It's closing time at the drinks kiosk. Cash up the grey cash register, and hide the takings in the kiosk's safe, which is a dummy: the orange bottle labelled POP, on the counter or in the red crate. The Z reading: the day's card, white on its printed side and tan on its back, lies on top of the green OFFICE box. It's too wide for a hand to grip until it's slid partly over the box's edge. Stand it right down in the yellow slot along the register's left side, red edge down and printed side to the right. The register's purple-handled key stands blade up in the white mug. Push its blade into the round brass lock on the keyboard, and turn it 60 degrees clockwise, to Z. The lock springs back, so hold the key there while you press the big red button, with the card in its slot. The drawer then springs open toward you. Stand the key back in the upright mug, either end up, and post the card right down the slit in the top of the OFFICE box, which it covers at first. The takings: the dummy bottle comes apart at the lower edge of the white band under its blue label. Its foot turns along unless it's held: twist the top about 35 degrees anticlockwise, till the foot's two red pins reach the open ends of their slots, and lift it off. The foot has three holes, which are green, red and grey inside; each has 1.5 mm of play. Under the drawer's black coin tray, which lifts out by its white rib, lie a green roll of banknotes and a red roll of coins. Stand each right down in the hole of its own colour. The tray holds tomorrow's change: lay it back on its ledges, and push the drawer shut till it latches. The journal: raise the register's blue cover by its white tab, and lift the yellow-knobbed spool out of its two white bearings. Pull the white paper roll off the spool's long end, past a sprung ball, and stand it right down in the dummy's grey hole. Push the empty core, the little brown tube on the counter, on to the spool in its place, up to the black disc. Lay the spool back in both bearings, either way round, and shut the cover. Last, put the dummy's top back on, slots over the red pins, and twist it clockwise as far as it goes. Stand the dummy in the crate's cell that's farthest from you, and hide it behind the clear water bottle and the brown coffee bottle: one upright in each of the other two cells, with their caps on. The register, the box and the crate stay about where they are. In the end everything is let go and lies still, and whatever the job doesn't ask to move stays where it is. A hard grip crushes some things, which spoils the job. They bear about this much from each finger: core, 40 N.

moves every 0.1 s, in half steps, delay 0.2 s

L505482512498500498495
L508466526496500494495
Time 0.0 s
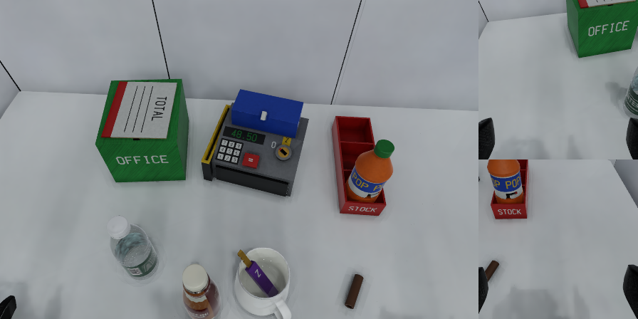C555 R580619269514549586599495486100 L419617279505551586599508489100

L513442549491500491490
L520426567491500487492
L526418591491500483487
L529420606491500481491
L530430620491498481487
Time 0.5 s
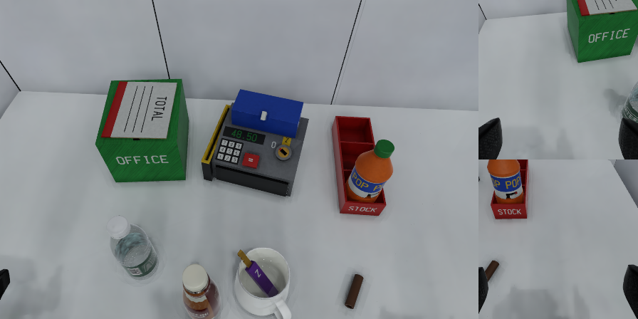C555 R580619269514549586599495486100 L421607288506558581599504489084

L530440626491498481491
L532456630493496480488
L530466632493496482492
L533482636493496482489
L533492636491496483492
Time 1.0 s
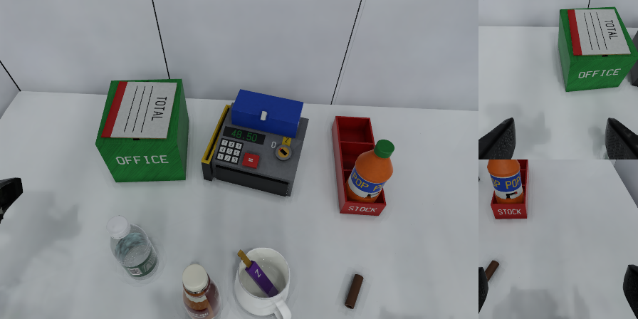C555 R580619269514549586599495486100 L425597313511564576599492492064

L535506636491496483489
L537514634491496483493
L536528632493496484490
L536532628493496484493
L534544624493494484490
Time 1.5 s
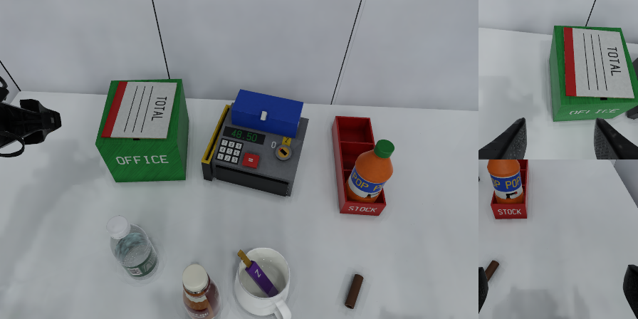C555 R580619269514549586599495486100 L430601341514571569599483497047

L534552620493494484493
L533560612493494486491
L533562606493494486494
L529560582495496488500
L524556563499496490500
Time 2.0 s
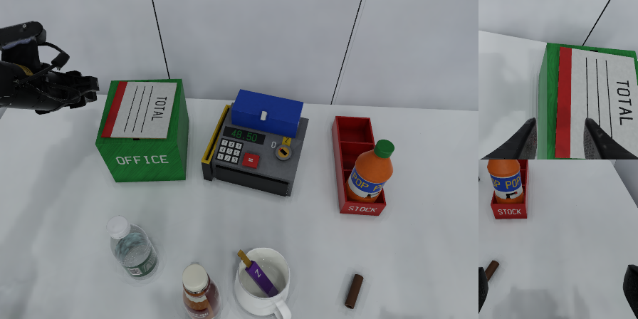C555 R580619269514549586599495486100 L435615365516576563597477503032

L518550537501498492500
L515546521504498494500
L513528509
L510516505
L510504503
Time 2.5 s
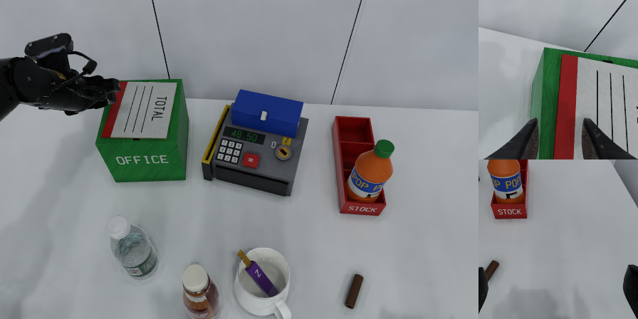C555 R580619269514549586599495486100 L437626372518576563596473506032

L510500503
L510500501
L510500501
L508500501
L506500502
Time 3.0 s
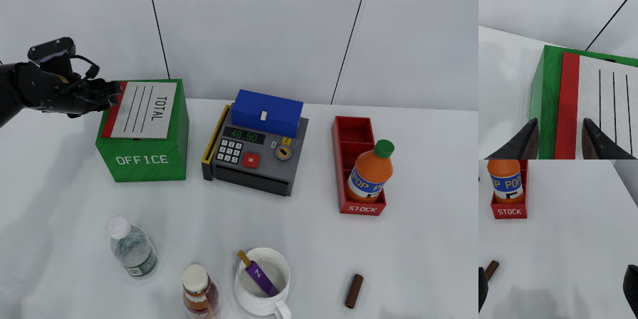C555 R580619269514549586599495486100 L437627372518575563596472506032

hold
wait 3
L504506502
L508512503
L508516501
L504518500
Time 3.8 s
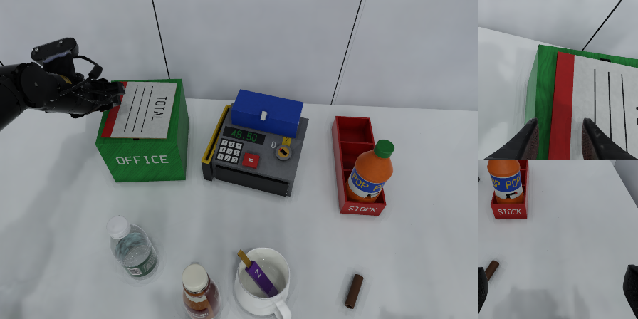C555 R580619269514549586599495486100 L439627373519575564596472505032

L500518500
L498516500
L498510500
L500506500
L512506499
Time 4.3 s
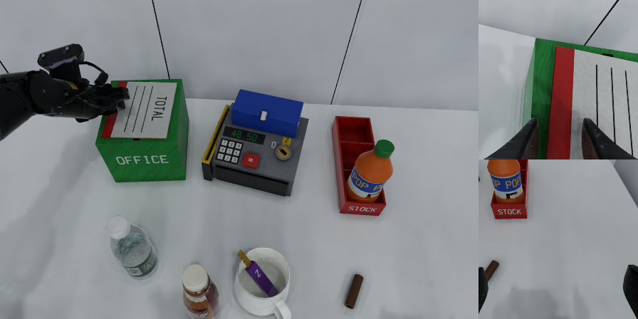C555 R580619269514549586599495486100 L439630373519575564596472505032

L524506498
L532506498
L534506500
L534506500
L536506500
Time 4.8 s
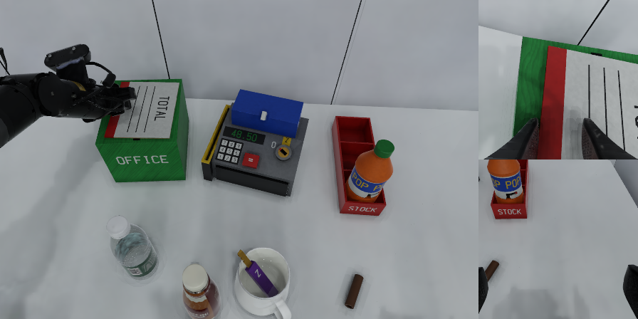C555 R580619269514549586599495486100 L444630373519574564596471504032

L524506500
L522506501
L518506501
L520506499
L514506497
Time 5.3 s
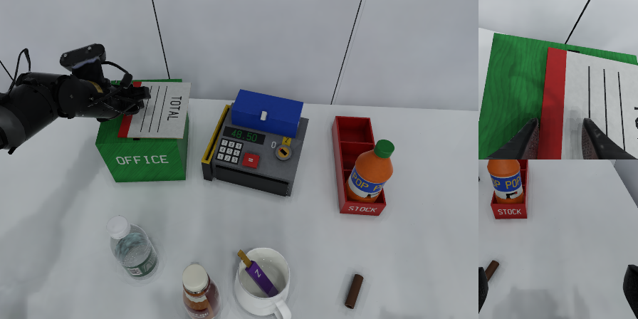C555 R580619269514549586599495486100 L449630374519574565596471504032

L512508497
L514506497
L516506499
L518506497
L510506497
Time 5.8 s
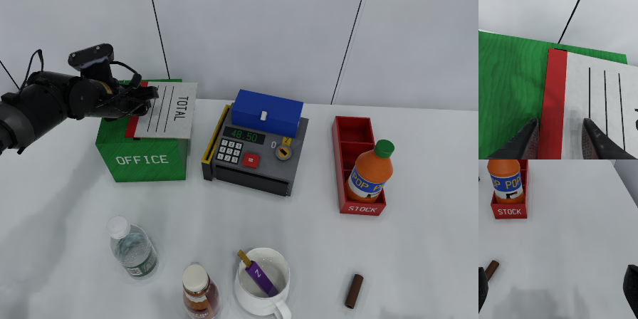C555 R580619269514549586599495486100 L453630374520574565596471504032

L504506496
L500508496
L498508496
L498506496
L498506496
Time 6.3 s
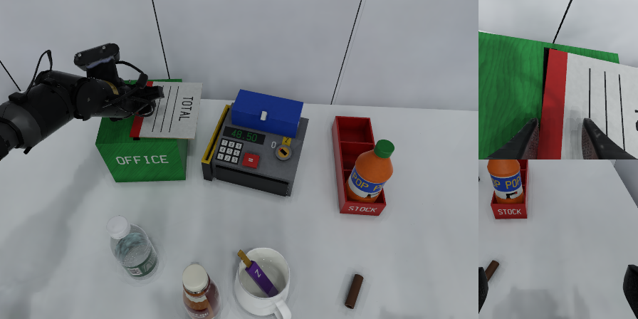C555 R580619269514549586599495486100 L454630374519574565596471504032

L498506496
L498506496
L498506496
L498506498
L498506498
L498506498
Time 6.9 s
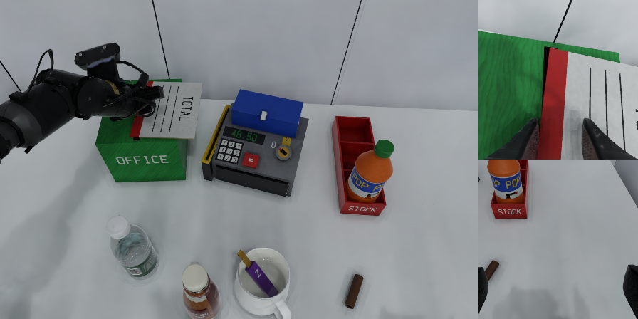C555 R579619269514549586599495486100 L454630374519574564596472504032

L498504498
L498504498
L498504498
L498504498
L498504498
L500504498
L498504498
hold
R487496517500490498500 L492502499
R476490532498478496500 L484500499
R458484557499464490491 L478500499
R447480576499454484491 L474498498
R434476594500446476488 L474484498
R422478605502442470492 L478470497
R415482614508440461489 L484454499
R413484616511440457492 L490436501
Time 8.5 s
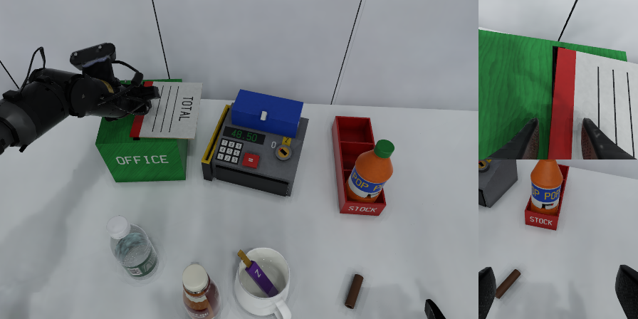C555 R569616284492551586597485518085 L452630373518576562596473505031

R411486616519442455489 L496438506508502497500
R411486616523444452492 L501442510512502495500
R407488614529448456490 L501452512514502495500
R403490612531448456493 L501456512514500495500
R399496607533452458491 L501456514516500495500
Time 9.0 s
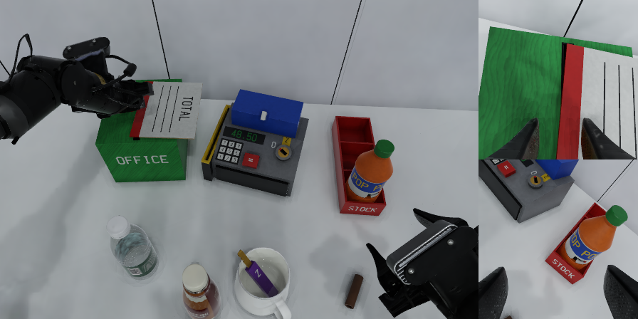C555 R551616306474550582573454551067 L450628372517579558596474506031

R398500605537452458494 L501456514516500495500
R394504599540454461491 L503460512514500497500
R390508597542456463494 L503472512510500497500
R385508589546458467492 L503484508506500498500
R385510587548460469494 L500496504
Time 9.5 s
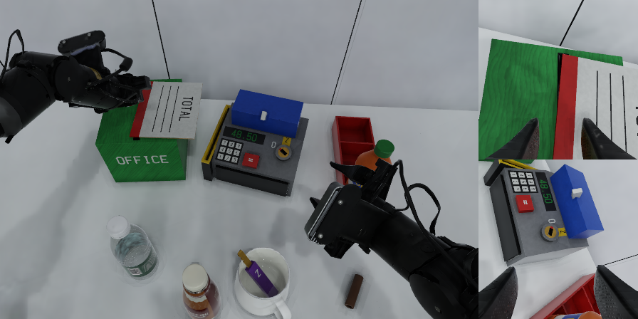C555 R530620327460544581537427558053 L450623373519576562596472505031

R383512582549466477492
R381514578549468479494
R378518570553470483492
R378520566555472486494
R385518555556478492492
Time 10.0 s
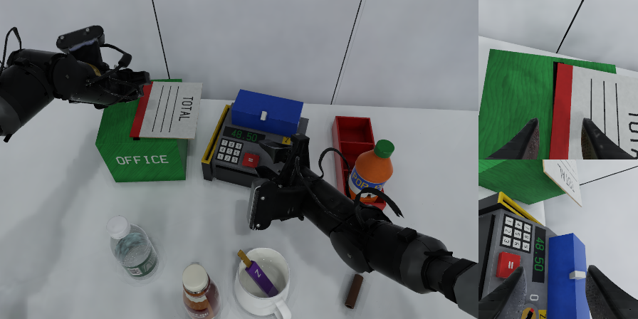C555 R506626343446529579507408538040 L450622374519575563596472504031

R391516545554482497495
R410510532548486499495
R425508525540490501500
R457500515526494502500
R478494507514498503500
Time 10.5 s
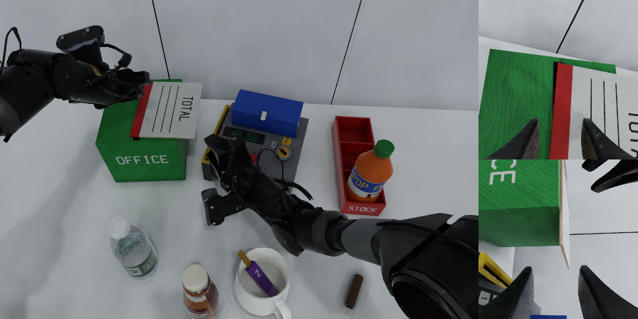C555 R485633352436506576498400507031 L450622374519575563596472504031

R492490503508500503500
R496490502504500504500
R496494502
R496494502
R496496502
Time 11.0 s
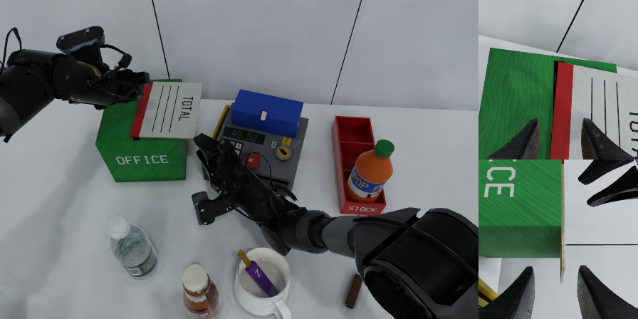C555 R483633352435502576499400502031 L450622373519575563596472504031

R498496502
hold
hold
hold
hold
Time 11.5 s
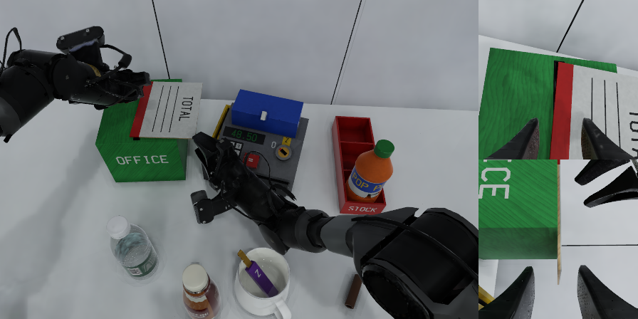C555 R483632353435501576500400501031 L450622373519575563596472504031

R493500508
R483498519
R478496525
R476500528498502498500
R476504528
R476506528
R485506517498502496492
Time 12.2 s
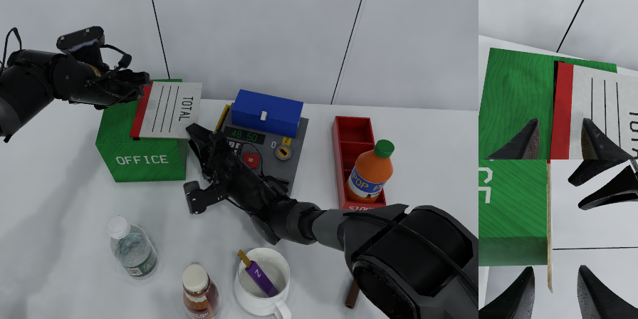C555 R478630358435498576502400499031 L450622373519575563596472504031

R493508508498502496492
R498508502
R500508500
R500508500
R500508500
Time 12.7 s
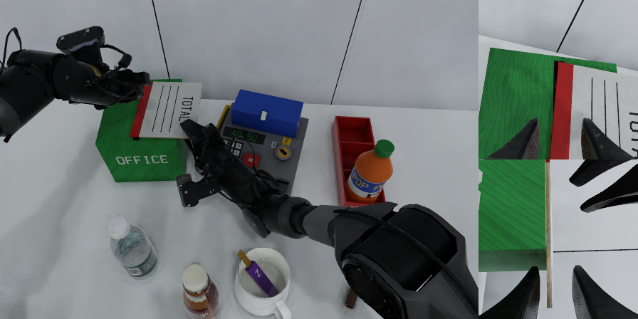C555 R476630360436499577502400500023 L450622373519575563596472504031

R500506500498500498492
R500504500498500498492
hold
hold
hold
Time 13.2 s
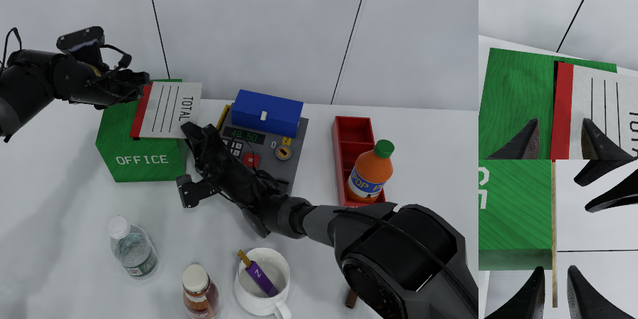C555 R476631360436501577500400501016 L450622373519575563596472504031

hold
R500498500500500502484
R500498500500500502484
hold
hold
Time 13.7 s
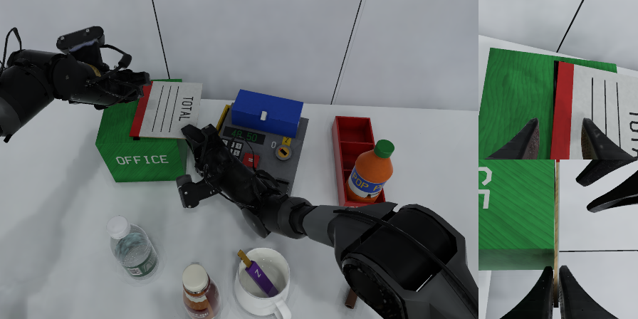C555 R476631360436500577500400501003 L450622373519575563596472504031

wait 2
R500482500
R500464500
R502450498
R502436498
R500444500
R498460500
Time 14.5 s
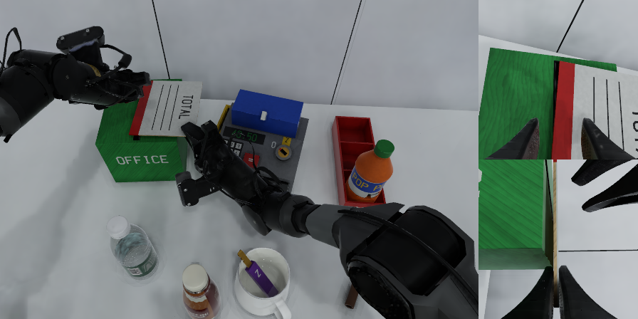C555 R477628360436502577500400503003 L450622373519575563596472504031

R498476500
R500484500
R500482500
R500482500
R500486500
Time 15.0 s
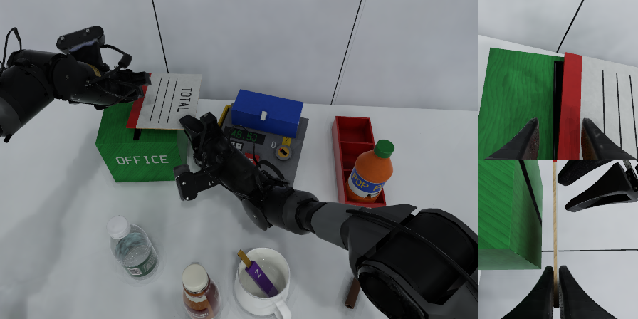C555 R477624360436502577500400502003 L450622373519575563596472504031

R500492500
hold
hold
hold
L507486478504514506500
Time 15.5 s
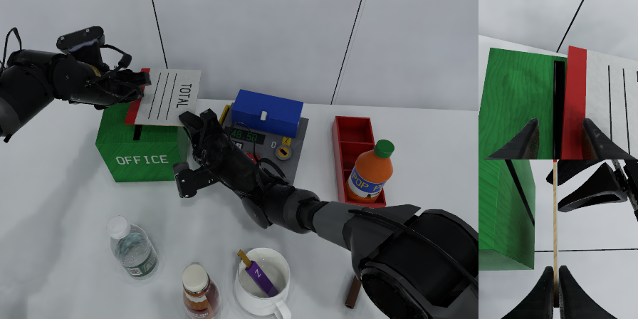C555 R477623360436500577501400501003 L450622373519575563596472504031

L513472457507526512500
L520454433511542519500
L523440416514550525500
R505486492485506509498 L527436396516560531500
R511470485469512518498 L529436386518564533500
R516460475454516531498 L524436378520566535500
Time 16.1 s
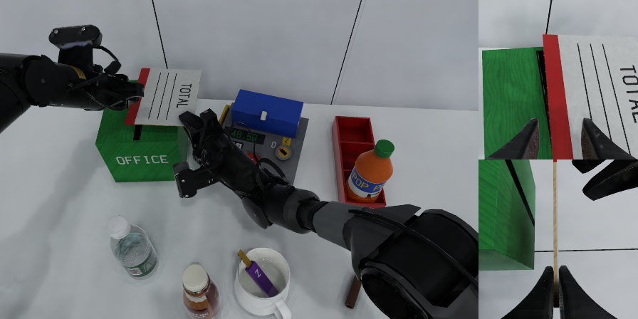C555 R477622360436501577501400502003 L452612361526573563596485477031

R522460471444518540498 L522438374520566537500
R526468468439516546498 L518444371522566539500
R526474468437514548498 L516448369522564539500
R526478470439514552498 L510460369525562541500
R524478470441514554498 L504468370525560543500
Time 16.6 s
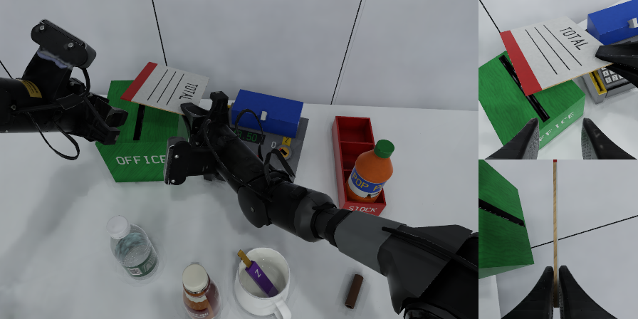C555 R480610355444512582530411533003 L456597336537570561576515437031

R522480473443512556498 L494490374527556544494
R520482473445512556498 L486508381529554548494
R521482477448512557498 L482532401527548544500
R521482479450512557498 L479548419523542543500
R519482481450512559498 L487556455516530533500
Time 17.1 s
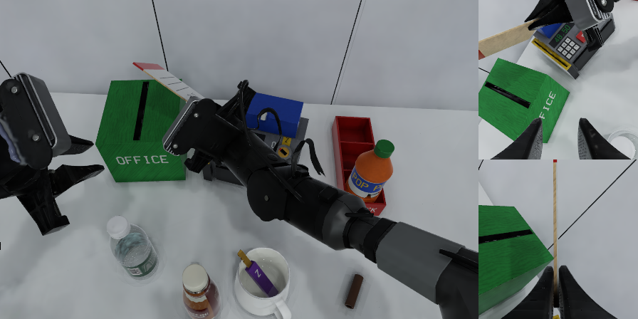C555 R485603350446520582564447555003 L455593310542569559537547420026

R517480481450510559498 L495556480511520523500
R517480485450510559498 L507550510507510514500
R519478489452512561498 L518544527506506506500
R520474493454512561498 L518526525
R518472493454512563498 L511512517
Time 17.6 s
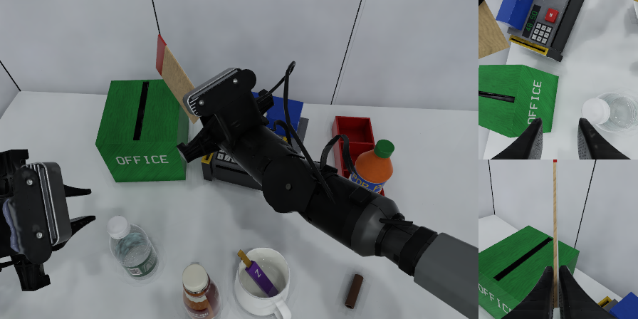C555 R488597345443524579581498559003 L454604304541570558517557420026

R518472495454512561498 L507506512
R516474495454512561498 L503506510
R516476497454510561498 L503506508
R516478499454510561498 L502504506
R514480501454508561498 L502502502
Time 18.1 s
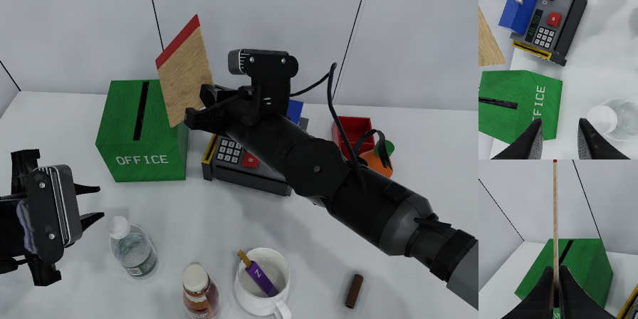C555 R491591344441523578575551542003 L455605306541569560516559421026

R512482501454508561498
R510486501452508561498
R508488501452506561498
R506492502450504559498
R504496500450502557498
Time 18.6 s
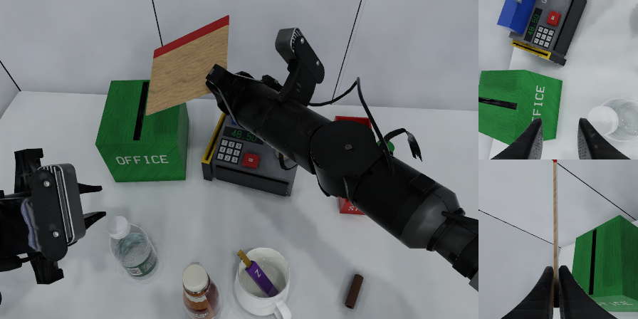C555 R494587344438522575547587513003 L456605306541569559516558420026

R500504498447500555498
R496510496445496554498
R488524493443492552498
R481536489439488548498
R471558480437482542498
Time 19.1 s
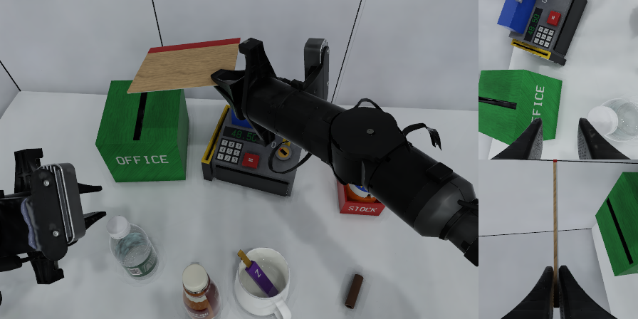C555 R495586344431522569509597478003 L456605306541569559517558420026

R462578470432476536498
R455596451434466526498
R450612433433458518498
R453614415440452510498
R458610404446448503498
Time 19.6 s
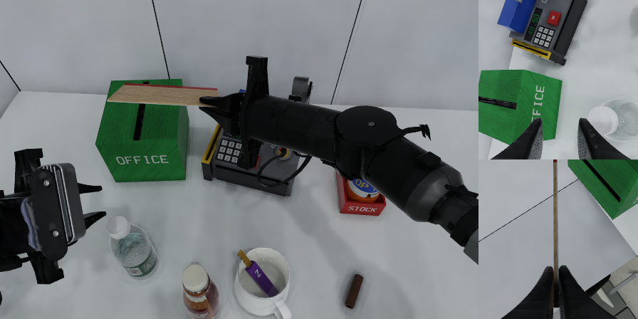C555 R488598337416529547493579439003 L456605306541569559517558420026

R468594406458452501498
R476582409466456498498
R486556439478470499498
R494536464486482499498
R497524478494488498498
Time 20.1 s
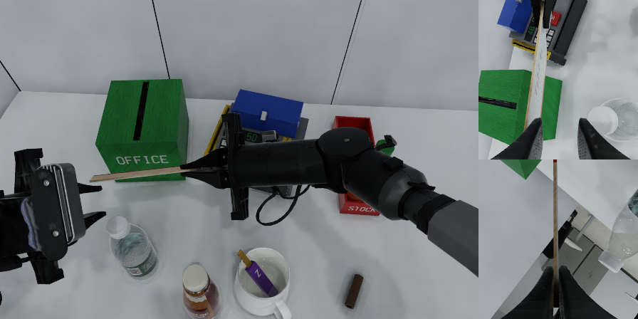C555 R482613322407535514510559420003 L456605306541569559516558420026

R497522480496490498498
R497520480498490498498
R497520480498490498498
R497520482498490498498
R497518482498490498498
R497514486500492498498
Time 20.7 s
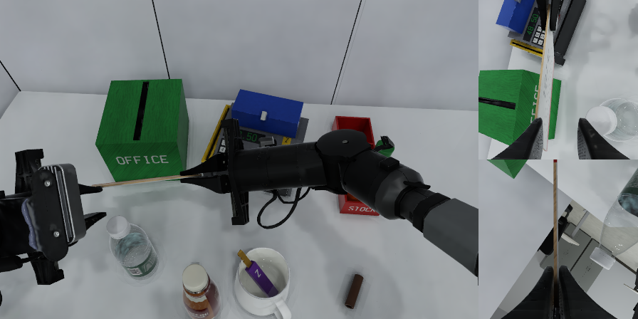C555 R482614321407534512511557418003 L456605306541570559516558420025

R497510488502494498498 L500496504
R497506488504494498498 L500496504
R497504490504494498498 L500496504
R497504490 L500496504
R497502490 L500496504
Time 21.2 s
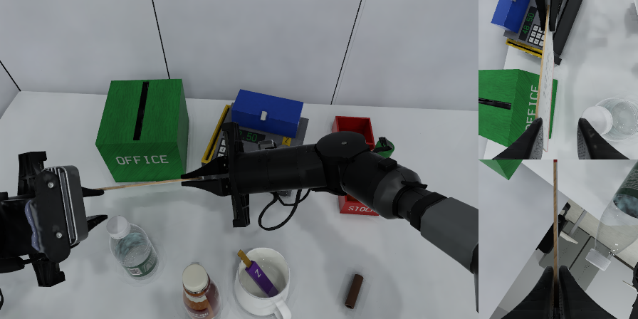C555 R482615321407534511511556418003 L456606306541571557516557419025

R497502492 L500496504
R497502492 L498490500
R497502492 L496484494
R497502492 L493480490
R497502492 L489478487
R498502494 L489478489
R498502496 L492480493
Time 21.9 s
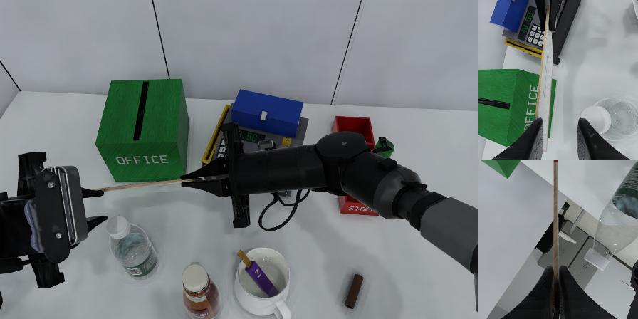C555 R482615320406534510512557419003 L456606305541572557515556418025

L494482496
L494482498
L494482498
L494482498
L494484500
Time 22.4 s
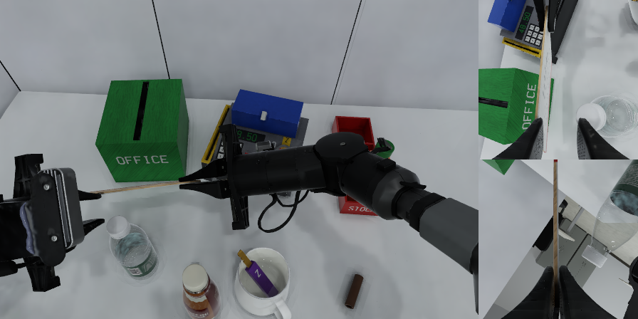C555 R481615319406534509513557419003 L456605304541572556515555418025

R505496514498508500498 L496498496
R506484534494518504498 L499514490492500503500
R508484536494518504498 L499516490492500503500
R506484530496516504498 L499516490492500503500
R503486522500510504498 L499514492494502502500
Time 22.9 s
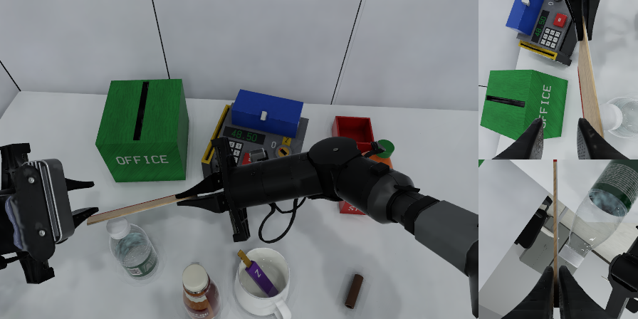C555 R481618315407537503520557420003 L455601305541568561517560422025

R501488514500506504498 L502512494
R500490506 L502510496
R500494502 L502506496
L502502498
hold
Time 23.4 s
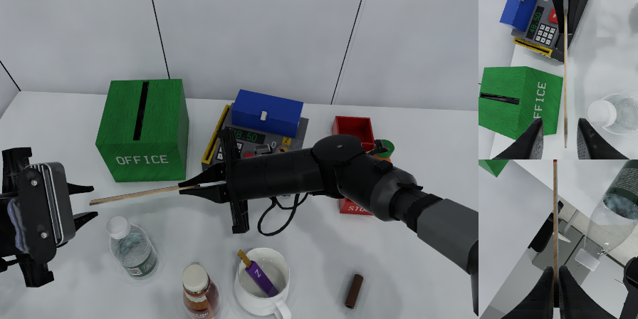C555 R481617319407536507515556419003 L454603305540570559517558420025

hold
hold
hold
hold
L503512508
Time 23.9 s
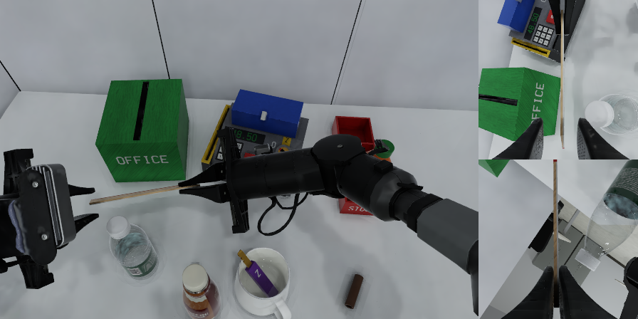C555 R481617319407536507515556419003 L454603304540570559516558420025

L507522518498498500500
L507518518
L509514519
L511516521
L511518523500500498500
L509512517
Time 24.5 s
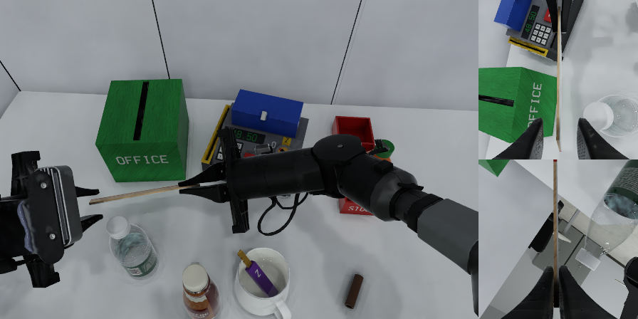C555 R481617318407536507515556419003 L455606306540571558516557420025

L509508515
L507510516
L507510518
L509512517
L509512517
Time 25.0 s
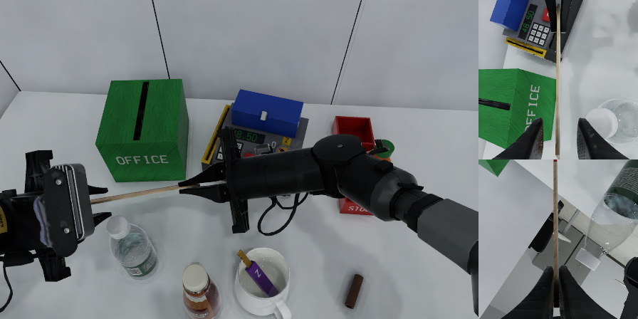C555 R481617319407536507515556419003 L456609308541571557516556419025

L507506514500500500494
L505502510500500500494
L503500508
L503496508
L501496508
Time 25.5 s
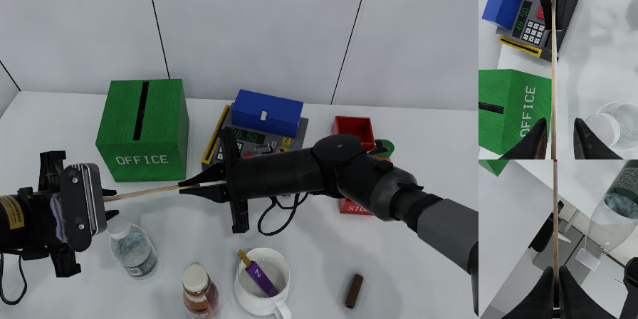C555 R481617319407536507515556419003 L458612309540573556515555418020

L501496508
L502496506502498498495
L502494506504500498495
L502494504
L500496504
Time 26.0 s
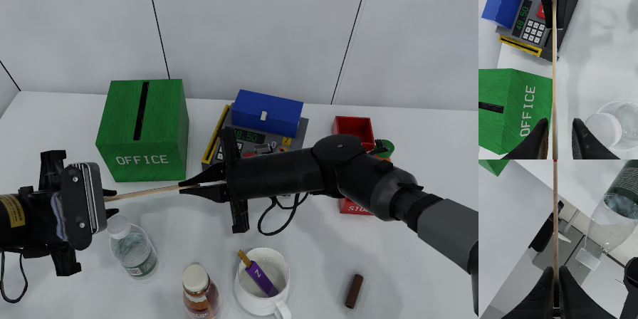C555 R481617319407536507515556419003 L458612310540572556515555418015

hold
hold
L500500500500500500485
L500500500500500500485
hold
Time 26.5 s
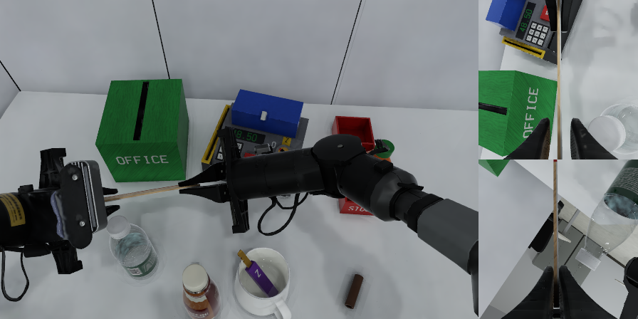C555 R481617319407536507515556419003 L458611310541572557515556419003

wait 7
R500500498500500500518
R500500500500500500518
R500500500500500500512
hold
hold
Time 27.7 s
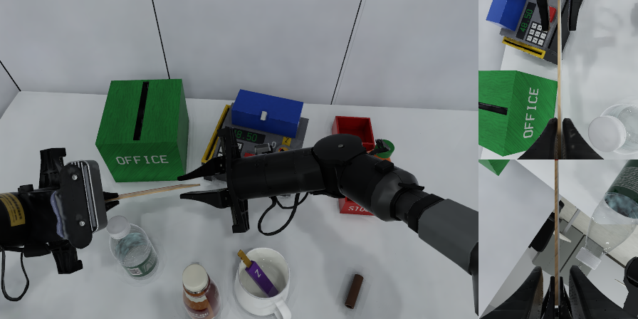C555 R481616318407535508515557419019 L458611310541571557516556419003

hold
R522494499 L503484516495494490498
R544486497 L506468532489488481498
R562486494504496494500 L516448555484478471498
R567496486507492486500 L524434567480470465498
R566518470516480467500 L530422592478454461498
R565536458527468452500 L530406618479436457498
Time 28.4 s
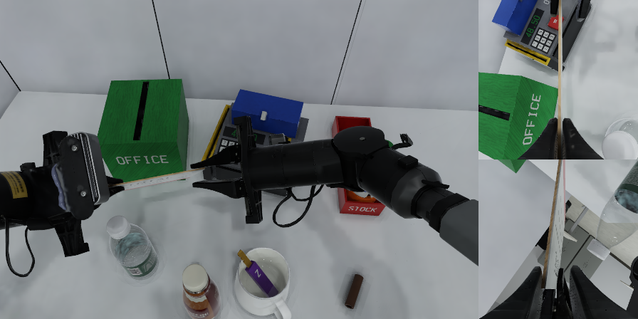C555 R489610321407534512512560421020 L462607315545573551524545414003

R567550446532458440500 L531402642485416455497
R564562428532448434500 L528396665493402452497
R556572404528440428500 L522402687501390452496
R556576400525438426500 L526412683505394452500
R567550448538456435500 L542488622486424463500
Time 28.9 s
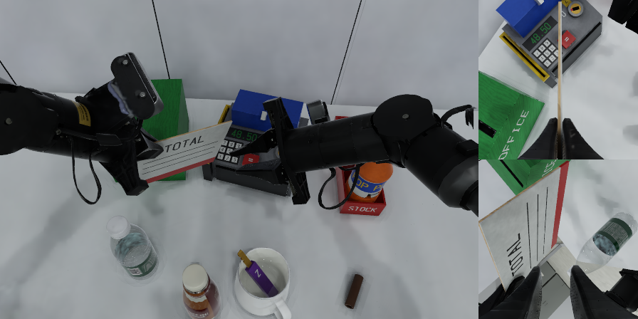C555 R503614318421561508547568444020 L472596338537574556567520429003

R570536471544462439500 L546540595476436467500
R571532477544464441500 L535576572474450468498
R571532479544464441500 L524590561476458469498
R571534479544464441500 L515584541482472473498
R573534479544464441500 L510576529487482477498
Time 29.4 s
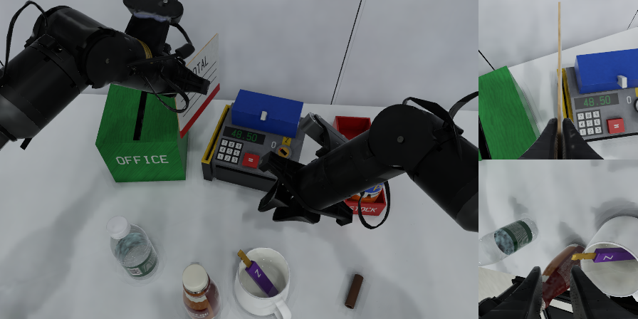C555 R515620309449586510583552481020 L481603359528575560593494464003

R573530485546464441500 L509564511493492486498
R571528489548464441500 L512556503497496492498
R564522494547468447500 L510534499
R556520496541470453500 L508514499
R534512502528482472500 L506498498
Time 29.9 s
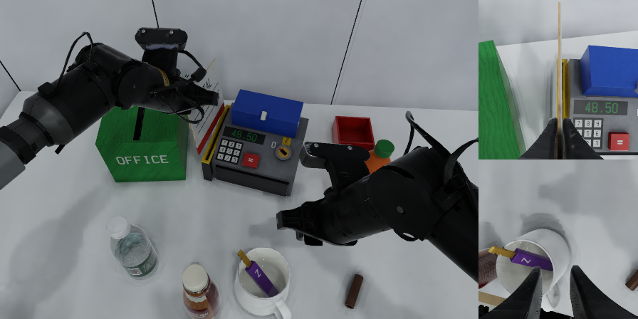C555 R529625303481594527597516516020 L482618362530576557595483473003

R516506507517492487500 L504494498
R504502508508498496500 L504494496
R500502506 L504494496
R498504506 L504494496
R498504506 L502494498
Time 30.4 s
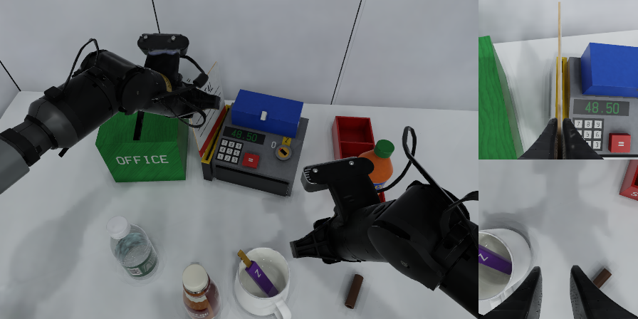C555 R534626303489593535597502524020 L482619362530576557595483473003

R500504506 L500494498
R500504504 L498494500
L498496500
hold
hold
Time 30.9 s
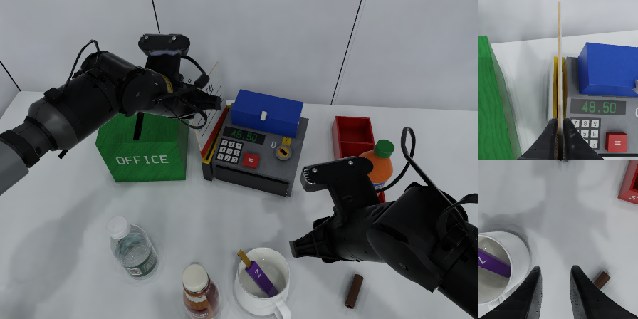C555 R534626304489592537597501525020 L483618362531576558595482473003

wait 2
L502504500
L506508498502502498498
L506514498
L504518500
L496514502
L490510503
L486510503
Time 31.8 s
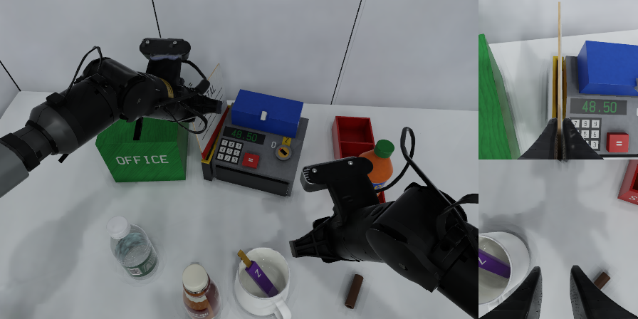C555 R534626304489592537597501525020 L483620362531575559594482472003

L482510505
L480510505
L480510505
L490508505498498504498
L498510506501498508498
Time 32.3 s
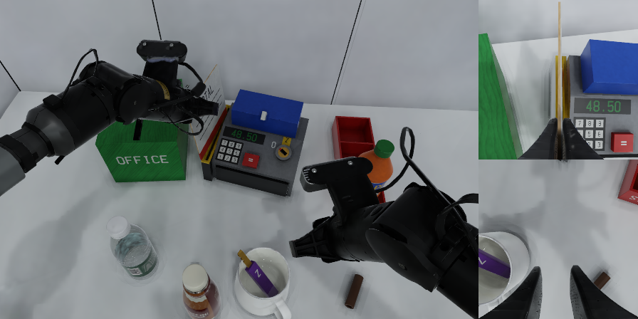C555 R534626304490592537597501525020 L481621362532574559594482471003

L506512508501498512498
L509514509501498516498
L511516509501498518498
L513516509501496518498
L513516509499496516498
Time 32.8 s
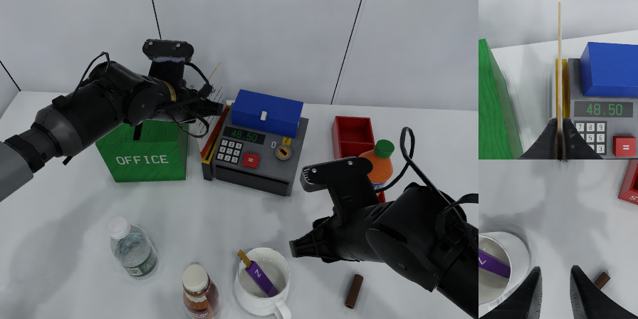C555 R534626304490592537597501525020 L484621363528574561595488471003

L513514509499496514498
L513514509499498514498
L512514507499498512498
L508520503503498508498
L504528500504498504498
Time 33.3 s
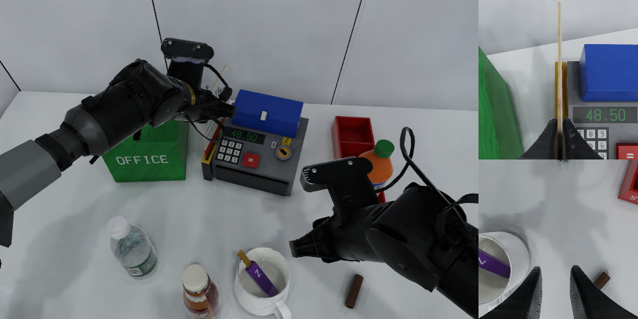C555 R534626304490592537597501525020 L487622364521575562596497471003

L500532496508498499498
L498526494512500497498
L498516494512500497498
L497508492514500495498
L496508492512500495498
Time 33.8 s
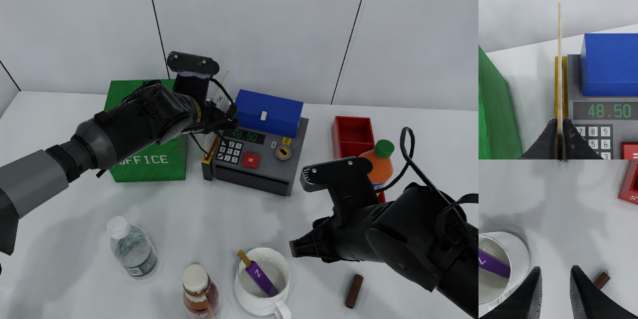C555 R534626304490592537597501525020 L487627362520572566596499472003

L495508490514500495498
L498506494510500497498
L500504496
L498500500
hold
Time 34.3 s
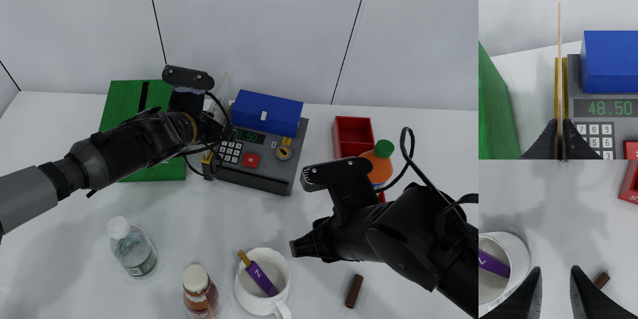C555 R534626304490592537597501525020 L487628361522567571596499472003

hold
hold
hold
L498502500500500500526
L500502500500500500526
L500502500500498500517
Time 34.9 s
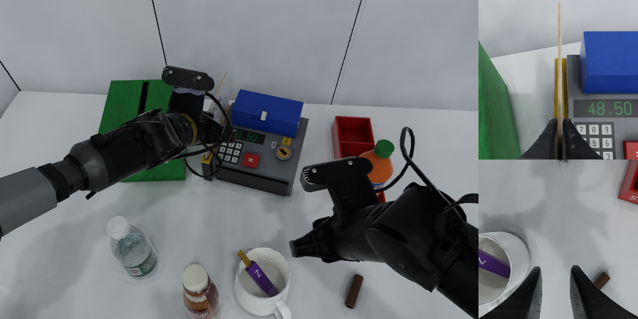C555 R534626304490592537597501525020 L487628361522566572596499471010

L498504500
L498504500
L500504500
L498504498
R494486496497504516500 L495490484
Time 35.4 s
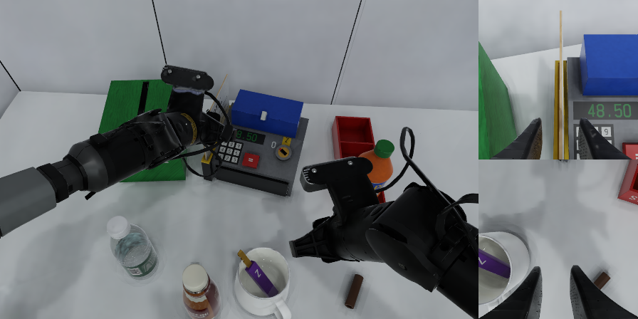C555 R534626304490592537597501525020 L487628361522566572596499472027

R488472493492510533500 L490478469
R477452489485514553500 L489464451494500500500
R467436488484518567500 L488454441490500499500
R461424486485518575500 L501460420475504492500
R461420484485520575500 L512470401461506484500
R463420484485518575500 L525494382448516477500
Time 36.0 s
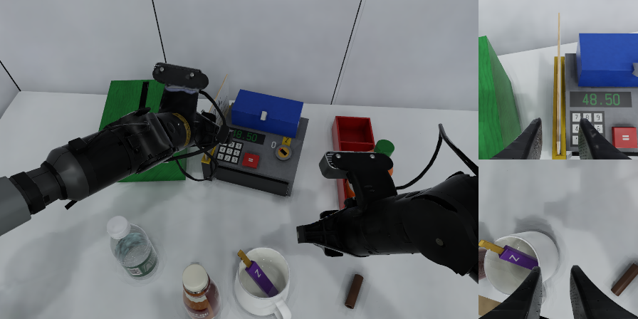C555 R530620302464588530593534511020 L485620352523568570596496472027

R463420482483518575500 L534508372442524472500
R465422480483518575500 L540534367442534468500
R465424478483516575500 L536556367442538468500
R465424478483516575500 L530564372442538470494
R465422478483516575500 L526560376442536472494
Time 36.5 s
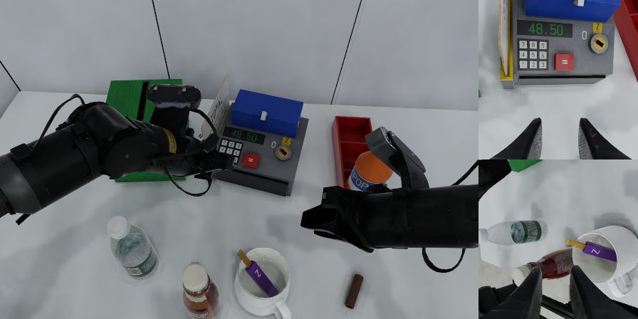C555 R524606300430564530565575491020 L491623327545582535587467464027

R467420480483518575500 L519540389448528473500
R469420480483518575500 L514522399452520475500
R473424482486516569500 L520518431467512482500
R477430485488516563500 L525520456479508487500
R488450493493512541500 L521514479492504493500
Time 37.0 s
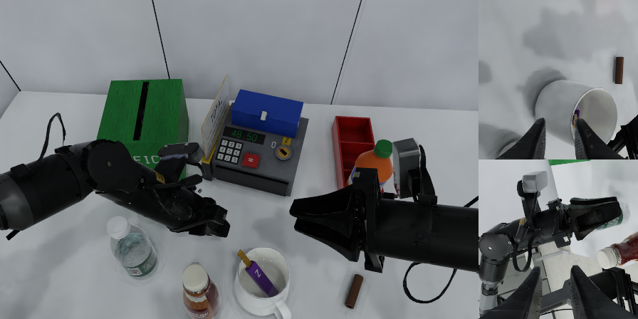C555 R517594297411529534520594472020 L495632306562579498574441467022

R494466496497506522500 L513512489496502496500
R498480496503502510500 L508506497
R498484494502500506500 L506504500
R500486494504500506500 L506502500
R500486494504498506500 L506504500
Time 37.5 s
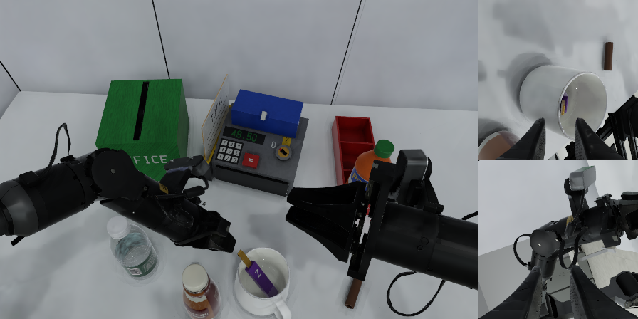C555 R516589297410516539503595468020 L496634303563577494572439467022

R500488496 L504502500
R498492496
R498496494
R500498496
hold
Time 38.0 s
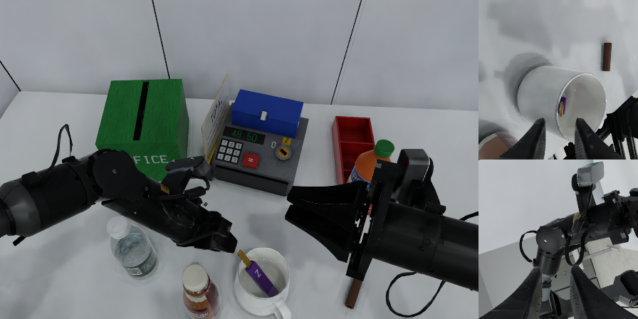C555 R515587297409514539501595469020 L497634303564577494571438468022

hold
hold
hold
hold
L510510499500504500500
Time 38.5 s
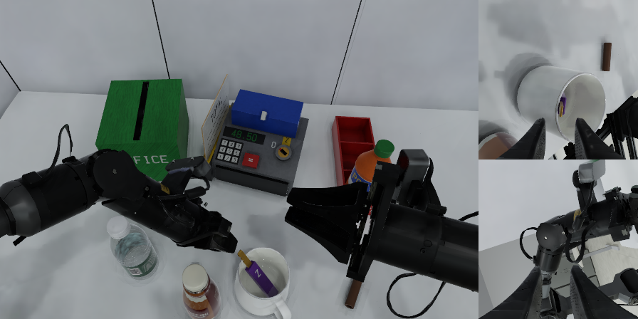C555 R515587296409513539501595470020 L497634303564577494571438468022

L518520497502506498500
L526526496504508496500
L528526496506510496500
L528528494508510496500
L528528494508510496500
L518518497504506498500
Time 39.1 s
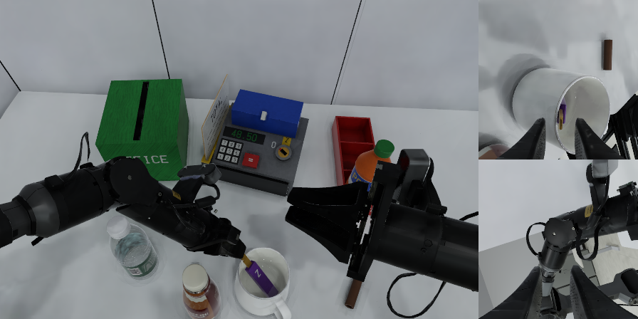C555 R515587296409513539501595470020 L501639302565576492568438462022

L510508499
hold
L502496500
L502496500
L502496500502500498493
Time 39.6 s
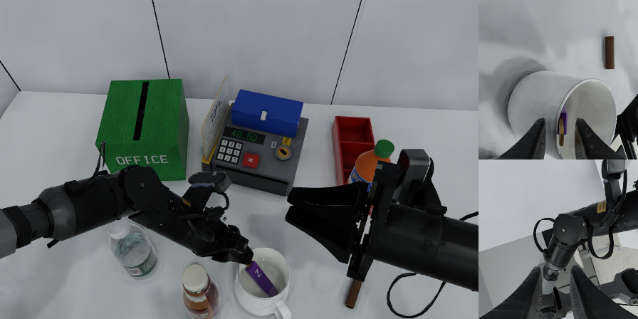C555 R515587296409513539501595470020 L503642301565575491567438460022

L502496502502500498493
hold
hold
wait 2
L500498500500500500485
L500498500500500500485
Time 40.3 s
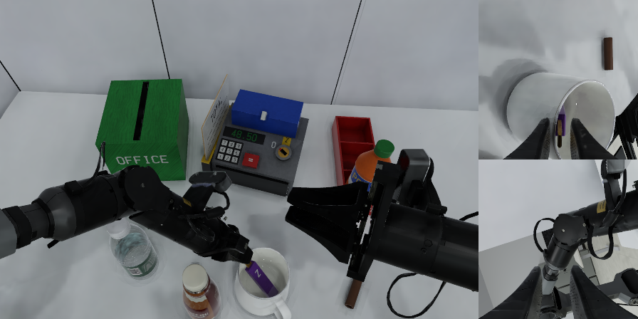C555 R515587296409513539501595470020 L504642302566575492566437459015

hold
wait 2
L498480500
L498460500
L498436500
L496422498
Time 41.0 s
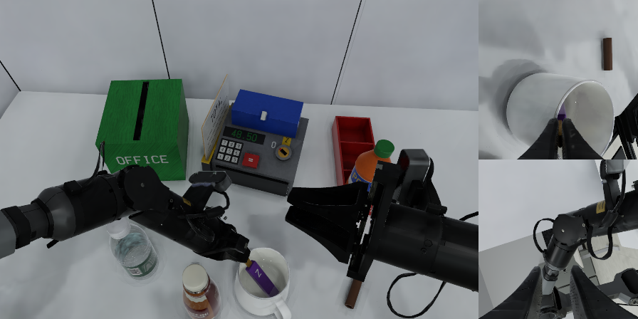C555 R515587296409513539501595470020 L504640302566575493567437459003

L494418498
L492418499
L492426499
L490434499
L490460499
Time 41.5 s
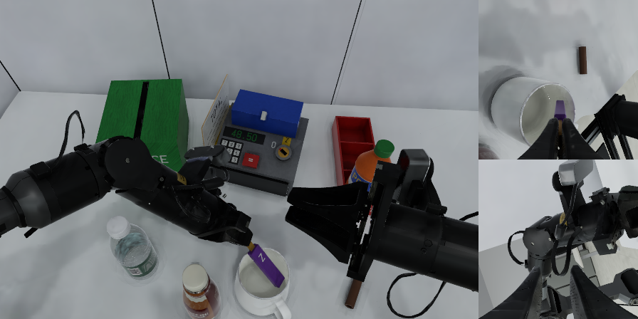C555 R515587296409513539501595470020 L504624303567574493566437459003

L492482501
L494496502
L494498502
L494498502
L494498502
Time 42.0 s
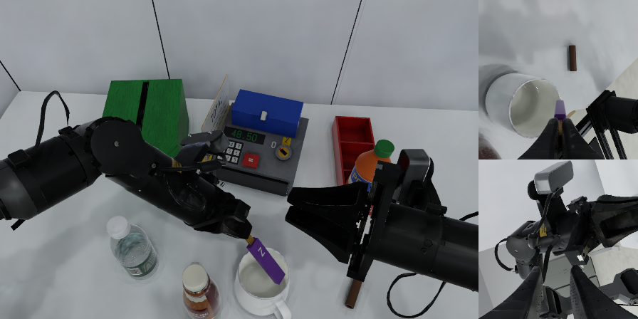C555 R515587296409513539501595470020 L504619302566574492566437459003

L496498504
hold
hold
hold
hold
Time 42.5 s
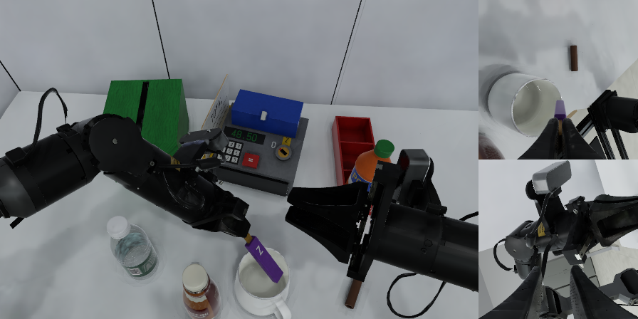C555 R515587296409513539501595470020 L503618302566575492566437459003

L492490497493492490498
L482476493489484481498
L471458488480472469498
L467446488475466459498
L465438490473460454498
L463436490471458450498
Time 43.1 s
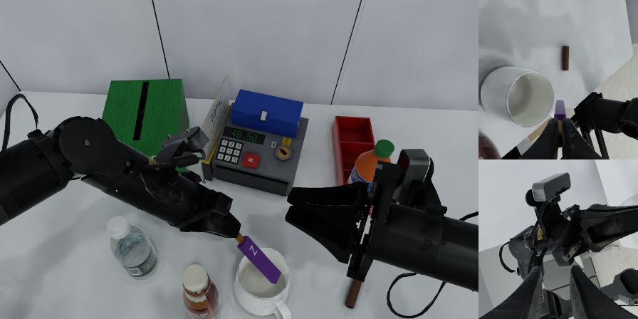C555 R515587296409513539501595470020 L498613300575566494562426474003

L463436490471458450498
L461434490471458450498
L459434491471458450498
L457434493469458450498
L457436493467458452498
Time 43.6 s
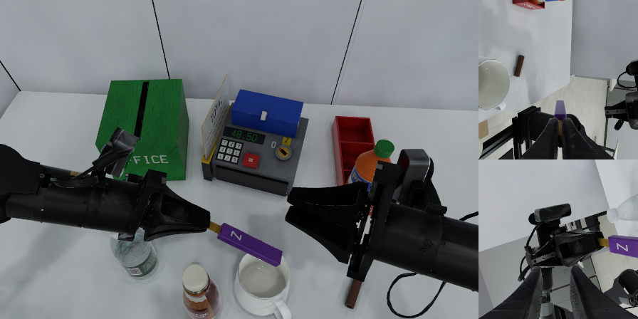C555 R515587296409513539501595470020 L490600297592538508537407505003

L458438495467458452498
R492496497498492502506 L462446496471462458498
R484492493496484506506 L466456498474466464498
R477488489495476508510 L478474503483478477498
R473482490495472510507 L488490507489488487498
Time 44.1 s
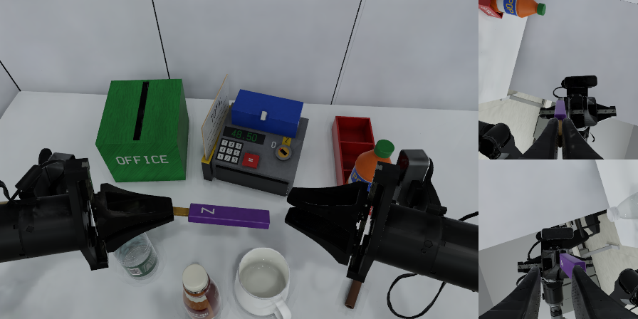C555 R515587295407512536501595470025 L482587295595512528504404529003

R482484493498480506500 L497500508494494494498
R490488497500490504500 L498504504
R496492498 L498504504
R496492500 L498504504
R496494500 L498502504
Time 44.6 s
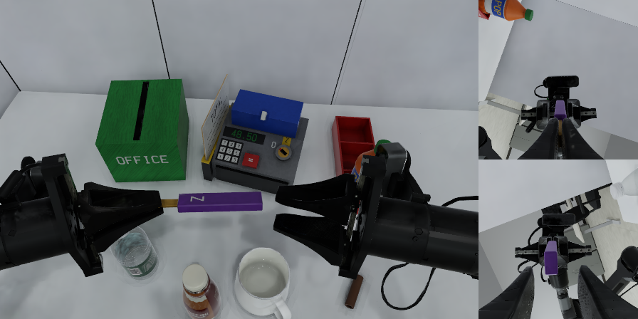C555 R512586294404510525501594466032 L481586295594509532498405532003

R498494500
R498496500
hold
hold
hold
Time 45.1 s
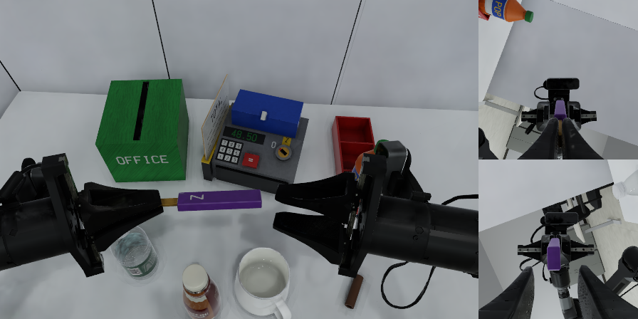C555 R512586294404509525500594466032 L481586296594509533497406533003

hold
R488500505
R474502508
R469502514
R473504518502502500500
R479504517
R487504513
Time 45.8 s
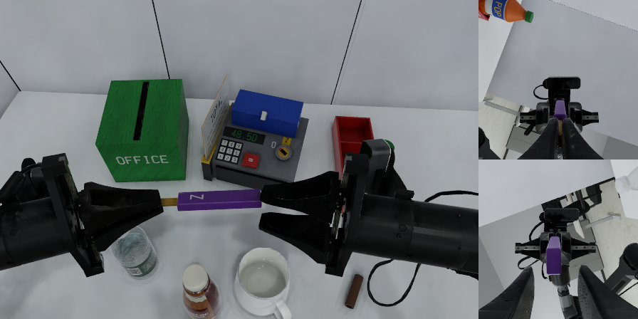C555 R507586295403509522501594466032 L481586296594509533497406533003

R489502513
R489502513
R487502513
R487504513
R489504513
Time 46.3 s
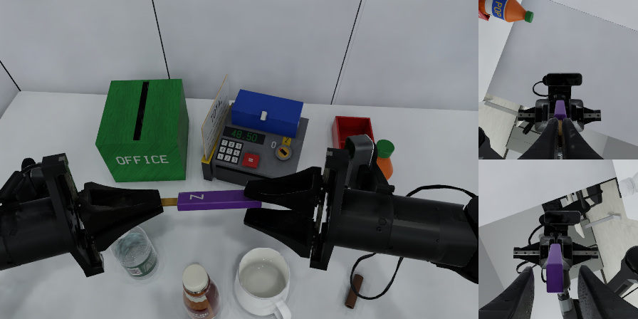C555 R503586296403509522501594467032 L481586296594509533497406533003

R495502510502504498496
R499502508502504498495
R502502506
R502502506
R502502506
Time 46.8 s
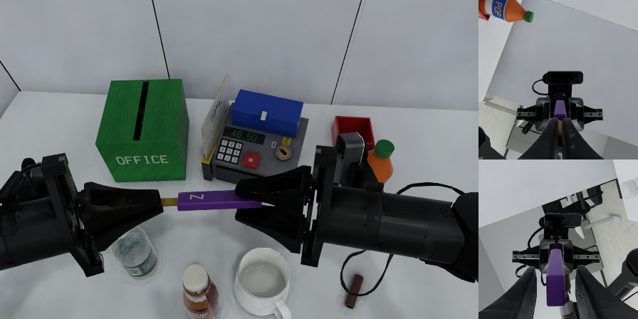C555 R502586297403509522501595467027 L481586296594509533497406533003

R502502506
R502502506500504498495
R502500504500502500495
R500500500
hold
hold
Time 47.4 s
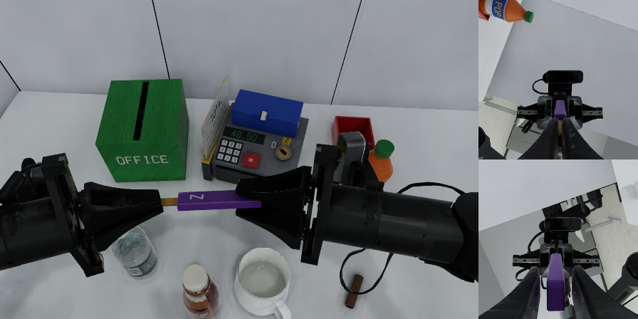C555 R502586298403509524501595467023 L481586296594509533497406533003

hold
R500500500500500500477
R500500500500500500477
R500500500500500500490
R500500500500500500490
R500500500500500500490
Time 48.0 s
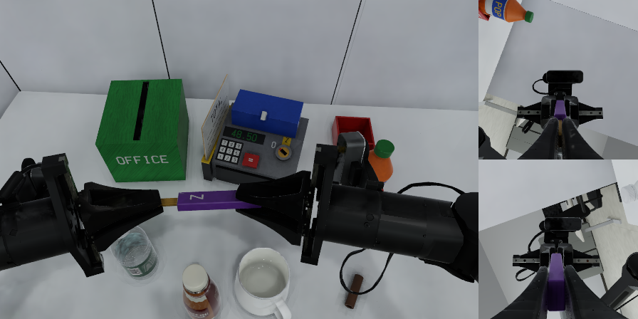C555 R502586298403509524501595467011 L481586296594509533497406533003

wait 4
L500500500500500500518
L500500500500500500518
L500500500500500500512
hold
hold
hold
R506496506513496485490 L484500493
R513492511526492468490 L465498488
R519490515539488453490 L472508496494500504500
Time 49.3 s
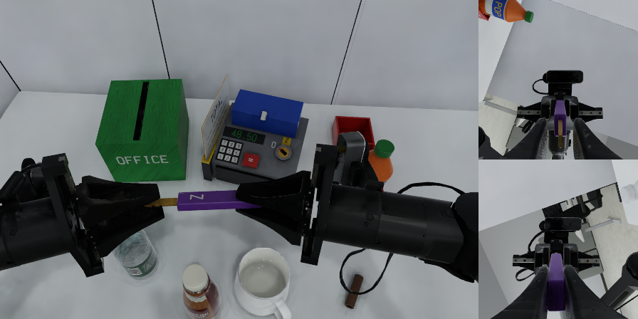C555 R502586298403510523502595469011 L480586296593508534496406533019

R521496519543486445490 L488520503489502509500
R523502521542484443490 L510536527477500513500
R524508525540484441490 L523542551471496516500
R526512530540486439490 L537554578463488516494
R528516534538488439490 L542566598459480519494
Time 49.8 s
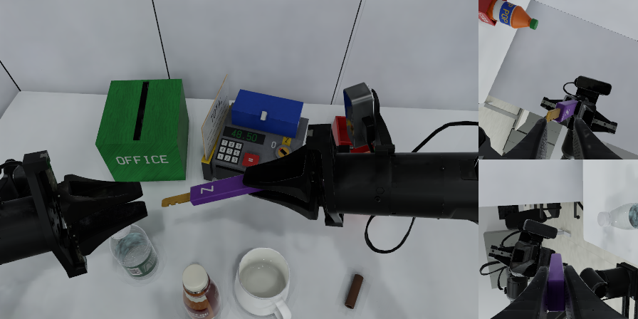C555 R505583302409535521536593501011 L477588298593514534499409541019

R529522540538488437490 L547574607461474518494
R529526544538488437490 L549580609461470518500
R529532552536488438490 L549580605467466516500
R532538558536486436490 L551584603469464516500
R532548568536486434490 L552586601473460514500
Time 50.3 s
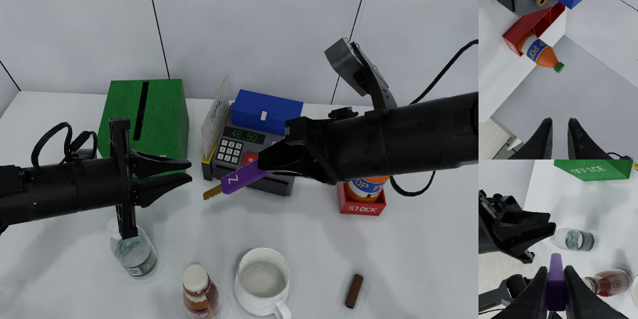C555 R510586310427563527569567529011 L487603319583536542498425567011

R533554576536486434490 L552588597477458511500
R534562586534484434490 L554590593481454509495
R532568592532482434490 L556592591486452507495
R530570600532482434490 L555586583492452501500
R529570604534480434490 L555580573500452498500
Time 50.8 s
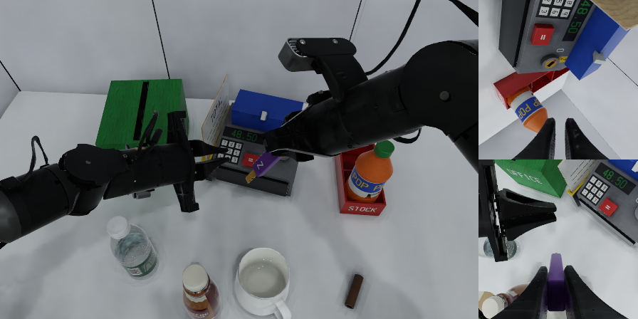C555 R516597324456582536584523550011 L498622338565551556481439577004

R524562601536480440490 L548568557504458494496
R520552593535480446490 L541556546507466492500
R515542575528486460490 L526546536510480495500
R512540559522490473490 L516542531508492497500
R511538543515494485490 L511526519508498499500
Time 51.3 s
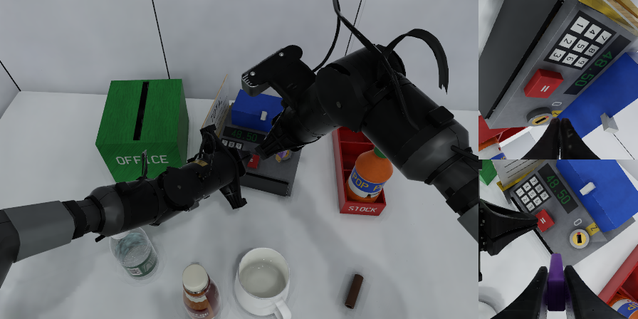C555 R520612341484587547576480562011 L506639349548551572459441569000

R510542533509498491490 L509510511506500500500
R507530522506500496490 L504498508506502502500
R507516516 L504494506506502502500
R509504511 L504494506
R509500509 L504494506
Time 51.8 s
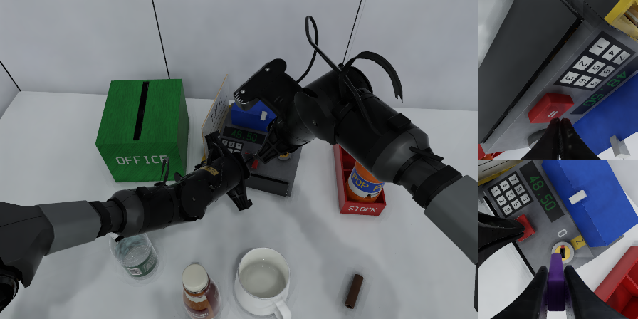C555 R520619346487585551572473564011 L507643351547550573458441568000

R509500509 L502496506
R511500509 L502498504
R508500507
R506502504
hold
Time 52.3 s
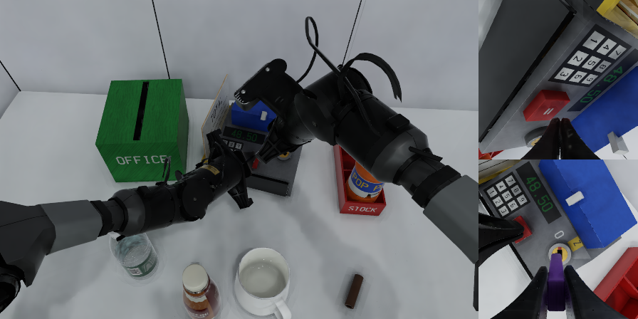C555 R520619347488585552572471563011 L507642352548548573458439567000

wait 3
R500500502
R500502502
R500504504
R500506504498498500490
R500510502
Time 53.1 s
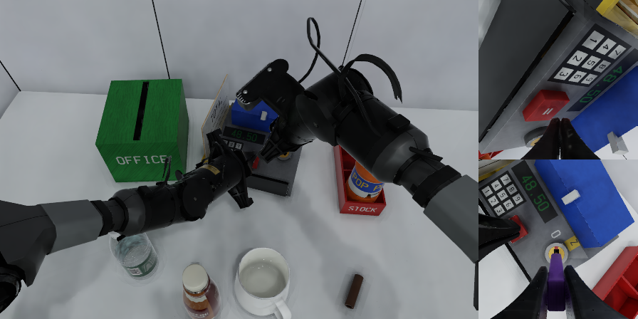C555 R521619348488584552572471563011 L507642352548548573458439567000

R500512502
R498514500
R498516500
R498518502
R500520506
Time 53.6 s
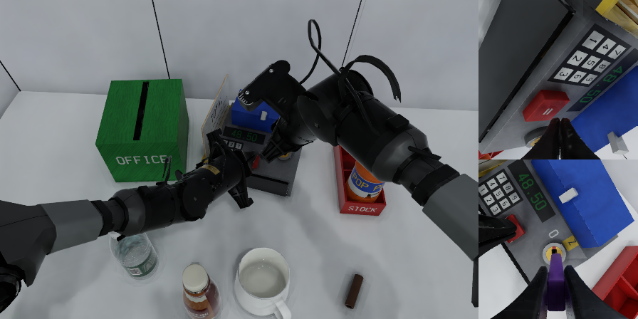C555 R521621348488585552572471563011 L507642352548548573458439567000

R500516504
R500516504
R500518506
R500516506
R500518506
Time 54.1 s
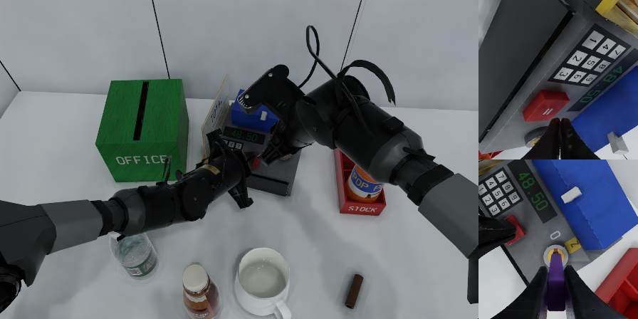C555 R521623349488585552572471563011 L507642352548548573458439567000

R500518506
R500516504
R500518504
R500518506
R500516504
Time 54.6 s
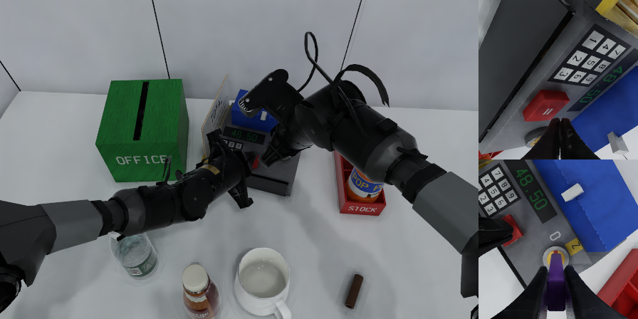C555 R522626350488585552573472563011 L507642352548548573458439567000

R500512502
R500506500
R500506500
R500506500
R500506500
R500506500
R500506500
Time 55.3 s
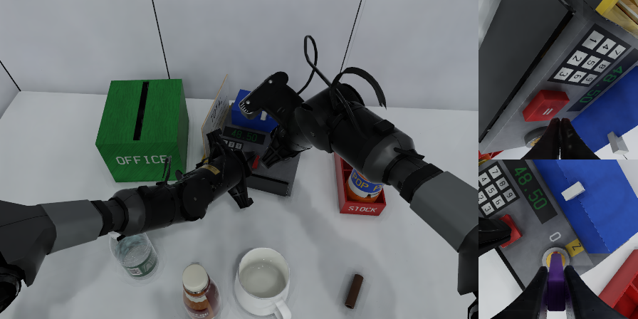C555 R522628351488585552572472563011 L507642352548548573458439567000

R500506500
R500504500500516506490
R498504500501532512490
R498504500503544516490
R500504498503548518490
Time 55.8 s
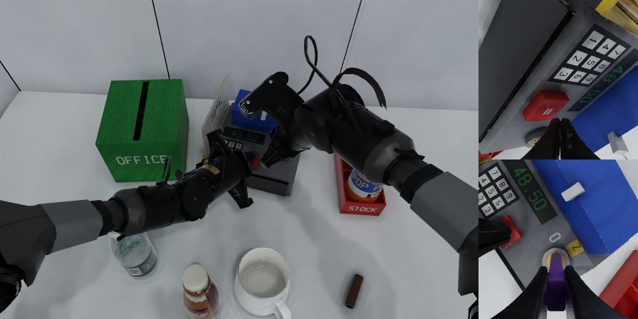C555 R522628351489584553577473559011 L507642352548548573458439567000

R500504498503550518490
R500504500503552520490
R498504498503552520490
R498504498503552520490
R498506498503552518490
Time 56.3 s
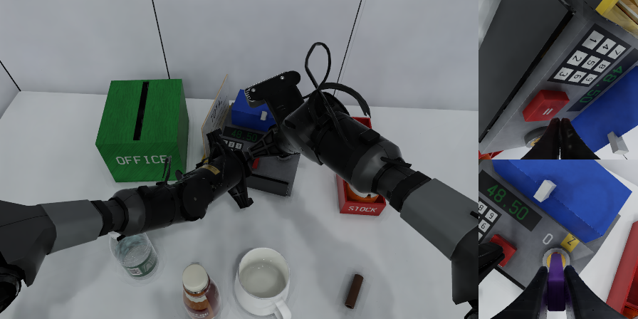C555 R522627351498581558594483528011 L507642352548548573458439567000

R500506500503552518490
R500504500503554518490
R500504500503554518490
R498504498503554518490
R498506498503552518490
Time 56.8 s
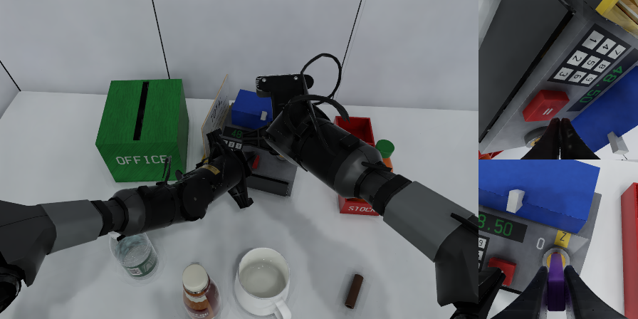C555 R523627351508580560600495493011 L507642352548548573458439567000

R498506498503552518490
R498506498503552518490
R498506498503536512490 L502510502
R498504500500520506490 L504520506
R496504498500510504490 L504526508
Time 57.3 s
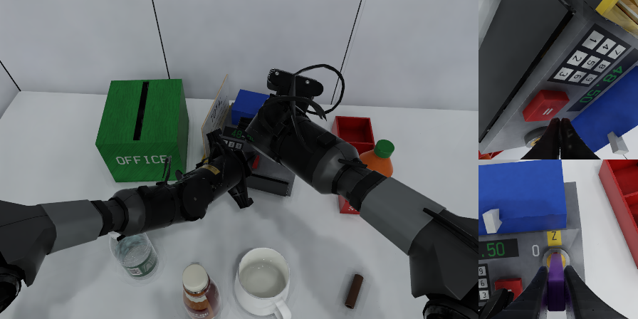C555 R523627351519580558592506462011 L507642352547549573459439567000

R494504498500508504490 L505528510
R496506498500508504490 L505530510
R496504498500508504490 L503542510
R496504498500506504490 L498538506
R496504498 L496530500494502502500
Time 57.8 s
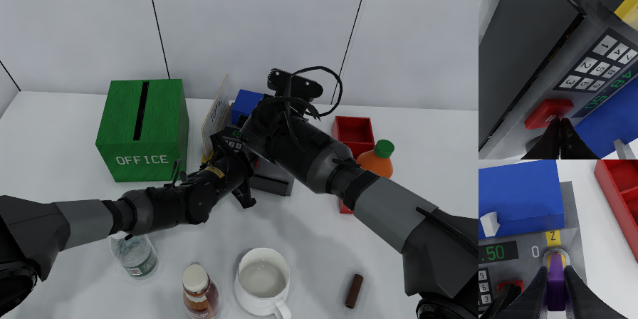C555 R523627351520579557591506460011 L509645354548546575458438566000

R496504498 L494536496492502504500
R496504500 L494536494492502504500
R496504498 L494538494490500505500
R496504498 L492538495490500507500
R496504498 L492536495490500507500
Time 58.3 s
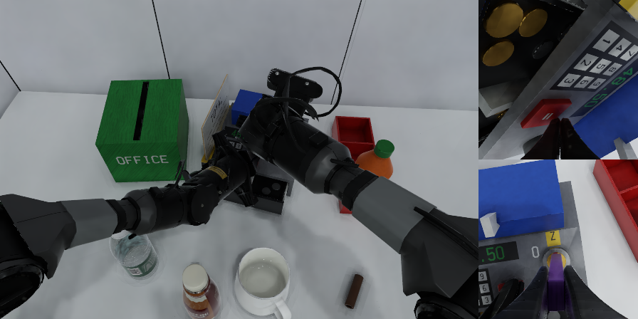C555 R523627351520579557591506459011 L510644354549544575458437565000

R496504500 L494536494490500507500
R498504500 L494536494490500505500
R498504498 L492536493490500505500
R496504498 L492534493490500505500
R496504498 L492534493490500505500
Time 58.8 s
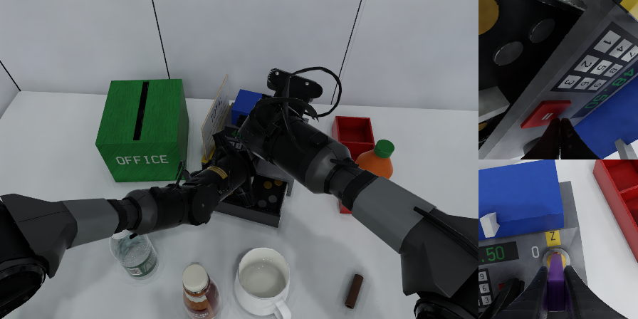C555 R523627351520579557591506459011 L510644355549544575458437565000

R496504500 L492534493490500505500
R498504500 L492534493490500505500
R498504500 L492534493490500505500
R496504498 L492534493490500505500
R496504498 L491520487490500505500
R496504498 L491508483490500505500
R498504500 L489490477490502505500
R498504500 L486476473492500504500
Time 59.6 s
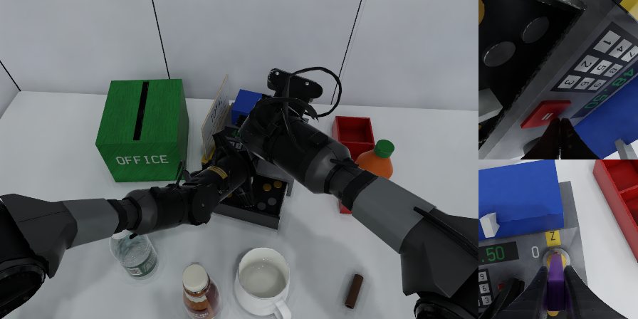C555 R523627351520579557591506459011 L510644354549545575458437565000

R498504500 L486472473492500503500
R496504498 L490462475
R498502500498486496490 L497464480
R498500500495470490490 L501476486
R498500500495450482490 L503486490
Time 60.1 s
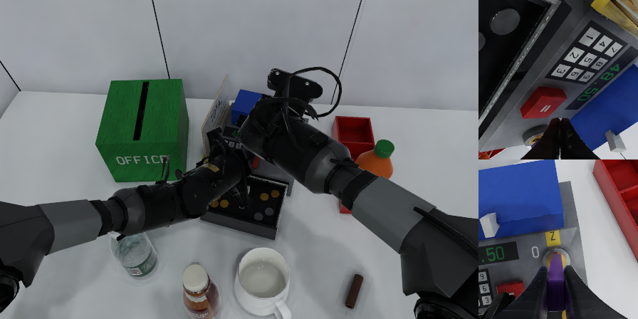C555 R523627351520579557591506459011 L507640352547549574458439567000

R496498498494434474490 L503490490
R496500498494428472490 L503490490
R496500498494426470490 L503490490
R496500498494426470490 L501492492
R496500498494426470490 L502494496
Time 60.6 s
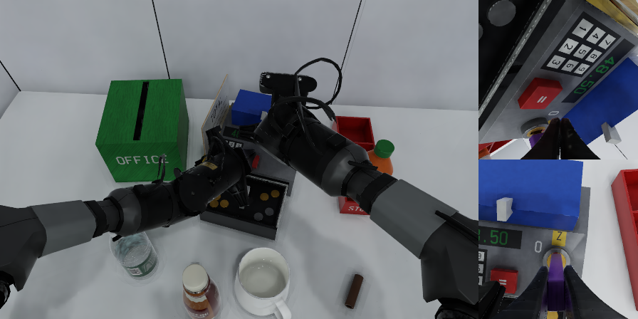C555 R523627351509580559600494493011 L507639351547549573459439567000

R498500498494426470490
R498500496494424470490
R500500496494426470490
R500500496496426470490
R500498496496440476490
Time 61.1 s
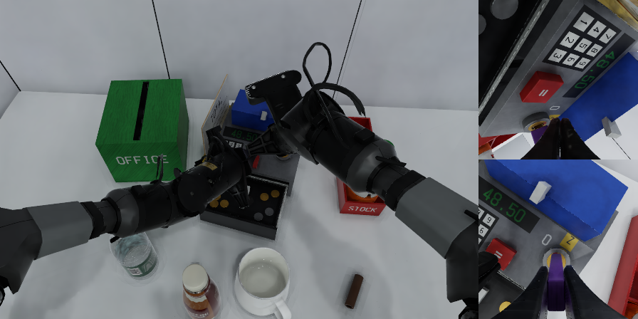C555 R522627351495583556590479539011 L507638350548549573459439568000

R502494496497454480490
R499484490499472486490
R497472486499482490490
R497462482502488494490
R499452480502488494490
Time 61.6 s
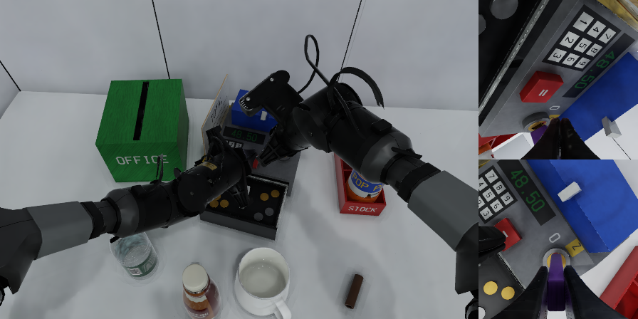C555 R522627351489585552576473560011 L507638350548549573459439568000

R498446476502488494490
R498438474502490494490
R498448476504490496490
R501460482504490496490
R501470486504490496490
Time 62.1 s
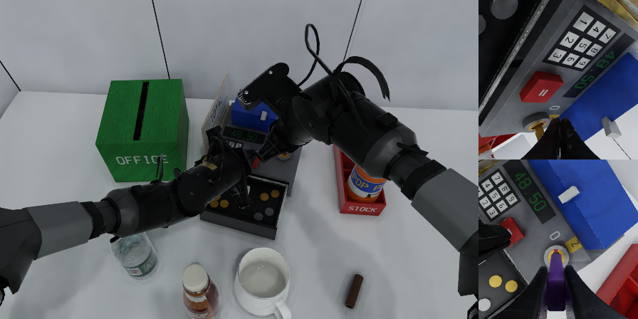C555 R521622349489586551575474560011 L507638350548549573459439568000

R501474488504490494490
R501474488504490496490
R501474488504490496490
R501478490504492496490
R502486496502494496490
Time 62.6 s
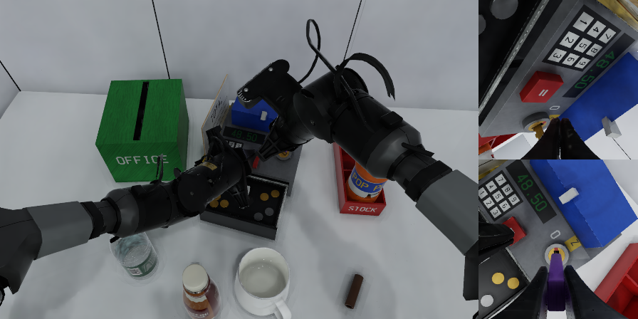C555 R521620348489585551574473561011 L507638350548549573459439568000

R502492500
R502494504
R500498504
hold
hold
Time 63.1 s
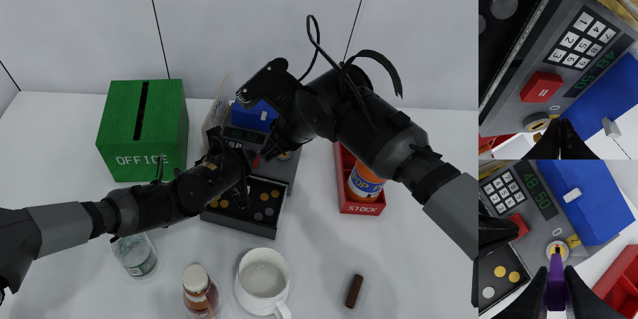C555 R521618347489585551572472563011 L507638350548549573459439568000

hold
R498498476500496506490 L490488499509512513514
R495494452501492510490 L480478495518526525506
R491490420501486518490 L469470492528538538500
R486486403502482524490 L463470488533544548500
R481486385502478530490 L463476482535546554506
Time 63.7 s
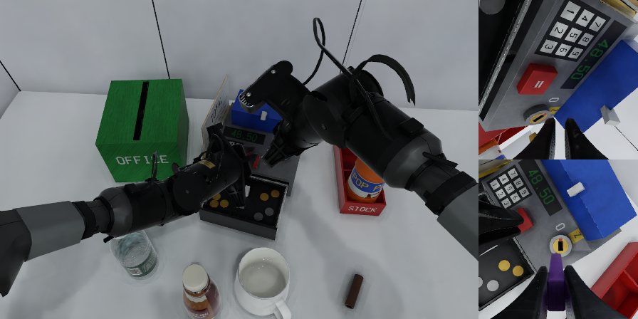C555 R522617341484585551571474565011 L506634349552548571472431567002

R478484375502476532490 L463480478536546556506
R478488369500476536490 L464486474534546558506
R478490367500476538490 L464490476534546560500
R478498373498478536490 L464494476534544560506
R478504379498478534490 L465496478534542562500
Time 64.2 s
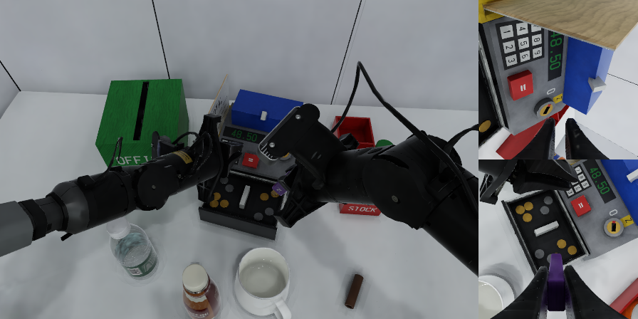C555 R519613315459578547564489576011 L500628345557551565519415550009

R482514401498482526490 L465498480534540562506
R485520419497486520490 L465498484534538564500
R489532453499492512490 L465498490534536562506
R492542476498496506490 L468494494536534562500
R496534494 L472488502538534562506
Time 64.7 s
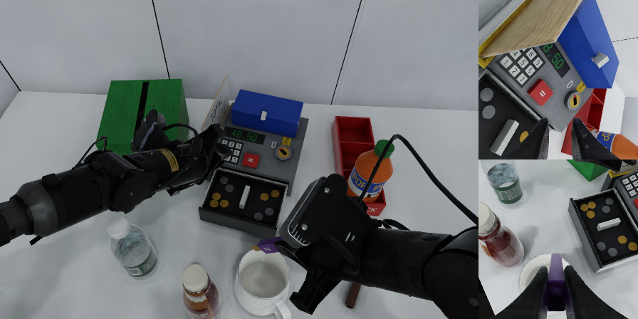C555 R516615295440570539555500583011 L493626340553560561564425518019

R498520500 L472484508540532564500
R498508500 L473480518540528566506
R498506500 L473478524540526566505
R498506500 L472476534540520566507
R498508502 L473476542540516568505
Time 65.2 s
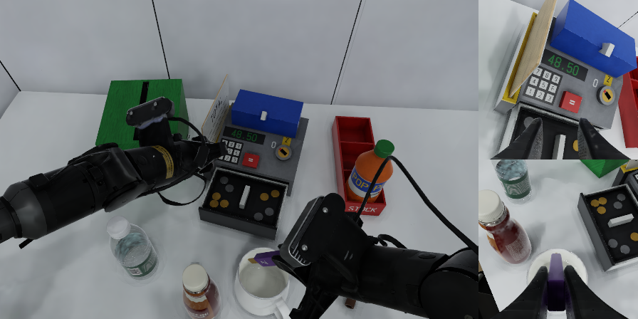C555 R515618294439570539554500584011 L488624342540564566590459485028

R500506502 L479488549532510556500
R500504500 L485502553525506545500
L495520552514502527500
L503532552507500516500
L502526538502500506500
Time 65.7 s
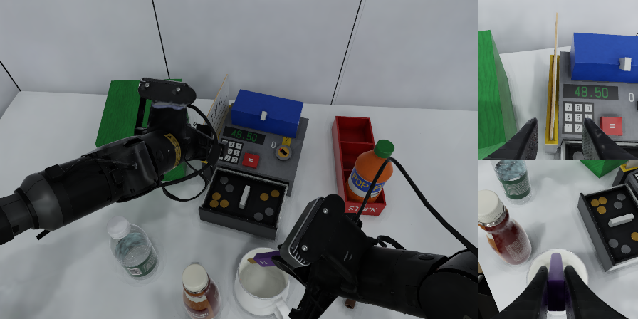C555 R515619294439569539555501584011 L485621350524560576596497472033

L500514524
L501504514
L503500510
L504502508
L504502508
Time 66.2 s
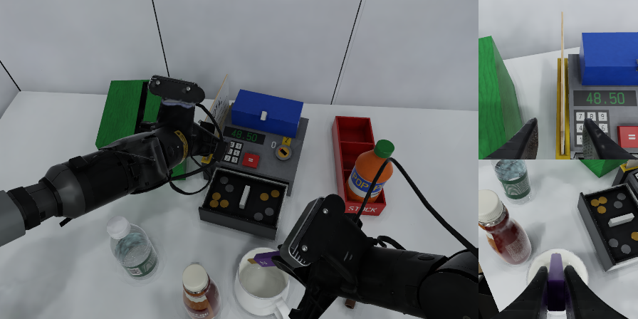C555 R515619294439569539555501584011 L484624354522561576596500472033

L502502506
L500502504
hold
hold
hold
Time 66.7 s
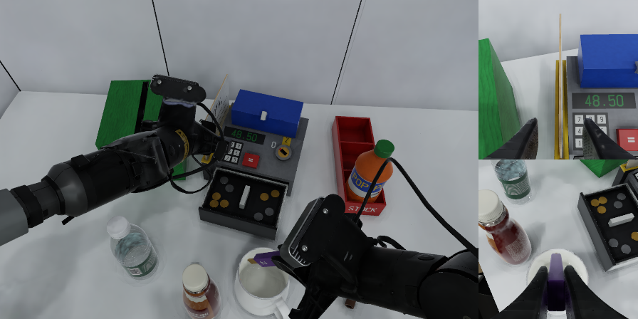C555 R515619294439569539555501584011 L485624355523560577596500472033

hold
R500518502
R502534502
R500554502
R500564504
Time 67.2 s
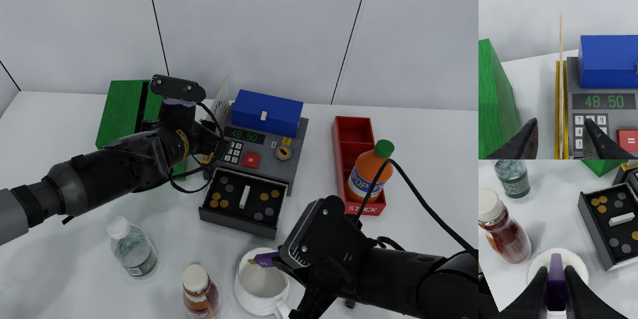C555 R515621293439569539554501584011 L485624355523560577596499472033

R500564506
R500556506
R500546506
R500526506
R502520506
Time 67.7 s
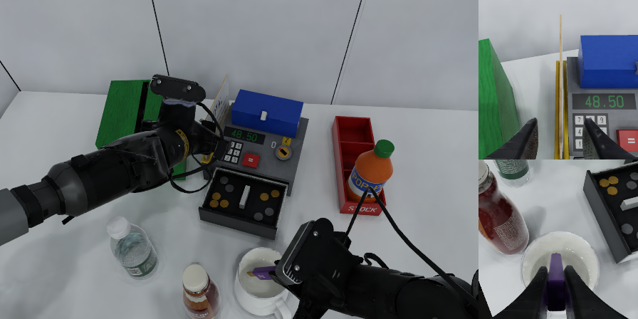C555 R515634293439570538554501584011 L485624355523560577596499472033

R502520504
R502524504
R500522502
R500516502
R500514502
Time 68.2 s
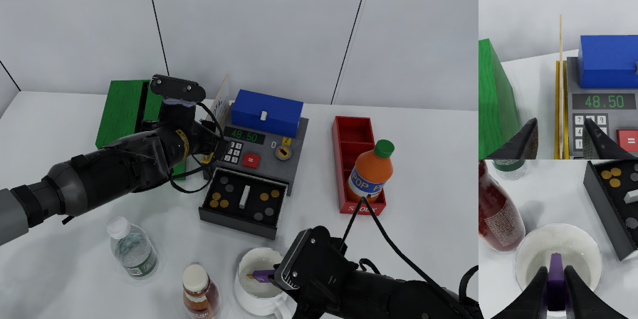C555 R515638294439569539554501584011 L485624355523560577596499472033

R500516500
R500518500
R500512500
R500506500
hold
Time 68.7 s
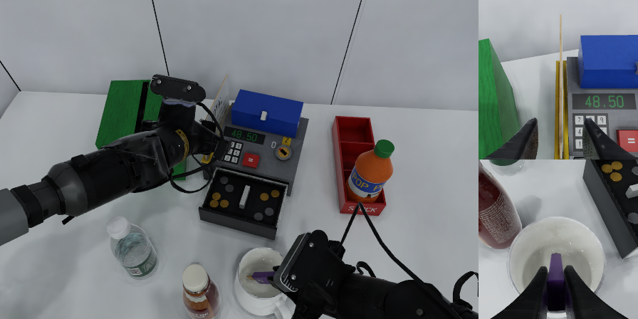C555 R515641294439569539555501584011 L485624355523560577596499472033

hold
hold
L503508512
L508518524
L510524531
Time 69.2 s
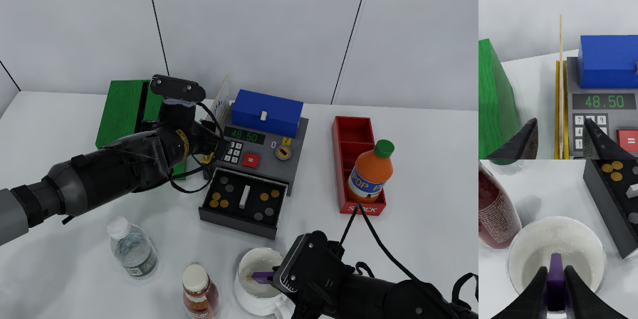C555 R515641294439569539555501584011 L485624355523560577596500472033

L512522537
L510508525502500498491
L507498516502500498491
L504492508502500498495
L504490504
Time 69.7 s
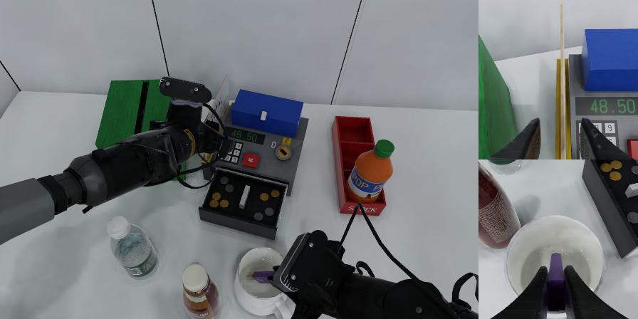C555 R515641294439569539555501584011 L486630360522561576596500472025

L504492504
L504492504
L502494504502500498490
L502496502502500500490
L500498500500500500495
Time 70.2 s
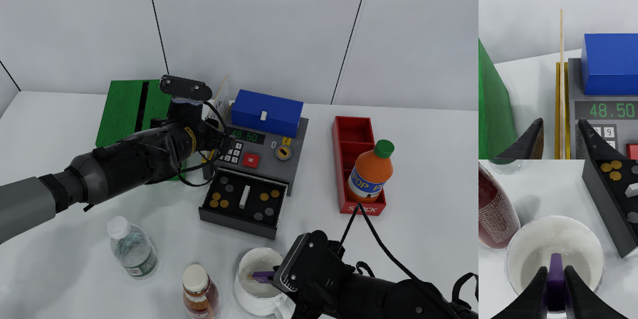C555 R515641294439569539555501584011 L486629361523560577596500472020

hold
hold
hold
L500500500500500500485
L500500500500500500485
hold
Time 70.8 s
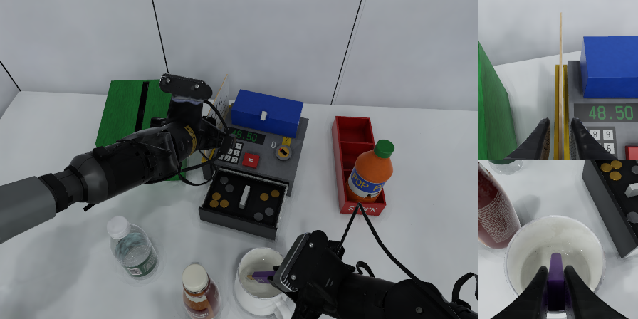C555 R515641294439569539555501584011 L486629361523560577596499472003

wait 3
L500486496502500500498
L500472494504500498498
L499458492506500498498
L499446492508500497498
L499442492512500497498
L500444494514500497498
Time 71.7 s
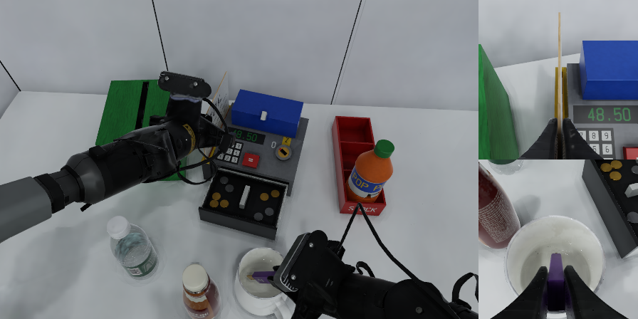C555 R515641294439569539555501584011 L486625360523558578596499472003

L500460494510500497498
L500474496506498500498
L500484496
L500486496
L500488498
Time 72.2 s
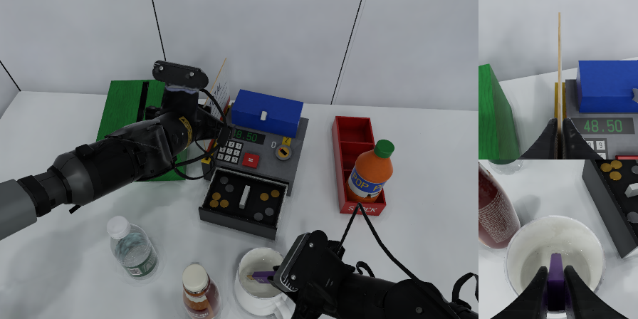C555 R515641294439569539555501584011 L487620360524555580596499472003

L500488498
L500488498
L500490498
L500494500
hold
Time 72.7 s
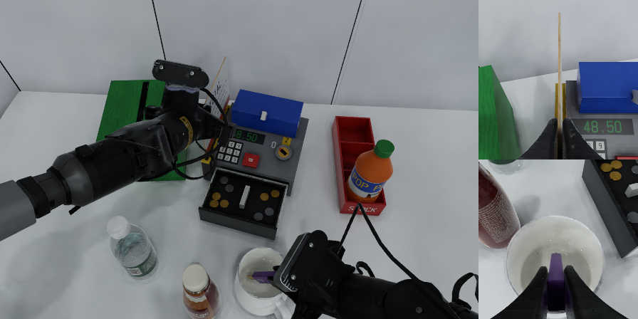C555 R515641294439569539555501584011 L487618360524554581596500472003

hold
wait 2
R500500500500500500518
R500500500500500500518
R500500500500500500513
hold
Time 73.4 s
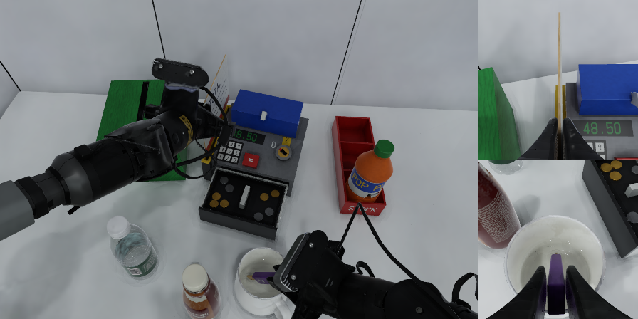C555 R515641294439569539555501584027 L487618360524554581596500472003

hold
hold
R512488493 L490484495499496492498
R521476487 L479466487499490486498
R531468480 L461442488493482478498
R533464476 L445428489486474473498
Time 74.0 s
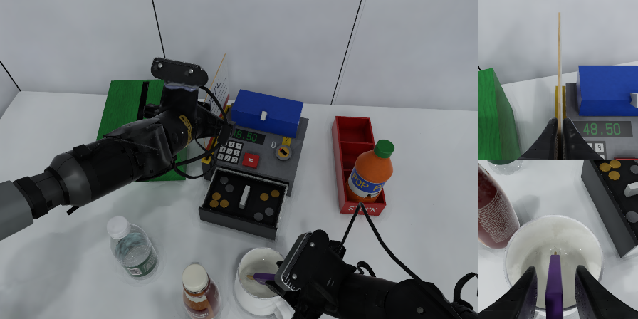C555 R517640294439569540555501583027 L486615359524552582596498473003

R523474483 L428418501476472475498
R511484491 L412412510473472480498
R504490500 L393428513471478490498
R500490502 L382448511472482496498
R500490502 L380478506478486501498
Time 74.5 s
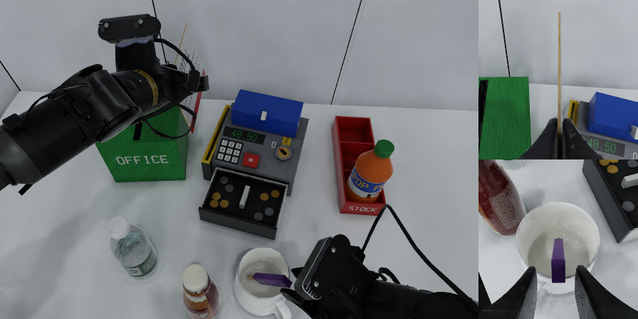C555 R521637290439570538555502584027 L472597360517559579598480494003

R500490502 L386496501486490505498
R498492502 L414516497492494504498
R498492502 L440530496496498504498
R498494502 L474548498
L498552502
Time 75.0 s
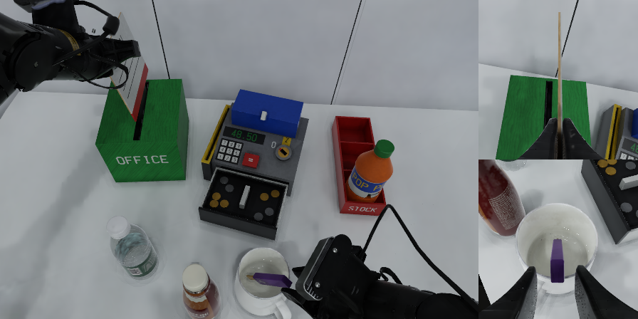C555 R521636290439569539555501584027 L449595361508567574598482506003

L508534505
L506516506
L504502506
L504500504
L504500504
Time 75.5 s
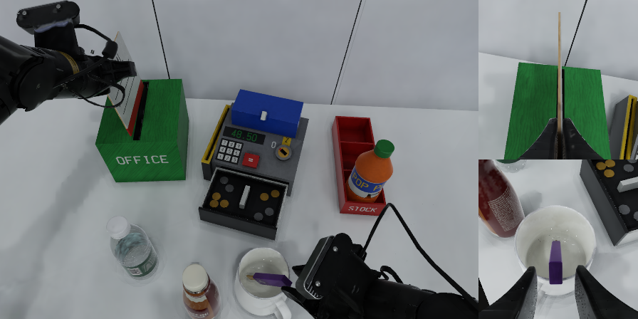C555 R521636291439569539555501584027 L448601360508568573598483505003

L504500504
L502500502
hold
hold
hold
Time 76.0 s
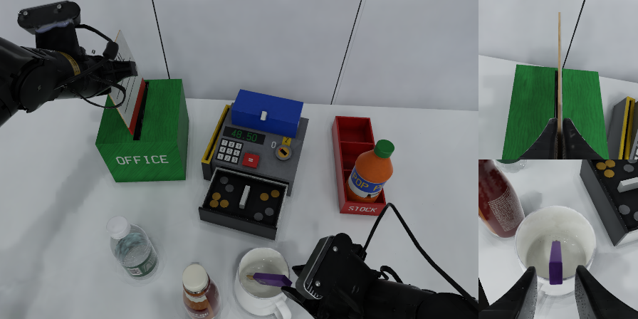C555 R521636291439569539555501584027 L449602361509567574598482504003

hold
L500506500
L502512500
L502518500
L502518500
L498516500
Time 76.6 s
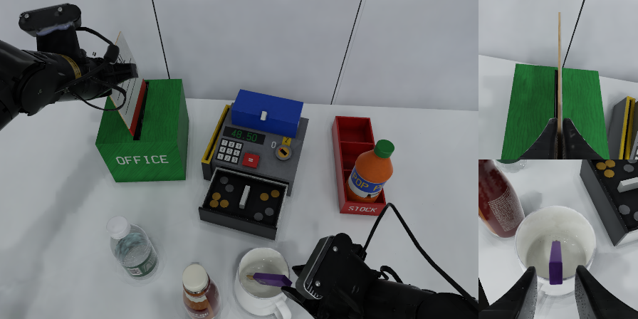C555 R521636291439569539555501584027 L449603361509567574598482505003

L494512500
L490508501
L486506501
L494506500500498504498
L504504502499500508498
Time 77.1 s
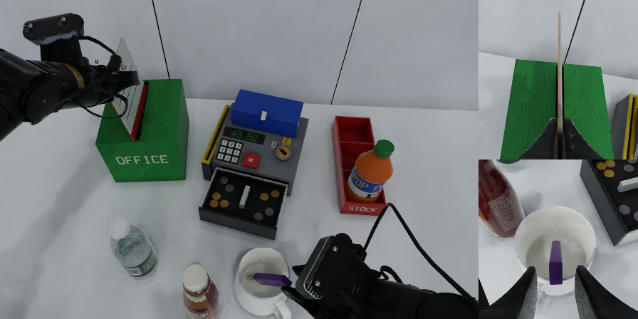C555 R521636291439569539555501584027 L448605360509567574598482504003

L510506505499500512498
L514508507497498518498
L517510511495498518498
L515510513495498518498
L513508515495498516498
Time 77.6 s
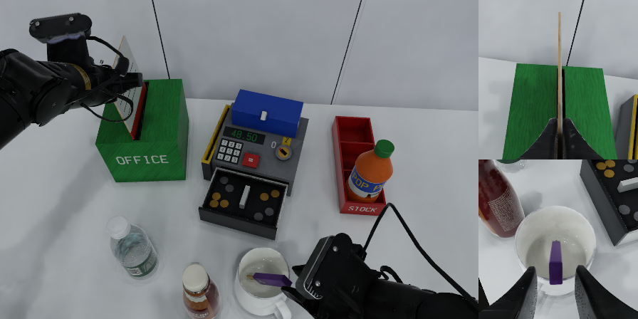C555 R521636291439569539555501584027 L450605361504566575599490504003

L513506517497498516498
L509514511499496512498
L506522504499498508498
L502526496502498504498
L502528494506498504498
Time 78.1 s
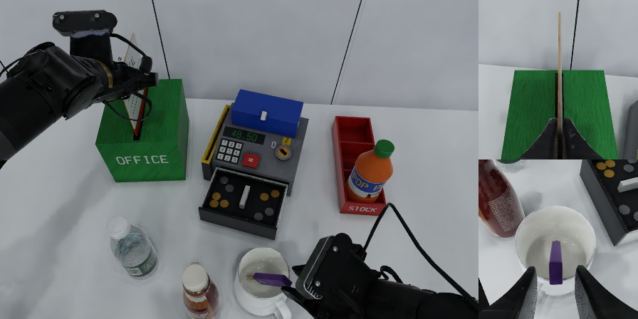C555 R521636291439569539555501584027 L453606364498566575600498504003

L501524492510498501498
L501512490512500499498
L501508490512500499498
L501508490512500501498
L501508492508500501498
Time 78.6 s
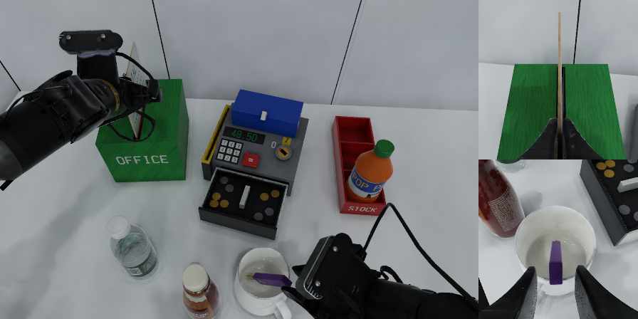C555 R521636291439569539555501584027 L453611362497562578600499505003

L502504496
hold
hold
hold
L498518500
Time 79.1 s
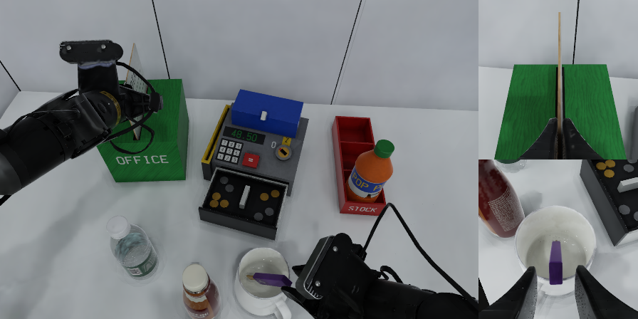C555 R521636291439569539555501584027 L453612361497559581600499504003

L498536500
L498550502
L498556504
L498560506
L498564506496498500498
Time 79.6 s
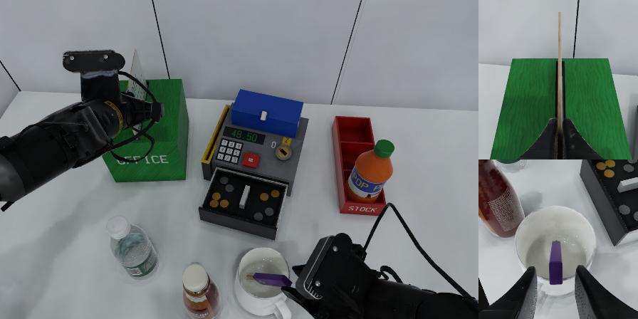C555 R521636291439569539555501584027 L453617361498558581600499504003

L496562506
L496562506
L496544504
L496526504
L496514502
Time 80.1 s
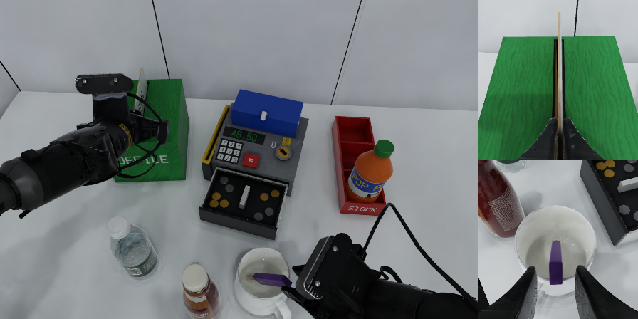C555 R521636291439569539555501584027 L454628361498559581600499504003

L494510502
L494510502
L496510502
L496508502
L496506502
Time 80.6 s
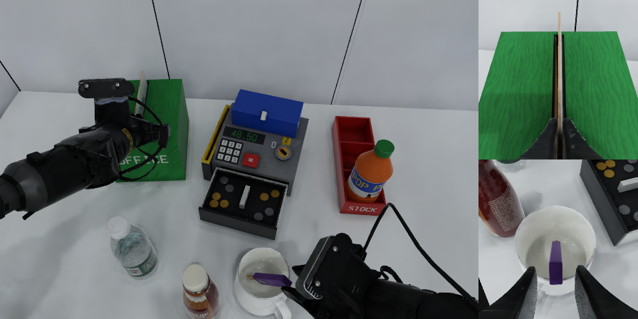C555 R521636291439569539555501584027 L453629361498559581600498504003

L496504500
hold
hold
hold
L498500500500498500526
L498500500500498502526
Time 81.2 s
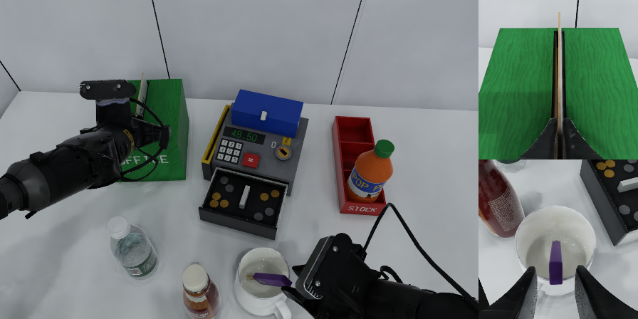C555 R521636291439569539555501584027 L454630361497560580600499504003

L498500500500500502517
hold
hold
hold
hold
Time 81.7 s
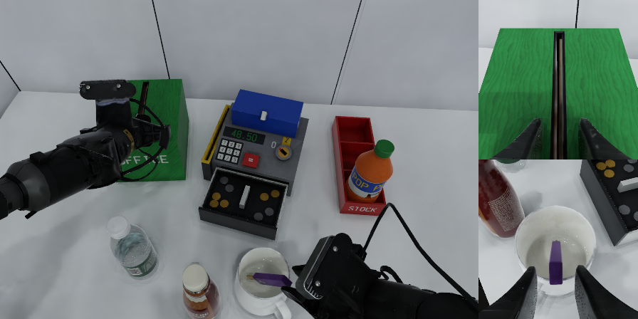C555 R521636291439569539555501584027 L453630361497560580600498504027

R521494513508510497500 L501488484
R540490528514520495500 L504476468
R565482548522536493505 L503466454
R584482565528546492505 L505462446
R595476582534554496506 L501474460
R602470592540558501500 L500488476
R597468604543558511507 L499498488
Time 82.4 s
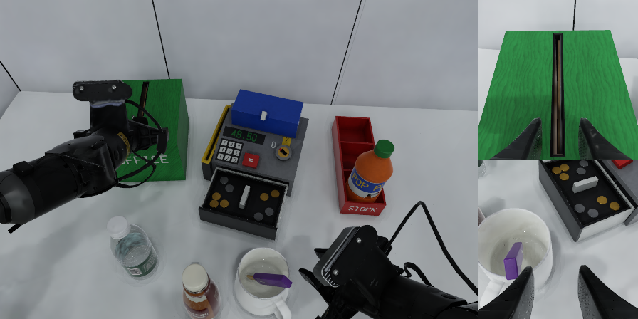C555 R532632299452564560572489569033 L454624355498559581600499504027

R591468610545556517506 L499500492
R585472605542546523509 L501500492
R559484574528524524506 L502498494
R555488571526514530500 L500498494
R558486558524508533500
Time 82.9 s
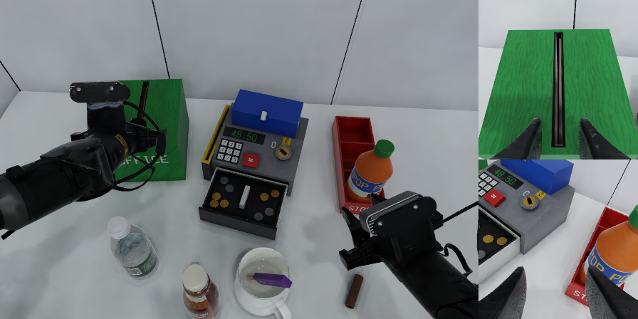C555 R551626320476540588593484532046 L454624354497559580600499504027

R569476552524506535500
R560474536518502527505
R544476529513498519505
R516486535509496511500
R497496542506496506500
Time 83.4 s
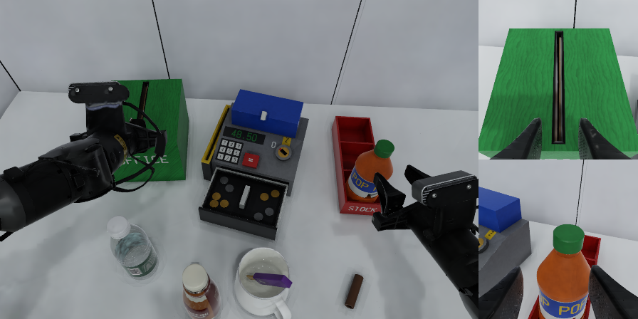C555 R565622331477524594597499524050 L454624353497559580600499504027

R492502531
R493500516
R494496506
R494496502
R496498502
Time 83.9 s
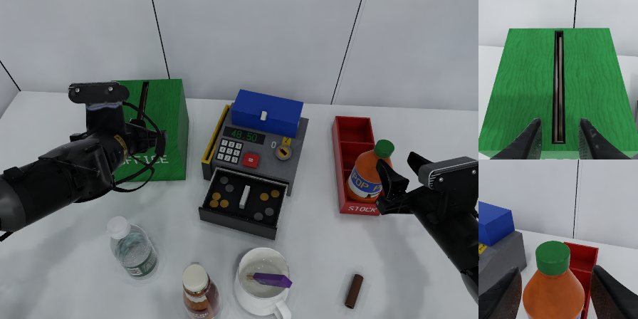C555 R566622336476522595597500524050 L454624353497559580600499504027

R496498502
R496498502
hold
hold
hold
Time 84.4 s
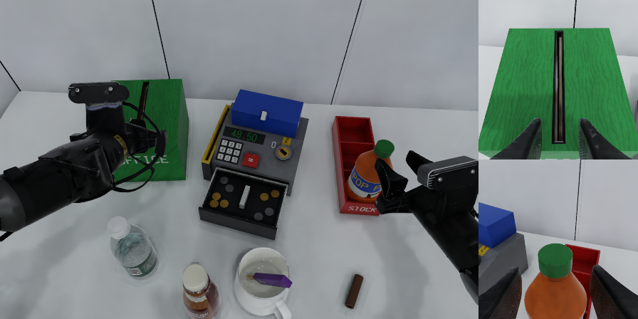C555 R565622336475521595597500525050 L454624353497559580600499504027

hold
R497502512
R493504522
R495502520
R497502518
R497504518
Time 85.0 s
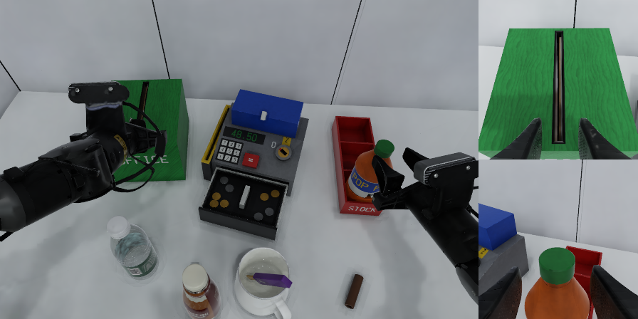C555 R564622339475521595597500525050 L454624353497559580600499504027

R495504520
R497502514
R497502512
R497502512
R495502514
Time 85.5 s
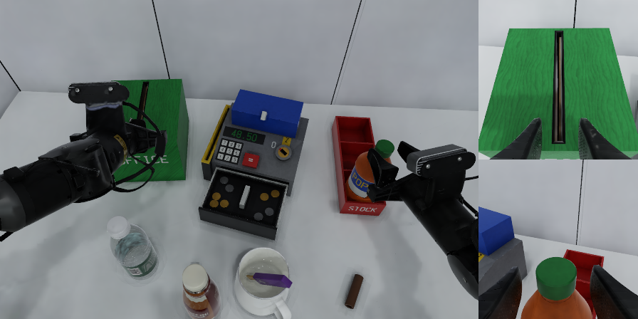C555 R564623342475521595597500525050 L454624353497559580600499504027

R495502516
R499502510500500500496
R500502506
hold
hold
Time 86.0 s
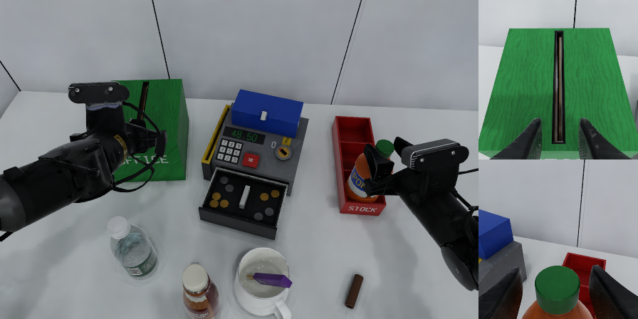C555 R563623345475521595597501525047 L454624353497559580600499504027

hold
hold
R500500500500500500495
R500500500500500500495
hold
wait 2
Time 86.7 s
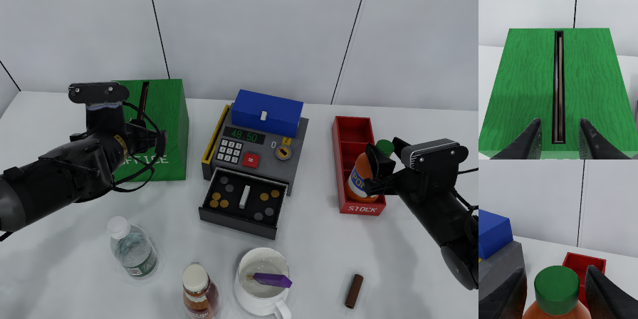C555 R563623345475521595597501525042 L454624353497559580600499504027

hold
R500500500500500500476
R500500500500500500476
R500500500500500500488
R500500500500500500489
R500500500500500500489
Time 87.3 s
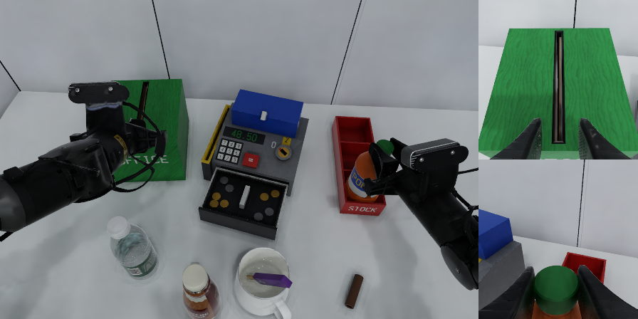C555 R563623345475521595597501525030 L454624353497559580600499504027

R500500500500500500489
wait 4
R500482500
R500464498
R500446498
R498430498
R496414498506498502490
R496406496508498501490
R487408487510496501490
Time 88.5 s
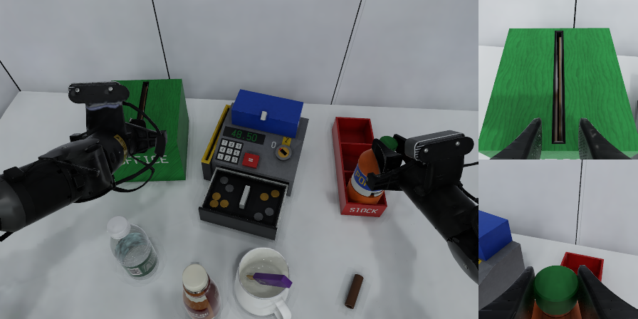C555 R564619345476525594597501525030 L454624353497559580600499504027

R481414477512494499490
R461428454512484499490
R448440435510476499490
R428458412508464499490
R415476397504452500490
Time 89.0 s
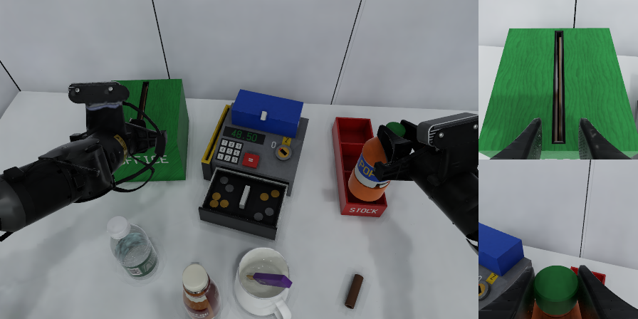C555 R560607340471523593595500530030 L454624353497559580600499504027

R409502400502448502490
R412520405502448504490
R433534430504460504490
R453540451506472504490
R474540476508486501490
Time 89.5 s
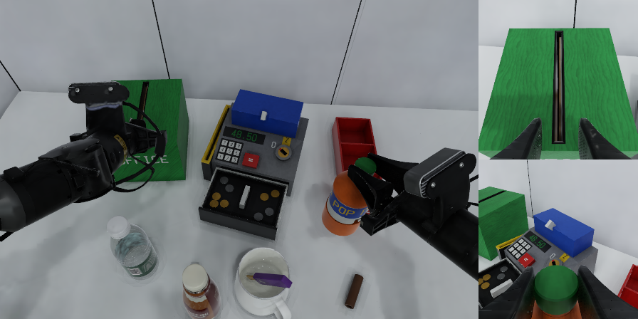C555 R543611321442524578581502559030 L454624353497559580600499504027

R490540493506496504490
R496520500506500504490
R498500502506500506490
R496484500506498506490
R496482498506498506490
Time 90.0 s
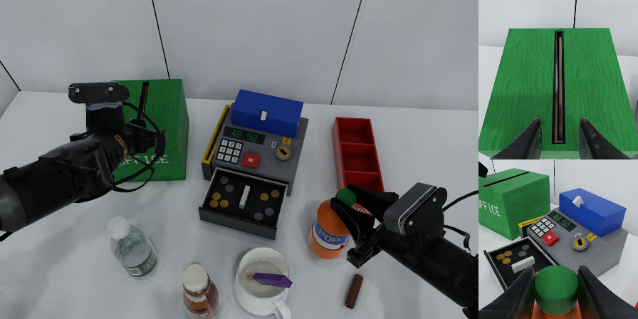C555 R540621318439524575578500563030 L454624353497559580600499504027

R496482498506498506490
R496482498506498506490
R496486500504500504490
R498490500
R500494500
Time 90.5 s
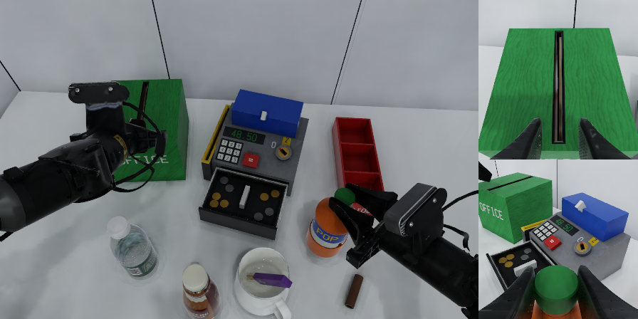C555 R539619318437522575577501564030 L454624353497559580600499504027

R502496500
hold
hold
hold
hold
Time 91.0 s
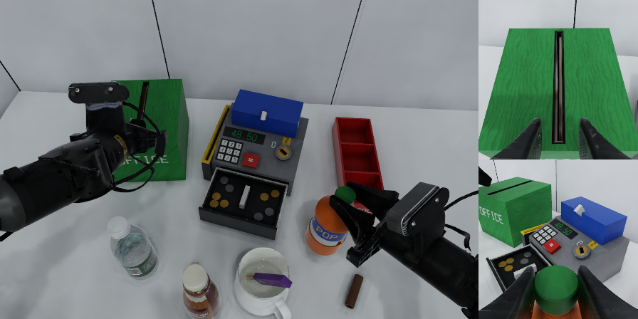C555 R540618318437520575577501564030 L454624353497559580600499504027

hold
R502508502
R502514502
R502518502
R500522500
R498522500
R498520500
R498518500
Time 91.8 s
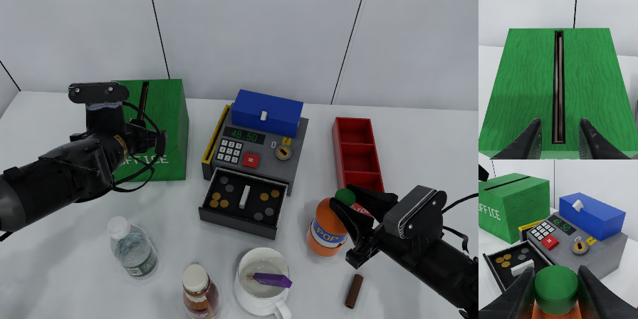C555 R540621318438522576577500563030 L454624353497559580600499504027

R498518500
R498518500
R498514500
R498508500
R498504498
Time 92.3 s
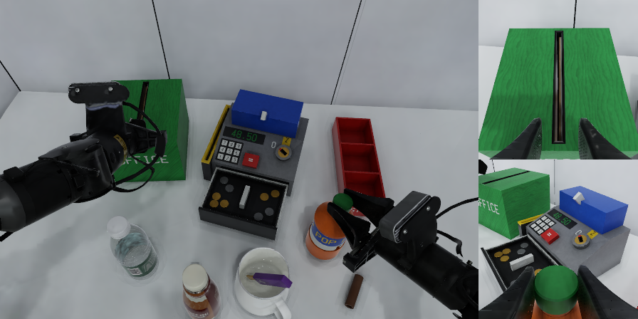C555 R540624318438522576577500563030 L454624353497559580600499504027

R498504498
R498504498
R498504498
R498504498
R500504498
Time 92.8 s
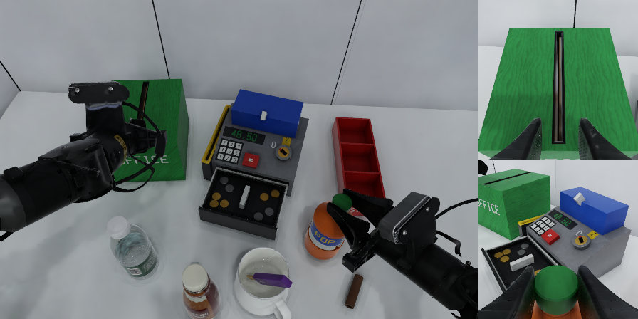C555 R540624318437521575577500564030 L454624353497559580600499504027

R500504500
hold
hold
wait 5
R500502500500500500522
R500502500500500500522
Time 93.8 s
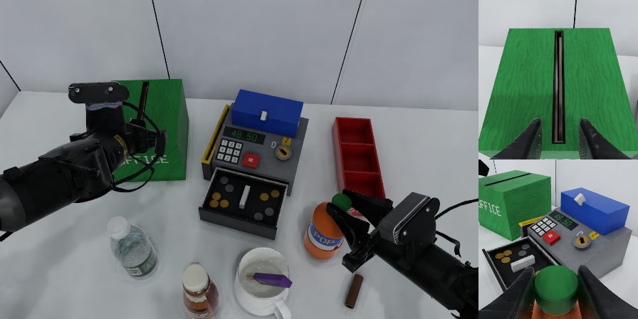C555 R540624318437520575577500564030 L454624353497559580600499504027

R500504498500500500515
R502506498
R502508498
R502506498
R502506500
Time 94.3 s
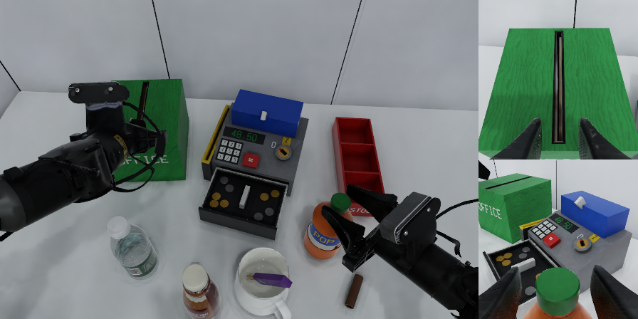C555 R539624318437519575577500564051 L454624353497559580600499504027

R515500483 L519498491498510500500
R528498468498500498500 L539496483498522500500
R533494454498502500500 L568494470498538502500
R531490448498502502500 L590492460498550502500
R529504448492504501510 L613490451496562502507
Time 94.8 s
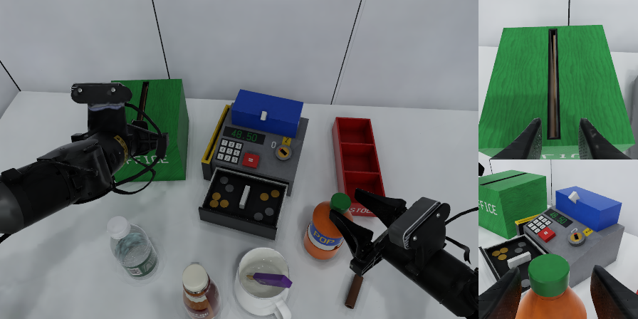C555 R544624315439520576578500562051 L457623351503560580600500496027

R527520450488504501510 L625486444496570502507
R527552448478498495516 L634484439496574502507
R527576446471494492512 L639476441498576502500
R520596461473484488515 L641470441500576500505
R510608475477476485510 L641474441500576500500
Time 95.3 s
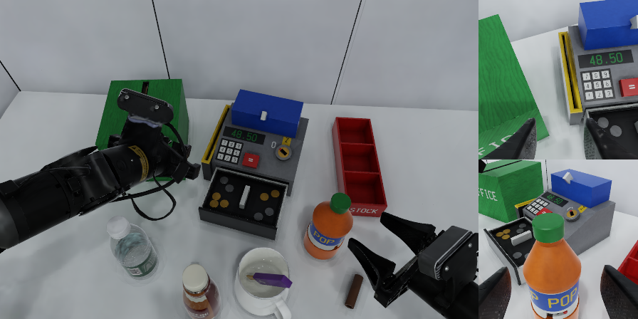C555 R551630305442528576580505559071 L480622340535565567588503452037

R498606506491466483510 L638480439498576502505
R490598531501462482506 L636482437498576502500
R487582547509468483500 L634486435496576504505
R485566553513476485500 L632486434494576504500
R479552547509488491500 L624486436494572504505
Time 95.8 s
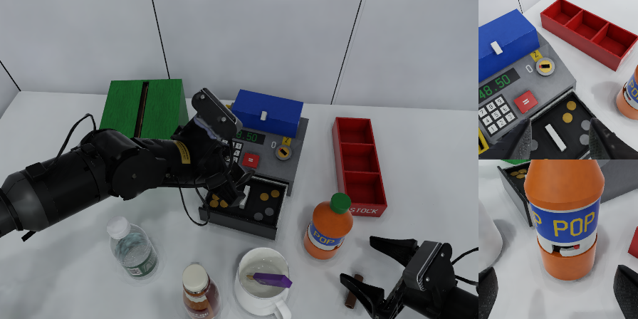C555 R550651306429540559566507575086 L507618328563567539551503414044

R474544540508494494500 L614488439496568504500
R482528527504498496500 L595496450496554502500
R493512516 L582504459496542502500
R499502510 L564518474496524500500
R500500506 L553528487498512500500
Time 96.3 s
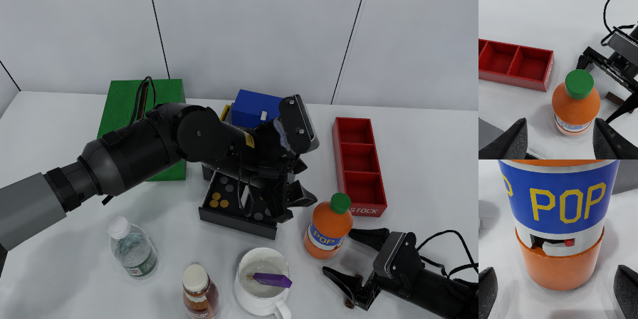C555 R546660312428541556562502579086 L529616318571570508510501400049

R500500504 L534522496
R500498506 L520510499
R500498504 L512498503
L510492503
L510492503
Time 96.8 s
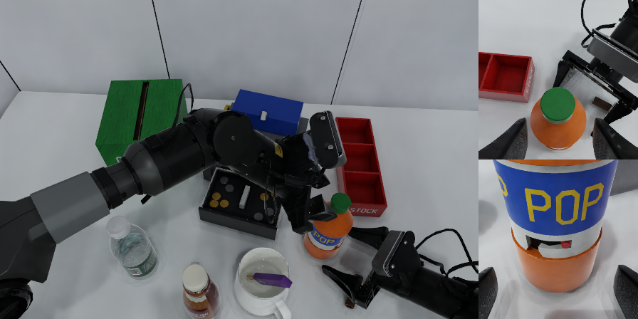C555 R546660313428540556562501579086 L535621316570572503505499400049

L510494503
L508496503
L506498502
L504498502
hold
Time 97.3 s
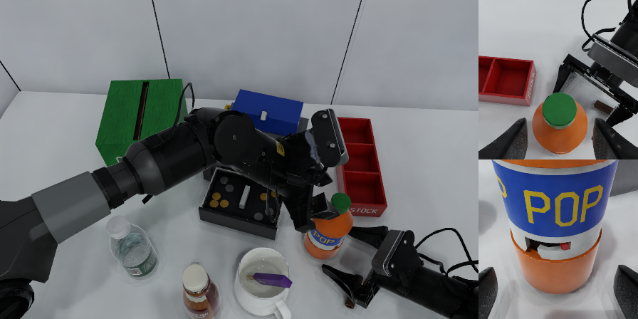C555 R546659313428540556562501579086 L536620316571571503505500400049

hold
hold
hold
R491502509 L508508501
R481504515 L516516501
R477504519 L520520501
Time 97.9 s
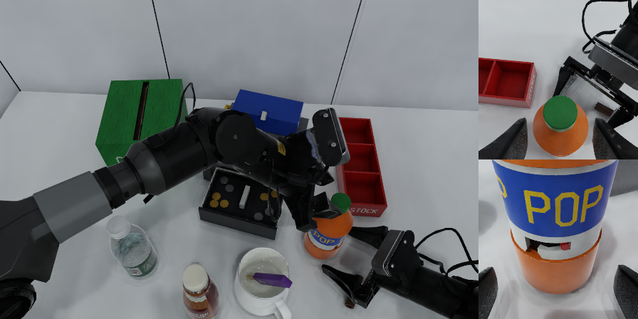C555 R546659313427540556561501579086 L536620316571570504505500400049

R479506519 L520520501
R483508517 L516516501
R491508511 L510508501
R493506510 L508506501
R491506509 L508506503
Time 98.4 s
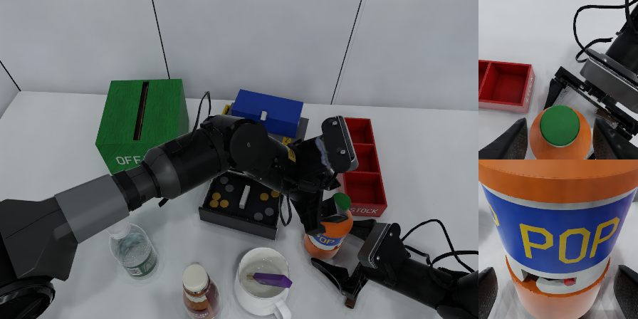C555 R542660316428540556561499579086 L540624316571571503504500400049

R489506511 L510508503
R489508511 L512510501
R493508508 L508508499
R496506504 L504504500
R498506502
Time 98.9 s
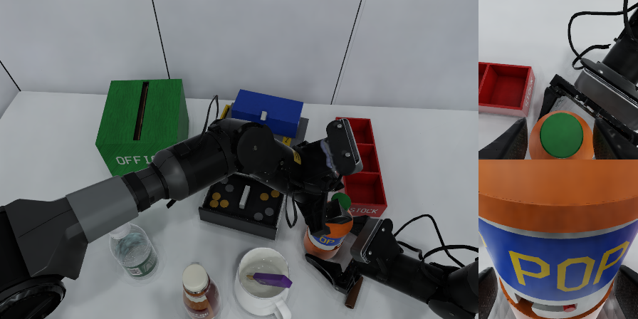C555 R539660318428540556561499579086 L542626317571570503504500400049

R500506500
R500504500
R502504500
R502504500500500502492 L500500502500500500492
R500504500500500502492 L500500502500500500492
R500500500 L500500500500500500495
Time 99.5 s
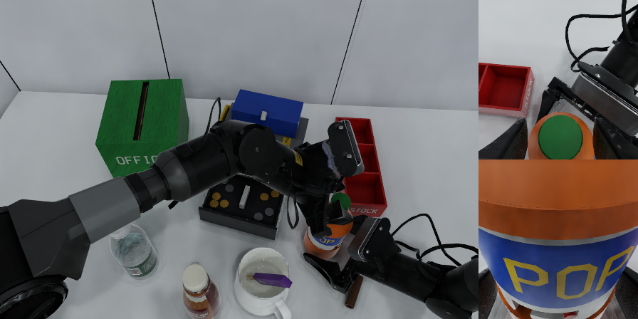C555 R539661318428541556561500579082 L542626317571570503504500400046

R500496502
R500494502
R500494502
R500496500502500500477 L500500500498500500477
R500498500500500500477 L500500500498500500477
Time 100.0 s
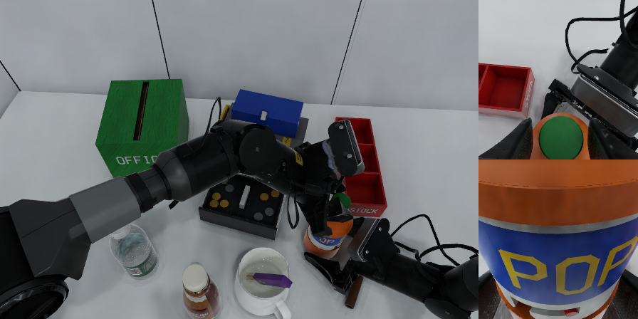C555 R539661318427541556561501579078 L542626317571570503504500400041

R500498500500500500488 L500500500500500500489
R500500500500500500490 L498500500500500500489
R500500500500500500490 L498500500500500500489
R500500500500500500490
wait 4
L500502502498486500490
L500502502498472500490
L500500502498460500490
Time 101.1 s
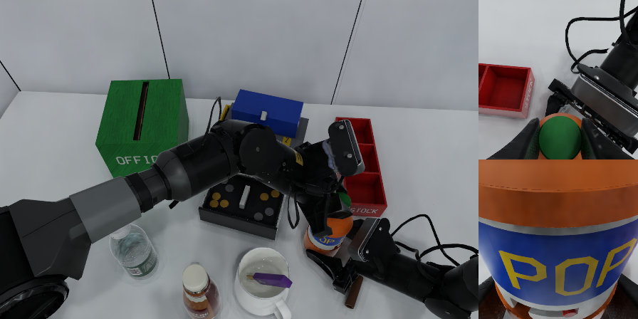C555 R539661318427540556561501579066 L542626317571570504505500400030

L500502502500456500490
L498500502498454500490
L498500502498454498490
L498500502498454498490
L498500502500456500490
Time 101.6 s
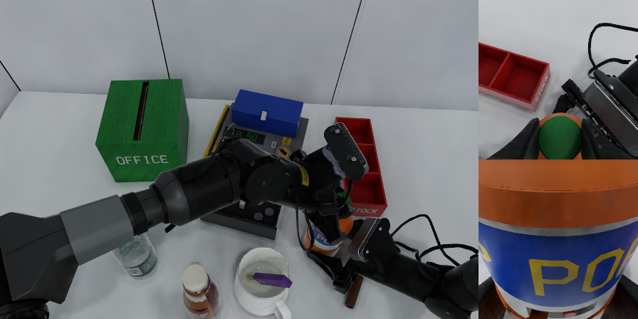C555 R539661318427540556561501579066 L542626317567570524534500406030

L498500502500456500490
L498502502500454500490
L498500502500464500490
L500498500500476500490
L500494500500488500490
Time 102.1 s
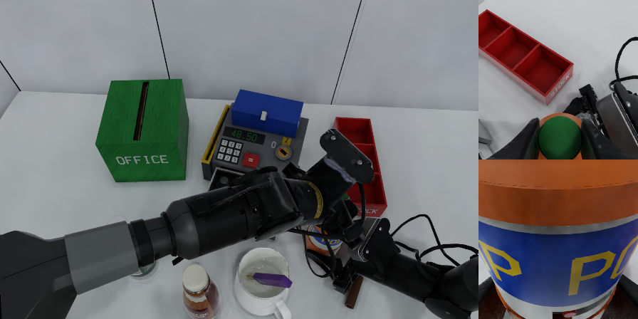C555 R539661318427540556561501579066 L542626318557570543560500420030

L500490500500494500490
L502484498
L502478498
L500476498
L500472498
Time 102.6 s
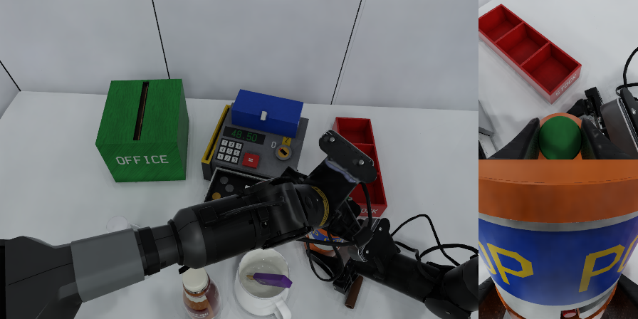C555 R539661318427540556561501579066 L542626318555571545564499423030

L500466500
L500466500
L502464498
L502462498
L502462498
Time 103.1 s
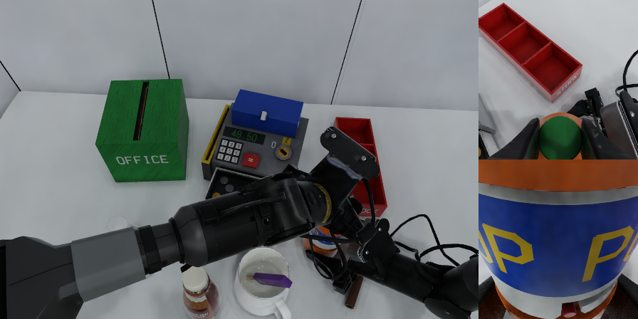C555 R539661318427540555560500580066 L541624318554572545565499424030

L502466498
L502472498
L504474498506502498490
L504474498506502498490
L504474498506502498490
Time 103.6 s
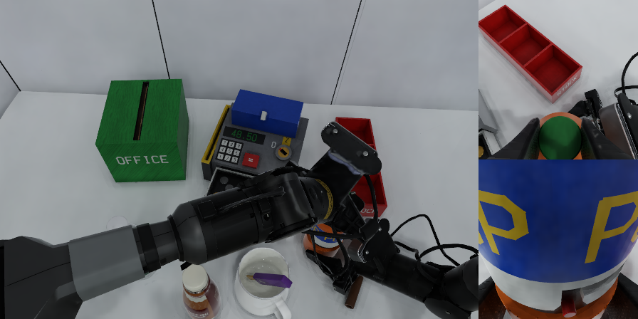C555 R539661318427540555561500580066 L541622318553572544565499424030

L502478498
L502484500
L502488500
L500494502
hold
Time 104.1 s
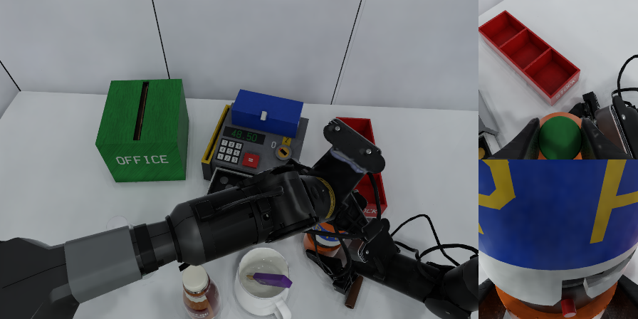C555 R539661318427540556561500579066 L542619317554571545564499423030

hold
hold
hold
R500500500500500500519
R500500500500500500519
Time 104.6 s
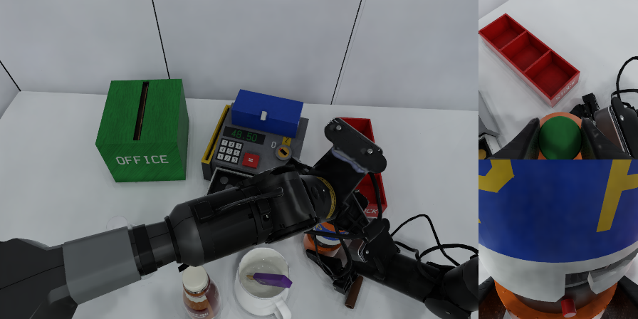C555 R539661318427540556561500579066 L542619317554570545564500423030

R500500500500500500513
hold
hold
hold
hold
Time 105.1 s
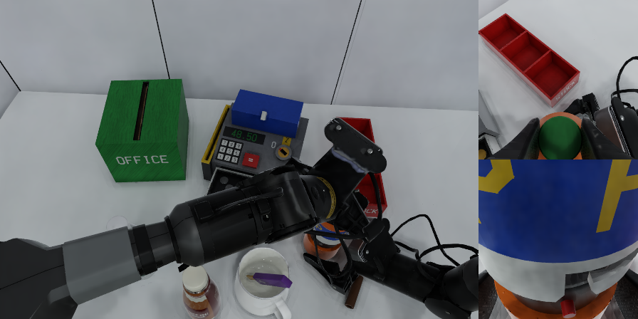C555 R539661318427540556561500579084 L542619317555570546564500423030

R515496489 L498482500
R531494478 L496464500
R542484463 L476460508
R543476451 L455466513498502500490
R537470452 L423478519
R531468454 L401492522498504500490
R514478465 L385498525
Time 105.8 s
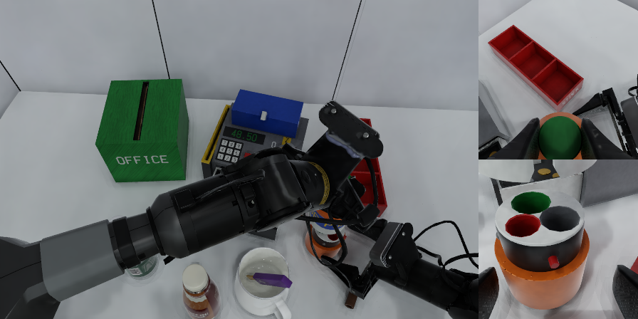C555 R548657315429540558563499578084 L536611320556569546563501423030

R502490476 L379498526500506498490
R495498484 L375502526500508498490
R495500488 L375504524498508498490
R493502488 L375512522498508498490
R493502488 L377516522498508498490
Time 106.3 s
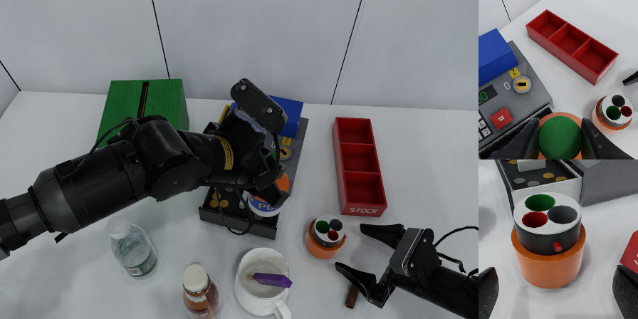C555 R551654312428540557562500578084 L508611327556569545561502421030

R496500492 L379524520498510498490
R496500494 L379528520498510498490
L381536518496512498490
L381544514494514500490
L386552509494518500490
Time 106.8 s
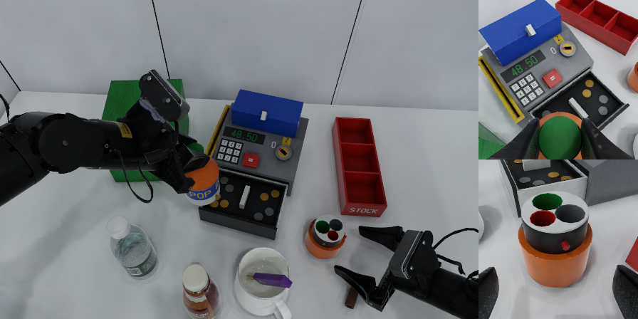C555 R550654310427540556561501579084 L480614333558569544558503419030

L390558507494520500490
L410560502492520499490
L430564500492518497490
L464570494490514495490
L487572491490512493490
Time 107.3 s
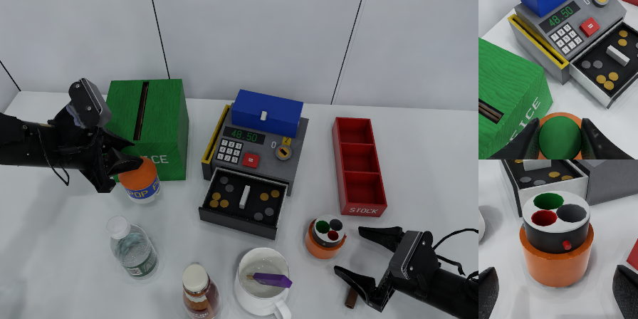C555 R550654310427540556561501579084 L455624337558571539551505414030

L505568490492508493490
L511562491491504491490
L512548495494502492490
L512538497494500492490
L512524497494500492490
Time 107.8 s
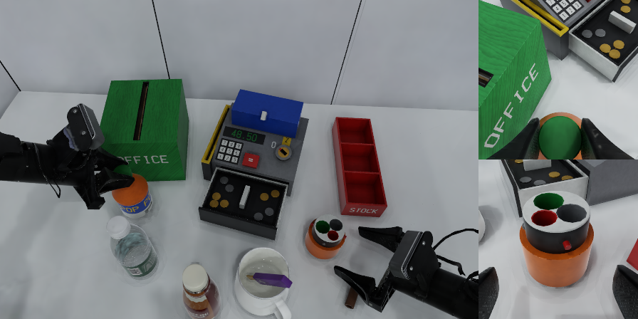C555 R550654310427540556561501579084 L452636336560572535547503412030

L512514495494500492490
L512510495494500492490
L512508493494502492490
L512508493492502493490
L512508493492502493490
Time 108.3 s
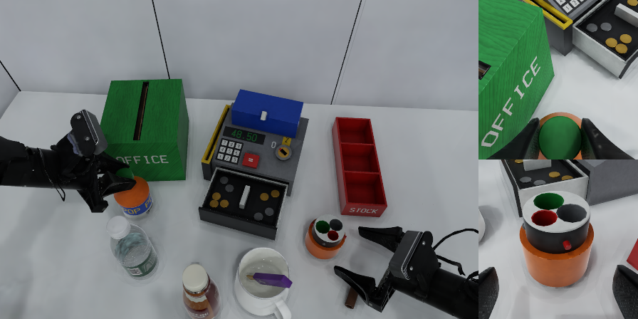C555 R550654310427540556561501579084 L452638337560571536548505412030

L511508491492502493490
L509508491494502494490
L507506492496502496490
L505506492
L504506494
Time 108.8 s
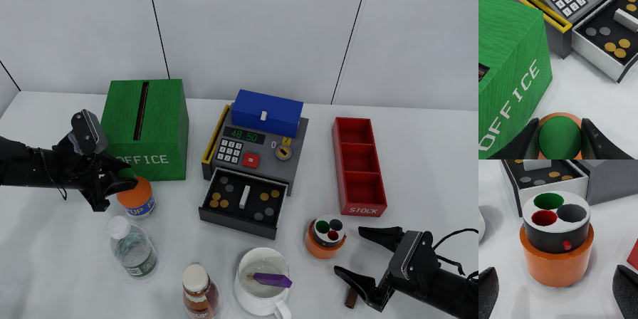C555 R550654310427540556561501579084 L453638337562570536549502413030

L504506494
L502506494
L502506494
L502504496
L502504496
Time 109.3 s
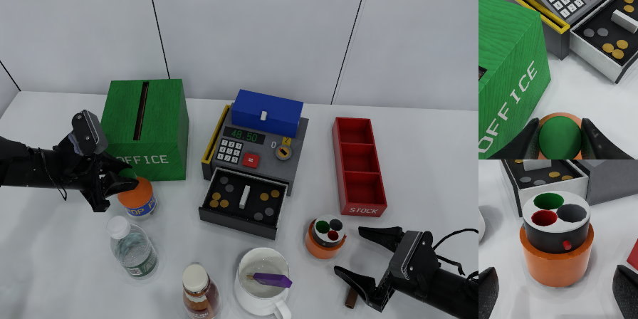C555 R550654310427540556561501579084 L453638337562570535548502412030

L500504496498502500522
L502504496498502500522
L500502498498500500514
L497492508
L495490510
L495490510
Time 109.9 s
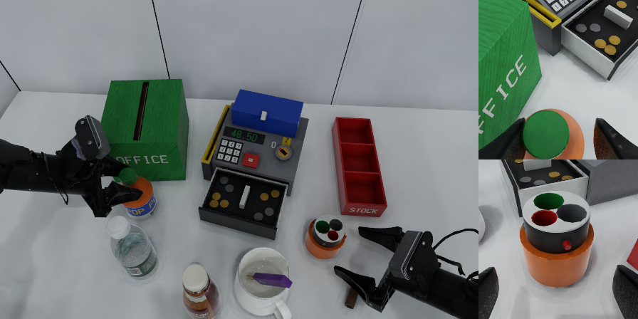C555 R550654310427540556561501579084 L454640335563571532547498412050

L497490510
L482476501
L467464492
L473452486500496502500
L487448485498494502500
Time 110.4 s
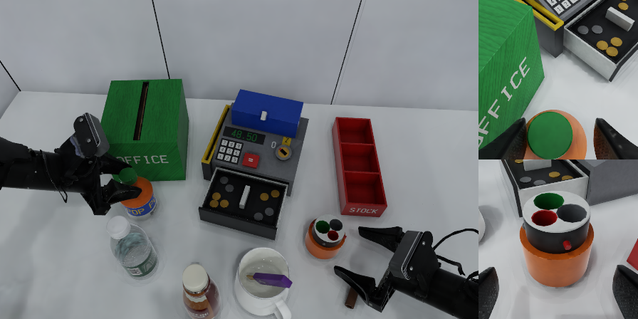C555 R550654310427540556561501579084 L452638335563570533548499412050

L526444492494486502500
L556440498492478503500
L592448504492466504493
L609456511492456506493
L617486509497448508491
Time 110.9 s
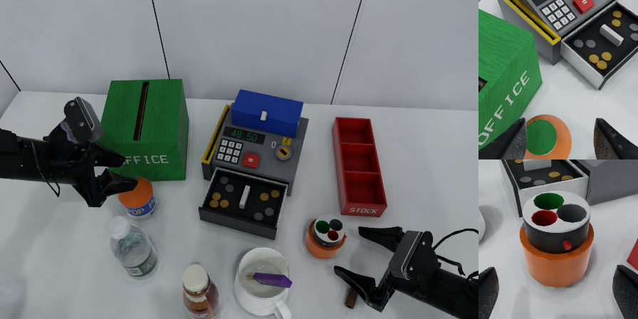C555 R550654310427540556561501579084 L458627333558574535555496417047

L581498509500460504494
L575518507500460504500
L557516508502472502500
L570530504502466502495
L556524504506472500495
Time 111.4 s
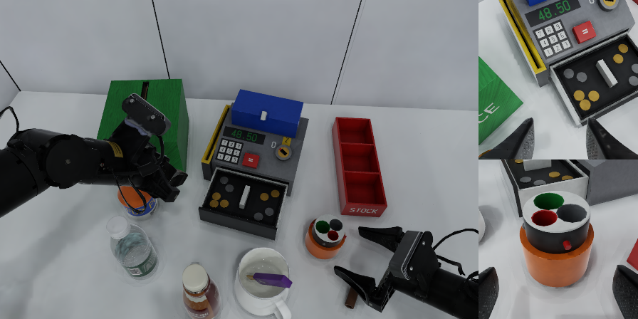C555 R550654310427540556561501579084 L477628332541579546576498435038

L572538499504466500500
L556526502506474498500
L574540493504466496500
L583552487502460498500
L584560491500460496500
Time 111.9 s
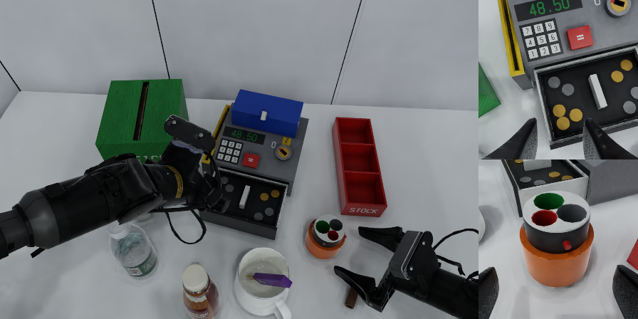C555 R550654310427540556561501579084 L490635331529579554588500452034

L568560498500464498500
L539552518500478498500
L522548531502488500500
L510530525
L507512516
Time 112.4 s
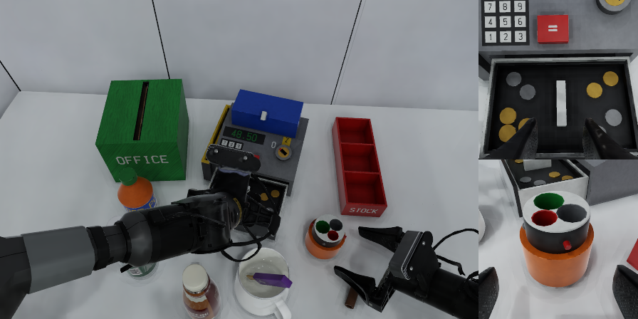C555 R550654310427540556561501579084 L502648331517579558596500472034

L507500510
L506496508
L506496506
L506498506
L504498504
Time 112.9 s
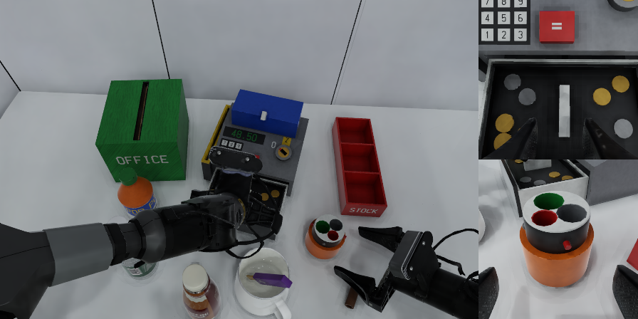C555 R550654310427540556561501579084 L502650332516579559596500473034

L502500504
hold
hold
hold
hold
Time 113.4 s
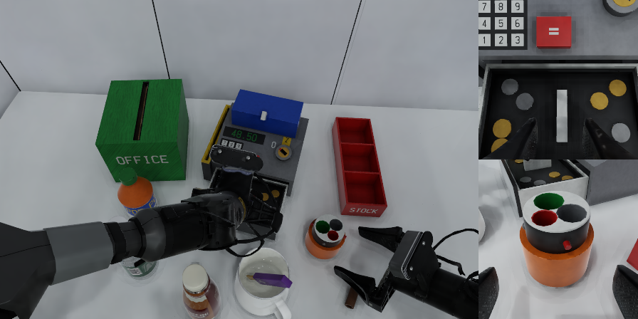C555 R550654310427540556561501579084 L503649333518579559596499472034

hold
L503512508
L505522516
L507532522
L508534524
L505522518500500500491
L504510508500500500491
L502500502500500498495
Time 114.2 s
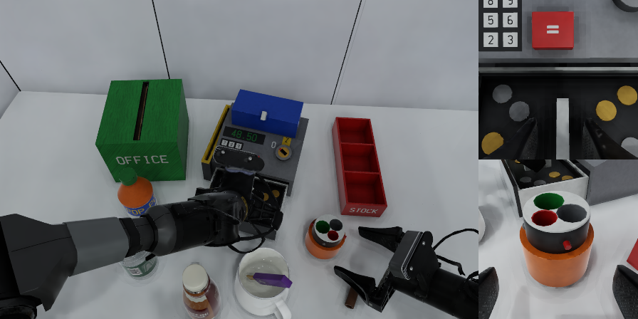C555 R550654310427540556561501579084 L504655337517579559596500472030

hold
hold
hold
L500498500500500500495
L500498500500500500495
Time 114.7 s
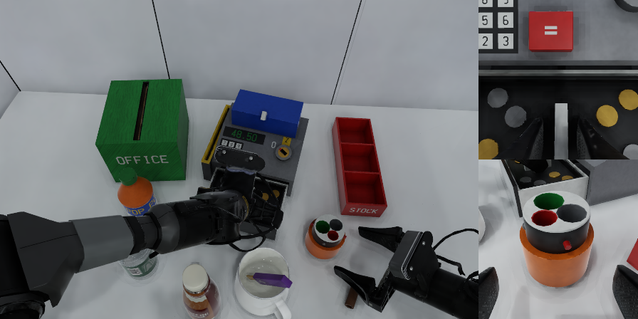C555 R550654310427540556561501579084 L504655337518579559596499472025

hold
hold
hold
hold
L500498500500500500479
L500500500500500500479
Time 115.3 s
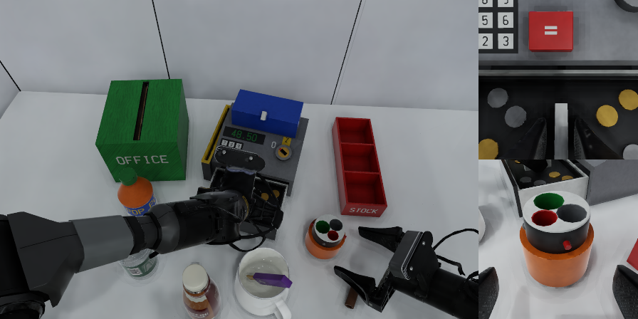C555 R550654310427540556561501579084 L504655337518579559596499472021

L500500500500500500492
L500500500500500500492
L500500500500500500492
L498490500
L498480500
L498470500
L500464500
L500458498
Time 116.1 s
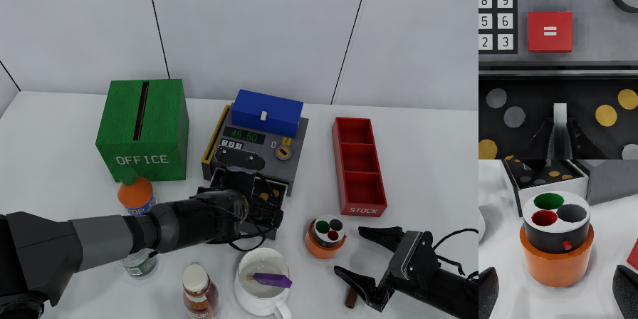C555 R550654310427540556561501579084 L504654337518579559596499472009

L500456496
L500440496
L500426496
L502420496
L502420494
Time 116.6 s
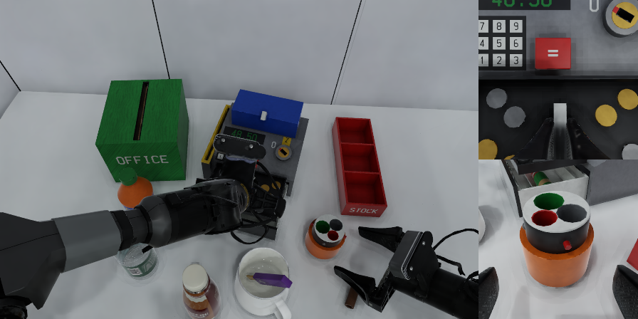C555 R550654310427540556561501579084 L504645337518579559596499473009

L501448492
L501472492
L501490492
L504494494
L504494494
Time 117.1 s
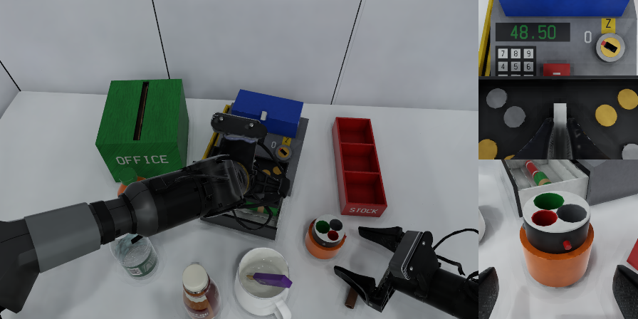C555 R550654310427540556561501579084 L504636338517579559596499473009

L504492496
L502494498
L502494500
hold
hold
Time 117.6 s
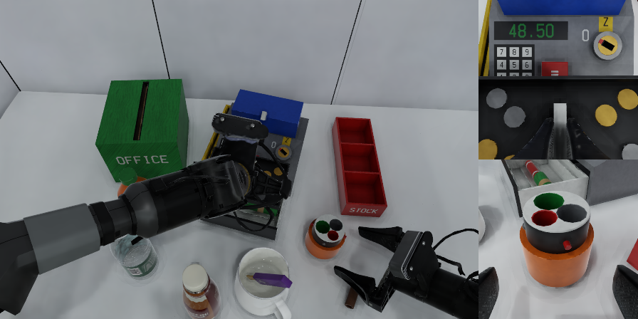C555 R550654310427540556561501579084 L504636337518579559596499473009

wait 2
R512490493501510484496 L487488485500502500492
R521480487504520468500 L472474472
R538476492509530451492 L455460455500506502492
R550478501513536445494 L444454445500508502492
R564468524518538441490 L436448434500514504492
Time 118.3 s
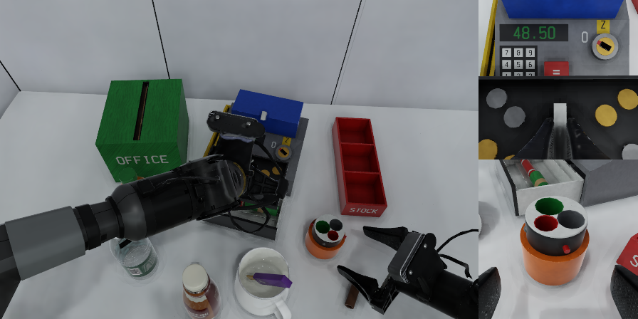C555 R552651308437547562565487575078 L501630333519578559596498471009

R571456540522540440493 L431444428498518504492
R568438562522536442489 L431444428498520504492
R563422580522534442492 L433446430498518504492
R536418588513524449490 L440456438498514504492
R511426585503518458493 L446464445496512504492
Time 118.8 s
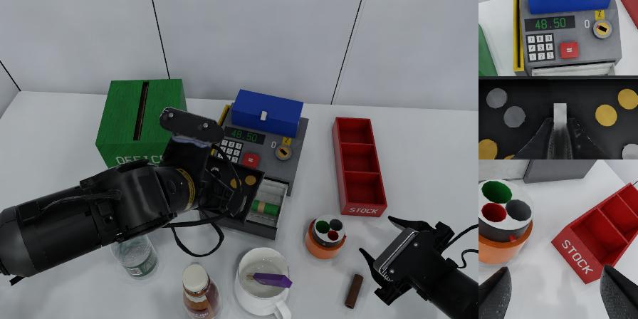C555 R562641316474554580565448556062 L488616320526578558592498461009

R479448575488510469491 L466484466496508504492
R454468567478502473494 L485500481496504504492
R425494553465494480491 L496512492
R400510540455486483493 L500514498
R379526524445480489492 L500514500
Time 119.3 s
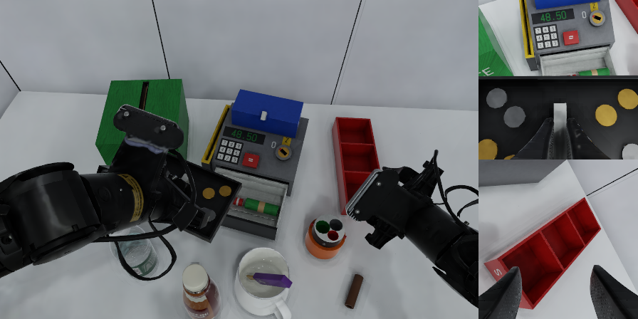C555 R557630332491562578551435557047 L482609313528578556590499456009

R372536510443478494495 L500512500
R370542498442476498492 L500510500
R367546490440474502494 L500508500
R381550488440476508500 L502506500
R393552487441478512500 L502504502
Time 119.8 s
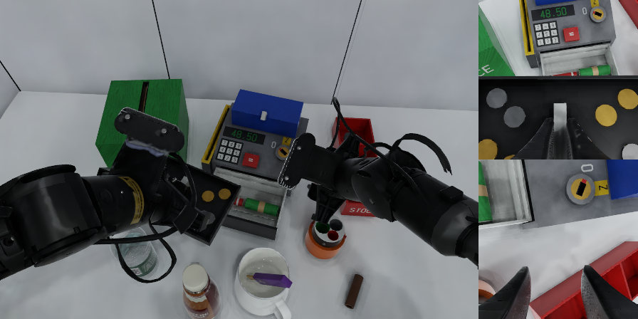C555 R531637336484586548537460584034 L481610313528579555590499456009

R421558489453486511500
R445560491463490510500
R472560496478496505500
R484558497488498505500
R492536501
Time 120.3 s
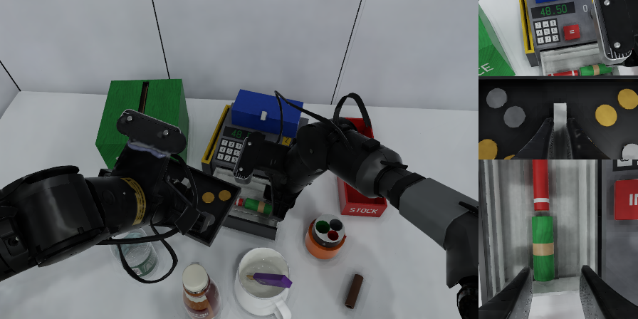C555 R515649334475595519529489595034 L481611313527579555590500456009

R496518502
R498506502
hold
hold
R500514500
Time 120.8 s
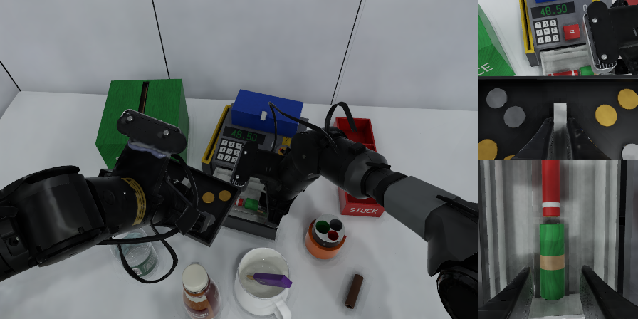C555 R514654334474595517528490595034 L481611313527579555590500456009

R500522500
R500530500
R502532500
R502532502
R502532502
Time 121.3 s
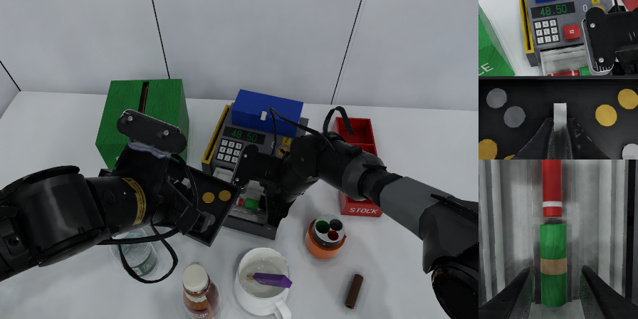C555 R514658334473595517529491595034 L481611313527579555590499456009

R500522502
R500512500
hold
hold
R500500498500500498480
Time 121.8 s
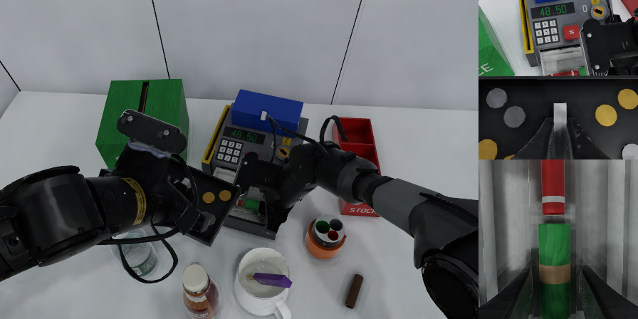C555 R515662334473595517529491595034 L482611313527579555590499456009

R502500498500500498480
R500500498500500498490
R500500498500500498493
R500500498500500500493
R502500500500500500494
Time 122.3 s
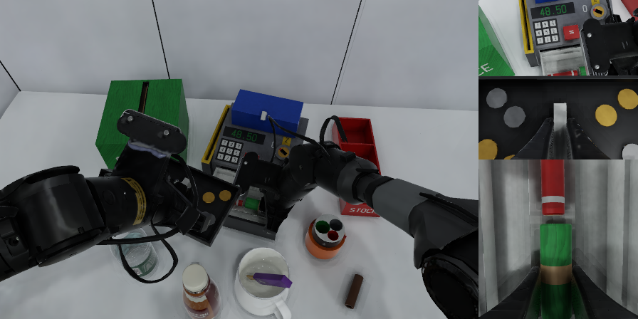C555 R515662334473595517529491595021 L482611313527579555590499456009

R502482500500500500504
R500464498500500500490
R500446498
R498428500502498500504
R498422502
R500422502
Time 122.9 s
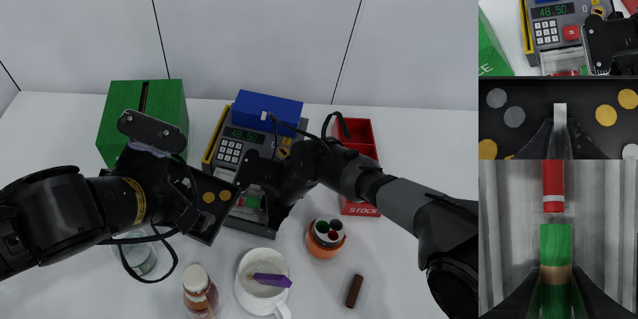C555 R515657334474595516529492595021 L482611313527579555590499456009

R500444500
R500466500
R500480500
R498486502
R498486502
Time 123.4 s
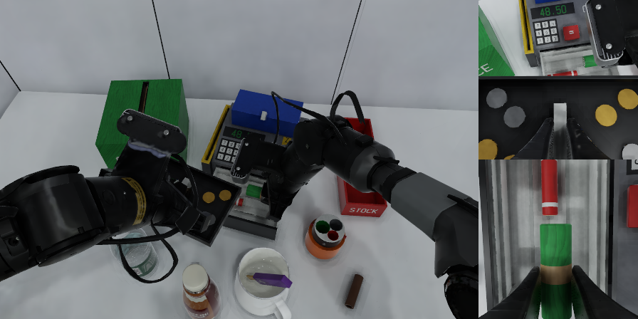C555 R515649334474595516529492595021 L482611313527579555590499456009

R498486502
R498488502
R498490502
R498494500
R500498500
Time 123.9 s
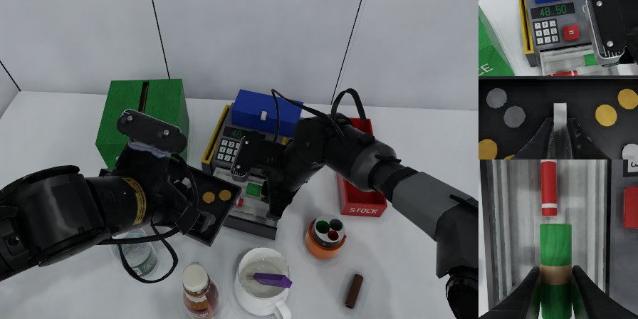C555 R515647334474595517529491595021 L482611313527579555590499456009

hold
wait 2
R509494491489516509500
R517486485477530515500
R525478476465544524500
R530476474460554529500
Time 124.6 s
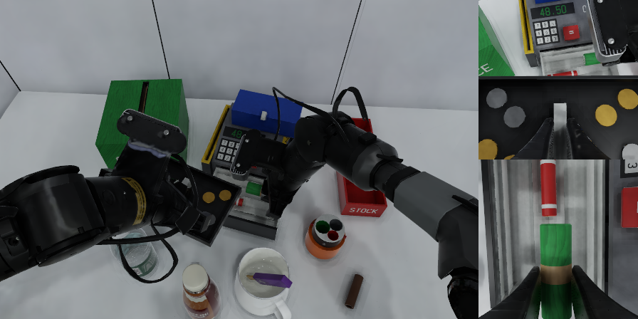C555 R516646333472595515534495594021 L482611313527579555590499456009

R528474472458560531500
R526476472456560531500
R524482470454560529500
R524482470454560529500
R522484471452562529500
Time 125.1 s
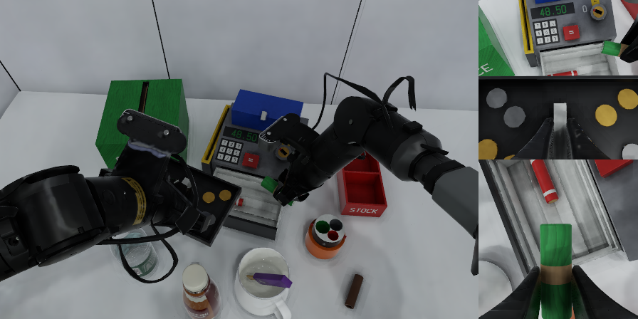C555 R522640329458591504566527570021 L482611313527579555590499456009

R520484473454562529500
R518484475454562529500
R519484477454560529500
R517486479454560529500
R517486481454560529500
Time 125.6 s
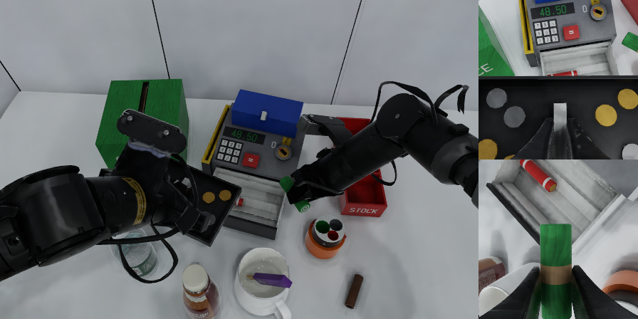C555 R527636325443582500580555526021 L482611313527579555590499456009

R515488481452560529500
R515488483452560531500
R513488485452560531500
R511488487454558533500
R511488487454558533500
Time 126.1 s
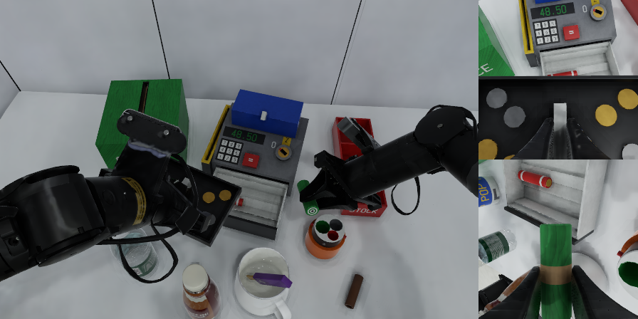C555 R531633322430571503568568474021 L482611313527579555590499456009

R511490487454558535500
R509490489452558535500
R509492491452556535500
R510492495452556535500
R512494495452556537500
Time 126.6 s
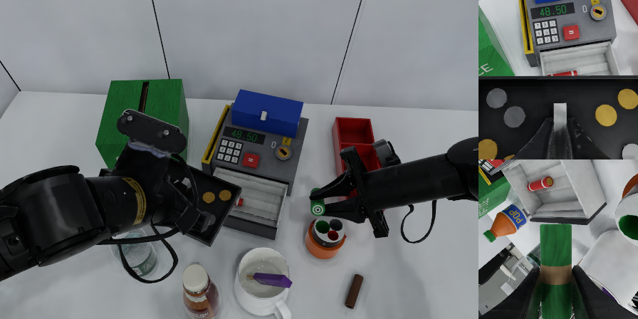C555 R533631319419558513535564432021 L482611313527579555590499456009

R512496497452556537500
R512496499452556537500
R512498501452556537500
R512500501452556539500
R512500501450556539500
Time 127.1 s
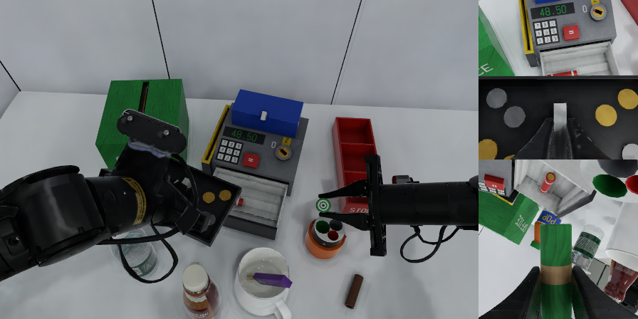C555 R535629318415545528492541409021 L482611313527579555590499456009

R514502501451554541500
R510510501456548533500
R508520501462540526500
R506536504473526514500
R502546504482516503500
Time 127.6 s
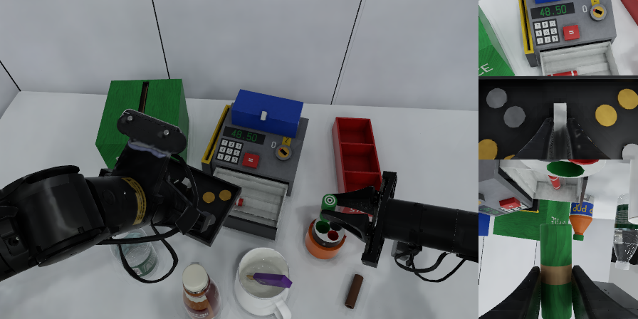C555 R536629317418537543456507410021 L482611313527579555590499456009

R500538504490508499500
R500528502492506499500
R500516500494504502500
R500512498494502502500
R500512498494502502500
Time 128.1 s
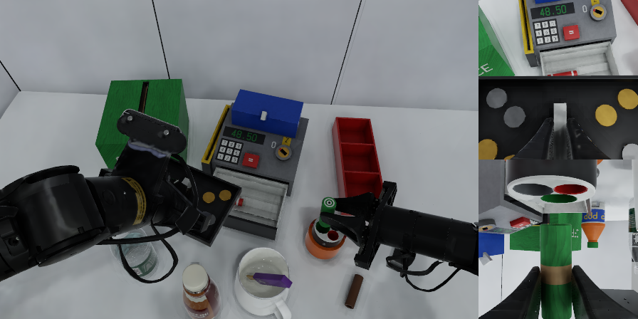C555 R537634318421539546451503413021 L482611313527579555590499456009

R500512498494502502500
R500510498
R500506500
hold
hold
hold
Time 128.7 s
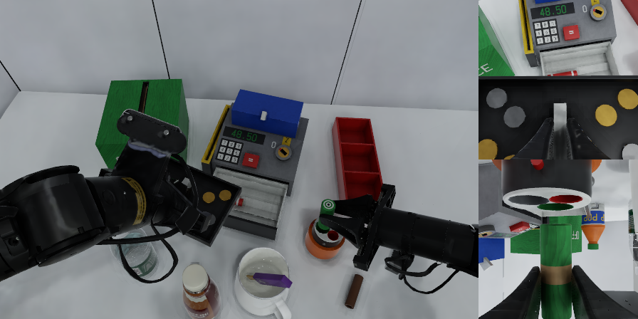C555 R537635318420540546450500413021 L482611313527579555590499456009

hold
R502504500500500502500
R504506498502500504500
R504508498
R504506498502500506500
hold
R500496498
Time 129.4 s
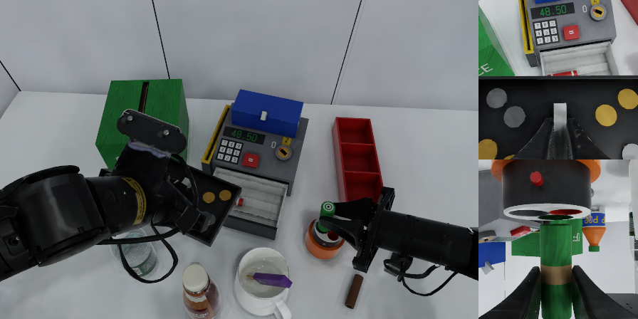C555 R537637318420539546449499414021 L482611313527579555590499456009

R500498498
R500502498
R498504498
R496504498
R494504500
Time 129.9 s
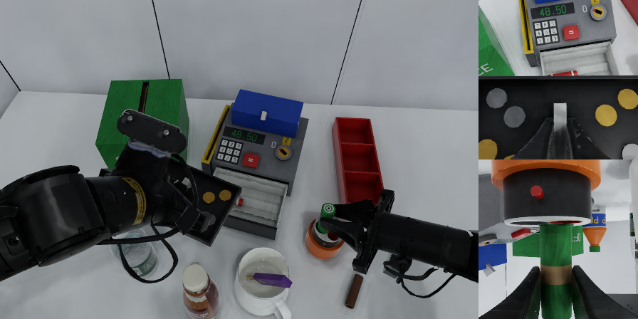C555 R537638318420538547449499414021 L482611313527579555590499456009

R494506500
R496510502
R498512502504498502500
R500514500506498506500
R502514498506498508500
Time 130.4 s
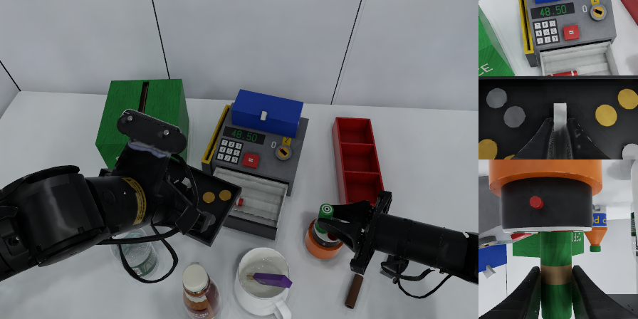C555 R537640318420537547449498414021 L482611313527579555590499456009

R500508498507498510500
R502506498507500510500
R502506498509500509500
R502506498509498509500
R502500498506498508500
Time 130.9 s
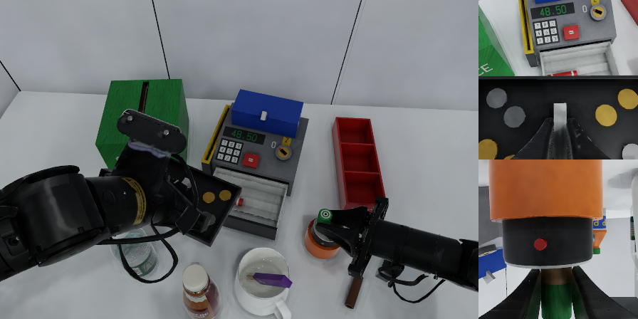C555 R537644318418533547449498414021 L482611313527579555590499456009

R502494498504498506500
R500494498
R500494498
R500494498
R500494498
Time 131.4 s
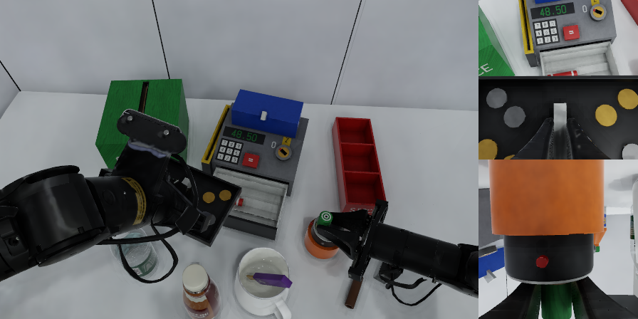C555 R537645318417530548450499414021 L482611313527579555590499456009

R500494498
R500496498
hold
hold
hold
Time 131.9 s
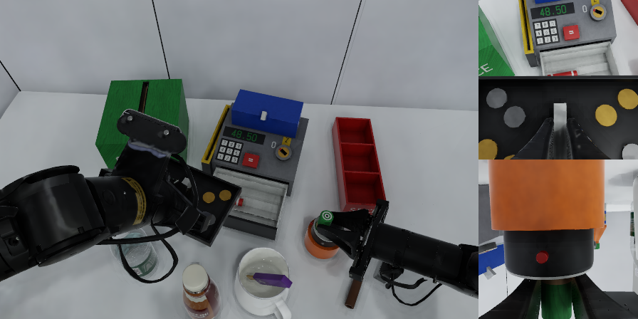C555 R537644318417529548450499414021 L482611313527579555590499456009

hold
R500500500500500498514
R500500500500500498508
hold
hold
hold
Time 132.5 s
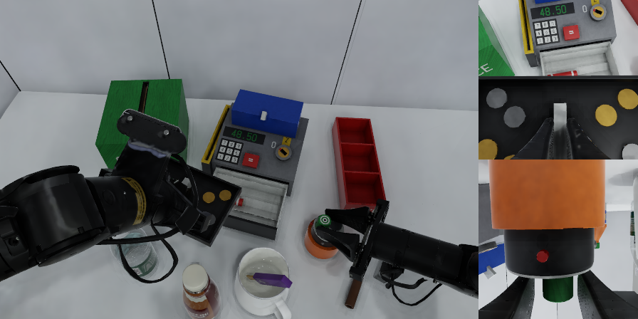C555 R537644318417529548450499414030 L482611313527579555590499456009

hold
hold
R500484500
R500468500
R494456504506500494500
R491450513511500487500
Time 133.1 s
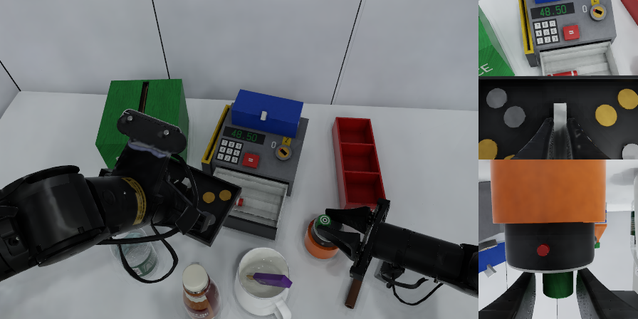C555 R538642317417529548449499414029 L482611313527579555590499456009

R488442529524498472500
R484434539534496460500
R485432541541490451500
R488434539545486447500
R494442532547480447500
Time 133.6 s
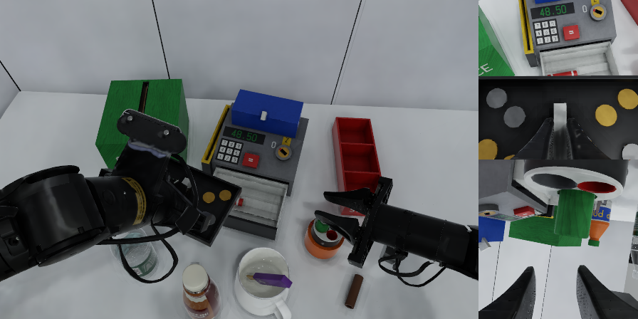C555 R534630322422537551455524414029 L482611313527579555590499456009

R498448526547474447500
R501458518549468449500
R503464514549464451500
R507470510551460453500
R506474506551458455500
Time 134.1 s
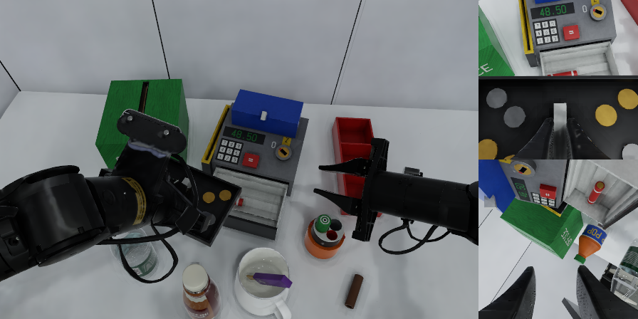C555 R534621326427548549487560421029 L482611313527579555590499456009

R506480500549454459500
R504484496550452461500
R506490494550450463500
R506496496550450463500
R506504496550448465500
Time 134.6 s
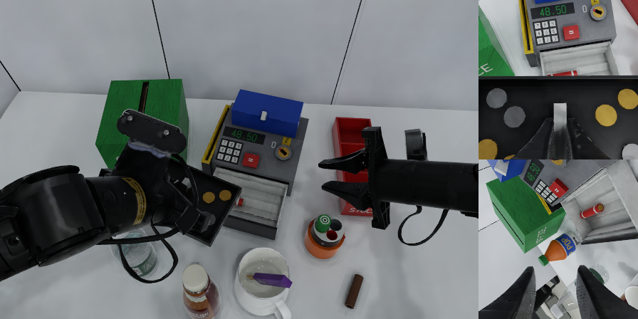C555 R535618325427553543528581448029 L482611313527579555590499456009

R504508498550448465500
R502514498550448467500
R498516498550448467500
R494520498550448469500
R490520501550446469500
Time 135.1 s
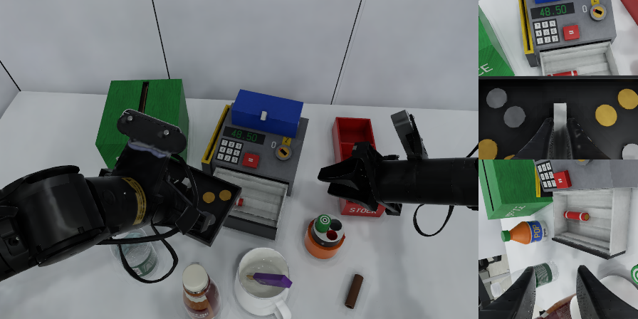C555 R535620323426558535559580491029 L482611313527579555590499456009

R484524503552446469500
R480526503552446469500
R474530508552446469500
R471534514552448467500
R463538522552450467500
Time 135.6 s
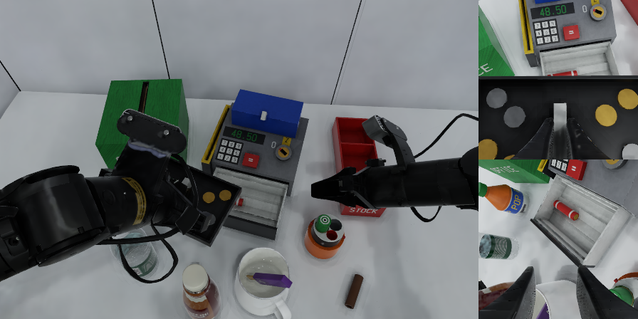C555 R532625321427563527568562540029 L482611313527579555590499456009

R456538529552452465500
R444540538550452463500
R435542544550452461500
R421542555546452459500
R410544562543452457500
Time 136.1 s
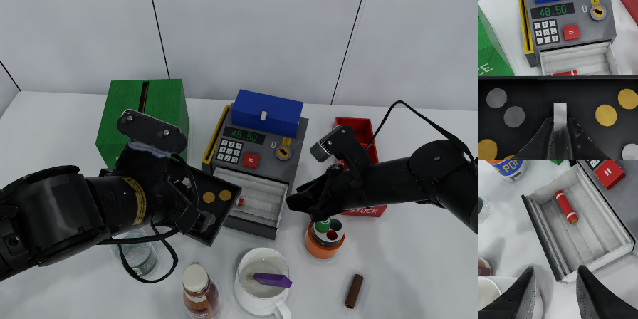C555 R522634325434571523556527578029 L482611313527579555590499456009

R406542566536458460500
R406542566530464462500
R427546555520476471500
R447550543515486479500
R470556528507494490500
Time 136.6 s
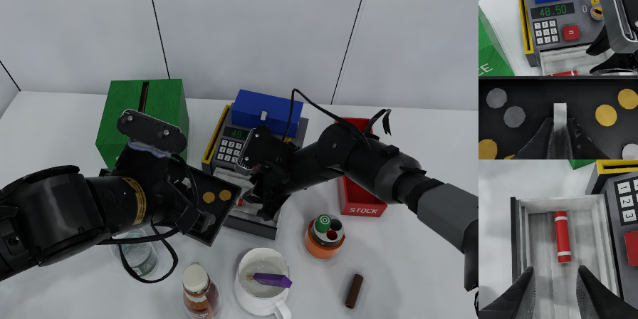C555 R503645335448583520531496595029 L482611313527579555590499456009

R485558521506500496500
R493536516
R495516512
R495504510
R495500508
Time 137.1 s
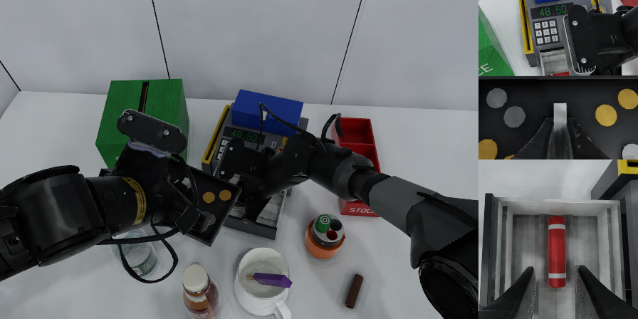C555 R501654337453586521528492596029 L482611313527579555590499456009

R495500508
R495502508
R494502506
R496500504
R498498502
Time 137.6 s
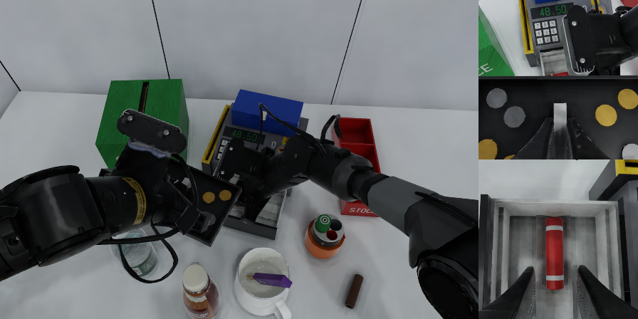C555 R500655338453585522529491595029 L482611313527579555590499456009

hold
hold
R498508502
R498518502
R498526500
R500532498
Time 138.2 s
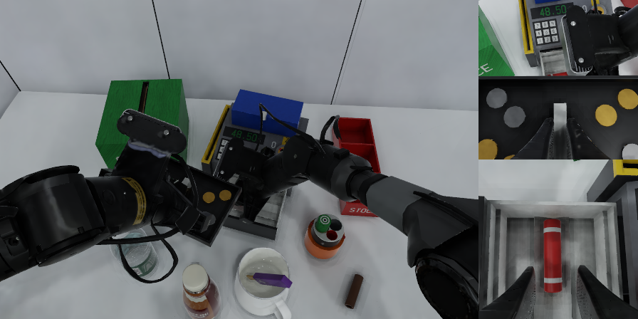C555 R500655339452585523529491595029 L482611313527579555590499456009

R500534496
R502536496
R502524496
R502514496
R502506496
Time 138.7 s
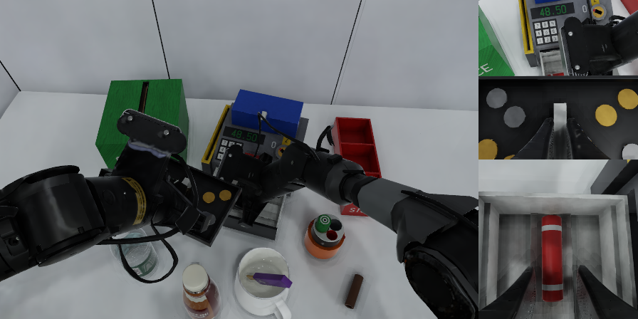C555 R500661339452585523529491595029 L482611313527579555590499456009

R502506496
R502506496498500500480
R502504496498500500480
R502504496500500500490
R502502498500500500494
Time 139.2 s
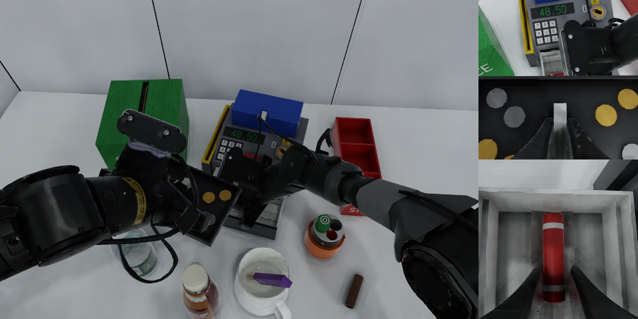C555 R500661339452585523529491595016 L482611313527579555590499456009

R502502498500500500494
R502502498498500500494
R502484498
R502466498
R502448496
R500428500
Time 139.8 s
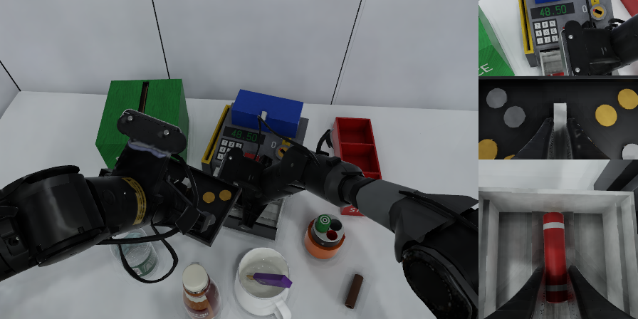C555 R500661338452585523530492595016 L482611313527579555590499456009

R496414504
R496410506
R498432506
R498456506
R498472506
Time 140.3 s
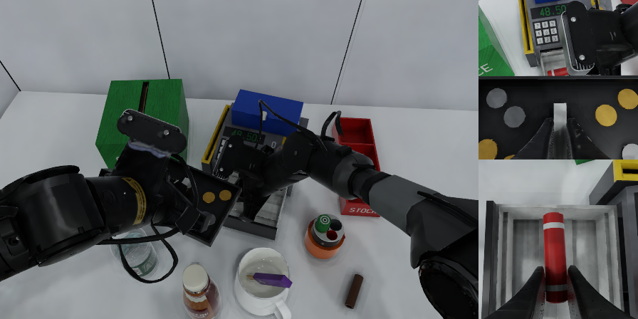C555 R500650337452585521529493595016 L482611313527579555590499456009

R498476506
R498476506
R499476508
R498480506
R498486504
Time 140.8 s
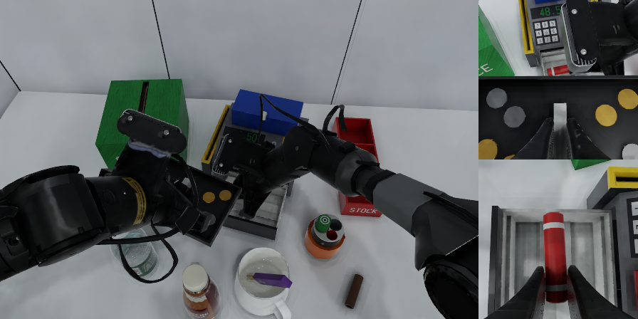C555 R500649337452585521529493596016 L482611313527579555590499456009

R498494502
hold
hold
hold
R519490485495508508490
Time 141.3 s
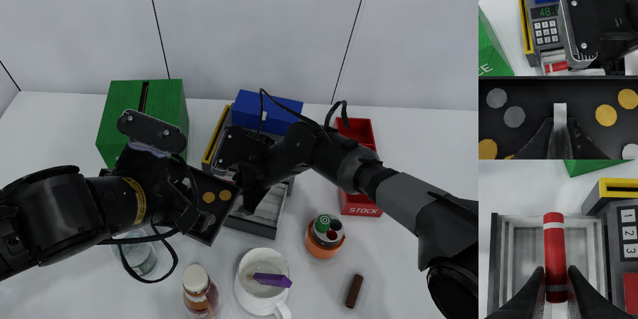C555 R500647338452585522529492595016 L482611313527579555590499456009

R538482472487516519490
R557472456476528530504
R569466450466536538500
R569464446461542543490
R565462444457544543490
R557466448455546543504
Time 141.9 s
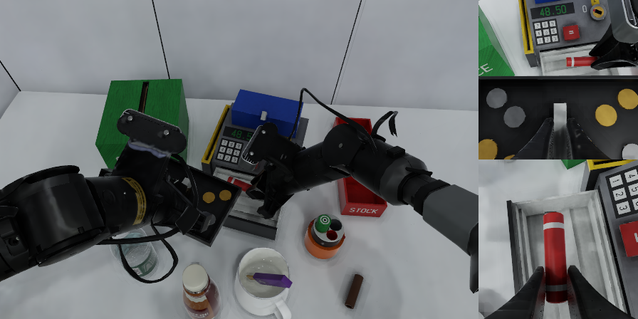C555 R511640331441578521547512587016 L482611313527579555590499456009

R553466453451548541500
R548470461448550539490
R544470463448550539490
R540474467448550537504
R536474472448552537500
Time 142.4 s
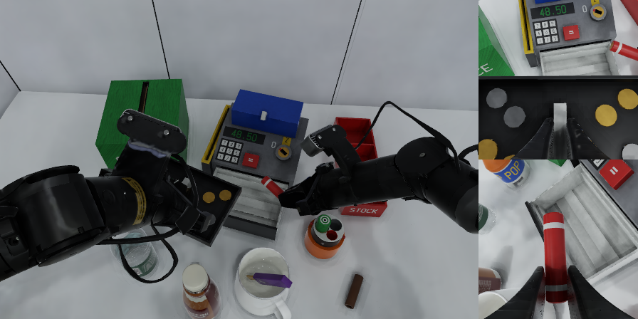C555 R523632323429567522565550558016 L482611313527579555590499456009

R533476476448552537490
R531478478446552537490
R527480482446552537504
R525480484446550535500
R521482487446550535490
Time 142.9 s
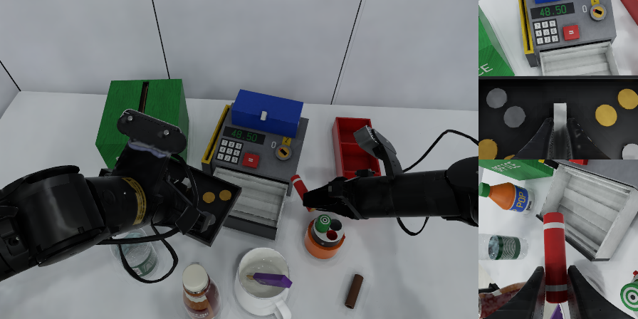C555 R531626319424558528563577512016 L482611313527579555590499456009

R521484487448550535490
R519486489448552537504
R517486491446552537500
R516488493446552537490
R514490495446552537490
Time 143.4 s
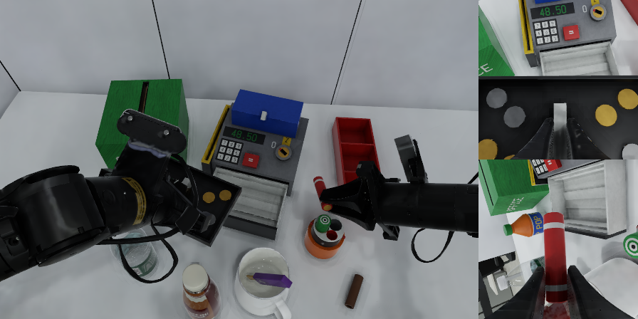C555 R535622317424552538540584464016 L482611313527579555590499456009

R514492497448552537504
R514494501448552537500
R516496503448554535490
R514498503446554535490
R514502503446554535504
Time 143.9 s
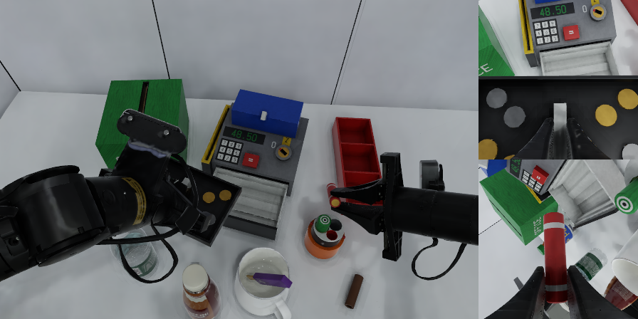C555 R538619316426550546503570429016 L482611313527579555590499456009

R512504501446552535500
R510510499444550536490
R508512497444548536490
R507518492440546532504
R507522488438542530500
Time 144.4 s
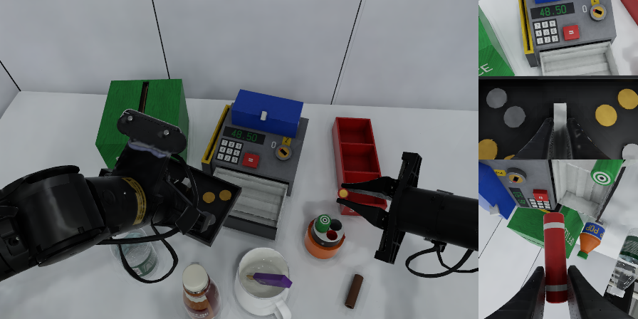C555 R540618316432551554461536416016 L482611313527579555590499456009

R507534486443532522490
R505540488453522515490
R502546494468512504504
R496552498478506497500
R496542500486502497490
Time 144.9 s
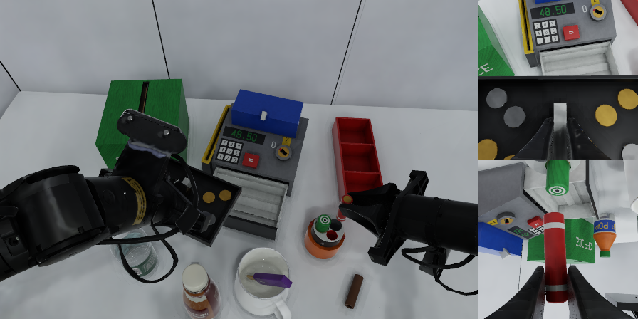C555 R541622313436559549440502420016 L482611313527579555590499456009

R500532502492502499490
R502522500494502500504
R500520498494502500500
R500518498494502500490
R500518500494502500490
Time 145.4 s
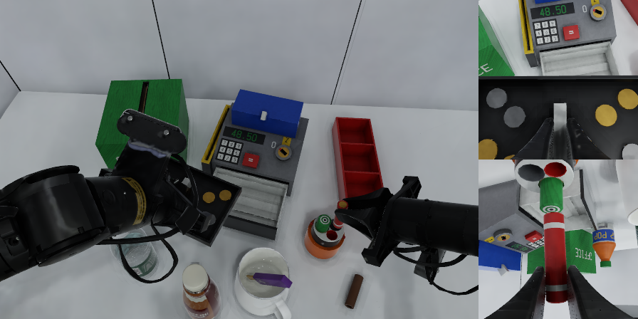C555 R541625314437562547440500420016 L482611313527579555590499456009

R500514500496500500504
R500508500
R500504500498500500490
hold
R500500500500500500504
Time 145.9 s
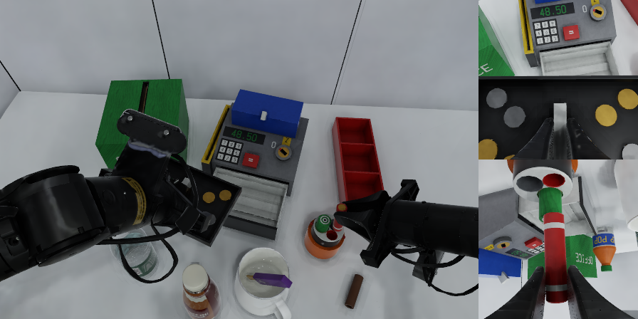C555 R541628314438563546439498420016 L482611313527579555590499456009

hold
R500498500500500500490
R500502500500500504490
R502506500502500506504
R500510500
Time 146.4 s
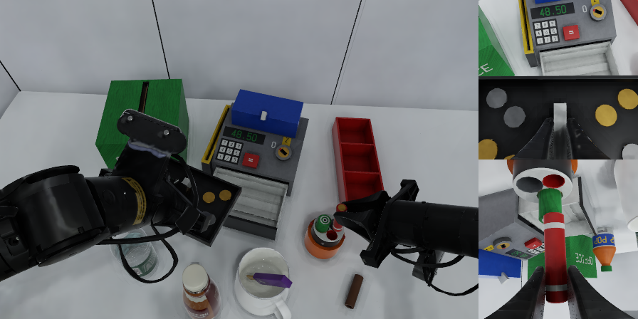C555 R541628314438563546440498420016 L482611313527579555590499456009

R502514498502500504490
R502510498
R504512500500500502504
R504512502
R504512502500502502490
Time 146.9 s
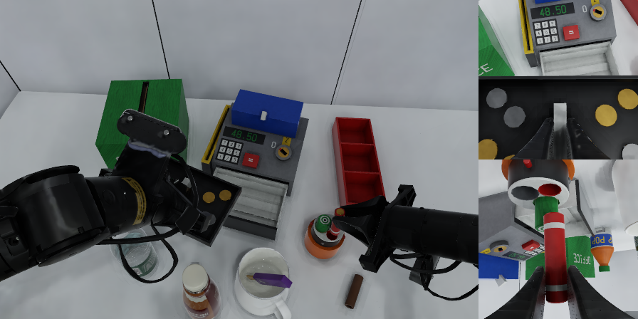C555 R541630313436561546440497420016 L482611313527579555590499456009

R504512502
R504514502502502500504
R502514502
R502514502502502500490
R502510502
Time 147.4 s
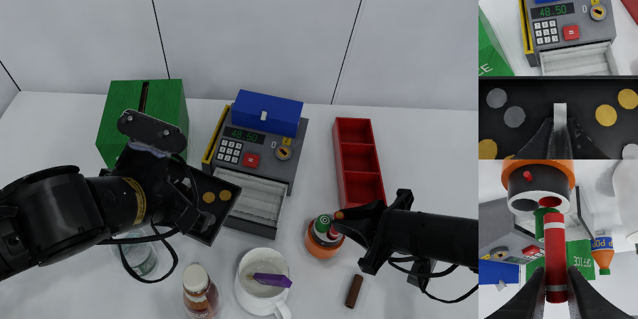C555 R541633313436561546440497420016 L482611313527579555590499456009

R500504502500500500504
R500504502
R500506502500500502490
R500508502
R500510502500500500504
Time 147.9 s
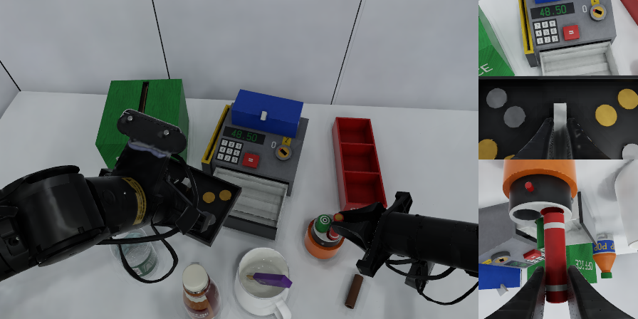C555 R541635313436561546440497420016 L482611313527579555590499456009

R498508502
R496506502500500500490
R496508502
R496510502502500502504
R498514500
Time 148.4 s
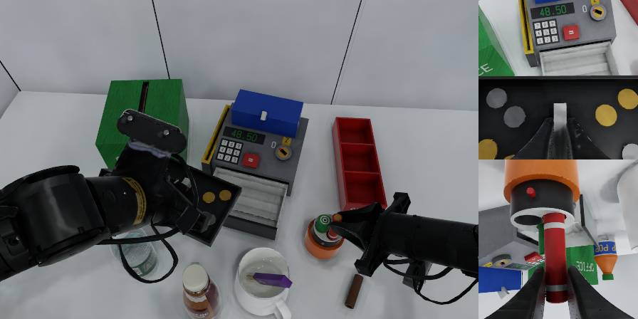C555 R541636314436561547439497421016 L482611313527579555590499456009

R500516500504500504490
R502514500
R500514500504500506504
R502512500504500506500
R502510500504500506490
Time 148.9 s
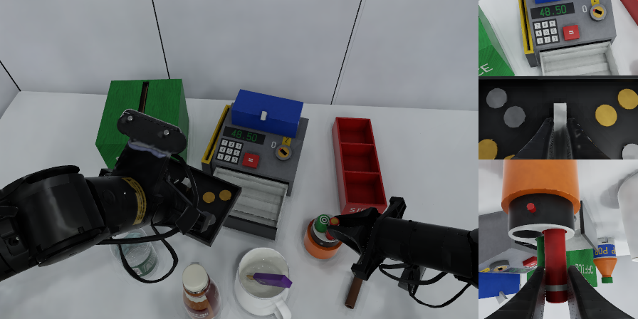C555 R541640313435560547440498420016 L482611313527579555590499456009

R502510500504498506490
R500512498504498508504
R500510498503498508500
R500508498503498508490
R498508496504498508490
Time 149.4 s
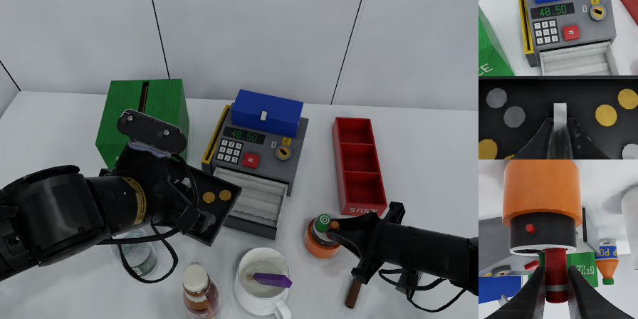C555 R542643314434557549439498421016 L482611313527579555590499456009

R498508496504498506504
R498504496504500506500
R498498498502500506490
R496494498
R496494498500498504504
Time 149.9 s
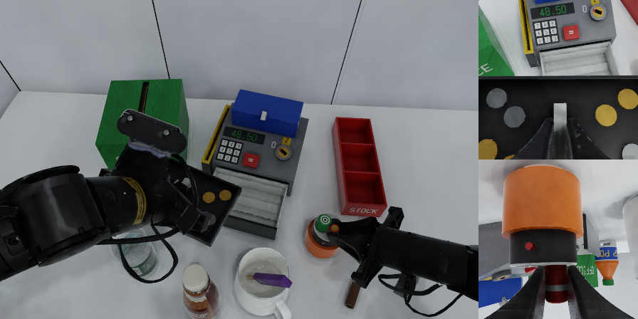C555 R542645313433555550439498421016 L482611313527579555590499456009

R496496496
R496496498500498504490
R496496498
R498496498500498502504
R498496498
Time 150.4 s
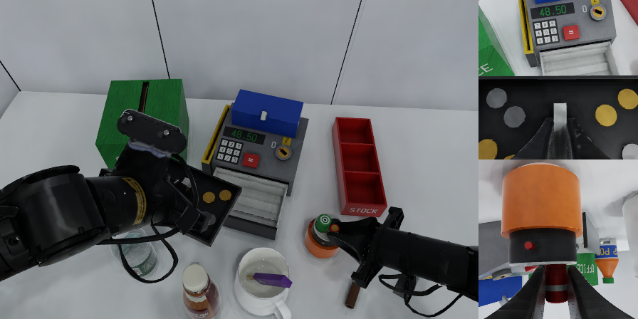C555 R542645313432554550439497421016 L482611313527579555590499456009

R498498500500500500490
hold
R500500500500500500504
R500500500500500500514
R500500500500500500508
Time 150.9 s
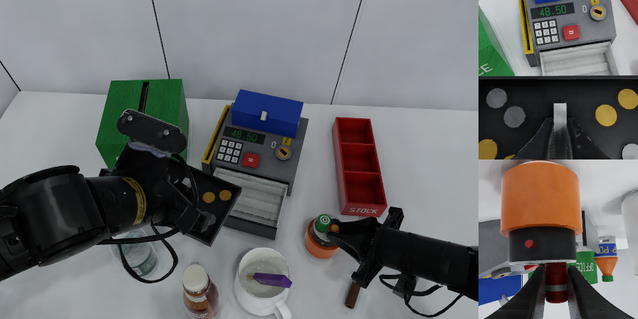C555 R542645313432554550440497420016 L482611313527579555590499456009

hold
hold
hold
hold
hold
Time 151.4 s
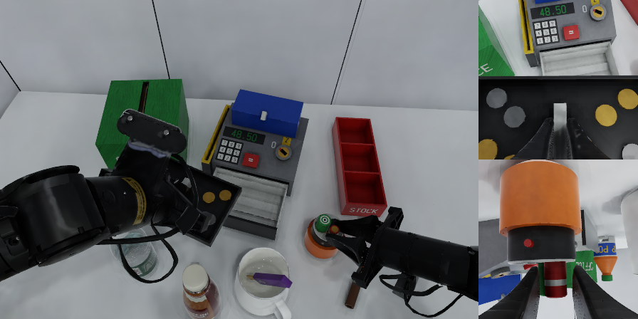C555 R541645313432553550440497420024 L482611313527579555590499456009

R500486500 L515520517502500498492
R500470500 L532538534504500498492
R502458500 L552564555506498498492
R502452502 L562580568506496498492
R500466500 L569590576506490494492
R500480500 L573592578505486492492
R500492500 L573584574505480488492
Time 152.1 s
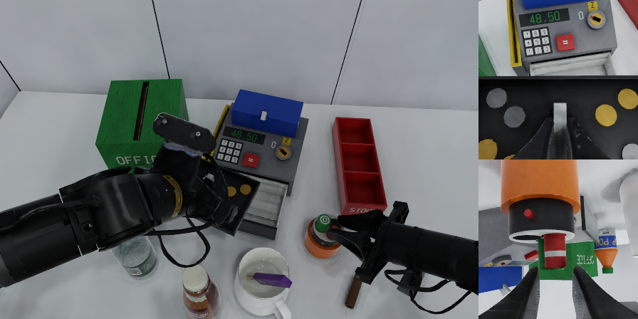C555 R542638313432553550439496421024 L491624323527578557591499458009

R500494500 L572574568507476486492
R500494502 L558560554509480485492
R500494502 L545552541509488487492
R500494502 L529546522507496492492
L519544509507500492492
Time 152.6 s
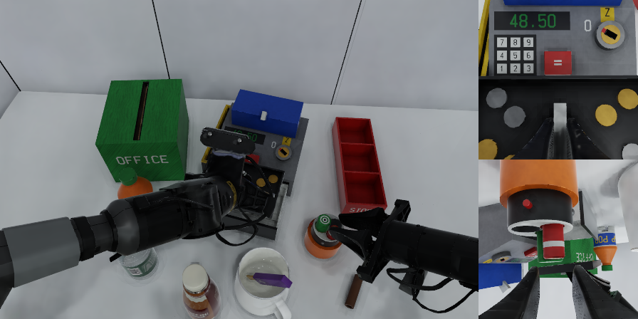C555 R542638313432554550439496421024 L503642336523574563596494471009

L508528501506500494492
L502516498
L500506496
L500502496
L498502496
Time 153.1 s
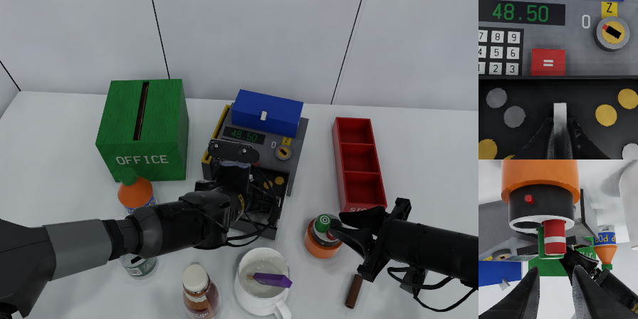C555 R542637313432553550439497421024 L506647338526571566595491471009

L498502496
L498502496
L500500496
hold
hold
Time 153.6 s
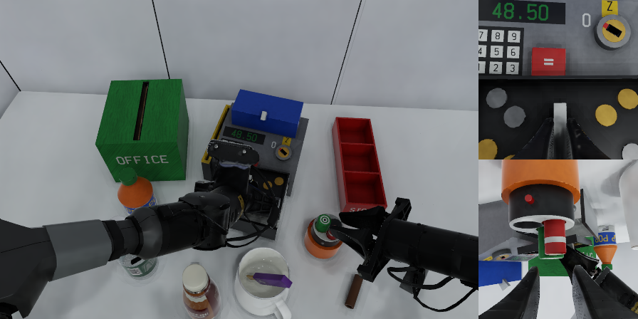C555 R542637313432553550439497421024 L505647338526571566595492471009

hold
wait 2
L496502500
L496508500500498502492
L496512500
L498516500
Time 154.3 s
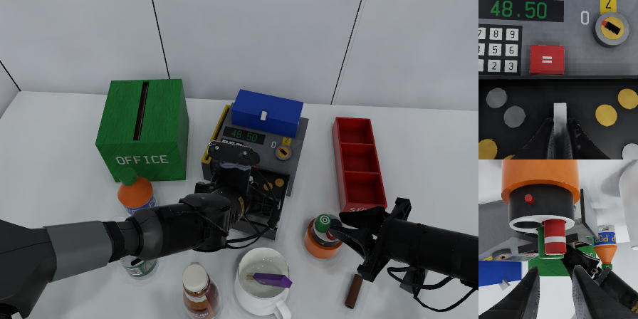C555 R542637313432553550439497421024 L505648337526571566595492471009

L498516500
L496520500
L496520498
L494518498
L492514497
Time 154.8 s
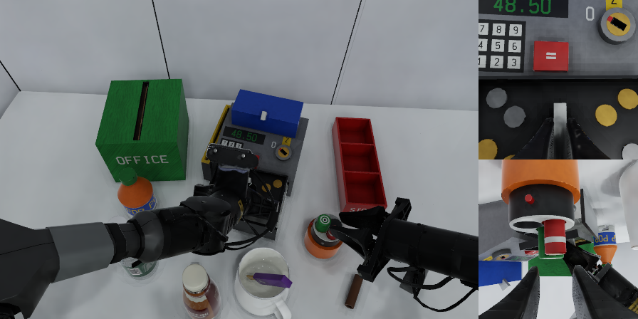C555 R542637313432553550439497421024 L505649337525570566596492472009

L490510497
L488508497
L490504499
L490504499
L494510498494498502492
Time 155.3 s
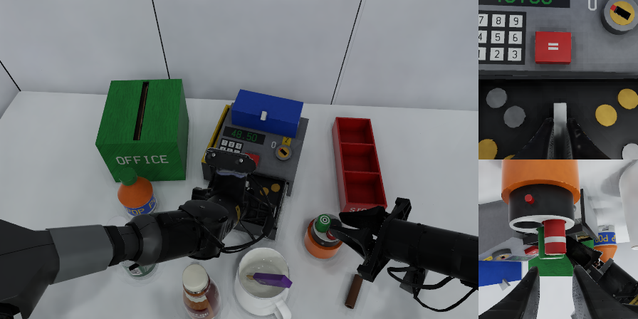C555 R542637313432553550439497421024 L504651337527570566595492470009

L494514498492498506492
L494518500491498509492
L496522502491496509492
L496524502489494511492
L496524502489496511492
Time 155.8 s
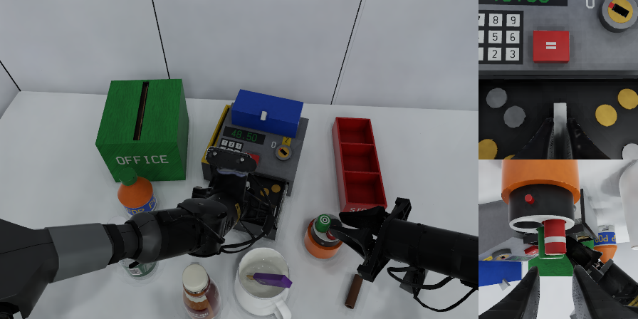C555 R542637313432553550439497421024 L504651336525572564595494469009

L496524502489496513492
L498524502489498513492
L496520502491498511492
L496514500494498506492
L496510500
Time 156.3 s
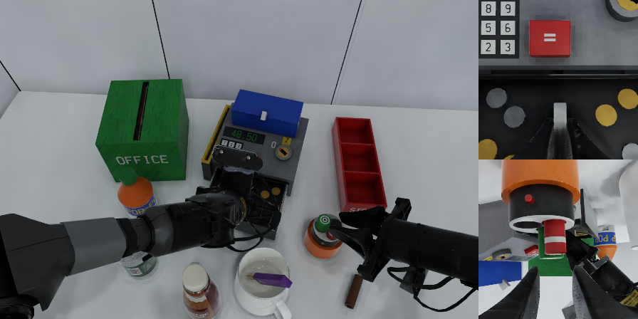C555 R542637313432553550439497421024 L505654337520577560596497471009

L496508502
L496508502
L496508502
L496506502
L498504502
hold
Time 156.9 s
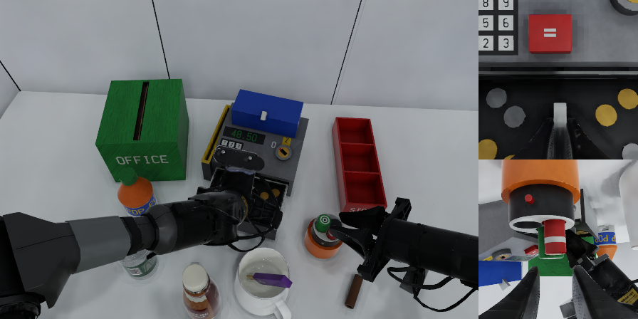C555 R542637313432553550439497421024 L504655337519578559596498472009

hold
hold
hold
L498498500500500500516
L498498500500500500516
L500498500500500500512
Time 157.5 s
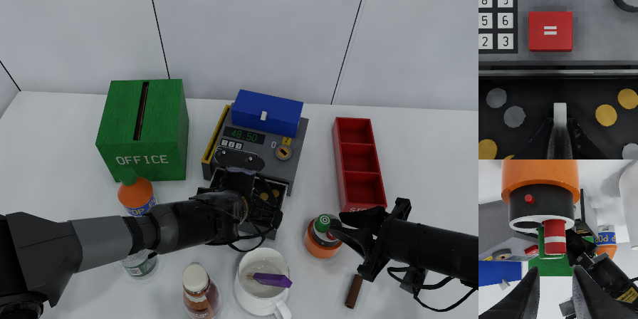C555 R542637313432553550439497421024 L504655337518579559596499472012

hold
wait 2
R493490516505490488500 L498480500
R486480533512482475500 L498458498
R481470553519472459500 L487448489492496501500
R482470565523468448500 L477446479486492501500
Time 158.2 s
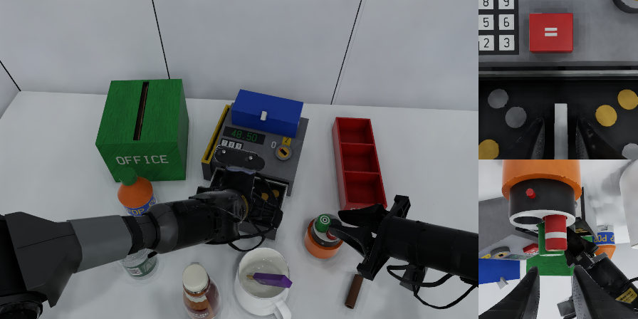C555 R540635315432555548444503417024 L504653337518579559596499472023

R483470573524466442500 L455464457474484506486
R485472573524466438500 L438478440465476510486
R484474571526464436500 L433506430459474511489
R486474569526464436500 L437528426456476509495
R488476567528462438500 L454554443466484504500
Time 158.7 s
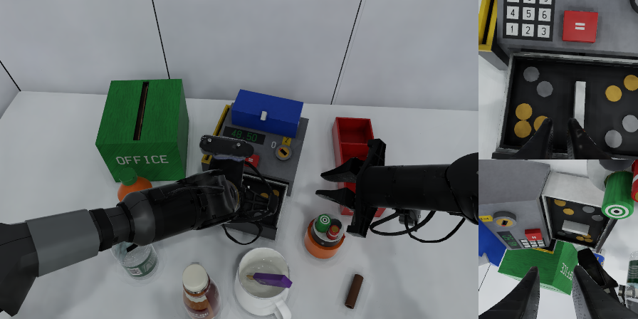C555 R535626328443571542475534409024 L495646329508588546599500484007

R488476563526462438500 L469572460474490502500
R488480559526460438500 L487566491486496501500
R485480555526460436500 L503556516
R487480555526460436500 L515536541
R487480555526460436500 L522520557
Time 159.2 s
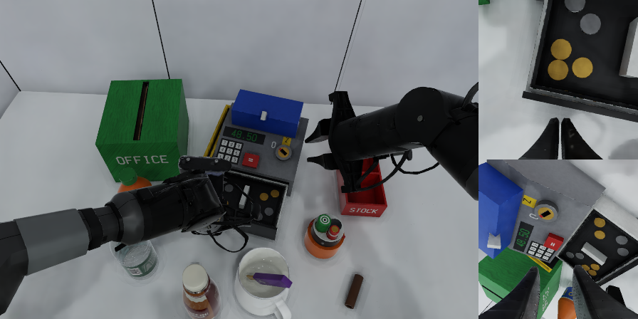C555 R531620341464582543520552417024 L489655322502595531600500493002

R489480553526458436500 L526506566
R489482553528456436500 L525500575
R489482553528456434500 L525498579
R487480553528456434500 L527498580
R485478553528456434500 L525498577506502498500
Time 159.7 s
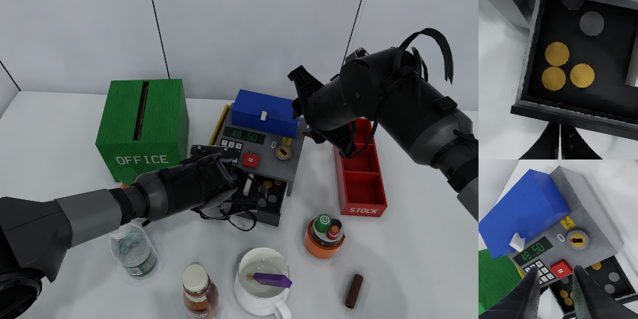C555 R528615351486584552563548439024 L492658333502596529600501493002

R485478553528454436500 L523498573506502498500
R483476553528454436500 L520500561506502496500
R481476555528454436500 L517500551506502496500
R481476553526458440500 L515500543506502496500
R481478549527462446500 L515500541
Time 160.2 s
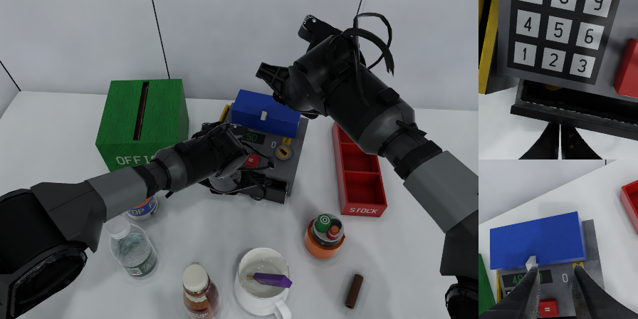C555 R525610361503576565593522471024 L496658344502596529600501492002

R484484535520474465500 L512500533506502496500
R487490523513484481500 L510500527506500496500
R491494515506492494500 L509500521506500496500
R491496511504494498500 L507500518
R493498508504494498500 L507500514
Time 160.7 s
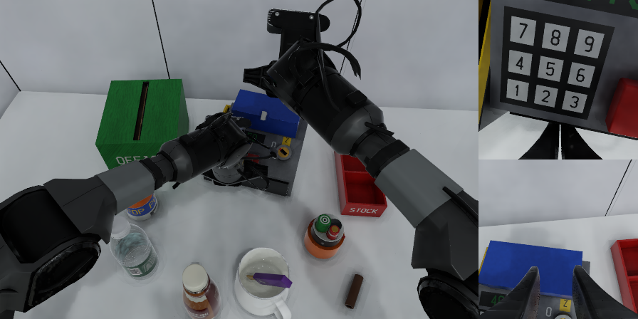C555 R524608366509569572599502486024 L497658348502596529600501492002

R493502508 L507500514
R492502506 L507500514
R496502504 L507500512
L505500512
L505498512
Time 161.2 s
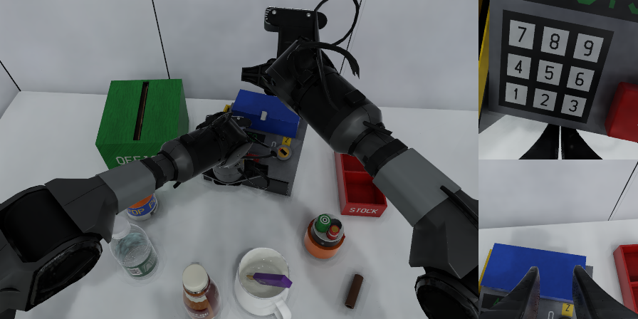C555 R523607367507568573599502489024 L497658348502596529600501492002

L505498512
L505498512
L505498512
L499492492
L496486472
L475468459504504498500
L455452451
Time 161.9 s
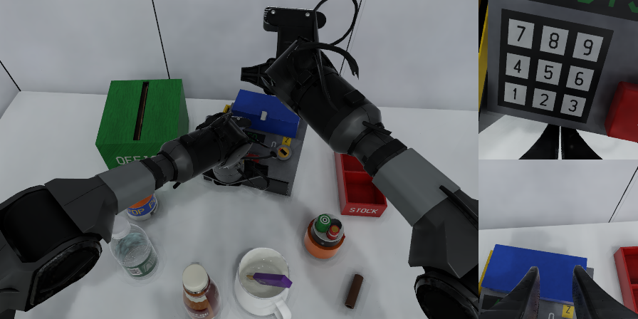C555 R523607368507567574599501489024 L497658347503595530600499492002

L429432450504508502500
L411422452506514502500
L395416457514528503500
L389414461520536503500
R490514493500506500500 L397418462524540500500
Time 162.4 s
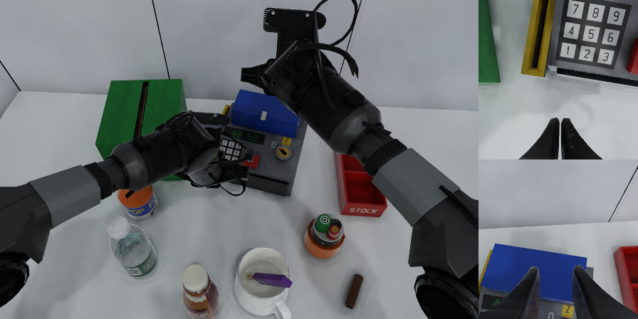C555 R523607368507567574599501489024 L484644340508593536599497485002

R481526485500510500500 L405424462524540498500
R466546474500516502500 L424438465522534497500
R460562468498520502500 L438450464518530495500
R458568465498522502500 L464476472508520497500
R462568464498524500500 L485494477500512500500
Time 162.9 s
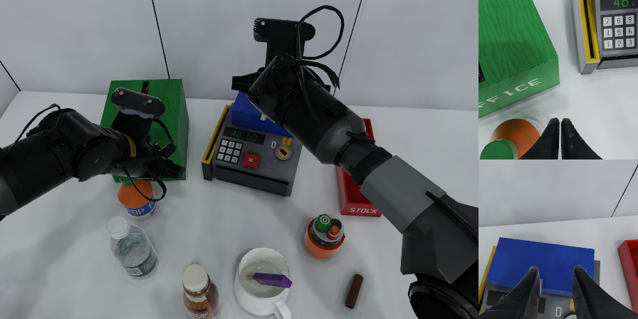C555 R518612364511566574599501484024 L465626337521584550592500461002

R475560478500522500500 L497508480496504500500
R485552491500518500500 L499512480494502500500
R503544510500512500500 L499512482494500500500
R516538525498510500500 L499510482494500500500
R517524521498506500500 L499508484494500500500
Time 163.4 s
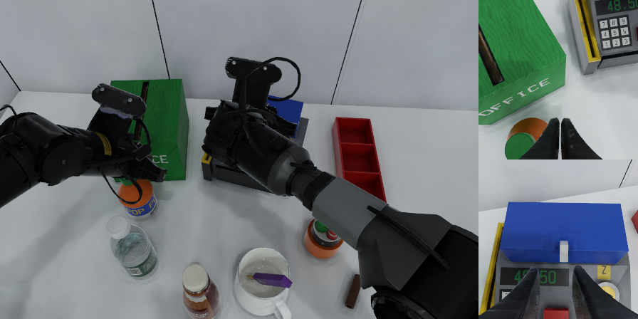C555 R510624360518566573597502474024 L463625336524582551590501457002

R513512515 L499506488
R506498508 L499506490
R502496504 L499504492
R502496504 L500504496
R502496504
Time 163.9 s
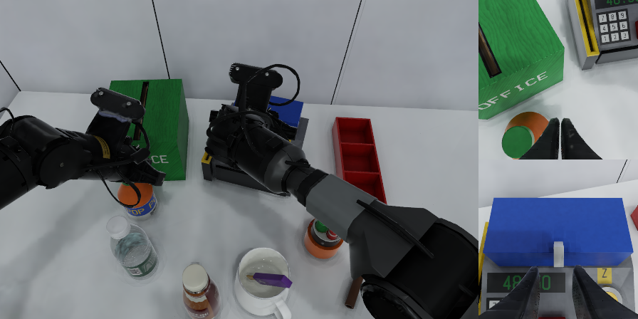C555 R512628362520567571596501473024 L463625334524583550590500457002

R504498504
R504498502
hold
hold
hold
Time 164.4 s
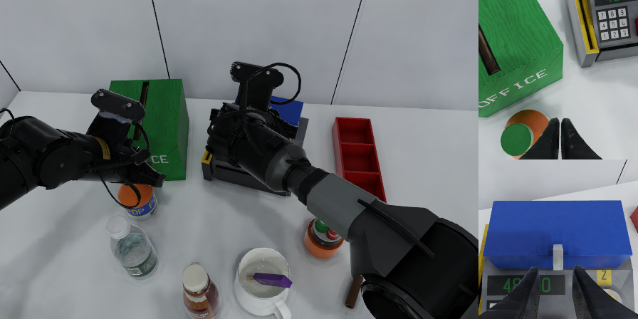C555 R513627363520567572596501472024 L463625334524584549590500457002

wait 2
R504510508
R507518518
R508526526500502498500
R508526530
R503516520
R499506512
R496498506502498500484
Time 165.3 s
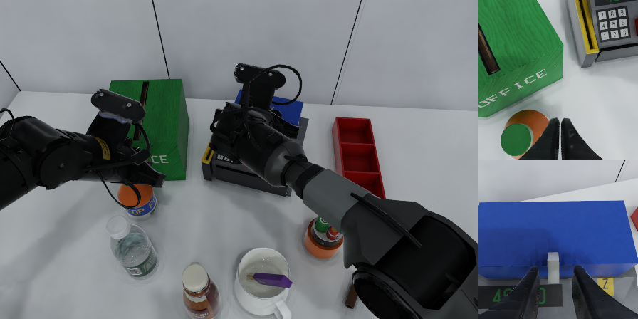C555 R515632366522568570595500470024 L463625334524584549590500457002

R496494504502498502484
R496496502502498500493
hold
hold
hold
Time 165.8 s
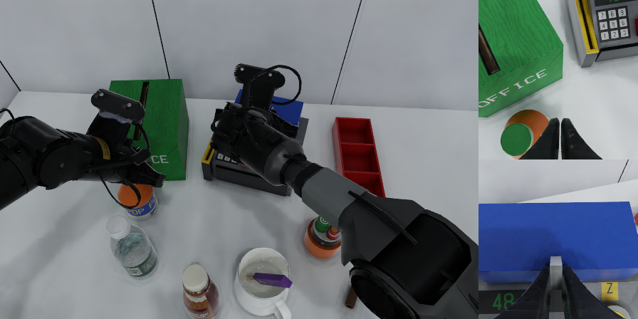C555 R514632367521567571596501471008 L463625334524584549590500457002

R505484512506500498500
R508470524508500497500
R512458537512500497500
R517448551516500497500
R518450559518500497500
R520458563518500497500
R520468565518500497500
R520474567518498497500
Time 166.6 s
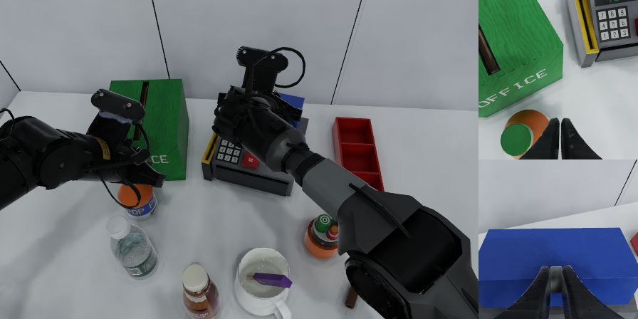C555 R517625375523562575596500471008 L463625334524584549590500457002

R520484569518498497500
R520492567516498497500
R513496547512498497500
R513502541510500497500
R511506539510500497500
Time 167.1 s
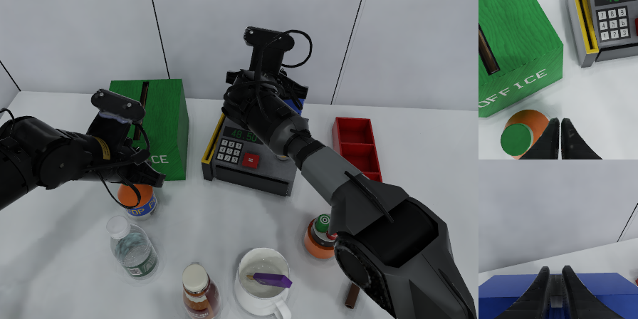C555 R520623387524553581596501471008 L463625334524584549590500457002

R511506539510500497500
R510506531508498499500
R508506526506498500500
R506508524
R508508524506500500500
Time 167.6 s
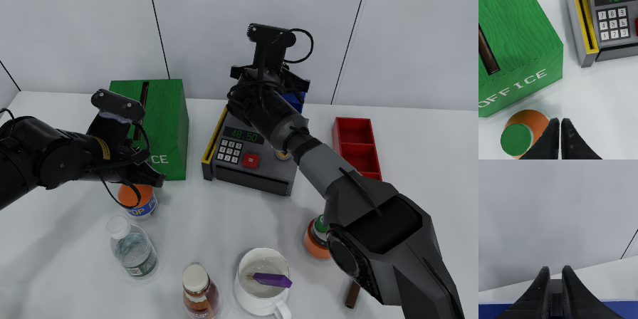C555 R522624393525549583596500471008 L463625334524584549590500457002

R507508522506500500500
R505510522506500500500
R505510520
R505506516
R503504510
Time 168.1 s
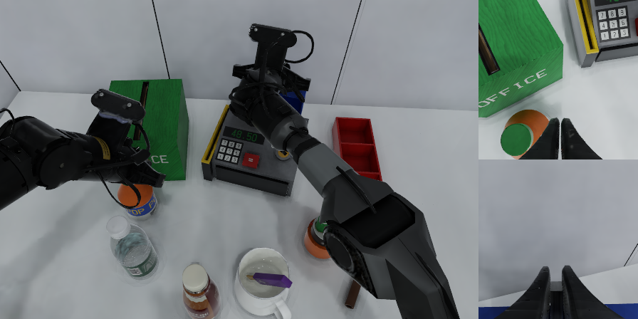C555 R523625396525547585596501471008 L463625334524584549590500457002

R503502508
R502502506
R502502506
R500502506
R500502504
R502500504
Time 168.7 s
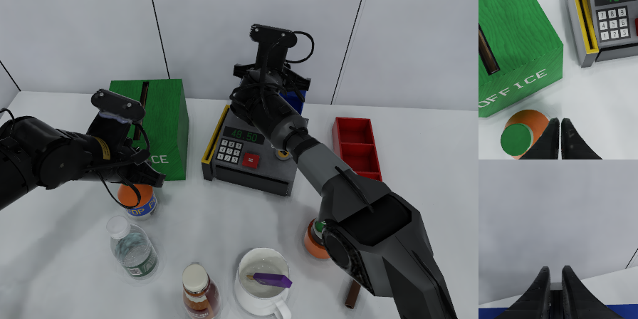C555 R523626397525547585596501471008 L463625334524584549590500457002

hold
hold
hold
hold
hold
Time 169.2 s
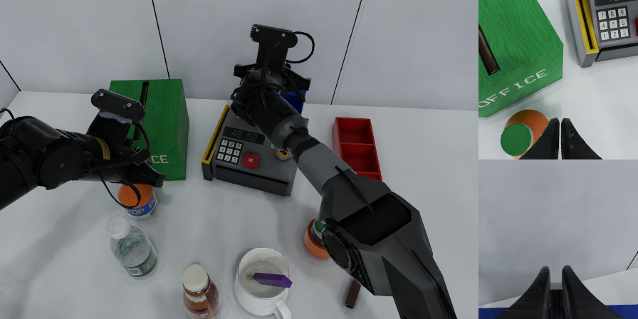C555 R523626397525546585596501471008 L463625334524584549590500457002

R500498500502500500524
R500498500502500500524
R500500498500500498514
R496504494
R494506492
R494506494
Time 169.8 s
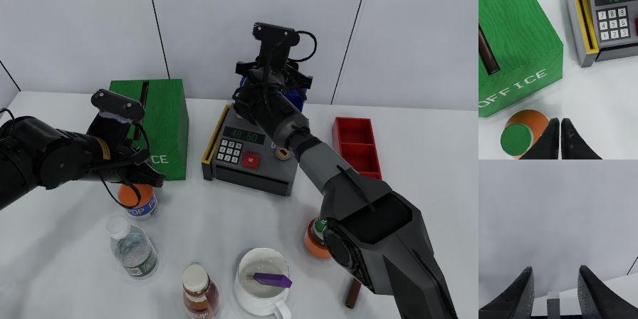C555 R524625398525545586596502471031 L463625334524584549590500457002

R498504494
R493494478 L514496507506512508506
R485486459 L527494512513524515506
R480472445 L546490527522540527506
R478462439502500502500 L555482543530550532500
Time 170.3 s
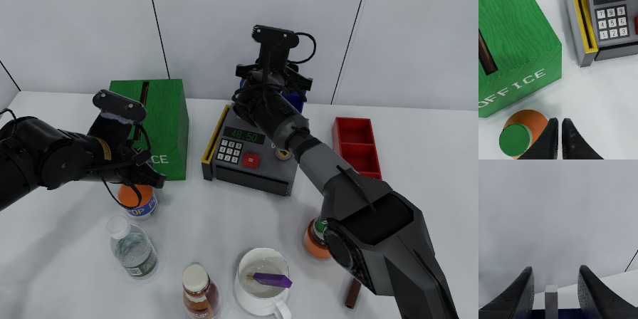C555 R523626396525546585596500471031 L464626334524584548588502453005

R500462442494496504500 L564480556534558534507
R523468444486492505500 L568480562536560534505
R548474439476486506500 L572482568536562534507
R566482434466482508500 L575484569536562534505
R577492421462478508500 L577486575536562534507
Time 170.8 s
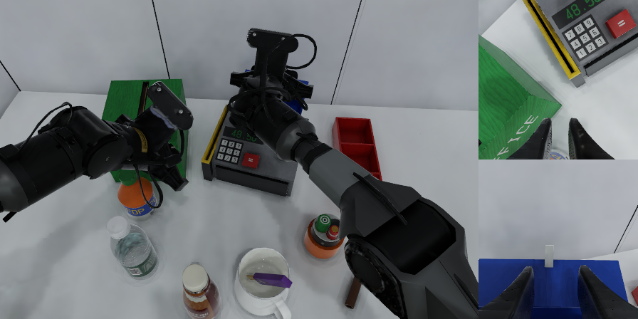C555 R524620383522552582597499475031 L476626343524581553561530427015

R581498413458476509500 L577488577536562534505
R575504413460478509500 L575490579536562534507
R569506419465482510500 L575492581536560534505
R558506432470486508500 L575494579534558532506
R550508441472490506500 L573494578532558530500
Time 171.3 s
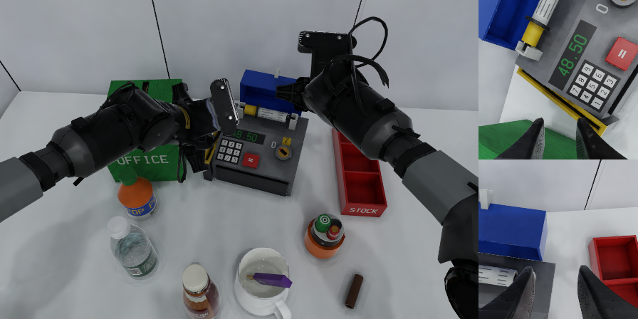C555 R540619365508574566599499489031 L490628359529576558515556418026

R530504464482494503500 L564500568525546522500
R513502481490496503500 L552506561519536517500
R504500494 L533518550511520509500
L525524543506510506500
L512514527
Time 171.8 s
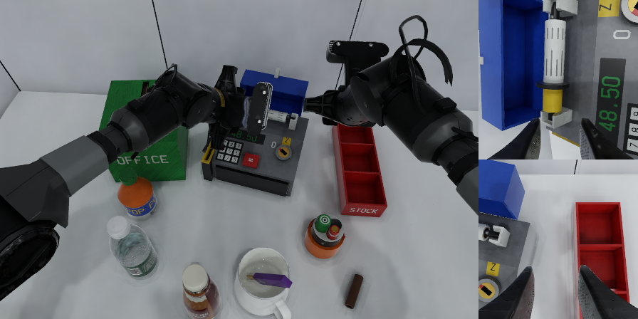C555 R546619358504582557600500494031 L504632372536573558480567428029

L503500516
L499488508
L498482506
L498482506
L498486504
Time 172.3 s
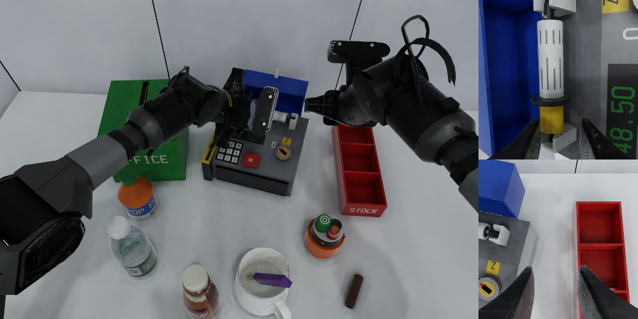C555 R547619358503582557600500494031 L505635375536573558478567429029

L498490502
L498496500
hold
L498496500
hold
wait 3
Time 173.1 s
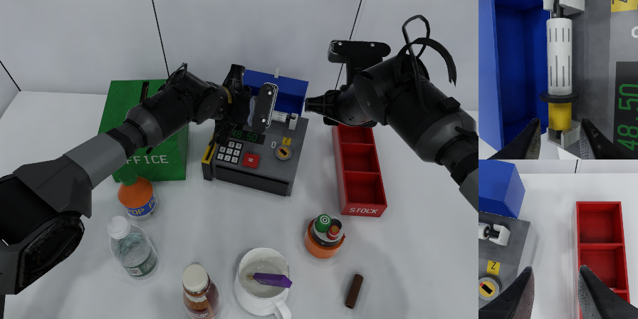C555 R547619358503582557600501494031 L505634376536573559479568429029

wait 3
L504506504
L509514509
L513518513
L515524515500500498500
L515526515
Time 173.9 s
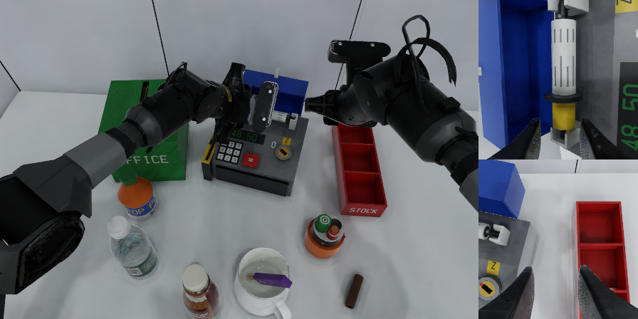C555 R547619358503582557600501494031 L505634377536572559479568430029

L515524517
L513516513
L509510509
L506506506
L506502506
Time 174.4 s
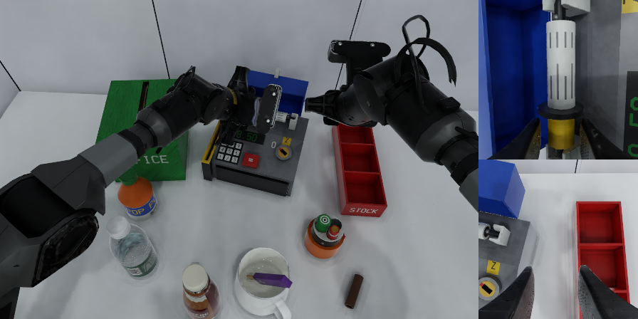C555 R547619358503582557600501494031 L507637378536572559479568429029

L504504504500500498480
L504504504500500498480
L504506502500500500489
L504502504500500500491
L504502504500500500492
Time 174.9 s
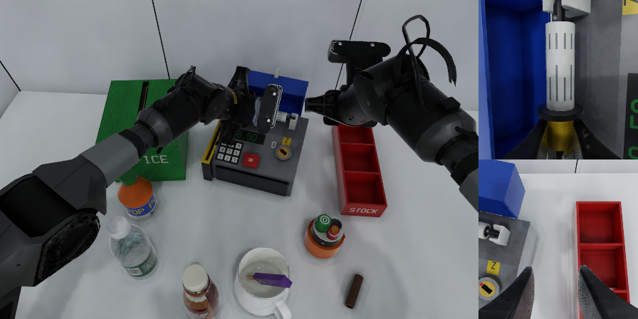C555 R547619358503582557600501494031 L507638378536573559479567429018

L504502504502500500492
L502492504
L502482504
L502472502
L502464502
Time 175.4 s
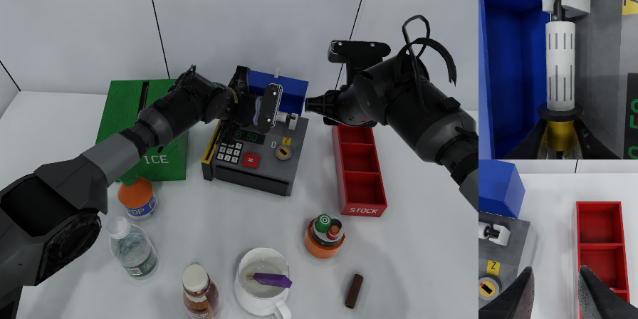C555 R547619358503582557600501494031 L507637378536573558479567429018

L502446502
L502428502
L502438500
L498468494
L497492490
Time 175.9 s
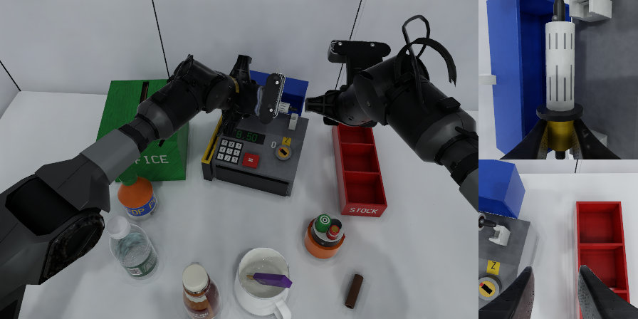C555 R547619358503582557600501494031 L508629380537571560480569431018

L497496490
L497496492
L497494492
L500494494
L500492496
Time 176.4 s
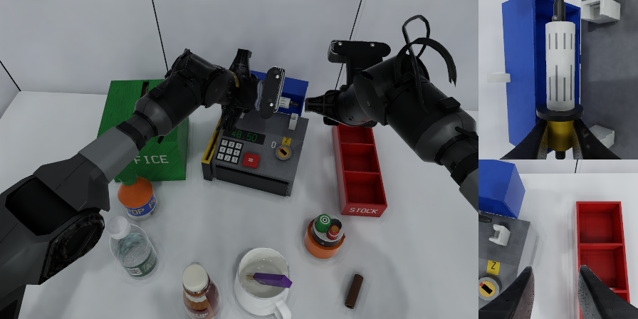C555 R547619358503582557600501494031 L507629380536572559480568430018

L500490496
L500492498
L502494498
hold
hold
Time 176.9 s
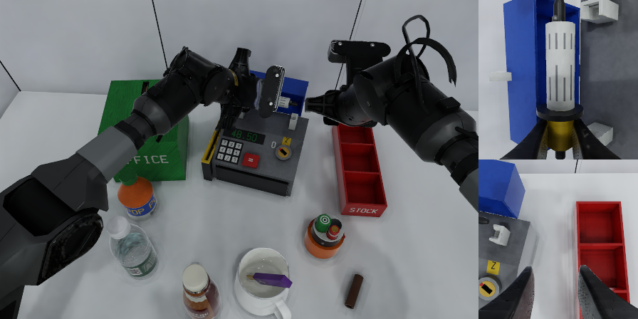C555 R547619358503582557600501494031 L507628379536572559480568430018

hold
R507500520512506507500 L503498486493500490490
R514502537525512514500 L506492472487502481490
R518498557542518527500 L511486457482504469490
R518494569552518535500 L511478451480504461490
R512486563557514542500 L511478455482502463490
R503482554557508548500 L508478463484502465490
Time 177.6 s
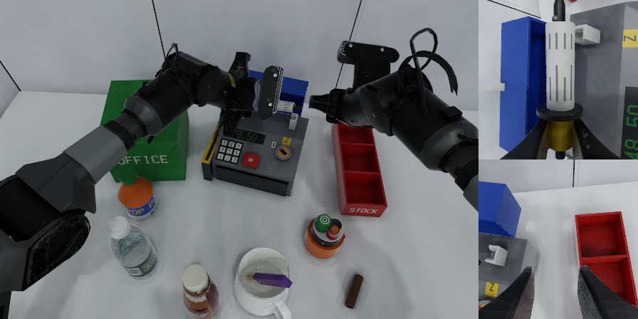C555 R550621364500572569598514486031 L510626371547572551486563423018

R488478531552498557500 L503488482491500479490
R475478516548490561500 L500494496495498488490
R466476494540482564500 L496500506
R457476479534478566500 L495502508
R451476457526472566500 L495502508
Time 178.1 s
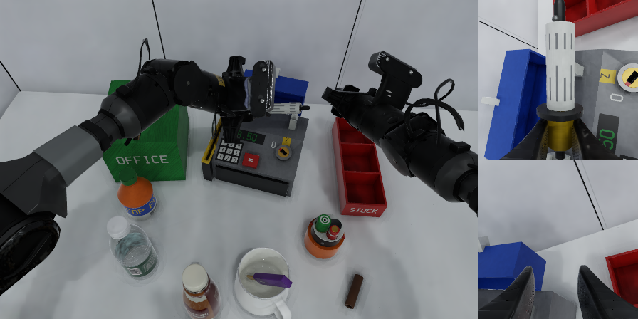C555 R550620370481542589585553494031 L511623366557569545494558419018

R448474445522468567500 L495502508
R450474437514466565505 L494502506
R450474433510464561505 L496502504
R449480449507470548500
R448484467504476534500
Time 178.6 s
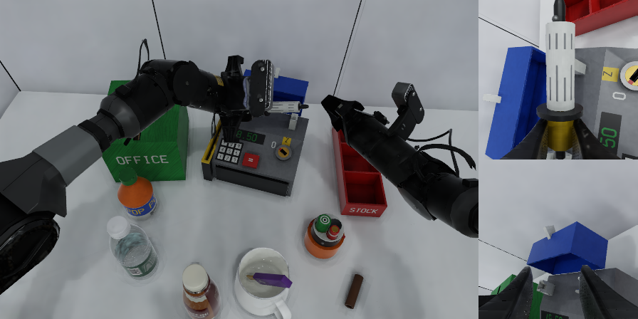C555 R541617360452515587551585514036 L510624367557568545495558419018

R450492495503486520500
R451504515501492510500
R463508518500496504500
R481500513
R491498509
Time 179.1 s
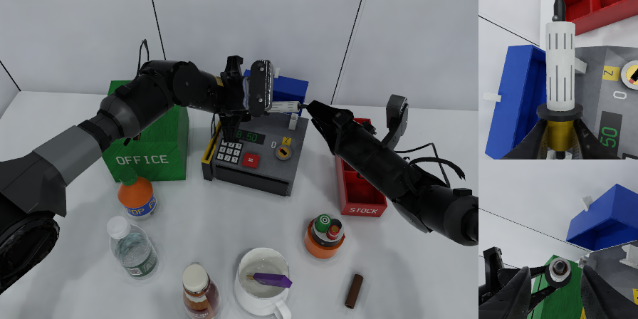C555 R533616358443506582537591519036 L510624367557568546495558419018

R494500506
R494500506
R494500506
R496500504
R496502502
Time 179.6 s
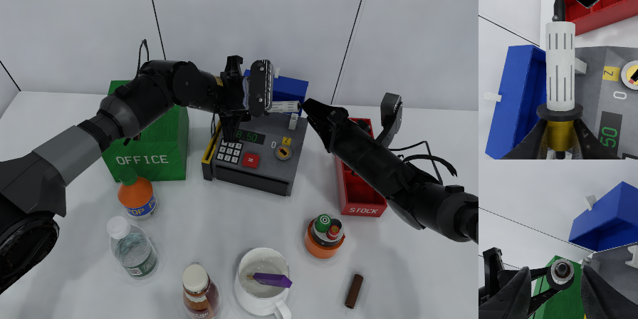C555 R532616359443505582537591520036 L510624367557568546495558419018

hold
hold
hold
hold
R492502506
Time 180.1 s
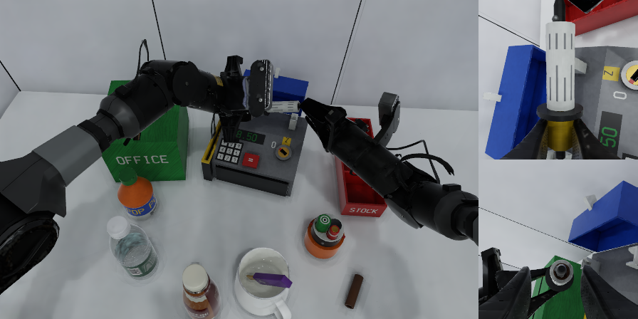C555 R532616359443505582537591520036 L510624367557568546495558419018

R487506513
R481508517500500502500
R479510519
R479510519
R481510519
R489508515
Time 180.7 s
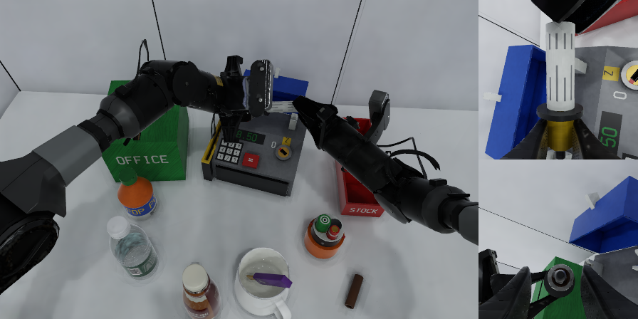C555 R528617362442504582536591521036 L510624367557568546495558419018

R495506508
R500504502
hold
hold
R502502500500500500496
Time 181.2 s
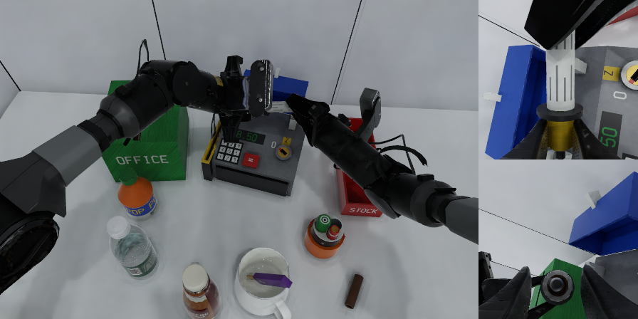C555 R526618364442504582536591520036 L510624367557568546495558419018

hold
hold
hold
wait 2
R498502500500500500478
R498502500500500500478
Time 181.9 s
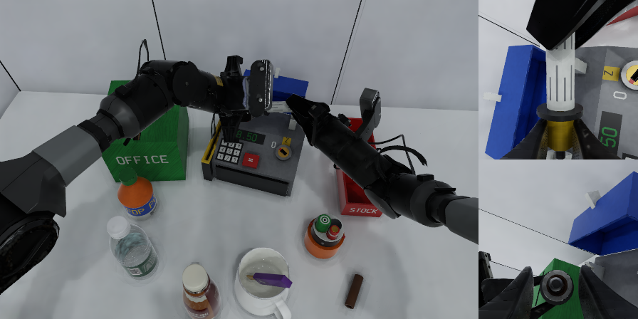C555 R526618364442504582536591520033 L510624367557568546495558419018

R500500500500500500489
R500500500500500502492
R500500500500500502492
R500500500500500502492
R510498497
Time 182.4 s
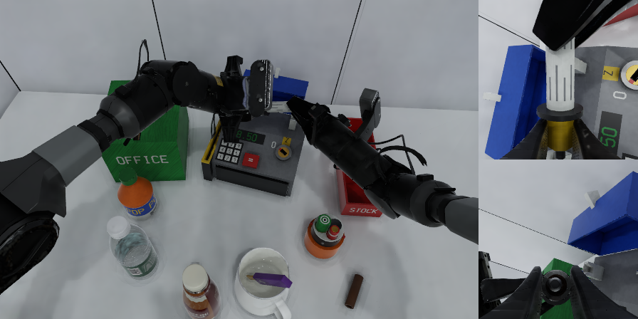C555 R526619364442504582536591521020 L510624367557568546495558419018

R522494495
R535490488
R549486485
R561482482 L496500504
R569478484498504500490 L491500509
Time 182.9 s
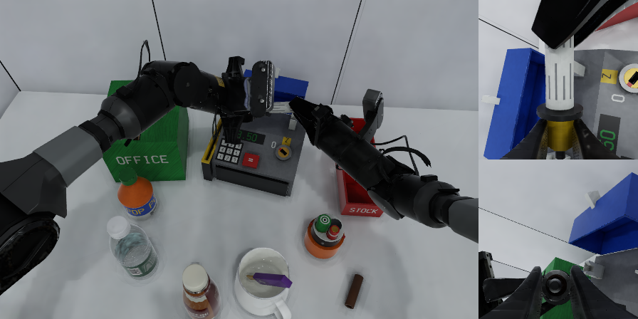C555 R528618362441504581535591522020 L512624365558568545495558418018

R560480490498506502490 L483500513
R564478494498508504490 L473502522502496504490
R568476496498508506490 L468504526504496506490
R570476498498510506490 L464504528504496506490
R548484497498506504490 L475504518502498506490
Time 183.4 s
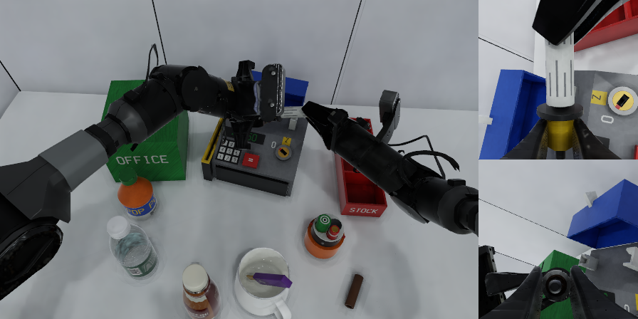C555 R536616360440505580536591522020 L514623364560567544496557418018

R530494492 L496502502
R521496489 L506502494
R519494487 L511500491
R515490487 L511502491
R515486489 L509502491
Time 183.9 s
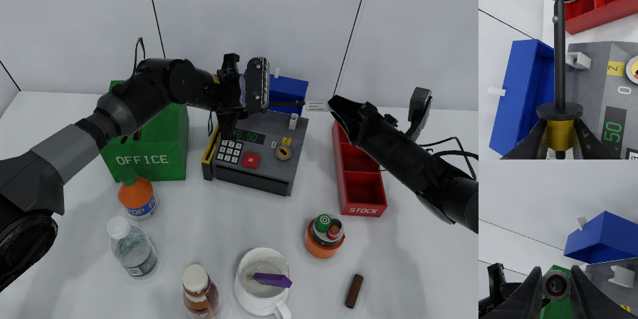C555 R544614360443505582535592519020 L509623368557568546496558419018

R515486489 L508502494
R511488489 L504504498
R505490490
R499490492
R499492492
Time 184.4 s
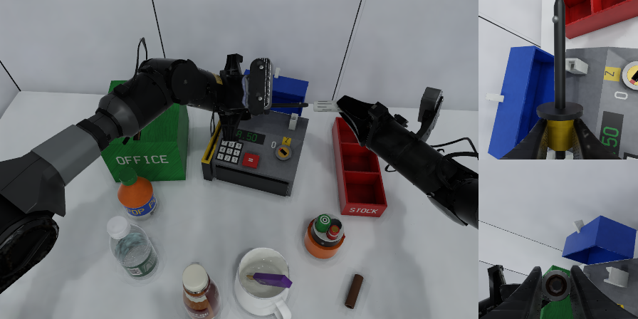C555 R546613359443505582535592519020 L510623367557568545495558419018

R499492492
R499492492
R500494494
R500496496
hold
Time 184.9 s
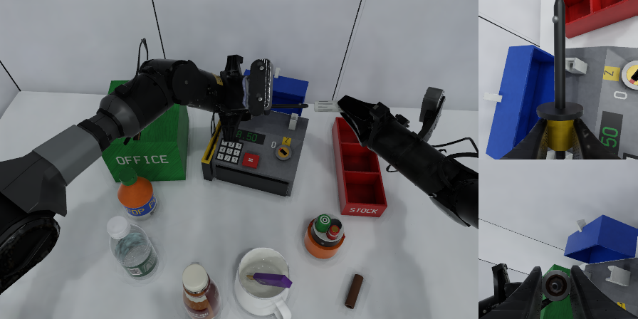C555 R546612358442504582535592520020 L510624367557568545495558419018

hold
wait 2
R508514497497508488490
R518530493495516480490
R522540495493526460490
R524542498495532448490
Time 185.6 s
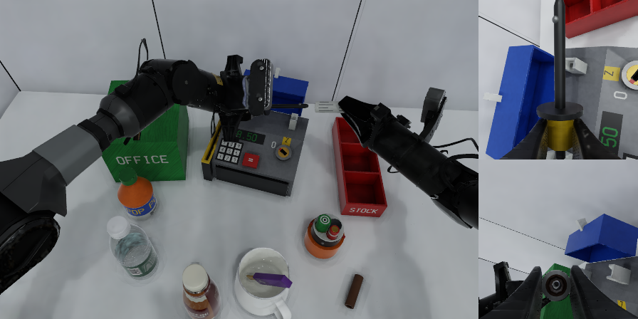C555 R547613357444507583539590519020 L510624367557568545495558419018

R514530499496530436490
R508520497496526432490
R499512490491518428490
R493508482489512429490
R486504467483502429490
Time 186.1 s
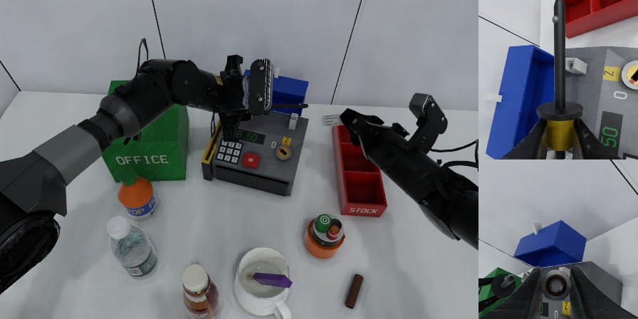C555 R549619355466528590575566507020 L510624367557568545495558419018

R481502455478494431490
R480506435472484436490
R481510423468478438490
R482514407463470446490
R483514397459464453490
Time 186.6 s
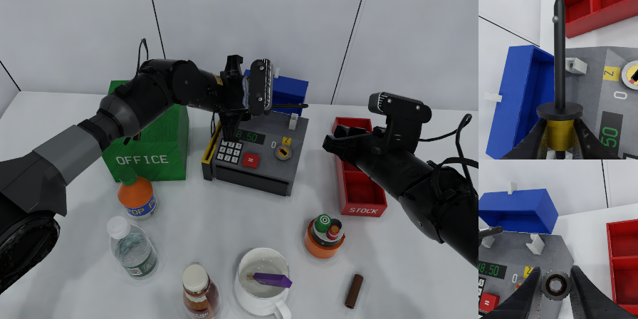C555 R546619345481552583597525507020 L510624367557568545495558419018

R485516395459462460490
R488516401464462466490
R491520422470470476490
R492524442475478484490
R492532468479486489490
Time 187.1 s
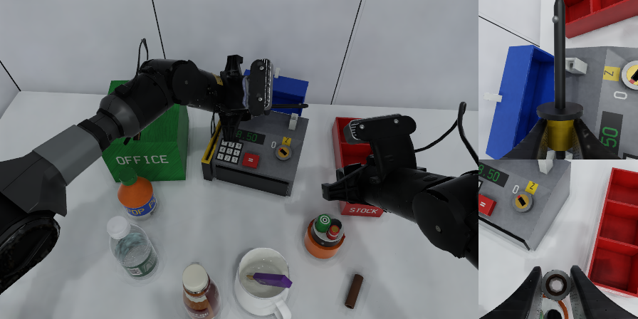C555 R544622325481576562596502527020 L510624367557568545495558419018

R493538484484492493490
R492530493488496497490
R492524495490498499490
R492516495494498500490
R494514494494498500490
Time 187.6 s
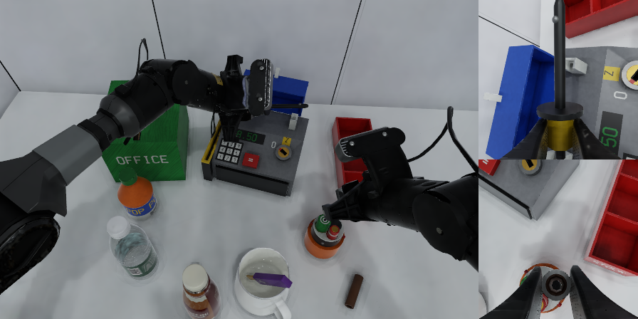C555 R544626322482581555595500532020 L510624367557568545495558419018

R494512496494498500490
R494510498
R496506498
hold
hold
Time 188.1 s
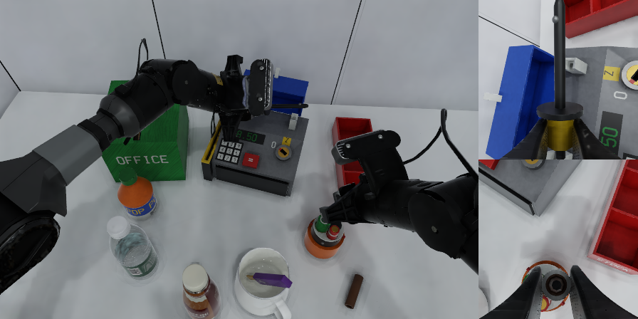C555 R544628321481582553595501532020 L510624367557568545495558419018

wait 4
R502502498
R502504496498500498490
R502510496
R502516494
R502514496
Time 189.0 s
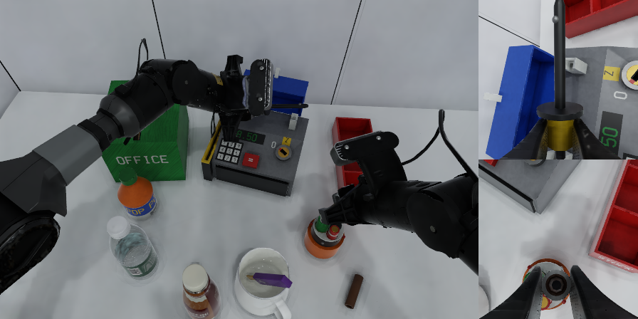C555 R543628321481583552595501533019 L510624367557568545495558419018

R502516496
R502518498
R502516500
R502518500
R502518502
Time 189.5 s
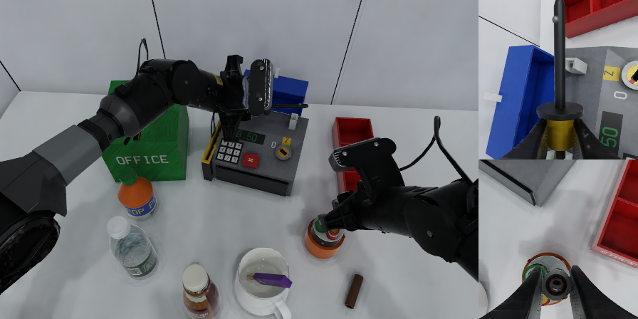C555 R544631320481584551594501533019 L510624367557568545495558419018

R502516502
R502516502
R502516500
R502514500
R502510500
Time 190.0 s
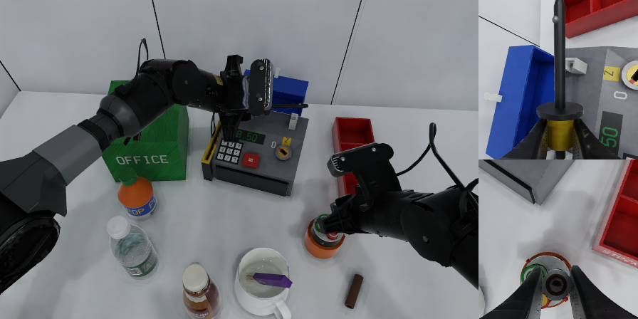C555 R544633320481584551594501533019 L510624367557568545495558419018

R502510502
R502512500
R502514502
R502514502
R502514504
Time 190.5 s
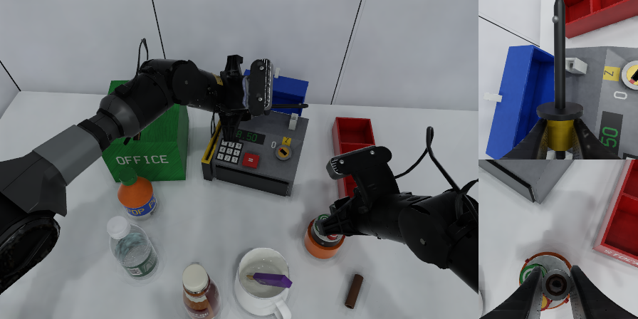C555 R543635320481584551594501533019 L510624367557568545495558419018

R500512506
R501510508
R500510506
R502514504502502500490
R502516502504502502490
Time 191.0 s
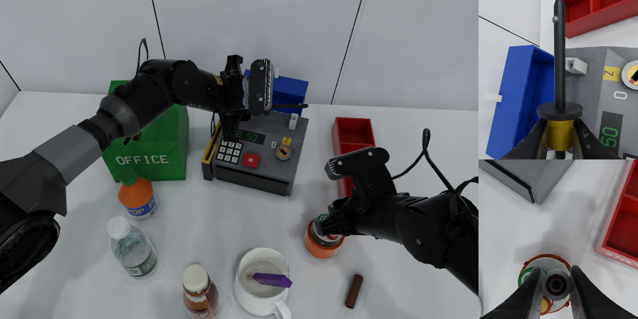C555 R543636321481583552594501533019 L510624367557568545495558419018

R504518498506500504490
R504514498510500503490
R504512498512500503490
R504508498512502505490
R502502498510502503490
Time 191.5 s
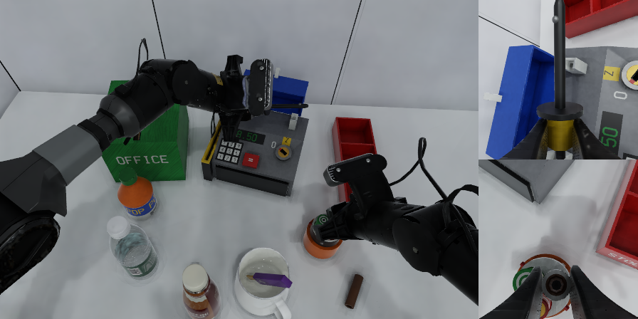C555 R543640320480582554594501534019 L510624367557568545495558419018

R502498500508502503490
R502496500
R504496500
R502496500
R502496500
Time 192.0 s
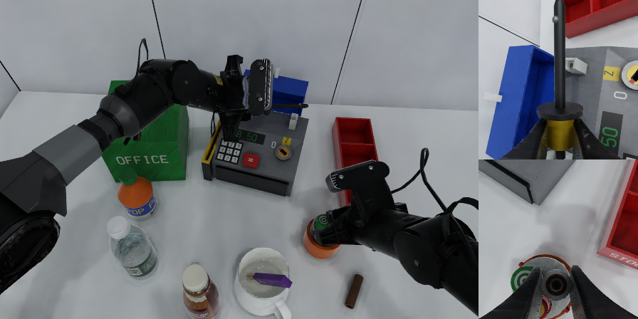C555 R543640320479580557595501533020 L510624367557568545495558419018

hold
hold
hold
hold
hold
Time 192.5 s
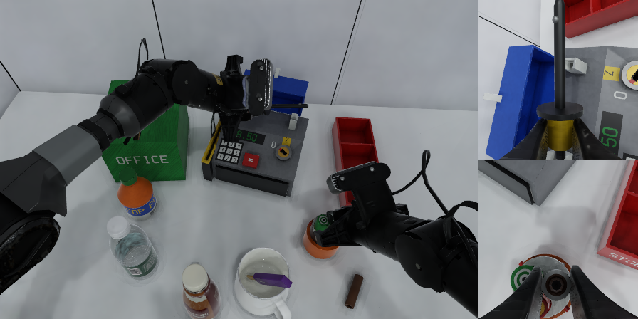C555 R543640320479579558594501533020 L510624367557568545495558419018

hold
hold
R500500500500500500514
R500500500500500500508
R500500500500500500505
hold
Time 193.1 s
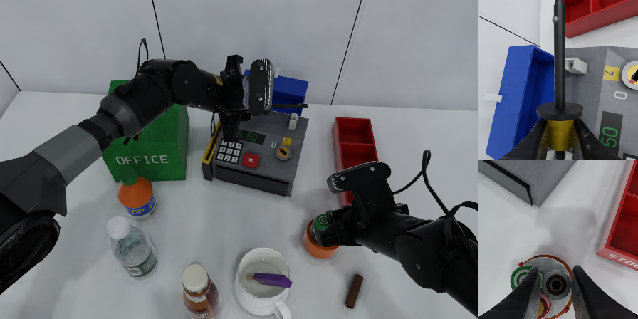C555 R543640320479579558594501533029 L510624367557568545495558419018

hold
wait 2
R500484500
R500468500500498498500
R501460492499484486500
R501460484498470476500
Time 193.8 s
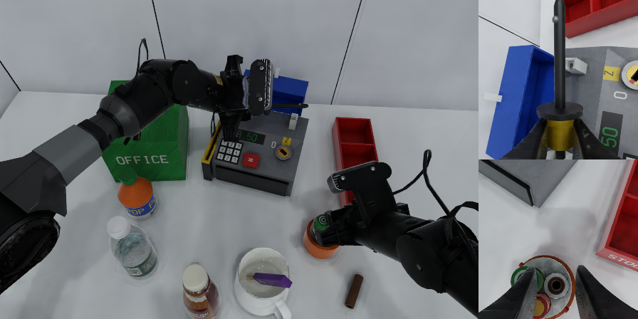C555 R543638320479578559595501533028 L510624367557568545495558419018

R502468474496454462500
R504476468495446456500
R504484464495442452500
R504488462495438450500
R506492462495438450500
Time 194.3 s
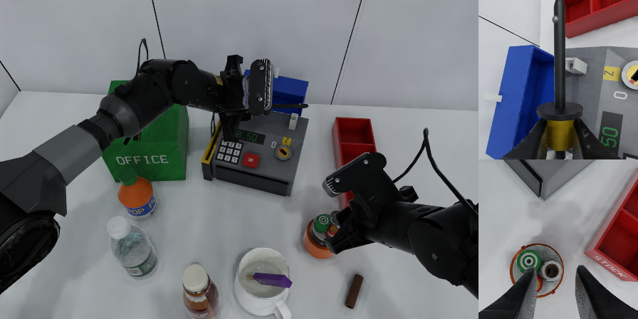C555 R544632316481583552580482558028 L510624367557568545495558419018

R508496461497438448500
R508500461497438450500
R508504461497438450500
R507510459497438450500
R507514459495440450500
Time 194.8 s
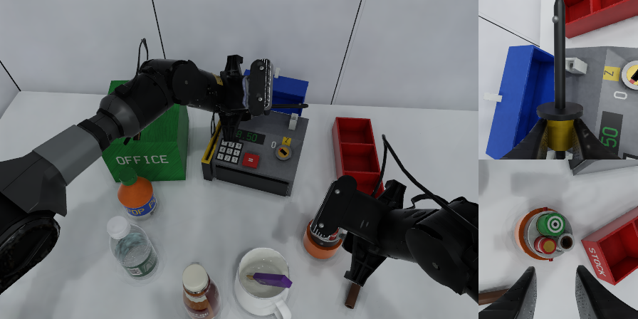C555 R545632308489589544538463585028 L510624367557568545495558419018

R509520455495440448500
R511528453493440448500
R513534453493440448500
R513536453493440448500
R513538453495440448505
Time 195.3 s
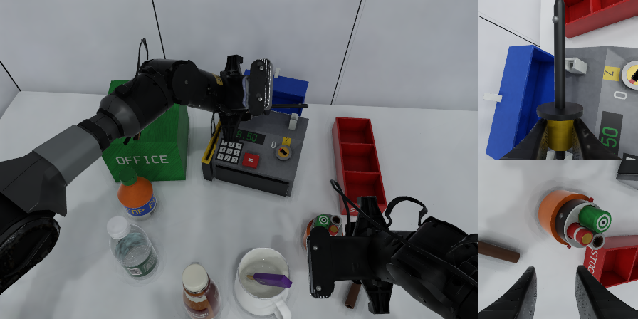C555 R545635300501591541485460591028 L510624367557568545495558419018

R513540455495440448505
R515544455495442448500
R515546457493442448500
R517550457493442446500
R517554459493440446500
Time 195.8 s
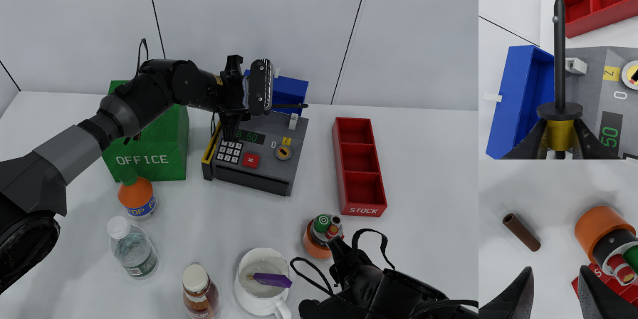C555 R545643291512590542438474574032 L510624367557568545495558419018

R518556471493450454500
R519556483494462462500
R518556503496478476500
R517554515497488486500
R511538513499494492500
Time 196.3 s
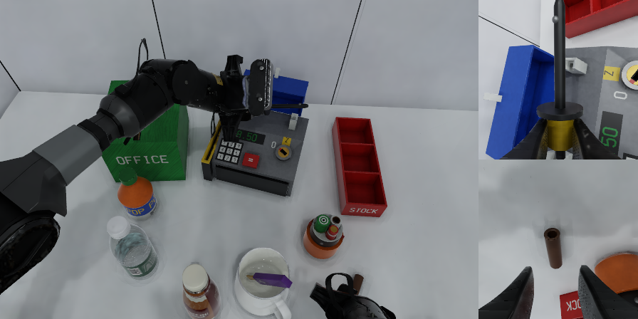C555 R548653286522587544413496550032 L510624367557568545495558419018

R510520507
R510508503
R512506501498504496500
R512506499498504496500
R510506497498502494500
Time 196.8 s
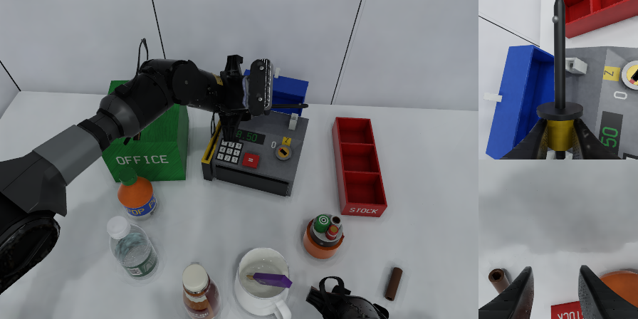C555 R548657288521587546412497547032 L510624367557568545495558419018

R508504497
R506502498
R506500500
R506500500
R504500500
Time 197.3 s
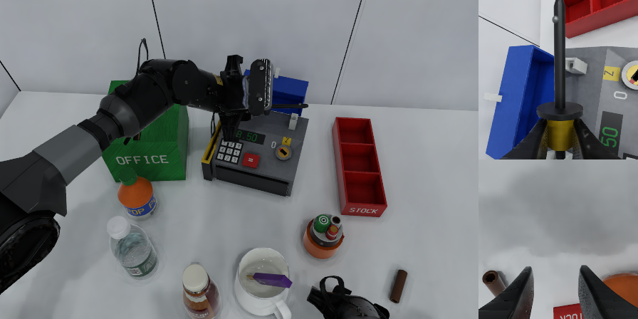C555 R548658288522587545412498547032 L510624367557568545495558419018

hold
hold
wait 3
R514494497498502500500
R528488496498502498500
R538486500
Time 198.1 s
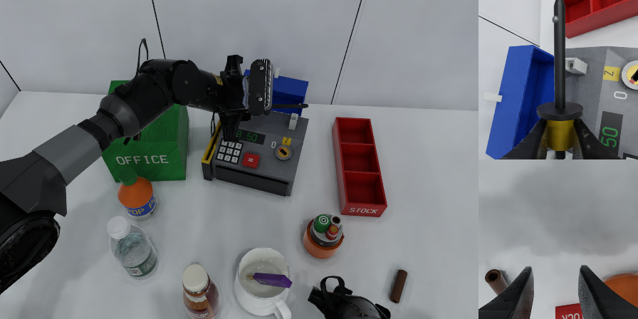C555 R549658288523587544412499548032 L510624367557568545495558419018

R542488503
R555496509
R567504512
R567510514502498504500
R563510516504496504500
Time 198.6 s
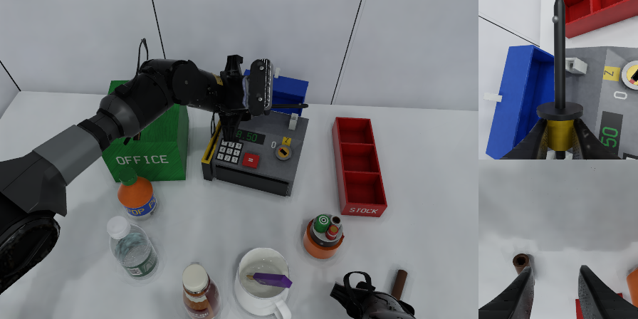C555 R561657288527587542414502551032 L510624367557568545495558419018

R535504514504496504500
R511500511504494504500
R495496508504494504500
R492496506504496504500
R492496506504496504500
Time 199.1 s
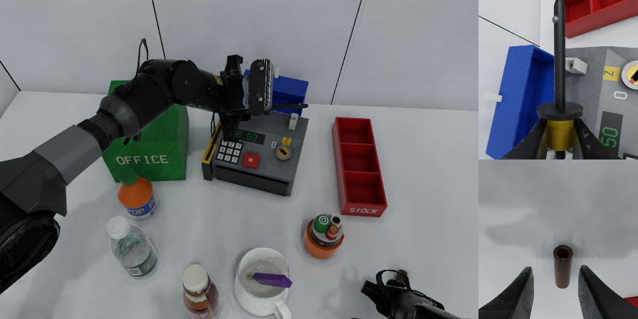C555 R570659290527587542414502551032 L510624367557568545495558419018

R492496506504496504500
R494496504
R496498502
hold
hold
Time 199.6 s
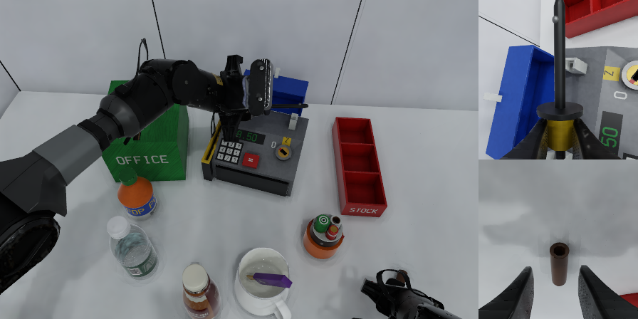C555 R569658290525587543414500550032 L510624367557568545495558419018

hold
R502508504
R505516510
R504514508
R503516508
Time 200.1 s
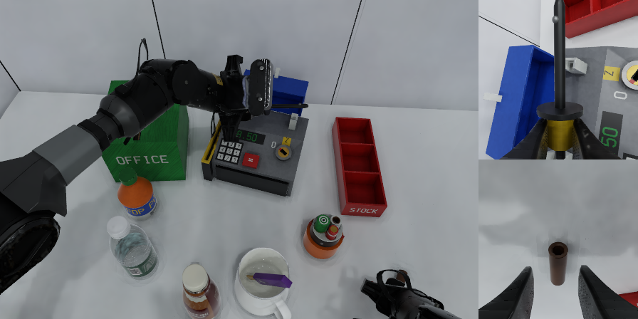C555 R569658291524586545413499549032 L510624367557568545495558419018

R504518506
R504520506
R504520508
R503520508
R504520508
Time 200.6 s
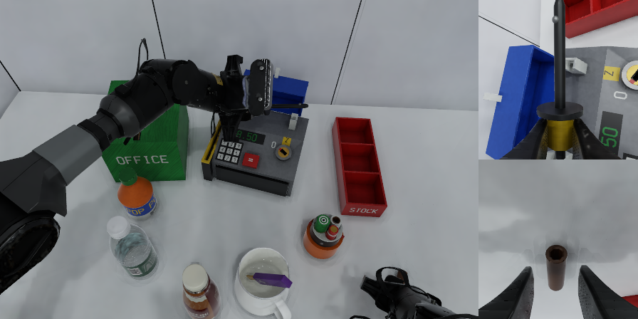C555 R570661293524586545413499549032 L510624367557568545495558419018

R502516504
R502510502
R502508498
R502506498
R502506498
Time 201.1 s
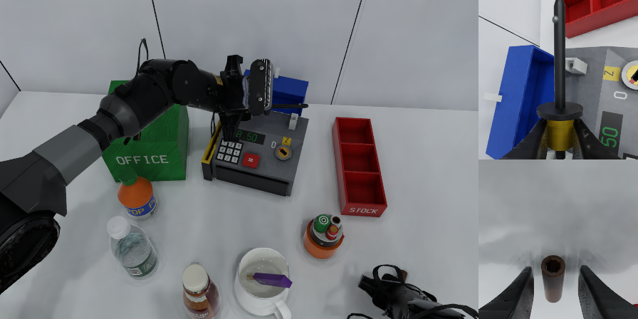C555 R570664294524586545413499549032 L510624367557568545495558419018

R502504498
R502504498498502500496
hold
hold
hold
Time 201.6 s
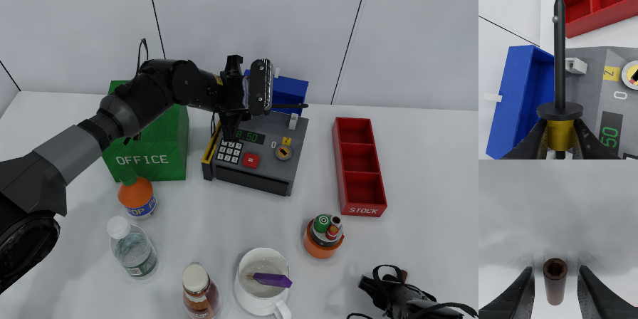C555 R571664294524586544413500549029 L510624367557568545495558419018

hold
hold
R500500500500502500482
R500500500500502500482
R500500500500500500491
hold
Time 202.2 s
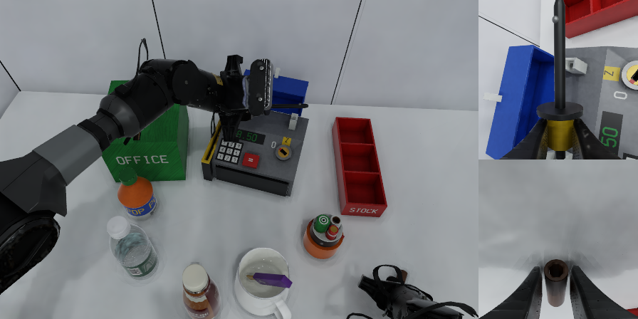C555 R571665294525587544413499550015 L510624367557568545495558419018

hold
hold
R500500500500500500506
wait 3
R498480500 L509500481494498492490
R498460500 L518502461487498487490
R493450508507508510500 L530502434477496477490
R487448515511516517500 L541498415470496470490
R476456530520528531500 L546494405466496466490
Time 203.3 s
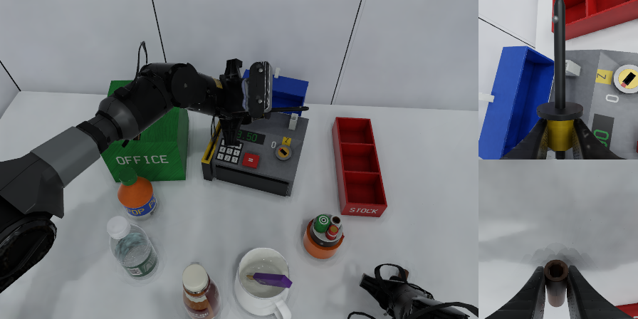C555 R570661294524587543414498551015 L512625363560568542499553415018

R472462538525538543500 L546494405466494464490
R469464546529544552500 L541494417470494468490
R465460552534546556500 L536494430474496474490
R465454556536546560500 L521494457487498483490
R470450558536546560500 L511494477496500492490
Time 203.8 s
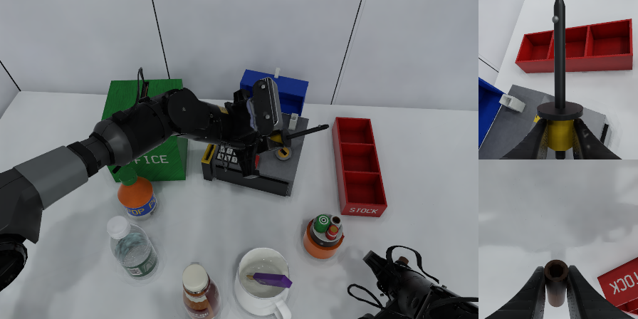C555 R566655300514585551433471568015 L520625346573562529512530405018

R474446558534542560500 L503494490
R476442558534540560500 L502494494
R477438556532538562500 L502494494
R477436556532538564500 L501496492
R477436552530536566500 L502496494
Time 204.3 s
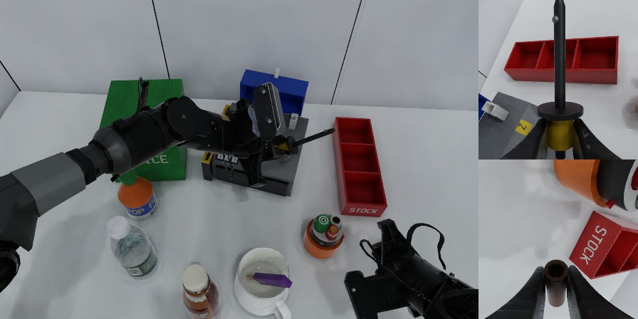C555 R561648309500576565475438574015 L521625343574561528514527405018

R477436550526534568500 L502498496
R477436546523530571500
R477434542521528573500
R476438538515526575500
R476440534509524578500
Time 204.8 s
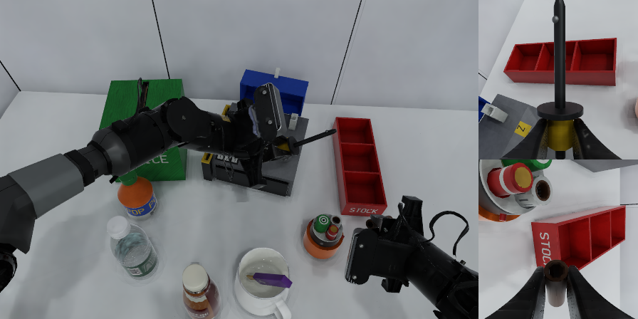C555 R558639318487563577523427564015 L521624343575560528513528405018

R476444532503520578500
R474450528499516576500
R474452526495516576500
R476450526493516577500
R480448525491514577500
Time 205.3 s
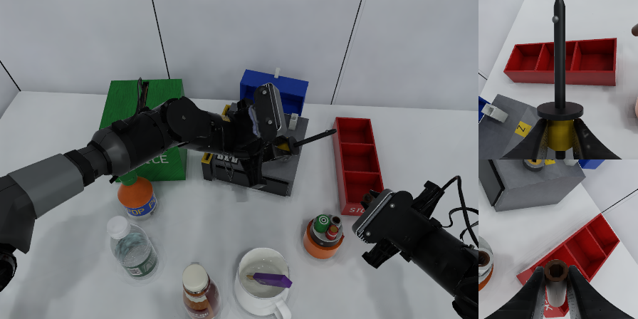C555 R554630324471551581568451555016 L521624343575560528513528405018

R482448525491512575500
R484444527491510575500
R486440527491510575500
R488434529491510575500
R492430531491510575500
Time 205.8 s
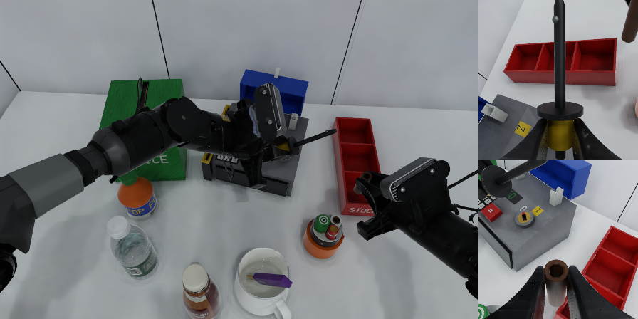C555 R552622329457539582588497548016 L521624343575560528513528405018

R498424534491508577500
R502420536493508579500
R506414536495506578500
R510410535497506576500
R508420532500502566500
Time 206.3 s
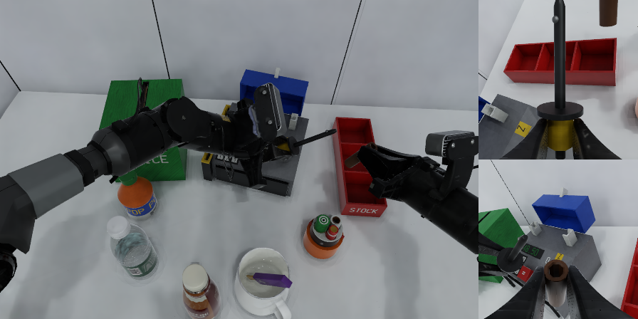C555 R551611335448521583580546539016 L521624343575560528513528405018

R504430526504502556500
R489460517504500536500
R479484511505500520500
R480492505507500510500
R486492501506498504500
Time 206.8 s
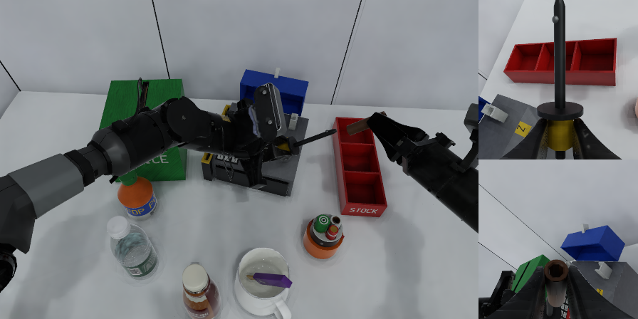C555 R552602341446505584561571535016 L521624343575560528513528405018

R494490498
R494490498
R494490498
R494490498
R496490498
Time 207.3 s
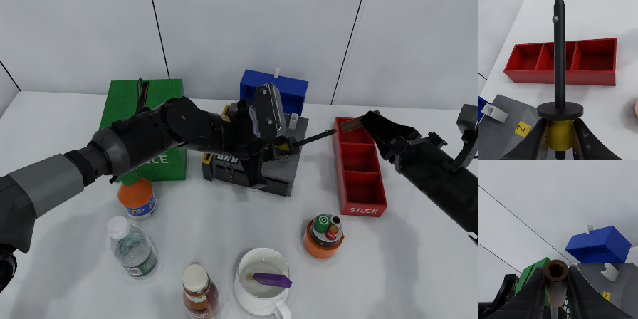C555 R550602341446503584560572535016 L521624343575560528513528405018

R498492498
R500494500
R500496500
R500496500
hold
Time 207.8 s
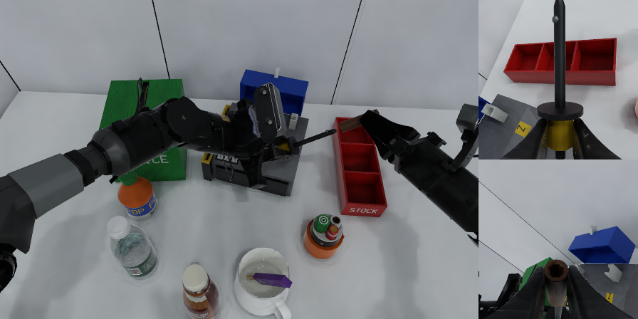C555 R550602341446502584559572537016 L521624343575560528513528405018

R500498500
R500500500
R500502500
R498504500
R498506500
R498508500
R500508500
R500510500
R500510500
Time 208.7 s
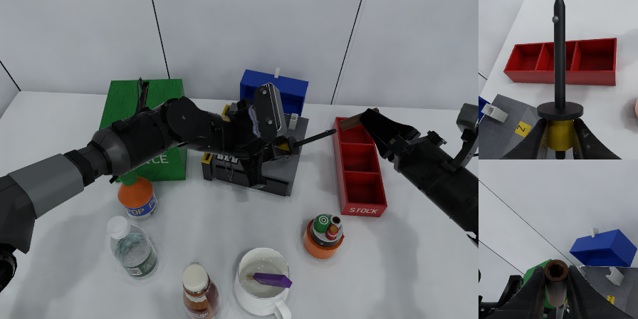C555 R550601341446501584560571538016 L521624343575560528513528405018

R500510500
R500508500
R500508500
R500504500
hold
hold
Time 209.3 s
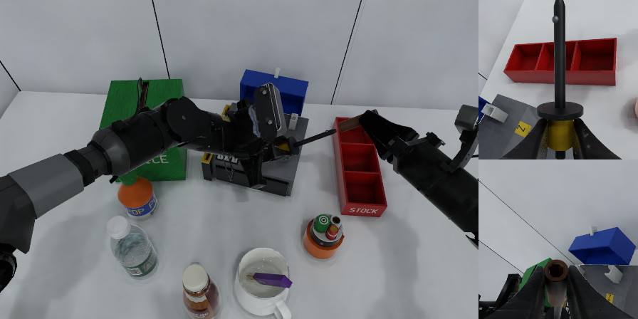C555 R550602341446502584559571537016 L521624343575560528513528405018

hold
R500502500
hold
hold
R500502500
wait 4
R498502500
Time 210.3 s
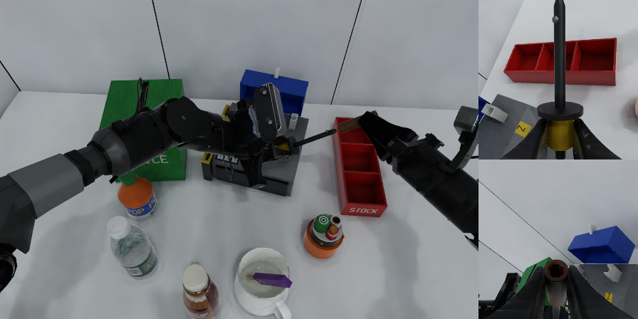C555 R549603341446502584559571537016 L521624343575560528513528405018

R496506500
R494506500
R492506501
R492506501
R492508501
R492508503
R492508503
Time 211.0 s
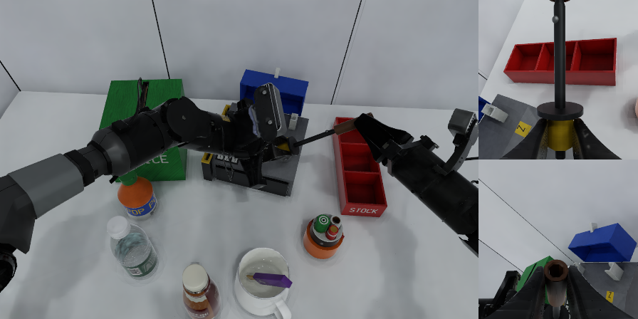C555 R548604341445501584559571537016 L521624343575560528513528405018

R494504502
hold
hold
hold
hold
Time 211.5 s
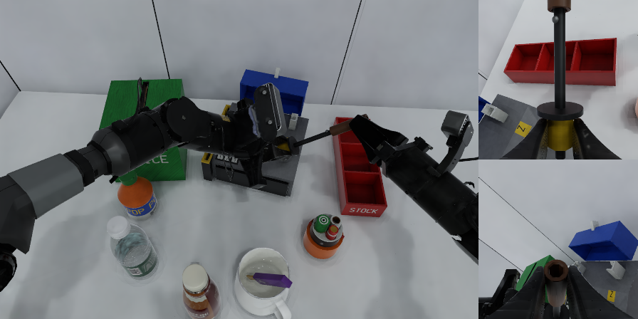C555 R547605341445501584559571538016 L521624343575560528513528405018

R494506500
R488510501
R486514501
R484514501
R476520502
R468528502
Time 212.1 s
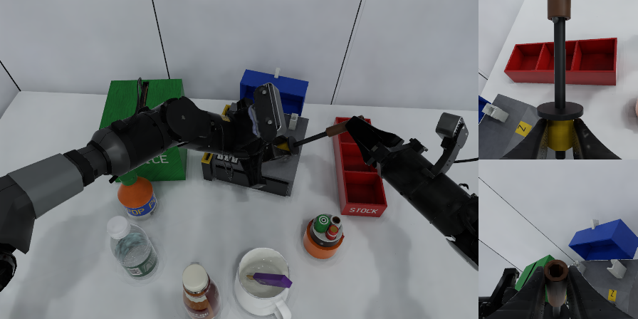C555 R545606341446501584559571537016 L521624343574560529513528405018

R460534501 L506500496
R452540499 L509498491
R466528498 L508498494
R474520500
R478518501
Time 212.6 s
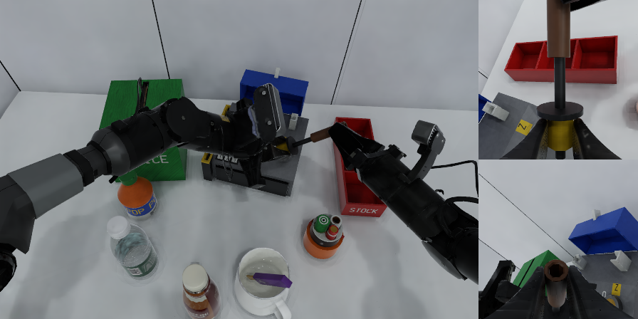C555 R539611342446502584559572537016 L521625343574561529513529405018

R476518500
R482514499
R484512499
R484512499
R482514499
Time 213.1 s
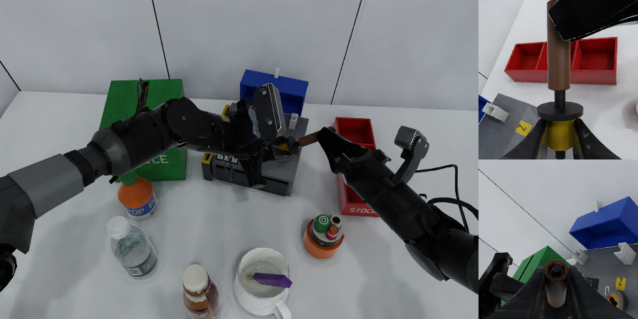C555 R536613342446502584560571537016 L521625343574560529513528405018

R482514499
R482514499
R486510499
R492506499
R492506499
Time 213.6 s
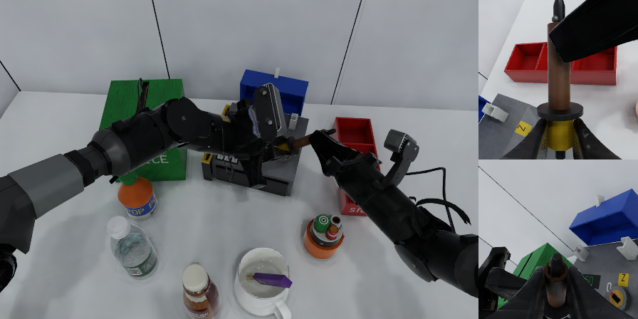C555 R533615343447501585560571536016 L521625343574560529514528405018

R492506499
R492506499
R492506499
R494506498
R494504498
R494504498
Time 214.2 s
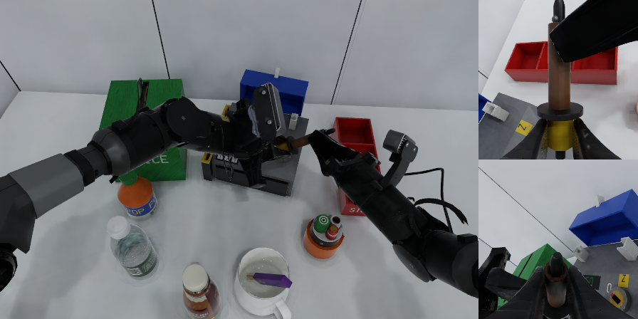C555 R533615343447501585560572536016 L521625343574560529514528405018

R496504498
R496502498
R496502498
R496502498500500500517
R496502498500500500517
R500500500500500500510
R512494503 L489500513
R512494503 L487502515
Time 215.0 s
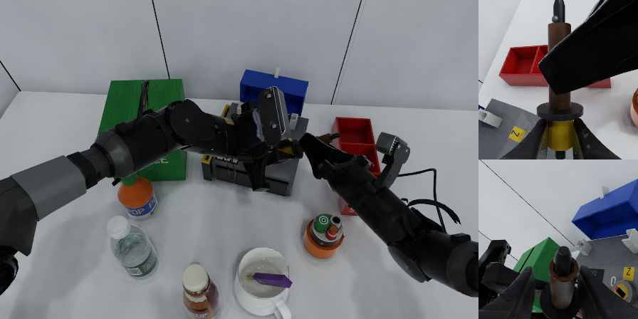C555 R530617342444502583559571538031 L523624341575560527511528405018

R512494503 L487502513
R524486492 L482502531509498509490
R539480482 L475504550515498519490
R544474473 L469508574526500532490
R544474471 L462520591533502542490
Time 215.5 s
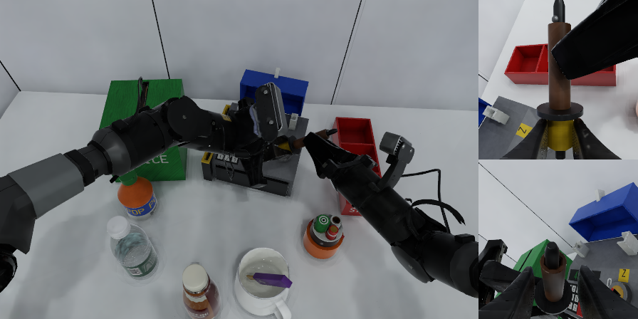C555 R534616342446502584560572537032 L521623345573561530512533406018

R527484480 L453526607539502554490
R513492489 L445528620544502559490
R504498494 L445526616542500557490
R502496498 L447524610540500556490
R500496498 L459530585531500542490
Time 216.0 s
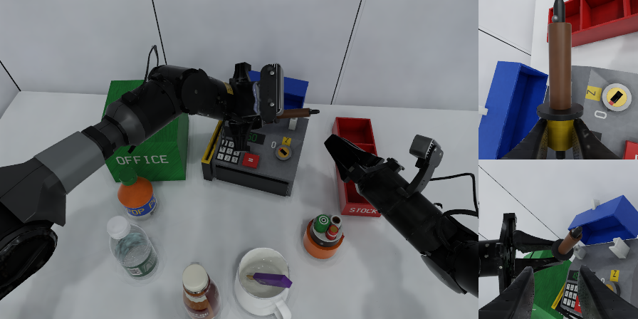C555 R540613338445502584559571537032 L512624366553570547494559419018

R500496498 L470536564524500533490
R500496498 L482550537513500521490
L491558523507502514490
L499542514504500506490
L501528510
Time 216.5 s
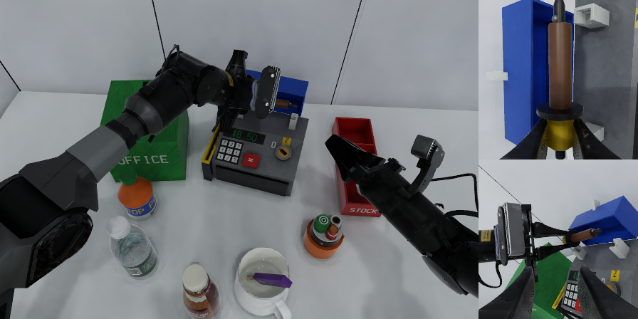C555 R540612338445501584559571537032 L506629378539572557480567428018

L499518508
L498512506
L500512506
L500512506
L500510504
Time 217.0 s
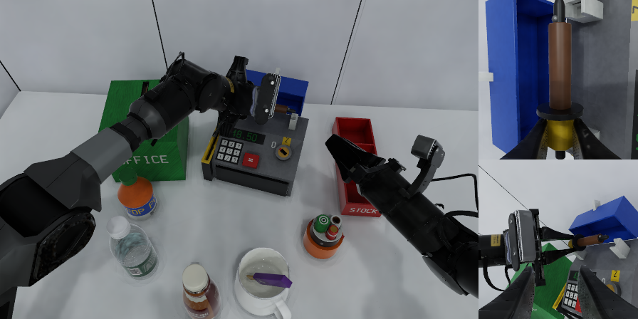C555 R540612338445501584559572537032 L507632378538572557480567429018

L500510502
L500506500
hold
hold
hold
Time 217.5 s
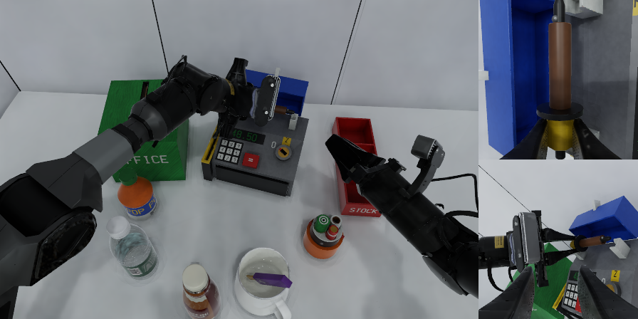C555 R540612338445501584559572537032 L506633379538572558480568429018

L502502500
L502502498500502500490
L504504498
L504504498500504498490
L504506500
L502508500
L502512500
L500514500
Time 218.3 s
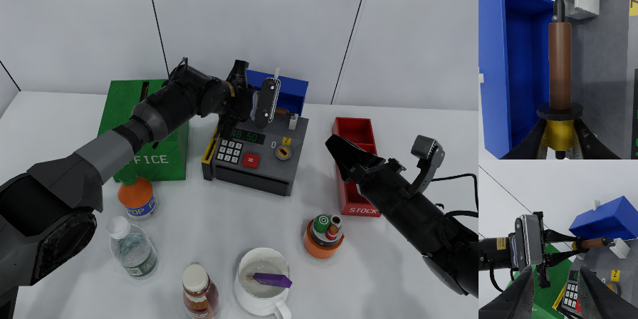C555 R540612338445502584559572537032 L507634379538572558479568430018

L500516500
L500516500
L500510500
L500506502
L498504502
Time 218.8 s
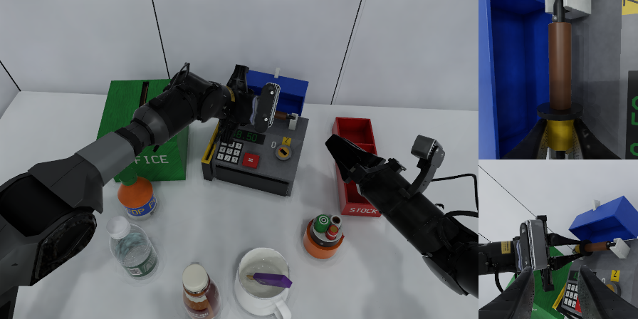C555 R540612338445502584559572537032 L507637378539572558479568430018

L498504502
L500504502
hold
hold
hold
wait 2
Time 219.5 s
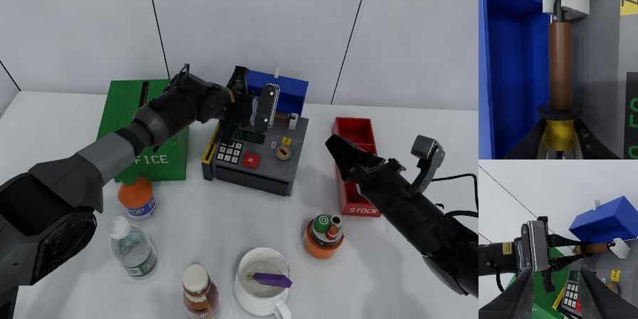C555 R540612338445502584559572537032 L507637378539572557479568429018

L500500500502500500514
L500500500502500500509
L500500500500500500505
hold
hold
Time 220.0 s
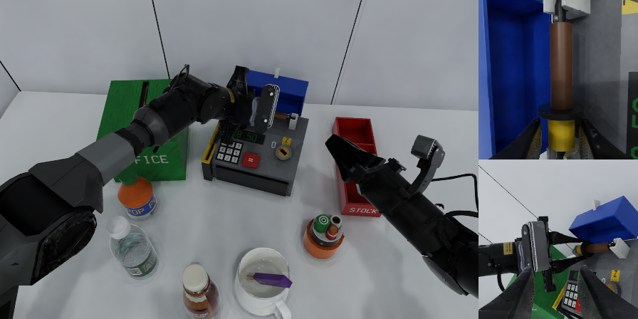C555 R540612338445502584559572537032 L507638379540571558479569430027

hold
hold
R500498526498504494500 L491484487
R497496550495508488500 L482470475
R493492585491514479500 L472458464498498498500
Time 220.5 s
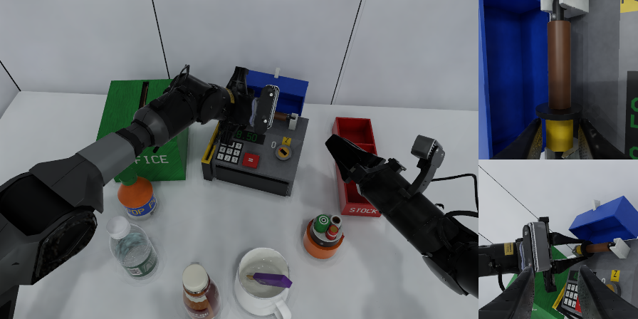C555 R540613338446502584560571537032 L507638379539572557479568430027

R489492605486516475500 L467454458496496494500
R484492621484518469500 L451456447483490487500
R476492628482518467500 L438460438473484480500
R472490630482522465500 L419460427462476470500
R470488628482524463500 L405460424458472467500
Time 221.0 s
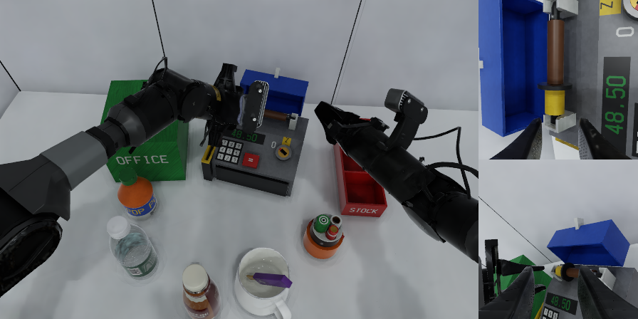C555 R537610359456518588575561525032 L499629369541574554484564425027

R472484626485528459500 L393466425458468463500
R478482628489534457500 L389470427459466460500
R484488619495540454500 L385486427461464460500
R489492615499548456500 L385496429465466460500
R490510591501546458496 L387508425468466462500
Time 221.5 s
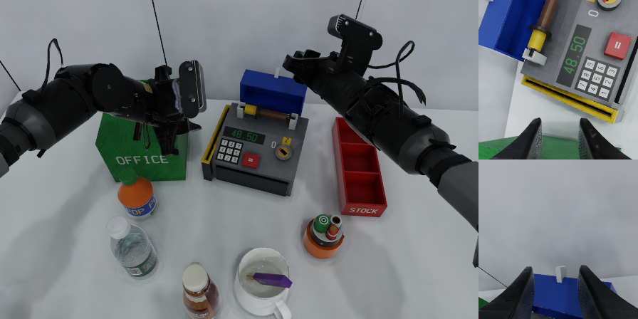C555 R530606385481535591592539504032 L477622355548576544518541410027

R488528571498544462500 L389514425468468462500
R485554543492536466500 L399516424470472464500
R480572527488530467500 L409516426472474466500
R481578511484522473500 L426514433476480471500
R480574501482516475500 L440512440480484475500
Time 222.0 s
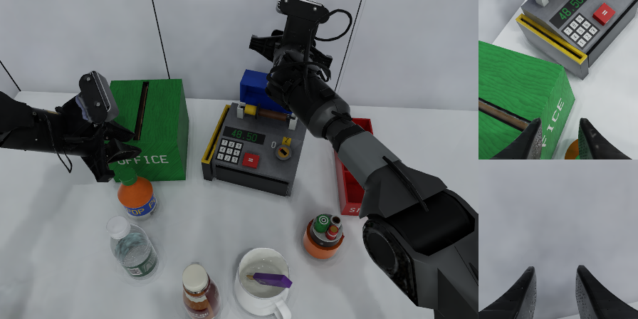C555 R526613399515539591597514478028 L452624341555572542549513414027

R490546499489508485500 L467506458487494483500
R496520498496504492500 L490502477493498490500
L503500488
R500496502 L505500492
R502496502 L505502492
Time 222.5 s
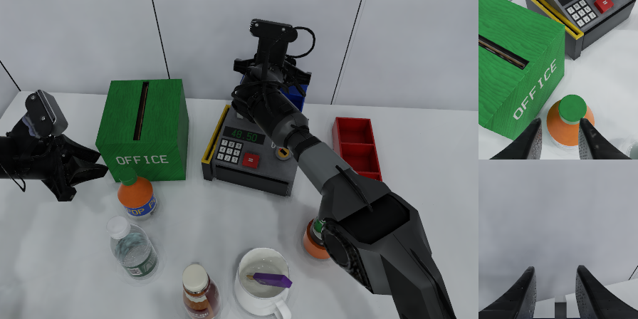C555 R523623399524543587596501473028 L444625335559570541556501417027

R502496502 L505502492
L506500494
L504500496
hold
hold
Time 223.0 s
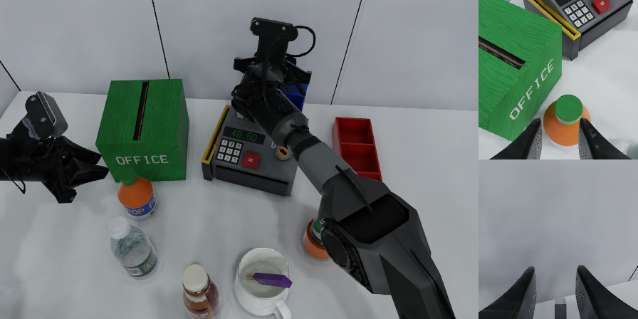C555 R523623399525543587596502472028 L444625334560569540556500417027

hold
R504510504
R506520508
R505530510
R503538512
R503532510
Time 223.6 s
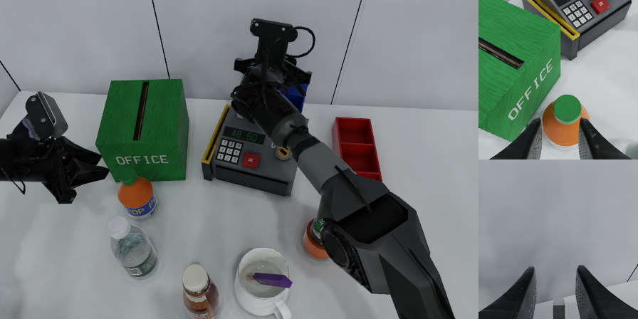C555 R523624399525542587596501472028 L444625334560569540556500417027

R502520506
R500512504498500502480
R500510502498500502480
R500508502498500502491
R498508500
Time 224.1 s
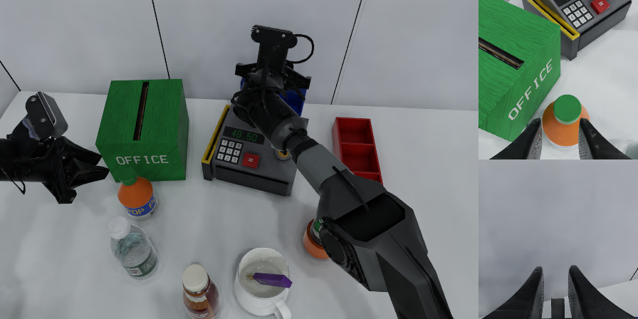C555 R524627400526542587596500471008 L444625334560569540556500417027

R498506502
R498506502
R493500486492500504500
R488492473486498505500
R485490459480500505500
R483488449476500506500
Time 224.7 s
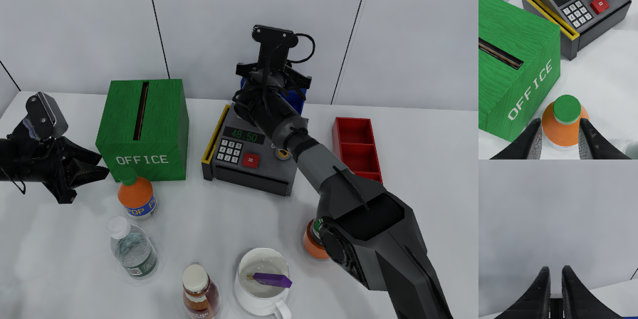C555 R524627400524545586596502472008 L444625334560569540556500417027

R480494441474500506500
R480502437472500506500
R480510437474502506500
R480518435474502504500
R478526435476500504500
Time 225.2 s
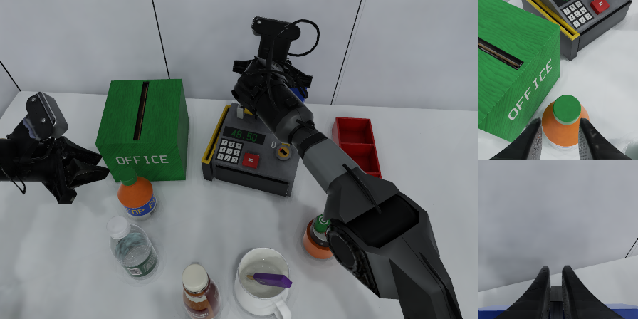C555 R521623392521556580596503472008 L444625334560569540556500417027

R478532435476500502500
R480538437476500502500
R480542441476502502500
R483540451478502501500
R485544459480502501514
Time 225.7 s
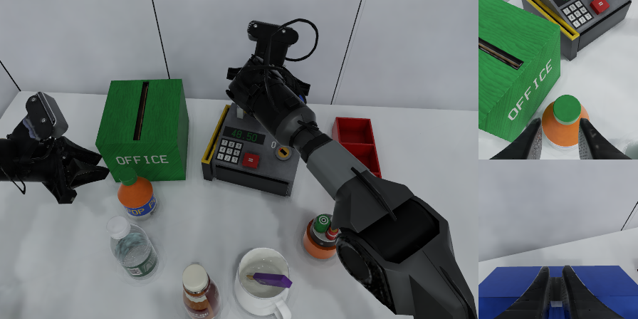C555 R519623383519564575596503473008 L444625334560569540556500417027

R488544463482500501514
R490540469484500501508
R494522476490500501500
R497510480494502500500
R497508480494502500500
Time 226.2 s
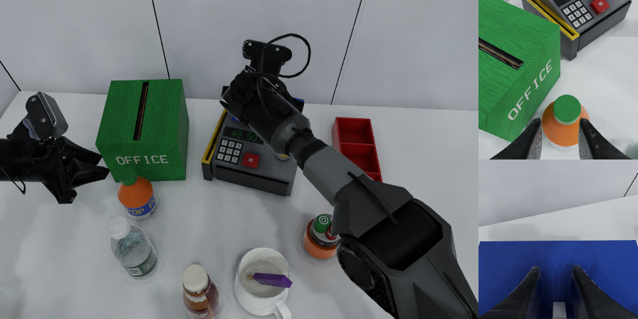C555 R516630377519572567596501472022 L444625334560569540556500417027

R497508480
R499506482
R499506486
R497506488
R497504490
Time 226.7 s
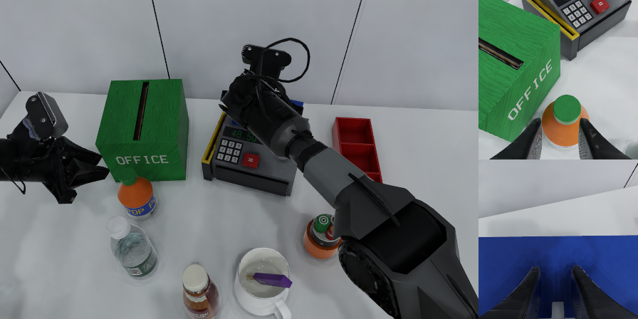C555 R516631375519573566596501472022 L444625334560569540556500417027

R497504490
R497506492
R497504492
R500504494
R500504496
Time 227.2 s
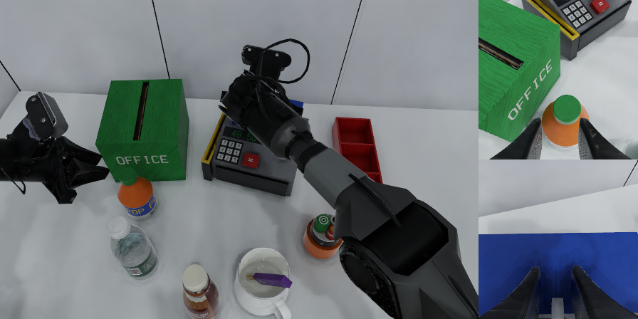C555 R516631374518573566596501471022 L444625334560569540556500417027

R500504498
R500504498
hold
R495488486 L496502498502502500523
R492472472 L494504496502502502523
R493464460498498498500 L497518492500504502512
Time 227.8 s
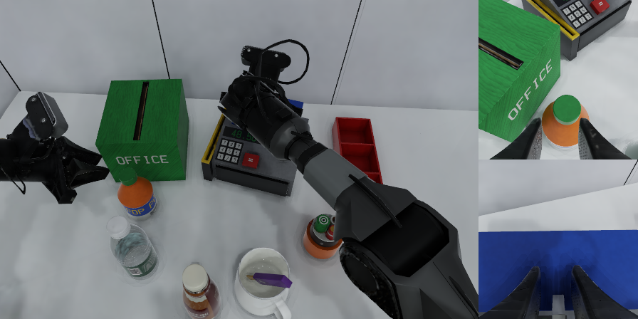C555 R516631373518573565596501472022 L444625334560569540555500417038

R499454456 L503530488498504502500
R519460451506492494500 L514540499
R535470446511484489500 L523542515
R554480430517476485508 L517530519
R561482424521468483508 L505520516
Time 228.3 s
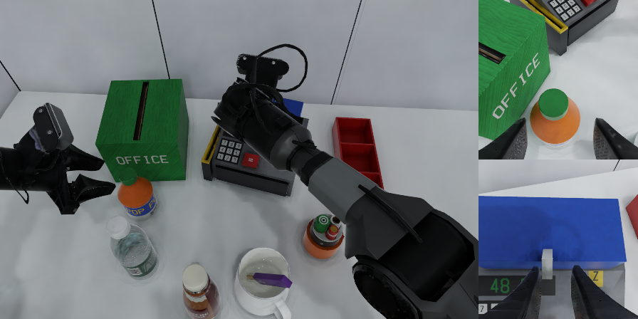C555 R517629361521575563596495474022 L447630331562570537551499414049

R565478414525462486510 L497510510
R562474410525458490507 L497508508
R562470408526456496511 L496508506
R560470406526454500508 L496508506
R558472402527452508513 L498506506
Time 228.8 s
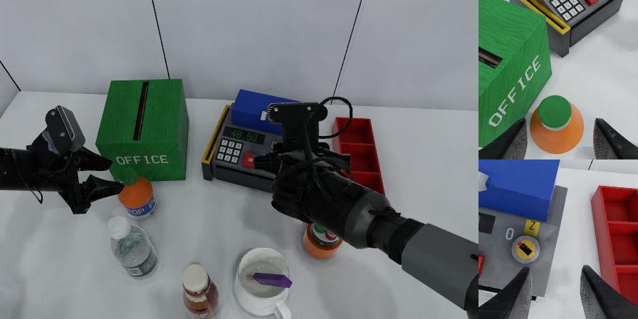C555 R532629340512566574599485497039 L448632333561570538552500415049

R558474400527448512509 L498504504
R552484401529442520515
R546494401530436524512
R529518416525432522516
R514530429525430520510
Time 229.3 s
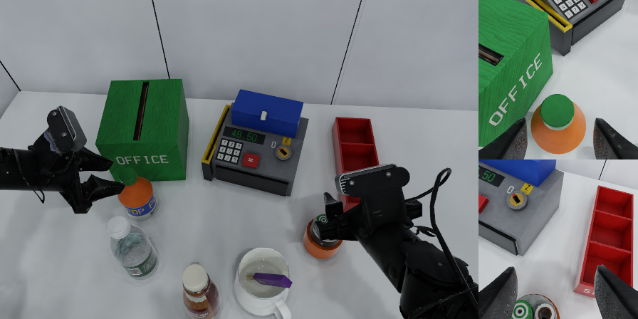C555 R548627319480553582596494527062 L448632333561570538553500415049

R501550454523430519514
R496566470521432517510
R493584490517438509510
R494588504514446503506
R491576517512460499500
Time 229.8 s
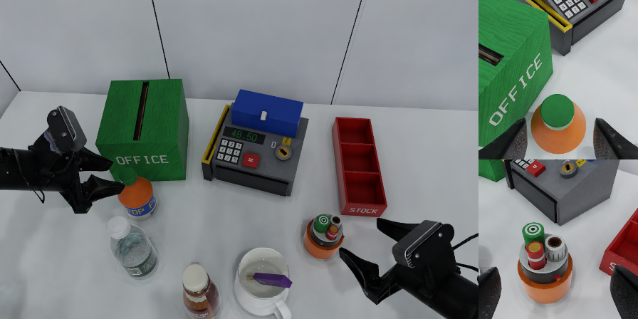C555 R550644308439543567575504566083 L448632333561570538553500415049

R490562525510472497500
R482544531510484499500
R476532536510492499500
R486510533512498501500
R496496526512500501500
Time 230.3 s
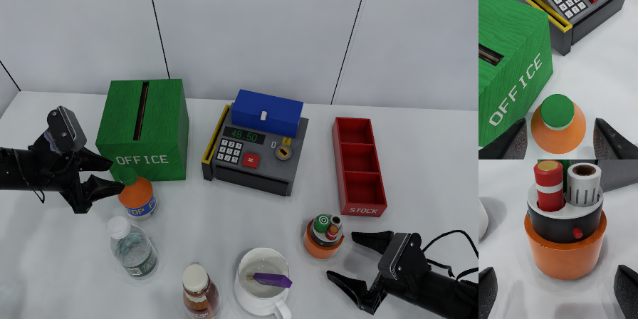C555 R546660310428544553561505579086 L448632333561570538553500415049

R501488520512502503500
R503486518510502503500
R503486516510500503500
R503486514508500503500
R503488512506500502500
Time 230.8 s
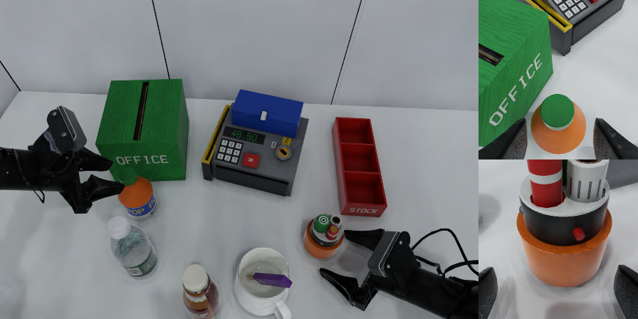C555 R546661312428543554561503579086 L448632333561570538553500415049

R503492508
R502496504
hold
hold
hold
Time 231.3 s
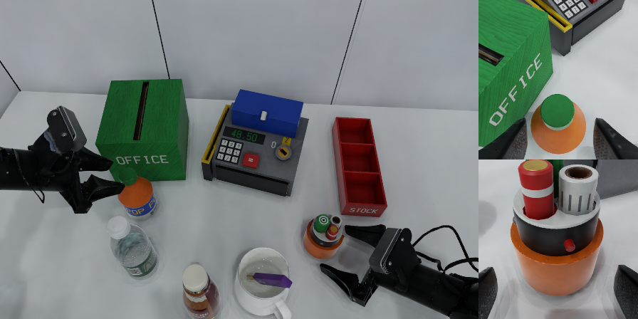C555 R546660313427541555561501579086 L448632333561570538553500415049

R490500507 L506508506
R481502515 L515516511
R485502513 L513514509
R485504515 L515514509
R485506513500502500500 L512514507
R485508515 L514516507
R491508511 L510512503
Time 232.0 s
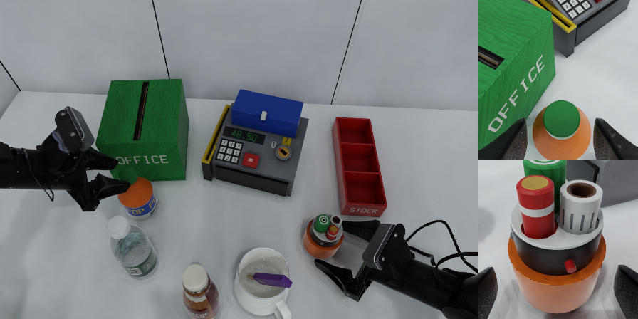C555 R543659316427540555561500580086 L450635336560570538553500415049

R491508509 L510512503
R489508509 L510512503
R487508511 L512512505
R487508511 L512514505
R491508509 L508510503500502500496
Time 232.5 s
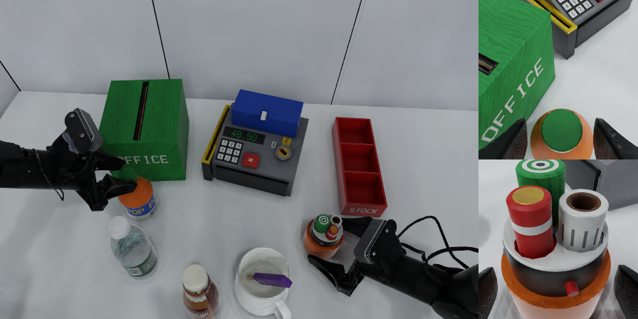C555 R540660318427540556561500579086 L452637337560570538553500415049

R496508504 L504506502
R500508500 L502502500
R500508500
R500508500
R500508500
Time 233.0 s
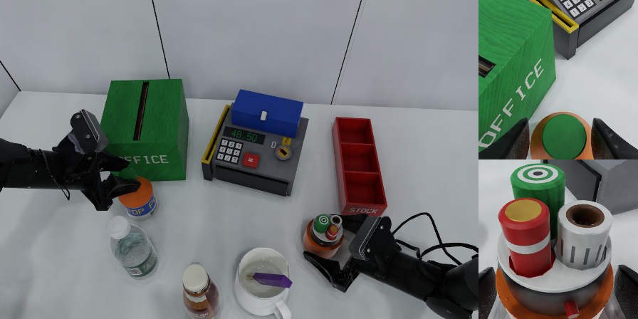C555 R539660319427540556561500579086 L453639338560570538553500415046

R500508498498500500492 L502500498500500500495
R500506500498500500492 L502500498500500500495
R500504500500500498495
hold
hold
hold
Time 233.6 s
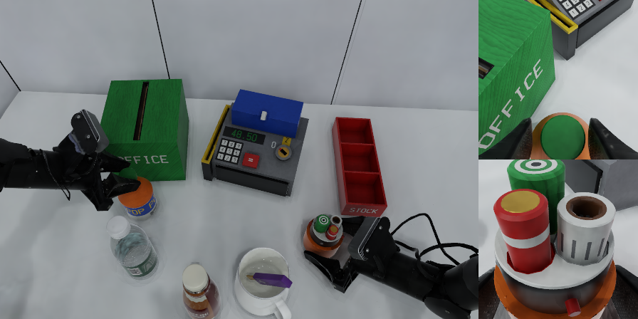C555 R539661319427540556561501579078 L453639338560570538553500415042

R500498498500500500477 L500498500500500500476
R500498498500500500477 L500498500500500500476
R500500500500500500489 L500498500500500500488
R500500500500500500490 L500498500500500500489
R500498498500500500490 L500498500500500500489
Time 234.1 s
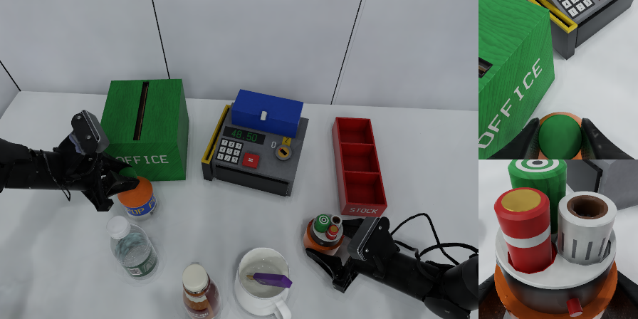C555 R539661319428540556561501579066 L453639337560570538553500415030

R500498498500500500490
R500500500
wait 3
L502478500
L502458500
L520438495
L539426489
L571422479500500498490
L593420474500498498490
L608418471500494498490
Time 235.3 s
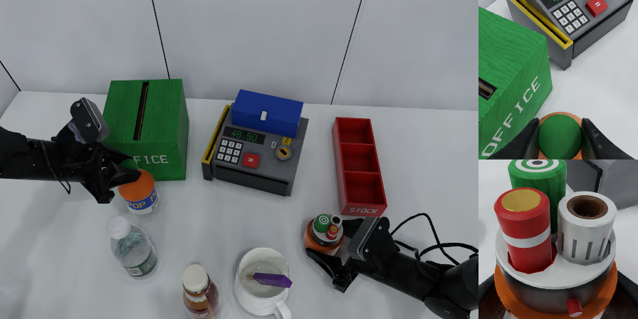C555 R539661319428540556561501579066 L458629336560571538554500416030

L613416473500492498490
L615416479502490498490
L615416481502490496490
L619422484504490496490
L621430486502490498490
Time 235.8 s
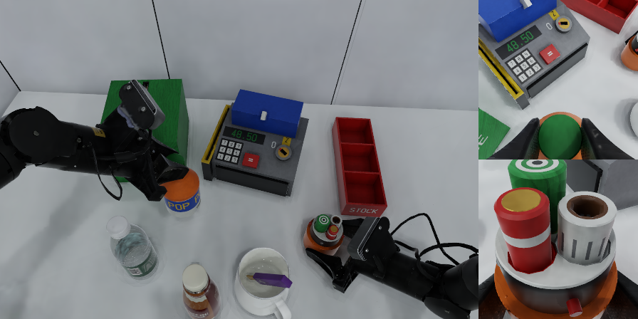C555 R539661319428540556561501579066 L483614328560572536554497416030

L627440486502490498490
L629446484500490498490
L631460484500490498490
L633470484500490500490
L631488486502490500490
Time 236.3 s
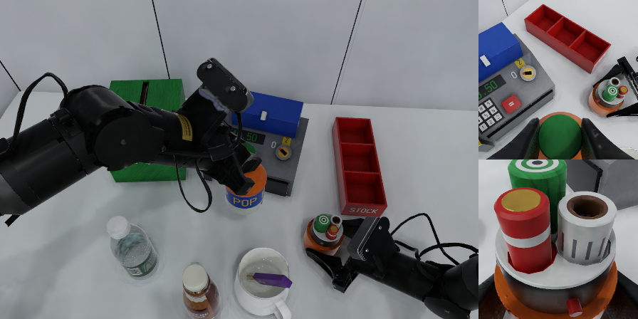C555 R539661319428540556561501579066 L510603323558572538558496419030

L629502488504488500490
L610508489506486500490
L593506488508486497490
L561504490510486497490
L540502493510488495490
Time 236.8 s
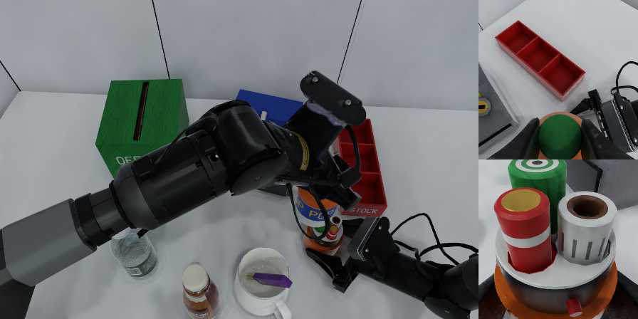C555 R539661319428540556561501579066 L536606319554573542564497423030

L520514501508492496490
L510524507506496496490
L507516512506500496490
L507502510508502496490
L507484510508502494490
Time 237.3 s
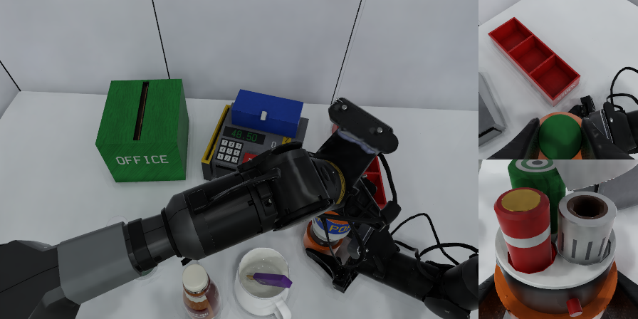C555 R539661319428540556561501579066 L541613316551573546568499426030

L505480510508500494490
L505480510508500494490
L505480510508500494490
L503482508506502496490
L500486504
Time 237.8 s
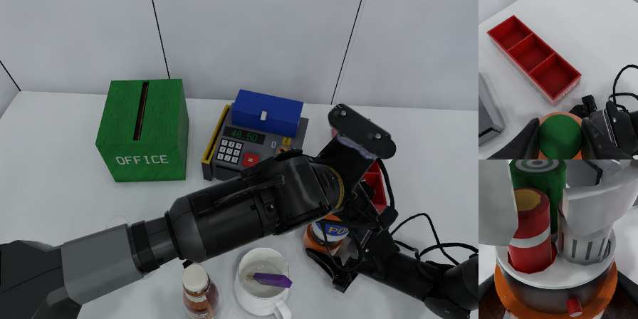C555 R539661319428540556561501579066 L541613317552571547567500426030

L500492502
L500494502
L500496502
L500496502
hold
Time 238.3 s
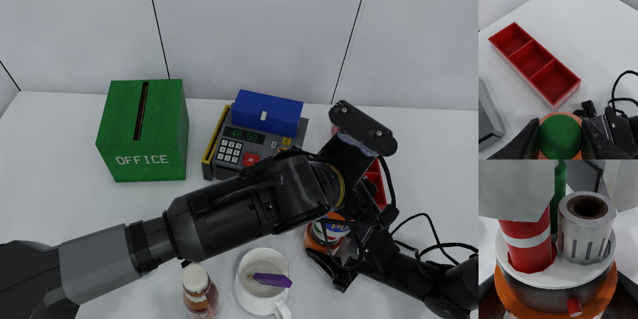C555 R539661319428540556561501579066 L542611318553570548567499426030

hold
hold
hold
hold
hold
hold
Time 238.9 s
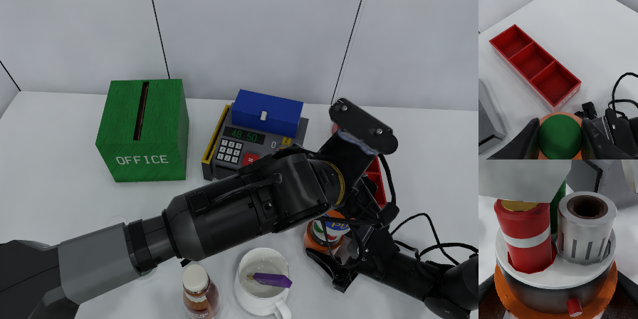C555 R539661319428540556561501579066 L542611318553570548567500426030

L498506500
L498510500
L498514500498498502490
L498518500
L498526500
L500532500
L500532502
L500520502
L500518502
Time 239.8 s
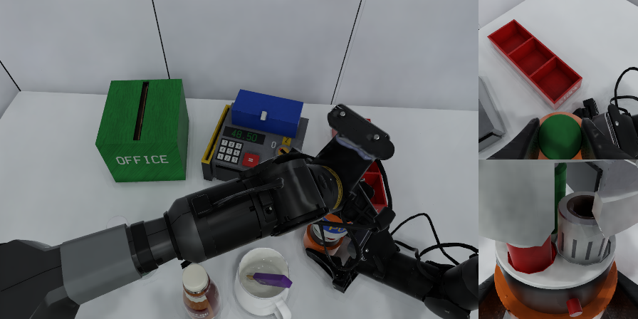C555 R539661319428540556561501579066 L541614318553571547567500426030

L498520502
L498524504
L498524504
L498518502
L498512502
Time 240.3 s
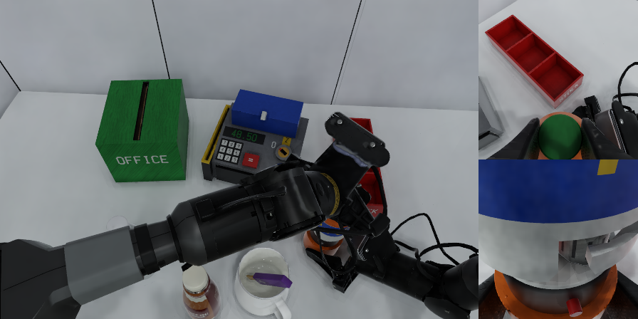C555 R539661319428540556561501579066 L541618318552571547567500426030

L498508500
L498504500
L498504500
L498504500
L500504500
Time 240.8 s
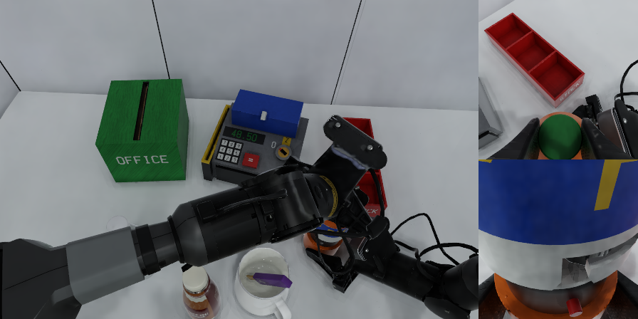C555 R539661319428540556561501579066 L541619318552571548567500426030

hold
hold
hold
hold
L502504500
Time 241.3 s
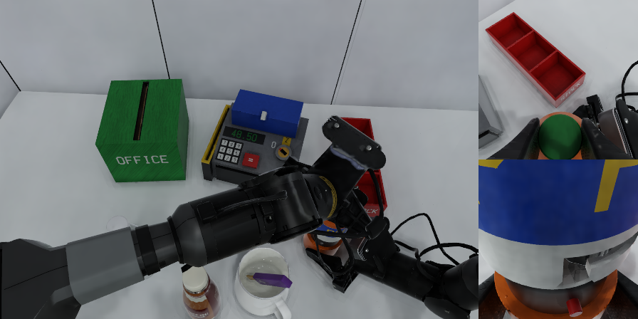C555 R539661319428540556561501579066 L541619318553570548568500426030

L502504500
L502506500
L504510498
L504512498
L504516498
L504518496
L504522496
L504524496
L504520496
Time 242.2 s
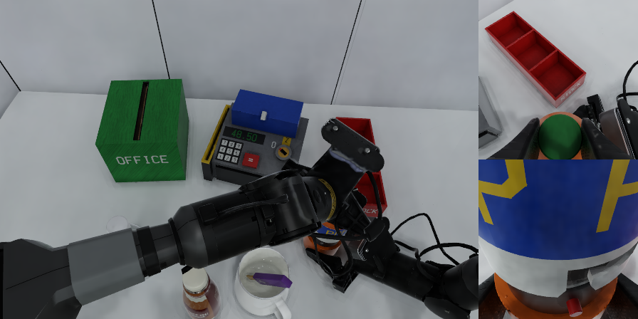C555 R539661319428540556561501579066 L541621319552570548568500427030

L504520498
L504520498
L504520498
L504522500
L502524502
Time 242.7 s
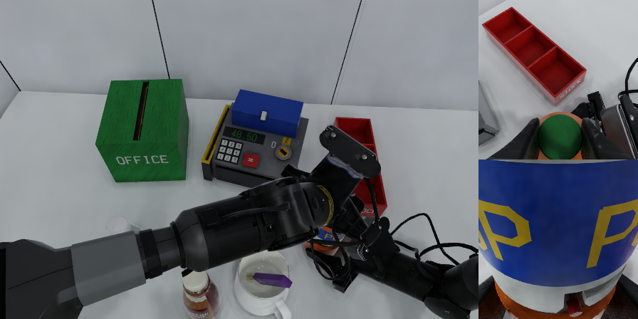C555 R539661319428540556561501579066 L541623318553570548568499427030

L502526502
L502526500
L500526500
L500524500
L500524500
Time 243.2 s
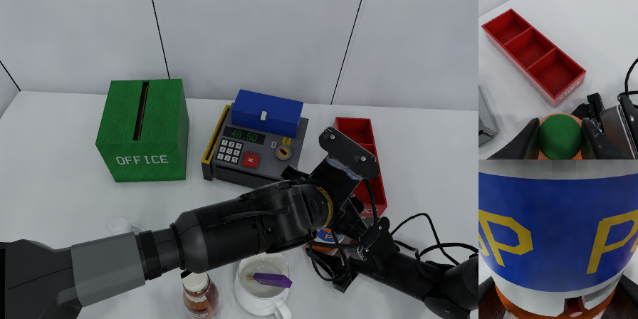C555 R539661319428540556561501579066 L542623318554569549568499426030

L500524500
L500526500
L500524500
L500522500
L500522500
L498516500
L498514498
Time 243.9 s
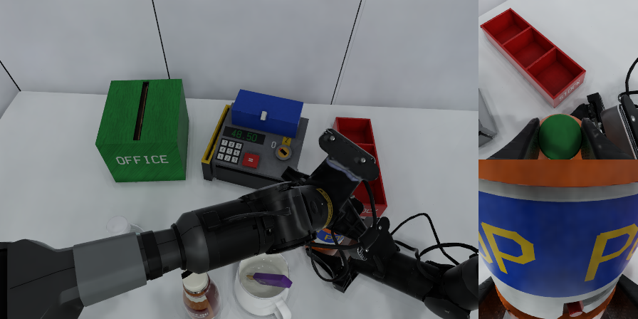C555 R539661319428540556561501579066 L542624319554569549568499426030

L498506498
L496502498
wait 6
L498502498500512502490
L498500498500526502490
L498500498500536502490
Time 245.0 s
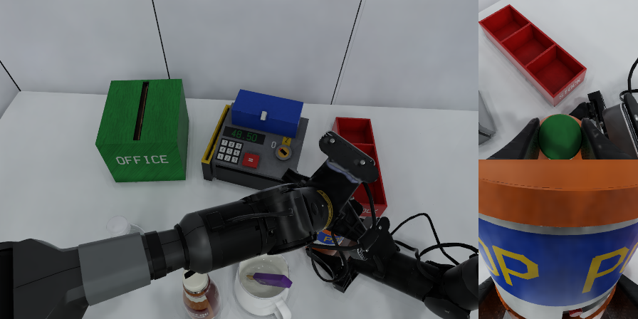C555 R539661319428540556562501579066 L542626319554569548566500425030

L502500496502540502490
L502500498502542502490
L502500498502542502490
L500500496502544502490
L500500498502544500490
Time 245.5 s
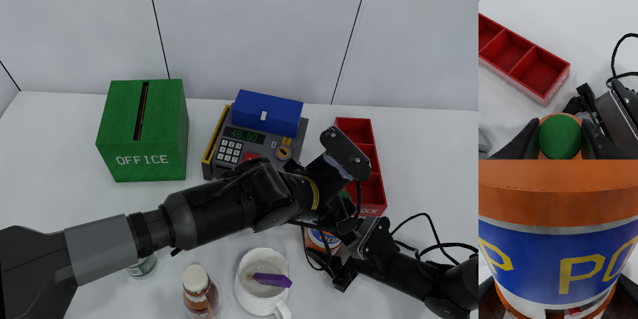C555 R539661319428540556562501579066 L542626318564570532545499411030

L500500498502542502490
L502500498502540502490
L502500498500532502490
L502500498500524500490
L500500502500518500490
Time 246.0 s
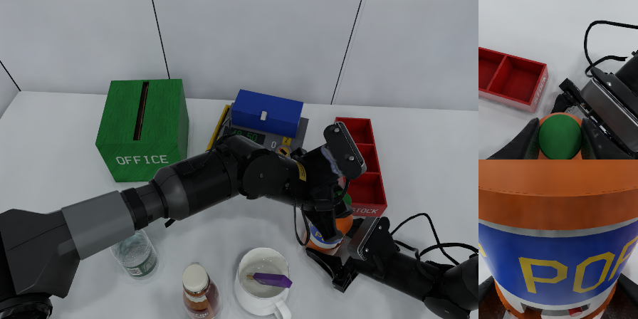C555 R539661319428540556562501579066 L542626318570570513518500402030

L500500502500516500490
L500500502500516502490
L500500500500500500490
L500500500500500500490
hold
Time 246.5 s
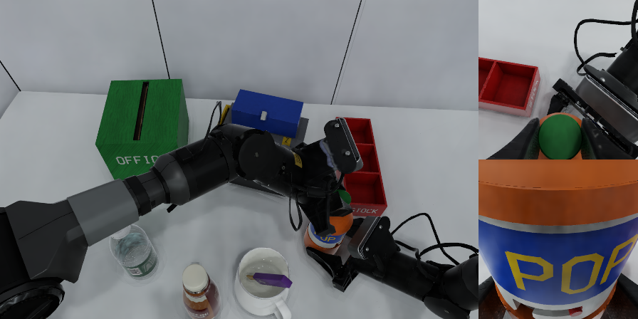C555 R539661319428540557562501578066 L542626318572569507511498401030

hold
hold
R500500498500498500519
R500500498500498500519
R500500498500498500513
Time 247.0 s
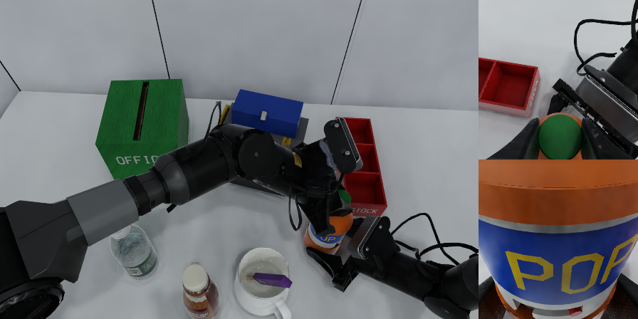C555 R539661319428540556562500579071 L542626318572569507511499401030

hold
R502498504
R502498504
R502498504
R502500504
R502500504
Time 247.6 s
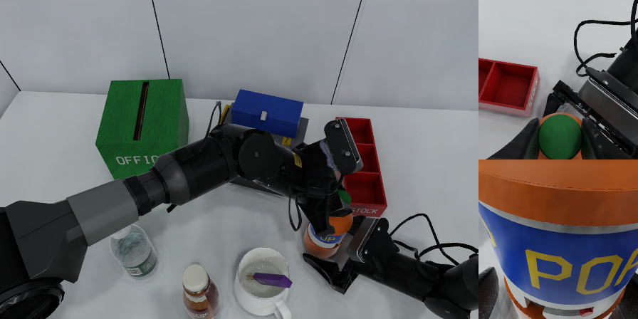C555 R538661318427540555560500580084 L542626318572569507511499401030

hold
hold
L500500500500500500522
L500500500500500500522
L500496502500500498515
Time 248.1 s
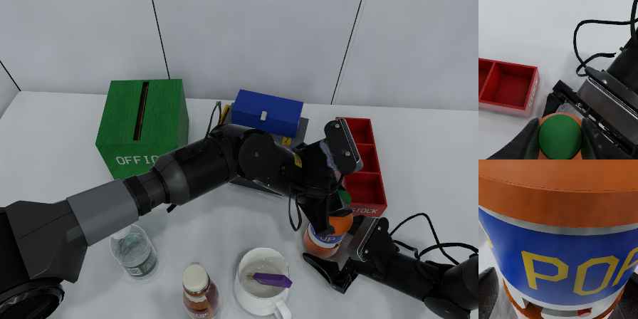C555 R539661319427540555560500580084 L542627318571570507511498401036

L504484506
L504482506504498494500
L502482506504498496500
L502482506504498496500
R517496487 L486470503
R535492476 L470458502
R547488459498500500500 L448454499502492498500
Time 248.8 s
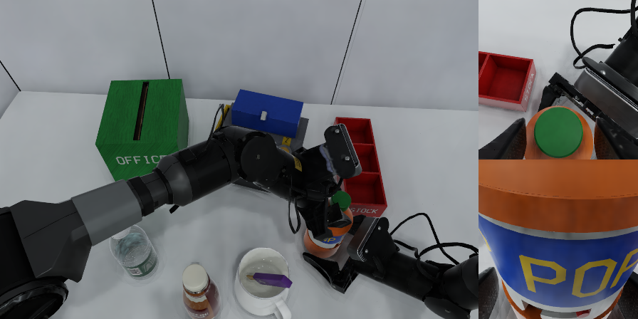C555 R540661319428540556561500579084 L541627317570571506510498401051

R549486445 L432462494500488500500
R546470441492502504500 L405472492500476500500
R544454441489506509500 L387476495502466498500
R533428444491516511489 L372476498504458496500
R521410447495524512489 L366474500506454496500
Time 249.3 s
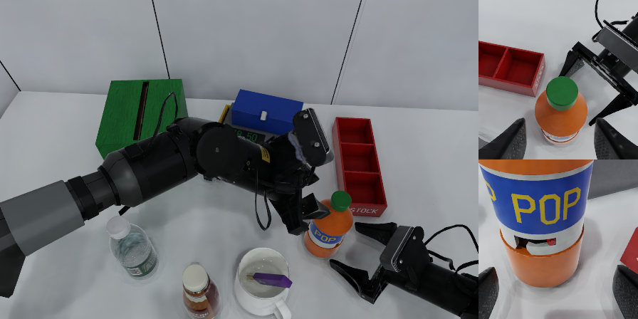C555 R552655312430541559565501576084 L526618316571569514521499402051

R495394458509528509483 L364474499506452496500
R474386470521532509489 L362474499506452496500
R461388488525526510485 L362474499506452496500
R458394505523520513489 L360474499506452496500
R465420520511510515492 L360474499506452496500
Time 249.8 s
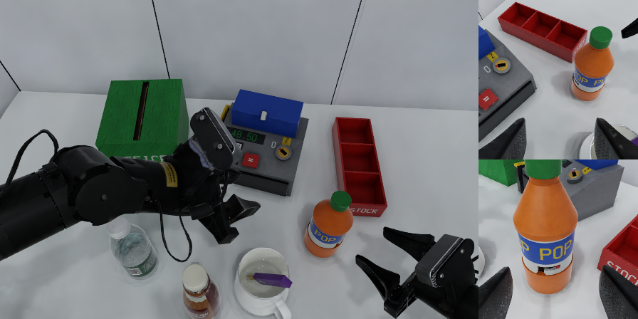C555 R553633305442532575578496562059 L498611314564566539551501414051

R474440530503504516500 L358474499506452496500
R476468538499500510500 L357476495504452498500
R475490542498500506500 L355480493502450500500
R482502531 L353482493502450500500
R493506518 L353482493502450500500
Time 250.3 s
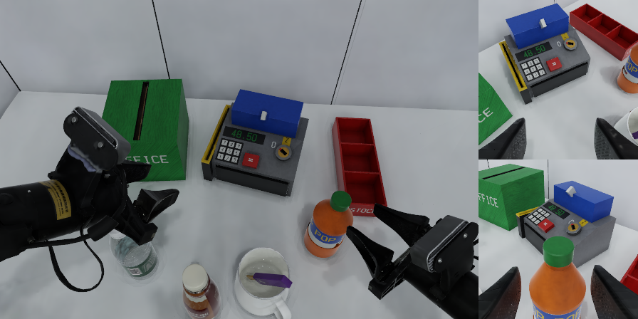C555 R546621310441523578580499560051 L469603312551560562577501436051

R499504508 L363484493500454500500
R498502504 L373486492500458500500
L395492491498466500500
L417496489498474502500
L453504493496486502500
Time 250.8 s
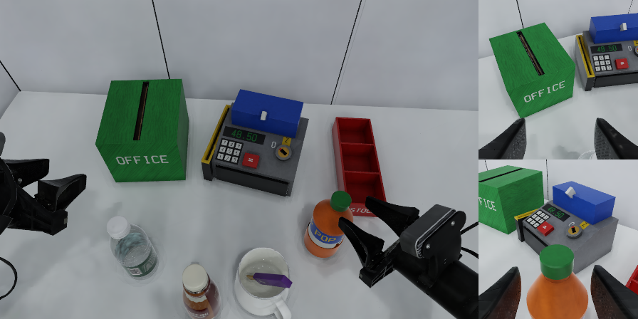C555 R545622313442524578580501560051 L442597312529556578594500465051

L480508495496494502500
L496508496
L500508498
L500510498
L500510498
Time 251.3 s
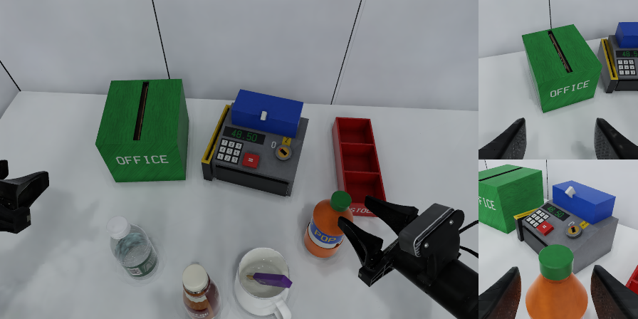C555 R545623313442524578580501560051 L435595310524555580596500471051

L500508498
L500506500
L500504500
L500504502
hold
R495502508
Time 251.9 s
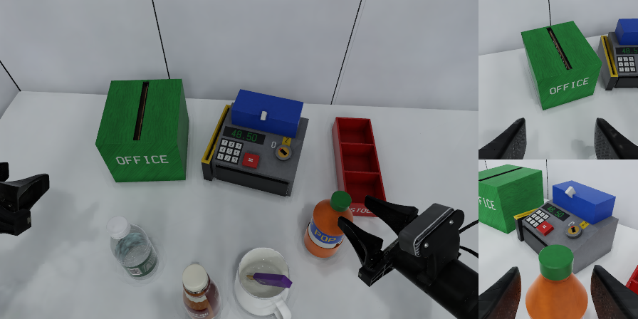C555 R545623313442524578580501560051 L435596310524556579596500471051

R487504517
R489504517
R491504517
R491504517
R489504517
R493502512
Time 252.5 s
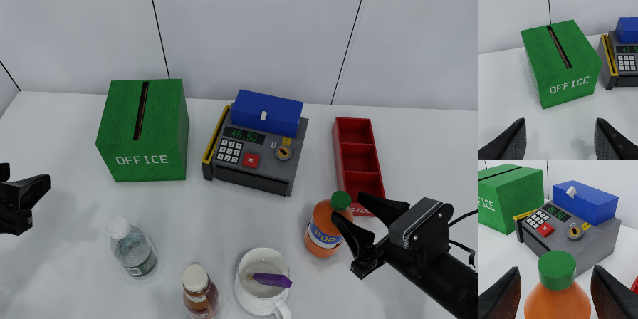C555 R542624316442525577580501560051 L436596310524556579596500471051

R493500510
R493502510
R491502513
R491502515
R495500510502500500495
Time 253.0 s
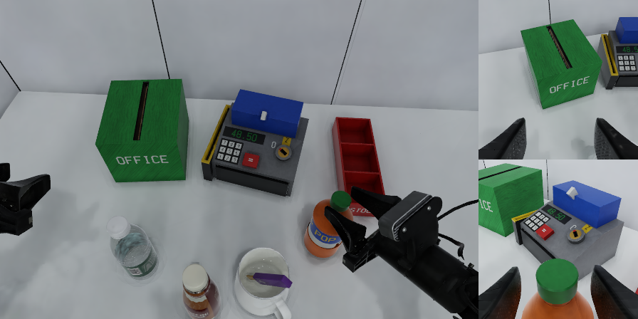C555 R541625319442525578580501560051 L436596310524556579596500471051

R498500504502500500495
hold
hold
hold
hold
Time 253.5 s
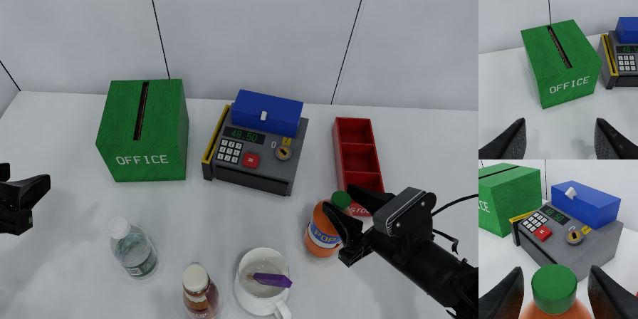C555 R540625320442525578581500559047 L436597310524556579596500471051

R498498498500500502495
R498498498500500502495
hold
hold
hold
hold
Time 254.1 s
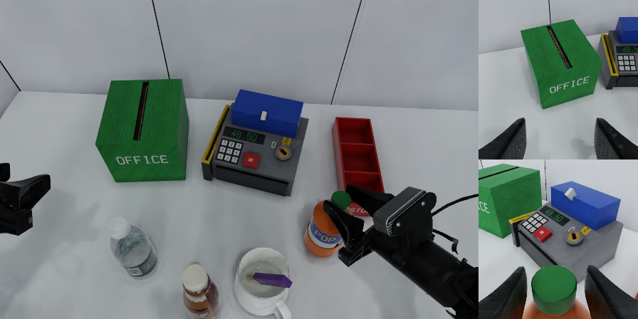C555 R540625320442524578581501559042 L436597310524556579596500471051

R500500498500500500476
R500500498500500500476
R500500498500500500488
R500500500500500500490
R500500500500500500489
R500502500500500500489
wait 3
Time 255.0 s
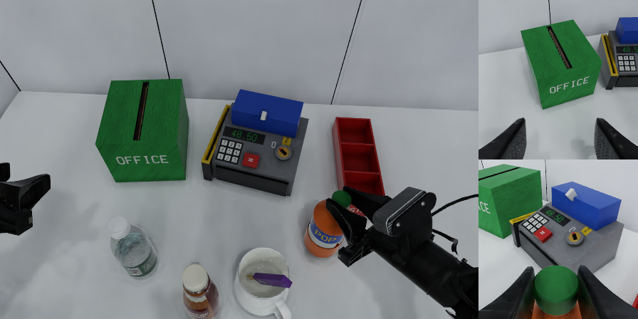C555 R540625320442524578581501559030 L436596310524556579596500471051

hold
R500482500
R500464498
R498438502
R495410510
R494388534506504504490
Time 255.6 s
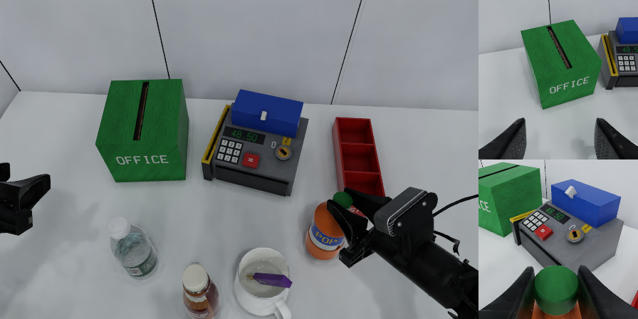C555 R540624319443528577581502559030 L436596310524556579596500471051

R495378554508506507490
R515392583508514507490
R535408604508520507490
R554436619508522505490
R568450628508524503490
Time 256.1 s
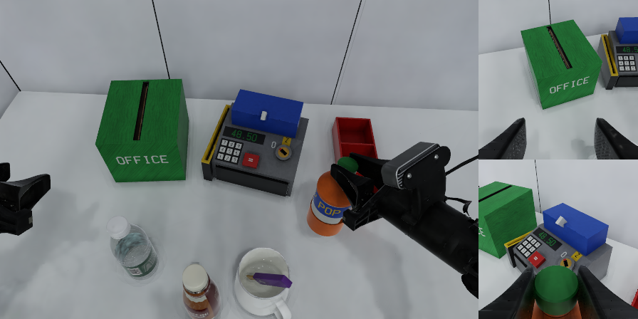C555 R541609330447527580584505554030 L436596310524556579596500471051

R577458633510524501490
R579458635512524501490
R577454633512522499490
R575450634514518499490
R566442624514514497490
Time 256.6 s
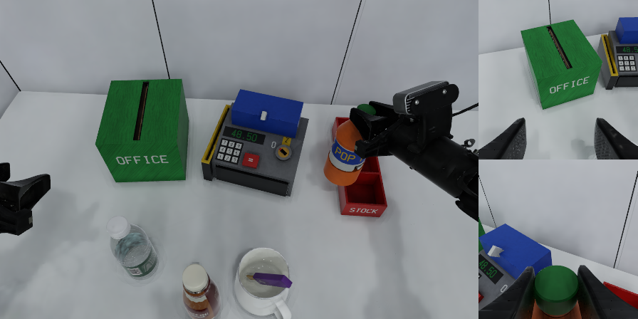C555 R554609357459528587591505541030 L436596310524556579596500471051

R555436613512510497490
R539446586512506497490
R528456564512502497490
R518478537512502497490
R511492519512502499490
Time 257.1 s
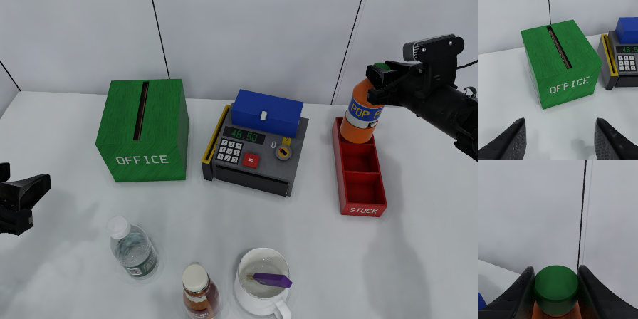C555 R564609378465528589593503536030 L436596310524556579596500471051

R506480508512500499490
R504466504512500501490
R502452502512500501490
R502452500512500501490
R502452500512500501490
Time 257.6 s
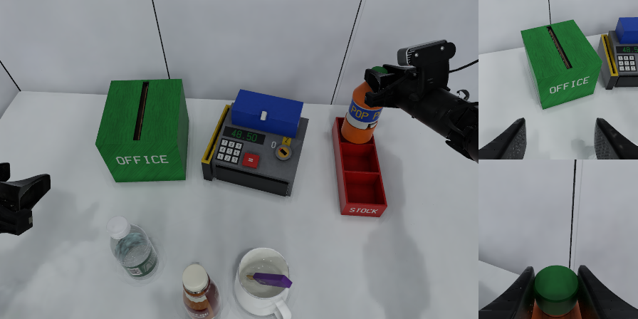C555 R565614380466529589594502535030 L436596310524556579596500471051

R502452500512500501490
R502456500510500501490
R502460500510500501490
R500468500508500501490
R500480500
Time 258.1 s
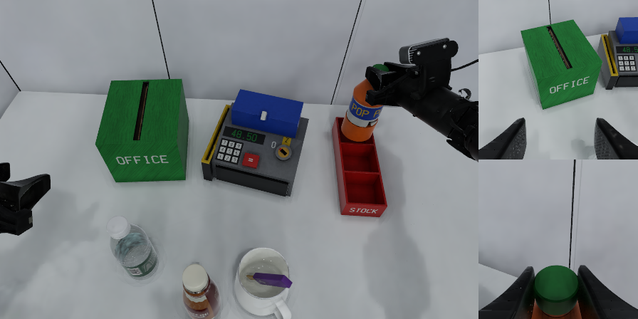C555 R566611380466526590594501535030 L436596310524556579596500471051

R500492500
hold
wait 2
R500510502
R500516502
R500522502
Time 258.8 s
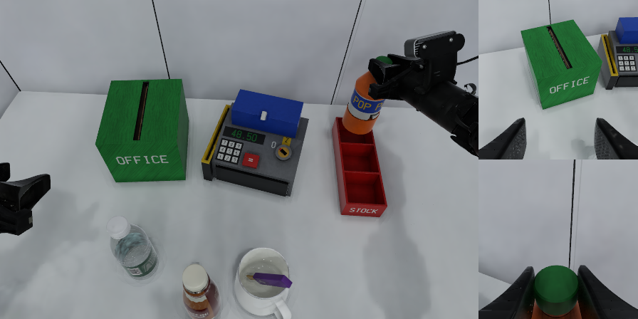C555 R566608381466524591594501535030 L436596310524556579596500471051

R500530500
R498546500
R498556500
R498562500
R498562500
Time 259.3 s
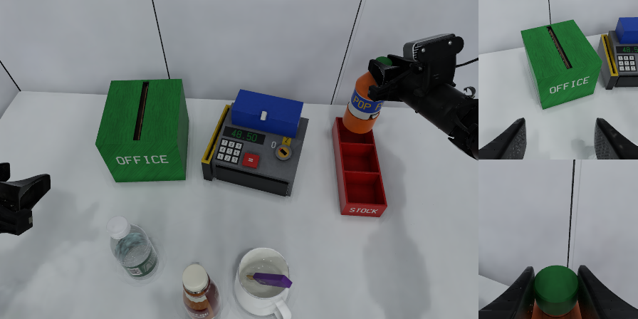C555 R566610381466522591594500535030 L436596310524556579596500471051

R498550500
R496544500
R496544500
R496550500
R496556498494498500490
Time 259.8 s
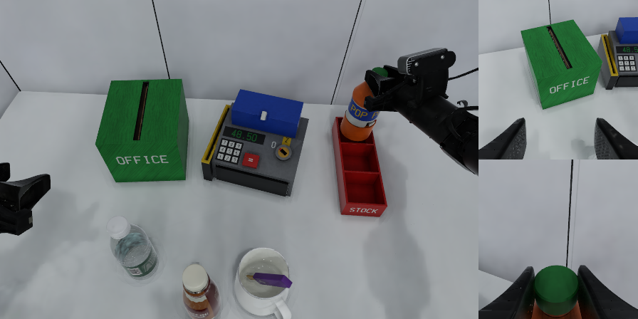C555 R566615381466521592594500534030 L436596310524556579596500471051

R498556498492498499490
R498562498490498499490
R498566498488498499490
R498568498488500499490
R500566498488500499490
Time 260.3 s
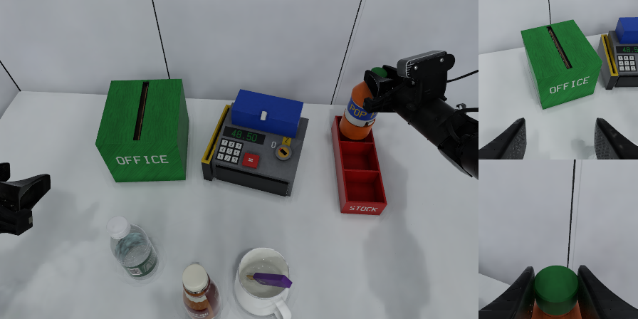C555 R565615381465518592593499535030 L436596310524556579596500471051

R500566498486500499490
R500566498486500499490
R500566498486500499490
R500566498486500499490
R500562498484500499490
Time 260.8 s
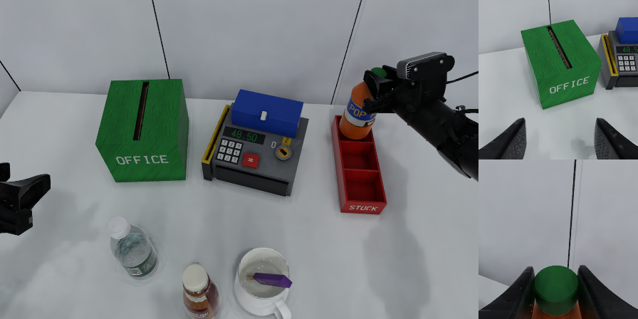C555 R565615381465516592593499536030 L436596310524556579596500471051

R500560498484502499490
R502558498484502499490
R502558498484502499490
R502546498484502499490
R502534498484502499490
R502524498484502499490
R502508498486502499490
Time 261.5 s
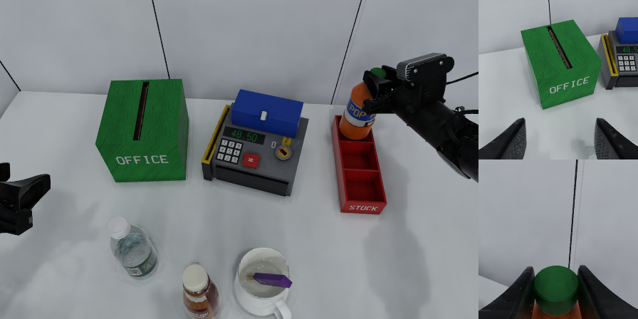C555 R565616381465517592593499536030 L436596310524556579596500471051

R498472496
R496448496
R496436496
R496426496506498500490
R494430496508498499490
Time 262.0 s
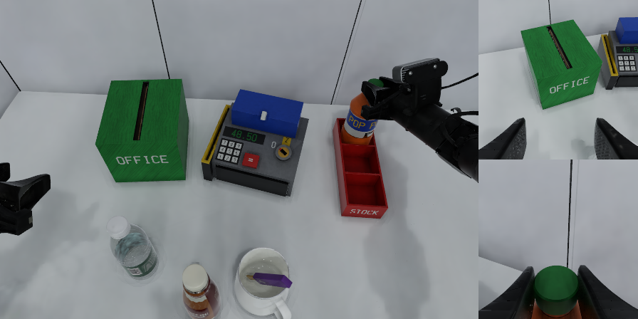C555 R566621381466527590594502535030 L436596310524556579596500471051

R494440496508500501490
R496452498508500501490
R498456498508500499490
R498458498508500499490
R496458498508500499490
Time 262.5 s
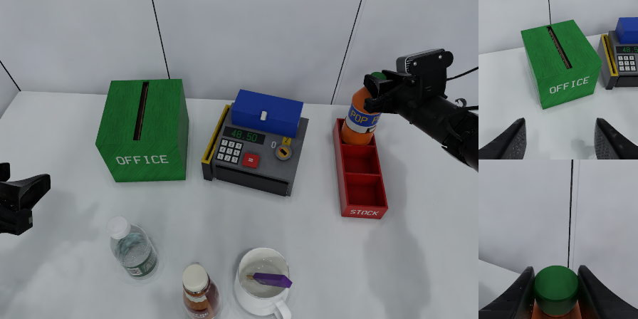C555 R566617381466527590594502535030 L436596310524556579596500471051

R496462498508500499490
R498472500506500500490
R498488500
hold
hold
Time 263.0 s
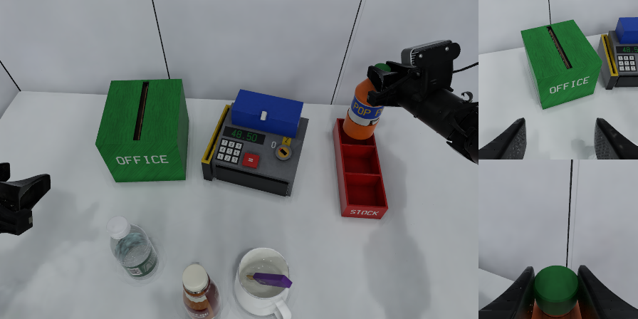C555 R566612381466524591594500535030 L436596310524556579596500471051

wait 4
R500504498
R500504494
R496504492
R493504490
R493502490
R495502490
R500500494
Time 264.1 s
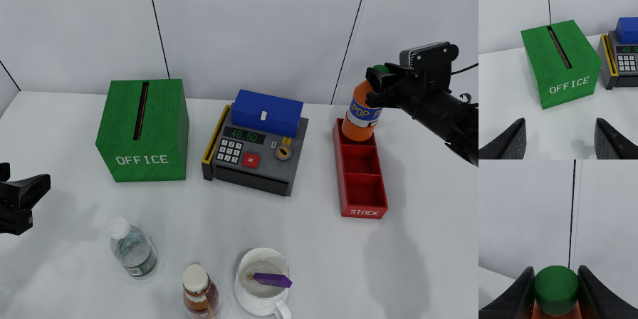C555 R565613380466525591594501535030 L436596310524556579596500471051

R500500496
hold
hold
hold
hold
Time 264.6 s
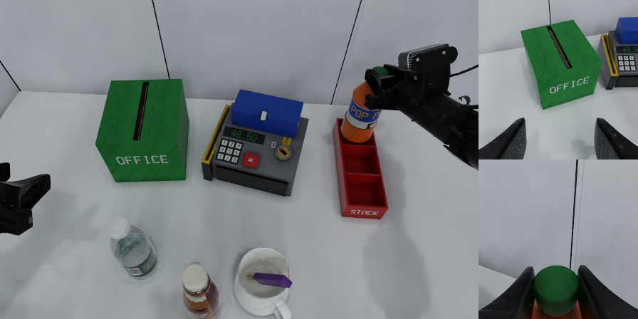C555 R565613379466524591594501535030 L436596310524556579596500471051

hold
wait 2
R500502500
R500508500
R502510500
R504514500
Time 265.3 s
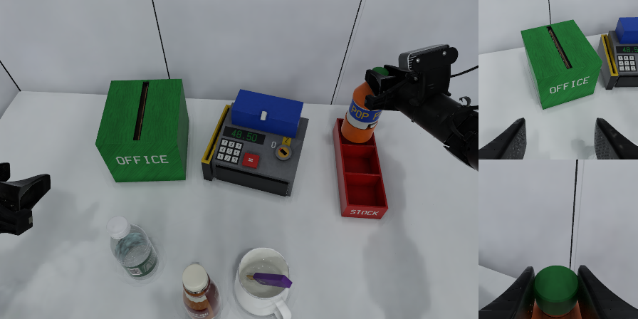C555 R565613379466524591594500534030 L436596310524556579596500471051

R502518500
R500520502
R498518502
R498522502
R500526502
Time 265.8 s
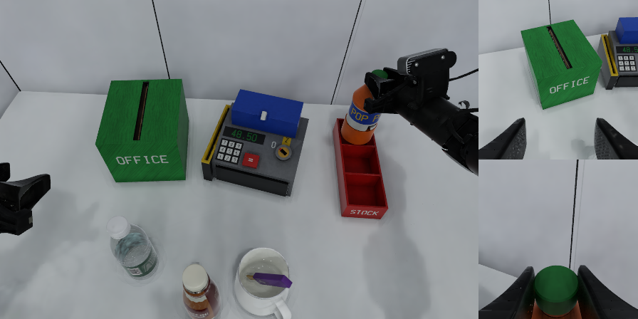C555 R565614378467524591594500534030 L436596310524556579596500471051

R498528502
R500532502
R500536502
R500536502
R500534502
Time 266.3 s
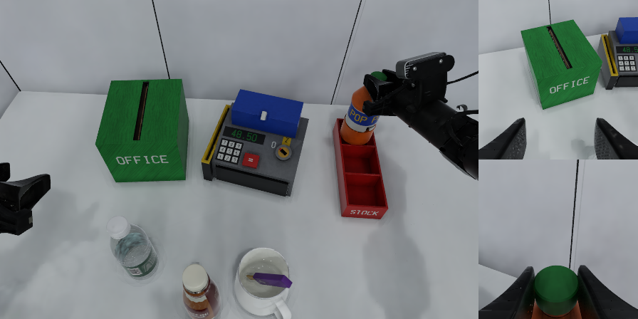C555 R565616379466523591594499535030 L436596310524556579596500471051

R500532502
R498530502
R498530502
R498530500
R498528500
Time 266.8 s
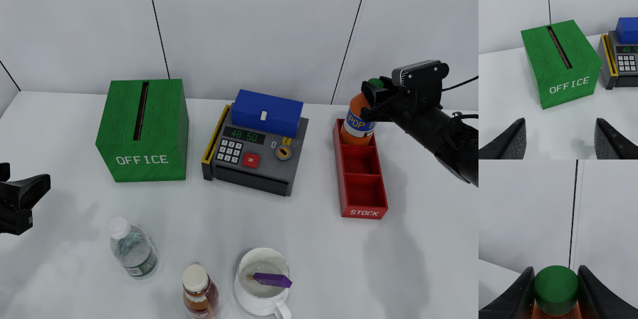C555 R565620379467524591594500534030 L436596310524556579596500471051

R498522500
R498518500
R498514500
R498514500
R498514500
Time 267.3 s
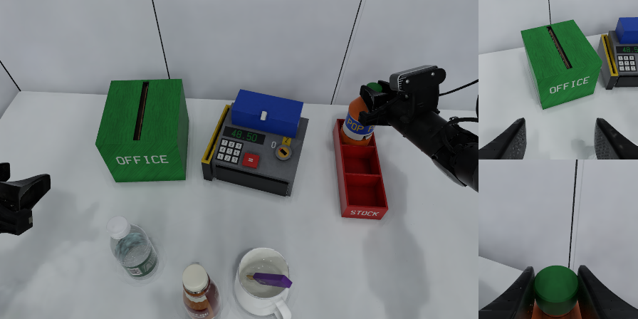C555 R565622379467524591594499534030 L436596310524556579596500471051

R498512500
R498510500
R500508500
R498504500
hold
hold
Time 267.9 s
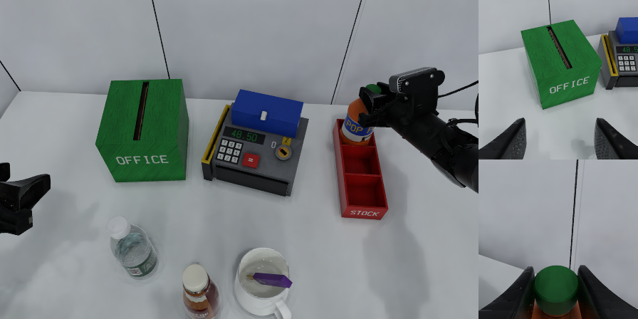C555 R565623379466524591594500535030 L436596310524556579596500471051

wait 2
R500502500500500500522
R500502500500500500522
R502504500500500500515
R506512502
R506514502
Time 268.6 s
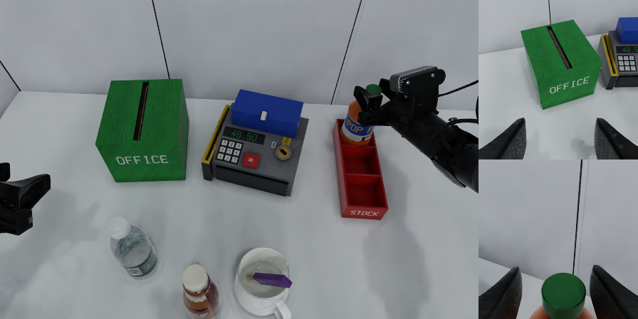C555 R564621379464521591593501537051 L436596310524556579596500471051

R506514500
R506514500
R513510481
R520506461
R514506439496500498500
R503502426
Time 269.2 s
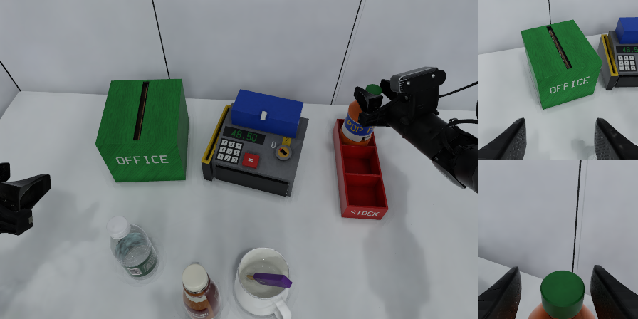C555 R566623377466523591594502535051 L436596310524556579596500471051

R472502410500494498500
R447504397502492498500
R431504388504490500500
R420504383504486500500
R416500381504484500500
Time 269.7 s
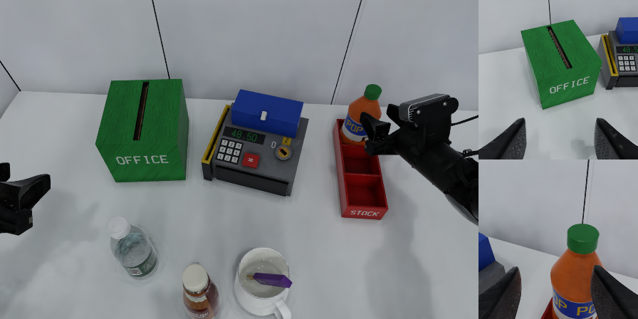C555 R562623358465525590593501536051 L436596310524556579596500471051

R414498381502482500500
R410498383502480500500
R409498386502478500500
R407502388500476498500
R409504388498474498500
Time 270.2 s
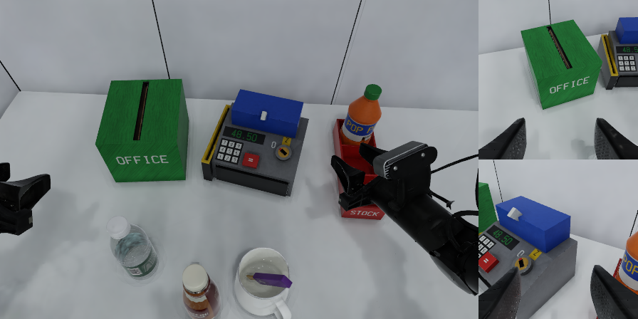C555 R543622334453523585588501548051 L436596310524556579596500471051

R409504390496474498500
R407506390496472498500
R407506392496470498500
R409508394496470498500
R409510394498470498500
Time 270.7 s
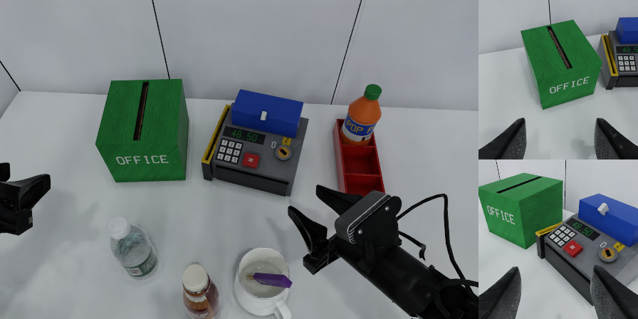C555 R522620312437523574576501565051 L436596310524556579596500471051

R409512394498468498500
R418516401498470498500
R426516406500472498500
R437520428502478498500
R447522449502484498500
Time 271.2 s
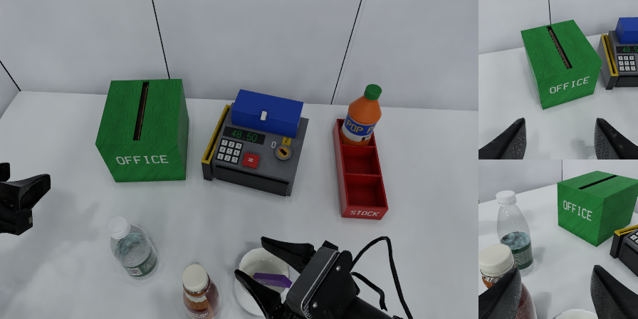C555 R503621290421524556559502581051 L436596310524556579596500471051

R453520485504492498500
R452518509
R467506514
R480500507
R492496503
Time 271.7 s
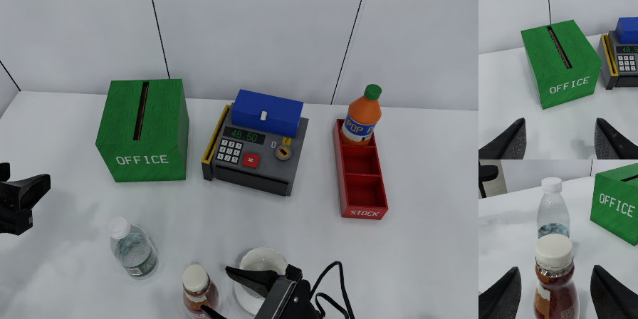C555 R493625286418526551553501585051 L436596310524556579596500471051

R494498500
R494498500
R496498500
R496498500
hold
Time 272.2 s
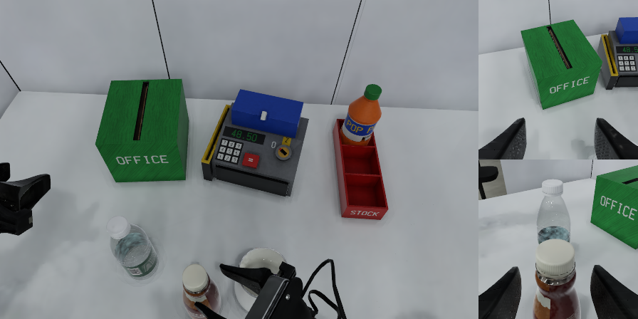C555 R492625286418525551553501585051 L436596310524556579596500471051

hold
hold
hold
R490502507
R481504513
R475504516
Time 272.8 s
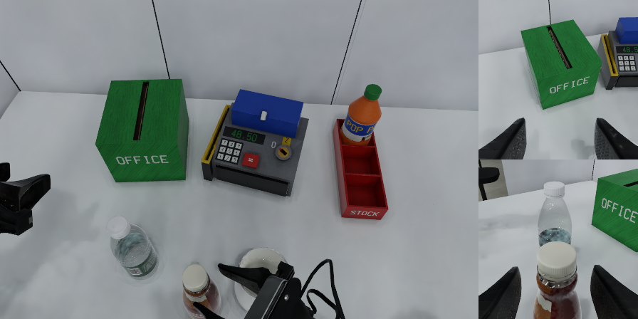C555 R491625286418524551553500585051 L436596310524556579596500471051

R477504513
R481504511
R488502507
R490502507
R488502507
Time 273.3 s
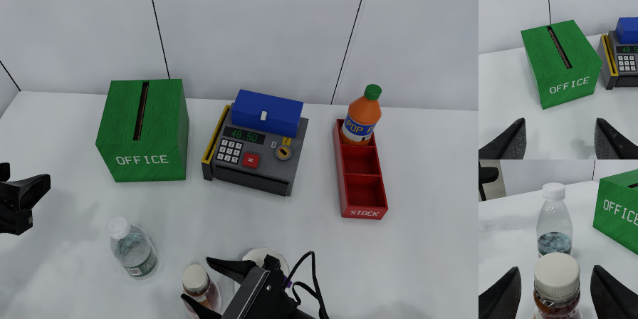C555 R487626289418524551553500585051 L436596310524556579596500471051

R487502509
R485502509500500502500
R490502507
R496500502
hold
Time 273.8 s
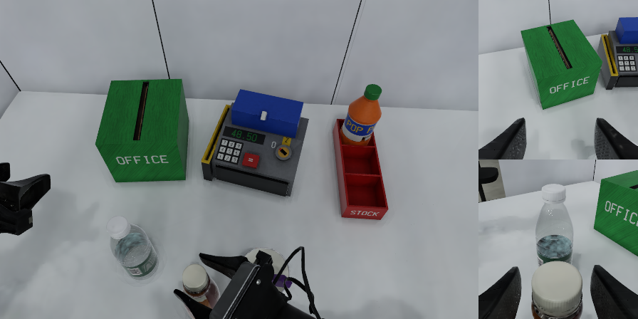C555 R484627290417524551553501585051 L436596310524556579596500471051

hold
hold
R500500500500500500495
R500500500500500500495
hold
hold
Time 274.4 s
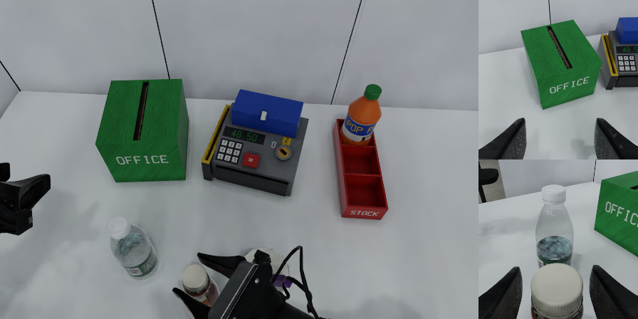C555 R484627291417524551553501585047 L436596310524556579596500471051

hold
hold
R500500500500500500477
R500500500500500500477
R500500500500500500488
R500500500500500500489
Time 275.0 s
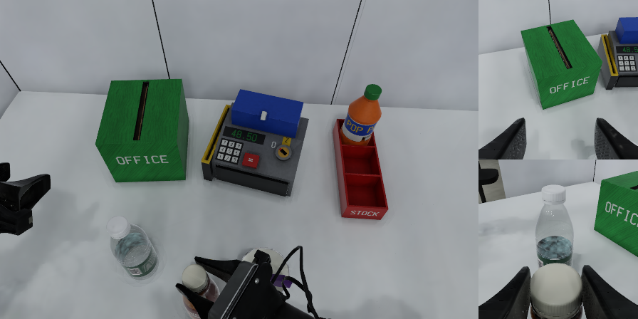C555 R484627291417524551553501585035 L436596310524556579596500471051

R500500500500500500489
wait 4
R500482500
R500464500
R498446502
R494426506
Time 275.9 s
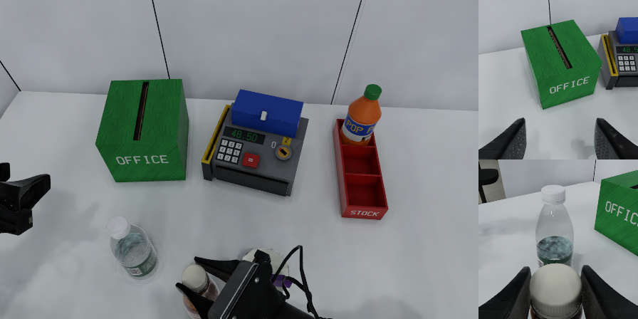C555 R484627290418526550552501585035 L436596310524556579596500471051

R480424525501506508490
R468432540501510512490
R478436562501516514490
R491438575503520512490
R522430589507524512490
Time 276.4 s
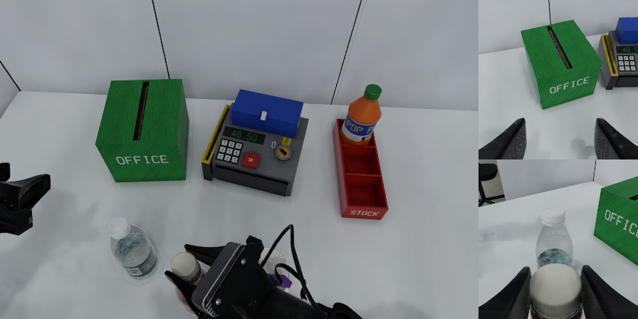C555 R481619295419527552555502584035 L436596310524556579596500471051

R546420597511528511490
R570416598511530513490
R586412593513530513490
R598410588515530515490
R601414582515530513490
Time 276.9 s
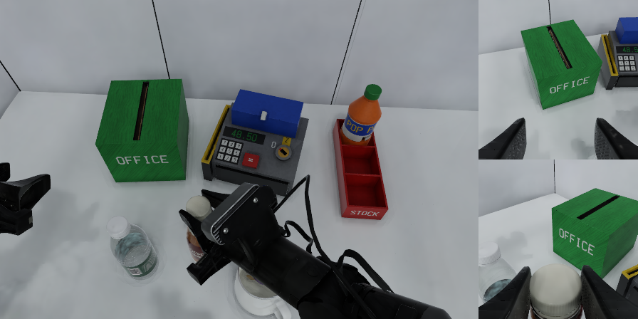C555 R490611314430524567570502572035 L436596310524556579596500471051

R607420577515530513490
R609424575513530513490
R613430573513532511490
R615434571513532511490
R618442567511534509490
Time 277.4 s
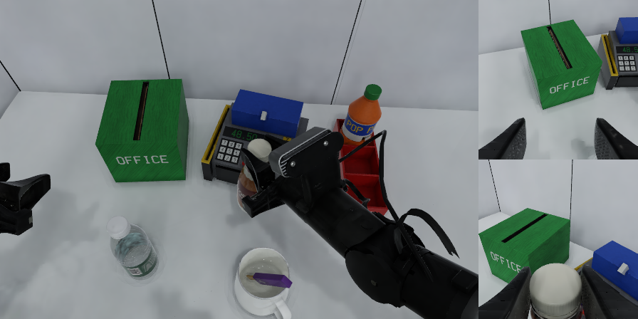C555 R512602332447519582584502554035 L436596310524556579596500471051

R620448567508534507490
R620456565508534505490
R620464567506536506490
R618478567504536504490
R620488567500538502490
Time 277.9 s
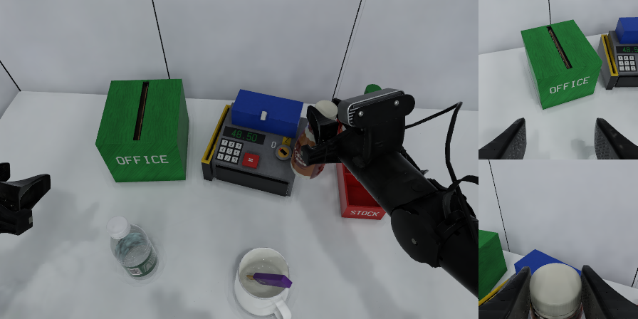C555 R538599346469518593595502531035 L436596310524556579596500471051

R616496563498540500490
R612500557498540498490
R589508544500532498490
R568516534502524500490
R537518520506514500490
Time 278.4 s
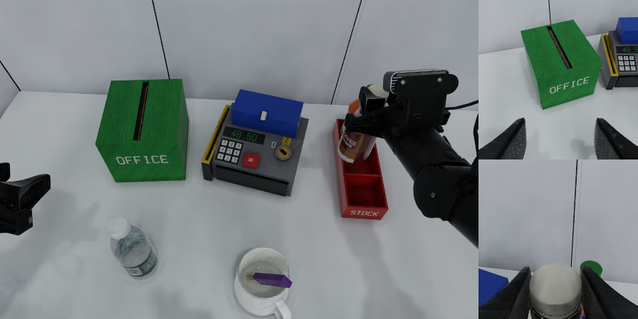C555 R561606358494526596600501506035 L436596310524556579596500471051

R519516513510508501490
R508500505510504501490
R504486502510502503490
R504474502512502501490
R504468502512502501490
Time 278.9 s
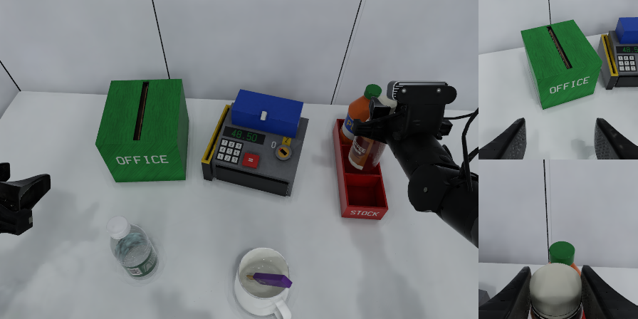C555 R565614361499529596600501501035 L436596310524556579596500471051

R504468502512502501490
R504470500510502501490
R504472500510502501490
R502478500508502499490
R502482500
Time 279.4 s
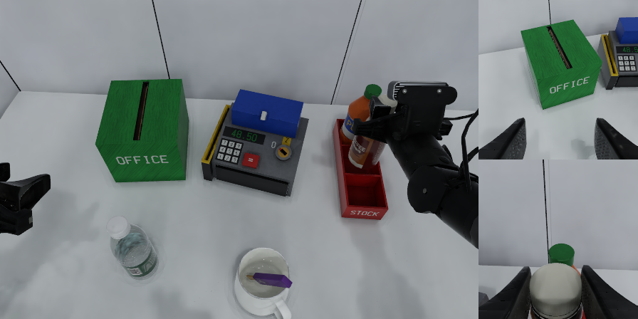C555 R565613361500526596600501500035 L436596310524556579596500471051

R500488500
R500494498
hold
hold
hold
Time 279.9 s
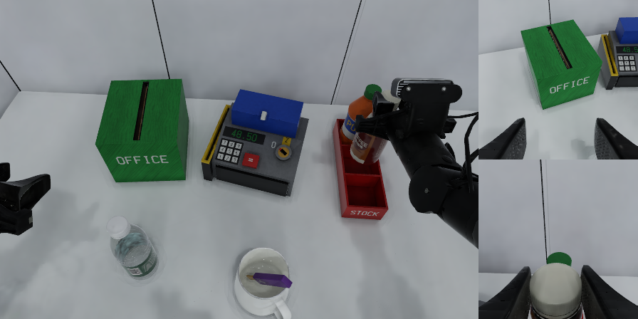C555 R566611361500524597600501499035 L436596310524556579596500471051

hold
R496508500
R496514498
R496520498
R496528496
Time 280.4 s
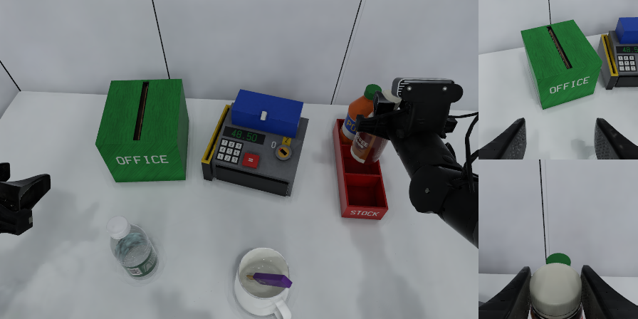C555 R566610361501523597600501499035 L436596310524556579596500471051

R496540498
R496550500496498502490
R494558502
R494556502
R494546500
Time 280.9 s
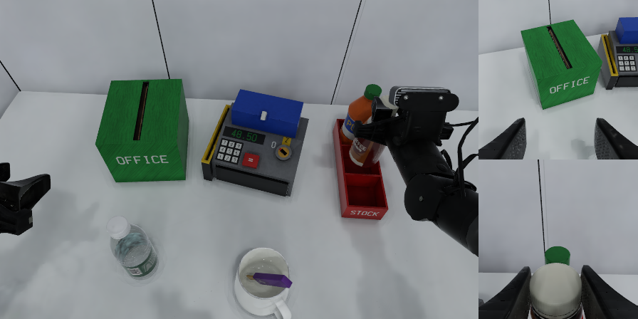C555 R566615360501522597600502499035 L436596310524556579596500471051

R496540500
R496536500
R496534500
R496534500
R498528498
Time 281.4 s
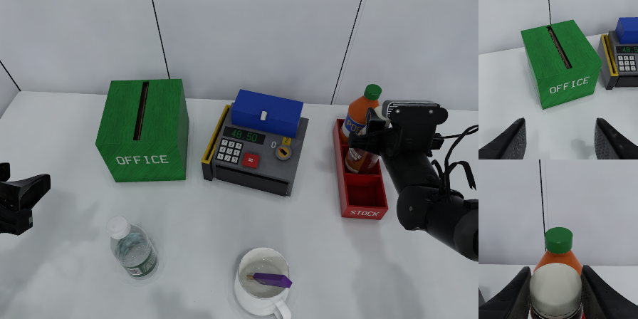C555 R566621361501522597600501499035 L436596310524556579596500471051

R496528498
R496530498
R496530500
R496524498
R496520498
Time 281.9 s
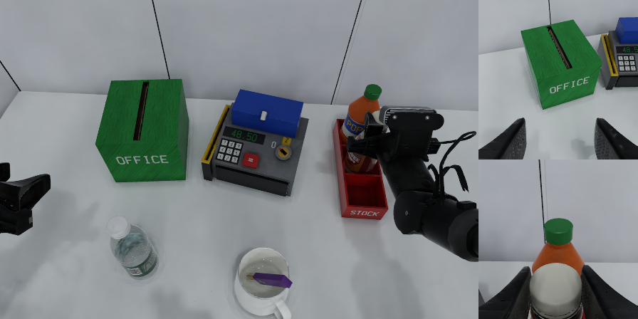C555 R566624361501522598600501499035 L436596310524556579596500471051

R498516498
R498516498
R496516498
R496514498
R498510498
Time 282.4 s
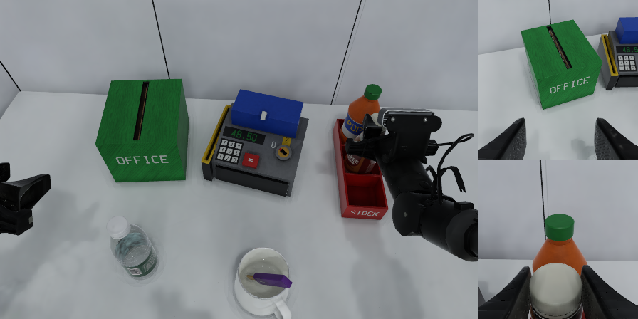C555 R565625361501523597600501499035 L436596310524556579596500471051

R500504500
R500504500
R500504500
hold
R500504500
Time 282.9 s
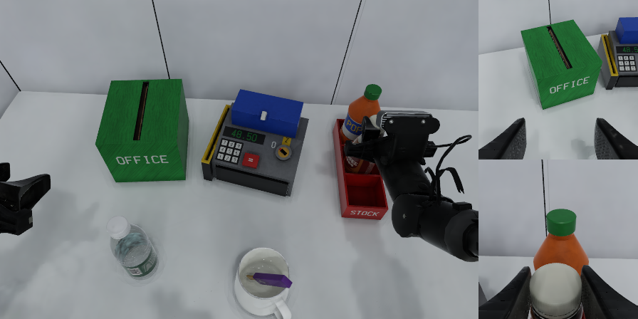C555 R565626360500523597600501500035 L436596310524556579596500471051

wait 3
R500502500498500500522
R500502500498500500522
R500504500498498498515
R500506498
R498506498
R502506498
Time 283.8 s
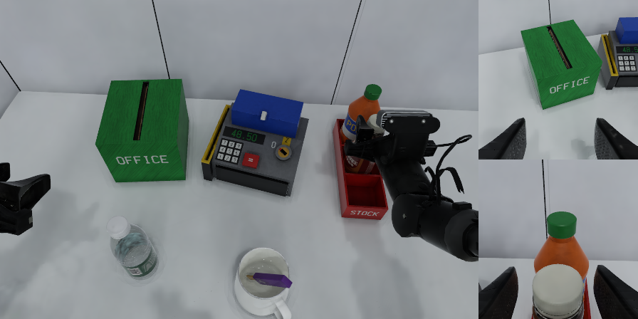C555 R565625361499522598600501500056 L436596310524556579596500471051

R502506498
R502504476
R501500456
R488496437
R475492429496498500500
R445490423498492500500
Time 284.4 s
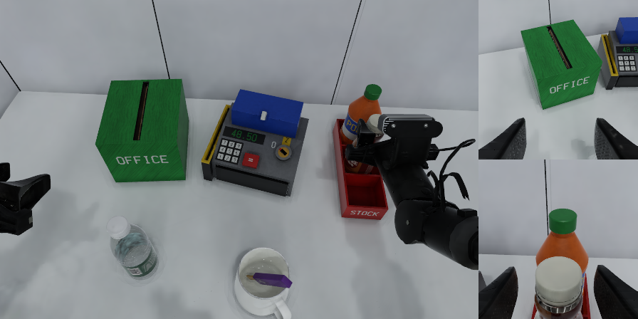C555 R565624356499523597600500501056 L436596310524556579596500471051

R421488421498486500500
R399492418498474498500
R387494417498468496500
R377502420498458494500
R371506424496450494500
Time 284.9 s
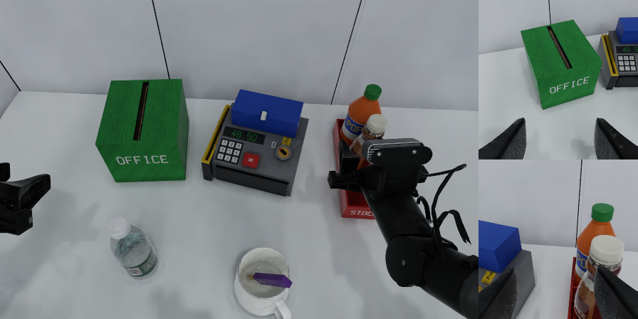C555 R548620340486521597599501514056 L436596310524556579596500471051

R369510428496444496500
R363512429496440496500
R359512429496438498500
R359514429496438498500
R359512431498442500500
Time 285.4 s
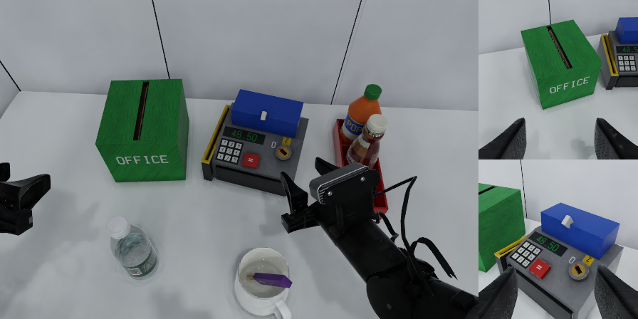C555 R520619326452522585587499549056 L436596310524556579596500471051

R357508433498444502500
R359502433500446504496
R359496433503448508500
R363494433503452510500
R365492432505456510500
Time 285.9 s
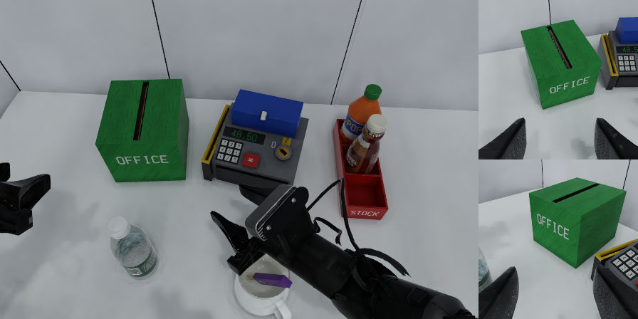C555 R492621313423523560561501579053 L436596310524556579596500471051

R382492443504464508500
R397494454502472506500
R419500479502484506500
R432504498500492504500
R456506505
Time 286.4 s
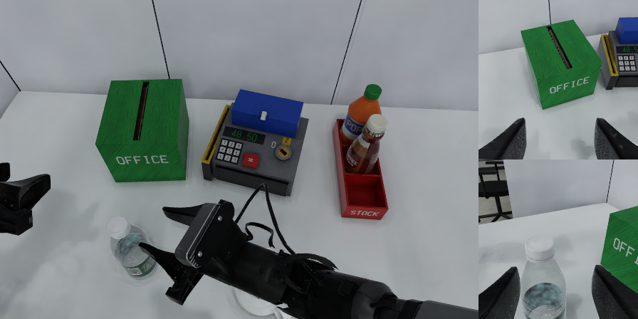C555 R469620303410518540541501591053 L436596310524556579596500471051

R478502503
R492502501
R496504500
R496504500
R496504500
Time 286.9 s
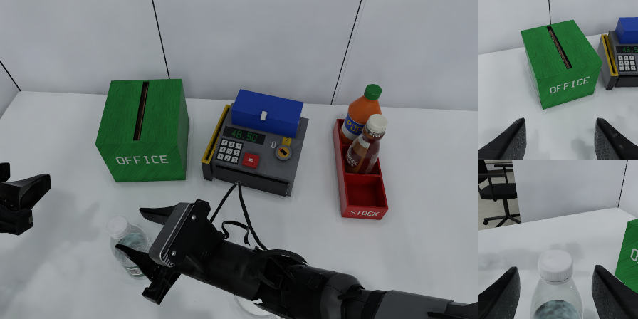C555 R464621304409517539540501592053 L436596310524556579596500471051

hold
hold
hold
hold
hold
R488500503
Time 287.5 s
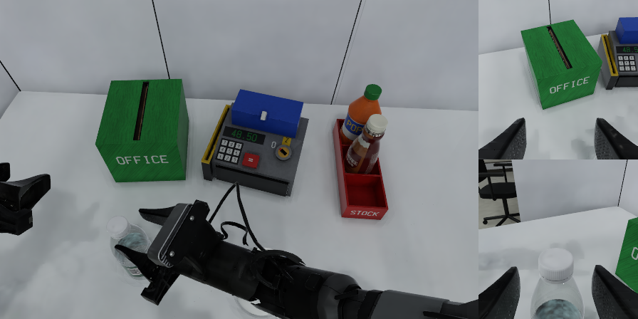C555 R463621304410517539540501592052 L436596310524556579596500471051

R478500507
R482502507
R483504509
R485506509
R482506507
R488506505
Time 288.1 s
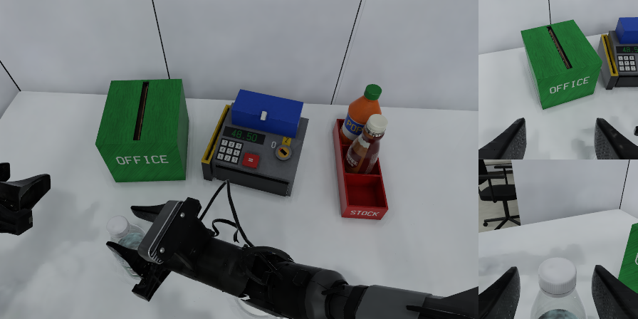C555 R459621306409516539539501592052 L436596310524556579596500471051

R490506505
R490508507
R487508509
R487510509
R492508504500500496494
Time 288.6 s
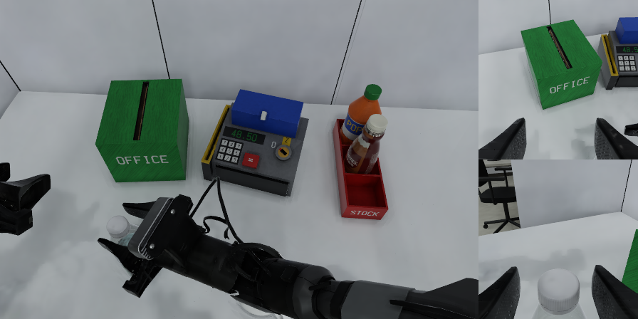C555 R456621307409515539539501592052 L436596310524556579596500471051

R498508502500500496494
R500508500
R502506500
R502506500
R502506502
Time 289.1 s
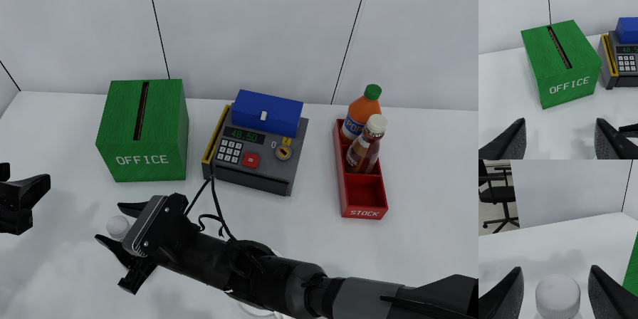C555 R455622307409516539539501592047 L436596310524556579596500471051

R502504502498500498495
R500502500498500500495
hold
hold
hold
hold
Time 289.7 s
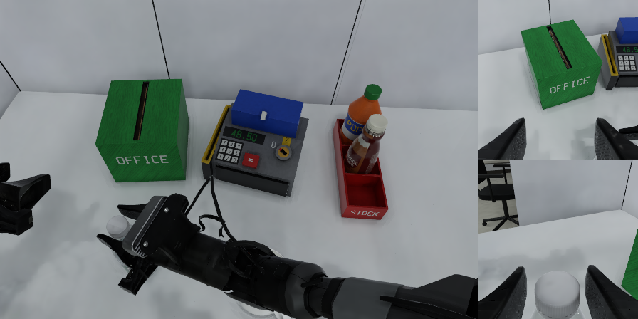C555 R455622307409517539539501592043 L436596310524556579596500471051

R500500500500500500477
R500500500500500500477
R500500500500500500489
R500500500500500500489
R500500500502500500489
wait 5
R500484500
R502466500
R506446502
R512428503
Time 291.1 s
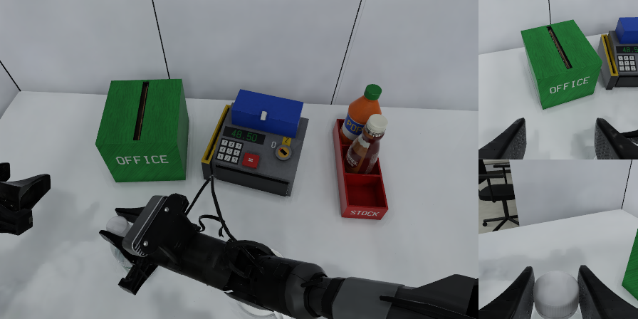C555 R455622307410518539540502592031 L436596310524556579596500471051

R533426510502502504490
R551428521504504508490
R582430531507510512490
R602440536507516512490
R619442539507522510490
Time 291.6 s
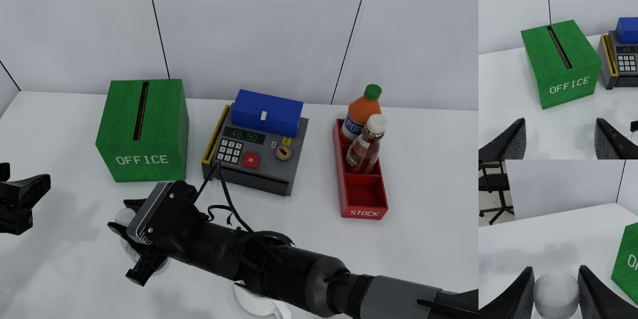C555 R462617310412523541542500591031 L436596310524556579596500471051

R627436540507528512490
R631432540509532513490
R633434542509536513490
R635440542507538512490
R637442543507542510490
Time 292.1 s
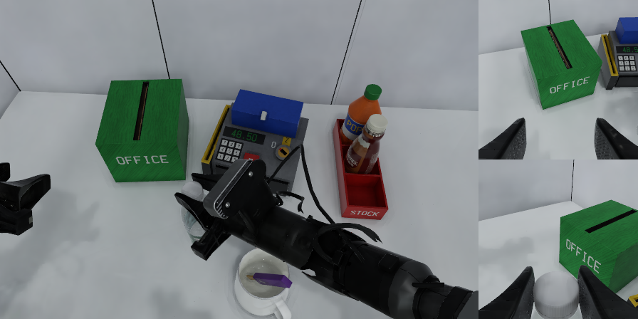C555 R488612319421521558559499581031 L436596310524556579596500471051

R637444541507542510490
R637446541507542510490
R637448541507542510490
R637450539507542510490
R635452538507542510490
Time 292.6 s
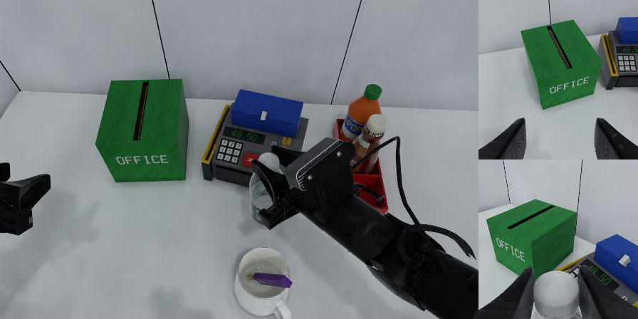C555 R517607328442521579580498560031 L436596310524556579596500471051

R635454538507540510490
R635456538506538508490
R633458536506536506490
R622458534508532503490
R610454533510528503490
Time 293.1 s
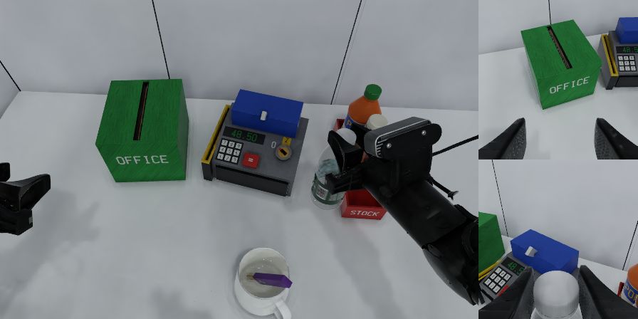C555 R546605337468522592594501533031 L436596310524556579596500471051

R584466525510520505490
R559482520510514505490
R529502512510506505490
R508514507512502503490
R500504502510500503490
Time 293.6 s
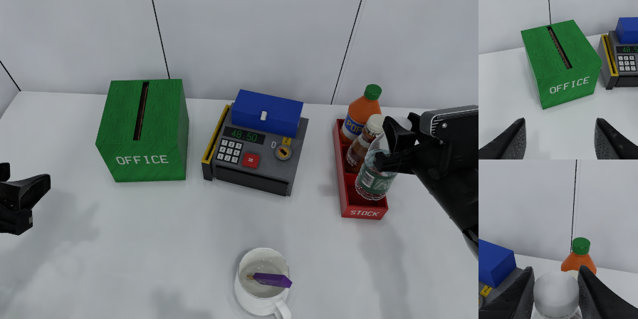C555 R563605342483522596598500518031 L436596310524556579596500471051

R500488502510500503490
R498472502512498505490
R496466502512498505490
R498468500512500505490
R498470500512500505490
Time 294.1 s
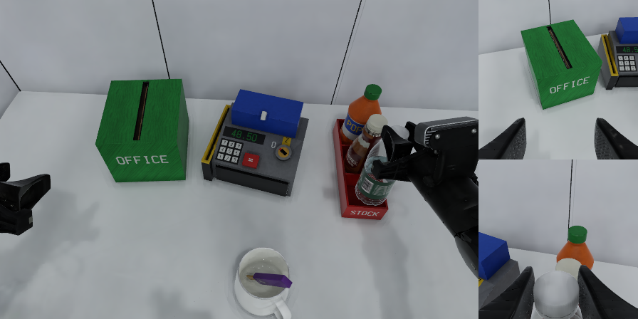C555 R564610342483522596598500518031 L436596310524556579596500471051

R498472500510500503490
R498478500508498501490
R498484498
R500488498
R500492500
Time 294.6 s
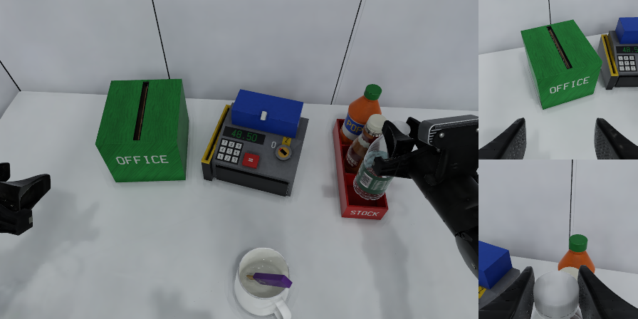C555 R564607343482518597598501518031 L436596310524556579596500471051

R500496500
hold
hold
R500506502
R500514502
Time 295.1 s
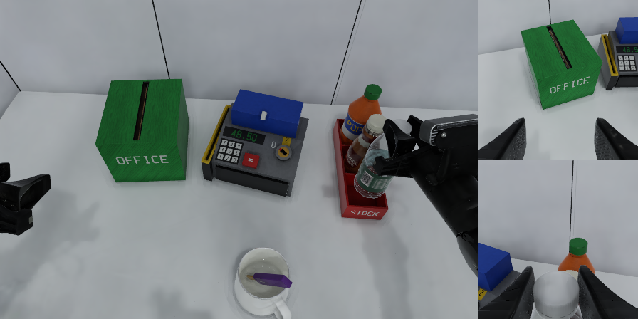C555 R563607342482518597598501518031 L436596310524556579596500471051

R500524502
R502538502
R504556502
R504564502494502502490
R504554500494504502490
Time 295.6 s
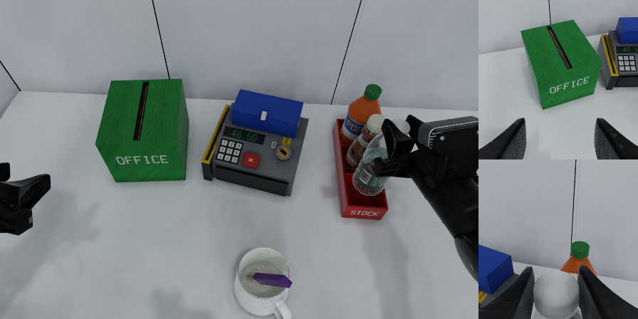C555 R563608343481515597598500519031 L436596310524556579596500471051

R504546500
R502540500
R500538500
R500538498
R500534498
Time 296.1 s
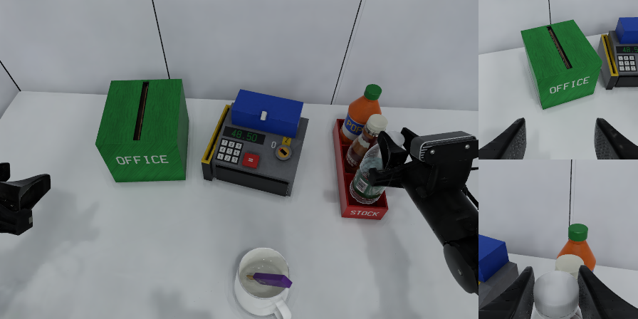C555 R564615343483516597598501517031 L436596310524556579596500471051

R500534498
R498536498
R498534498
R500530498
R500524496
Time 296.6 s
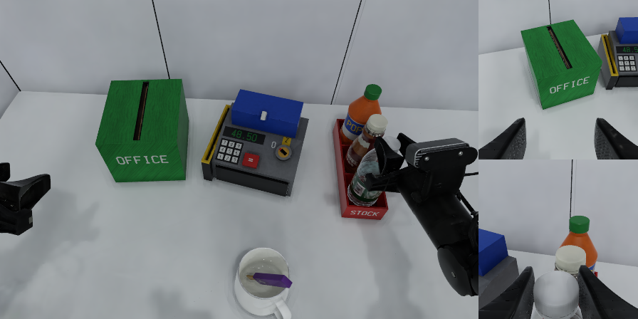C555 R564618343482516597598501518031 L436596310524556579596500471051

R500520496
R498518496
R500518496
R500518496
R500516498
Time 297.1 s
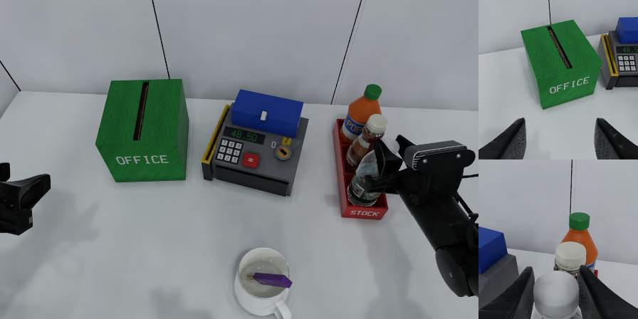C555 R564619343482516597598501518031 L436596310524556579596500471051

R500512498
R500506500
hold
hold
R498502500500498498522
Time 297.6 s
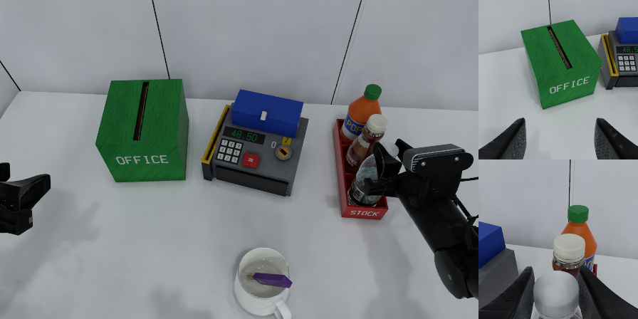C555 R564621343483517597599502517031 L436596310524556579596500471051

R498502500500500498522
R500504500500500498515
R502512498
R502512498
R502512498
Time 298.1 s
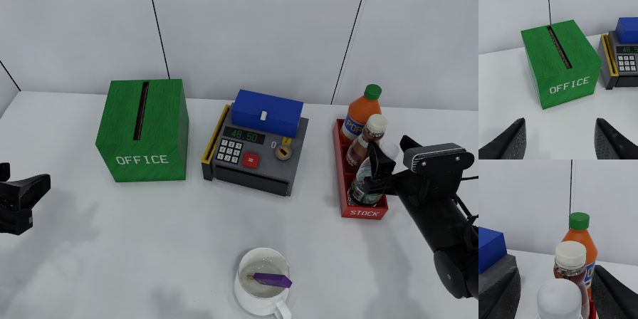C555 R564619343483514597598501517052 L436596310524556579596500471051

R502512498
R505510480
R506506464494500500500
R508500443
R512496431
R512492431
R510490439
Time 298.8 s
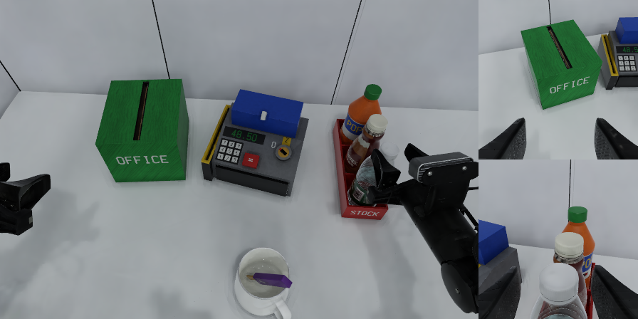C555 R565619336483516597599501517052 L436596310524556579596500471051

R507490451
R505494460
R504498472
R505500478
R505502480
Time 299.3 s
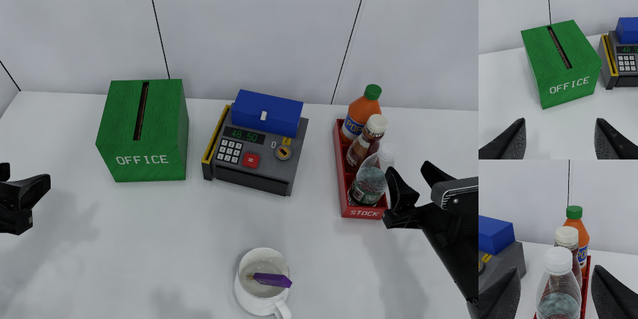C555 R566616326483515597598501518052 L436596310524556579596500471051

R505500478
R503502478
R503502478
R505502480
R503502486
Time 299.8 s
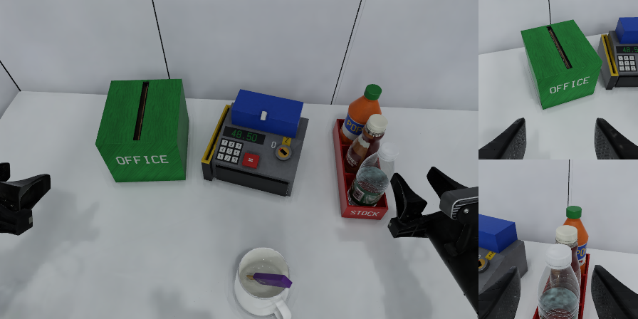C555 R567614323482515597598501518052 L436596310524556579596500471051

R501506490
R502508494
R504506496
R504506496
R502506496
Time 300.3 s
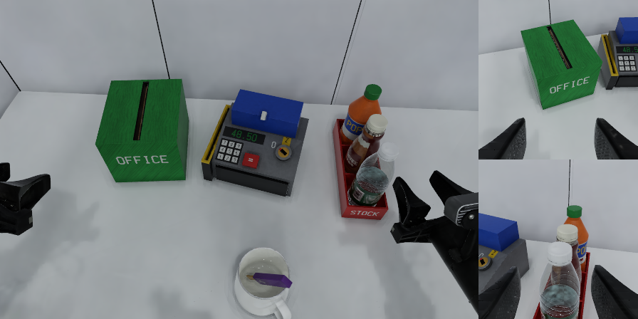C555 R567614321482515597598501518052 L436596310524556579596500471051

R500506496
R500504498
hold
hold
hold
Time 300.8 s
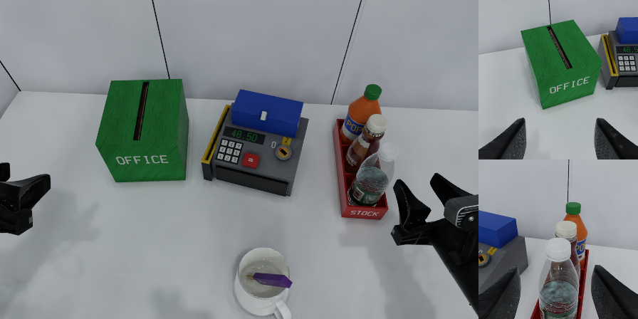C555 R567615321483517597598501517052 L436596310524556579596500471051

hold
hold
hold
hold
hold
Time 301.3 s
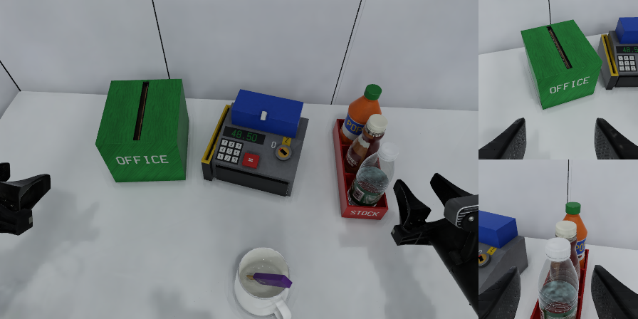C555 R567615321483517597598501517052 L436596310524556579596500471051

hold
hold
hold
hold
hold
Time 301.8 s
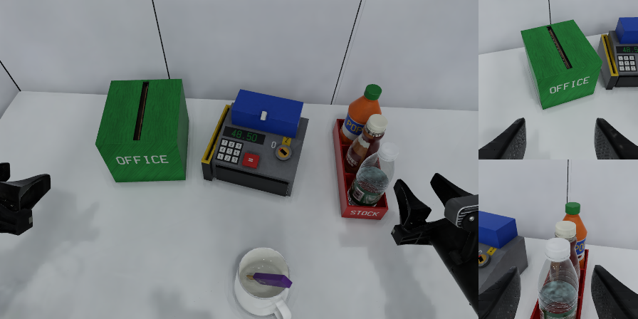C555 R568615321483516597598501517052 L436596310524556579596500471051

done
